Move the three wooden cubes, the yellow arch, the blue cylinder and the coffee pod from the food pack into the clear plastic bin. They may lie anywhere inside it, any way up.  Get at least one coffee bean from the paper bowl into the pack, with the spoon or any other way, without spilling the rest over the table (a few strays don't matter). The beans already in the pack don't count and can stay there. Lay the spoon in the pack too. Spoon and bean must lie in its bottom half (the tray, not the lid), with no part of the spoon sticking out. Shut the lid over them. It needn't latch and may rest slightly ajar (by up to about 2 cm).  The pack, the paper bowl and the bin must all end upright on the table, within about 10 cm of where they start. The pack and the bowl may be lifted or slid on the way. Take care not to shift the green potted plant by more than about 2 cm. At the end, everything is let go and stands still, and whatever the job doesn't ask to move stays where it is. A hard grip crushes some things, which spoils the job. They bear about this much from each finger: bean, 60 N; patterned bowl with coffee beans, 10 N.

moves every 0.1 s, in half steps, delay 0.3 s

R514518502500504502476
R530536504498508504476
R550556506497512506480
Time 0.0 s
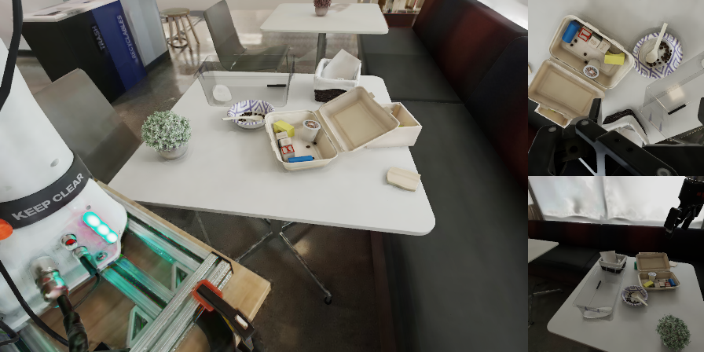C544 R478512395523597511432508573087e401432286

R563570508497514506489
R565568510497514506500
R567570511497516506500
R569570511497516506500
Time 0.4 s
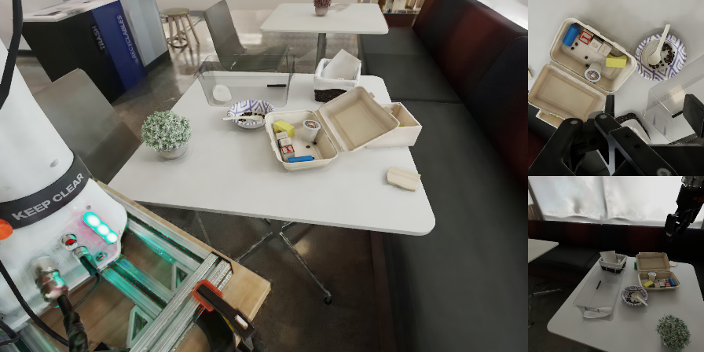C544 R481517395521597510434507574065e403431289

R569564513498516504500
R573564515498516504500
R576566518498516504500
R574562518497516506500
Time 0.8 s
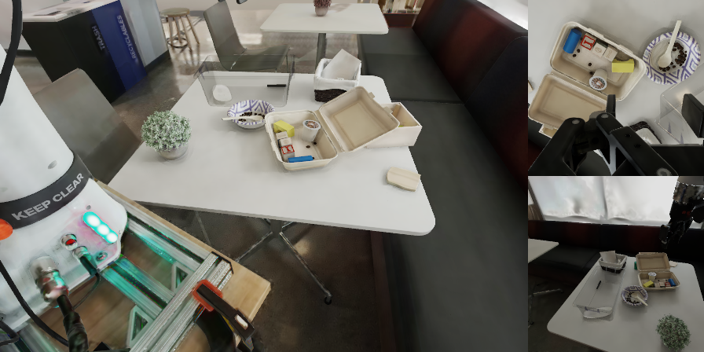C544 R489528395518598507439505579064e410427298

R576566518497516506500
R578568518497516506500
R576564518497516506500
R578568518497516506500
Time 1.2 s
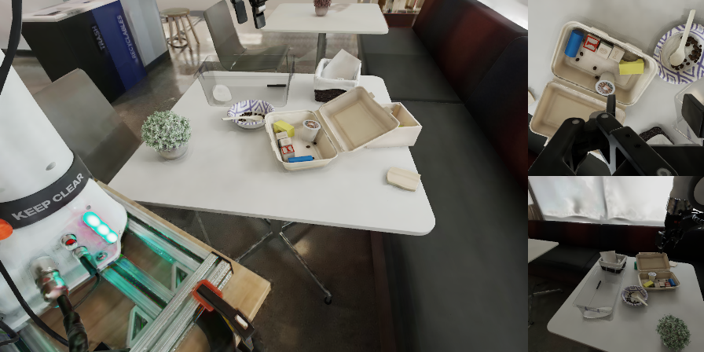C544 R497538396515599505445504583064e419426308

R580570520497516506500
R576568520498514504500
R576570520498516504500
R576572520497516506500
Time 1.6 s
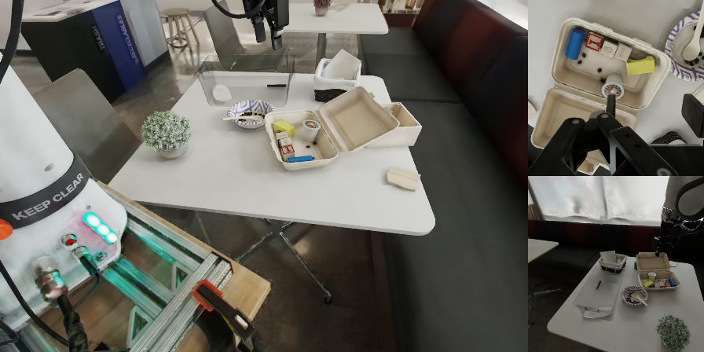C544 R506549397511599503451503587064e429426317

R574570518497516506500
R574572520499516506500
R574576520499516506500
R568574521501516506500
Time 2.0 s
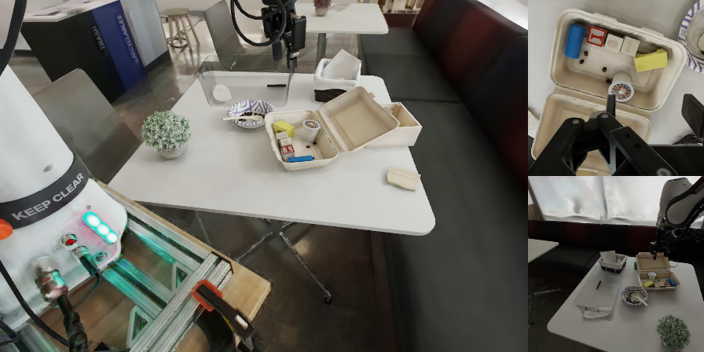C544 R515559398508600501457502590064e440429326

R564578522501518506500
R562582522501518508500
R554572521501516506500
R548570520503516506500
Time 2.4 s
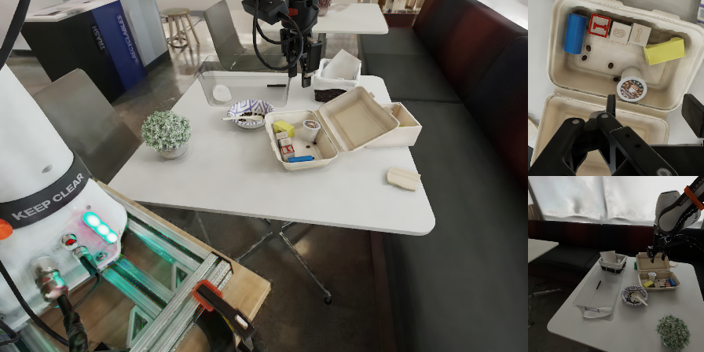C544 R523571398505600499463502593064e451435334

R542566520503514504500
R536558517503514504500
R528550516502510502500
R523540513502508502500
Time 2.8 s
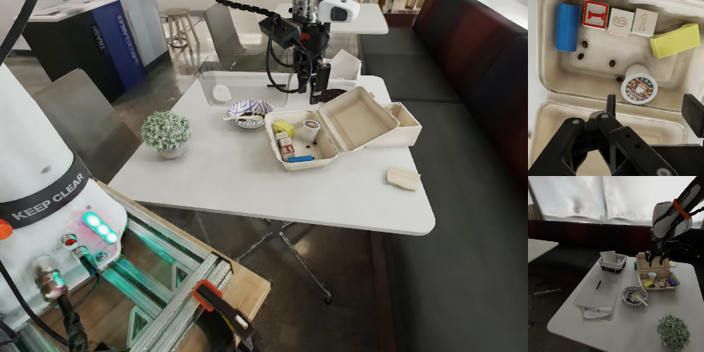C544 R529582399501600499469501595064e459441340

R517532512502506500500
R515524512504506501500
R513516510
R513514510
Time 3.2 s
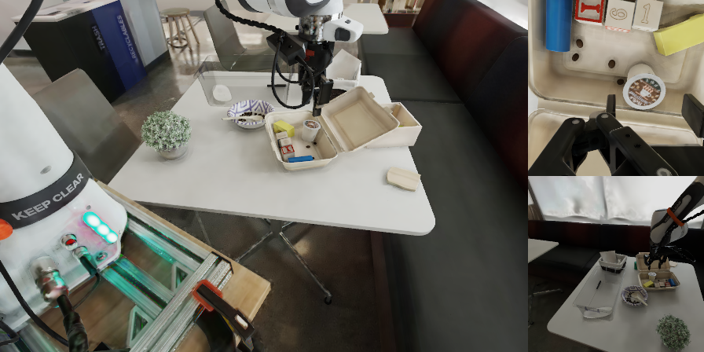C544 R531590400499600499472501596064e465446344

R513514510
R511516509
R511516509
R511512509
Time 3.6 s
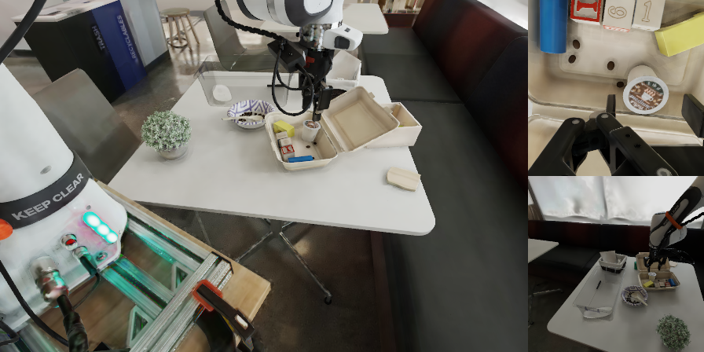C544 R531593400499600499473501596064e466448345

R511506509
R511502509
R511498509
R511498509
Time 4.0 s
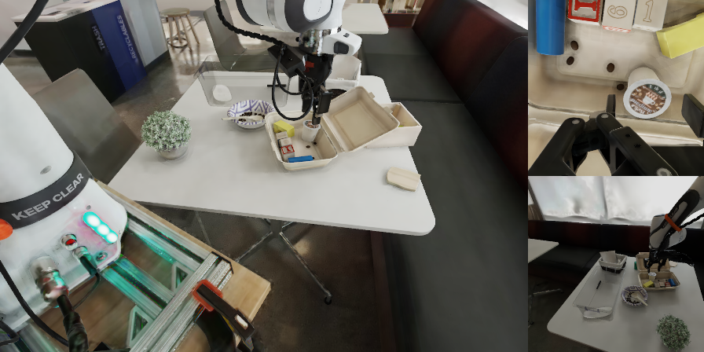C544 R531596400499600499473501596064e467449346

R509498507
R505500505
R504502502
hold
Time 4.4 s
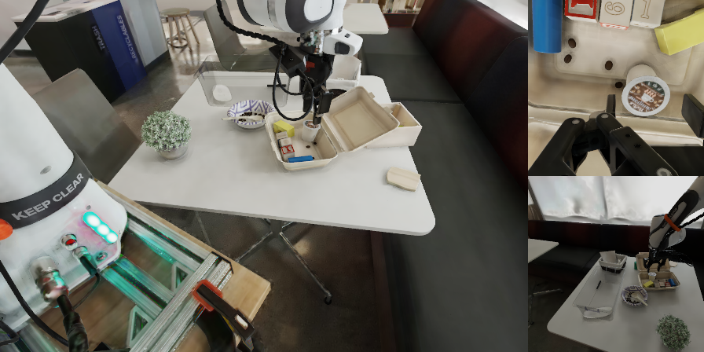C544 R532595401499600500474500596064e468450346

hold
hold
hold
hold
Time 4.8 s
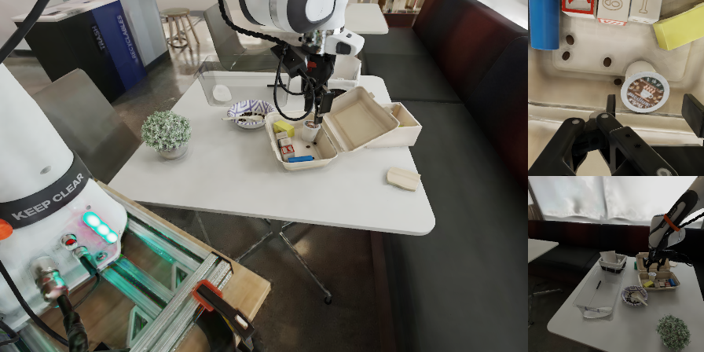C544 R533596401499600500474499597064e468450346

R498506502500508500500
R498516502500516500500
R500530502498522500500
R502540502498524500500
R503546504498518498500
R505548505498512498500
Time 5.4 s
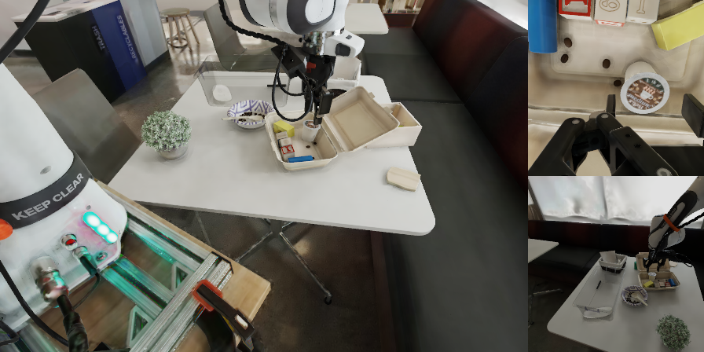C544 R533597401499600501478499598064e468451347

R506544503498506498500
R506538503
R506528503
R506522503
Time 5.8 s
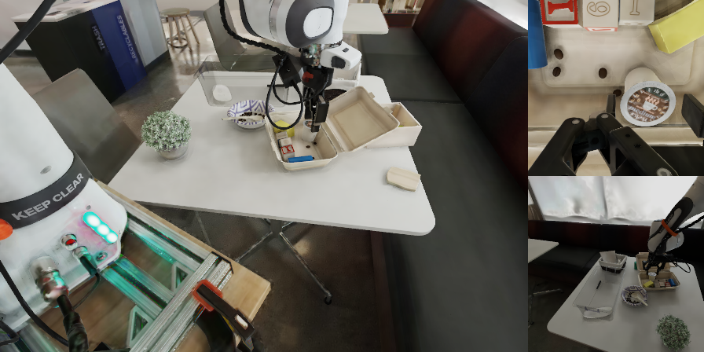C544 R533603401499600501486499599064e471454349

R506512501498502498460
R504506501498502498460
R504502501498502498460
R502500500498502498460
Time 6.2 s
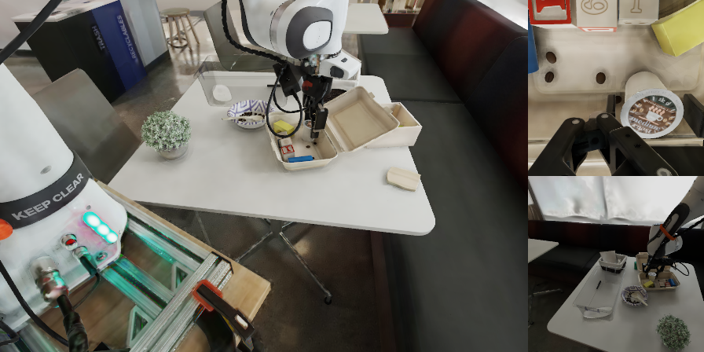C544 R533607402499600501487499599062e473457350

R502500498498502498460
R502500498498502498460
R502500498498500498460
hold
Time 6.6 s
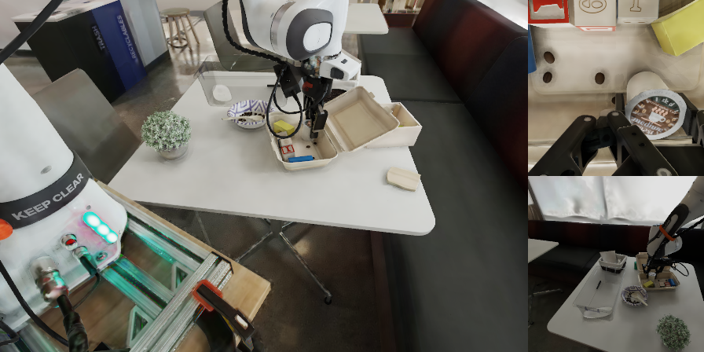C544 R533608402499600501487499599050e473458351

hold
hold
hold
R500482500
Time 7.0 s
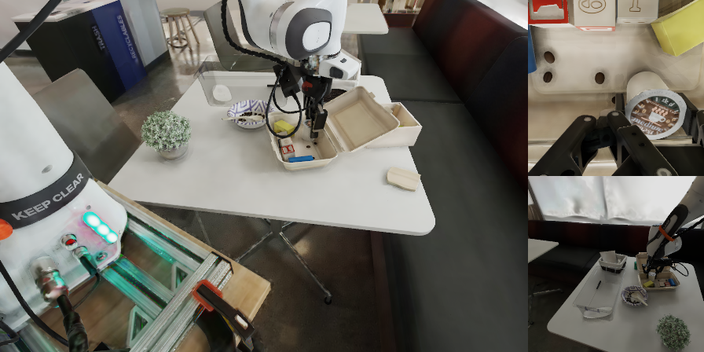C544 R533608402500600500487500599050e472458352

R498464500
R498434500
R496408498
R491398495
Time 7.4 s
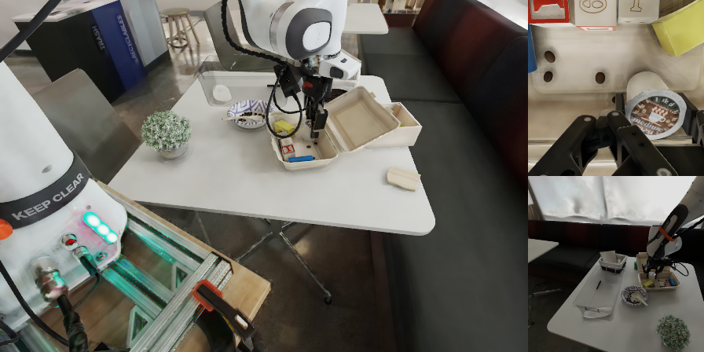C544 R534608402500600500488500599050e472458351

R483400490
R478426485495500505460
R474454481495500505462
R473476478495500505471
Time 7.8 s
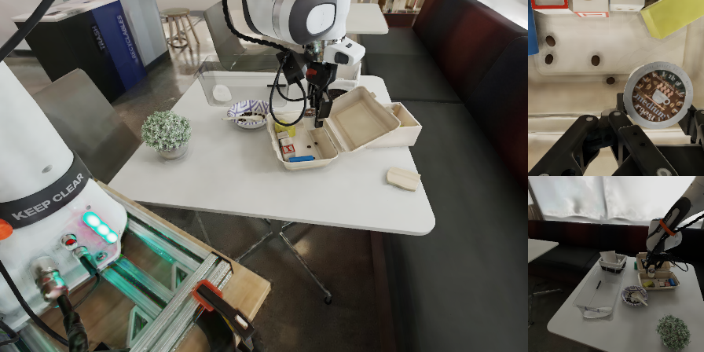C544 R536599404502600502488498599043e470454350

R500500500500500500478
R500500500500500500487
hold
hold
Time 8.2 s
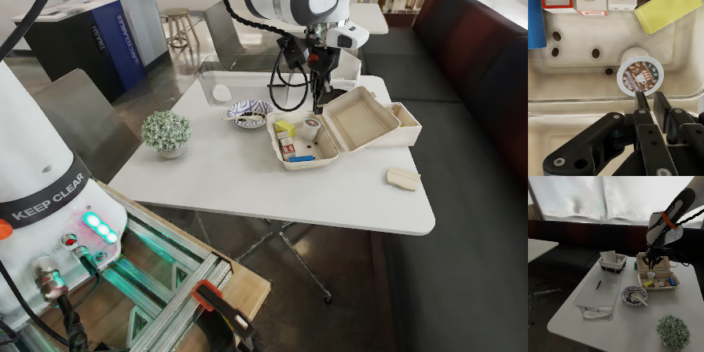C544 R537593404501600502488498599008e467450347

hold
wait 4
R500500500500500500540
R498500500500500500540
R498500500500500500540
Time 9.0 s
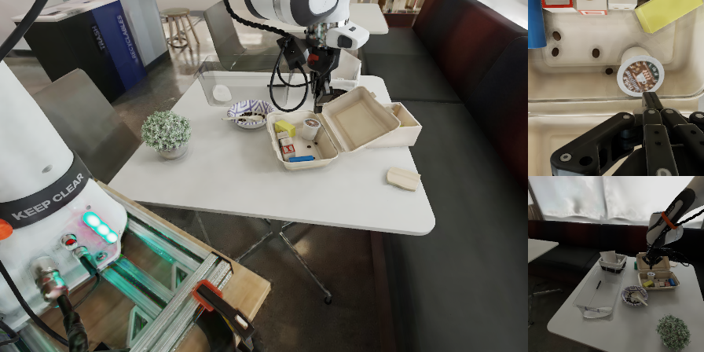C544 R537593404502600502488498599000e467450347

R498500500500500500540
R498500500500500500540
R498500500500500500534
R498500500500500500526
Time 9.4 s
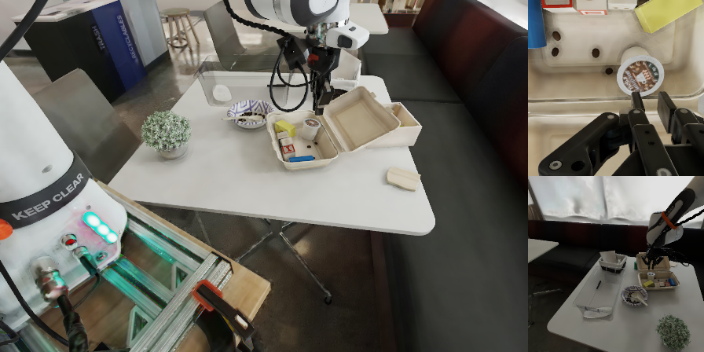C544 R537593404502600502488498599025e467450347

R498500500500500500517
R498500500500500500509
hold
hold
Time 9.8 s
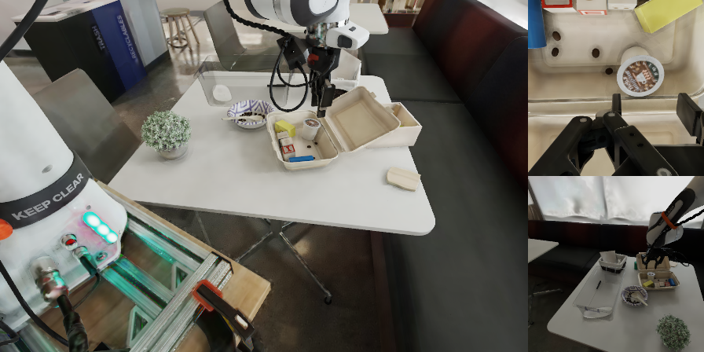C544 R537593404502600502488498599059e467450347

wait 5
R492506497498500502500
R483514494
R479530493496500503500
R479542491496498503500
R487536494
R494538497
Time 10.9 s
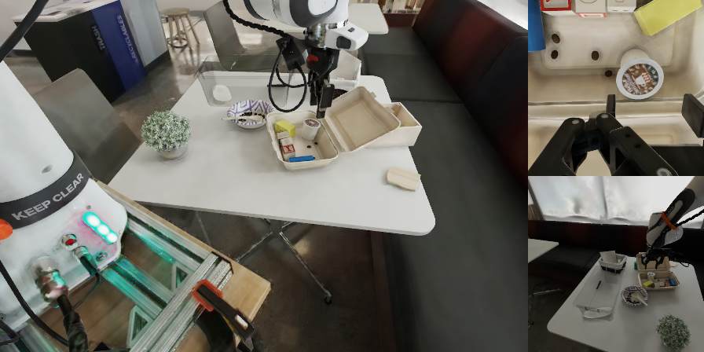C544 R536594404501600502488499599064e467451348

R500536498
R502532500
R504530501
R506526503
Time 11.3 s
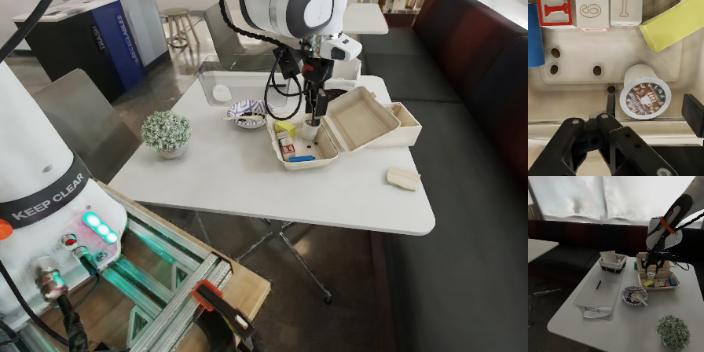C544 R533599403499600500488500599064e469453349

R507522505
R507520505
R509518507
R509520507
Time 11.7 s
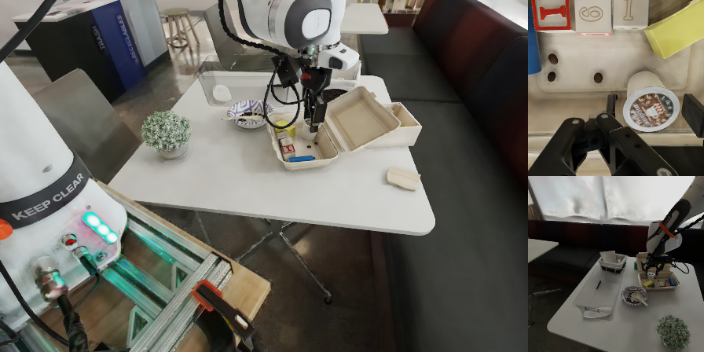C544 R532604402499600500488500599064e470455351

R509516507
R509512507
R511506507
R511502507
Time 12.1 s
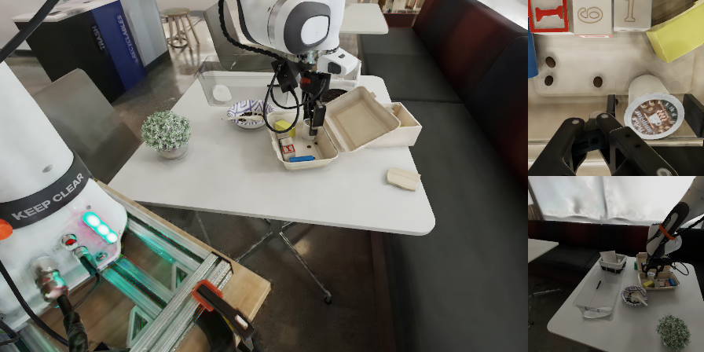C544 R532606402499600500488500599064e471456351

R509502505
R506502503
hold
hold
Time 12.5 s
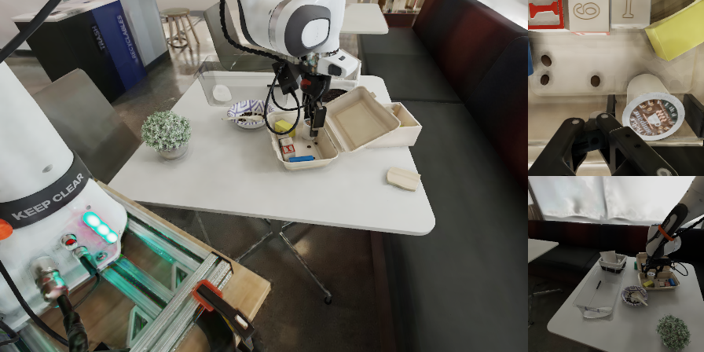C544 R533607403500600500488500599064e471458352

hold
hold
hold
hold
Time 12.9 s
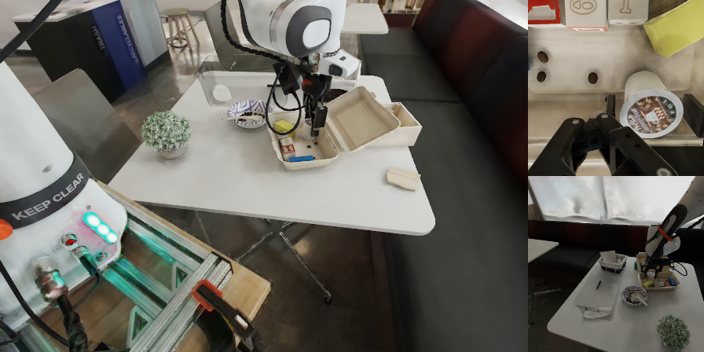C544 R533607404500600500488500599064e472458352

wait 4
R498498498500500502460
R498498498500500502460
R498498498500500502460
R498498498500500502460
R499498496500500502460
R498498498500500502460
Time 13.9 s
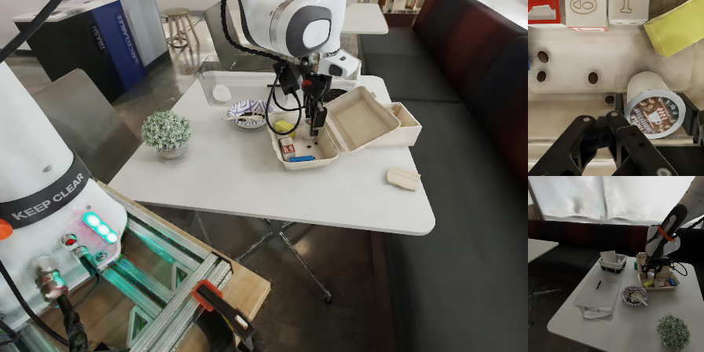C544 R533607404500600500487500599050e472458352

R498498498500500502460
hold
hold
hold
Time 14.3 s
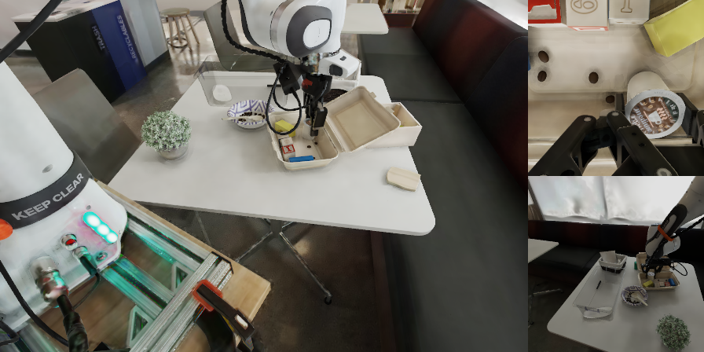C544 R534607403500600500488500599050e472458352

hold
R498480502
R498464502
R498436502
R498414500
R496410498
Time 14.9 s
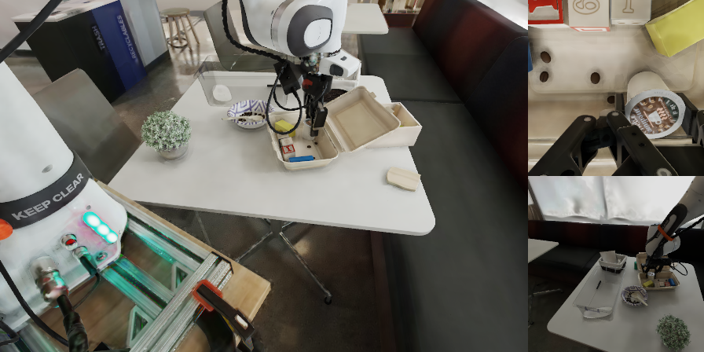C544 R534607403499600500488500599050e472458352

R495414495
R489442491
R487468488
R485488488
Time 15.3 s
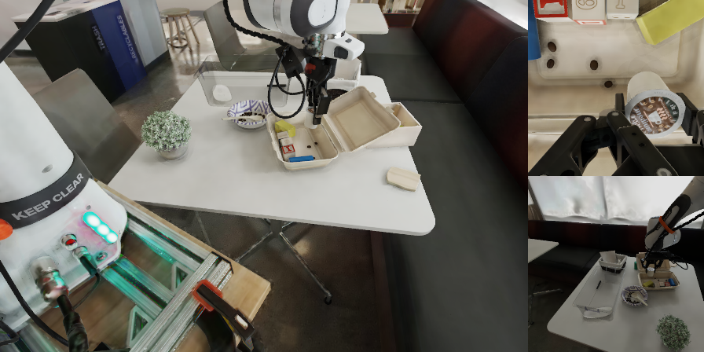C544 R535597404499600500488500599050e469453349

R487498488
R489500491
R491498493
R495496495
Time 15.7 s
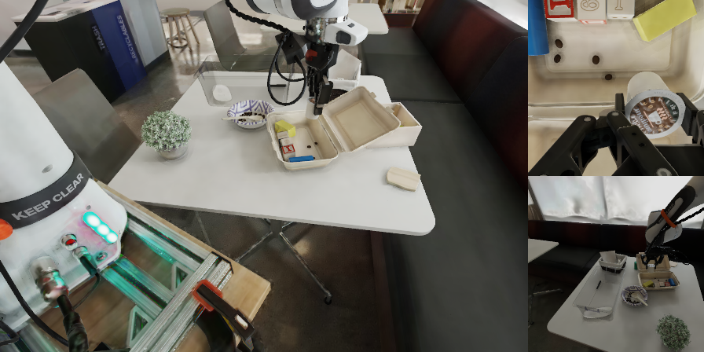C544 R535591404499600500488500599050e466450347

R498494498
R500496500
hold
hold
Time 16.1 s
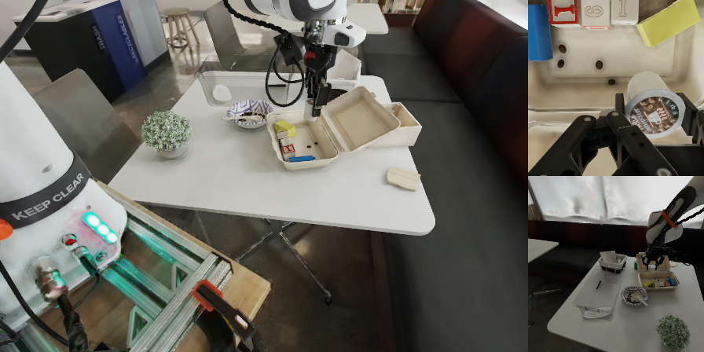C544 R533592403498600499488500599050e466449347

hold
hold
hold
hold
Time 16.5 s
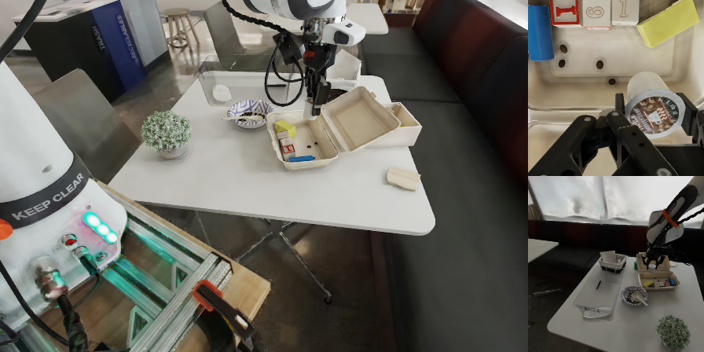C544 R533591403499600500488500599050e466449346

R492488517
R484474532
R468452558500484500490
R454434577498470502490
R444424592495458505490
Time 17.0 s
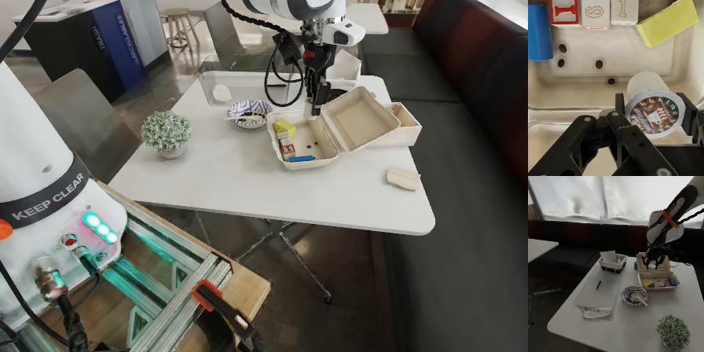C544 R533591404499600500487500599050e465448347

R441418595493452505490
R448430590493454505490
R455444583493458505490
R463460570491462505490
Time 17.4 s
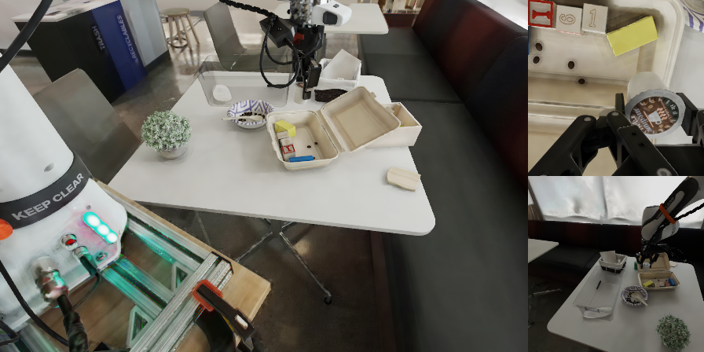C544 R526583415499600501472499596050e461446347

R467474570491464505490
R466484574492464503490
R468494575492466503490
R465504580492464503490
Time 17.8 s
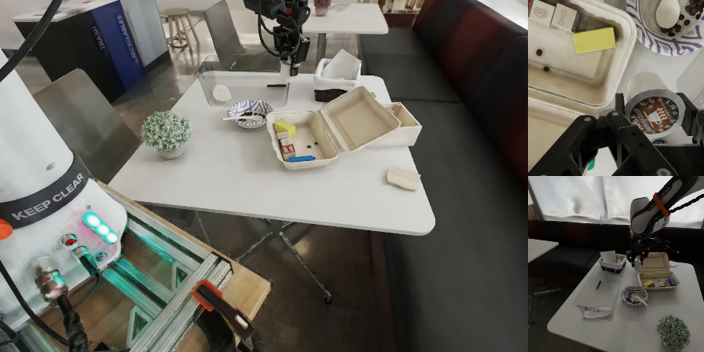C544 R517574428498600500452499588050e457445349

R465510586492464503490
R469512585492466503490
R469514587492466503490
R468514589492464503490
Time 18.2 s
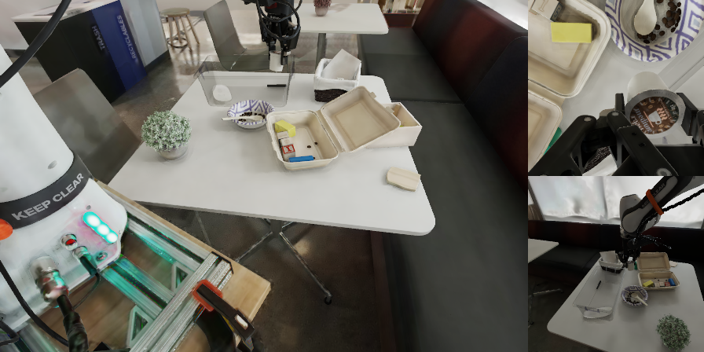C544 R510571438498600498437500577050e456446352

R471514585492466503490
R473534581492464503490
R478554576492462503490
R484564564492466503490
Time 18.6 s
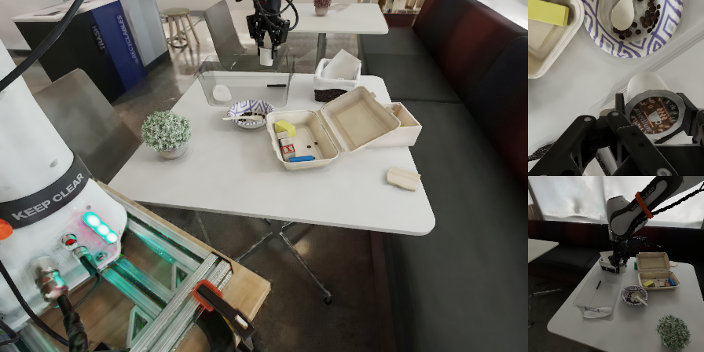C544 R503571450498600495424501565050e456450357

R494584548492470503490
R504596533492472501490
R509596521494476501490
R512598520496484501490
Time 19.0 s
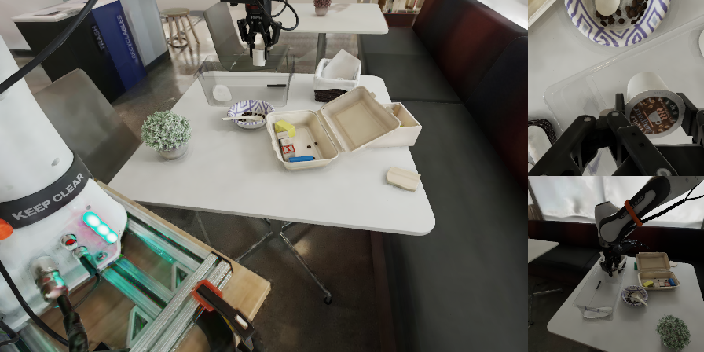C544 R497576459498600493413502549050e457457364

R512592520498492500490
R513582522
R514570520
R514560520
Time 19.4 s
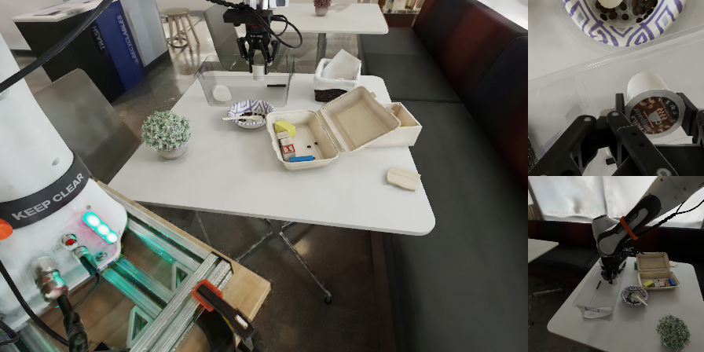C544 R496589460498599490408502539050e459465369

R514550518
R514544516
R512536516
R512532516
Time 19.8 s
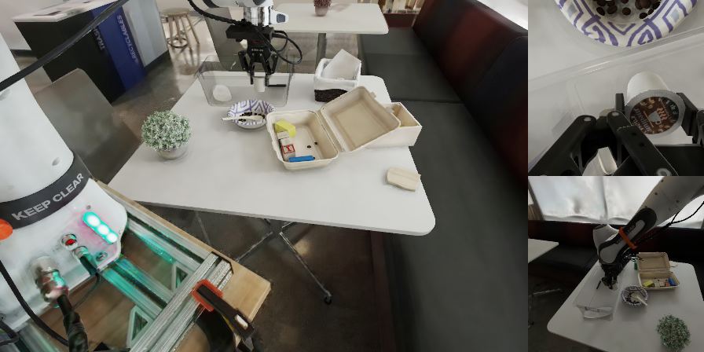C544 R496598460497599490408501538050e461470371

R514532514
R514532514
R515534512
R515530512
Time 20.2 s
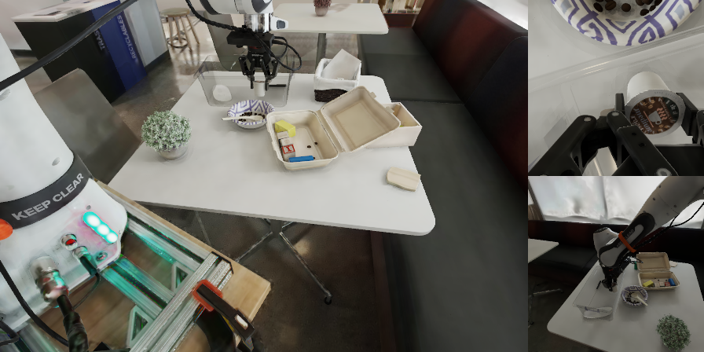C544 R496602461497599490407501538050e462473372

R515526512
R513520512
R513516512
R513514512
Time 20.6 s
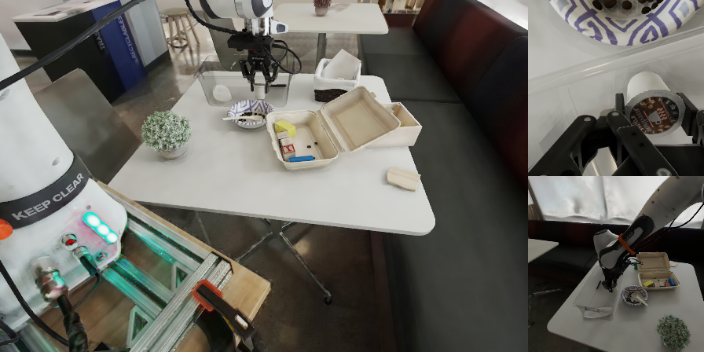C544 R496604461497599490407501538050e462474373

R513514512
R511514509
R507512507
R503506504
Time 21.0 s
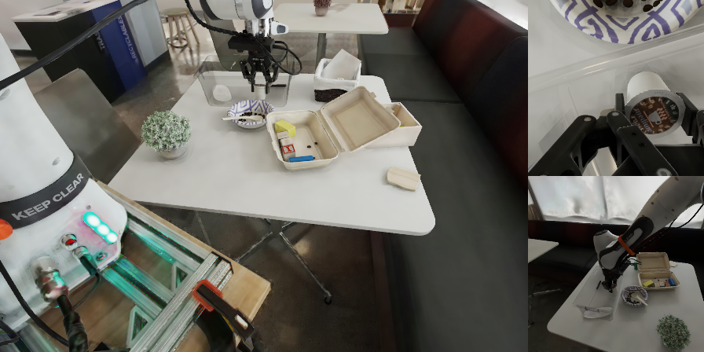C544 R497605461498599490407502538050e462475373

hold
hold
R499494496
R499496494
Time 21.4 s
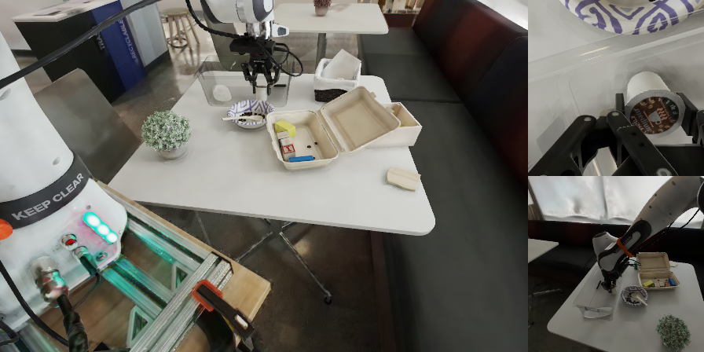C544 R498607463499599490407503537050e462478375

R497496494
R497496494
R499496496
R499496496
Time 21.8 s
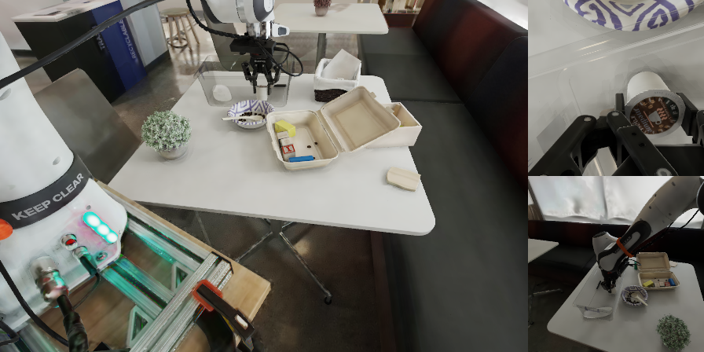C544 R498607463499600490408503538050e462478375

R498496498
R498496498
R498496498500500500514
R498496498500500500511
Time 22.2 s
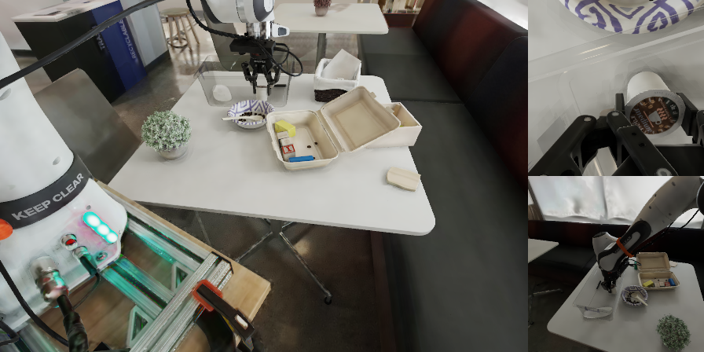C544 R498607462499599490408503538050e462478375

R498496498500500500511
R498496498500500500505
hold
hold
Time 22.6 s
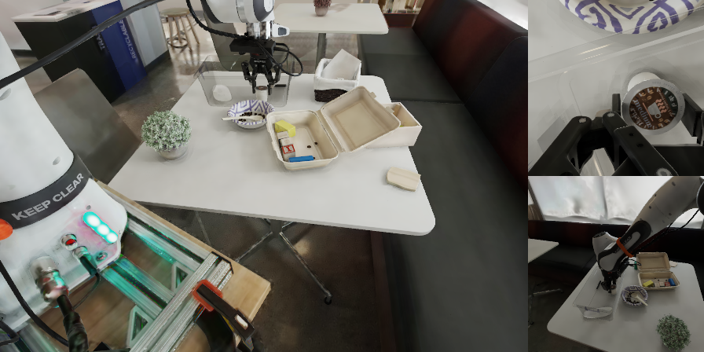C544 R498607462499599490408503538058e462478375

R498500498
R499502496
R499502496
R498502498
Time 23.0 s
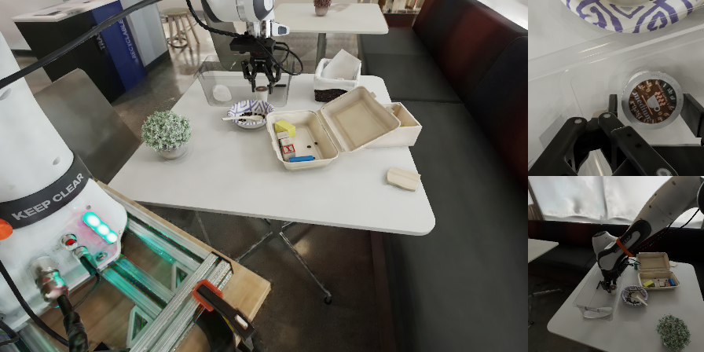C544 R498606462499599489408503538061e462477374

R498500498
R498476498
R498450500
R498412498500498500500
R498382498500494502500
R498368486502478502500
R499366474504462502500
R509400445505454505483
R516434419505450505483
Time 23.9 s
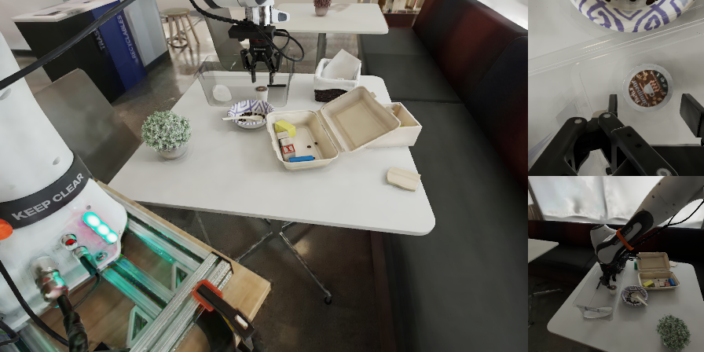C544 R499595463500599489407504537061e460471372

R517468415503458504486
R519490412505458505495
R519502416508456503500
R518506426510458503500
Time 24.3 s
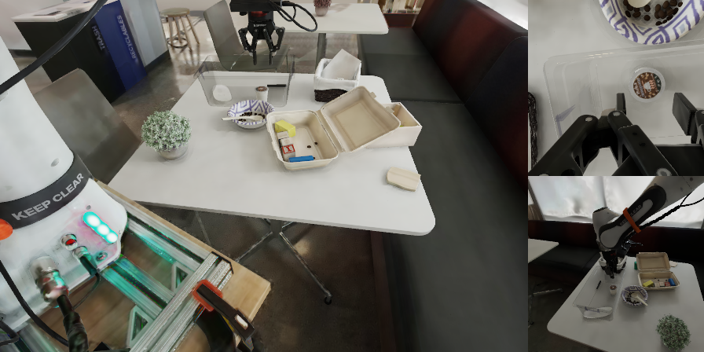C544 R500579457501599490402503518046e459459364

R520504424510456503500
R522500420510456503500
R521496428510458501500
R522496426512458502500
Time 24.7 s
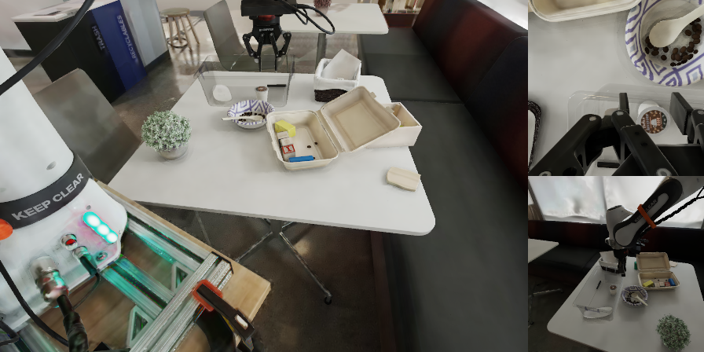C544 R504580443501600491400501500043e460452356

R524498424512456502500
R521498432510458501500
R523504430510458501500
R525510431510456501500
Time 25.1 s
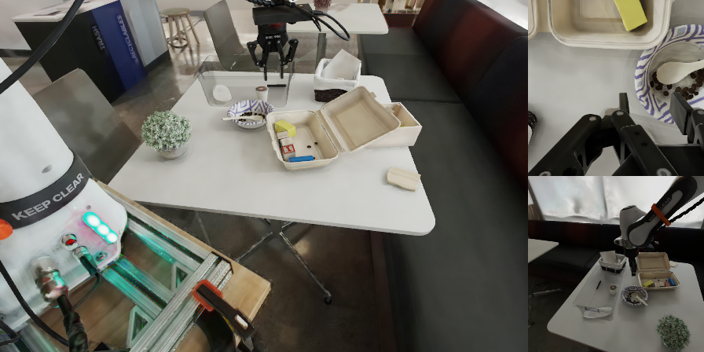C544 R508581431501600493402500480043e461447349

R524512441512460502500
R523524447512460502500
R521530458510462501500
R518532470510466501500
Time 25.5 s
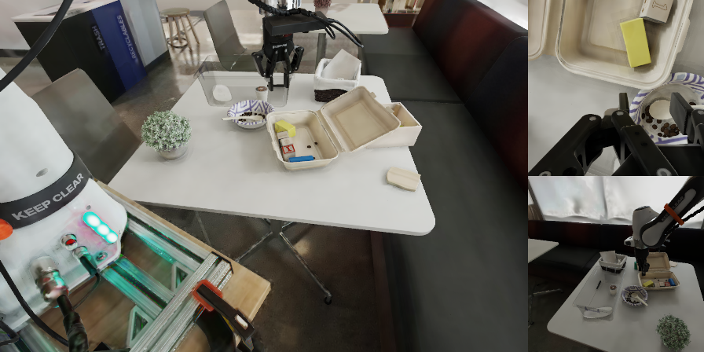C544 R511583418501600494408498462043e462444343

R514534488510474501500
R514534504510480499500
R512534514510486499500
R514534520510488499500
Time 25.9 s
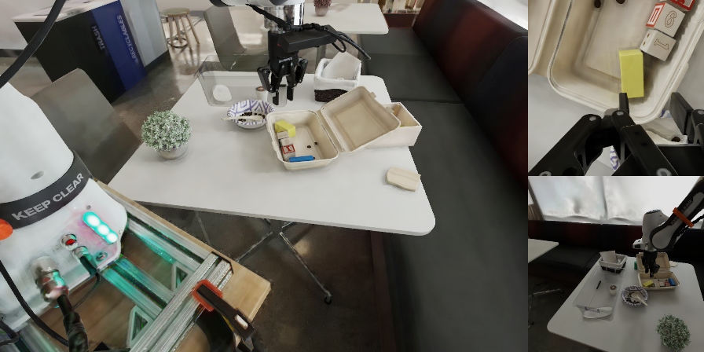C544 R513587408500600495415497447043e464443339

R516530520508490501500
R518528520508492499500
R520526521508494499500
R521526523508496499500
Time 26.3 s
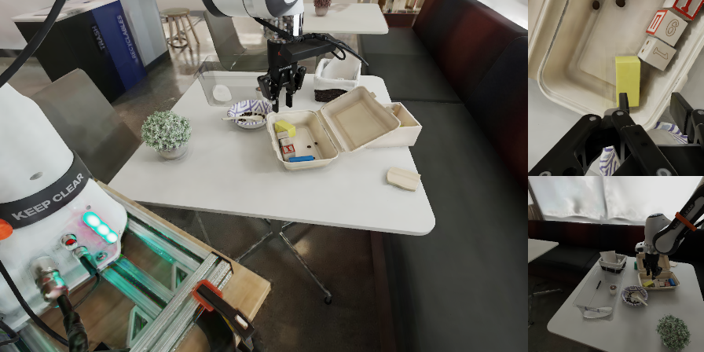C544 R512591406500600496418497443043e465444339

R521528523508496499500
R523522523508496499500
R523518525508498499500
R523512525508498499500
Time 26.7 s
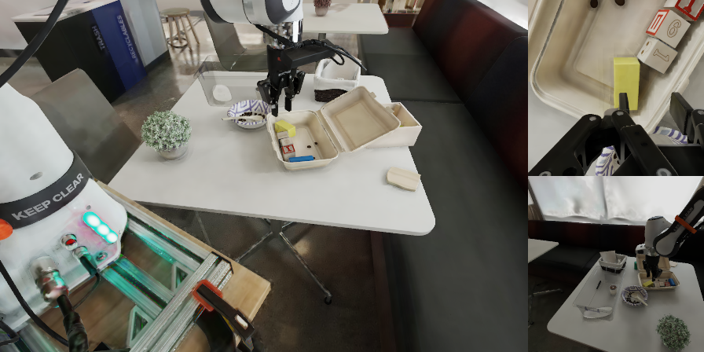C544 R512594405499600496419497441043e467446340

R523510527508498497500
R525508527508496497500
R523510527508496497500
R520510521506498499500
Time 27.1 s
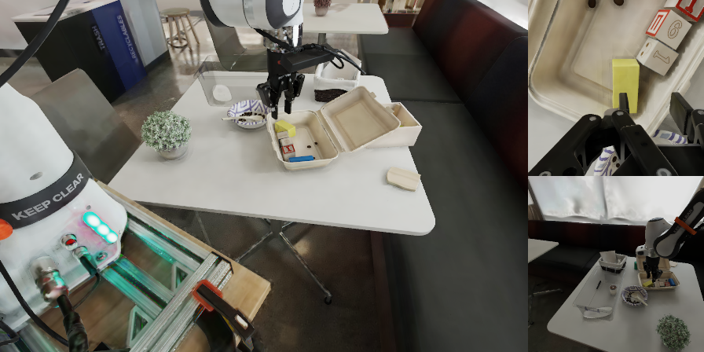C544 R511595405499600496419497441043e468446340

R516508516
R509506509
R505502507
hold
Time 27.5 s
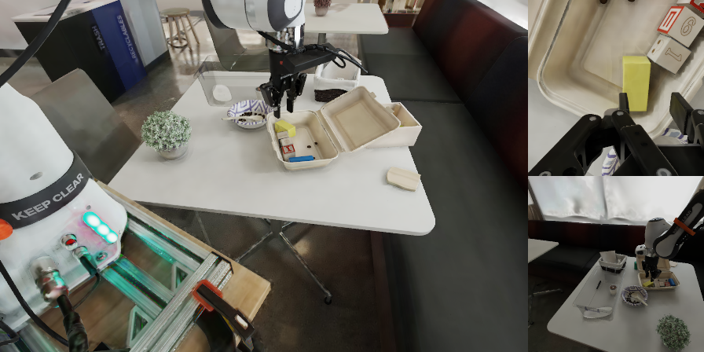C544 R513596408500600499419499441043e469447340

hold
R496496498
R496496498
R496496498
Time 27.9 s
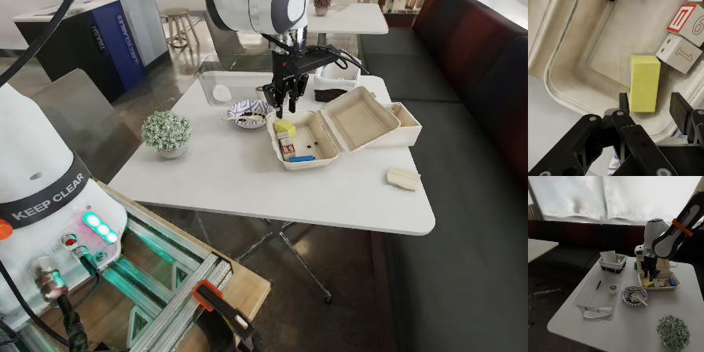C544 R515597409500600500420500440043e470449341

R496496498
R496496498
R496496498
R496496498
R496506498
R496516498500502500500
R496532498500504500500
R498548498
R498558500
R500564502
R503558506
R507552509
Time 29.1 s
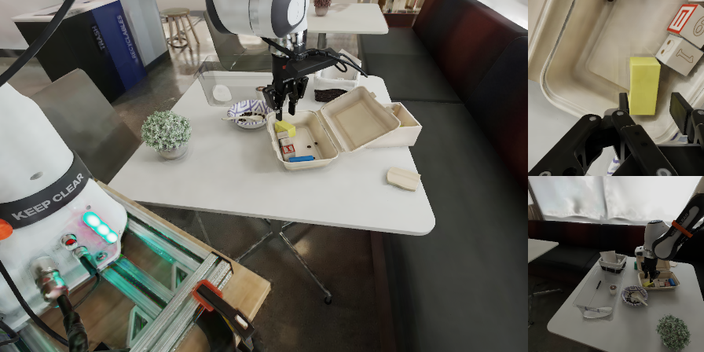C544 R514599408499600500420500441043e471450342

R509542511
R511536511
R511528509498504498460
R511520509498504498460
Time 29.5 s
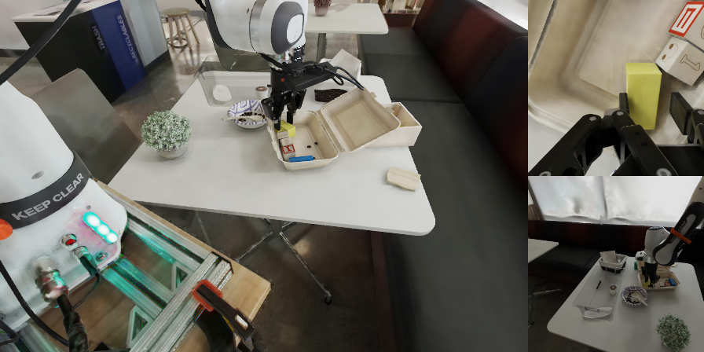C544 R513606408499600500420499441043e473454344

R509514507498504498460
R509512507498504498470
R507512505498504498471
R507512505498504498471
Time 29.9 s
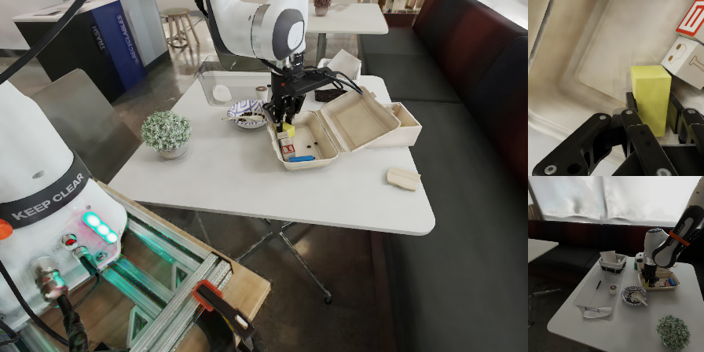C544 R514609408499600500419499441030e475456345

R505512505498504498471
R504512502
R502512502
R500512500
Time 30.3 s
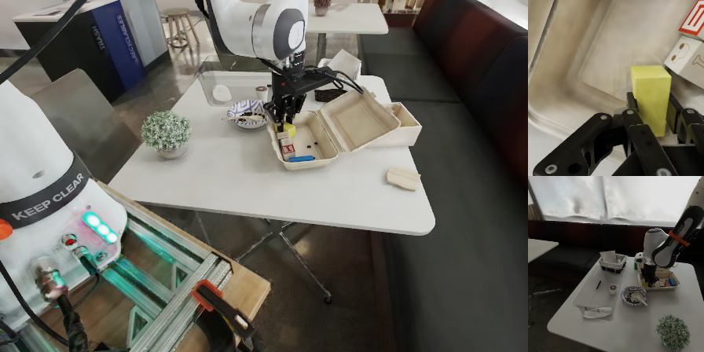C544 R514609409500600500419499442029e475456346

R500512500
R500494500
R500476500
R500450500
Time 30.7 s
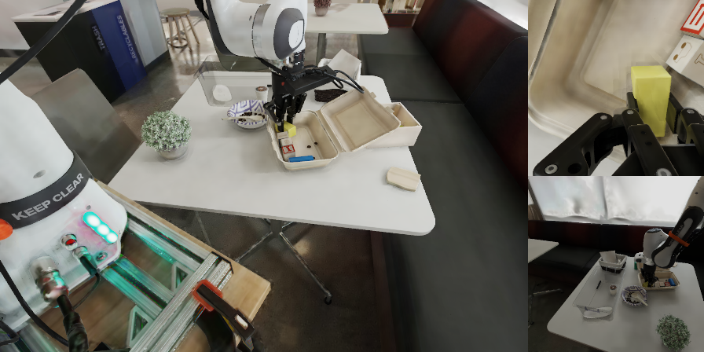C544 R515609409500600499418500443029e474456346

R498422498
R495408495
R493400491
R488422486
R482446482
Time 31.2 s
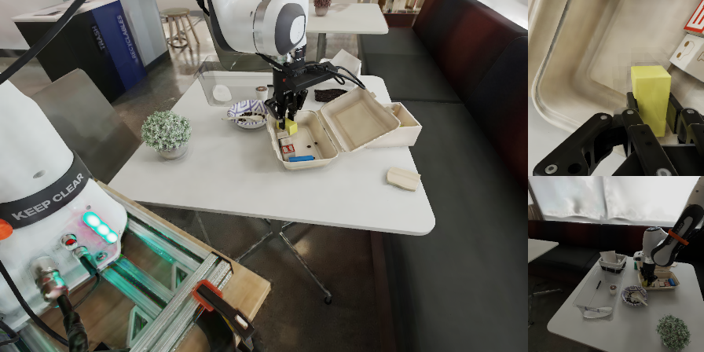C544 R516605410501600500418501443029e473455345

R477468479499498506490
R475478479499498506490
R477480479499498506490
R484480482
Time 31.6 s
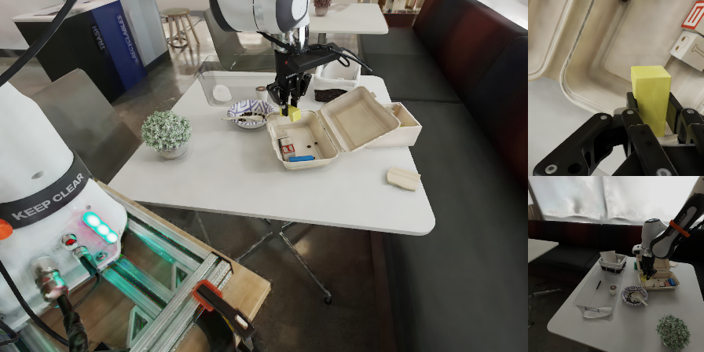C544 R518597412503600500418502443029e471450343

R490480487
R495486493
R498494498
hold
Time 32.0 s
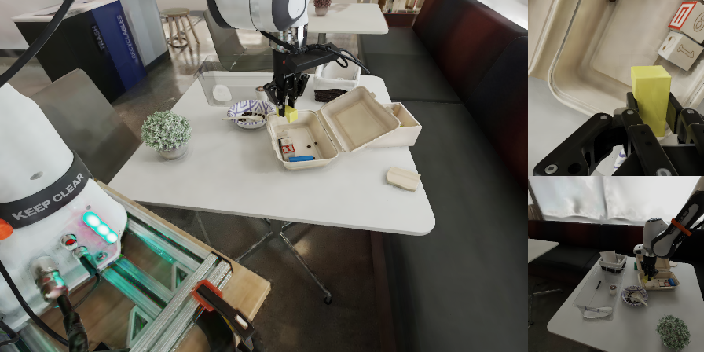C544 R515596410500600499418500443029e470449341

R501504504
R501506504
R503506504
R503506504
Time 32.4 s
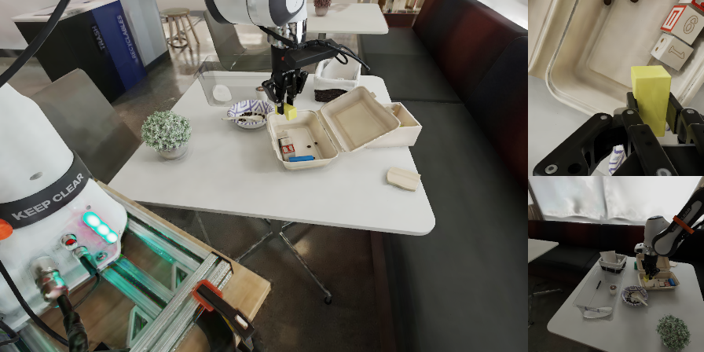C544 R514594408500600499418500443029e468447340

R503506504
R503506504
R503506504
R503506504
R503504504
R503504504
R505502505
R503500504
R503500504
hold
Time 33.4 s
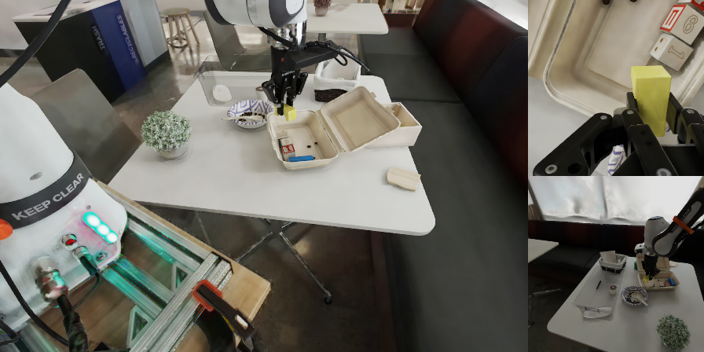C544 R514594408500600499418499443029e468447340

hold
hold
hold
hold
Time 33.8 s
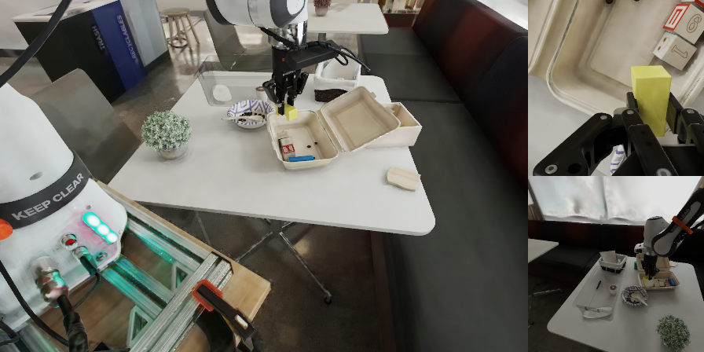C544 R515594409500600499418499443029e469447340

R496482516
R492464531
R485438557500512500490
R476416574500524502490
R472402589500534502490
R469398599500540502490
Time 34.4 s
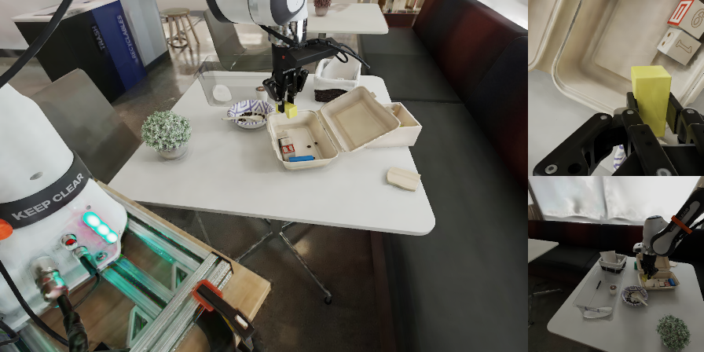C544 R515593412500600500418500443029e468447341

R470418595498538500490
R472440589498536500490
R476460580498532502490
R480480578498532502490
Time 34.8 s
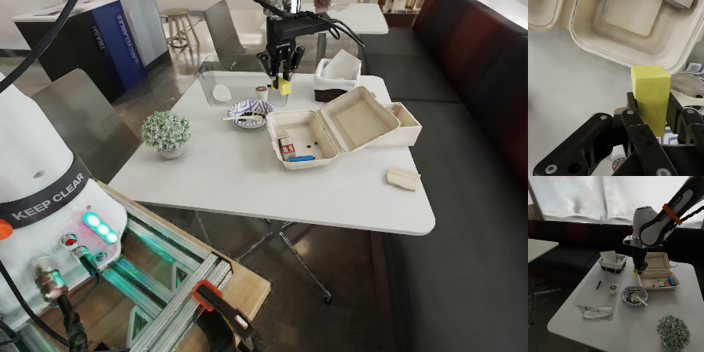C544 R511581426499600502410500455029e464446343

R485494583498532502490
R487504583498532502490
R487508589498532504490
R488508591498532502490
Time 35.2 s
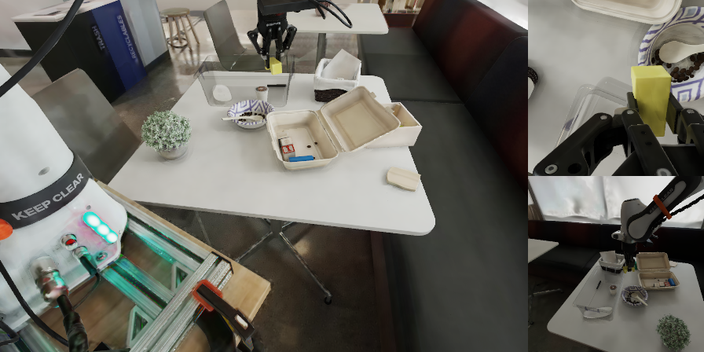C544 R507574440500600503405501469029e461446348

R490506592498530502490
R490506593500530502490
R490506595500532502490
R490506592498532502490
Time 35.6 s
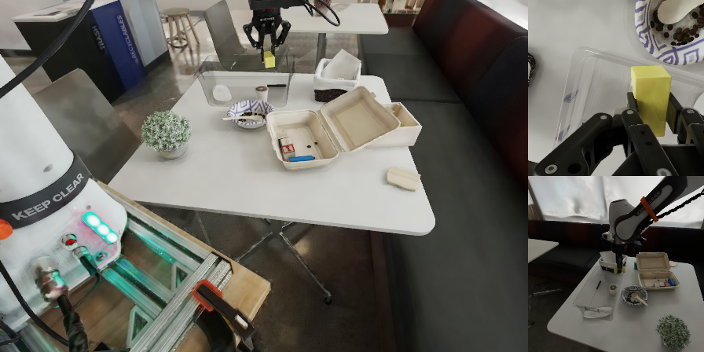C544 R503574453499600503401500483029e461452355

R493522588498532502490
R493540586498532500490
R496550576498530500490
R501570555498530500490
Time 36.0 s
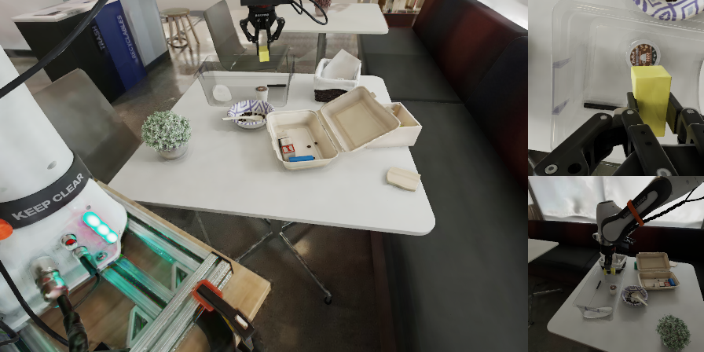C544 R500574467499600504400499497029e461459362

R508584535498528500490
R512588520498528500490
R514592514500520500490
R514586514502514498490
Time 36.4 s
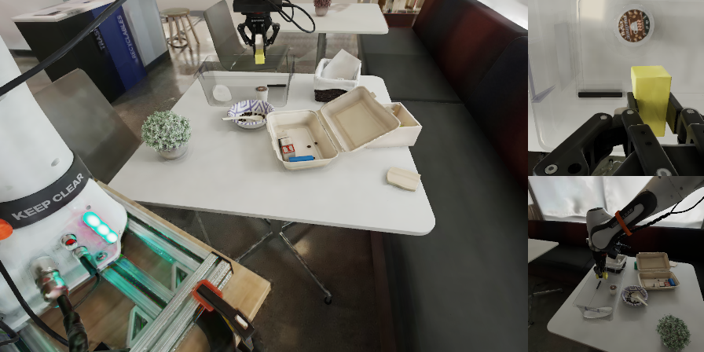C544 R497581476499600504400499510029e460468370

R513576512502508498490
R513564512502506498490
R513550512502506496490
R513540512502504496490
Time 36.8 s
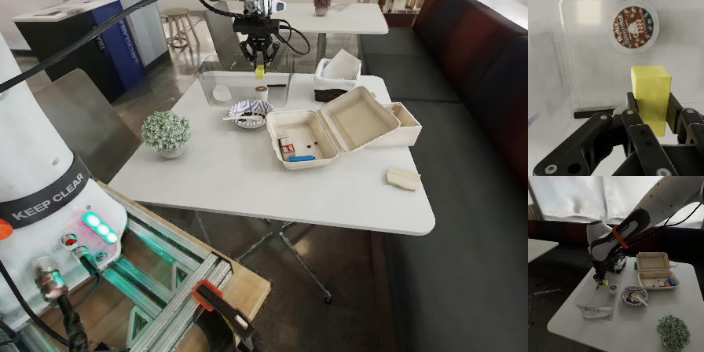C544 R497593477499600503402498517029e461476374

R513532510502504496490
R511524507
R513520508
R513518506
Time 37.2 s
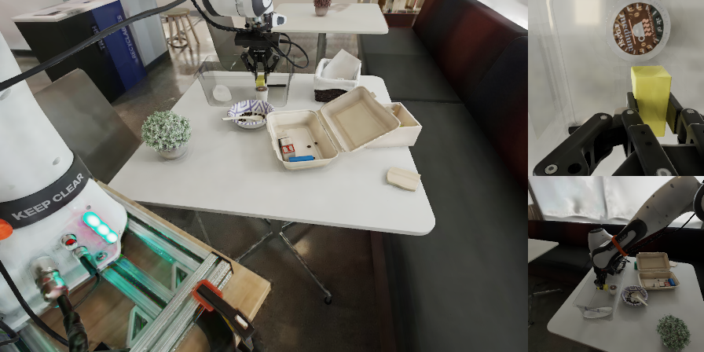C544 R497603478498600503402498518029e462482376

R513520506
R511520505
R511518505
R511514505
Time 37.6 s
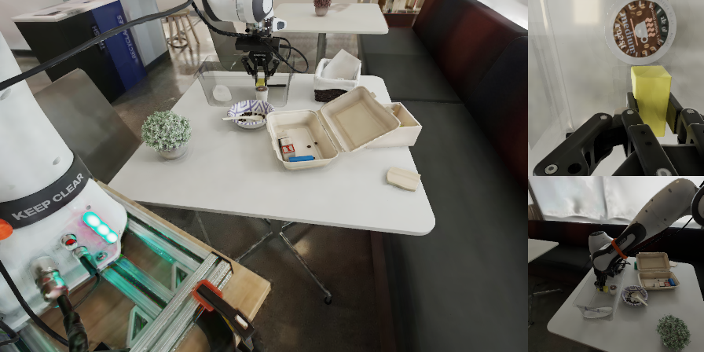C544 R497606478498600503402497519029e462484377

R511508505
R513504506
R513502506
R511502505
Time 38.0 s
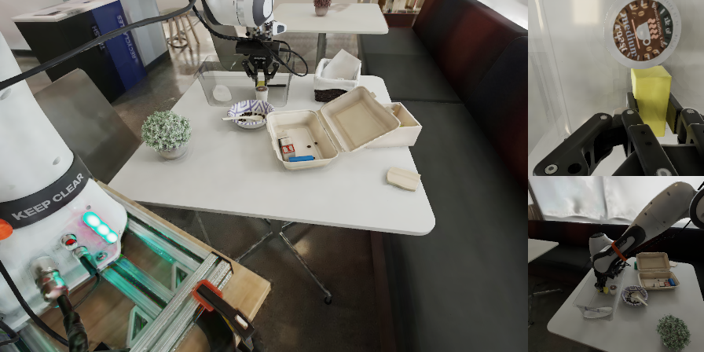C544 R497608478498600503402497519029e462486377

R511502505
R510502503
R506502503
R504502501
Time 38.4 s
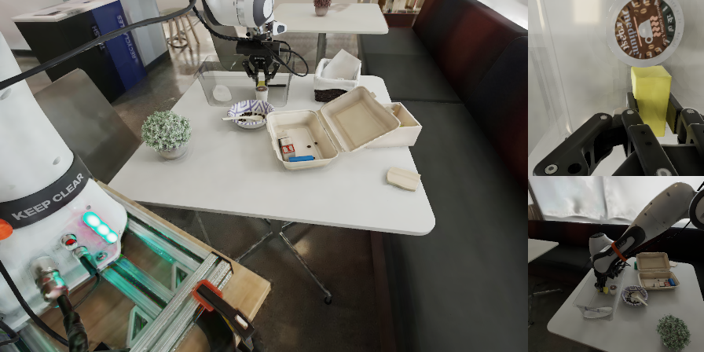C544 R498609478498600504402498519029e462486377

hold
hold
hold
R502498498500500500514
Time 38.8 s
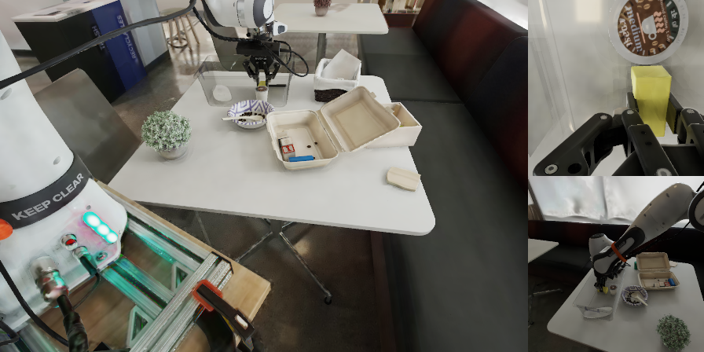C544 R498609479499600504402499520029e462486378

R500498500500500500511
R500498500500500500511
hold
hold
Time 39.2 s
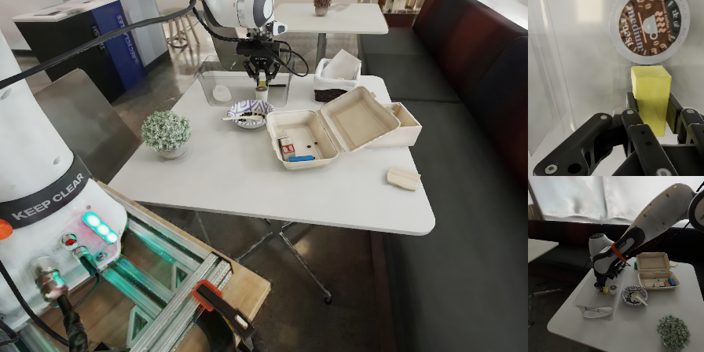C544 R499609479500600504402499520032e462487378

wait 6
R500476498
R498452498
R498412498
R497378494
R493356479496496501500
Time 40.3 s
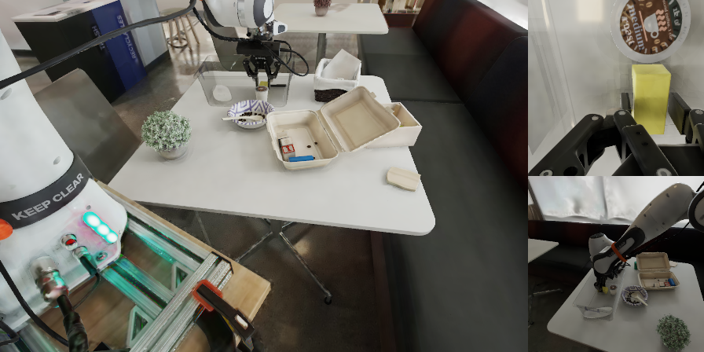C544 R499608479500600504402499520040e462486377

R491346463494492503500
R491376428493490505500
R495412401493488505500
R494446388493488507500
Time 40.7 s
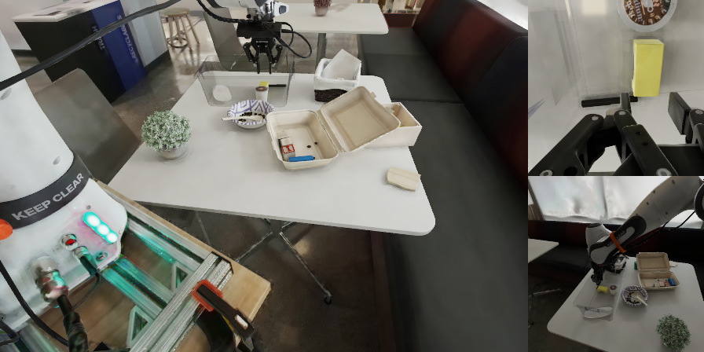C544 R501593482502600506402501520040e461479375

R494474376493488507500
R492486376495488505500
R489492380497488506500
R489492380499488506500
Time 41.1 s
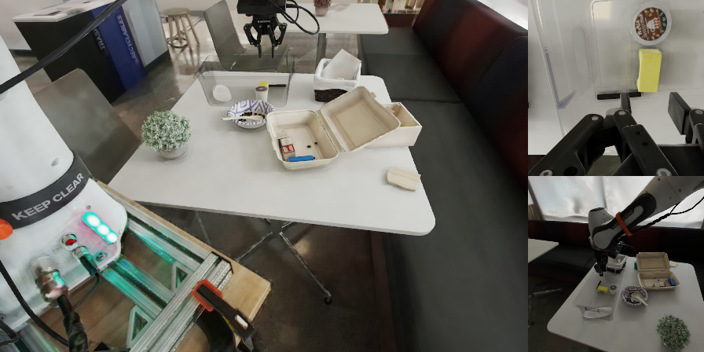C544 R503580474502600504401502517040e461467369

R492490378499488506500
R491488382499488504500
R491488380499488504500
R491488382501488504500
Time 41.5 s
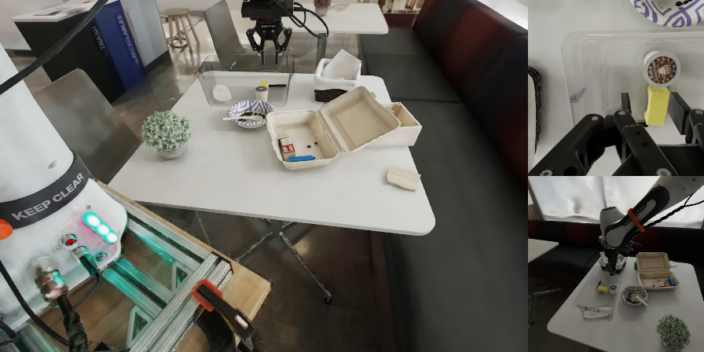C544 R506581459502600502401501513040e462459362

R490488386501488504500
R491488384501488504500
R491486384501488504500
R490486388501490504500
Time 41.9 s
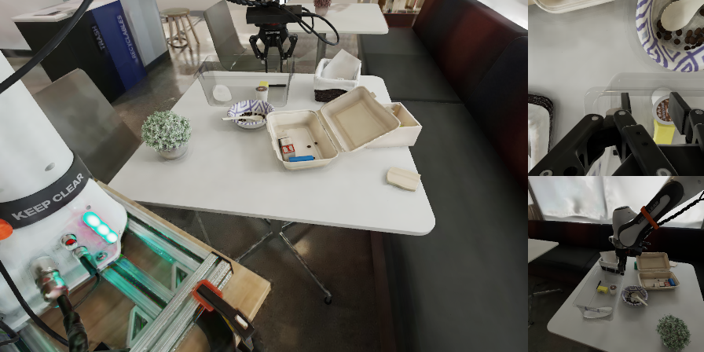C544 R509581445502600501400502509040e462452355

R490486388501490504500
R490486388503490504500
R490488392503490504500
R492490390503490504500
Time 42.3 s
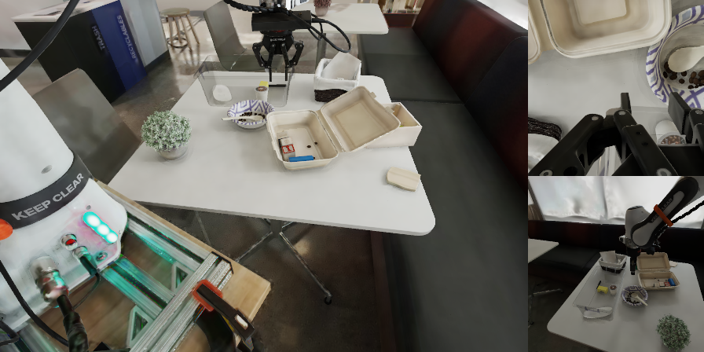C544 R511582430501600500400501504040e461447348

R492492390501490504500
R491492394502490502500
R493498396502490502500
R493504396504490502500
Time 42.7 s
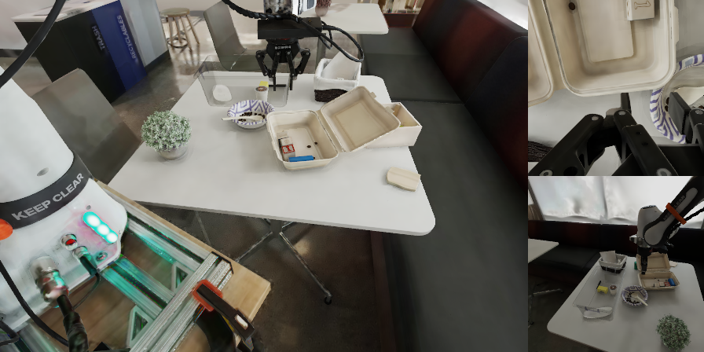C544 R513582416501600499400501500040e460442342

R494506406504490502500
R495518413504490502500
R494524425502492500500
R492526436502492500500
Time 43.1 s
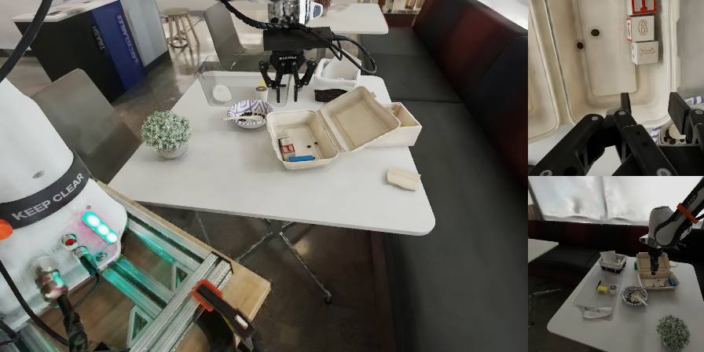C544 R515584402500600499400500496040e460440337

R492528455502494500500
R492528469
R495528477
R496528481
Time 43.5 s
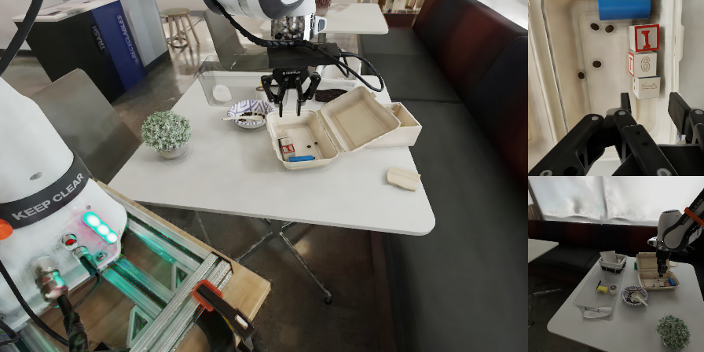C544 R516588392500600499400500494040e461439334

R496524483
R498522486
R498522488
R497522490
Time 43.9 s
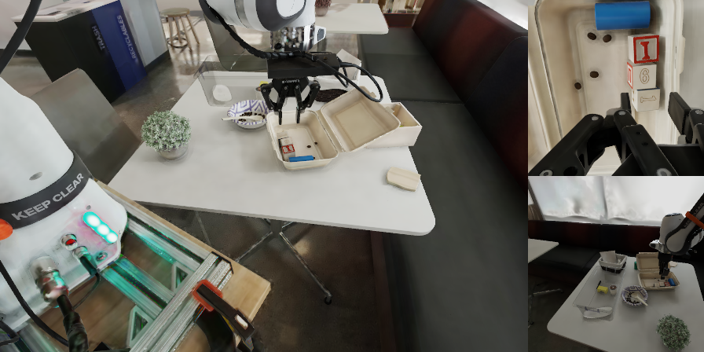C544 R516592390500600499400499493040e462440335

R497522492
R497516492
R497510494
R499506494
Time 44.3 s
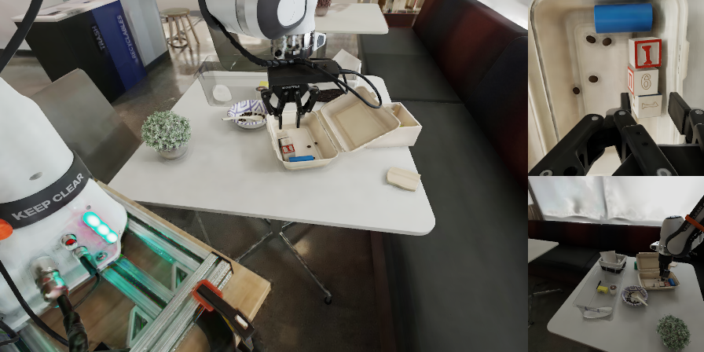C544 R516594389499600499400499493040e464442335

R499502496
R499502496
R499502496
R499502494
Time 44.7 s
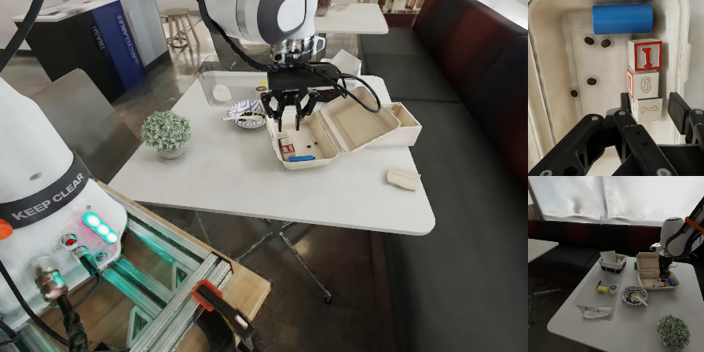C544 R515596389499600499400499493040e465442336

R497502494
R497502496
R496500498
hold
hold
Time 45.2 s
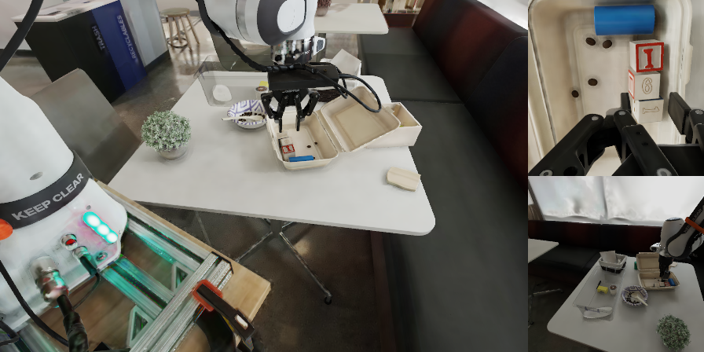C544 R515596389500600500400500492040e465443336

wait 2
R500508500500494500500
R500516500500486500500
R500532500500484500500
R500544500500486500500
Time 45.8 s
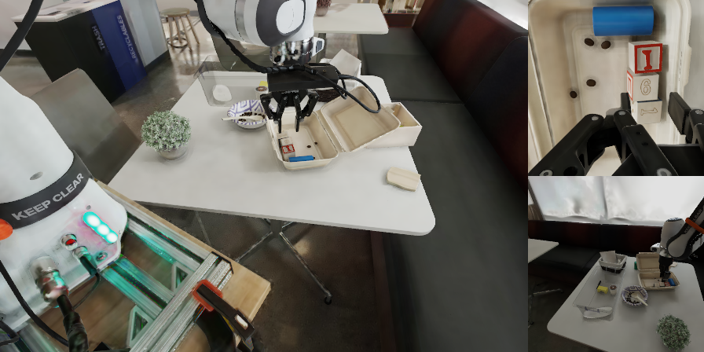C544 R515596388500600500400500491040e465443336

R502540500500492500500
R502540502
R505536507
R507532509
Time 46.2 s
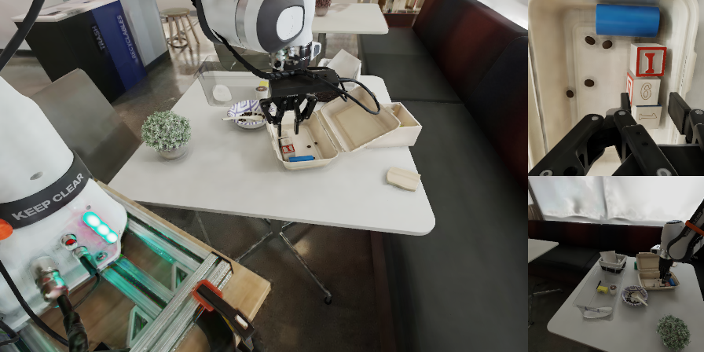C544 R515599388500600500401500484040e466444337

R509530509
R511528509
R509530509
R509524509
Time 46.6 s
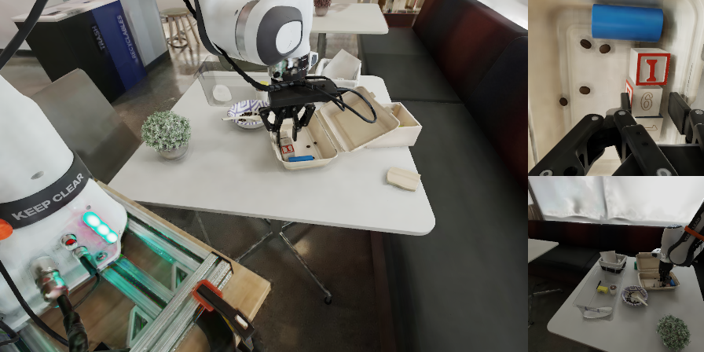C544 R514604387500600500402500483040e469447338

R509524509
R509524509
R507520509
R507516509
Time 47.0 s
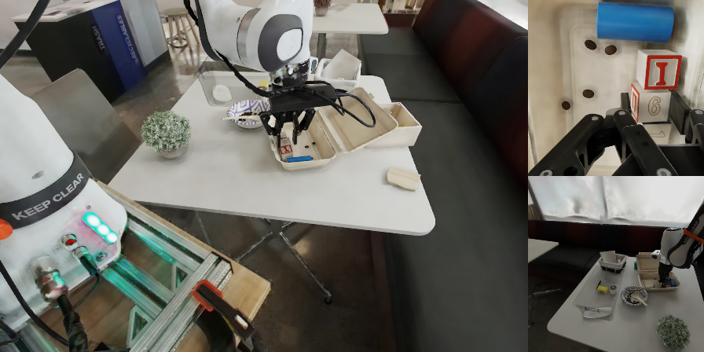C544 R514607387500600500402500482040e470448340

R507512509
R507510509
R507508509
R507508509
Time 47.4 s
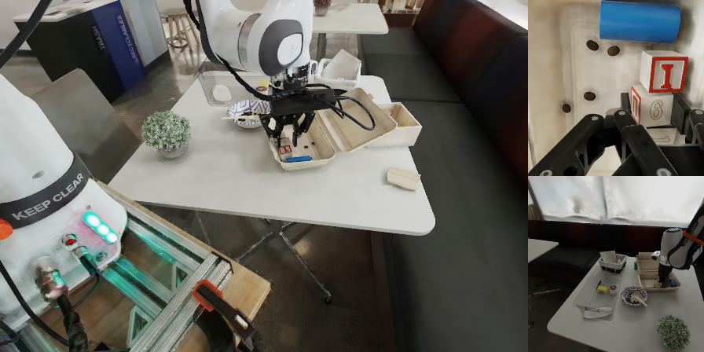C544 R514608387500600500402500482040e471450341

R505506507
R504502502
hold
hold
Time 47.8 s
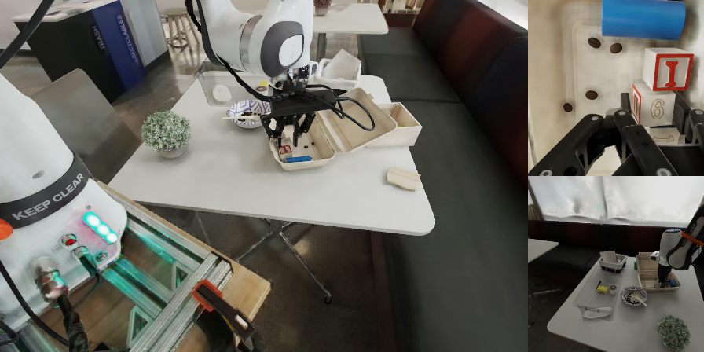C544 R515609388500600500402500482040e472450341

R498496498
R498498498
R498498498
R498498498
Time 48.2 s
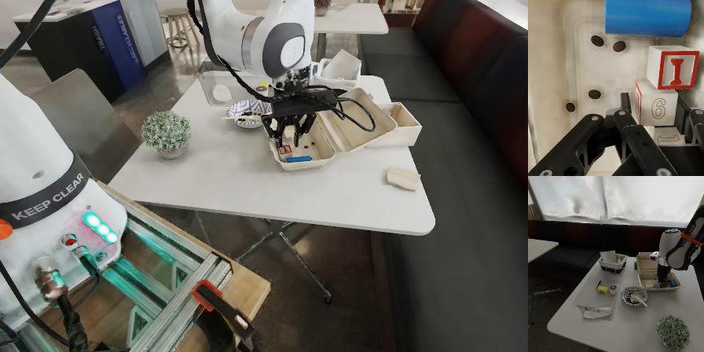C544 R515610389500600500401500483040e472451341

R498498498
R498498498
R498498498
hold
R500496498500500500460
R500496500500500500460
R500496500500500500463
R500496500500500500470
R500496500500500500470
R500496500500500500470
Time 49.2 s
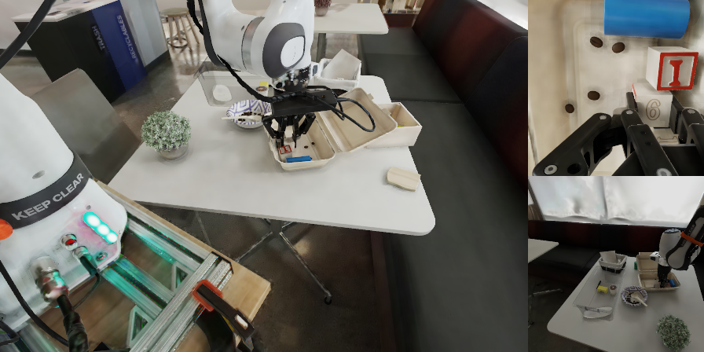C544 R515610389500600500401500483030e472451341

hold
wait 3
R498484500
R496468499
R496442499
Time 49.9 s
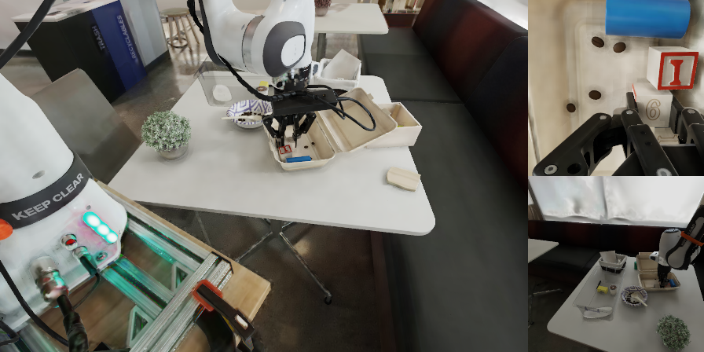C544 R515609389500600499401500483030e472451341

R494424499
R493420495
R489424491
R485450490
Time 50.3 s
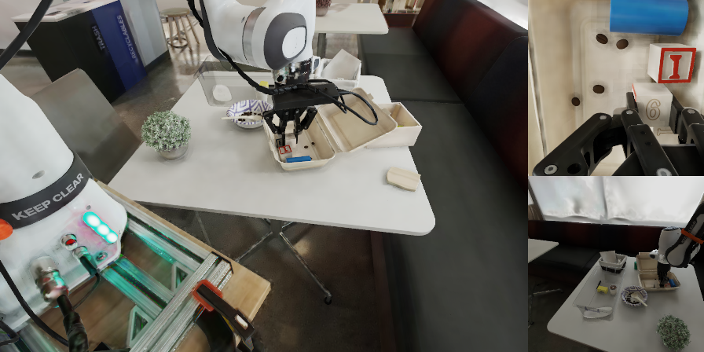C544 R516605389501600499402500483030e470448340

R485474490
R485492492
R485502494503498504490
R486504496503498504490
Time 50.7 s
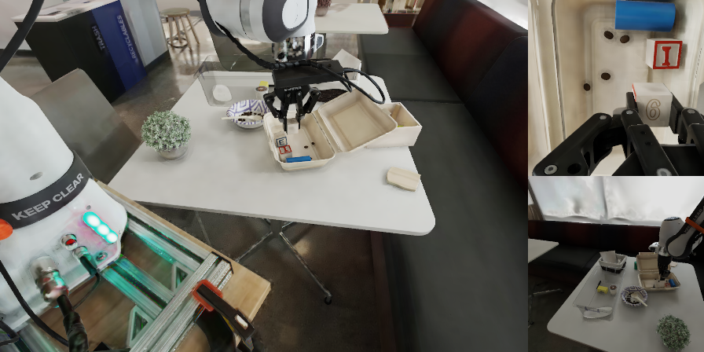C544 R517595389502600498401501484030e465443336

R488504496503498504490
R492502499
hold
hold
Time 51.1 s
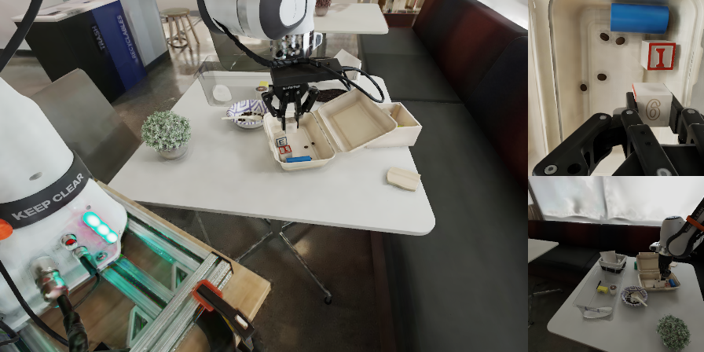C544 R516594389501600498401500483030e464442335

hold
hold
R493490521
R485480538
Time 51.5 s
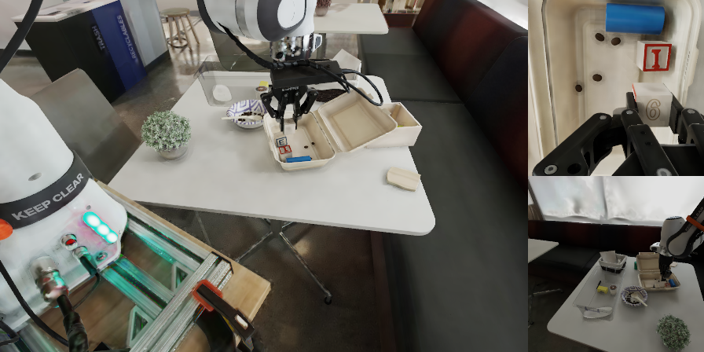C544 R515595388499600499402499483030e464442335

R474470561498504498490
R468462575494508499490
R468462573492510499490
R470460577492512499490
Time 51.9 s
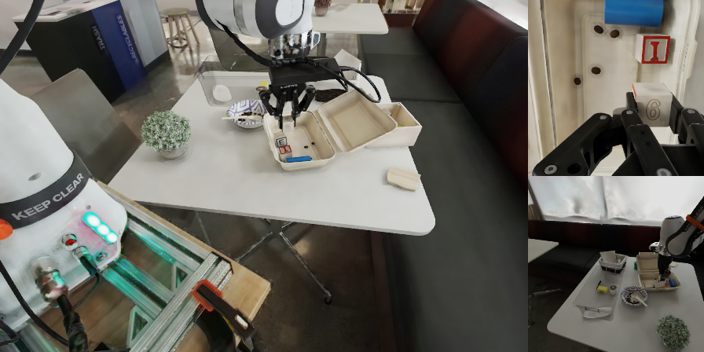C544 R514593391500600500402500482030e463441335

R472460577490512499490
R474464573490512499490
R474464577490514501490
R473464581490514501490
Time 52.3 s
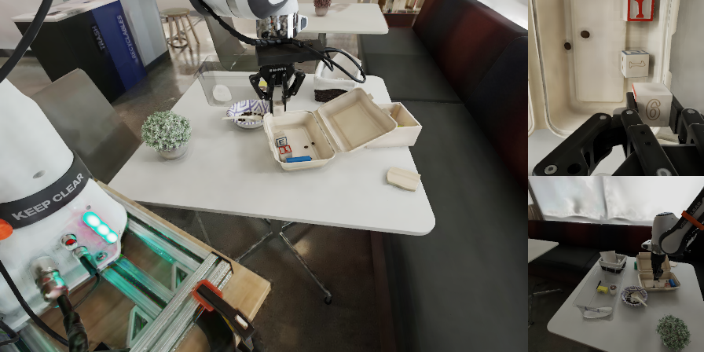C544 R508588402500600499401500484030e459440337

R476468578490514501490
R473470581490514499490
R473474585488514498490
R473478581488514498490
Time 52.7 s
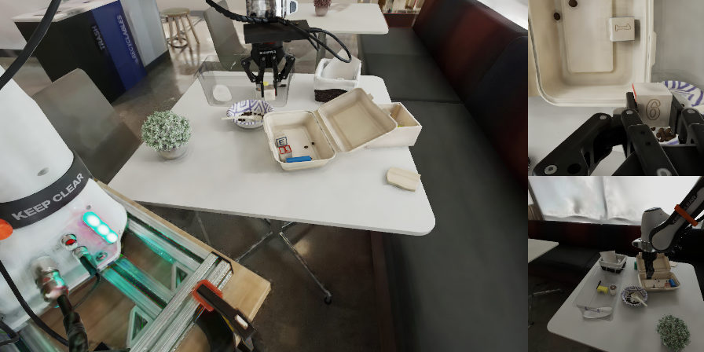C544 R503582412500600496401500488030e455439340

R475486587488514500490
R474492591490514501490
R478500590490514501490
R478508594488514500490
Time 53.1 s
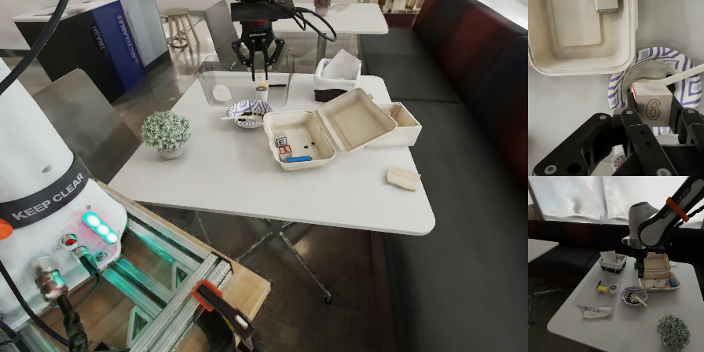C544 R497575423501600492400500492030e453439344

R476514596488514500490
R478518594488514498490
R478522596488514498490
R479526598488514498490
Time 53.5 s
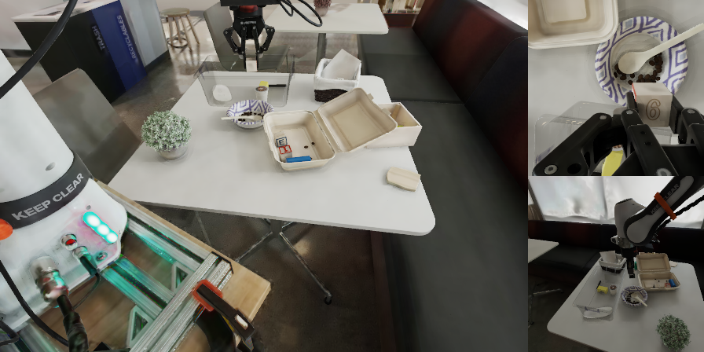C544 R491572435500599490400499496030e452442349

R484526595488514496490
R487548587486514496490
R492570580486514496490
R499580568487514494490
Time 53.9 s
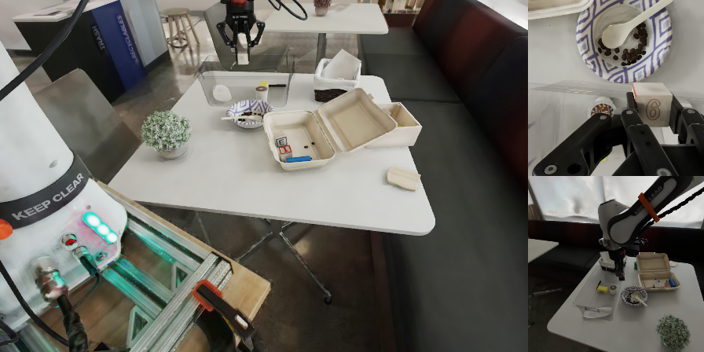C544 R484572447498599487400498500030e453448356

R510598550487512494490
R520610533487512492490
R526610519487510490490
R526610513489508491490
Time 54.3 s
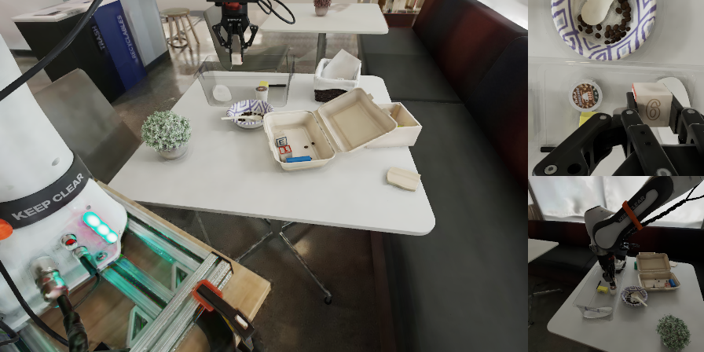C544 R479577457495599484400496505030e454456364

R526604513491506489490
R525594513495504489490
R524584515498504488490
R525574513498504488490
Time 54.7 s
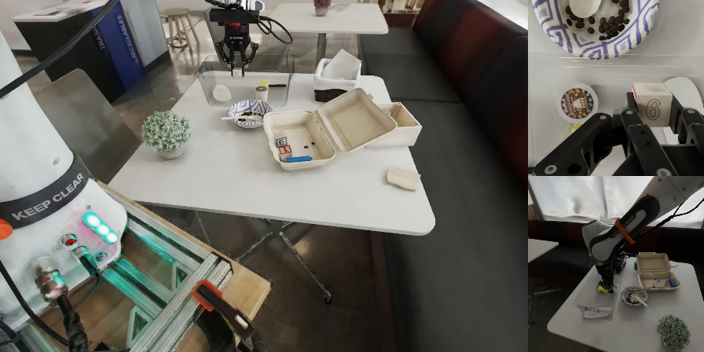C544 R479590459493598481400495508030e456465371

R525564513496504487490
R525556513496504487490
R523548513498502488490
R523546511498502488490
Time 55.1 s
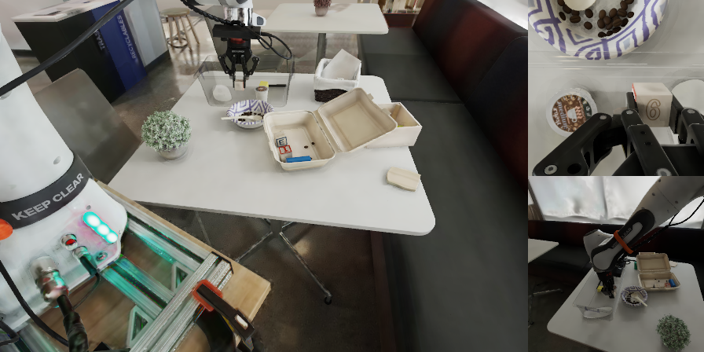C544 R479598459493598480401494509030e457470373

R523546509498502488490
R523546507498502488490
R523548507496502487490
R523544507496502487490
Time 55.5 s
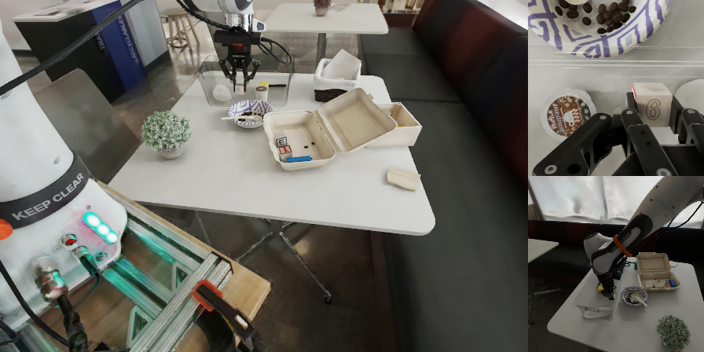C544 R479602460493598480401494509030e458473375

R523540509496502487490
R521534509498502488490
R521530509498502488490
R521528507498502488490
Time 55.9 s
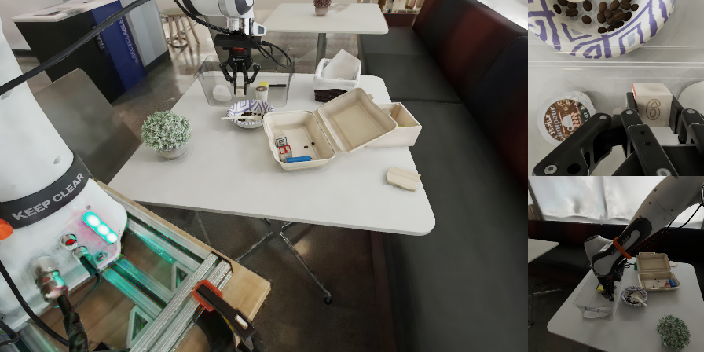C544 R479605459493598480401494509030e458475375

R521528507496502487490
R517526506497502490490
R511520505499502494490
R505512505
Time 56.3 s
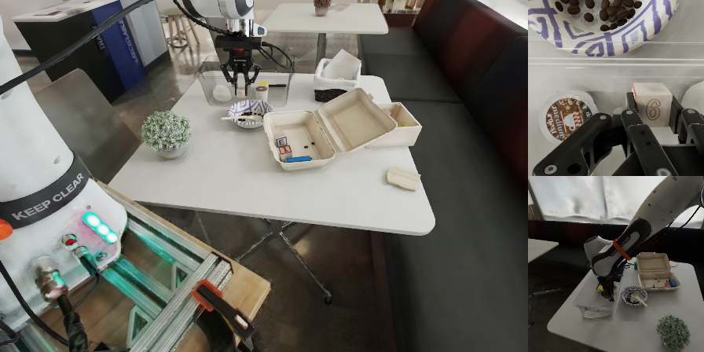C544 R480606460495598480400496509030e458476376

R504502502
R504496501
R502494498
R499494496
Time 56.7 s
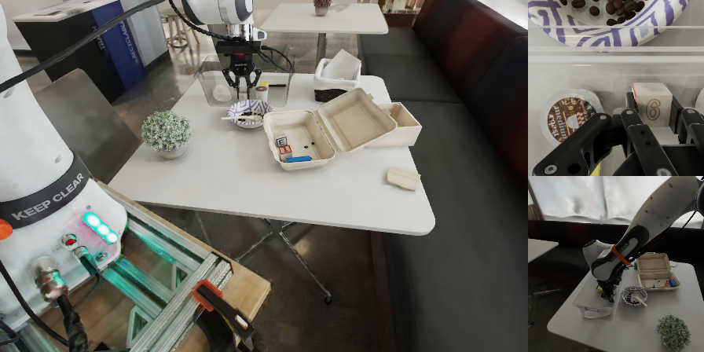C544 R481610461498598479400500510030e457479377

R497496496
R497496494
R497496494
R497496494
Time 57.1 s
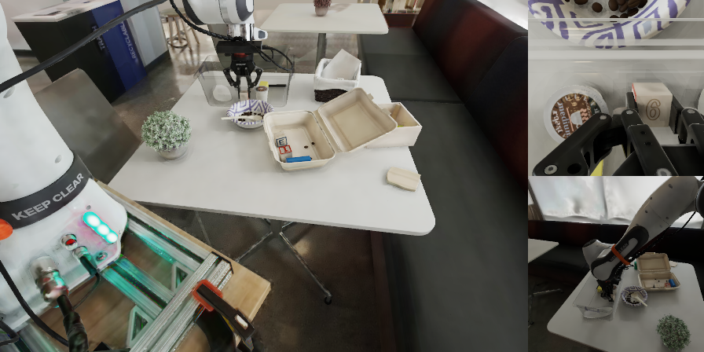C544 R482609461498598479401500510030e457479378

R497496494
R497496494
R497496494498500502514
R497496494498500502514
R497496494498500502514
R497496494498500502508
R497496496
R497496496
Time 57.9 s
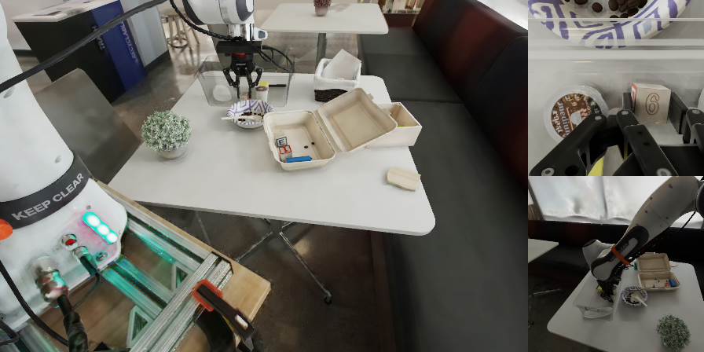C544 R482609461498598479401500510040e457479378

R496498498
hold
hold
hold
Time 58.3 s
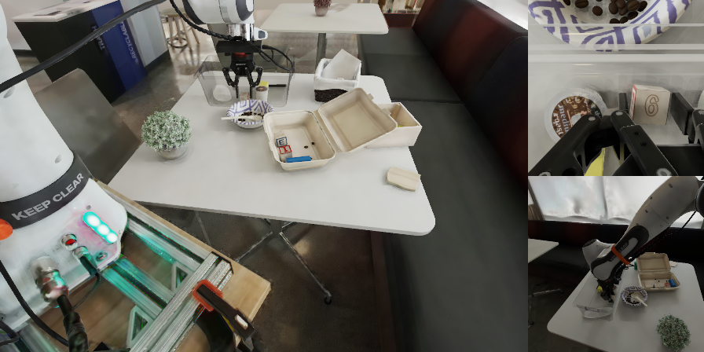C544 R482609461498598478401500510044e457479377

hold
R500476502
R500454502
R500416500
R500388500502502500500
R499376496504518501500
R497376490506532501500
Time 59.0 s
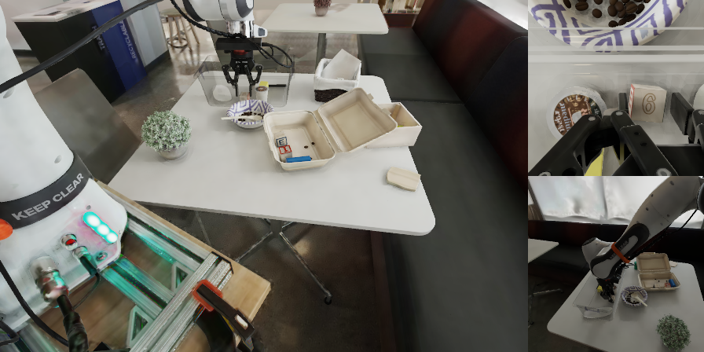C544 R482606461498598478401500510044e457477377

R504392466506546499500
R513408447506552499500
R522442424506554497500
R530470411508552497500
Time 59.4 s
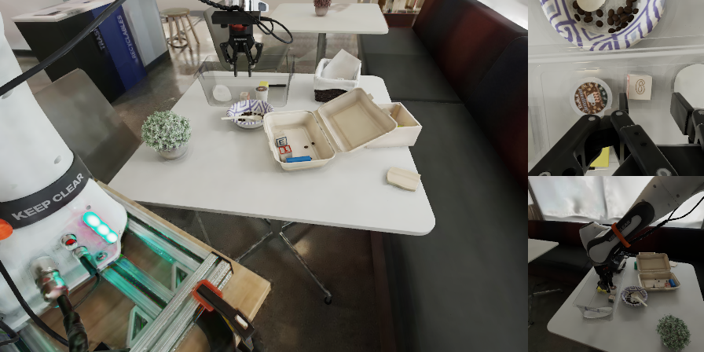C544 R483588461496598481402500518044e456467372

R526492427508542497500
R526502425509542495500
R528506425509544493500
R524504441509538493500
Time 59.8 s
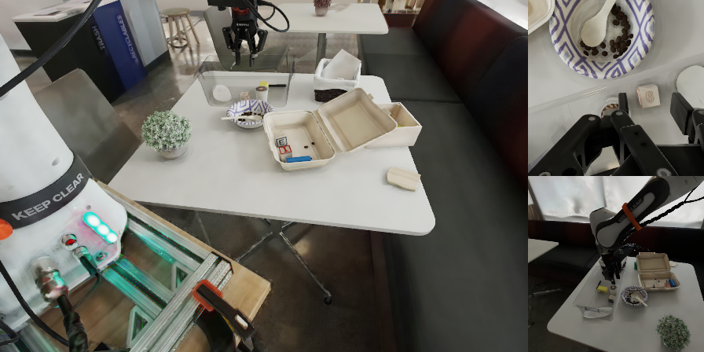C544 R486578453493598483408500539044e455456364

R527500435509540493500
R531498433509542493500
R527496445509536493500
R530496439509540493500
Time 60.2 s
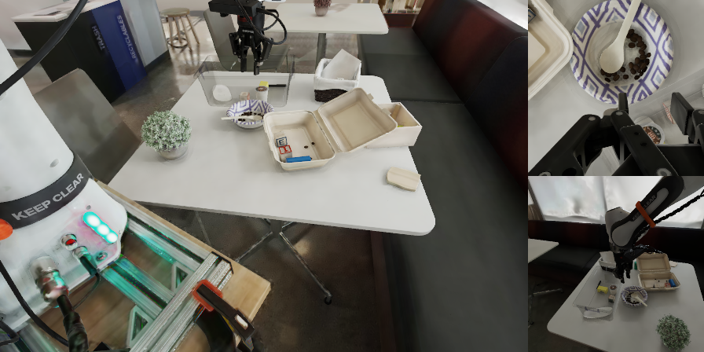C544 R490580440491599487419500558044e455449357

R532496436509544493500
R529496447509538493500
R532496442509538491500
R534498436509542491500
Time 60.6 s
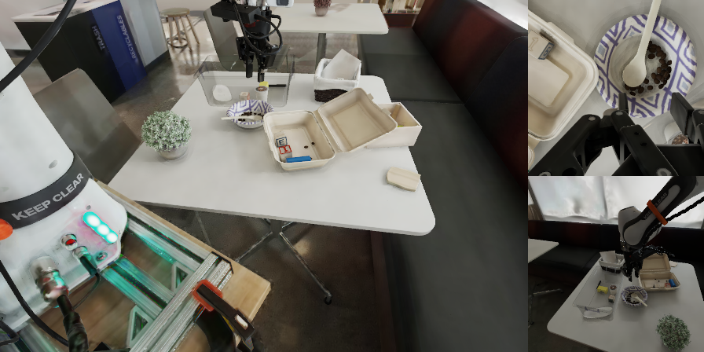C544 R494580429491599490431501572044e454445351

R529498447509536491500
R534500442509540491500
R536500438509542491500
R532500452507538491500
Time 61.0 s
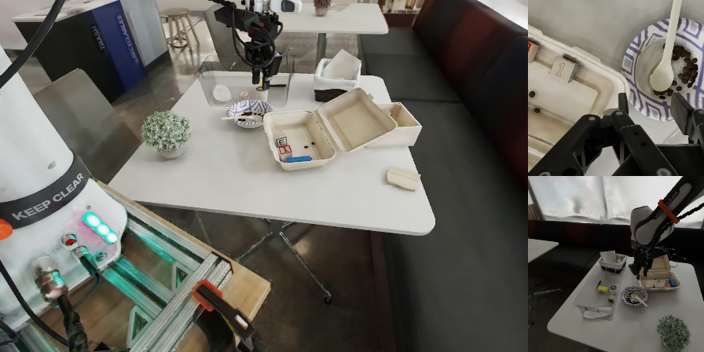C544 R498581420492599493443501582044e453441347

R535506446507540491500
R537514444507542491500
R532514456507536491500
R531524460505536491500
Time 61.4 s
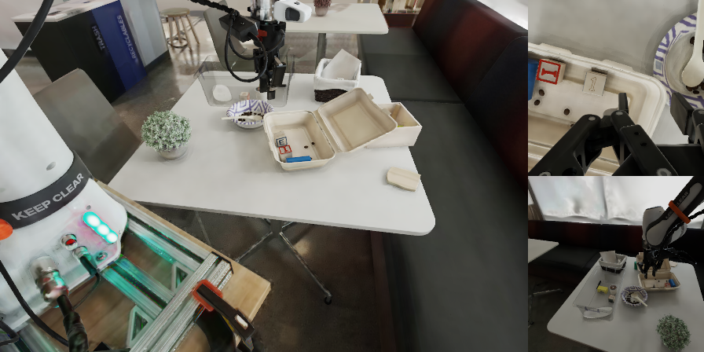C544 R503582408494600496461502592044e452438342

R530528468505534491500
R527530475505532491500
R526534487505524493500
R522536499505518495500
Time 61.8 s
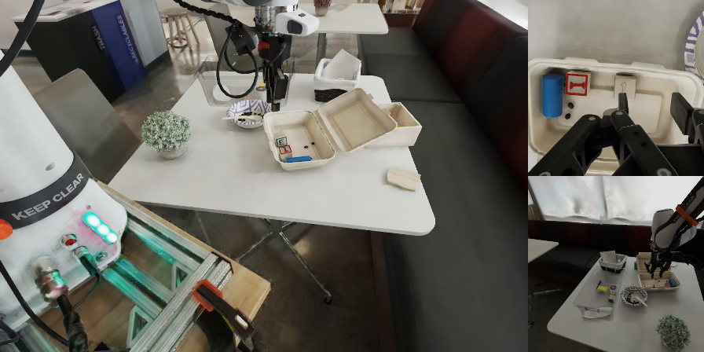C544 R506586398496600497478502598044e452438340

R521536509505512495500
R523534513505510495500
R522530515505508495500
R522528515505506495500
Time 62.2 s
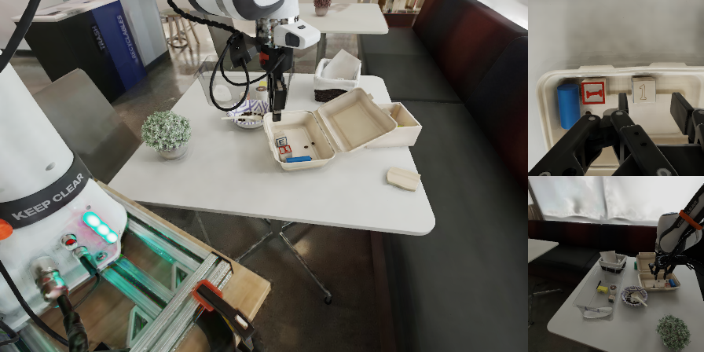C544 R507589394497600498488502599044e453438340

R522526517504504497500
R522528517504504497500
R522528517504504497500
R522522519504504497500
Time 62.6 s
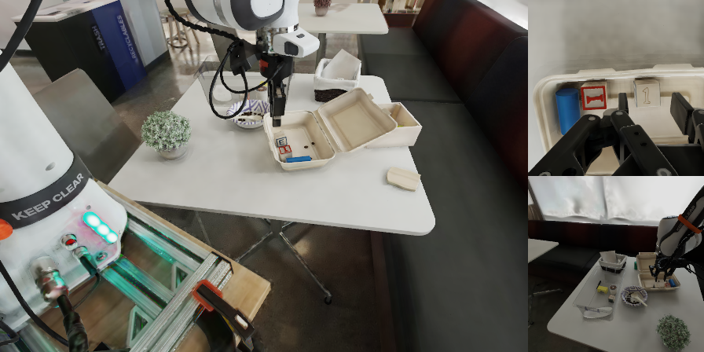C544 R507593393498600498490501600044e455439342

R522516519504502497500
R523512521504502497500
R523510521505502495500
R523510521505502495500
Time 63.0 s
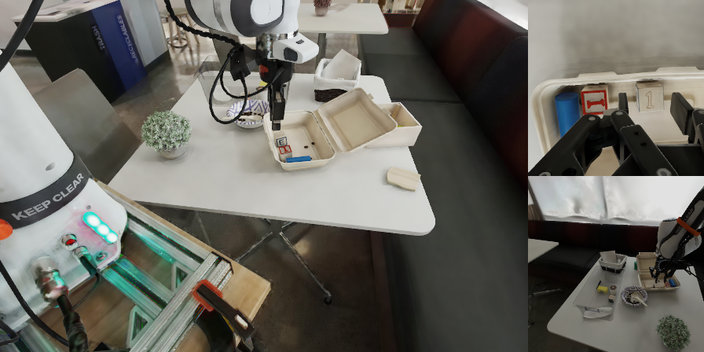C544 R507595393498600498491501600044e456441343

R523510521502502496500
R520510519
R516508514
R511506509
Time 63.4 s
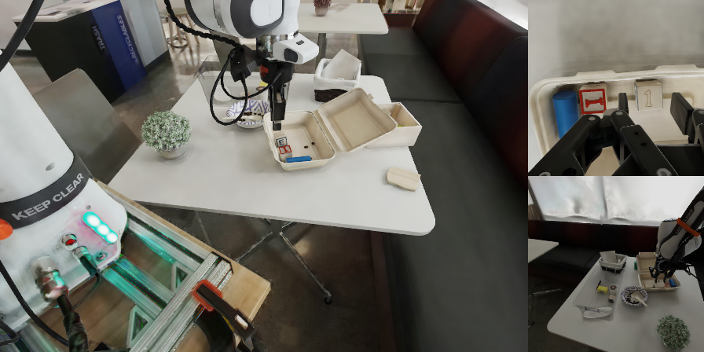C544 R508595393498600499491501600044e456441343

R505502505
hold
R498496502
R496496499
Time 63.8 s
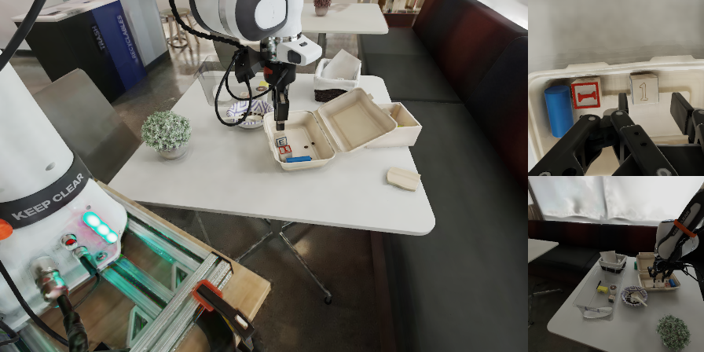C544 R510596395499600500492500600044e458442345

R496496499
R498496498
R499496496
R499496496
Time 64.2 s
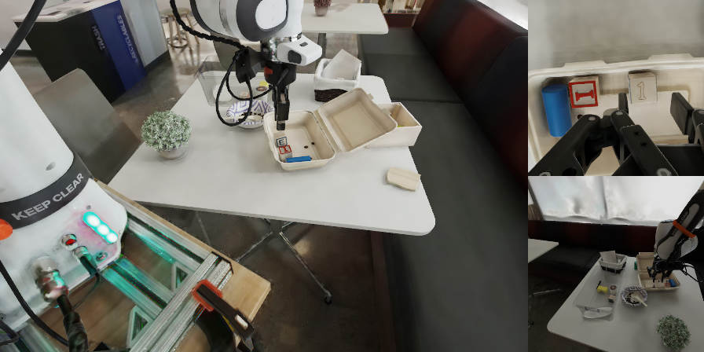C544 R510597396499600500492500600044e458443345

R498496498
R496496498
R496496498
R500506502500494500500
R501514504500486500500
R501530506500480500500
R503546508500476500500
R505560509502480500500
R507566509502486498500
R509564509502490498500
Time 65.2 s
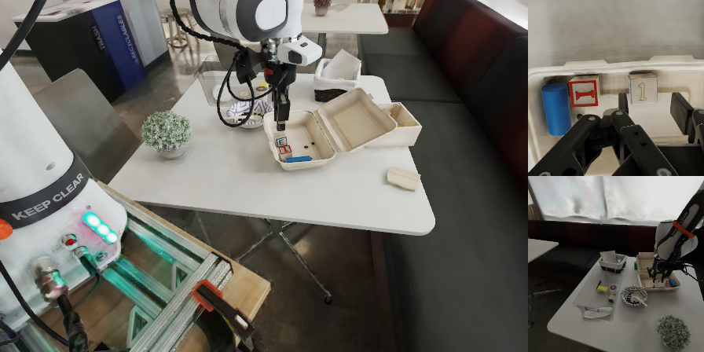C544 R510597395499600499489500599044e458443346

R511558507502492500500
R511548509502492500500
R511540509502494500500
R511528509502494498460
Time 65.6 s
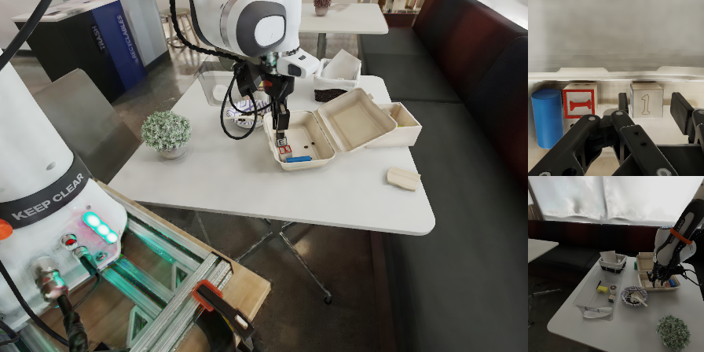C544 R509604395499600499484501599044e461447349

R509520509502494498460
R509516509502494498460
R507512509502494500468
R507512507502494500470
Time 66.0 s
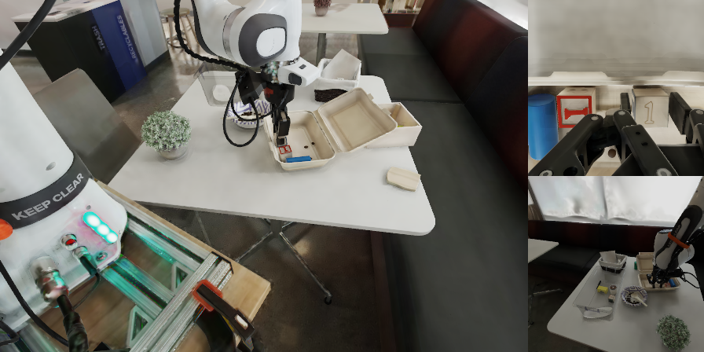C544 R510608395499600499484501599036e463450351

R507514507502494500470
R505512505502494500470
R505512505
R504512502
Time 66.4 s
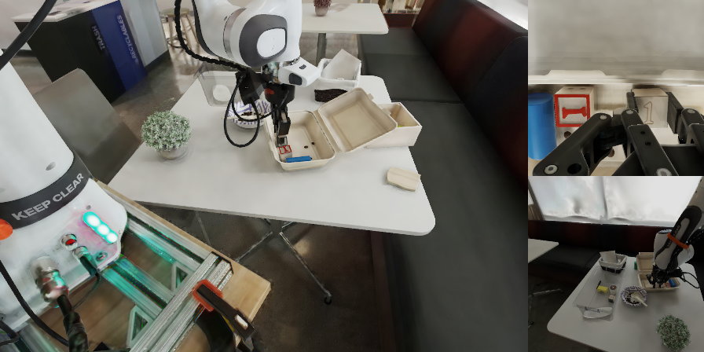C544 R510608396499600499483500599030e463450351

R504512502
R502512502
R502494502
R502476500
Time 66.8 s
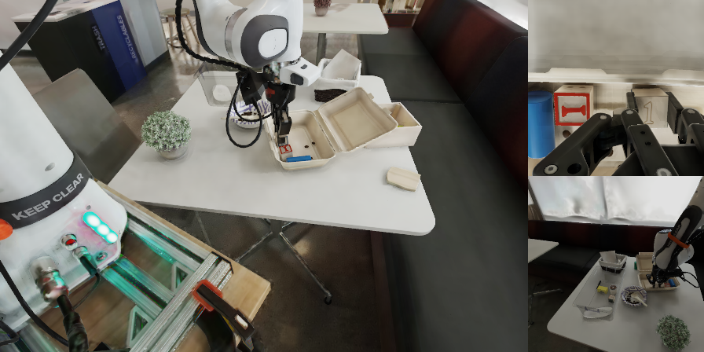C544 R510608396499600500482500598030e464450351

R502450500
R500422500
R497408496
R491400491
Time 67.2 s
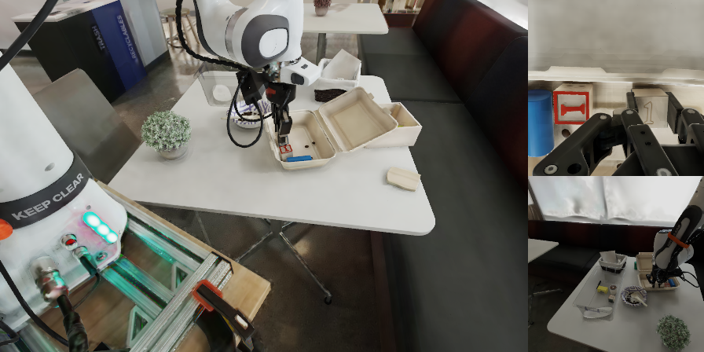C544 R511608397499600500481500598030e464450350

R486418486
R480440481
R477460477
R477472475
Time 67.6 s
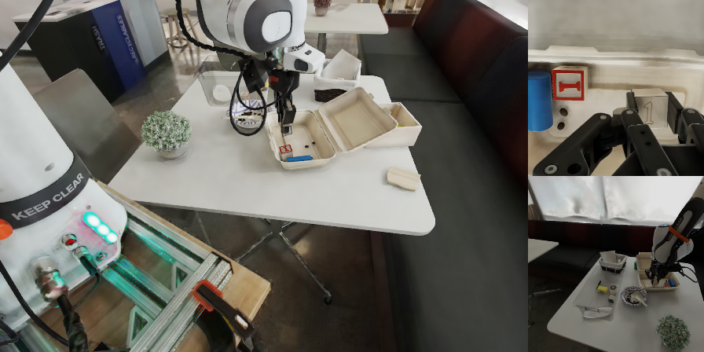C544 R513601399501600502481498598030e462447348

R482476482
R491478489
R497482496
R500490500
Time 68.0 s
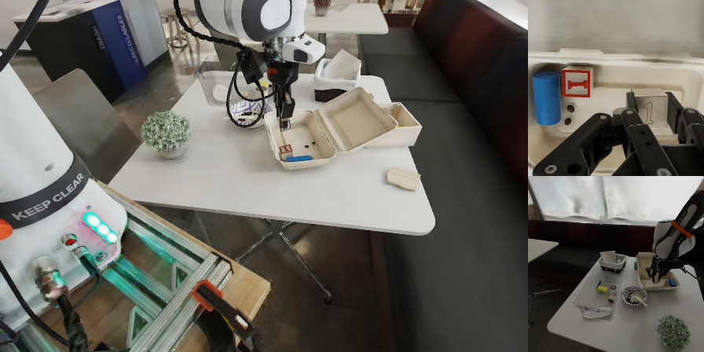C544 R512597398499600500481500598030e459444345

hold
R504504502
R504506502
R504506502
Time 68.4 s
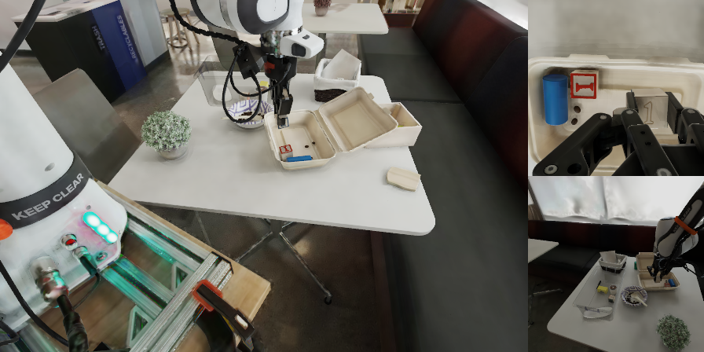C544 R510594396499600500481500598030e457441343

R504506502
R504506502
R504506502
R504506502
R504506502
R504506502
R503504504
R505502505
R505500505
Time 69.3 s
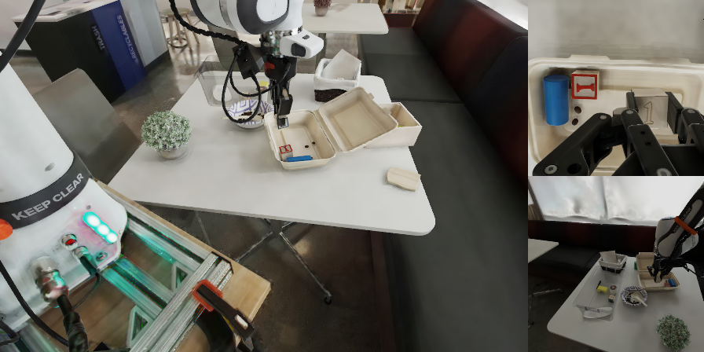C544 R510594396499600500481500598030e457441343

R505500505
R504500502
hold
hold
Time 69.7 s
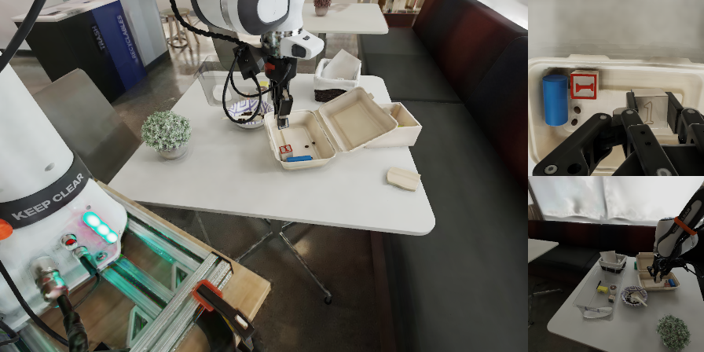C544 R511594396499600500481500598030e457442343

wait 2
R499486520
R499474540
R497452572499498496490
R492436596497494496490
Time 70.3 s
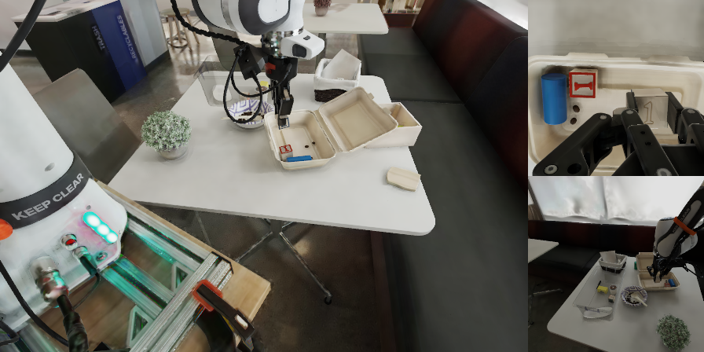C544 R511594397499600500481500598030e457442344

R487432601495492493490
R487432597495492493490
R492438582495494495490
R494444576495494495490
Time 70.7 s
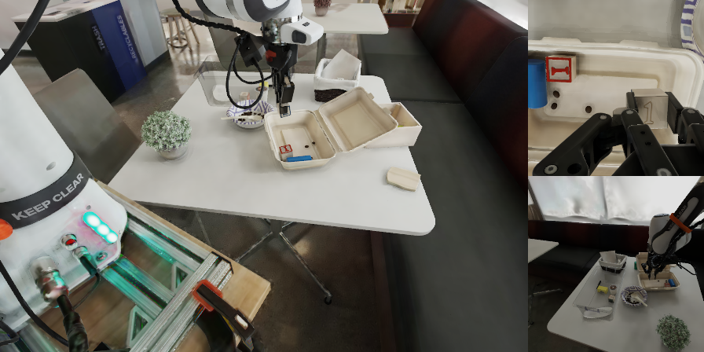C544 R512589407502600501479500598030e456442345

R496448576495494495490
R496456576495494495490
R495466584495494495490
R496478590495492495490
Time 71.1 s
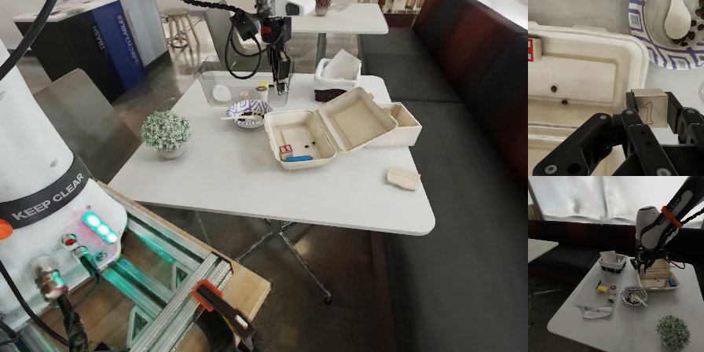C544 R511581421505600500475501597030e453442348

R496488590495492495490
R498498595495494493490
R497502598495494493490
R497506598495494495490
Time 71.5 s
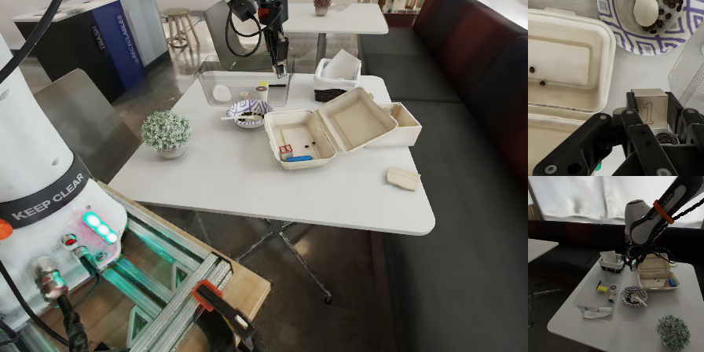C544 R511574433509600500471503596030e451443351

R499506601495494495490
R501506603495492493490
R501504601495492493490
R500522597495492493490
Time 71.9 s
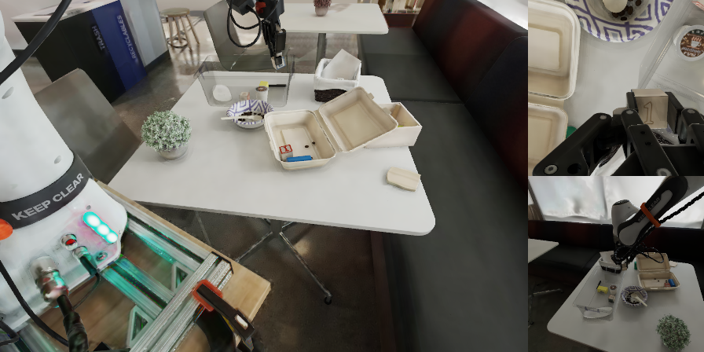C544 R510574447512599499468504595030e452449358

R498538595495494493490
R499548585495494493490
R500568563495494493490
R501584542495494493490
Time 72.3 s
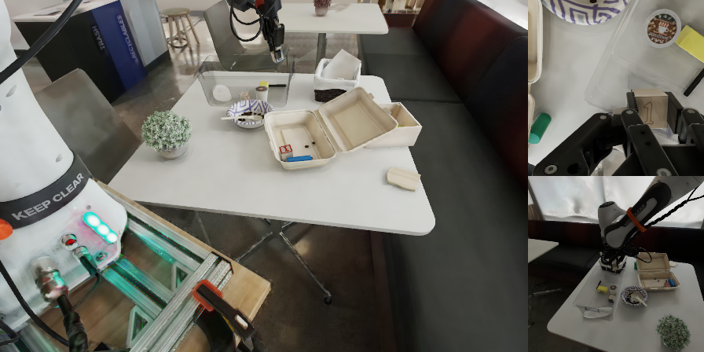C544 R511575460516599499464506593030e452456366

R500588528497494494490
R501590522499496496490
R499584520
R500574518
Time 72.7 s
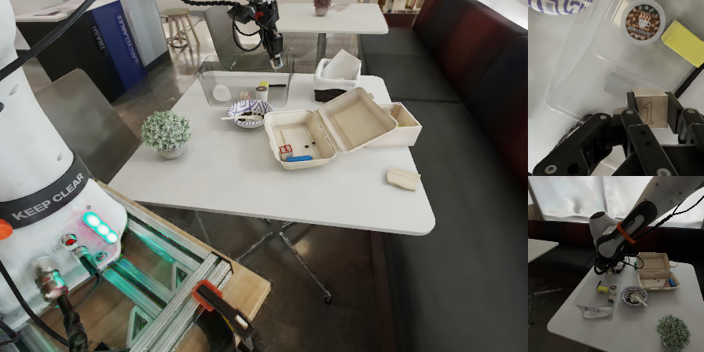C544 R510585468518598498462509592030e453466373

R500562518
R498548518
R498538518
R496530516
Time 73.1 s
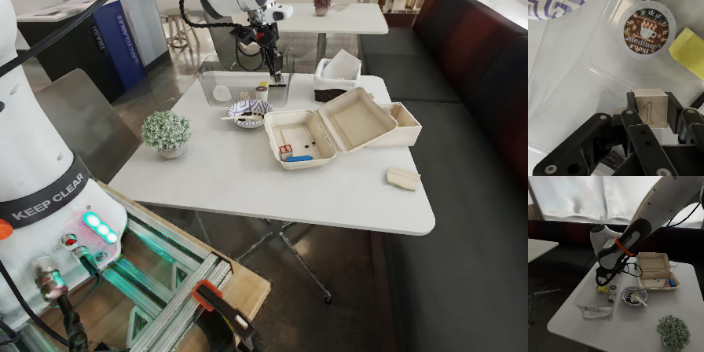C544 R511598468519598497461511591030e455474377

R496520516
R496518514
R496516514
R496518514
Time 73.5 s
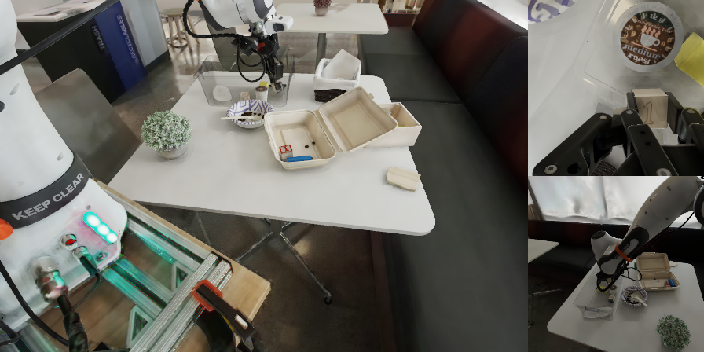C544 R511604468519598497461511591030e456479378

R494518513
R494516513
R494510513
R496506514
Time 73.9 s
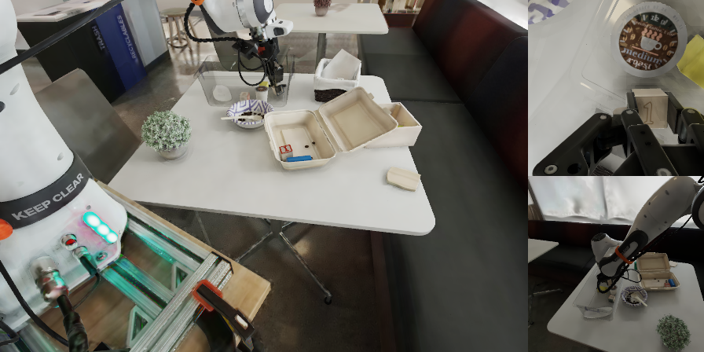C544 R511607469519598497461511591030e456481379

R495504511
R495504511
R495504509
R495504509
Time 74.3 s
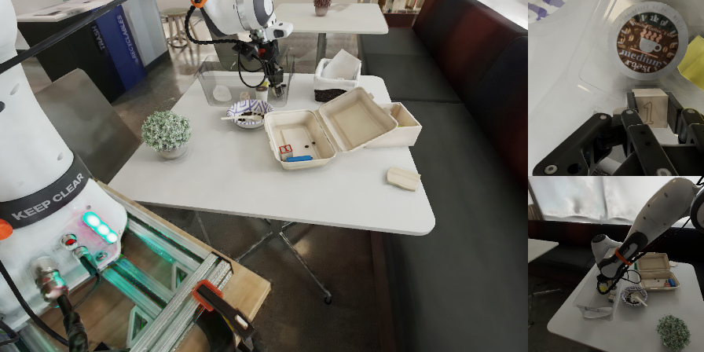C544 R511608469519598497461510591030e456482379

R493504509
R493504507
R496504503
R498504502
R498504500
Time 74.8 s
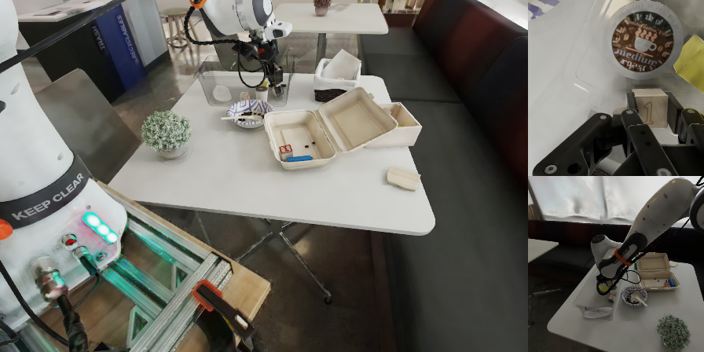C544 R511608470520598497461510591030e455482380

R498504498
R498504498
R498504498
R498504498
R498504498
R498504498
R498504498
R498504498
R498504498500500500514
R498504498500500500511
R498504498500500500511
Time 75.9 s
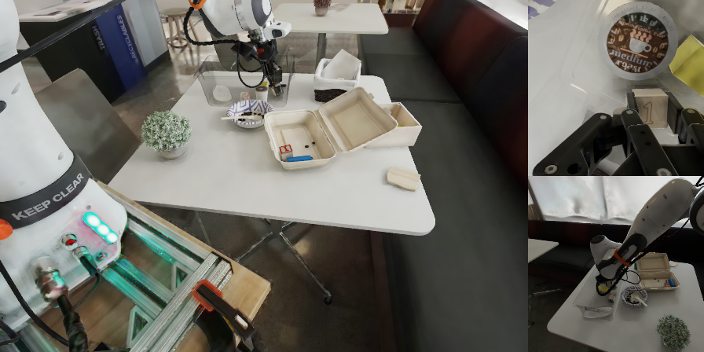C544 R511608470521598498460510591030e455482380

hold
R502486502
R503478504
R503478504
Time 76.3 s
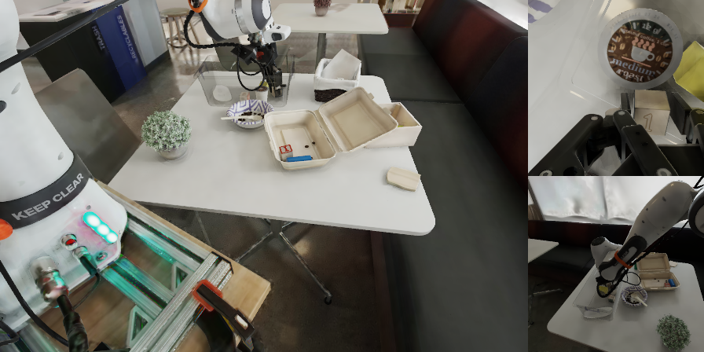C544 R510611470520598497460511591041e455483380

R502482500
R501486496
R499492494
R497498492
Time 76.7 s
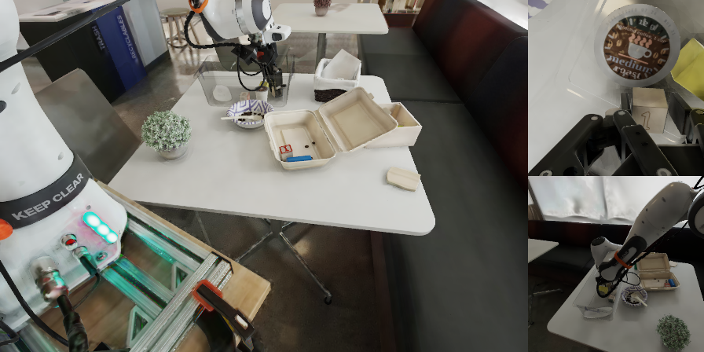C544 R511610471521598498460510591041e455484380

R495478489
R495454491
R495416493
R493386491498496502500
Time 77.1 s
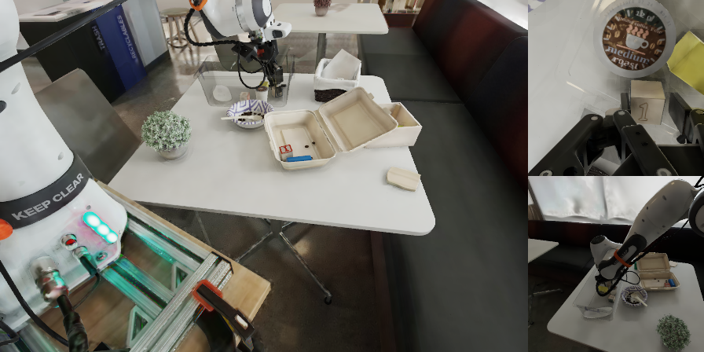C544 R511609471521598499461510591041e455482380

R490366483497484506500
R487358474497470508500
R489388446499462510530
R492420420498462512530
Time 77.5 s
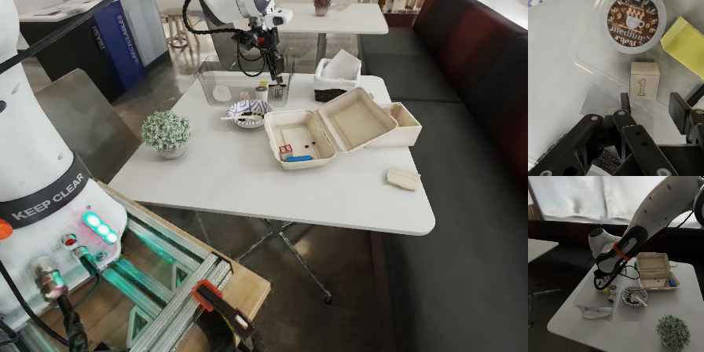C544 R512598472522598498461510591041e454477378

R494452408499466510527
R496478403499466510518
R494494402501464508510
R494500406503464508500
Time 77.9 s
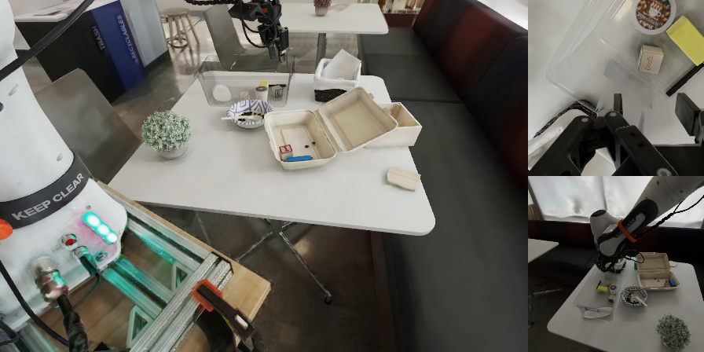C544 R513580467519598500447510584057e454463370

R494502404503466506500
R496498403503464506500
R496496407505466507500
R496494407505466507500
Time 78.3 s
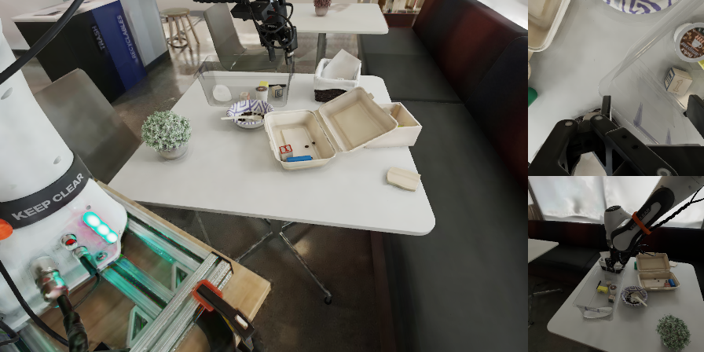C544 R514579453515599500435510575071e456455362

R498494407505464505500
R497492411503466504500
R497492411503466504500
R499492413503464504500
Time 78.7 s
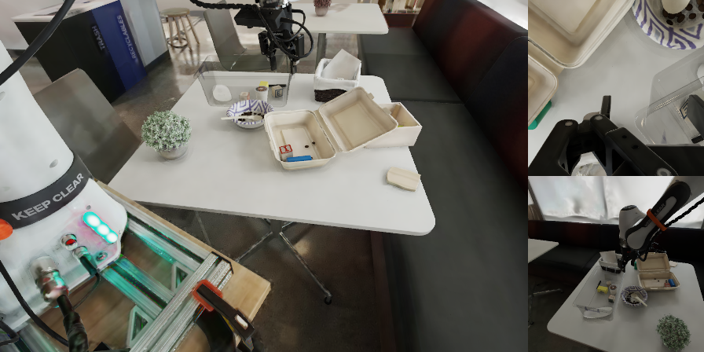C544 R516580438511599501424508564071e457448354

R501492417505466505500
R503492416506466503500
R505492414504464502500
R505492418504466502500
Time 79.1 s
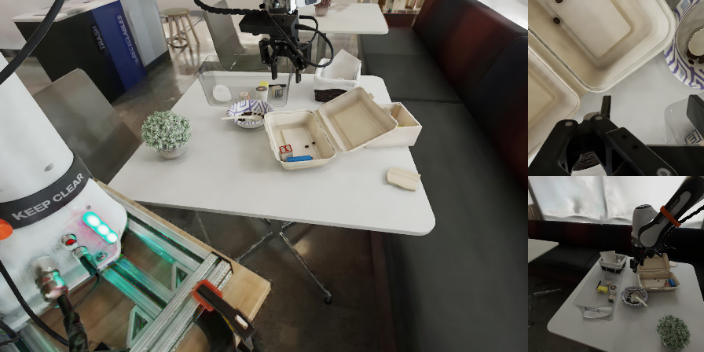C544 R516580425508600501416506553071e458444347

R505490418504466501500
R507490418504466501500
R506490420504466501500
R508492420504466501500
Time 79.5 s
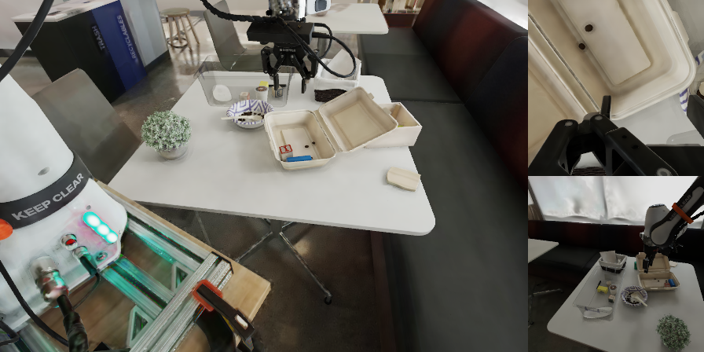C544 R518581409504600501408503538071e458440339

R510496419504464501500
R510498423504466499500
R512506423502466498500
R512512423502464498500
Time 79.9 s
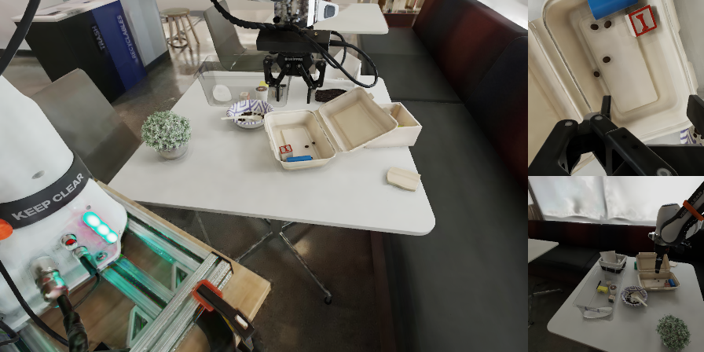C544 R519581396501600501403501526071e457438334

R510514437502468498500
R511524449502470496500
R513530461502472496500
R514534472502474496500
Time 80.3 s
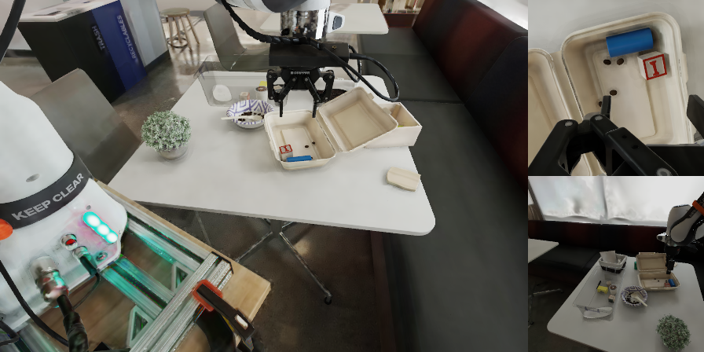C544 R520584381499600499400499508071e457436329

R516538484503478494500
R519542494503484494500
R520540503503486494500
R519538507505488495500
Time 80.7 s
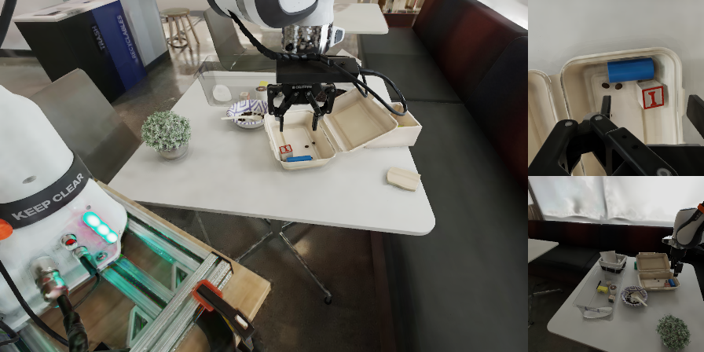C544 R519588373497600498400497498071e459436327

R521530509505490495500
R521526511505492495500
R523524511503492494500
R523524513503492494500
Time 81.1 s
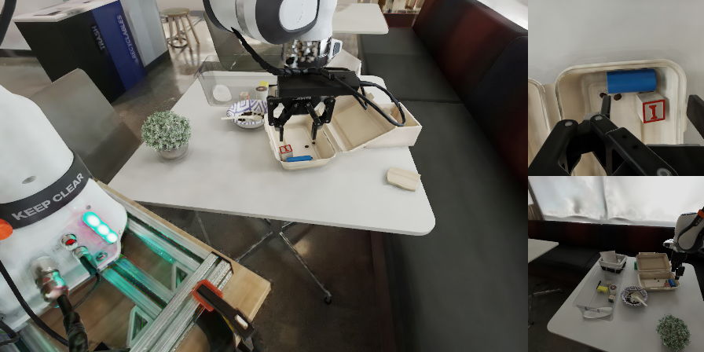C544 R519592371497600498400497494071e462438328

R522524515503492494500
R524520517503494494500
R524516517503494494500
R526510519503494494500
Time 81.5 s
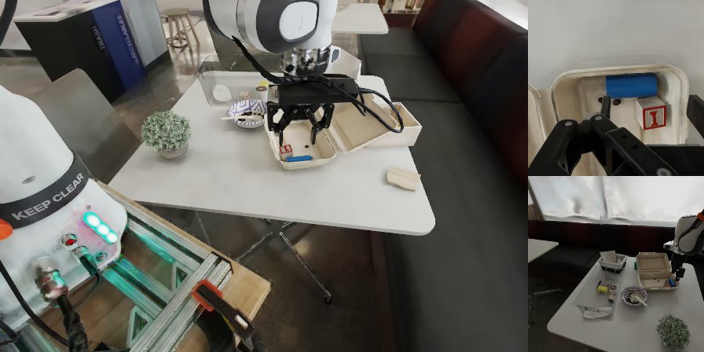C544 R519595370497600498400497493071e464439328

R526508519505494493500
R526508519505494493500
R526508519503494494500
R520508515502496496500
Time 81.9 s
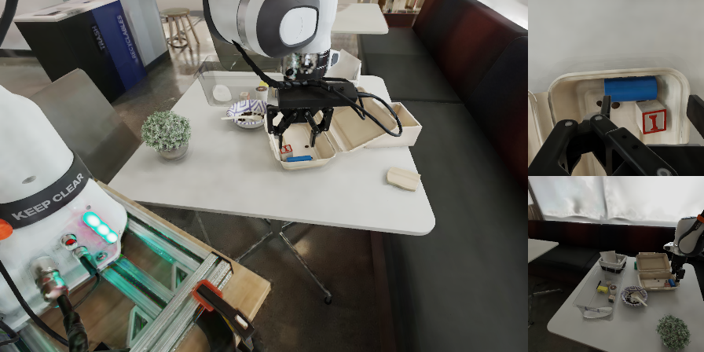C544 R518596370497600498400497493071e465440329

R515506512
R509504507
hold
hold
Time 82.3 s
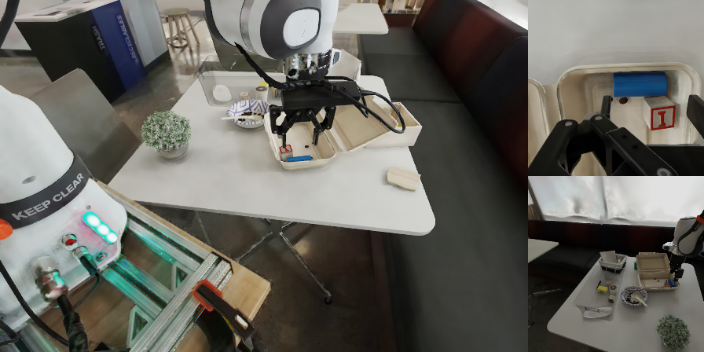C544 R521597371499600499400499491071e466441329

hold
R498496498
R498496498
R498496498
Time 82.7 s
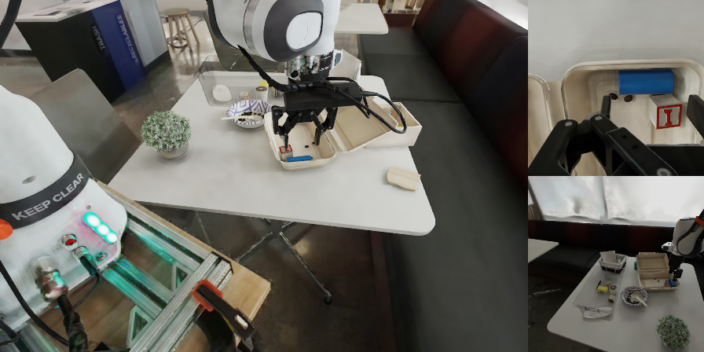C544 R522598373499600500400499491071e468442329

R498496498
R498496498
R498496498
R498496498
R498506500
R498516504
R498532504
R497550506
R497562506
R497566508
R501562508
R505556509
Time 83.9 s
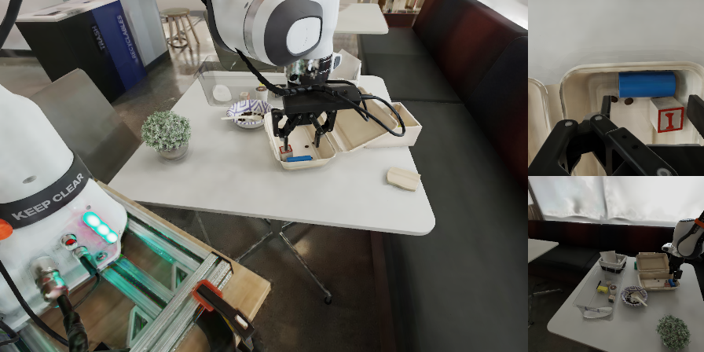C544 R522600372500600500400500491071e469443330

R507548509
R507540509
R507530509500500500460
R505520509500500500460
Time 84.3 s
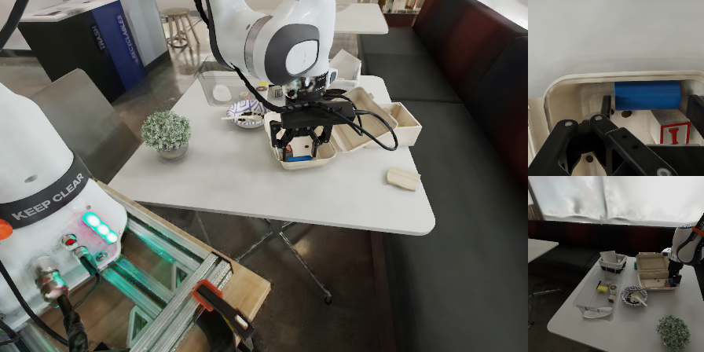C544 R521607372499600500400499491071e473447333

R505514507500500500460
R503512506498500498460
R503512506498500500460
R503512506500500500460
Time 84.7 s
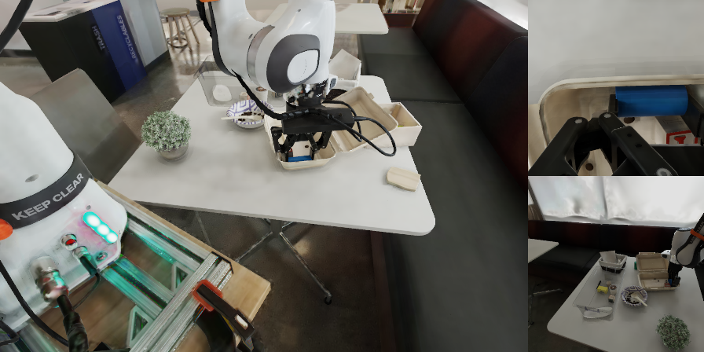C544 R521610372499600500400499491060e475450334

R503512504
R501514504
R501512504
R501512504
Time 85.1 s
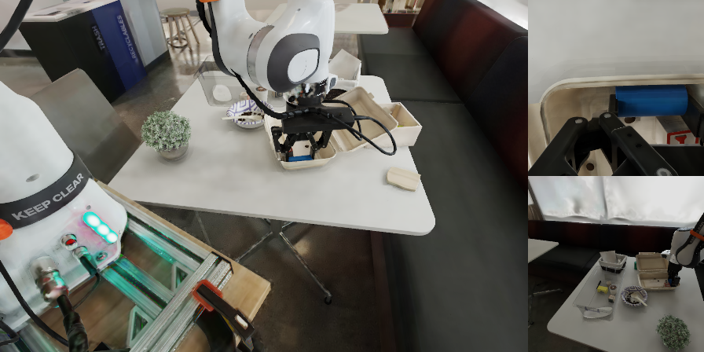C544 R521610373500600500400500491060e475450334

R501494504
R501474504
R501444504
R498416502
R492400497
R489394491
R484416486
R476442481
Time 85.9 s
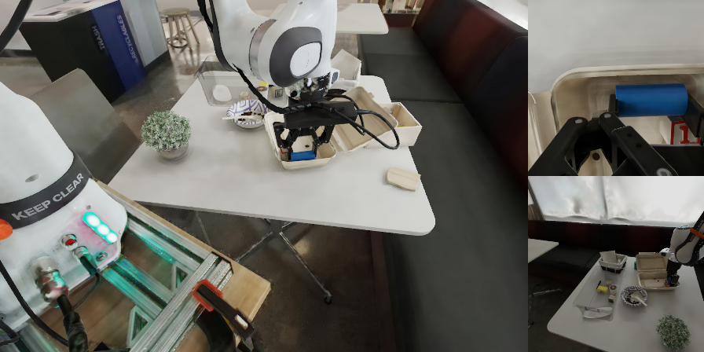C544 R523606375501600501400501491060e473448333

R473464478
R470478480497496506490
R472480482497496506490
R480480485
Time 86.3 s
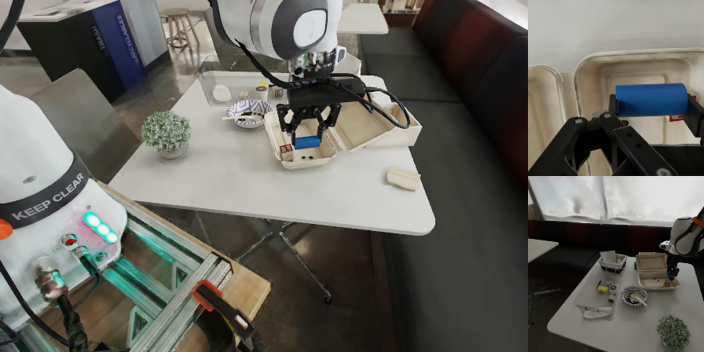C544 R525597376502600500400502492060e468443330

R489482491
R495486495
R498494498
hold
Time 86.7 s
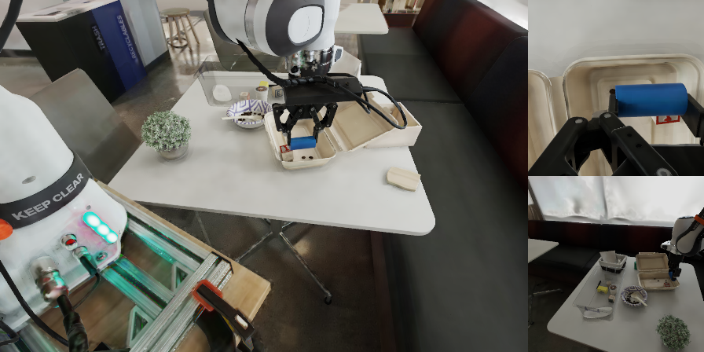C544 R522596374499600499400499491060e466441329

R502504502
R504506502
R504506502
R504506502
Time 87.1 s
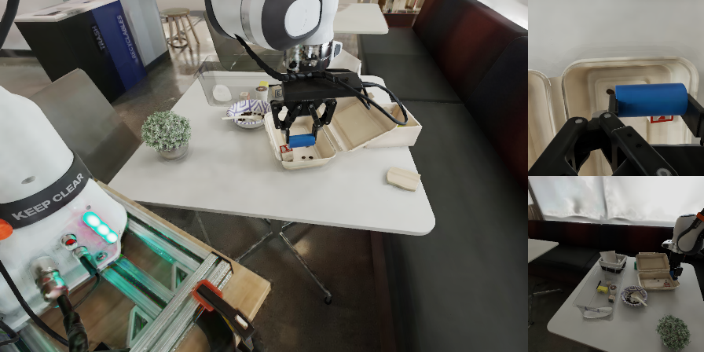C544 R521594373499600499400499491060e465440328

R504506502
R504506502
R504506502
R504506502
R497498524
R490488547
R481478572502502498490
R472472589504506501490
R471470587504508501490
R471466585502508500490
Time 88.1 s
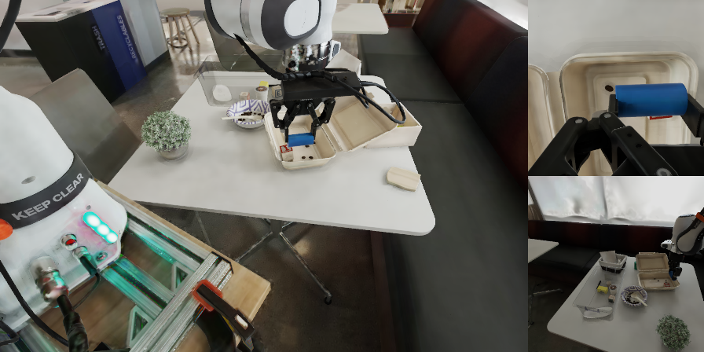C544 R520594375499600500401499490060e464440329

R471462583502508500490
R473460581502508500490
R471458583502508498490
R471456583502508498490
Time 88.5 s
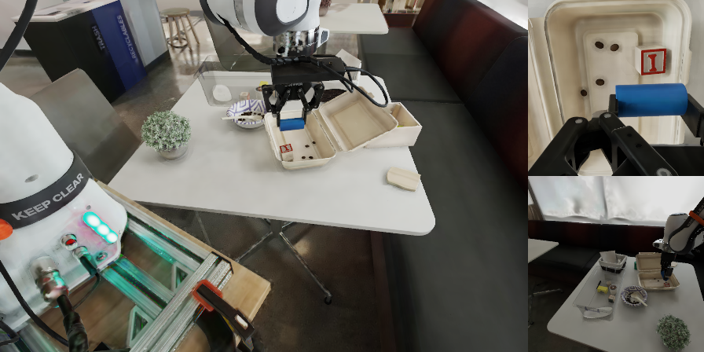C544 R516591389499600502400499491060e463440332

R469458581502510498490
R469458583502510500490
R469458583502510500490
R471460581502508500490
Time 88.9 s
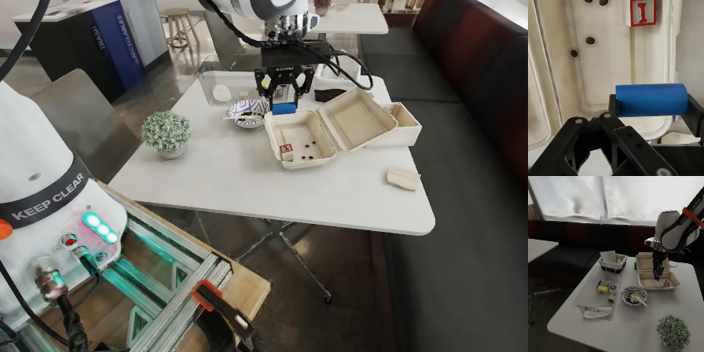C544 R512587401499600505400499493060e460440335

R471462583502508498490
R471466587502508500490
R471470585502508500490
R470476589502510500490
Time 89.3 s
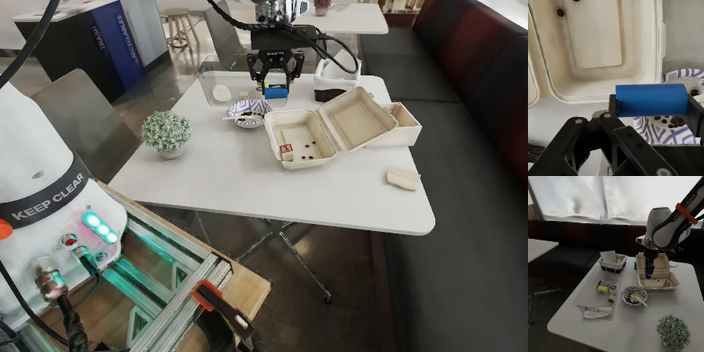C544 R508582412499600507400499495060e458439337

R470482593504510501490
R470488591504510501490
R472496593502508500490
R472500595502508500490
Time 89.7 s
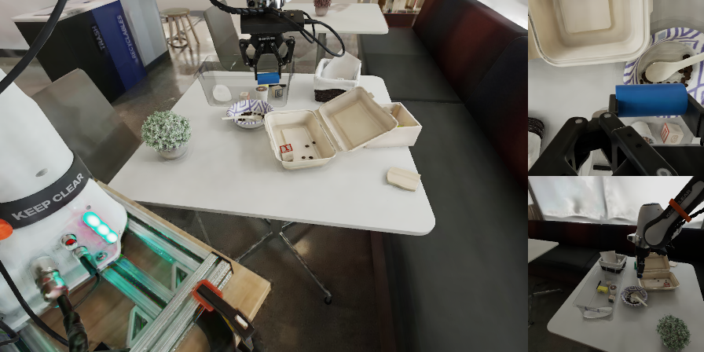C544 R502577426500600509400500498060e456440341

R476502594502508500490
R478504596502508500490
R480506596500508498490
R482506594500508498490
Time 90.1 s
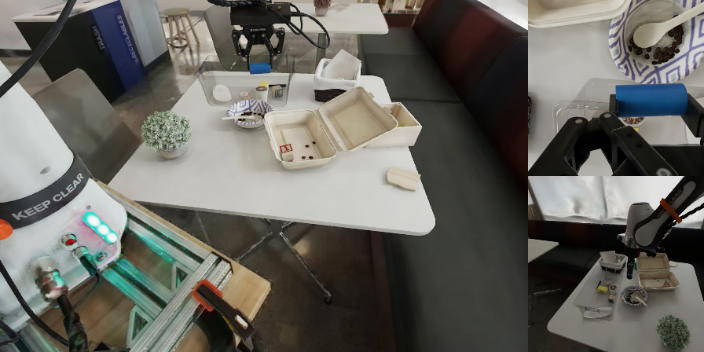C544 R497575439499599512400499500060e456442346

R482508594501506496490
R484508597501506496490
R486508593501506496490
R486508595501508496490
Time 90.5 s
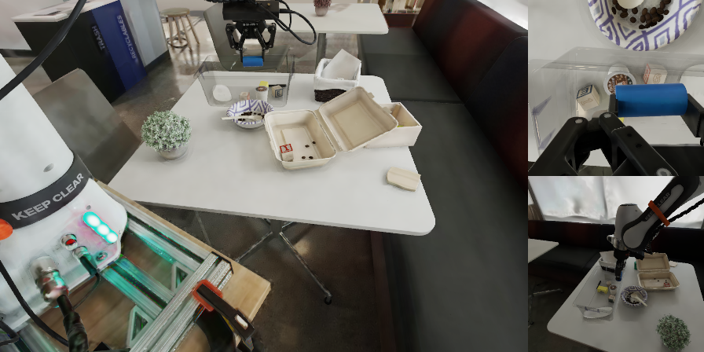C544 R491575453498599515400498503060e457446352

R486508597501508494490
R486508593501508494490
R486526591501508494490
R489544585501508494490
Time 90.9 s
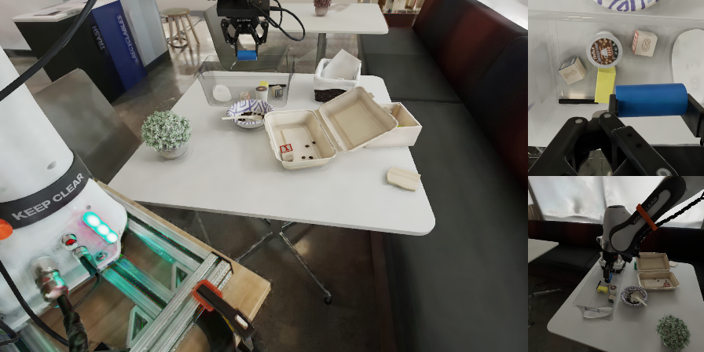C544 R487575466498598517400497505060e457451358

R494554576501508494490
R501576557501506494490
R509590541501506492490
R514594530503506492490
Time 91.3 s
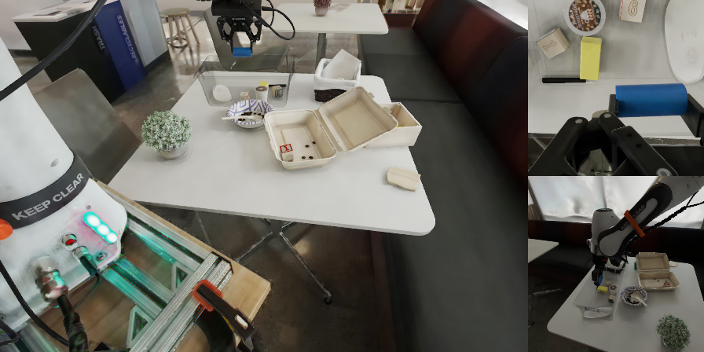C544 R482577478498598519400496507060e456458365

R515596524503506492490
R513590522503504492490
R512578520503502492490
R512566520503502492490
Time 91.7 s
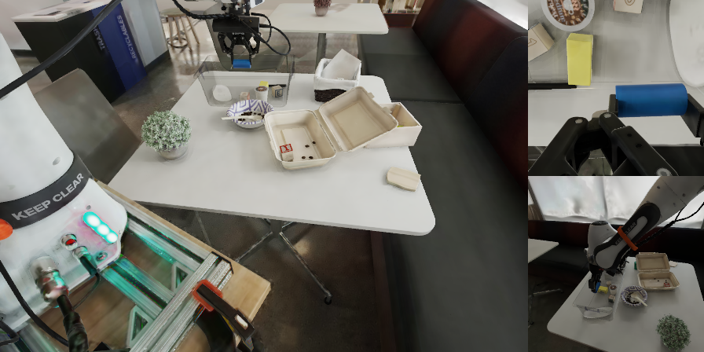C544 R481589482498598519400496509060e457466371

R512552520503502492490
R512542520503502490490
R510534517501502490490
R510526515501502490490
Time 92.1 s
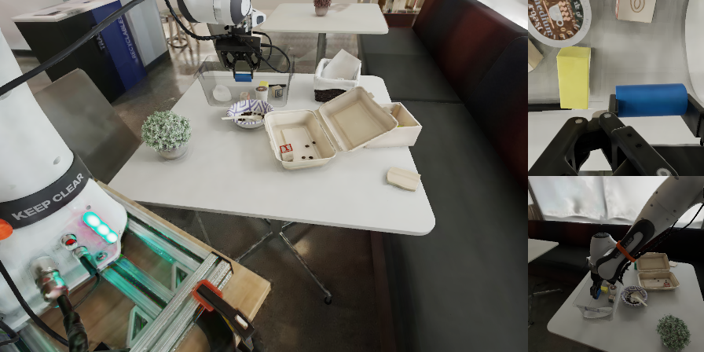C544 R481601482498598519401496510060e458473374

R508522515501502492490
R510522515503502492490
R510522513503502492490
R510524513503502492490
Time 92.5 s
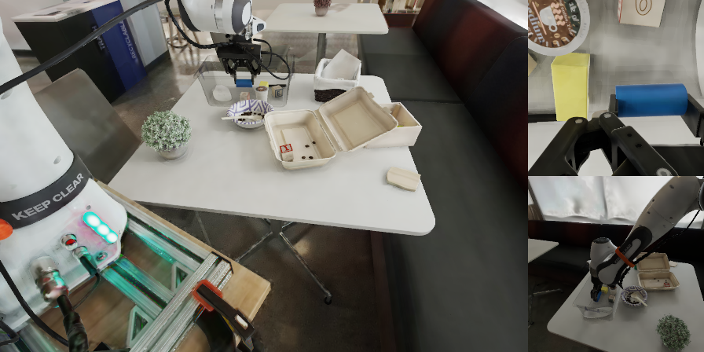C544 R481606482498598519401496510060e459477376

R508522513503502492490
R508516513503502492490
R508510513501500492490
R508506513501500492490
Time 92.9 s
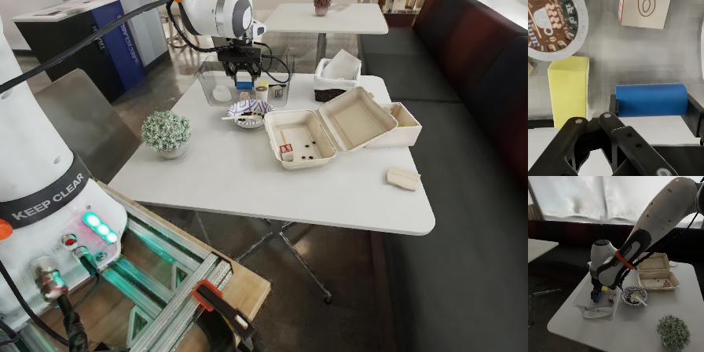C544 R481609483498598519401496510060e459479377

R508504513501500492490
R507504509501502492490
R503504506
R502504502
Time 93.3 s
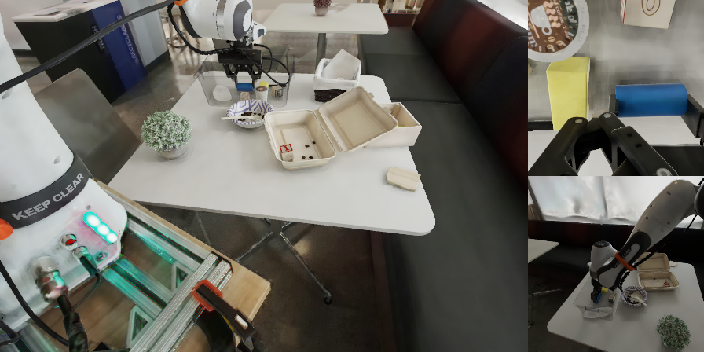C544 R482610483499598519401497510060e459480377

hold
R502502498
R502502498
R502502496
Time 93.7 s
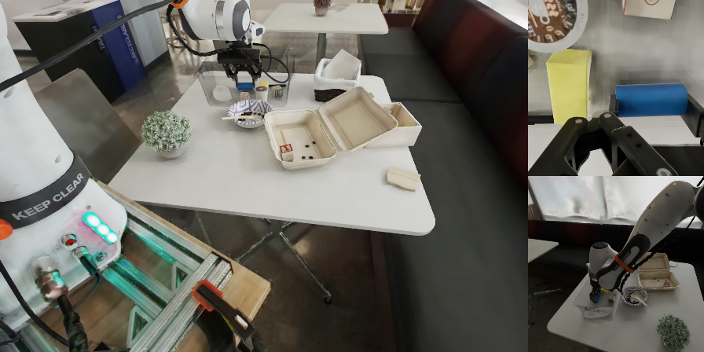C544 R482610485502598520401500511060e458481378

R501502496
R501502496
R501502496
R501502496
R501502496
R500502498500500502514
R501502496500500502510
R500502498500500502510
R498500498500500502505
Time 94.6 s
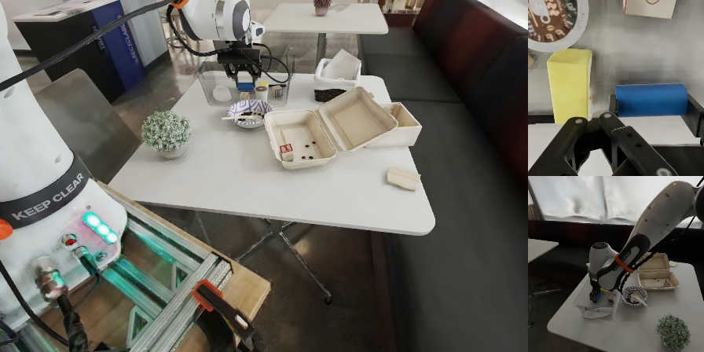C544 R482610485502598520401500511060e458481378

R496494503
R495490507
R495490507
R495490505
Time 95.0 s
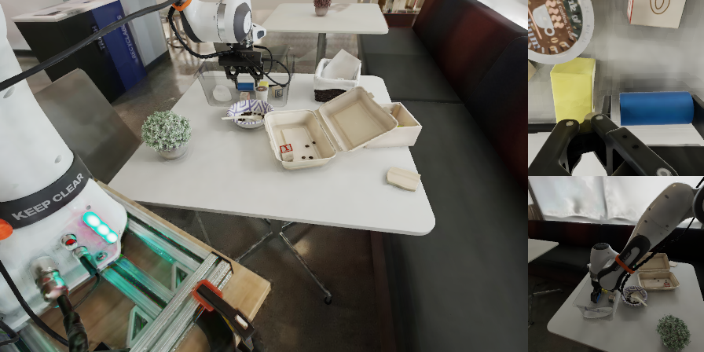C544 R483612483502598519401500512070e458482378

R498492502
R498494500
R501496496
R501474496
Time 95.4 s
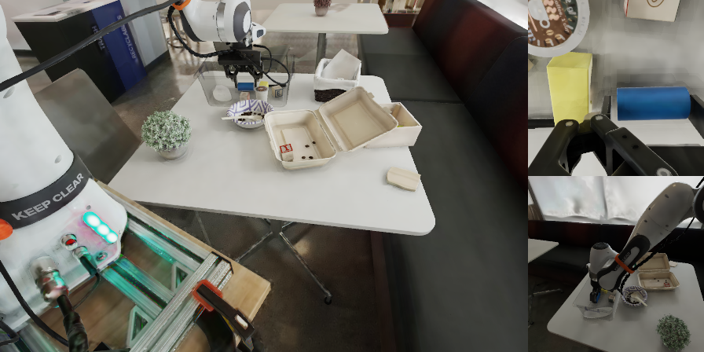C544 R482611485502598520401500511071e458482378

R501450496
R499414494
R497386490
R495366477494512501500
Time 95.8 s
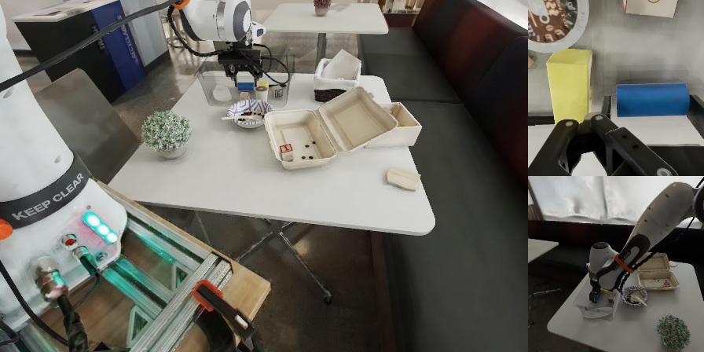C544 R483610485502598521401499511071e458481378

R492356467490526503500
R497374431487538504473
R502392404487544504473
R509436380487542504477
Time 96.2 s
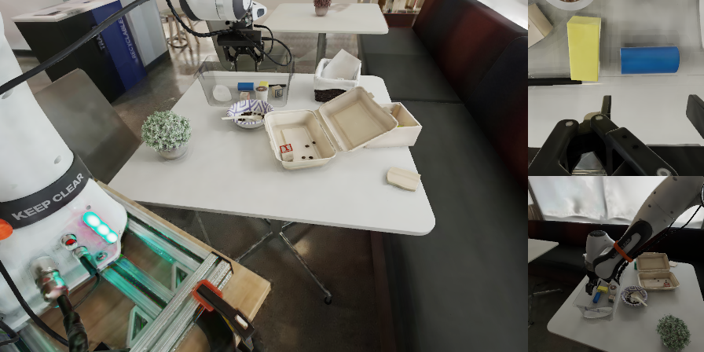C544 R484594488503597522401500513071e457473375

R517470367489540505486
R517494371489536505495
R516502373491536505500
R515502381496536503500
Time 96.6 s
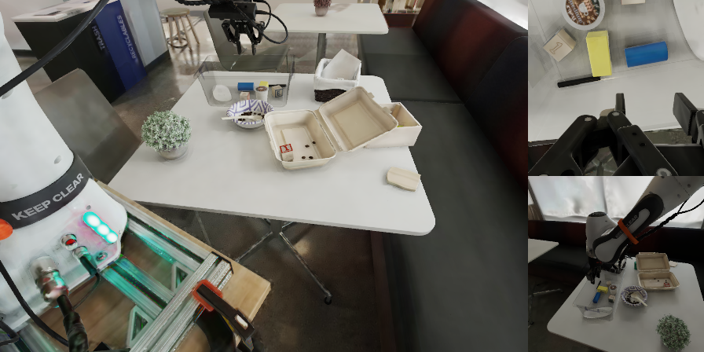C544 R487579480506598518405500530047e454460368

R514498389498534504500
R514496389498534504500
R516494389498536504500
R516492393498536504500
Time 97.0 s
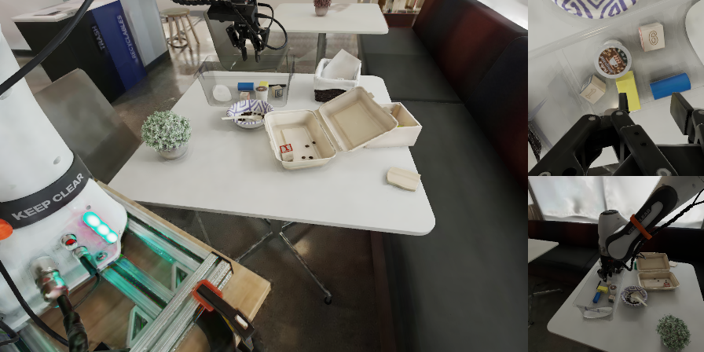C544 R491579464506599512411500545044e453453362

R516492393498536504500
R514492393499536504500
R513492397500534502500
R516492395499534504500
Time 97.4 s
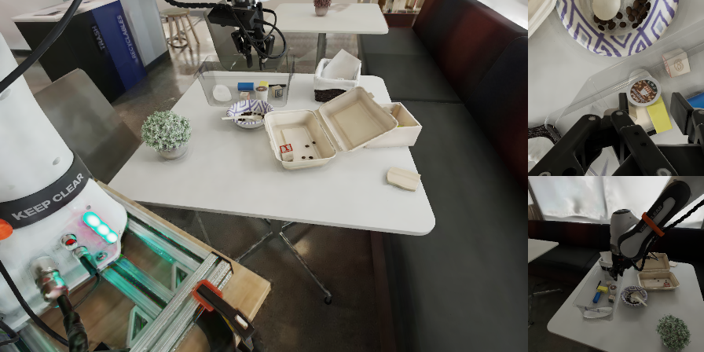C544 R495580450507599509418501557044e452448357

R516492395499536504500
R515492399499534504500
R515492399499536504500
R515492397501536504500
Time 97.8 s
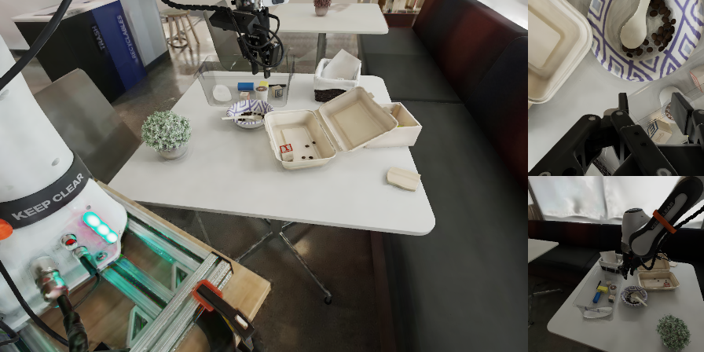C544 R499580436507600506427501569044e451443352

R513492401501534504500
R515492399502534502500
R515492399502536502500
R514492405501536504500
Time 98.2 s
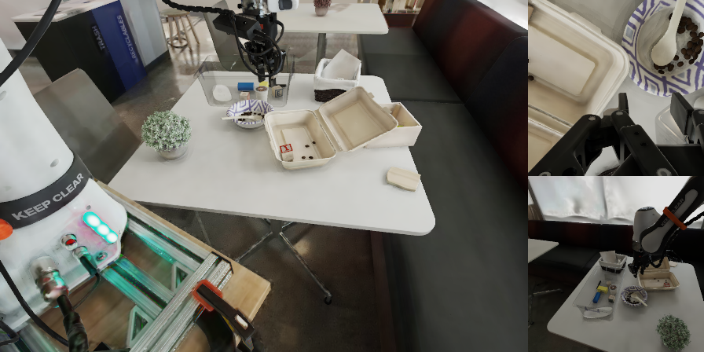C544 R503581423505600503438501579044e450440346

R514494403501536504500
R514496403501536504500
R514498407501534504500
R514506407501536504500
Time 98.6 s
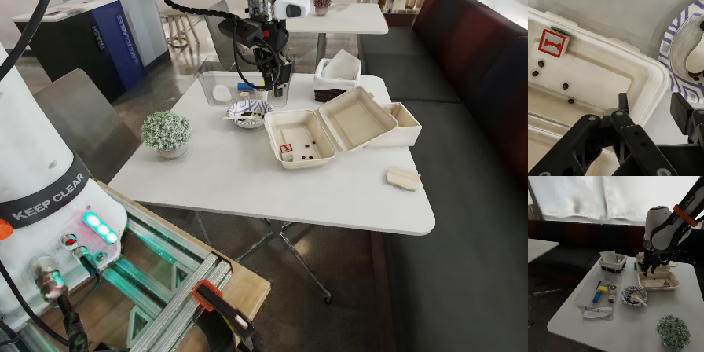C544 R507581409504600501450501587044e450437341

R516512407502536502500
R512514421502532502500
R509524431502530502500
R505528444504528502500
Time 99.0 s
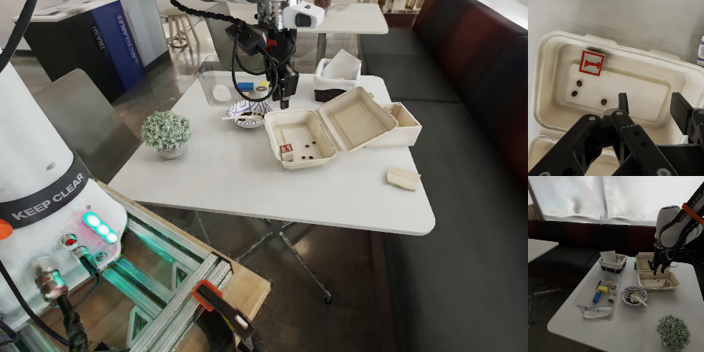C544 R511582395502600499464501593044e450436337

R506532454504526502500
R504538466502522502500
R505540478502516500500
R504540488502514500500
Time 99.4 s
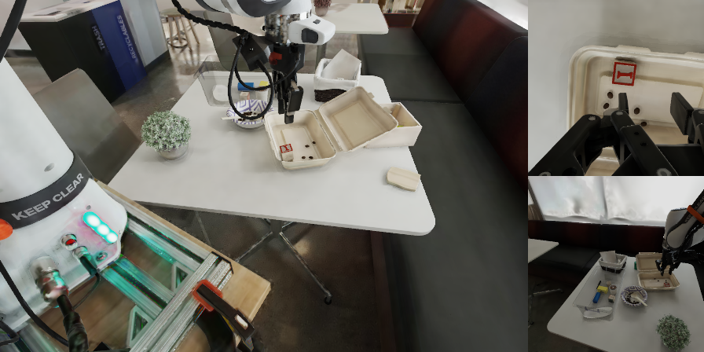C544 R513585385500600499474501596044e452436336

R501536492502512500500
R501528494502510500500
R502524496502508500500
R504524499502508498500
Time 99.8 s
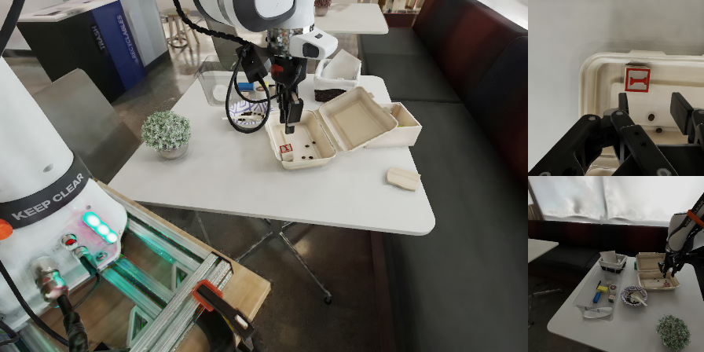C544 R514590381499600499480500598044e454437337

R504524501502508498500
R502526500502506500500
R502520500502506500500
R502514502502506500500
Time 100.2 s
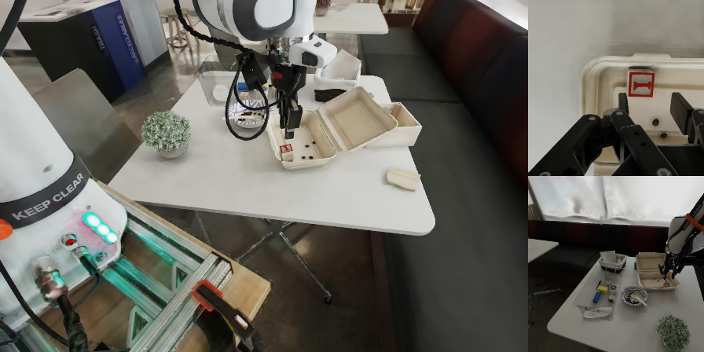C544 R514593380499600499481500598044e456438338

R504510502502506500500
R503506504502506500500
R505506505502506500500
R505506505502506500500
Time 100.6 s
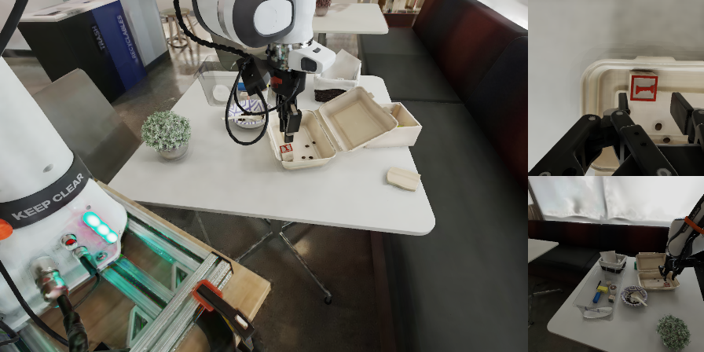C544 R514595380499600499481501598044e457439339

R505506505
R504506502
R504504502
hold
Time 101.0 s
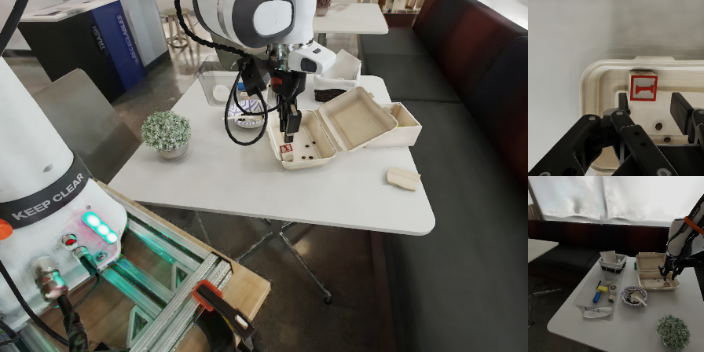C544 R514595380499600500483500599044e457440339

hold
hold
hold
hold
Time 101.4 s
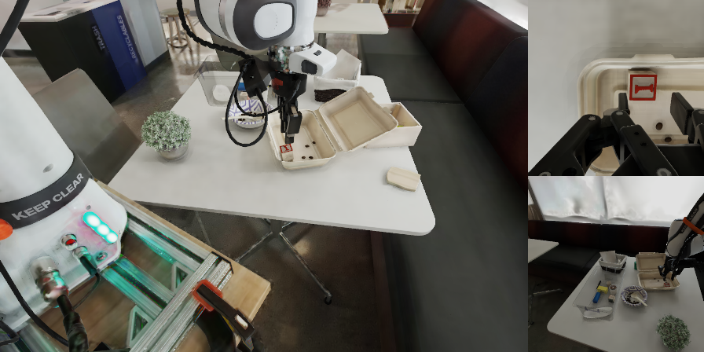C544 R514596380499600500484500599044e458440340

hold
R498508502
R496518501500496500500
R498532504
R498546502500494500500
R500552500
R502554500
R504548501
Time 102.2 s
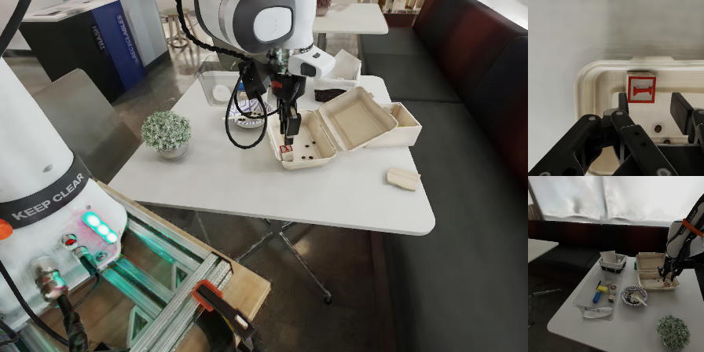C544 R514597381499600500484500599044e459441340

R506542501
R506534503
R506526503
R506518503500496500460
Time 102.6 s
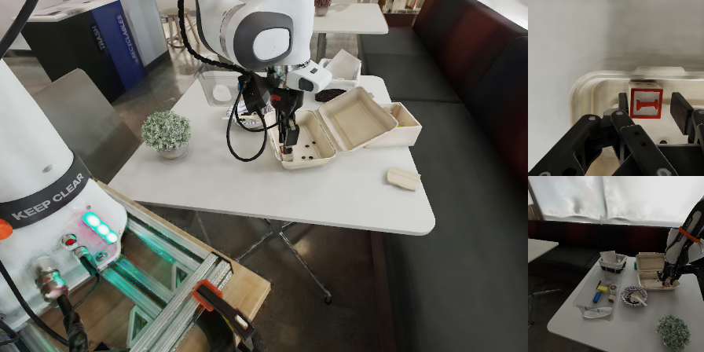C544 R513605381499600500483500598044e463445344

R504510501500496498460
R504504501500496498460
R502500500500498500468
R502500498500498500470
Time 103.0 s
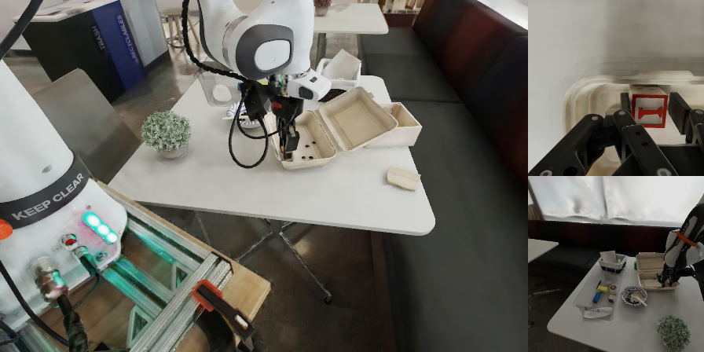C544 R514609381499600500483500598036e466448346

R500500498500498500470
R500500498500498500470
hold
hold
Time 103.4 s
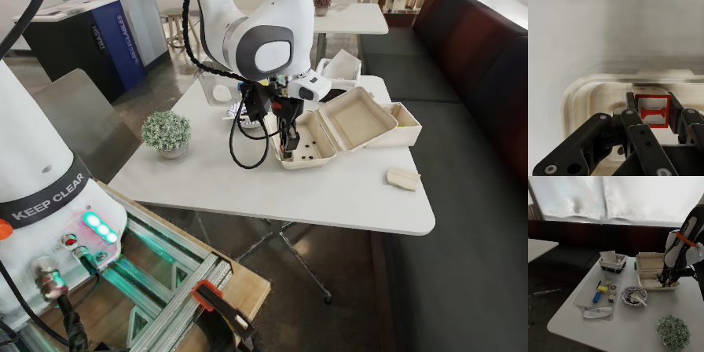C544 R514609381499600500482500598030e466449346

hold
hold
R500484498
R500466498
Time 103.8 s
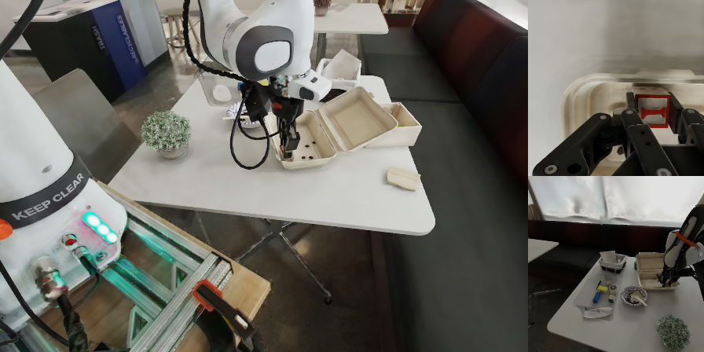C544 R514609381499600500482500598030e466448346

R500440498
R500414498
R495406493
R489404491
R482428486
R478452483
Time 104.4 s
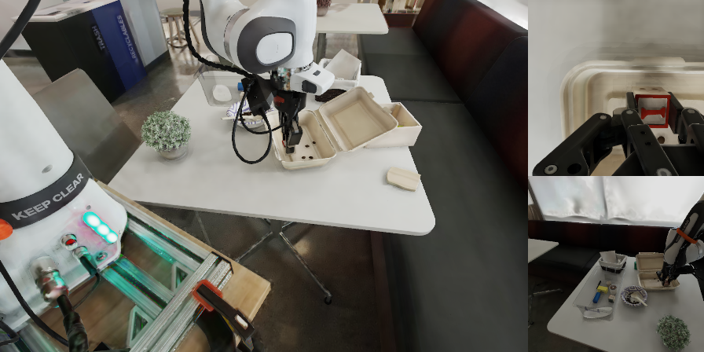C544 R516605382500600501482499598030e464446344

R476472483
R478484483
R480488483
R486486486
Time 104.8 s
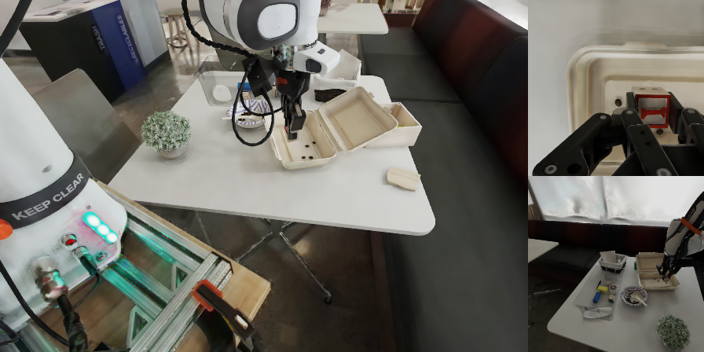C544 R517596383500600502482498598030e459441340

R491486491
R497490496
R500494500
hold
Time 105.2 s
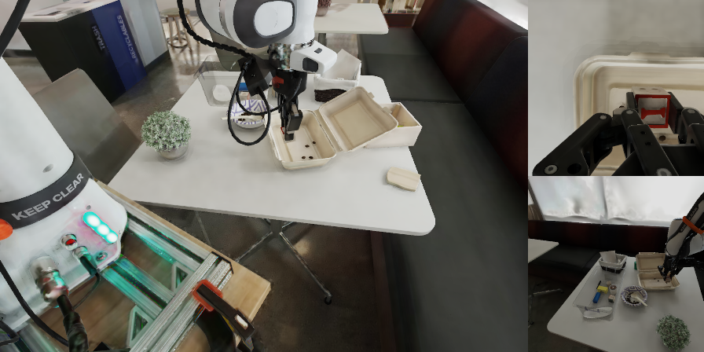C544 R514595381499600501481499598030e458440339

R502504502
R502506502
R502506502
R502504502
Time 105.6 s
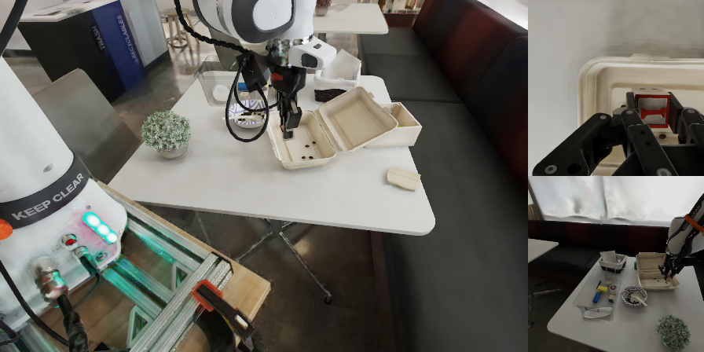C544 R514593381499600500481500598030e456439338

R502504502
R502504502
R502504500
R502504500
R495496522500498500490
R488486543
R479476568500486500490
R475466585500476500490
R475460584500472500490
R475456585500470500490
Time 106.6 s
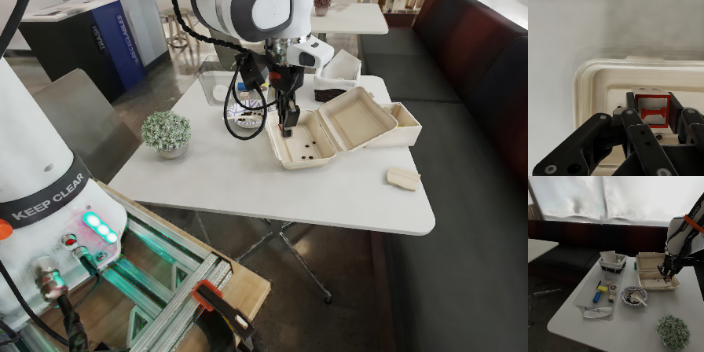C544 R513593383500600500480500598030e455439339

R477452584502468500490
R477452582502468500490
R477452584502464502490
R475454584500462502490
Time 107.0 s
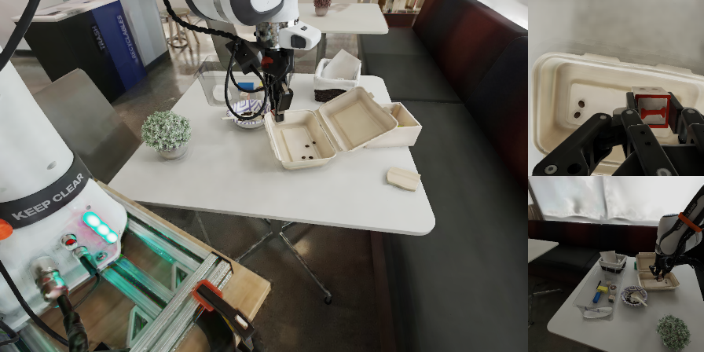C544 R508589396500600499467501594030e453438341

R477456584500462502490
R477458586500462502490
R475460587502462502490
R477464588502462502490
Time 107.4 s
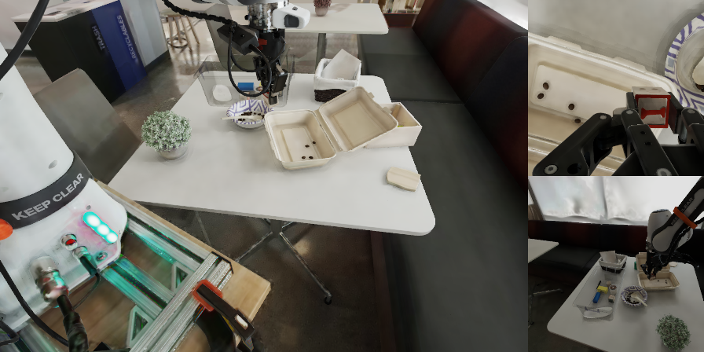C544 R504584408500600500453500588030e450438342

R476470590500462502490
R476476594500462502490
R478482596500462502490
R477490600500462502490
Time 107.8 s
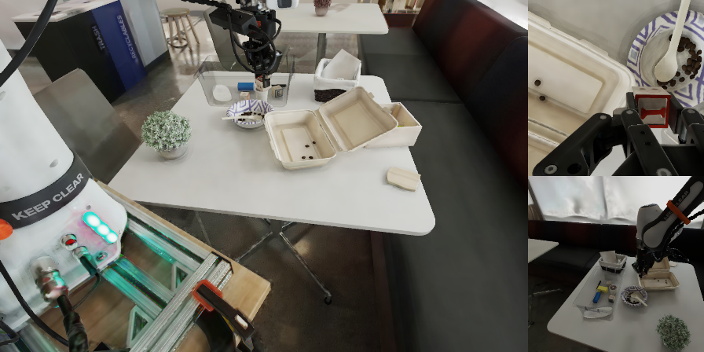C544 R500578419500600500440500580030e449438344

R477498602500460502490
R477502600500462502490
R477504604500460502490
R476506606499460504490
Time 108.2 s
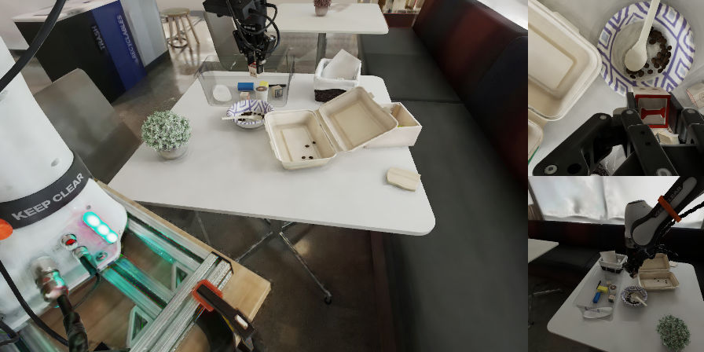C544 R495574431500600499427501569030e448439347

R479506604501462504490
R478508606501462504490
R478508608500460502490
R476508606500462502490
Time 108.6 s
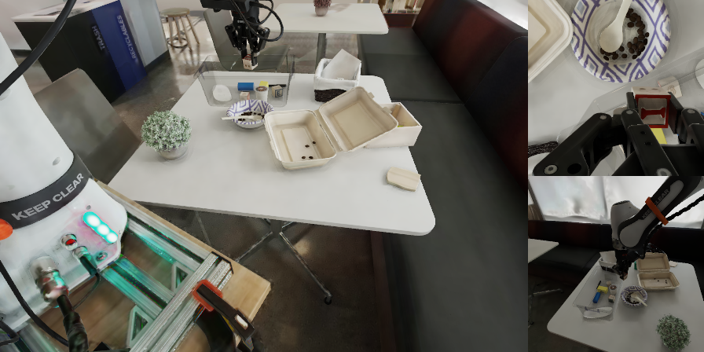C544 R490573445501600499415501552030e449444354

R477524604499460504490
R477542600501460504490
R483550588501462504490
R491572567501464504490
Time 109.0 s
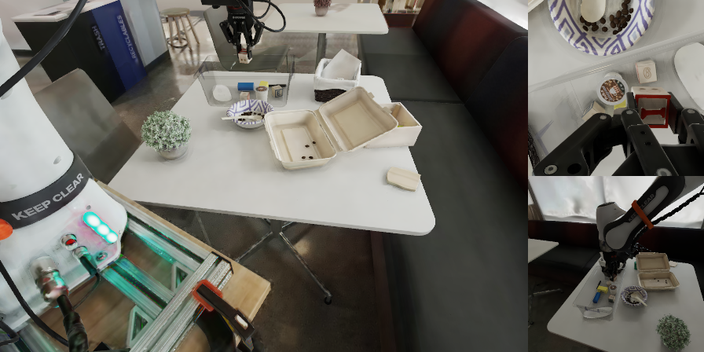C544 R485574458501600499407502537030e450450360

R498586550499466504490
R501592536501468504490
R502596533503476504490
R502590531506484503490
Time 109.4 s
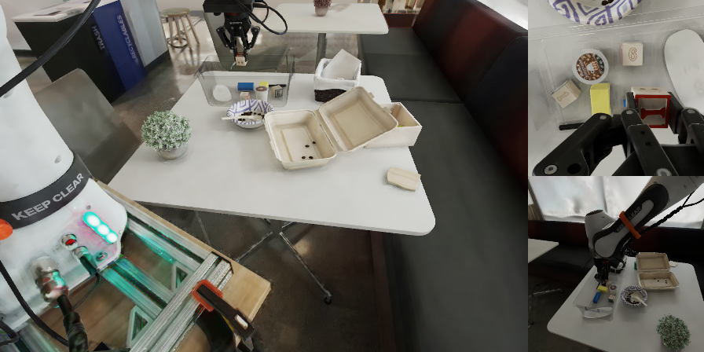C544 R482581468501600499402502520030e452458367

R502578531506490503490
R502566529506494503490
R504552529506494503490
R506542529508494501490
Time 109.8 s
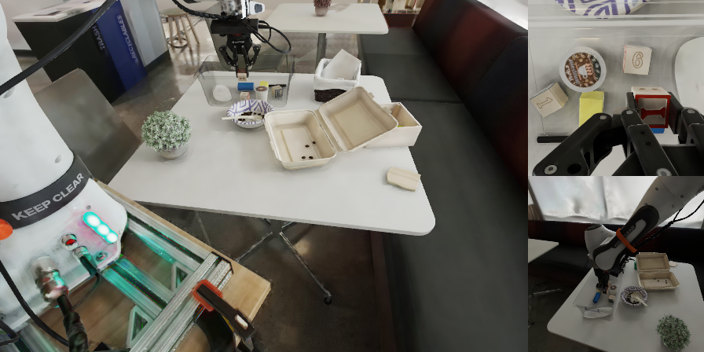C544 R482594468501600497401501511030e454466372

R507536527508494501490
R505528525508496501490
R505524523506496501490
R507522523506496501490
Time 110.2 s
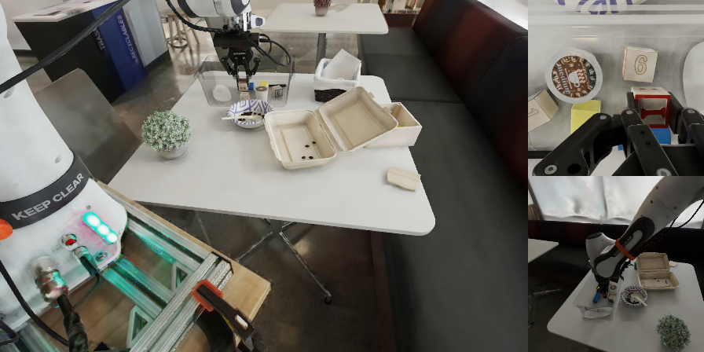C544 R481602469500600497401500510030e456471375

R507522523506496499490
R507524521506496499490
R505522521506496499490
R505516521506496501490
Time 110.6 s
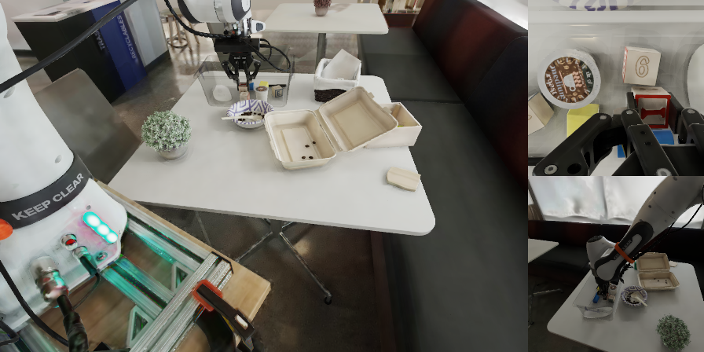C544 R481606469499600497401500511030e456474376

R505510521506496501490
R507506521506496501490
R505504521506496501490
R505504521506496501490
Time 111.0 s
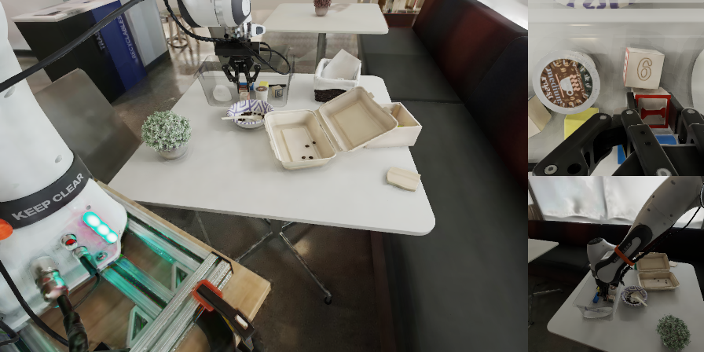C544 R481608469500600497401500510030e456475376

R504506517506496501490
R502506512
R501504506
hold
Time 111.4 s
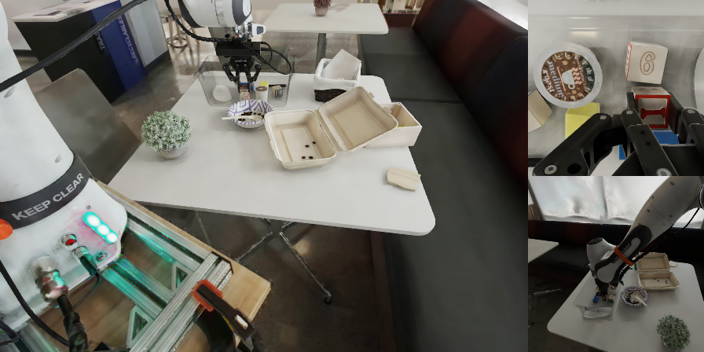C544 R482608471500600498400500509030e457476377

hold
hold
R498496498
R496498498
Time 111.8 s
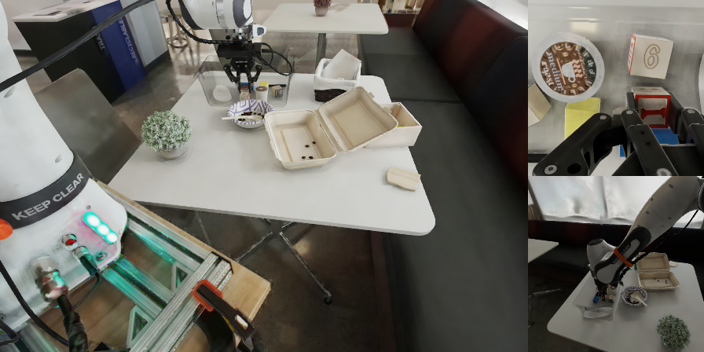C544 R482609472500600500400500508030e457477377

R496498498
R498498498
R498498498
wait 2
R498498498498500500514
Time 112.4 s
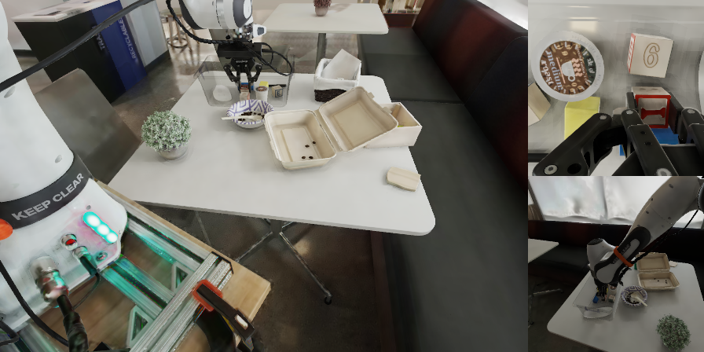C544 R482609472500600500400500508030e457477377

R498498498498500500511
R498498498498500500511
hold
hold
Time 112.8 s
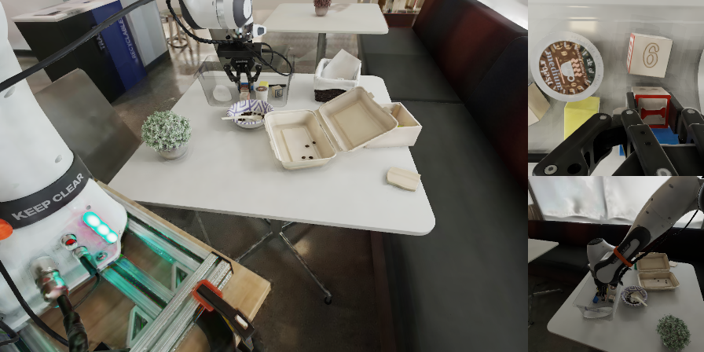C544 R482609472499600500400499508033e457477377

hold
hold
hold
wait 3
R500476500
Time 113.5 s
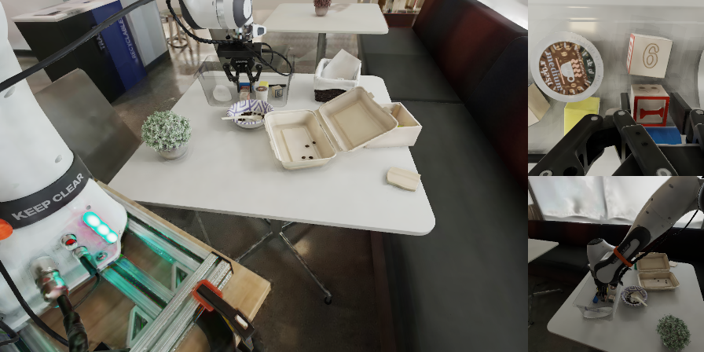C544 R482609472499600500400499508041e457477377

R502454500
R502418498
R500392498
R495374491502516500500
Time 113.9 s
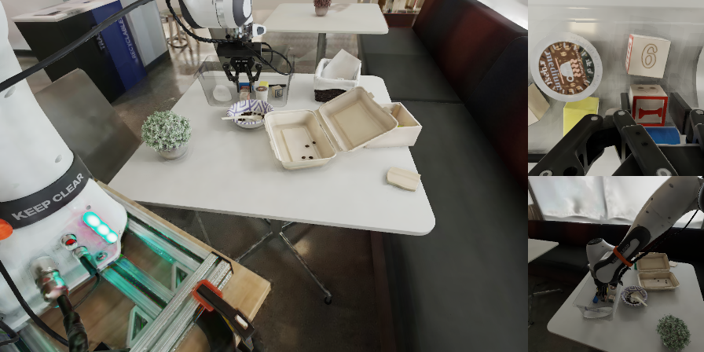C544 R482608472499600499400500508041e456476377

R492368483502530502500
R491384448500544502485
R491402416498550502485
R494444390498550500488
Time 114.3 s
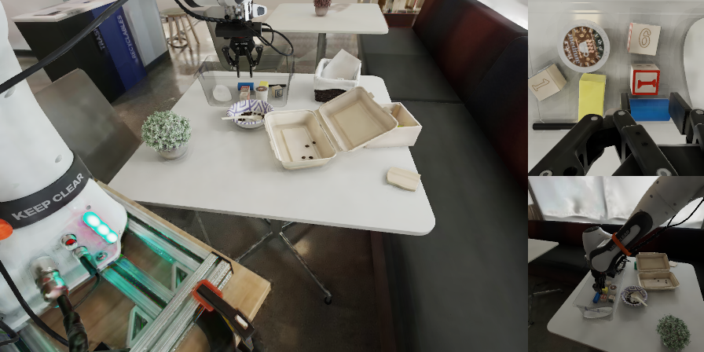C544 R483593474500600500401500511041e455469374

R498476375498548500500
R497496383500542500500
R496506387502540498500
R496508389504542499500
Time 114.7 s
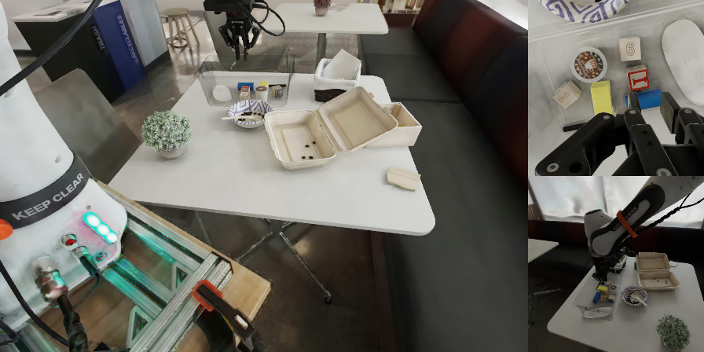C544 R483578467499600499405500533026e451457367

R497506401504538499500
R497504399506538499500
R497504397506540497500
R496504405506538497500
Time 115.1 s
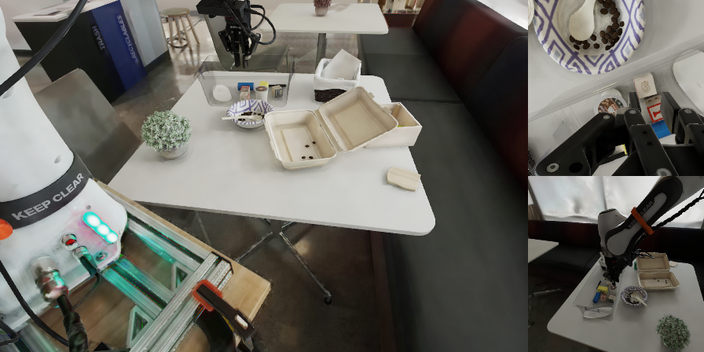C544 R483579452499600497414500550026e449449360

R494512402504538497500
R494520402504540499500
R494520419504534499500
R495532431506532497500
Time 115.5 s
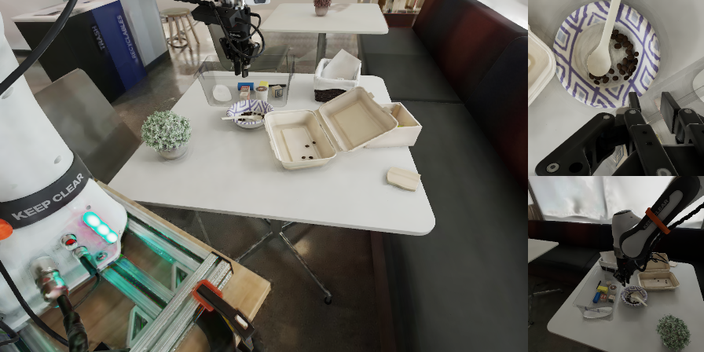C544 R484581439499600497424501565026e447444354

R497536447506530497500
R495538457506528497500
R496538471504520499500
R496536483504514499500
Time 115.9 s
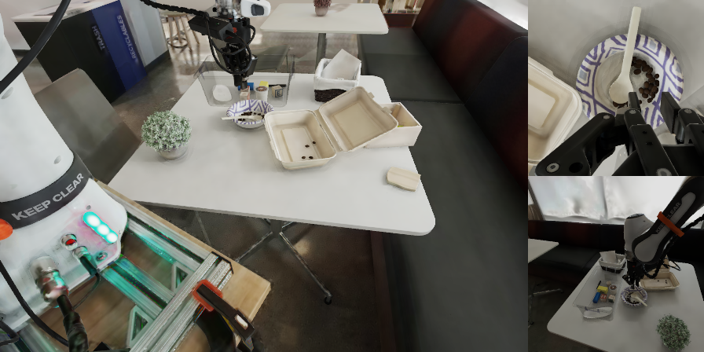C544 R483585428499600497435501576026e446441351

R499536494504510499500
R498536500506508499500
R500532500504506499500
R500532502504506499500
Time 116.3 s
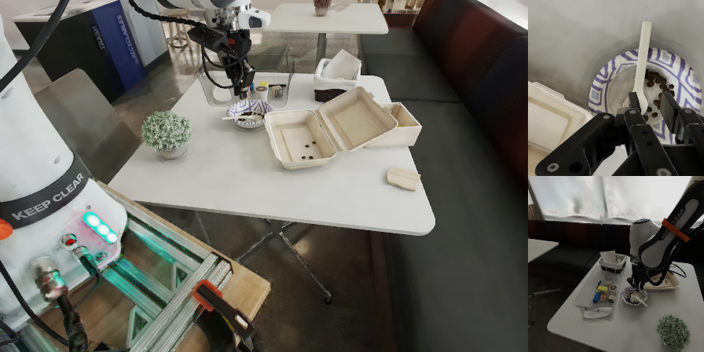C544 R483589423499600497442501581026e447441351

R500530502504504499500
R499530504504504497500
R499528504504504497500
R501524504504504497500
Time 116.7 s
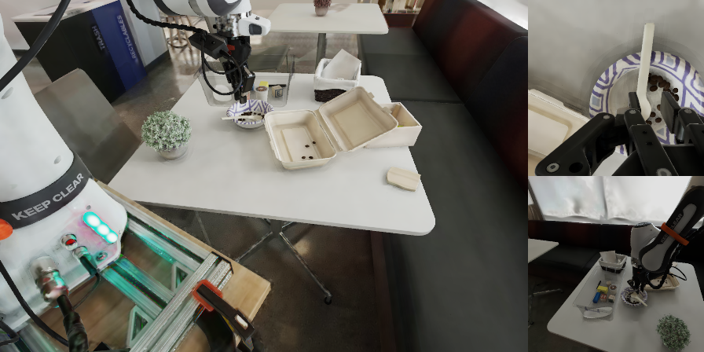C544 R483592422498600498443501582026e448442352

R501520504
R501514504
R499512506
R499512506
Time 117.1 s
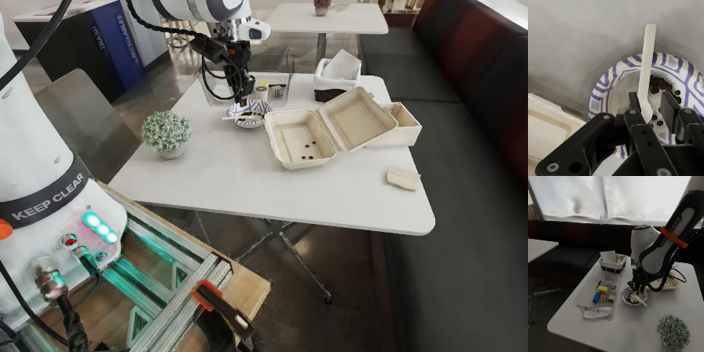C544 R483594422498600498444501583026e448444353

R499512506
R500512502
R500508500
R500504498
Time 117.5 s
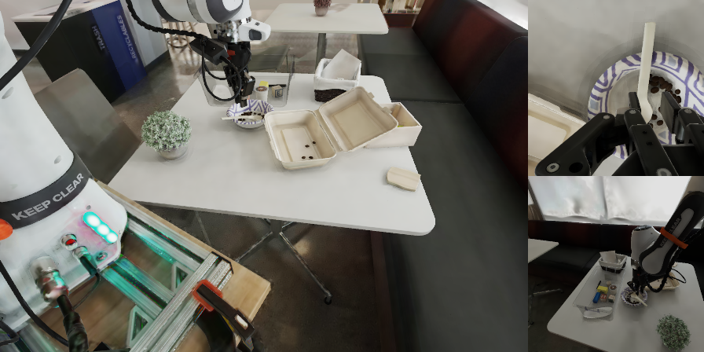C544 R483595423499600499444500583026e449444354

hold
hold
hold
hold
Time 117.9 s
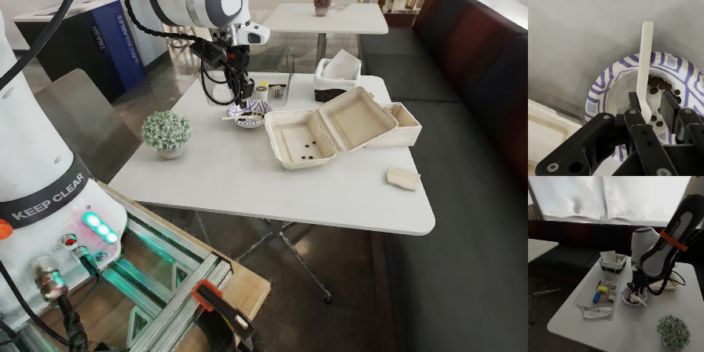C544 R483596423499600500445500584026e449445355

hold
hold
hold
hold
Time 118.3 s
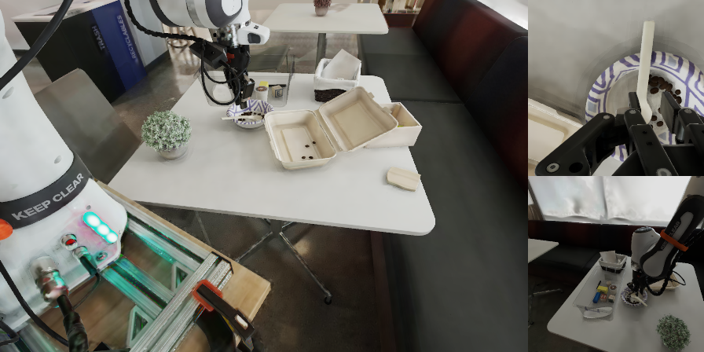C544 R483596423500600500445500584026e449445355

hold
R500508502
R499520504
R499530504
R499542506
R499548506
R501550506
R503546508
R505540511
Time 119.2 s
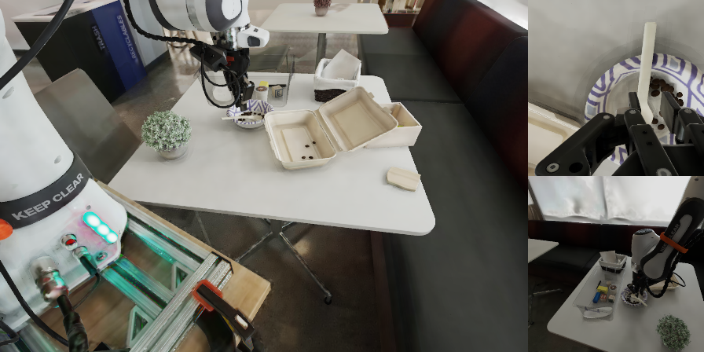C544 R483599423500600500445500583026e449446356

R506534513
R506532515
R508528515
R508526515
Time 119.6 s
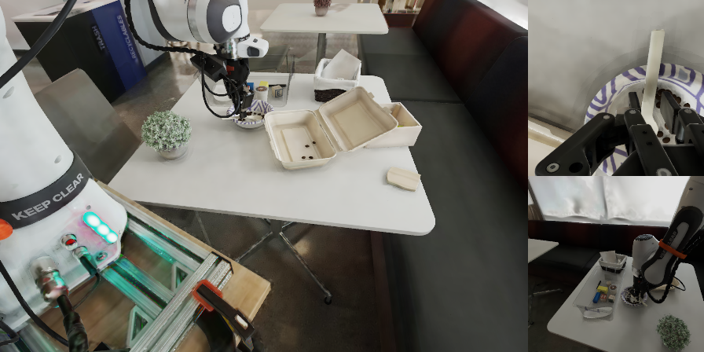C544 R482604422500600500445500583026e451448359

R506520515500498500474
R506516513500498500474
R506514513500498500477
R506512513500500500487
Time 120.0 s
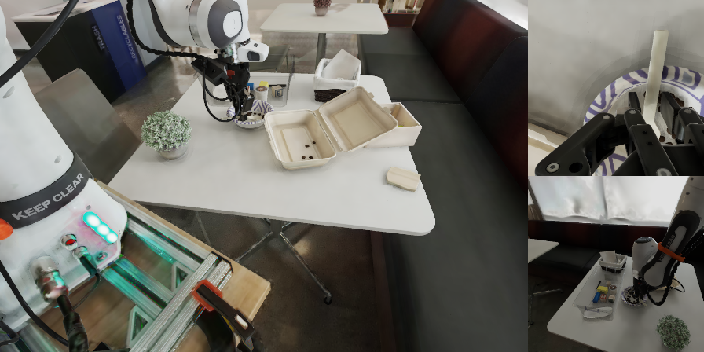C544 R482606422500600500445500583024e452450360

R506512513500500500490
R505512511500500500490
R503510506500500502491
R502510502
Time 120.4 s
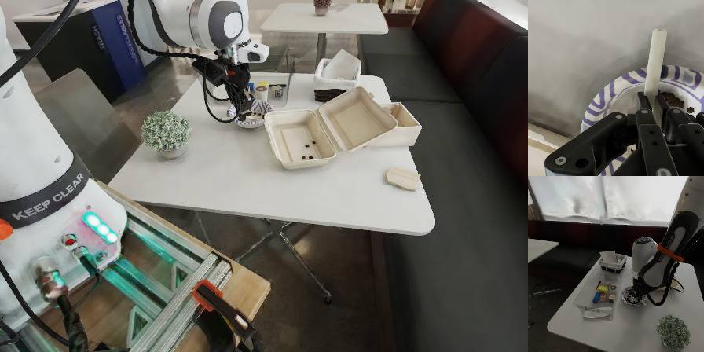C544 R482607423500600500445500583009e452451360

R500510500
R500510500
R500508500
R500492500
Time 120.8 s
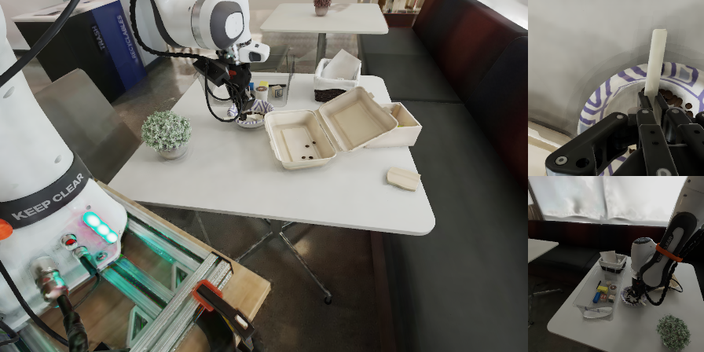C544 R483607424500600500444500583009e452451361

R498474498
R498448498
R497422496
R495408491
R493402489
R488422484
R484444480
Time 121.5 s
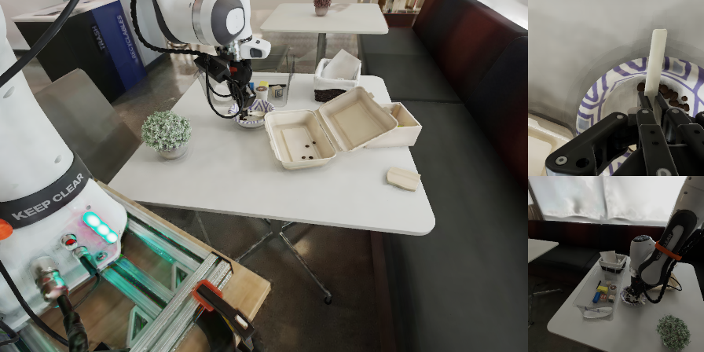C544 R484604425501600500445500583009e451450360

R481464475
R481476475
R481480475
R481478477
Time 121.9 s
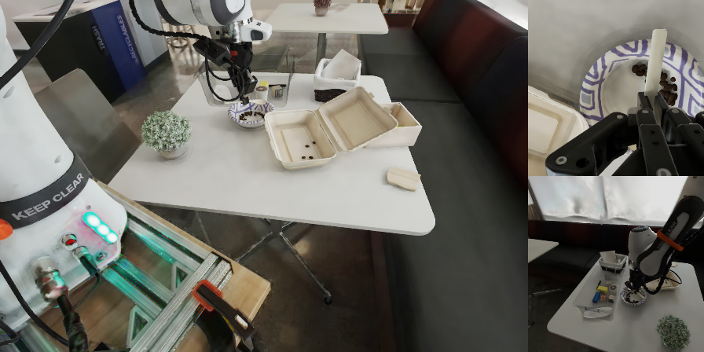C544 R485596427502600501444500583009e449446356

R484478480
R490480487
R495486491
R499494496
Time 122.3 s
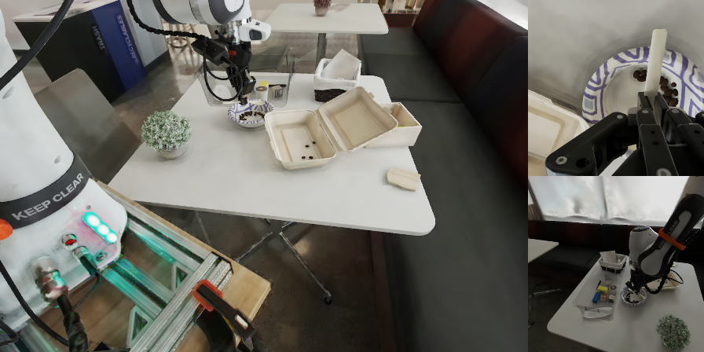C544 R484595425500600500445500583009e449445355

hold
R500506502
R501506504
R501506506
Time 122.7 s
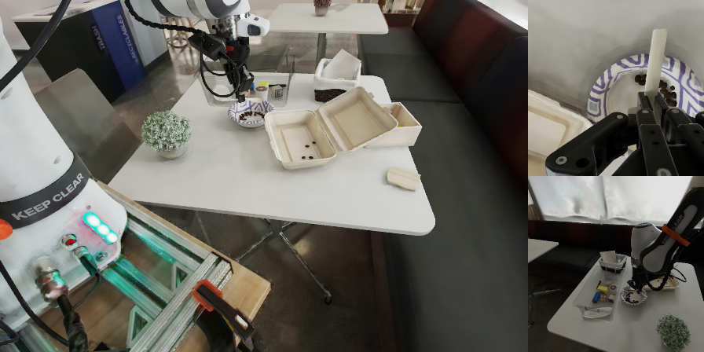C544 R483592423499600500445500583009e448442352

R501506506
R501506506
R503506506
R503506506
R503506506
R503504506
R503504506
R503502506
R503502504
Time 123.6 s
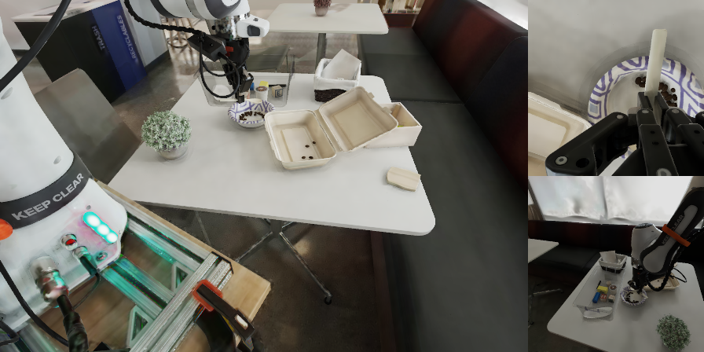C544 R482592423499600499444500583009e448442352

hold
hold
hold
hold
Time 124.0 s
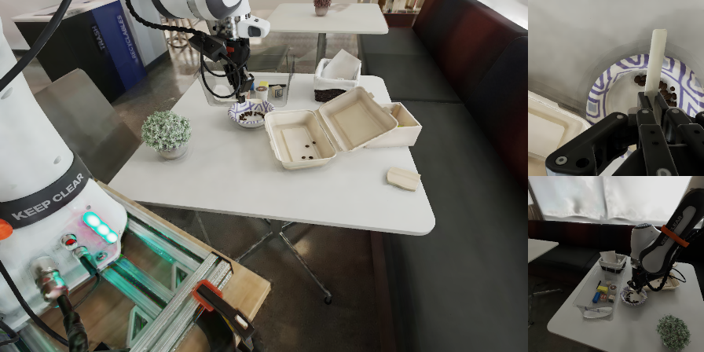C544 R483593424499600500444500583009e448443353

R516496486502492498492
R530494474502486496492
R546490459505472493492
R553488448507460491492
R554486440507452489492
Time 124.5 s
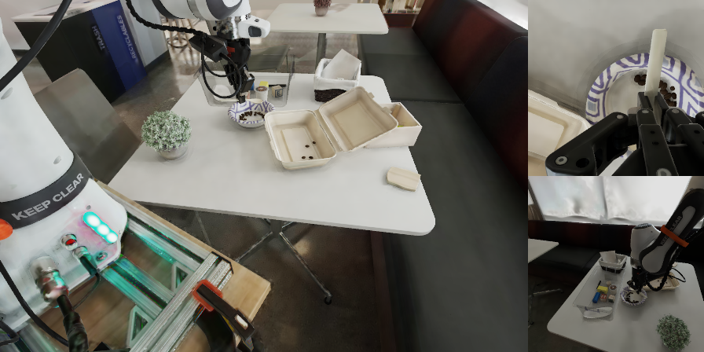C544 R483593424499600500443500582009e449443353

R551482436507448489492
R547476435509448489492
R542472437511446489492
R540472439511446489492
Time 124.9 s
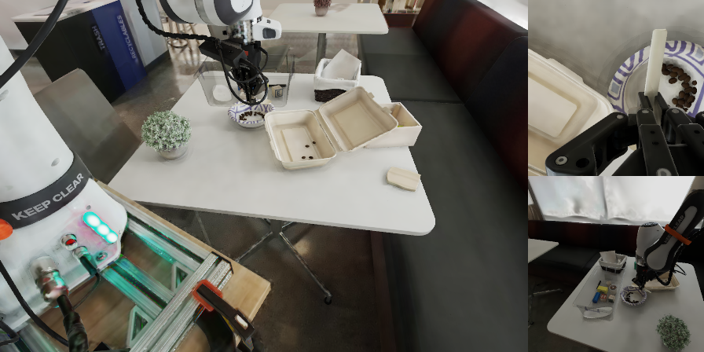C544 R491593420501600503432499573009e451443351

R540472439511444489492
R540472439511444491492
R540472441513444492492
R540474441513446494492
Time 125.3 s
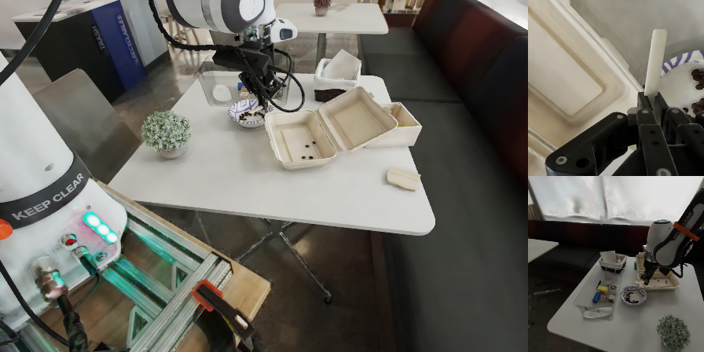C544 R501592412504599510414498550009e456442344

R540476441513448494492
R540484443513448494492
R539492447515448496492
R534512452514448498492
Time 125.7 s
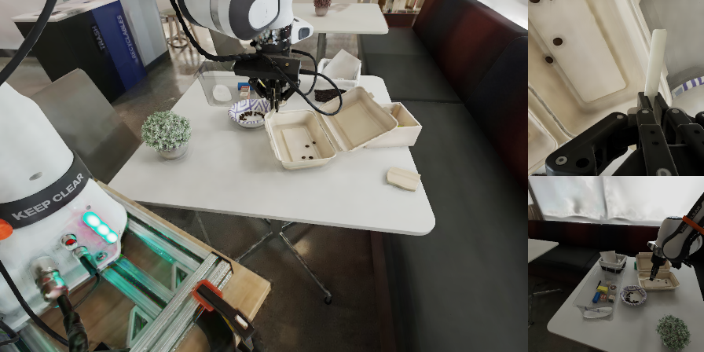C544 R508590405502598517403498525009e462441335

R532530458514448500492
R520556470510464501492
R514568488506478501492
R508568503504488499492
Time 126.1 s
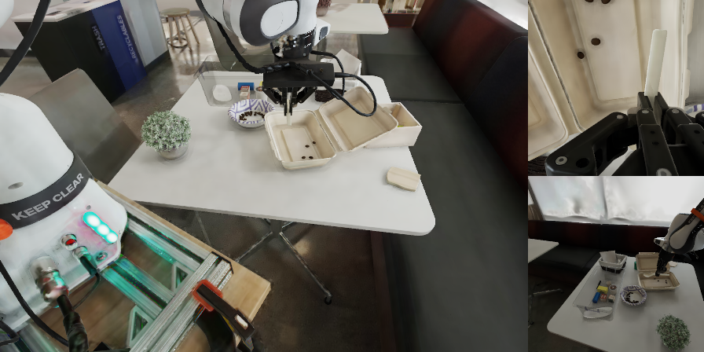C544 R516589396499597524400500499009e469442325

R503562508502492498492
R503554508502494496492
R505544507501494496492
R505534505501494496492
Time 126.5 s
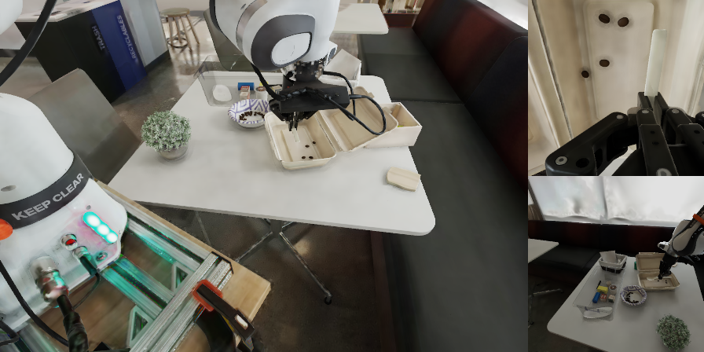C544 R518598392495596527401498489009e477447320

R507524505499494496492
R508520503499496494492
R506520503499496494492
R504520502499496494492
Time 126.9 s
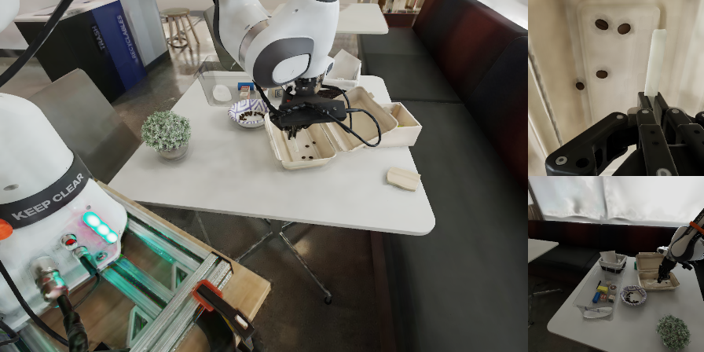C544 R518604393494596527401497488009e482452322

R504522502
R504518502
R504512502
R504506501
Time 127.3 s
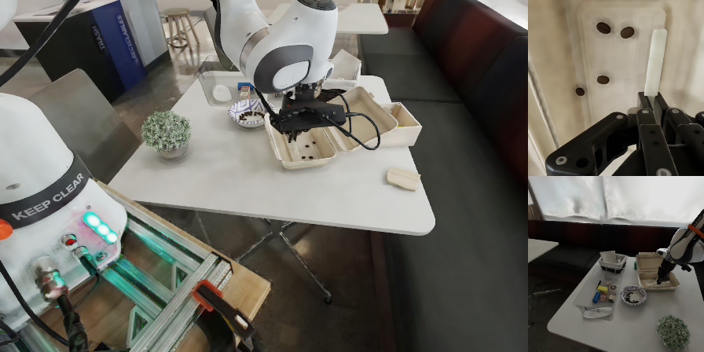C544 R518607393495596527401498488009e483454323

R504502501
R504500501
hold
hold
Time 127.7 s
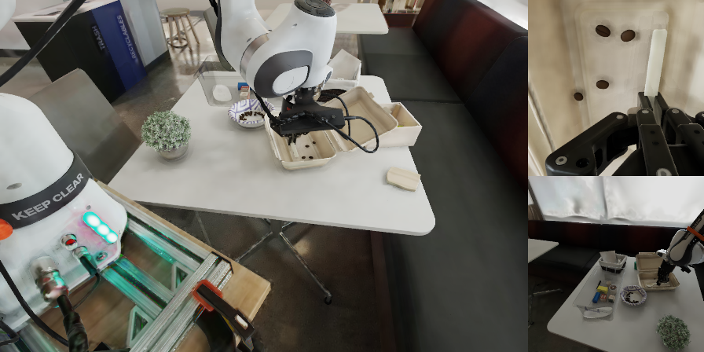C544 R518609393495596527401498487008e484456324

hold
hold
hold
hold
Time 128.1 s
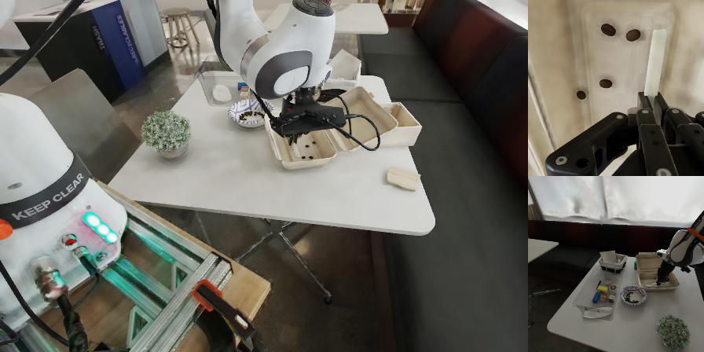C544 R518609393496596527401500485008e484456325

hold
R500498498500500502519
R500498498500500502519
R500498498500500502518
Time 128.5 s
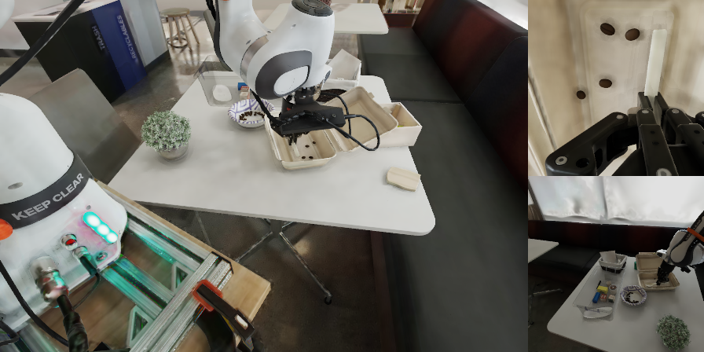C544 R518609393496596527401500486008e484456325

R500498498500500502509
hold
hold
hold
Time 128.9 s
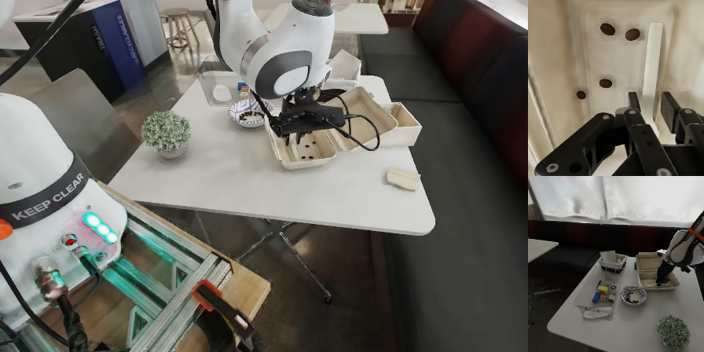C544 R519609393496596527401500486027e484456325

hold
R496498501
R498498504
hold
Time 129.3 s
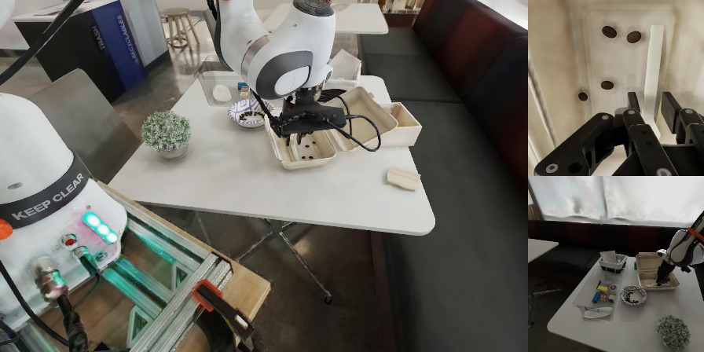C544 R519609393496596527401500486027e484456325

R500476502
R500452500
R498428498498514500500
R499412494494526499500
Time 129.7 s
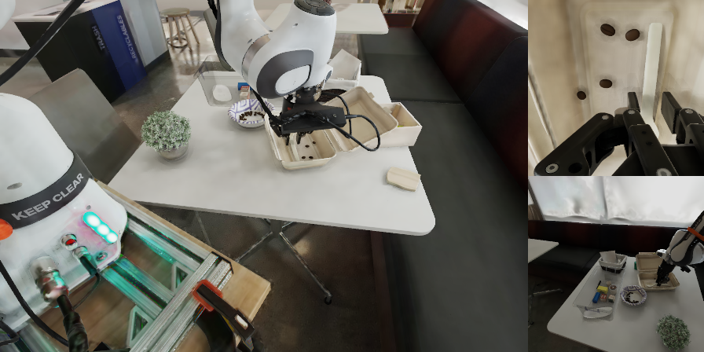C544 R519609393495596527401499486027e484456324

R484410500490540499500
R467414508488548500500
R449428524486552502500
R441442533486554502500
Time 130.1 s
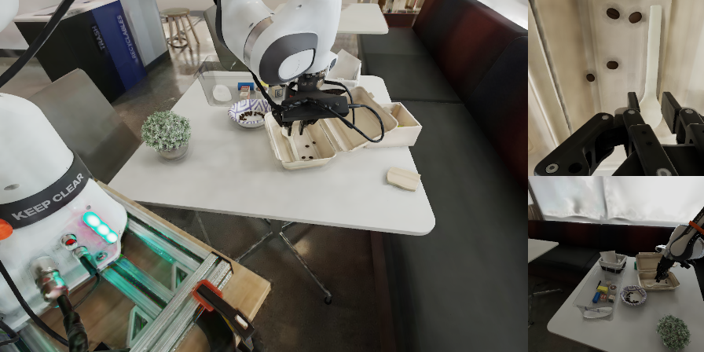C544 R520601395496596527400498493027e480451323

R441460539486556502500
R442472541488558502500
R444480541490558503500
R446486541490558503500
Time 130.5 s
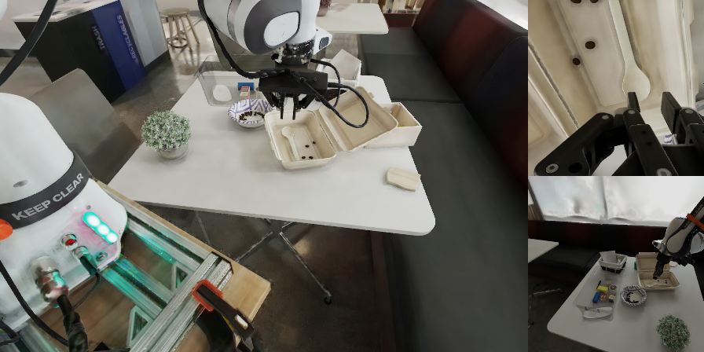C544 R515592401500598522402496517027e469443330

R448486544491558505500
R451486548491558505500
R455486553493558505500
R455486553493558505500
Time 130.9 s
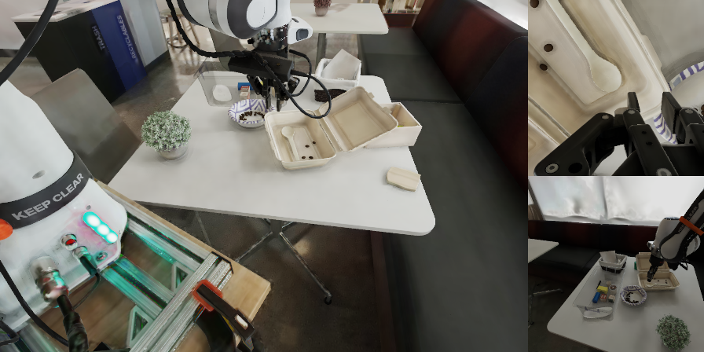C544 R506591409503599516410496544027e460441339

R455490555495558507500
R455492555495558507500
R457498555497556510500
R461506553497552510500
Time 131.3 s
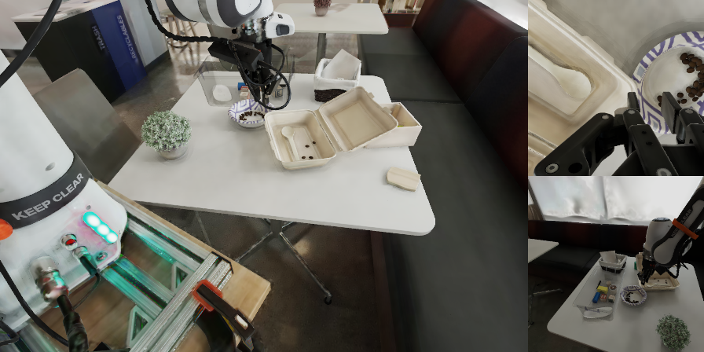C544 R498590416504599511424495565027e454441345

R470510543497542508500
R479520536497532506500
R484526530499524504500
R487528525499520504500
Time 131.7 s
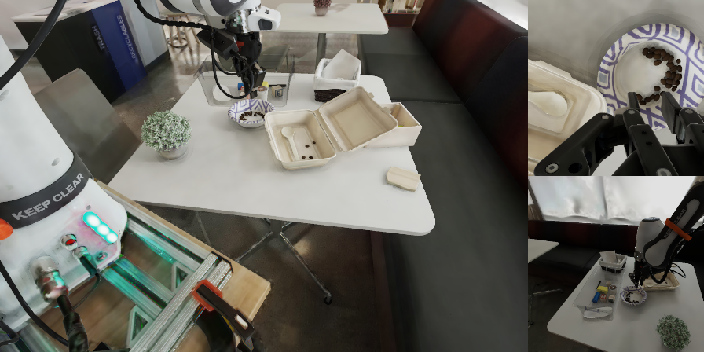C544 R490588425502600508446494584027e449441349

R489528523499516504500
R493524519500514502500
R498522516500510502500
R498524512500508500500
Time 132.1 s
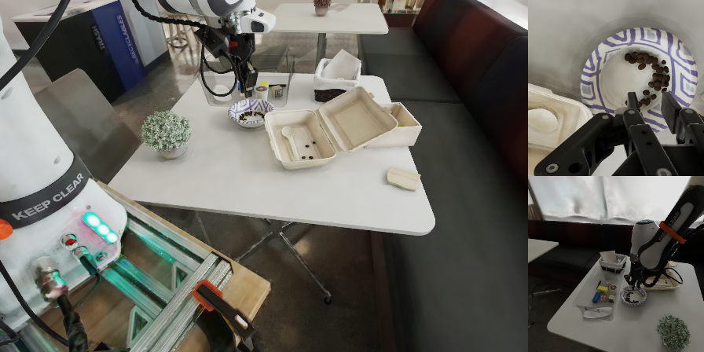C544 R487590428501600507456494590027e448443352

R501526510
R501526510
R503522510
R503516510
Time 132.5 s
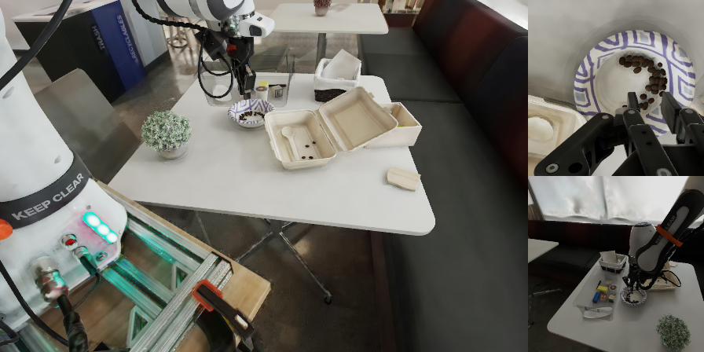C544 R486592430500600506459494591027e448444354

R505512511
R505510511
R503508508
R503508508
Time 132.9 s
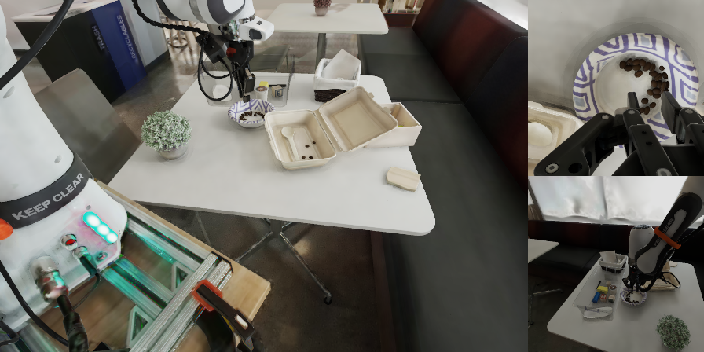C544 R486594430500600505459495591027e449445356

R503508508
R501508506
R501504504
hold
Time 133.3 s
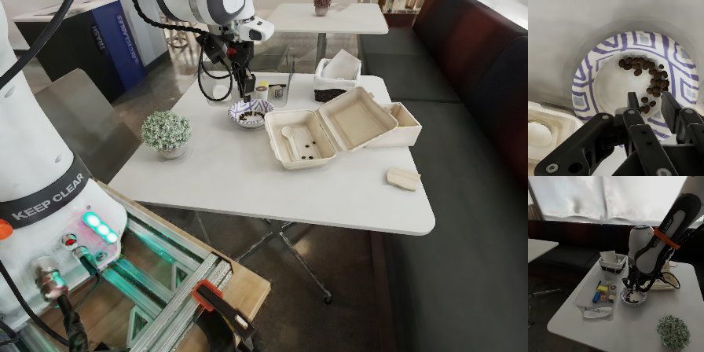C544 R486595430500600506460495592027e449446356

hold
hold
hold
hold
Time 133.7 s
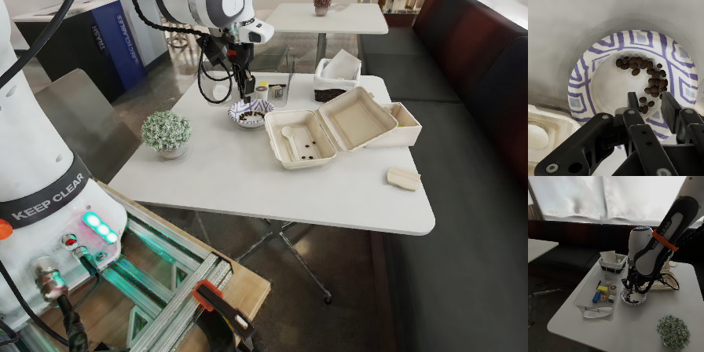C544 R486596431501600507461494592027e448446357

hold
R498510498500498500489
R496522498500498502489
R496538498500498502492
R496550498
R496554499
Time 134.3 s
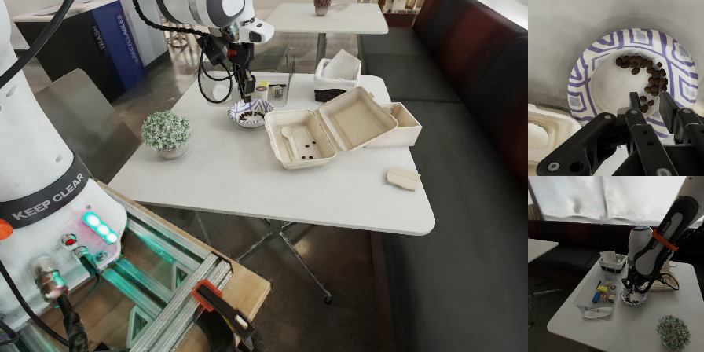C544 R486596431501600507461494592020e449447358

R498554504
R497548506
R499542508
R499528508
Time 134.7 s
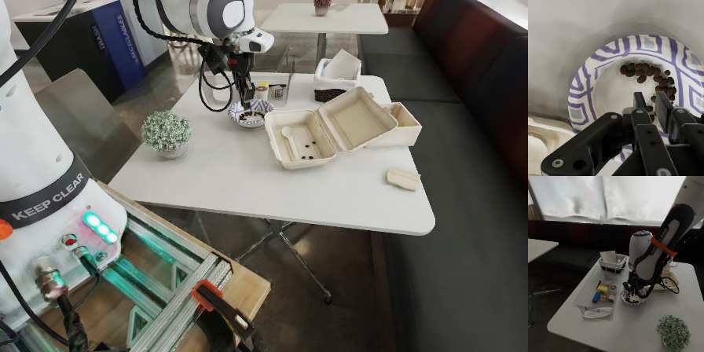C544 R486602430500600506461495592016e450450360

R497524508
R497520508
R497518506
R497520506
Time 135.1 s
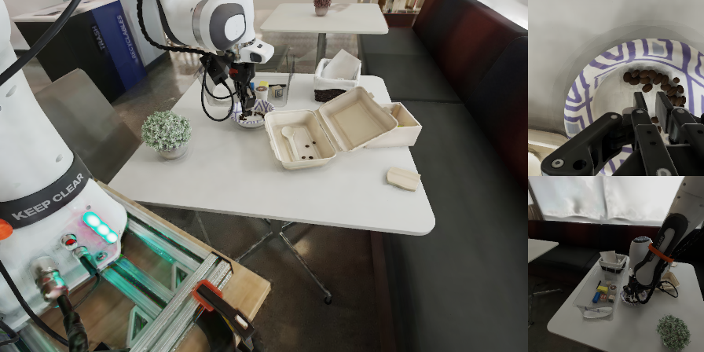C544 R486607430500600506461495592016e451453363

R497520506
R497520506
R495518505
R495514505
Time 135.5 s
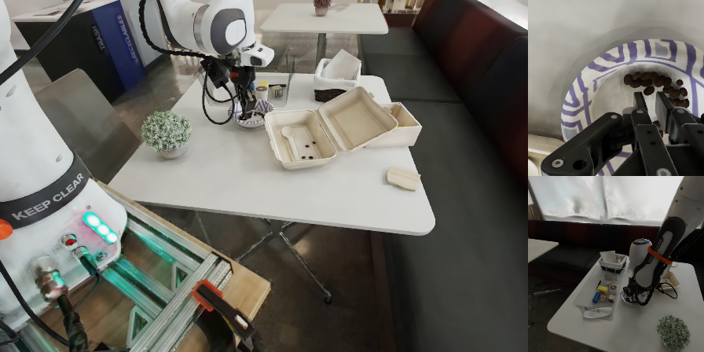C544 R486610430501600506461495592016e452455365

R495508505
R495504505
R495502505
R495502505
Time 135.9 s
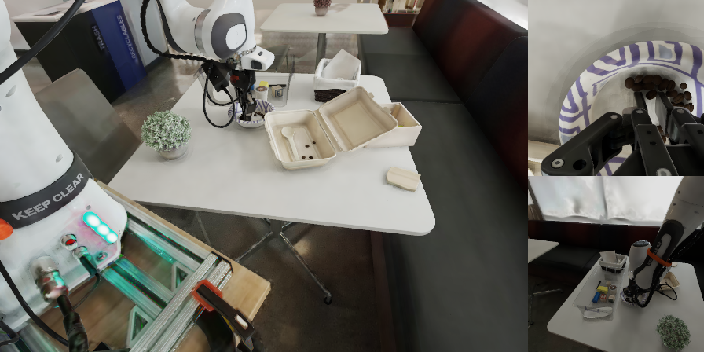C544 R486612430501600506461495592016e453456366

R496502503
R498504502
hold
hold
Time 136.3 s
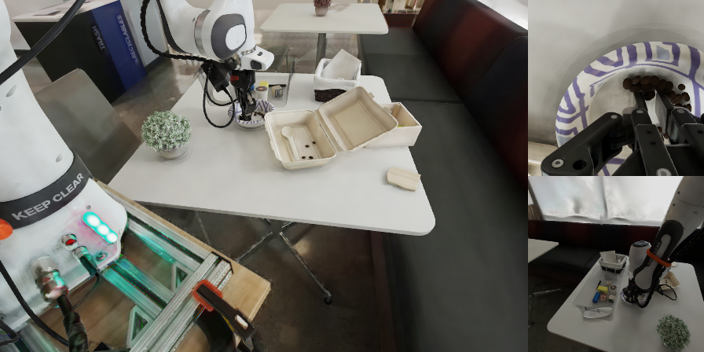C544 R485612430500600506461494592016e453457366

hold
hold
R500504500498500500484
R500504500498500500484
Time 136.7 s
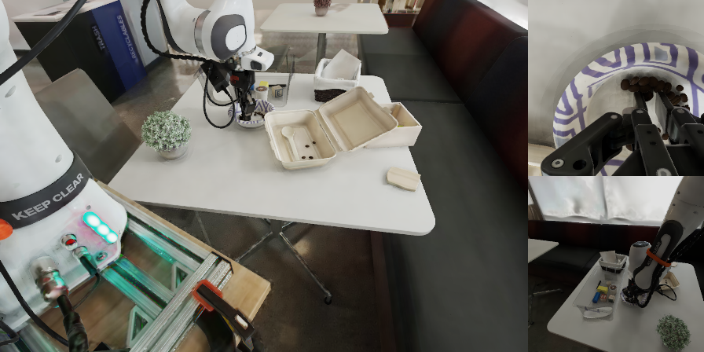C544 R485612431500600507460494592016e453457366

R500504498498500500487
R500502498498500500492
R500502498498500500492
R500502498498500500492
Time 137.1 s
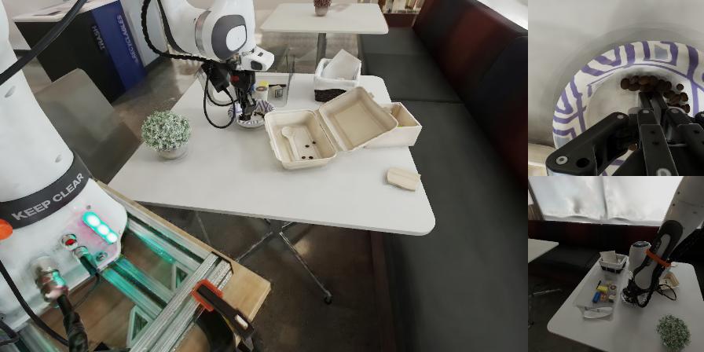C544 R485612431500600507460494592008e453457366

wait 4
R500486498
R500470498
R500444498
R500420498
R499406496
R497400494
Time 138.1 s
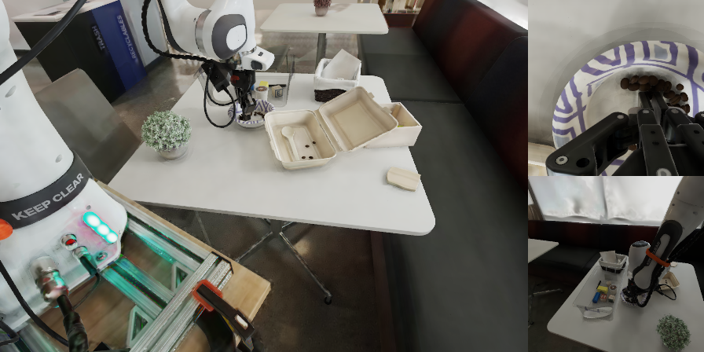C544 R485612431500600506460494592008e453457366

R493420489
R492442483
R491462479
R491472477
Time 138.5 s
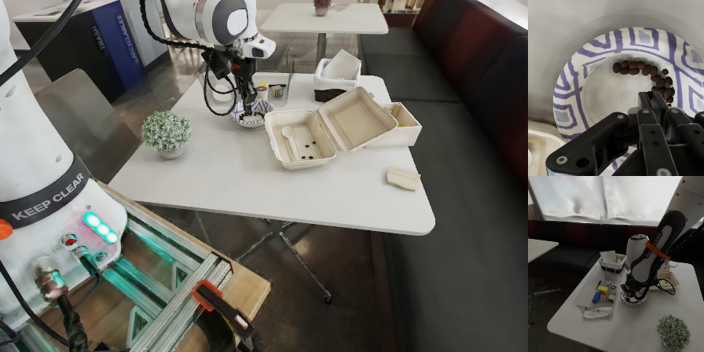C544 R486605433499600506460494592008e452453363

R491474479
R492474481
R494474485
R495478489
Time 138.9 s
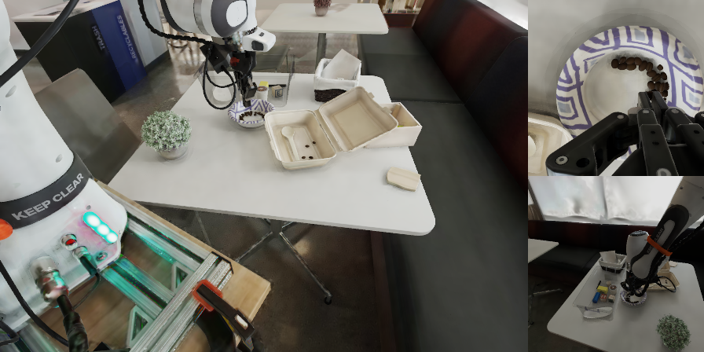C544 R486601433499600506460494591008e450450361

R497484494
R499494496
hold
R502506502
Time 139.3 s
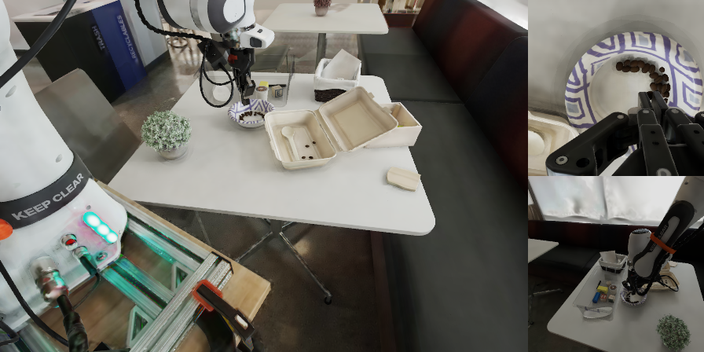C544 R486598431500600506460494592008e449448359

R501506504
R503506504
R503506504
R503506504
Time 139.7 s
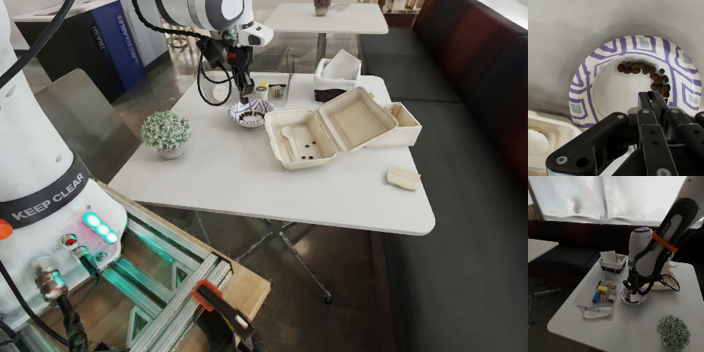C544 R485597430500600506461494592008e449447358

R503506504
R501506504
R501506504
R503506504
R503504506
R503502506
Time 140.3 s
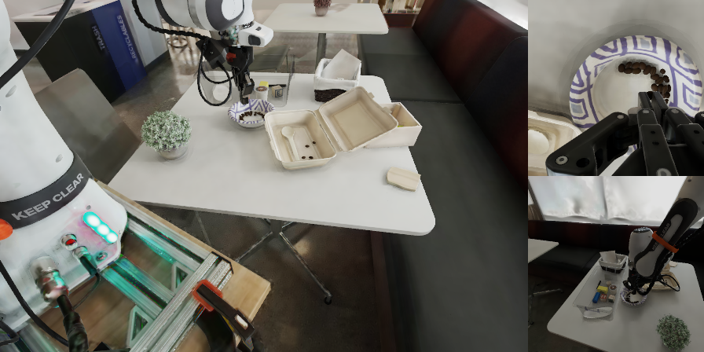C544 R485597430500600506460495592008e449447358

R503500504
hold
hold
hold
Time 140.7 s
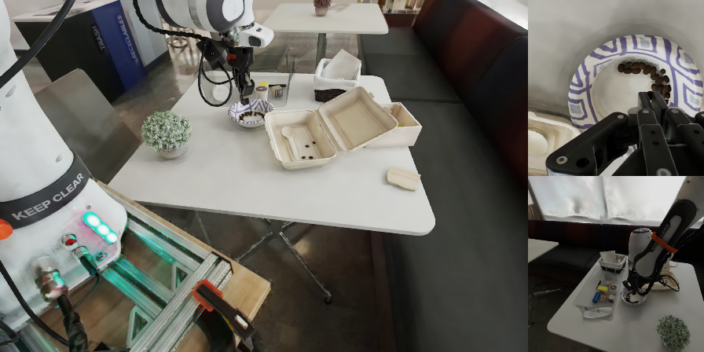C544 R485598430500600506460495592008e449448358

hold
R516496488500486500492
R533494476498470500492
R549490462498456500492
R558488455498448502492
R558484453498444502492
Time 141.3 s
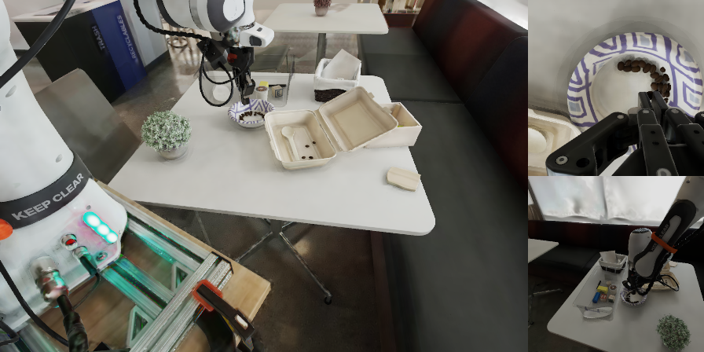C544 R486598430500600506458495591008e450448358

R554480455500444502492
R550478456500442502492
R548476458500442502492
R548476458498442502492
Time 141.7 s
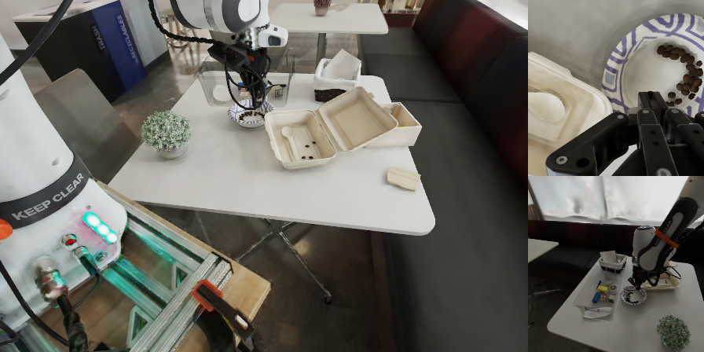C544 R496598424500600504438497578008e455448355

R548476458498440502492
R548478458498440502492
R548478458500440502492
R548480458500442502492
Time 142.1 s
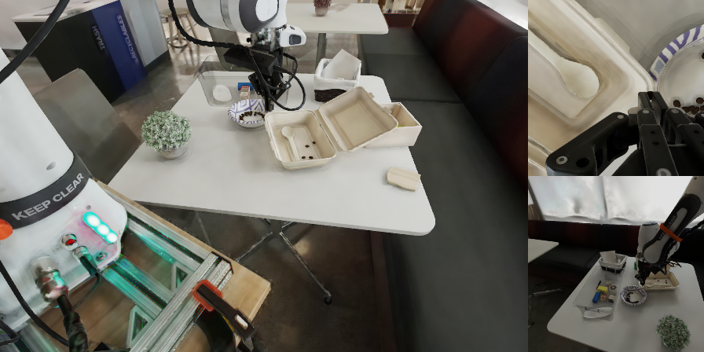C544 R505597417499600502419498559008e460448351

R550482458500442500492
R550484458500442500492
R550488460500440500492
R549498462500440500492
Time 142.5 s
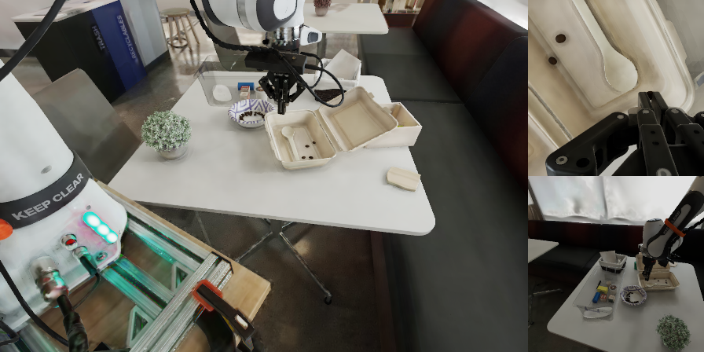C544 R514596410499600500406499534008e464447346

R549508464500440500492
R538530473502452502492
R526546483502464502492
R517548496504476502492
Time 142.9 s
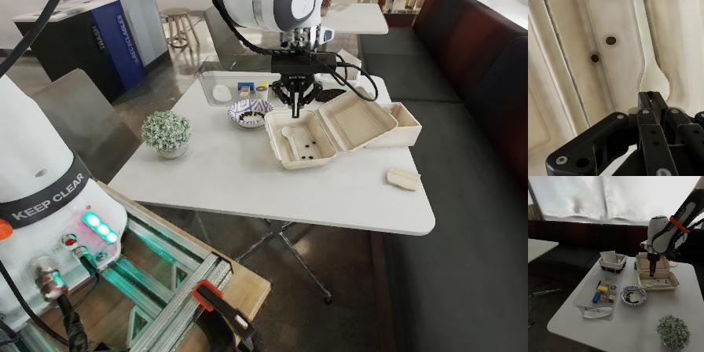C544 R522595403500600499400500507008e468448342

R509548509504484501492
R506542517506490501492
R506534517506492499492
R506528515506494499492
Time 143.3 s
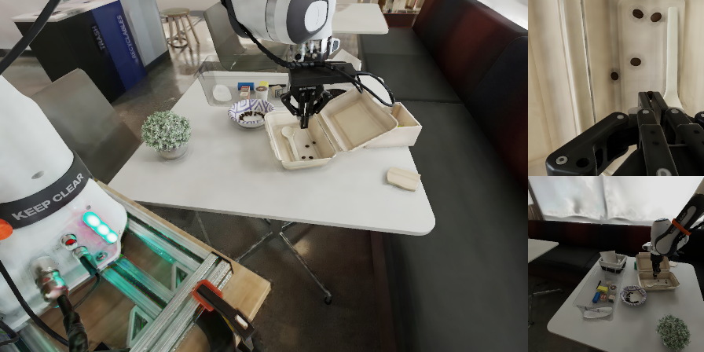C544 R527601398499600497400499491008e472451341

R506520513506494499492
R507518511506494499492
R507518511506494497492
R507518511504494497492
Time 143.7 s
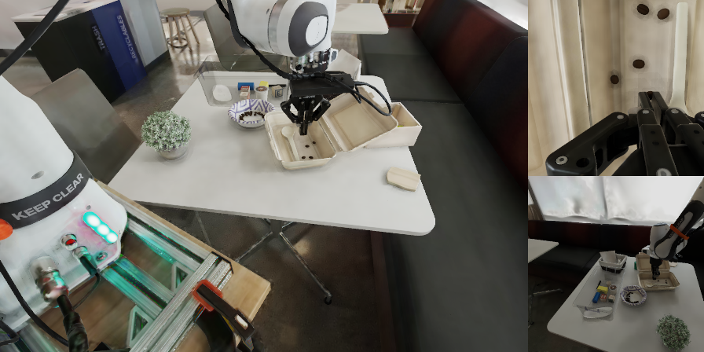C544 R526606398499600497401498489008e475454343

R507518509504496497492
R507514511504496497492
R504508513504496497492
R504504513504496497492
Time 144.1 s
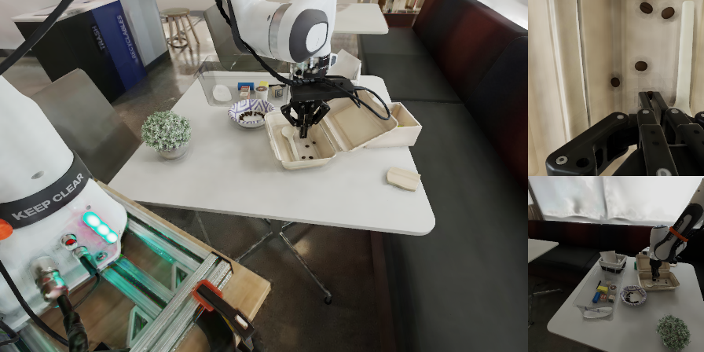C544 R526609398498600497401498488008e476456343

R504500513504496497492
R504500513504496497492
R505500511504496497492
R503500508
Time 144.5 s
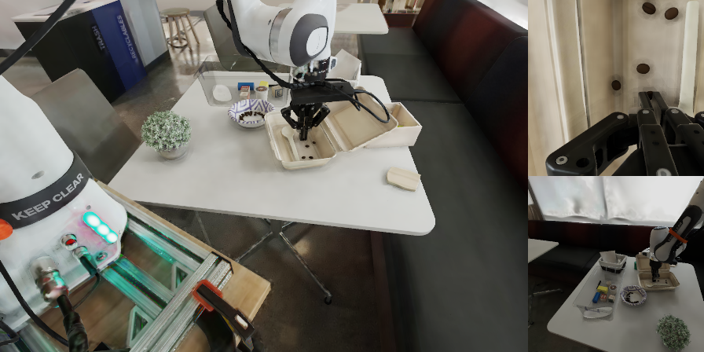C544 R527610398499600497401498488008e477457344

R501500504
hold
hold
hold
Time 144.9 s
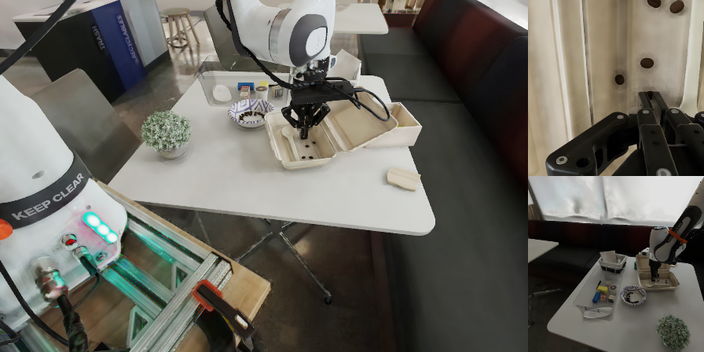C544 R527610400500600499401500487008e477457344

hold
hold
R496500499502502502514
R498500500502502502512
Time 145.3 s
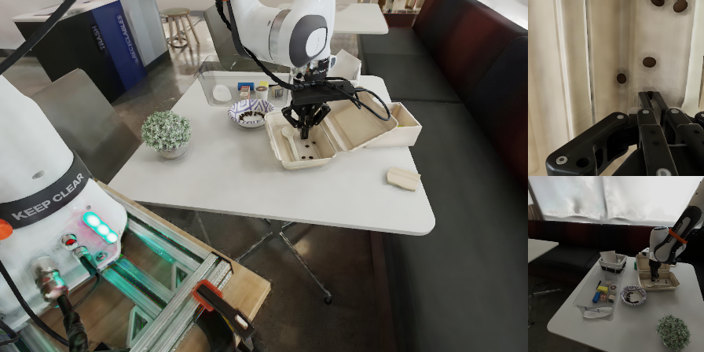C544 R528610400500600499401500486008e477457344

R496500499502502502512
hold
hold
hold
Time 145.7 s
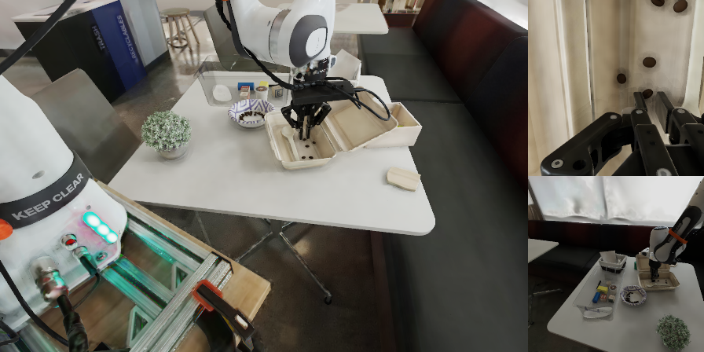C544 R528610400500600499401500486018e477457344

hold
R496498501
R496498501
hold
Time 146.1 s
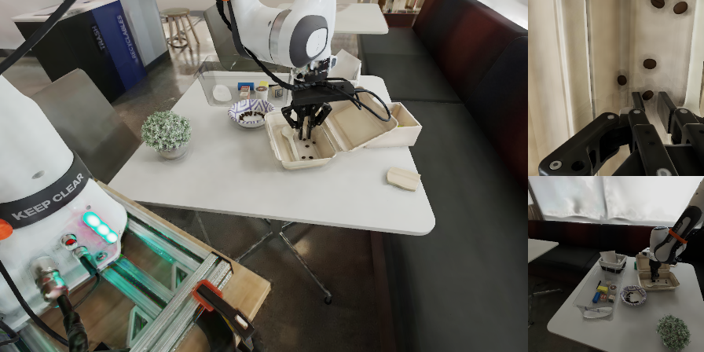C544 R528610399500600499401500487020e477457344

hold
R498478500
R500456500
R500418498496500499500
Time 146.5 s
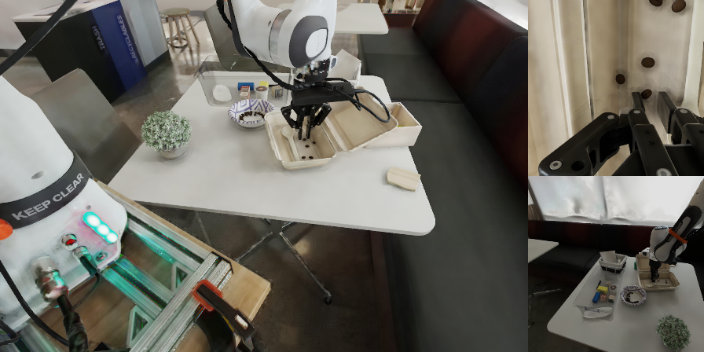C544 R527610400499600500401499487020e477457344

R499386494494498501500
R516368482487498504516
R534362472483498506516
R557386465481498506513
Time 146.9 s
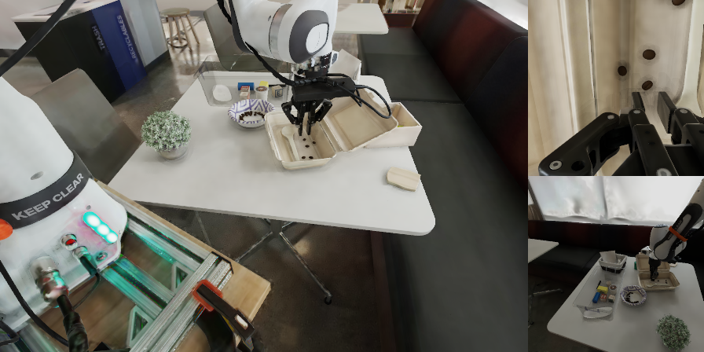C544 R528606401499600501401499487020e476455342

R573412465483498508500
R572442471485500508500
R578460474485500508500
R586468475485500508500
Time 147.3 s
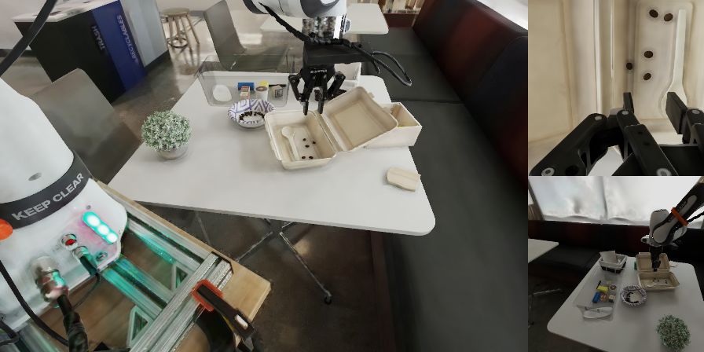C544 R533589398498600495401497486036e471448338

R585476479485500506500
R593478480485500506500
R598478478485500506500
R593478480485500506500
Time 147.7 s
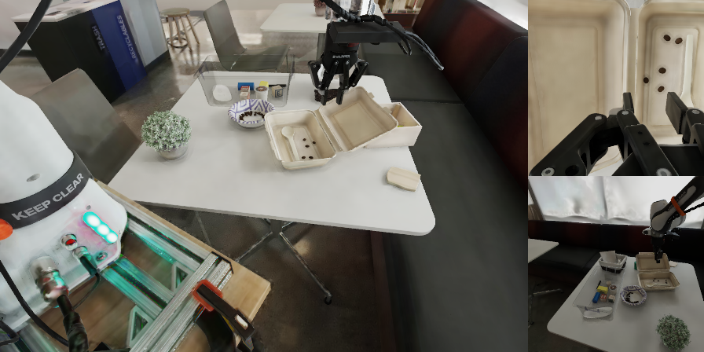C544 R543581394494599490401493486036e472448336

R598476476483498506500
R600474475483498506500
R587480479483500504500
R585486479483500504500
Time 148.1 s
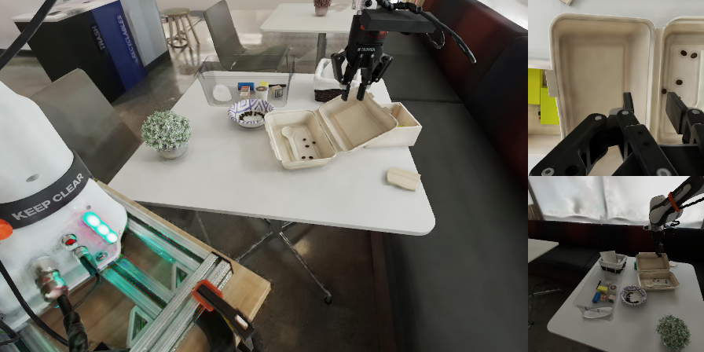C544 R554577391491599485402489486036e477453337

R579492480484500502500
R575494479484498502500
R567502480484498500500
R559506481484498500500
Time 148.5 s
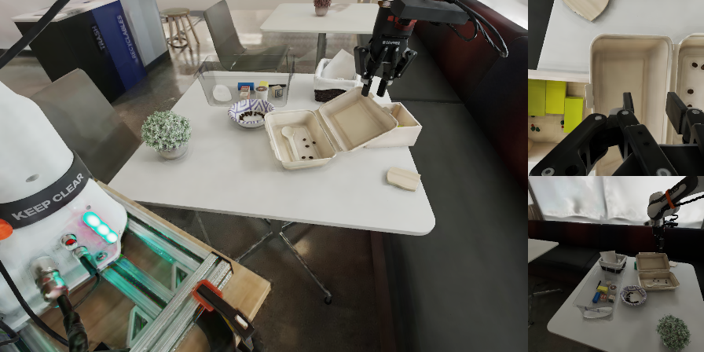C544 R565574388488598482402485486036e482459338

R550508484484500498500
R544508486486500498500
R538504487486500498500
R530504486486500496500
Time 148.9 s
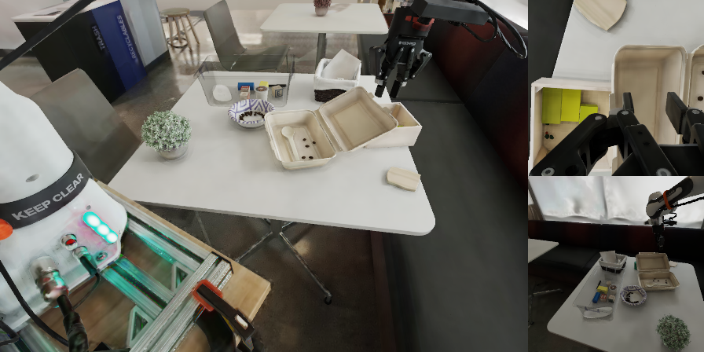C544 R571575387486597479403483485036e486466340

R526506487486500496500
R522508487486500496500
R522508487488498496500
R520502486488498496500
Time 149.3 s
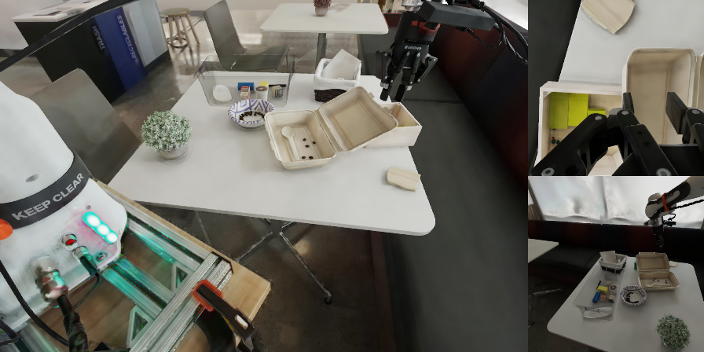C544 R574577386485597479403482486036e488471341

R518498486488498496500
R518494486487500494500
R518492486487500494500
R516492486487500494500
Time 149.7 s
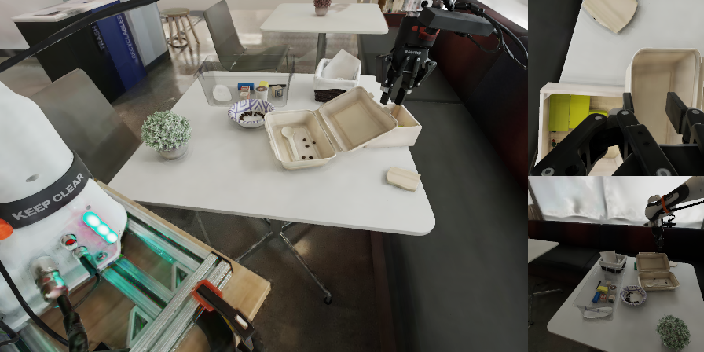C544 R575579386485596479403481485036e489472341

R513494492490502497500
R508496497492502497500
R504500499
hold
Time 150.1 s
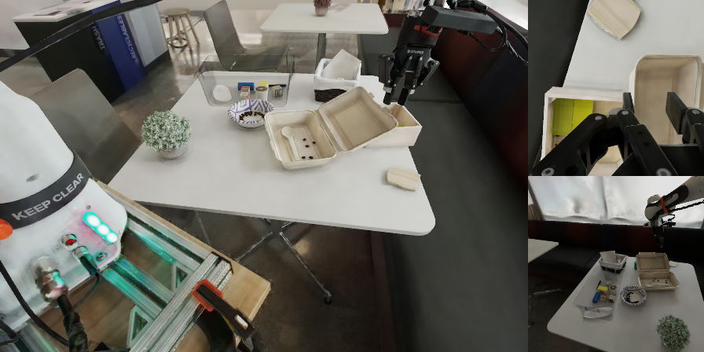C544 R576578385486596475403482485036e489473342

hold
hold
hold
hold
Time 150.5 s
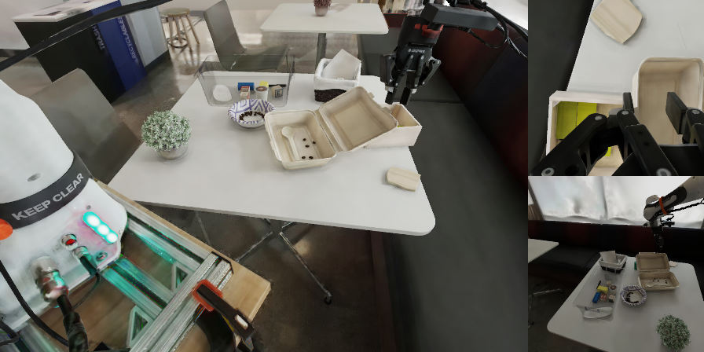C544 R577578385487595473402483486036e489474343

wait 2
R498508498
R500520498502500502500
R499536494
R499546492501500504500
R501546492
R503542494502500502500
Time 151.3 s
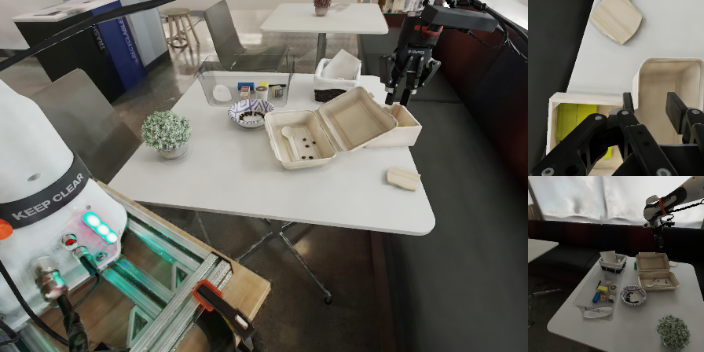C544 R577579384487595472402483486036e490475343

R504536499
R506530501504498501500
R508526501
R510520503
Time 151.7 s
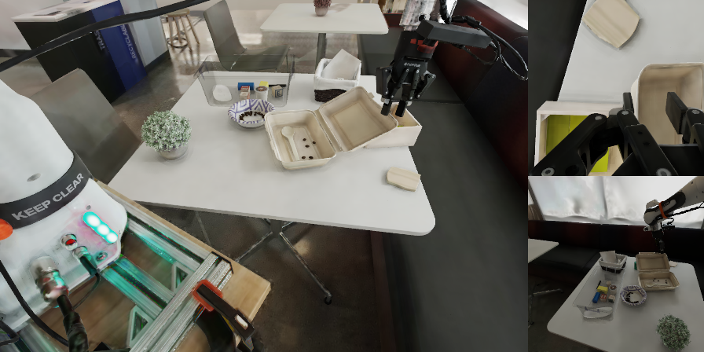C544 R576585382484594471403480487036e491478343

R510520501
R510522501
R508524501504498501500
R508520501
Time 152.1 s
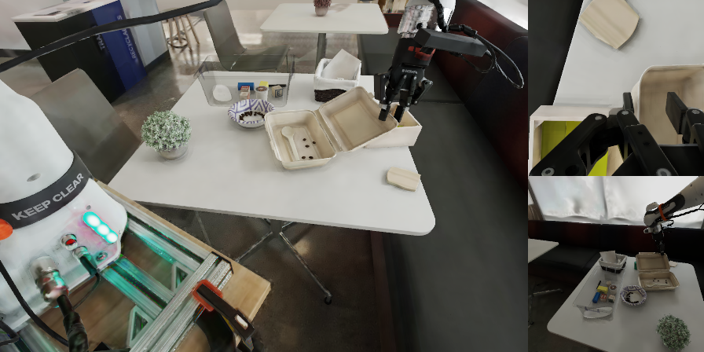C544 R575588382483594471403479488036e491479343

R508516503
R510510503
R510506503
R510504503
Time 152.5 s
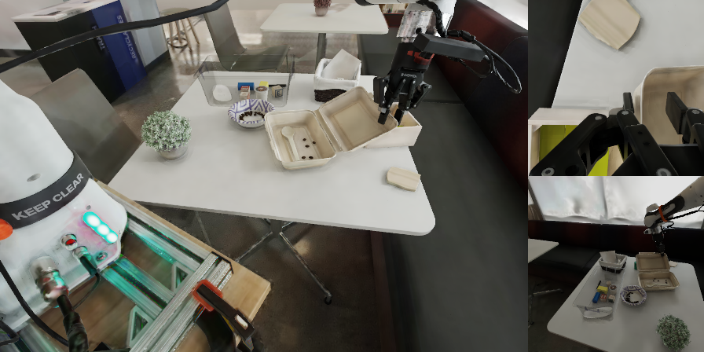C544 R575590381482594471403478488036e492480343

R508506503
R506506503
R505506505
R503504504
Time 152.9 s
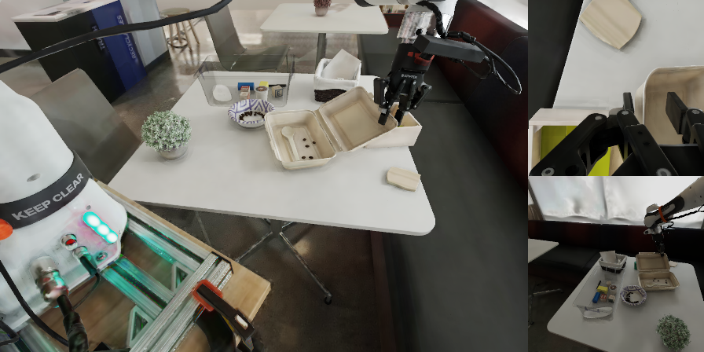C544 R575590381483594471403478488036e492481343

R501502504
R499500504
R498500504
R498500504
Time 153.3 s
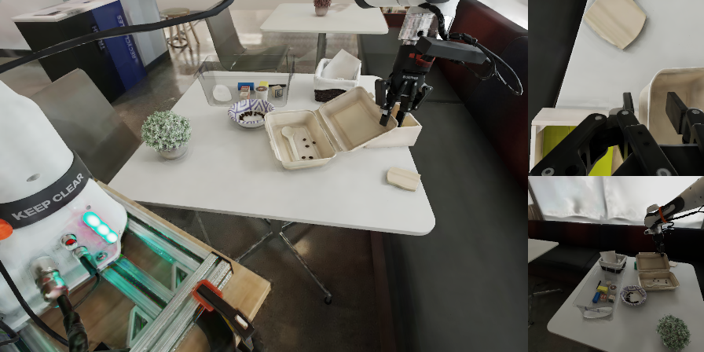C544 R576591381483594472403479487036e492481343

R498500504
R496500503
R496500503
R498500504
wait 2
R498500500502500500464
R498500498500500500464
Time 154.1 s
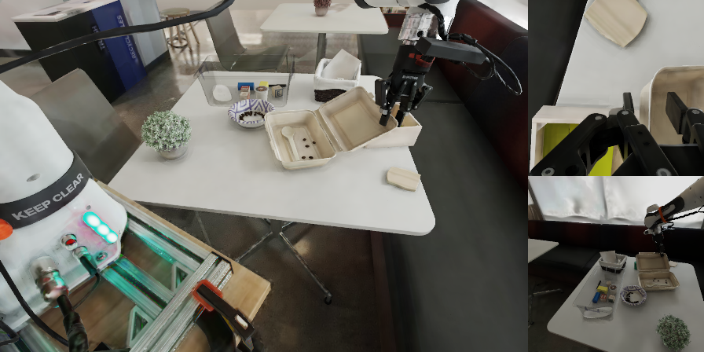C544 R576591382483595472403479486036e492481343

R498500498500500500468
R498500498500500500476
R498500498500500500486
R498500498500500500493
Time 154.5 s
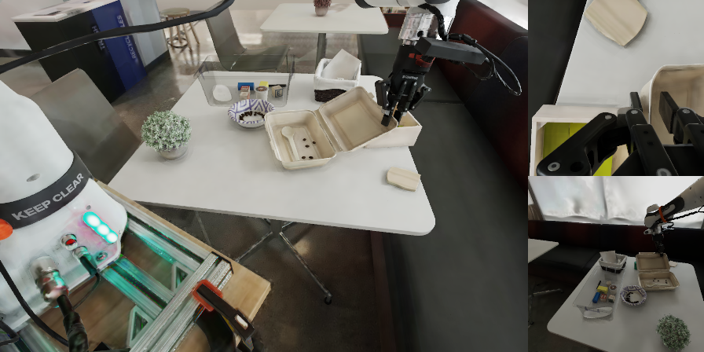C544 R576591382483595473403479486019e492481343

R498500500500500500494
R498500500500500500494
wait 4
R496484499501500494494
R494468499501500490494
R484452496503500474494
R473436490503502460494
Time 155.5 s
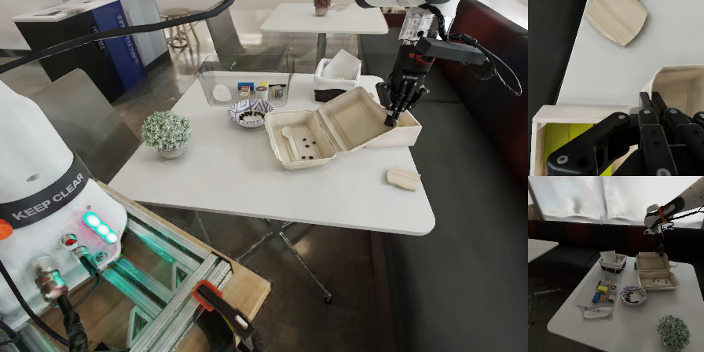C544 R576591382483595473403479486006e492480343

R456426478502502450494
R442422468501502448494
R430424461499502445494
R425428458501504446494
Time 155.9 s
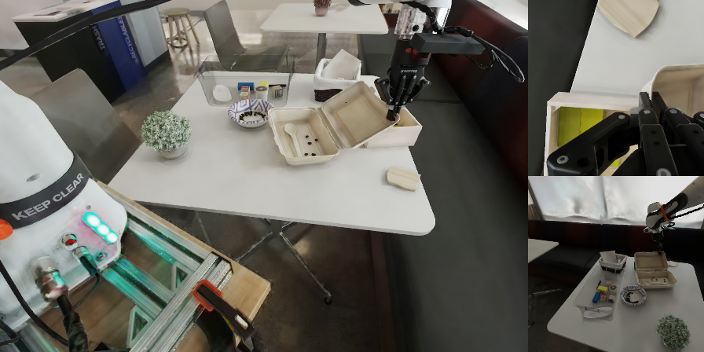C544 R578587385496597478401492485006e488472342

R421432460501504444494
R420436462503504444494
R420442463505504444494
R421446468507502446494
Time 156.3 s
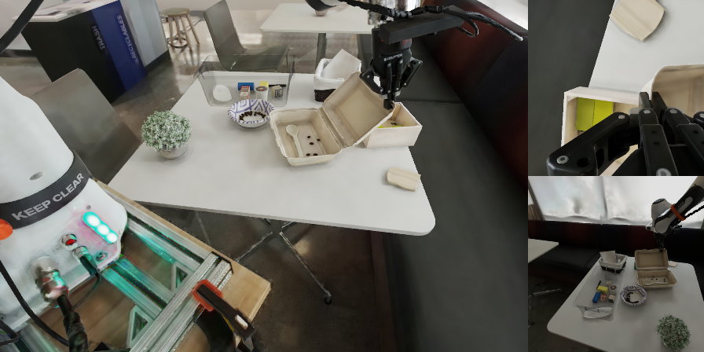C544 R573579384523595480403520485006e476454339

R421454470509502447494
R425460474509504447494
R428466479511504445494
R436468484511502447494
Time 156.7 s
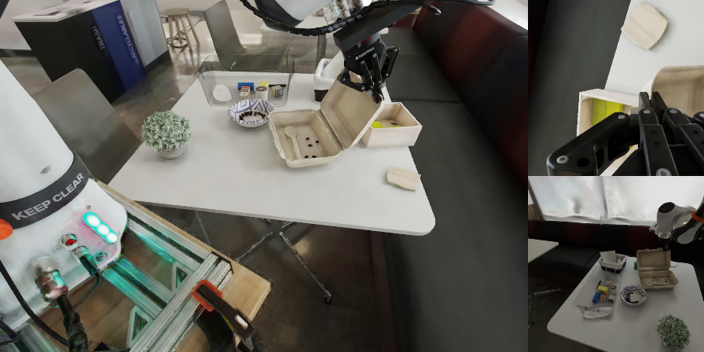C544 R564573380549585482413547486006e463443339

R455470486508504457494
R465472487507504461494
R477472489505504462494
R483474490505502464494
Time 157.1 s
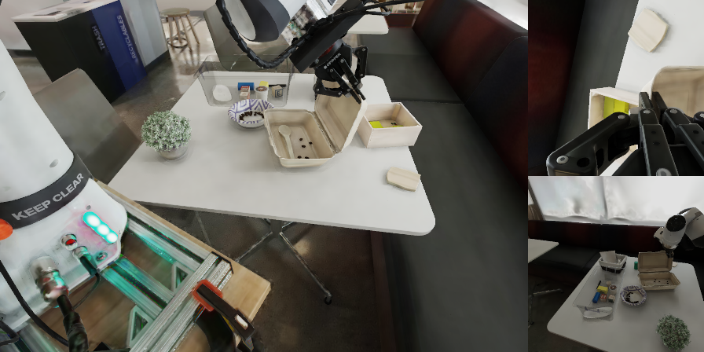C544 R553571378568572486426567488006e454438339

R487474492504502468494
R490472497506500472494
R494472499506500472494
R494470501506498472494
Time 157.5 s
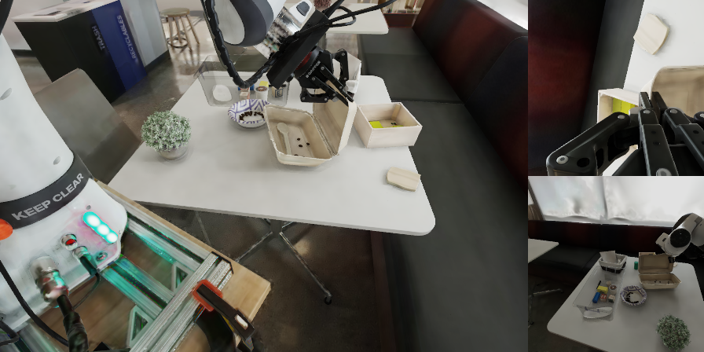C544 R547571377577562486436576491006e450437340

R494472501504498472494
R496472503503498476494
R503472506503498480494
R509470507504498484494
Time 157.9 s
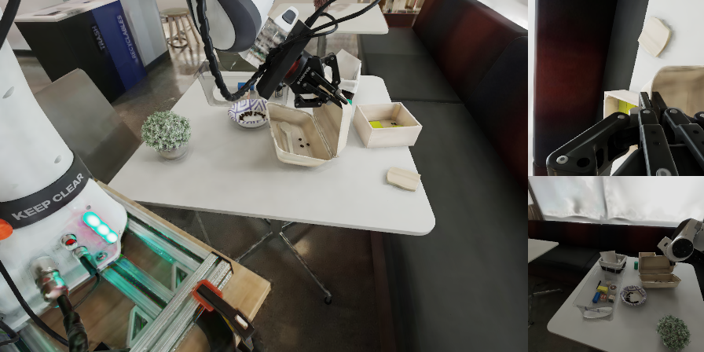C544 R544572375582556486443582492006e449437341

R513470508504496486494
R515470510504496488494
R515470510504496488494
R511474507503498490494
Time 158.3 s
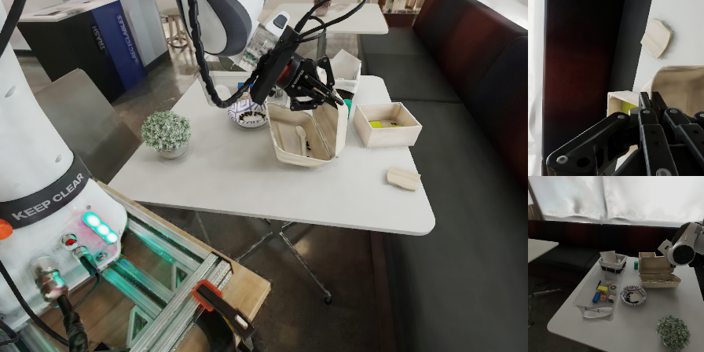C544 R542572375584552486446584493006e448437342

R507480507501498492494
R504488502
R500496500
hold
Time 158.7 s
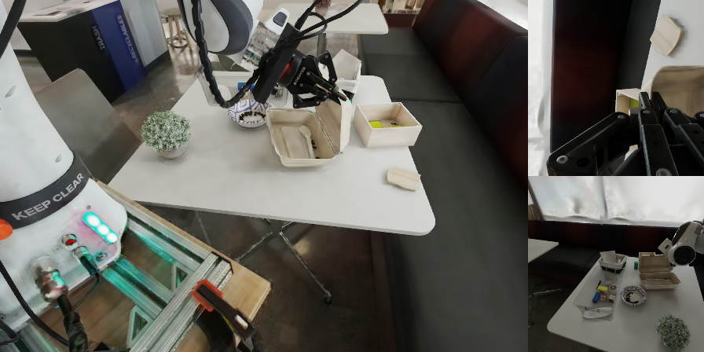C544 R544569376586549488450586493006e448436341

hold
hold
hold
hold
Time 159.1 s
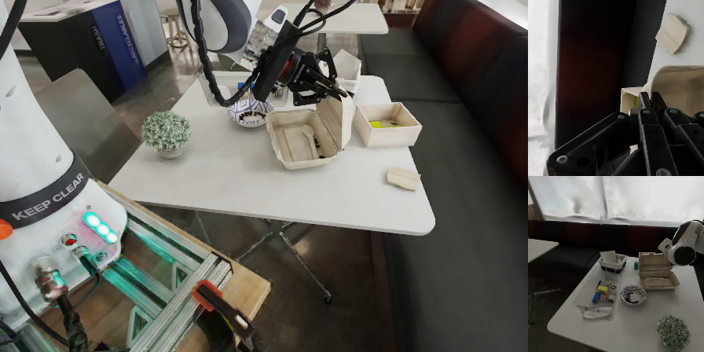C544 R544568376587547488452587493006e447436341

R502502500500502502540
R502502500500502502540
R502502500500500502540
R500502500500500502540
R500502502500500502540
R500502502500500502540
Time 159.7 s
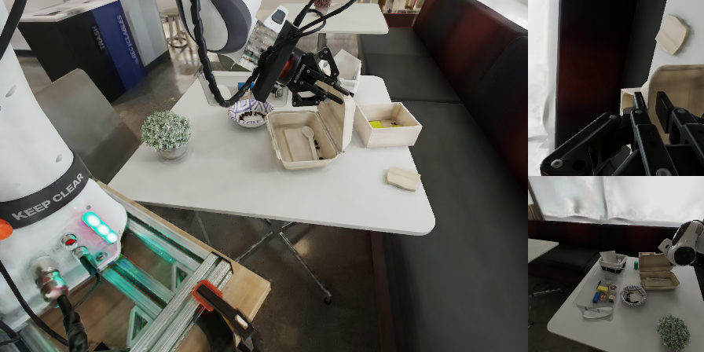C544 R544568376587547488452587493021e447436341

R500502502500500502533
R500502502500500502524
R500502502500500502516
R500502502500500502507
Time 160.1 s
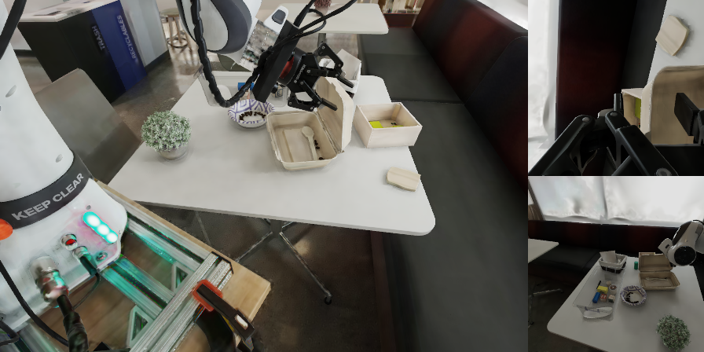C544 R544568376587547488452587493056e447436341

hold
hold
hold
hold
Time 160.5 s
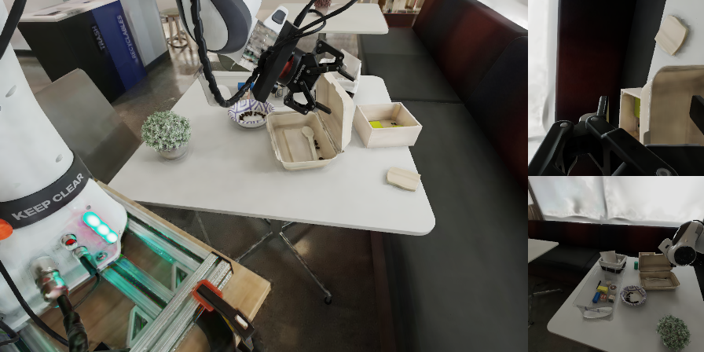C544 R544568376587548488451587493076e447436341

hold
hold
hold
R502506502502500514500
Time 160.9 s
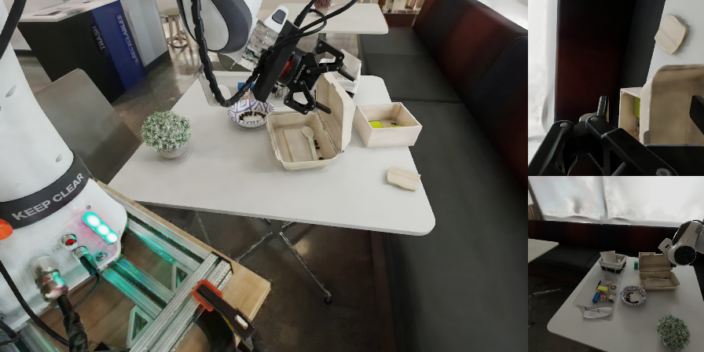C544 R544568376587548488451587493076e447436341

R503512504502498531500
R510522503503496541500
R520528499504494547500
R515540494504494549500
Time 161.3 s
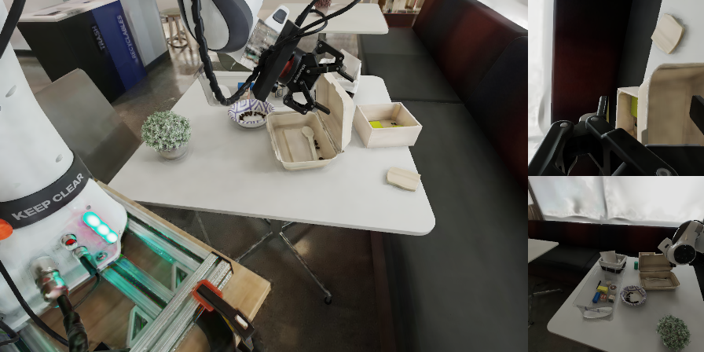C544 R543569377585552488447585493076e447436340

R509554493502494549500
R477556493502494549500
R447560491502494549500
R421548488500492550500
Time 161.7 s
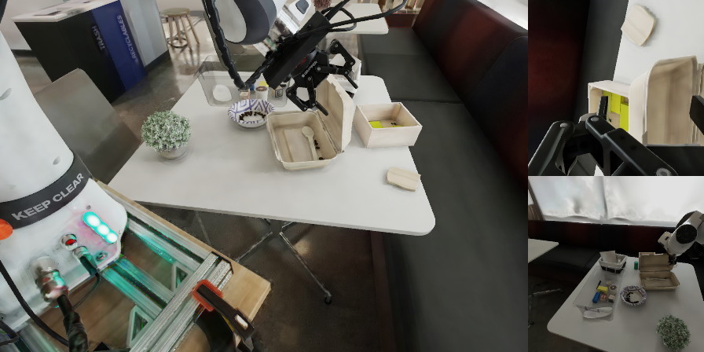C544 R544572377570571492429570493076e450436337

R404536480500492550500
R392532474499492552500
R391526470500492550500
R409518470499494538500
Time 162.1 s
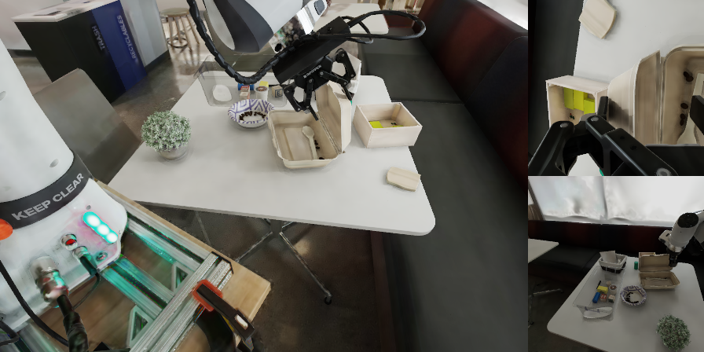C544 R539578378550586496414550492076e453436335

R409524468499494538500
R405532468498494544500
R405544468498494548500
R413548469498492548500
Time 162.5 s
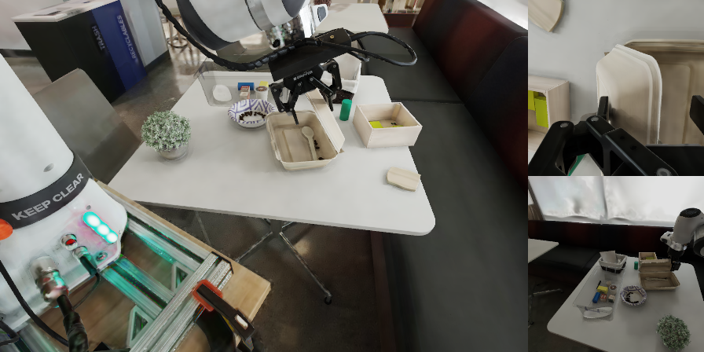C544 R528582377530595499405529490076e453435331

R429544475497494540500
R444544479496496528500
R453546486496498518500
R457548490494498513500
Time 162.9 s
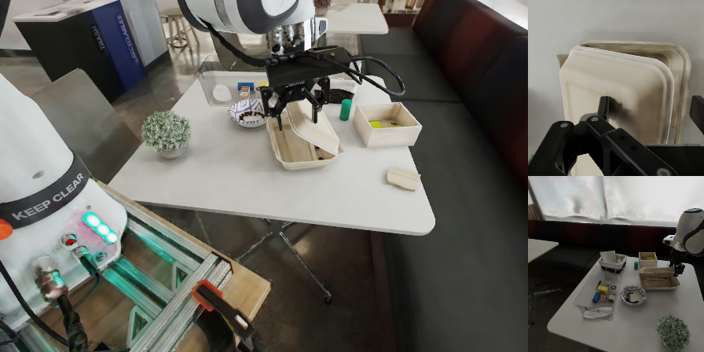C544 R519586374510600501401510488076e454434329

R459544493495500511500
R464538495497500510500
R470534496497500506500
R472534498
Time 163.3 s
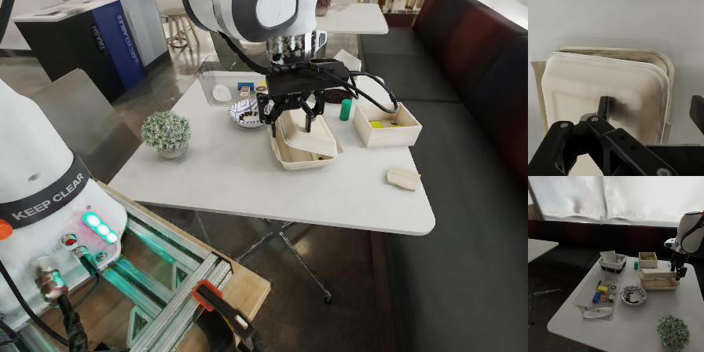C544 R515590372503600501401503486076e456435328

R472536498
R470536496497500506500
R472532494497500506500
R474526495495500505500
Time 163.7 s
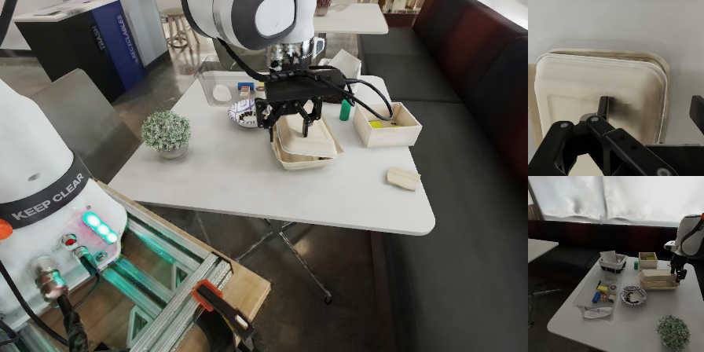C544 R514592372502600501401502486076e458436329

R476520495
R478518495
R478516495
R478516495
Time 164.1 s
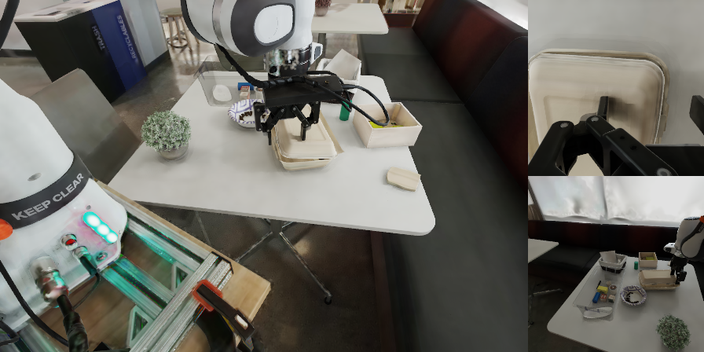C544 R513594372501600501401501486076e460437330

R480514495
R484512496
R490506497
R496500498
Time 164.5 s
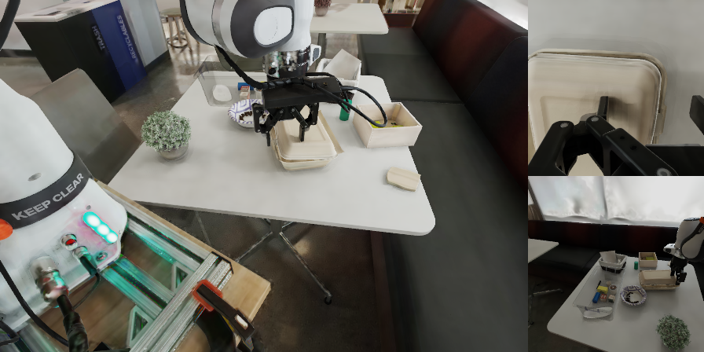C544 R512596372501600500401501485076e460438330

hold
hold
R498478498500500500511
R498458498500500500511
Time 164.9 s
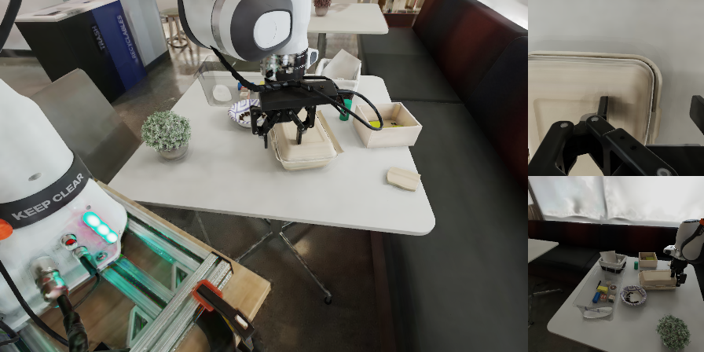C544 R510597372500600499401500486076e461438331

R498424498500500500509
R500392498
R501376496
R499370494
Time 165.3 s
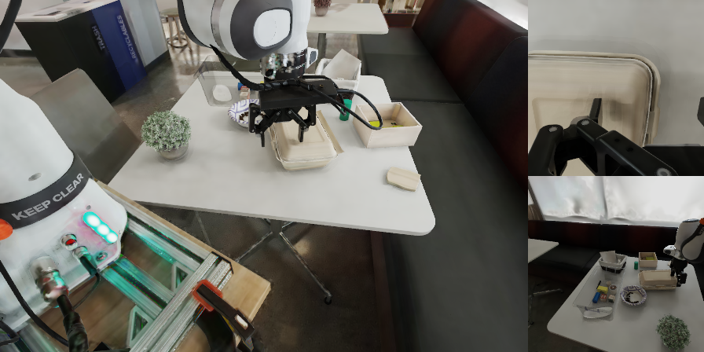C544 R510596372499600499401499486087e459437330

R495388491
R491406491
R491438491
R491464491
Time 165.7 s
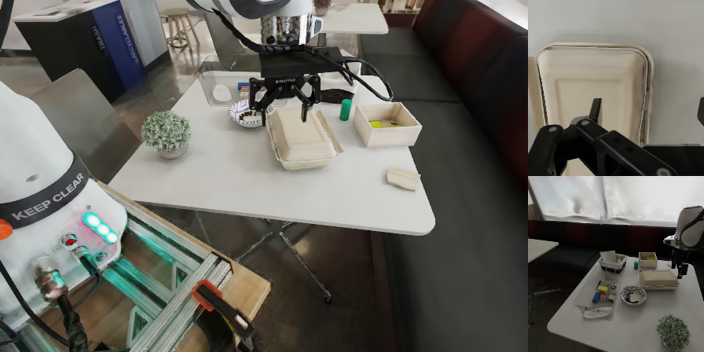C544 R511581373500600498401499487087e449432326

R493482493
R493490495
R496490498
R498488500
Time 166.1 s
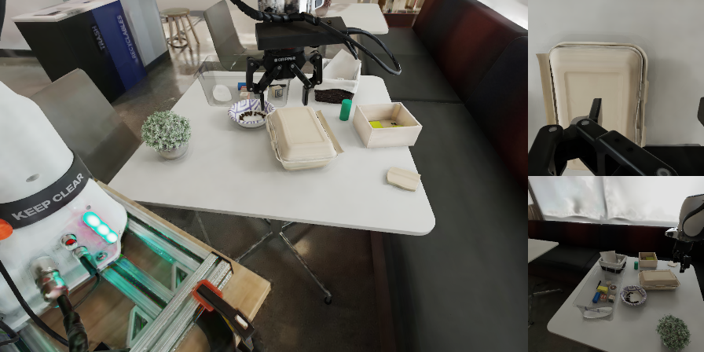C544 R511573372501600498401500487087e441429322

R498488500
R498490498
R498494498
hold
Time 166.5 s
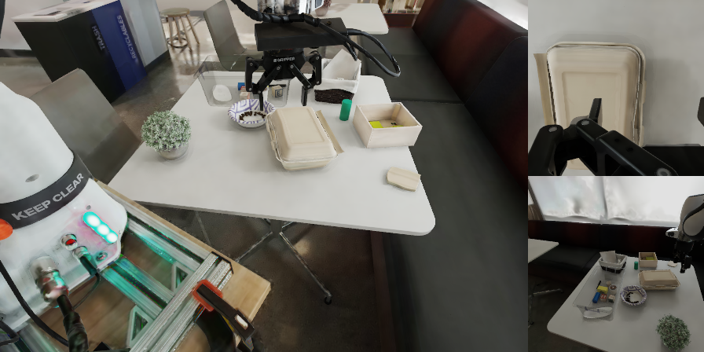C544 R510573372500600499401500487087e440428322

hold
hold
hold
hold
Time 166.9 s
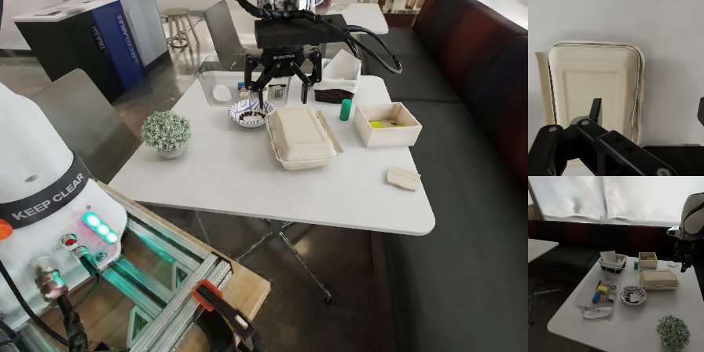C544 R510571372500600499401500486087e439428321

hold
hold
hold
hold
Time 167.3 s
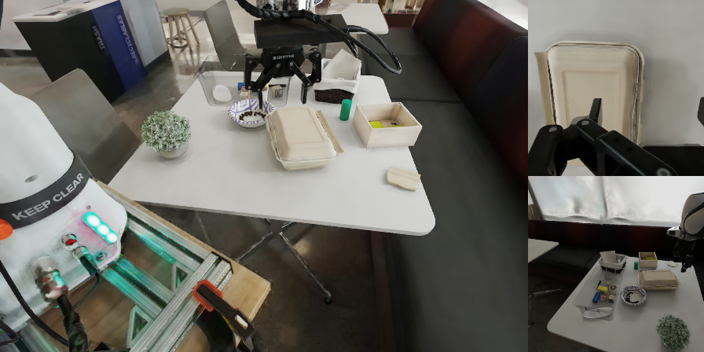C544 R510571371500600499401500486087e439428321

hold
hold
hold
hold
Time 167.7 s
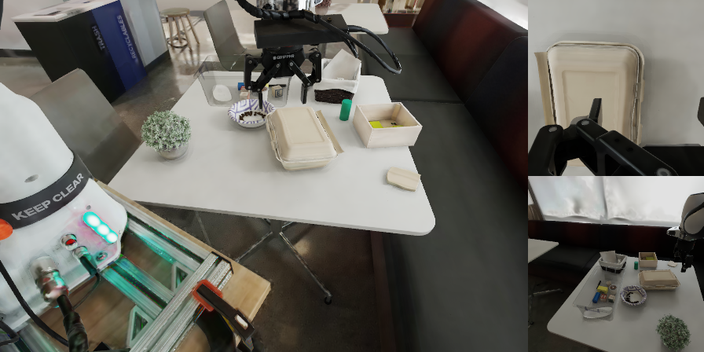C544 R510571371500600499401500486087e439428321

hold
hold
hold
hold
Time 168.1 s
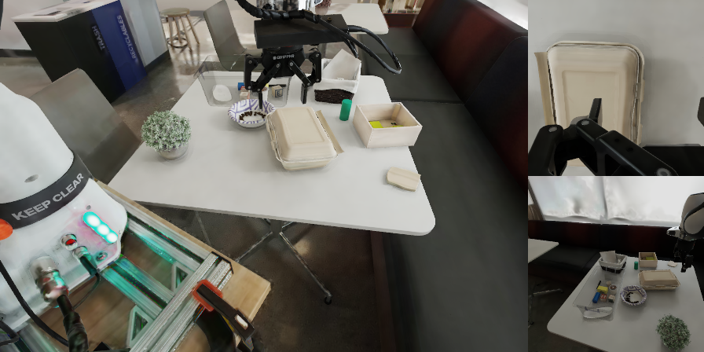C544 R510571371500600499401500486087e439428321

done
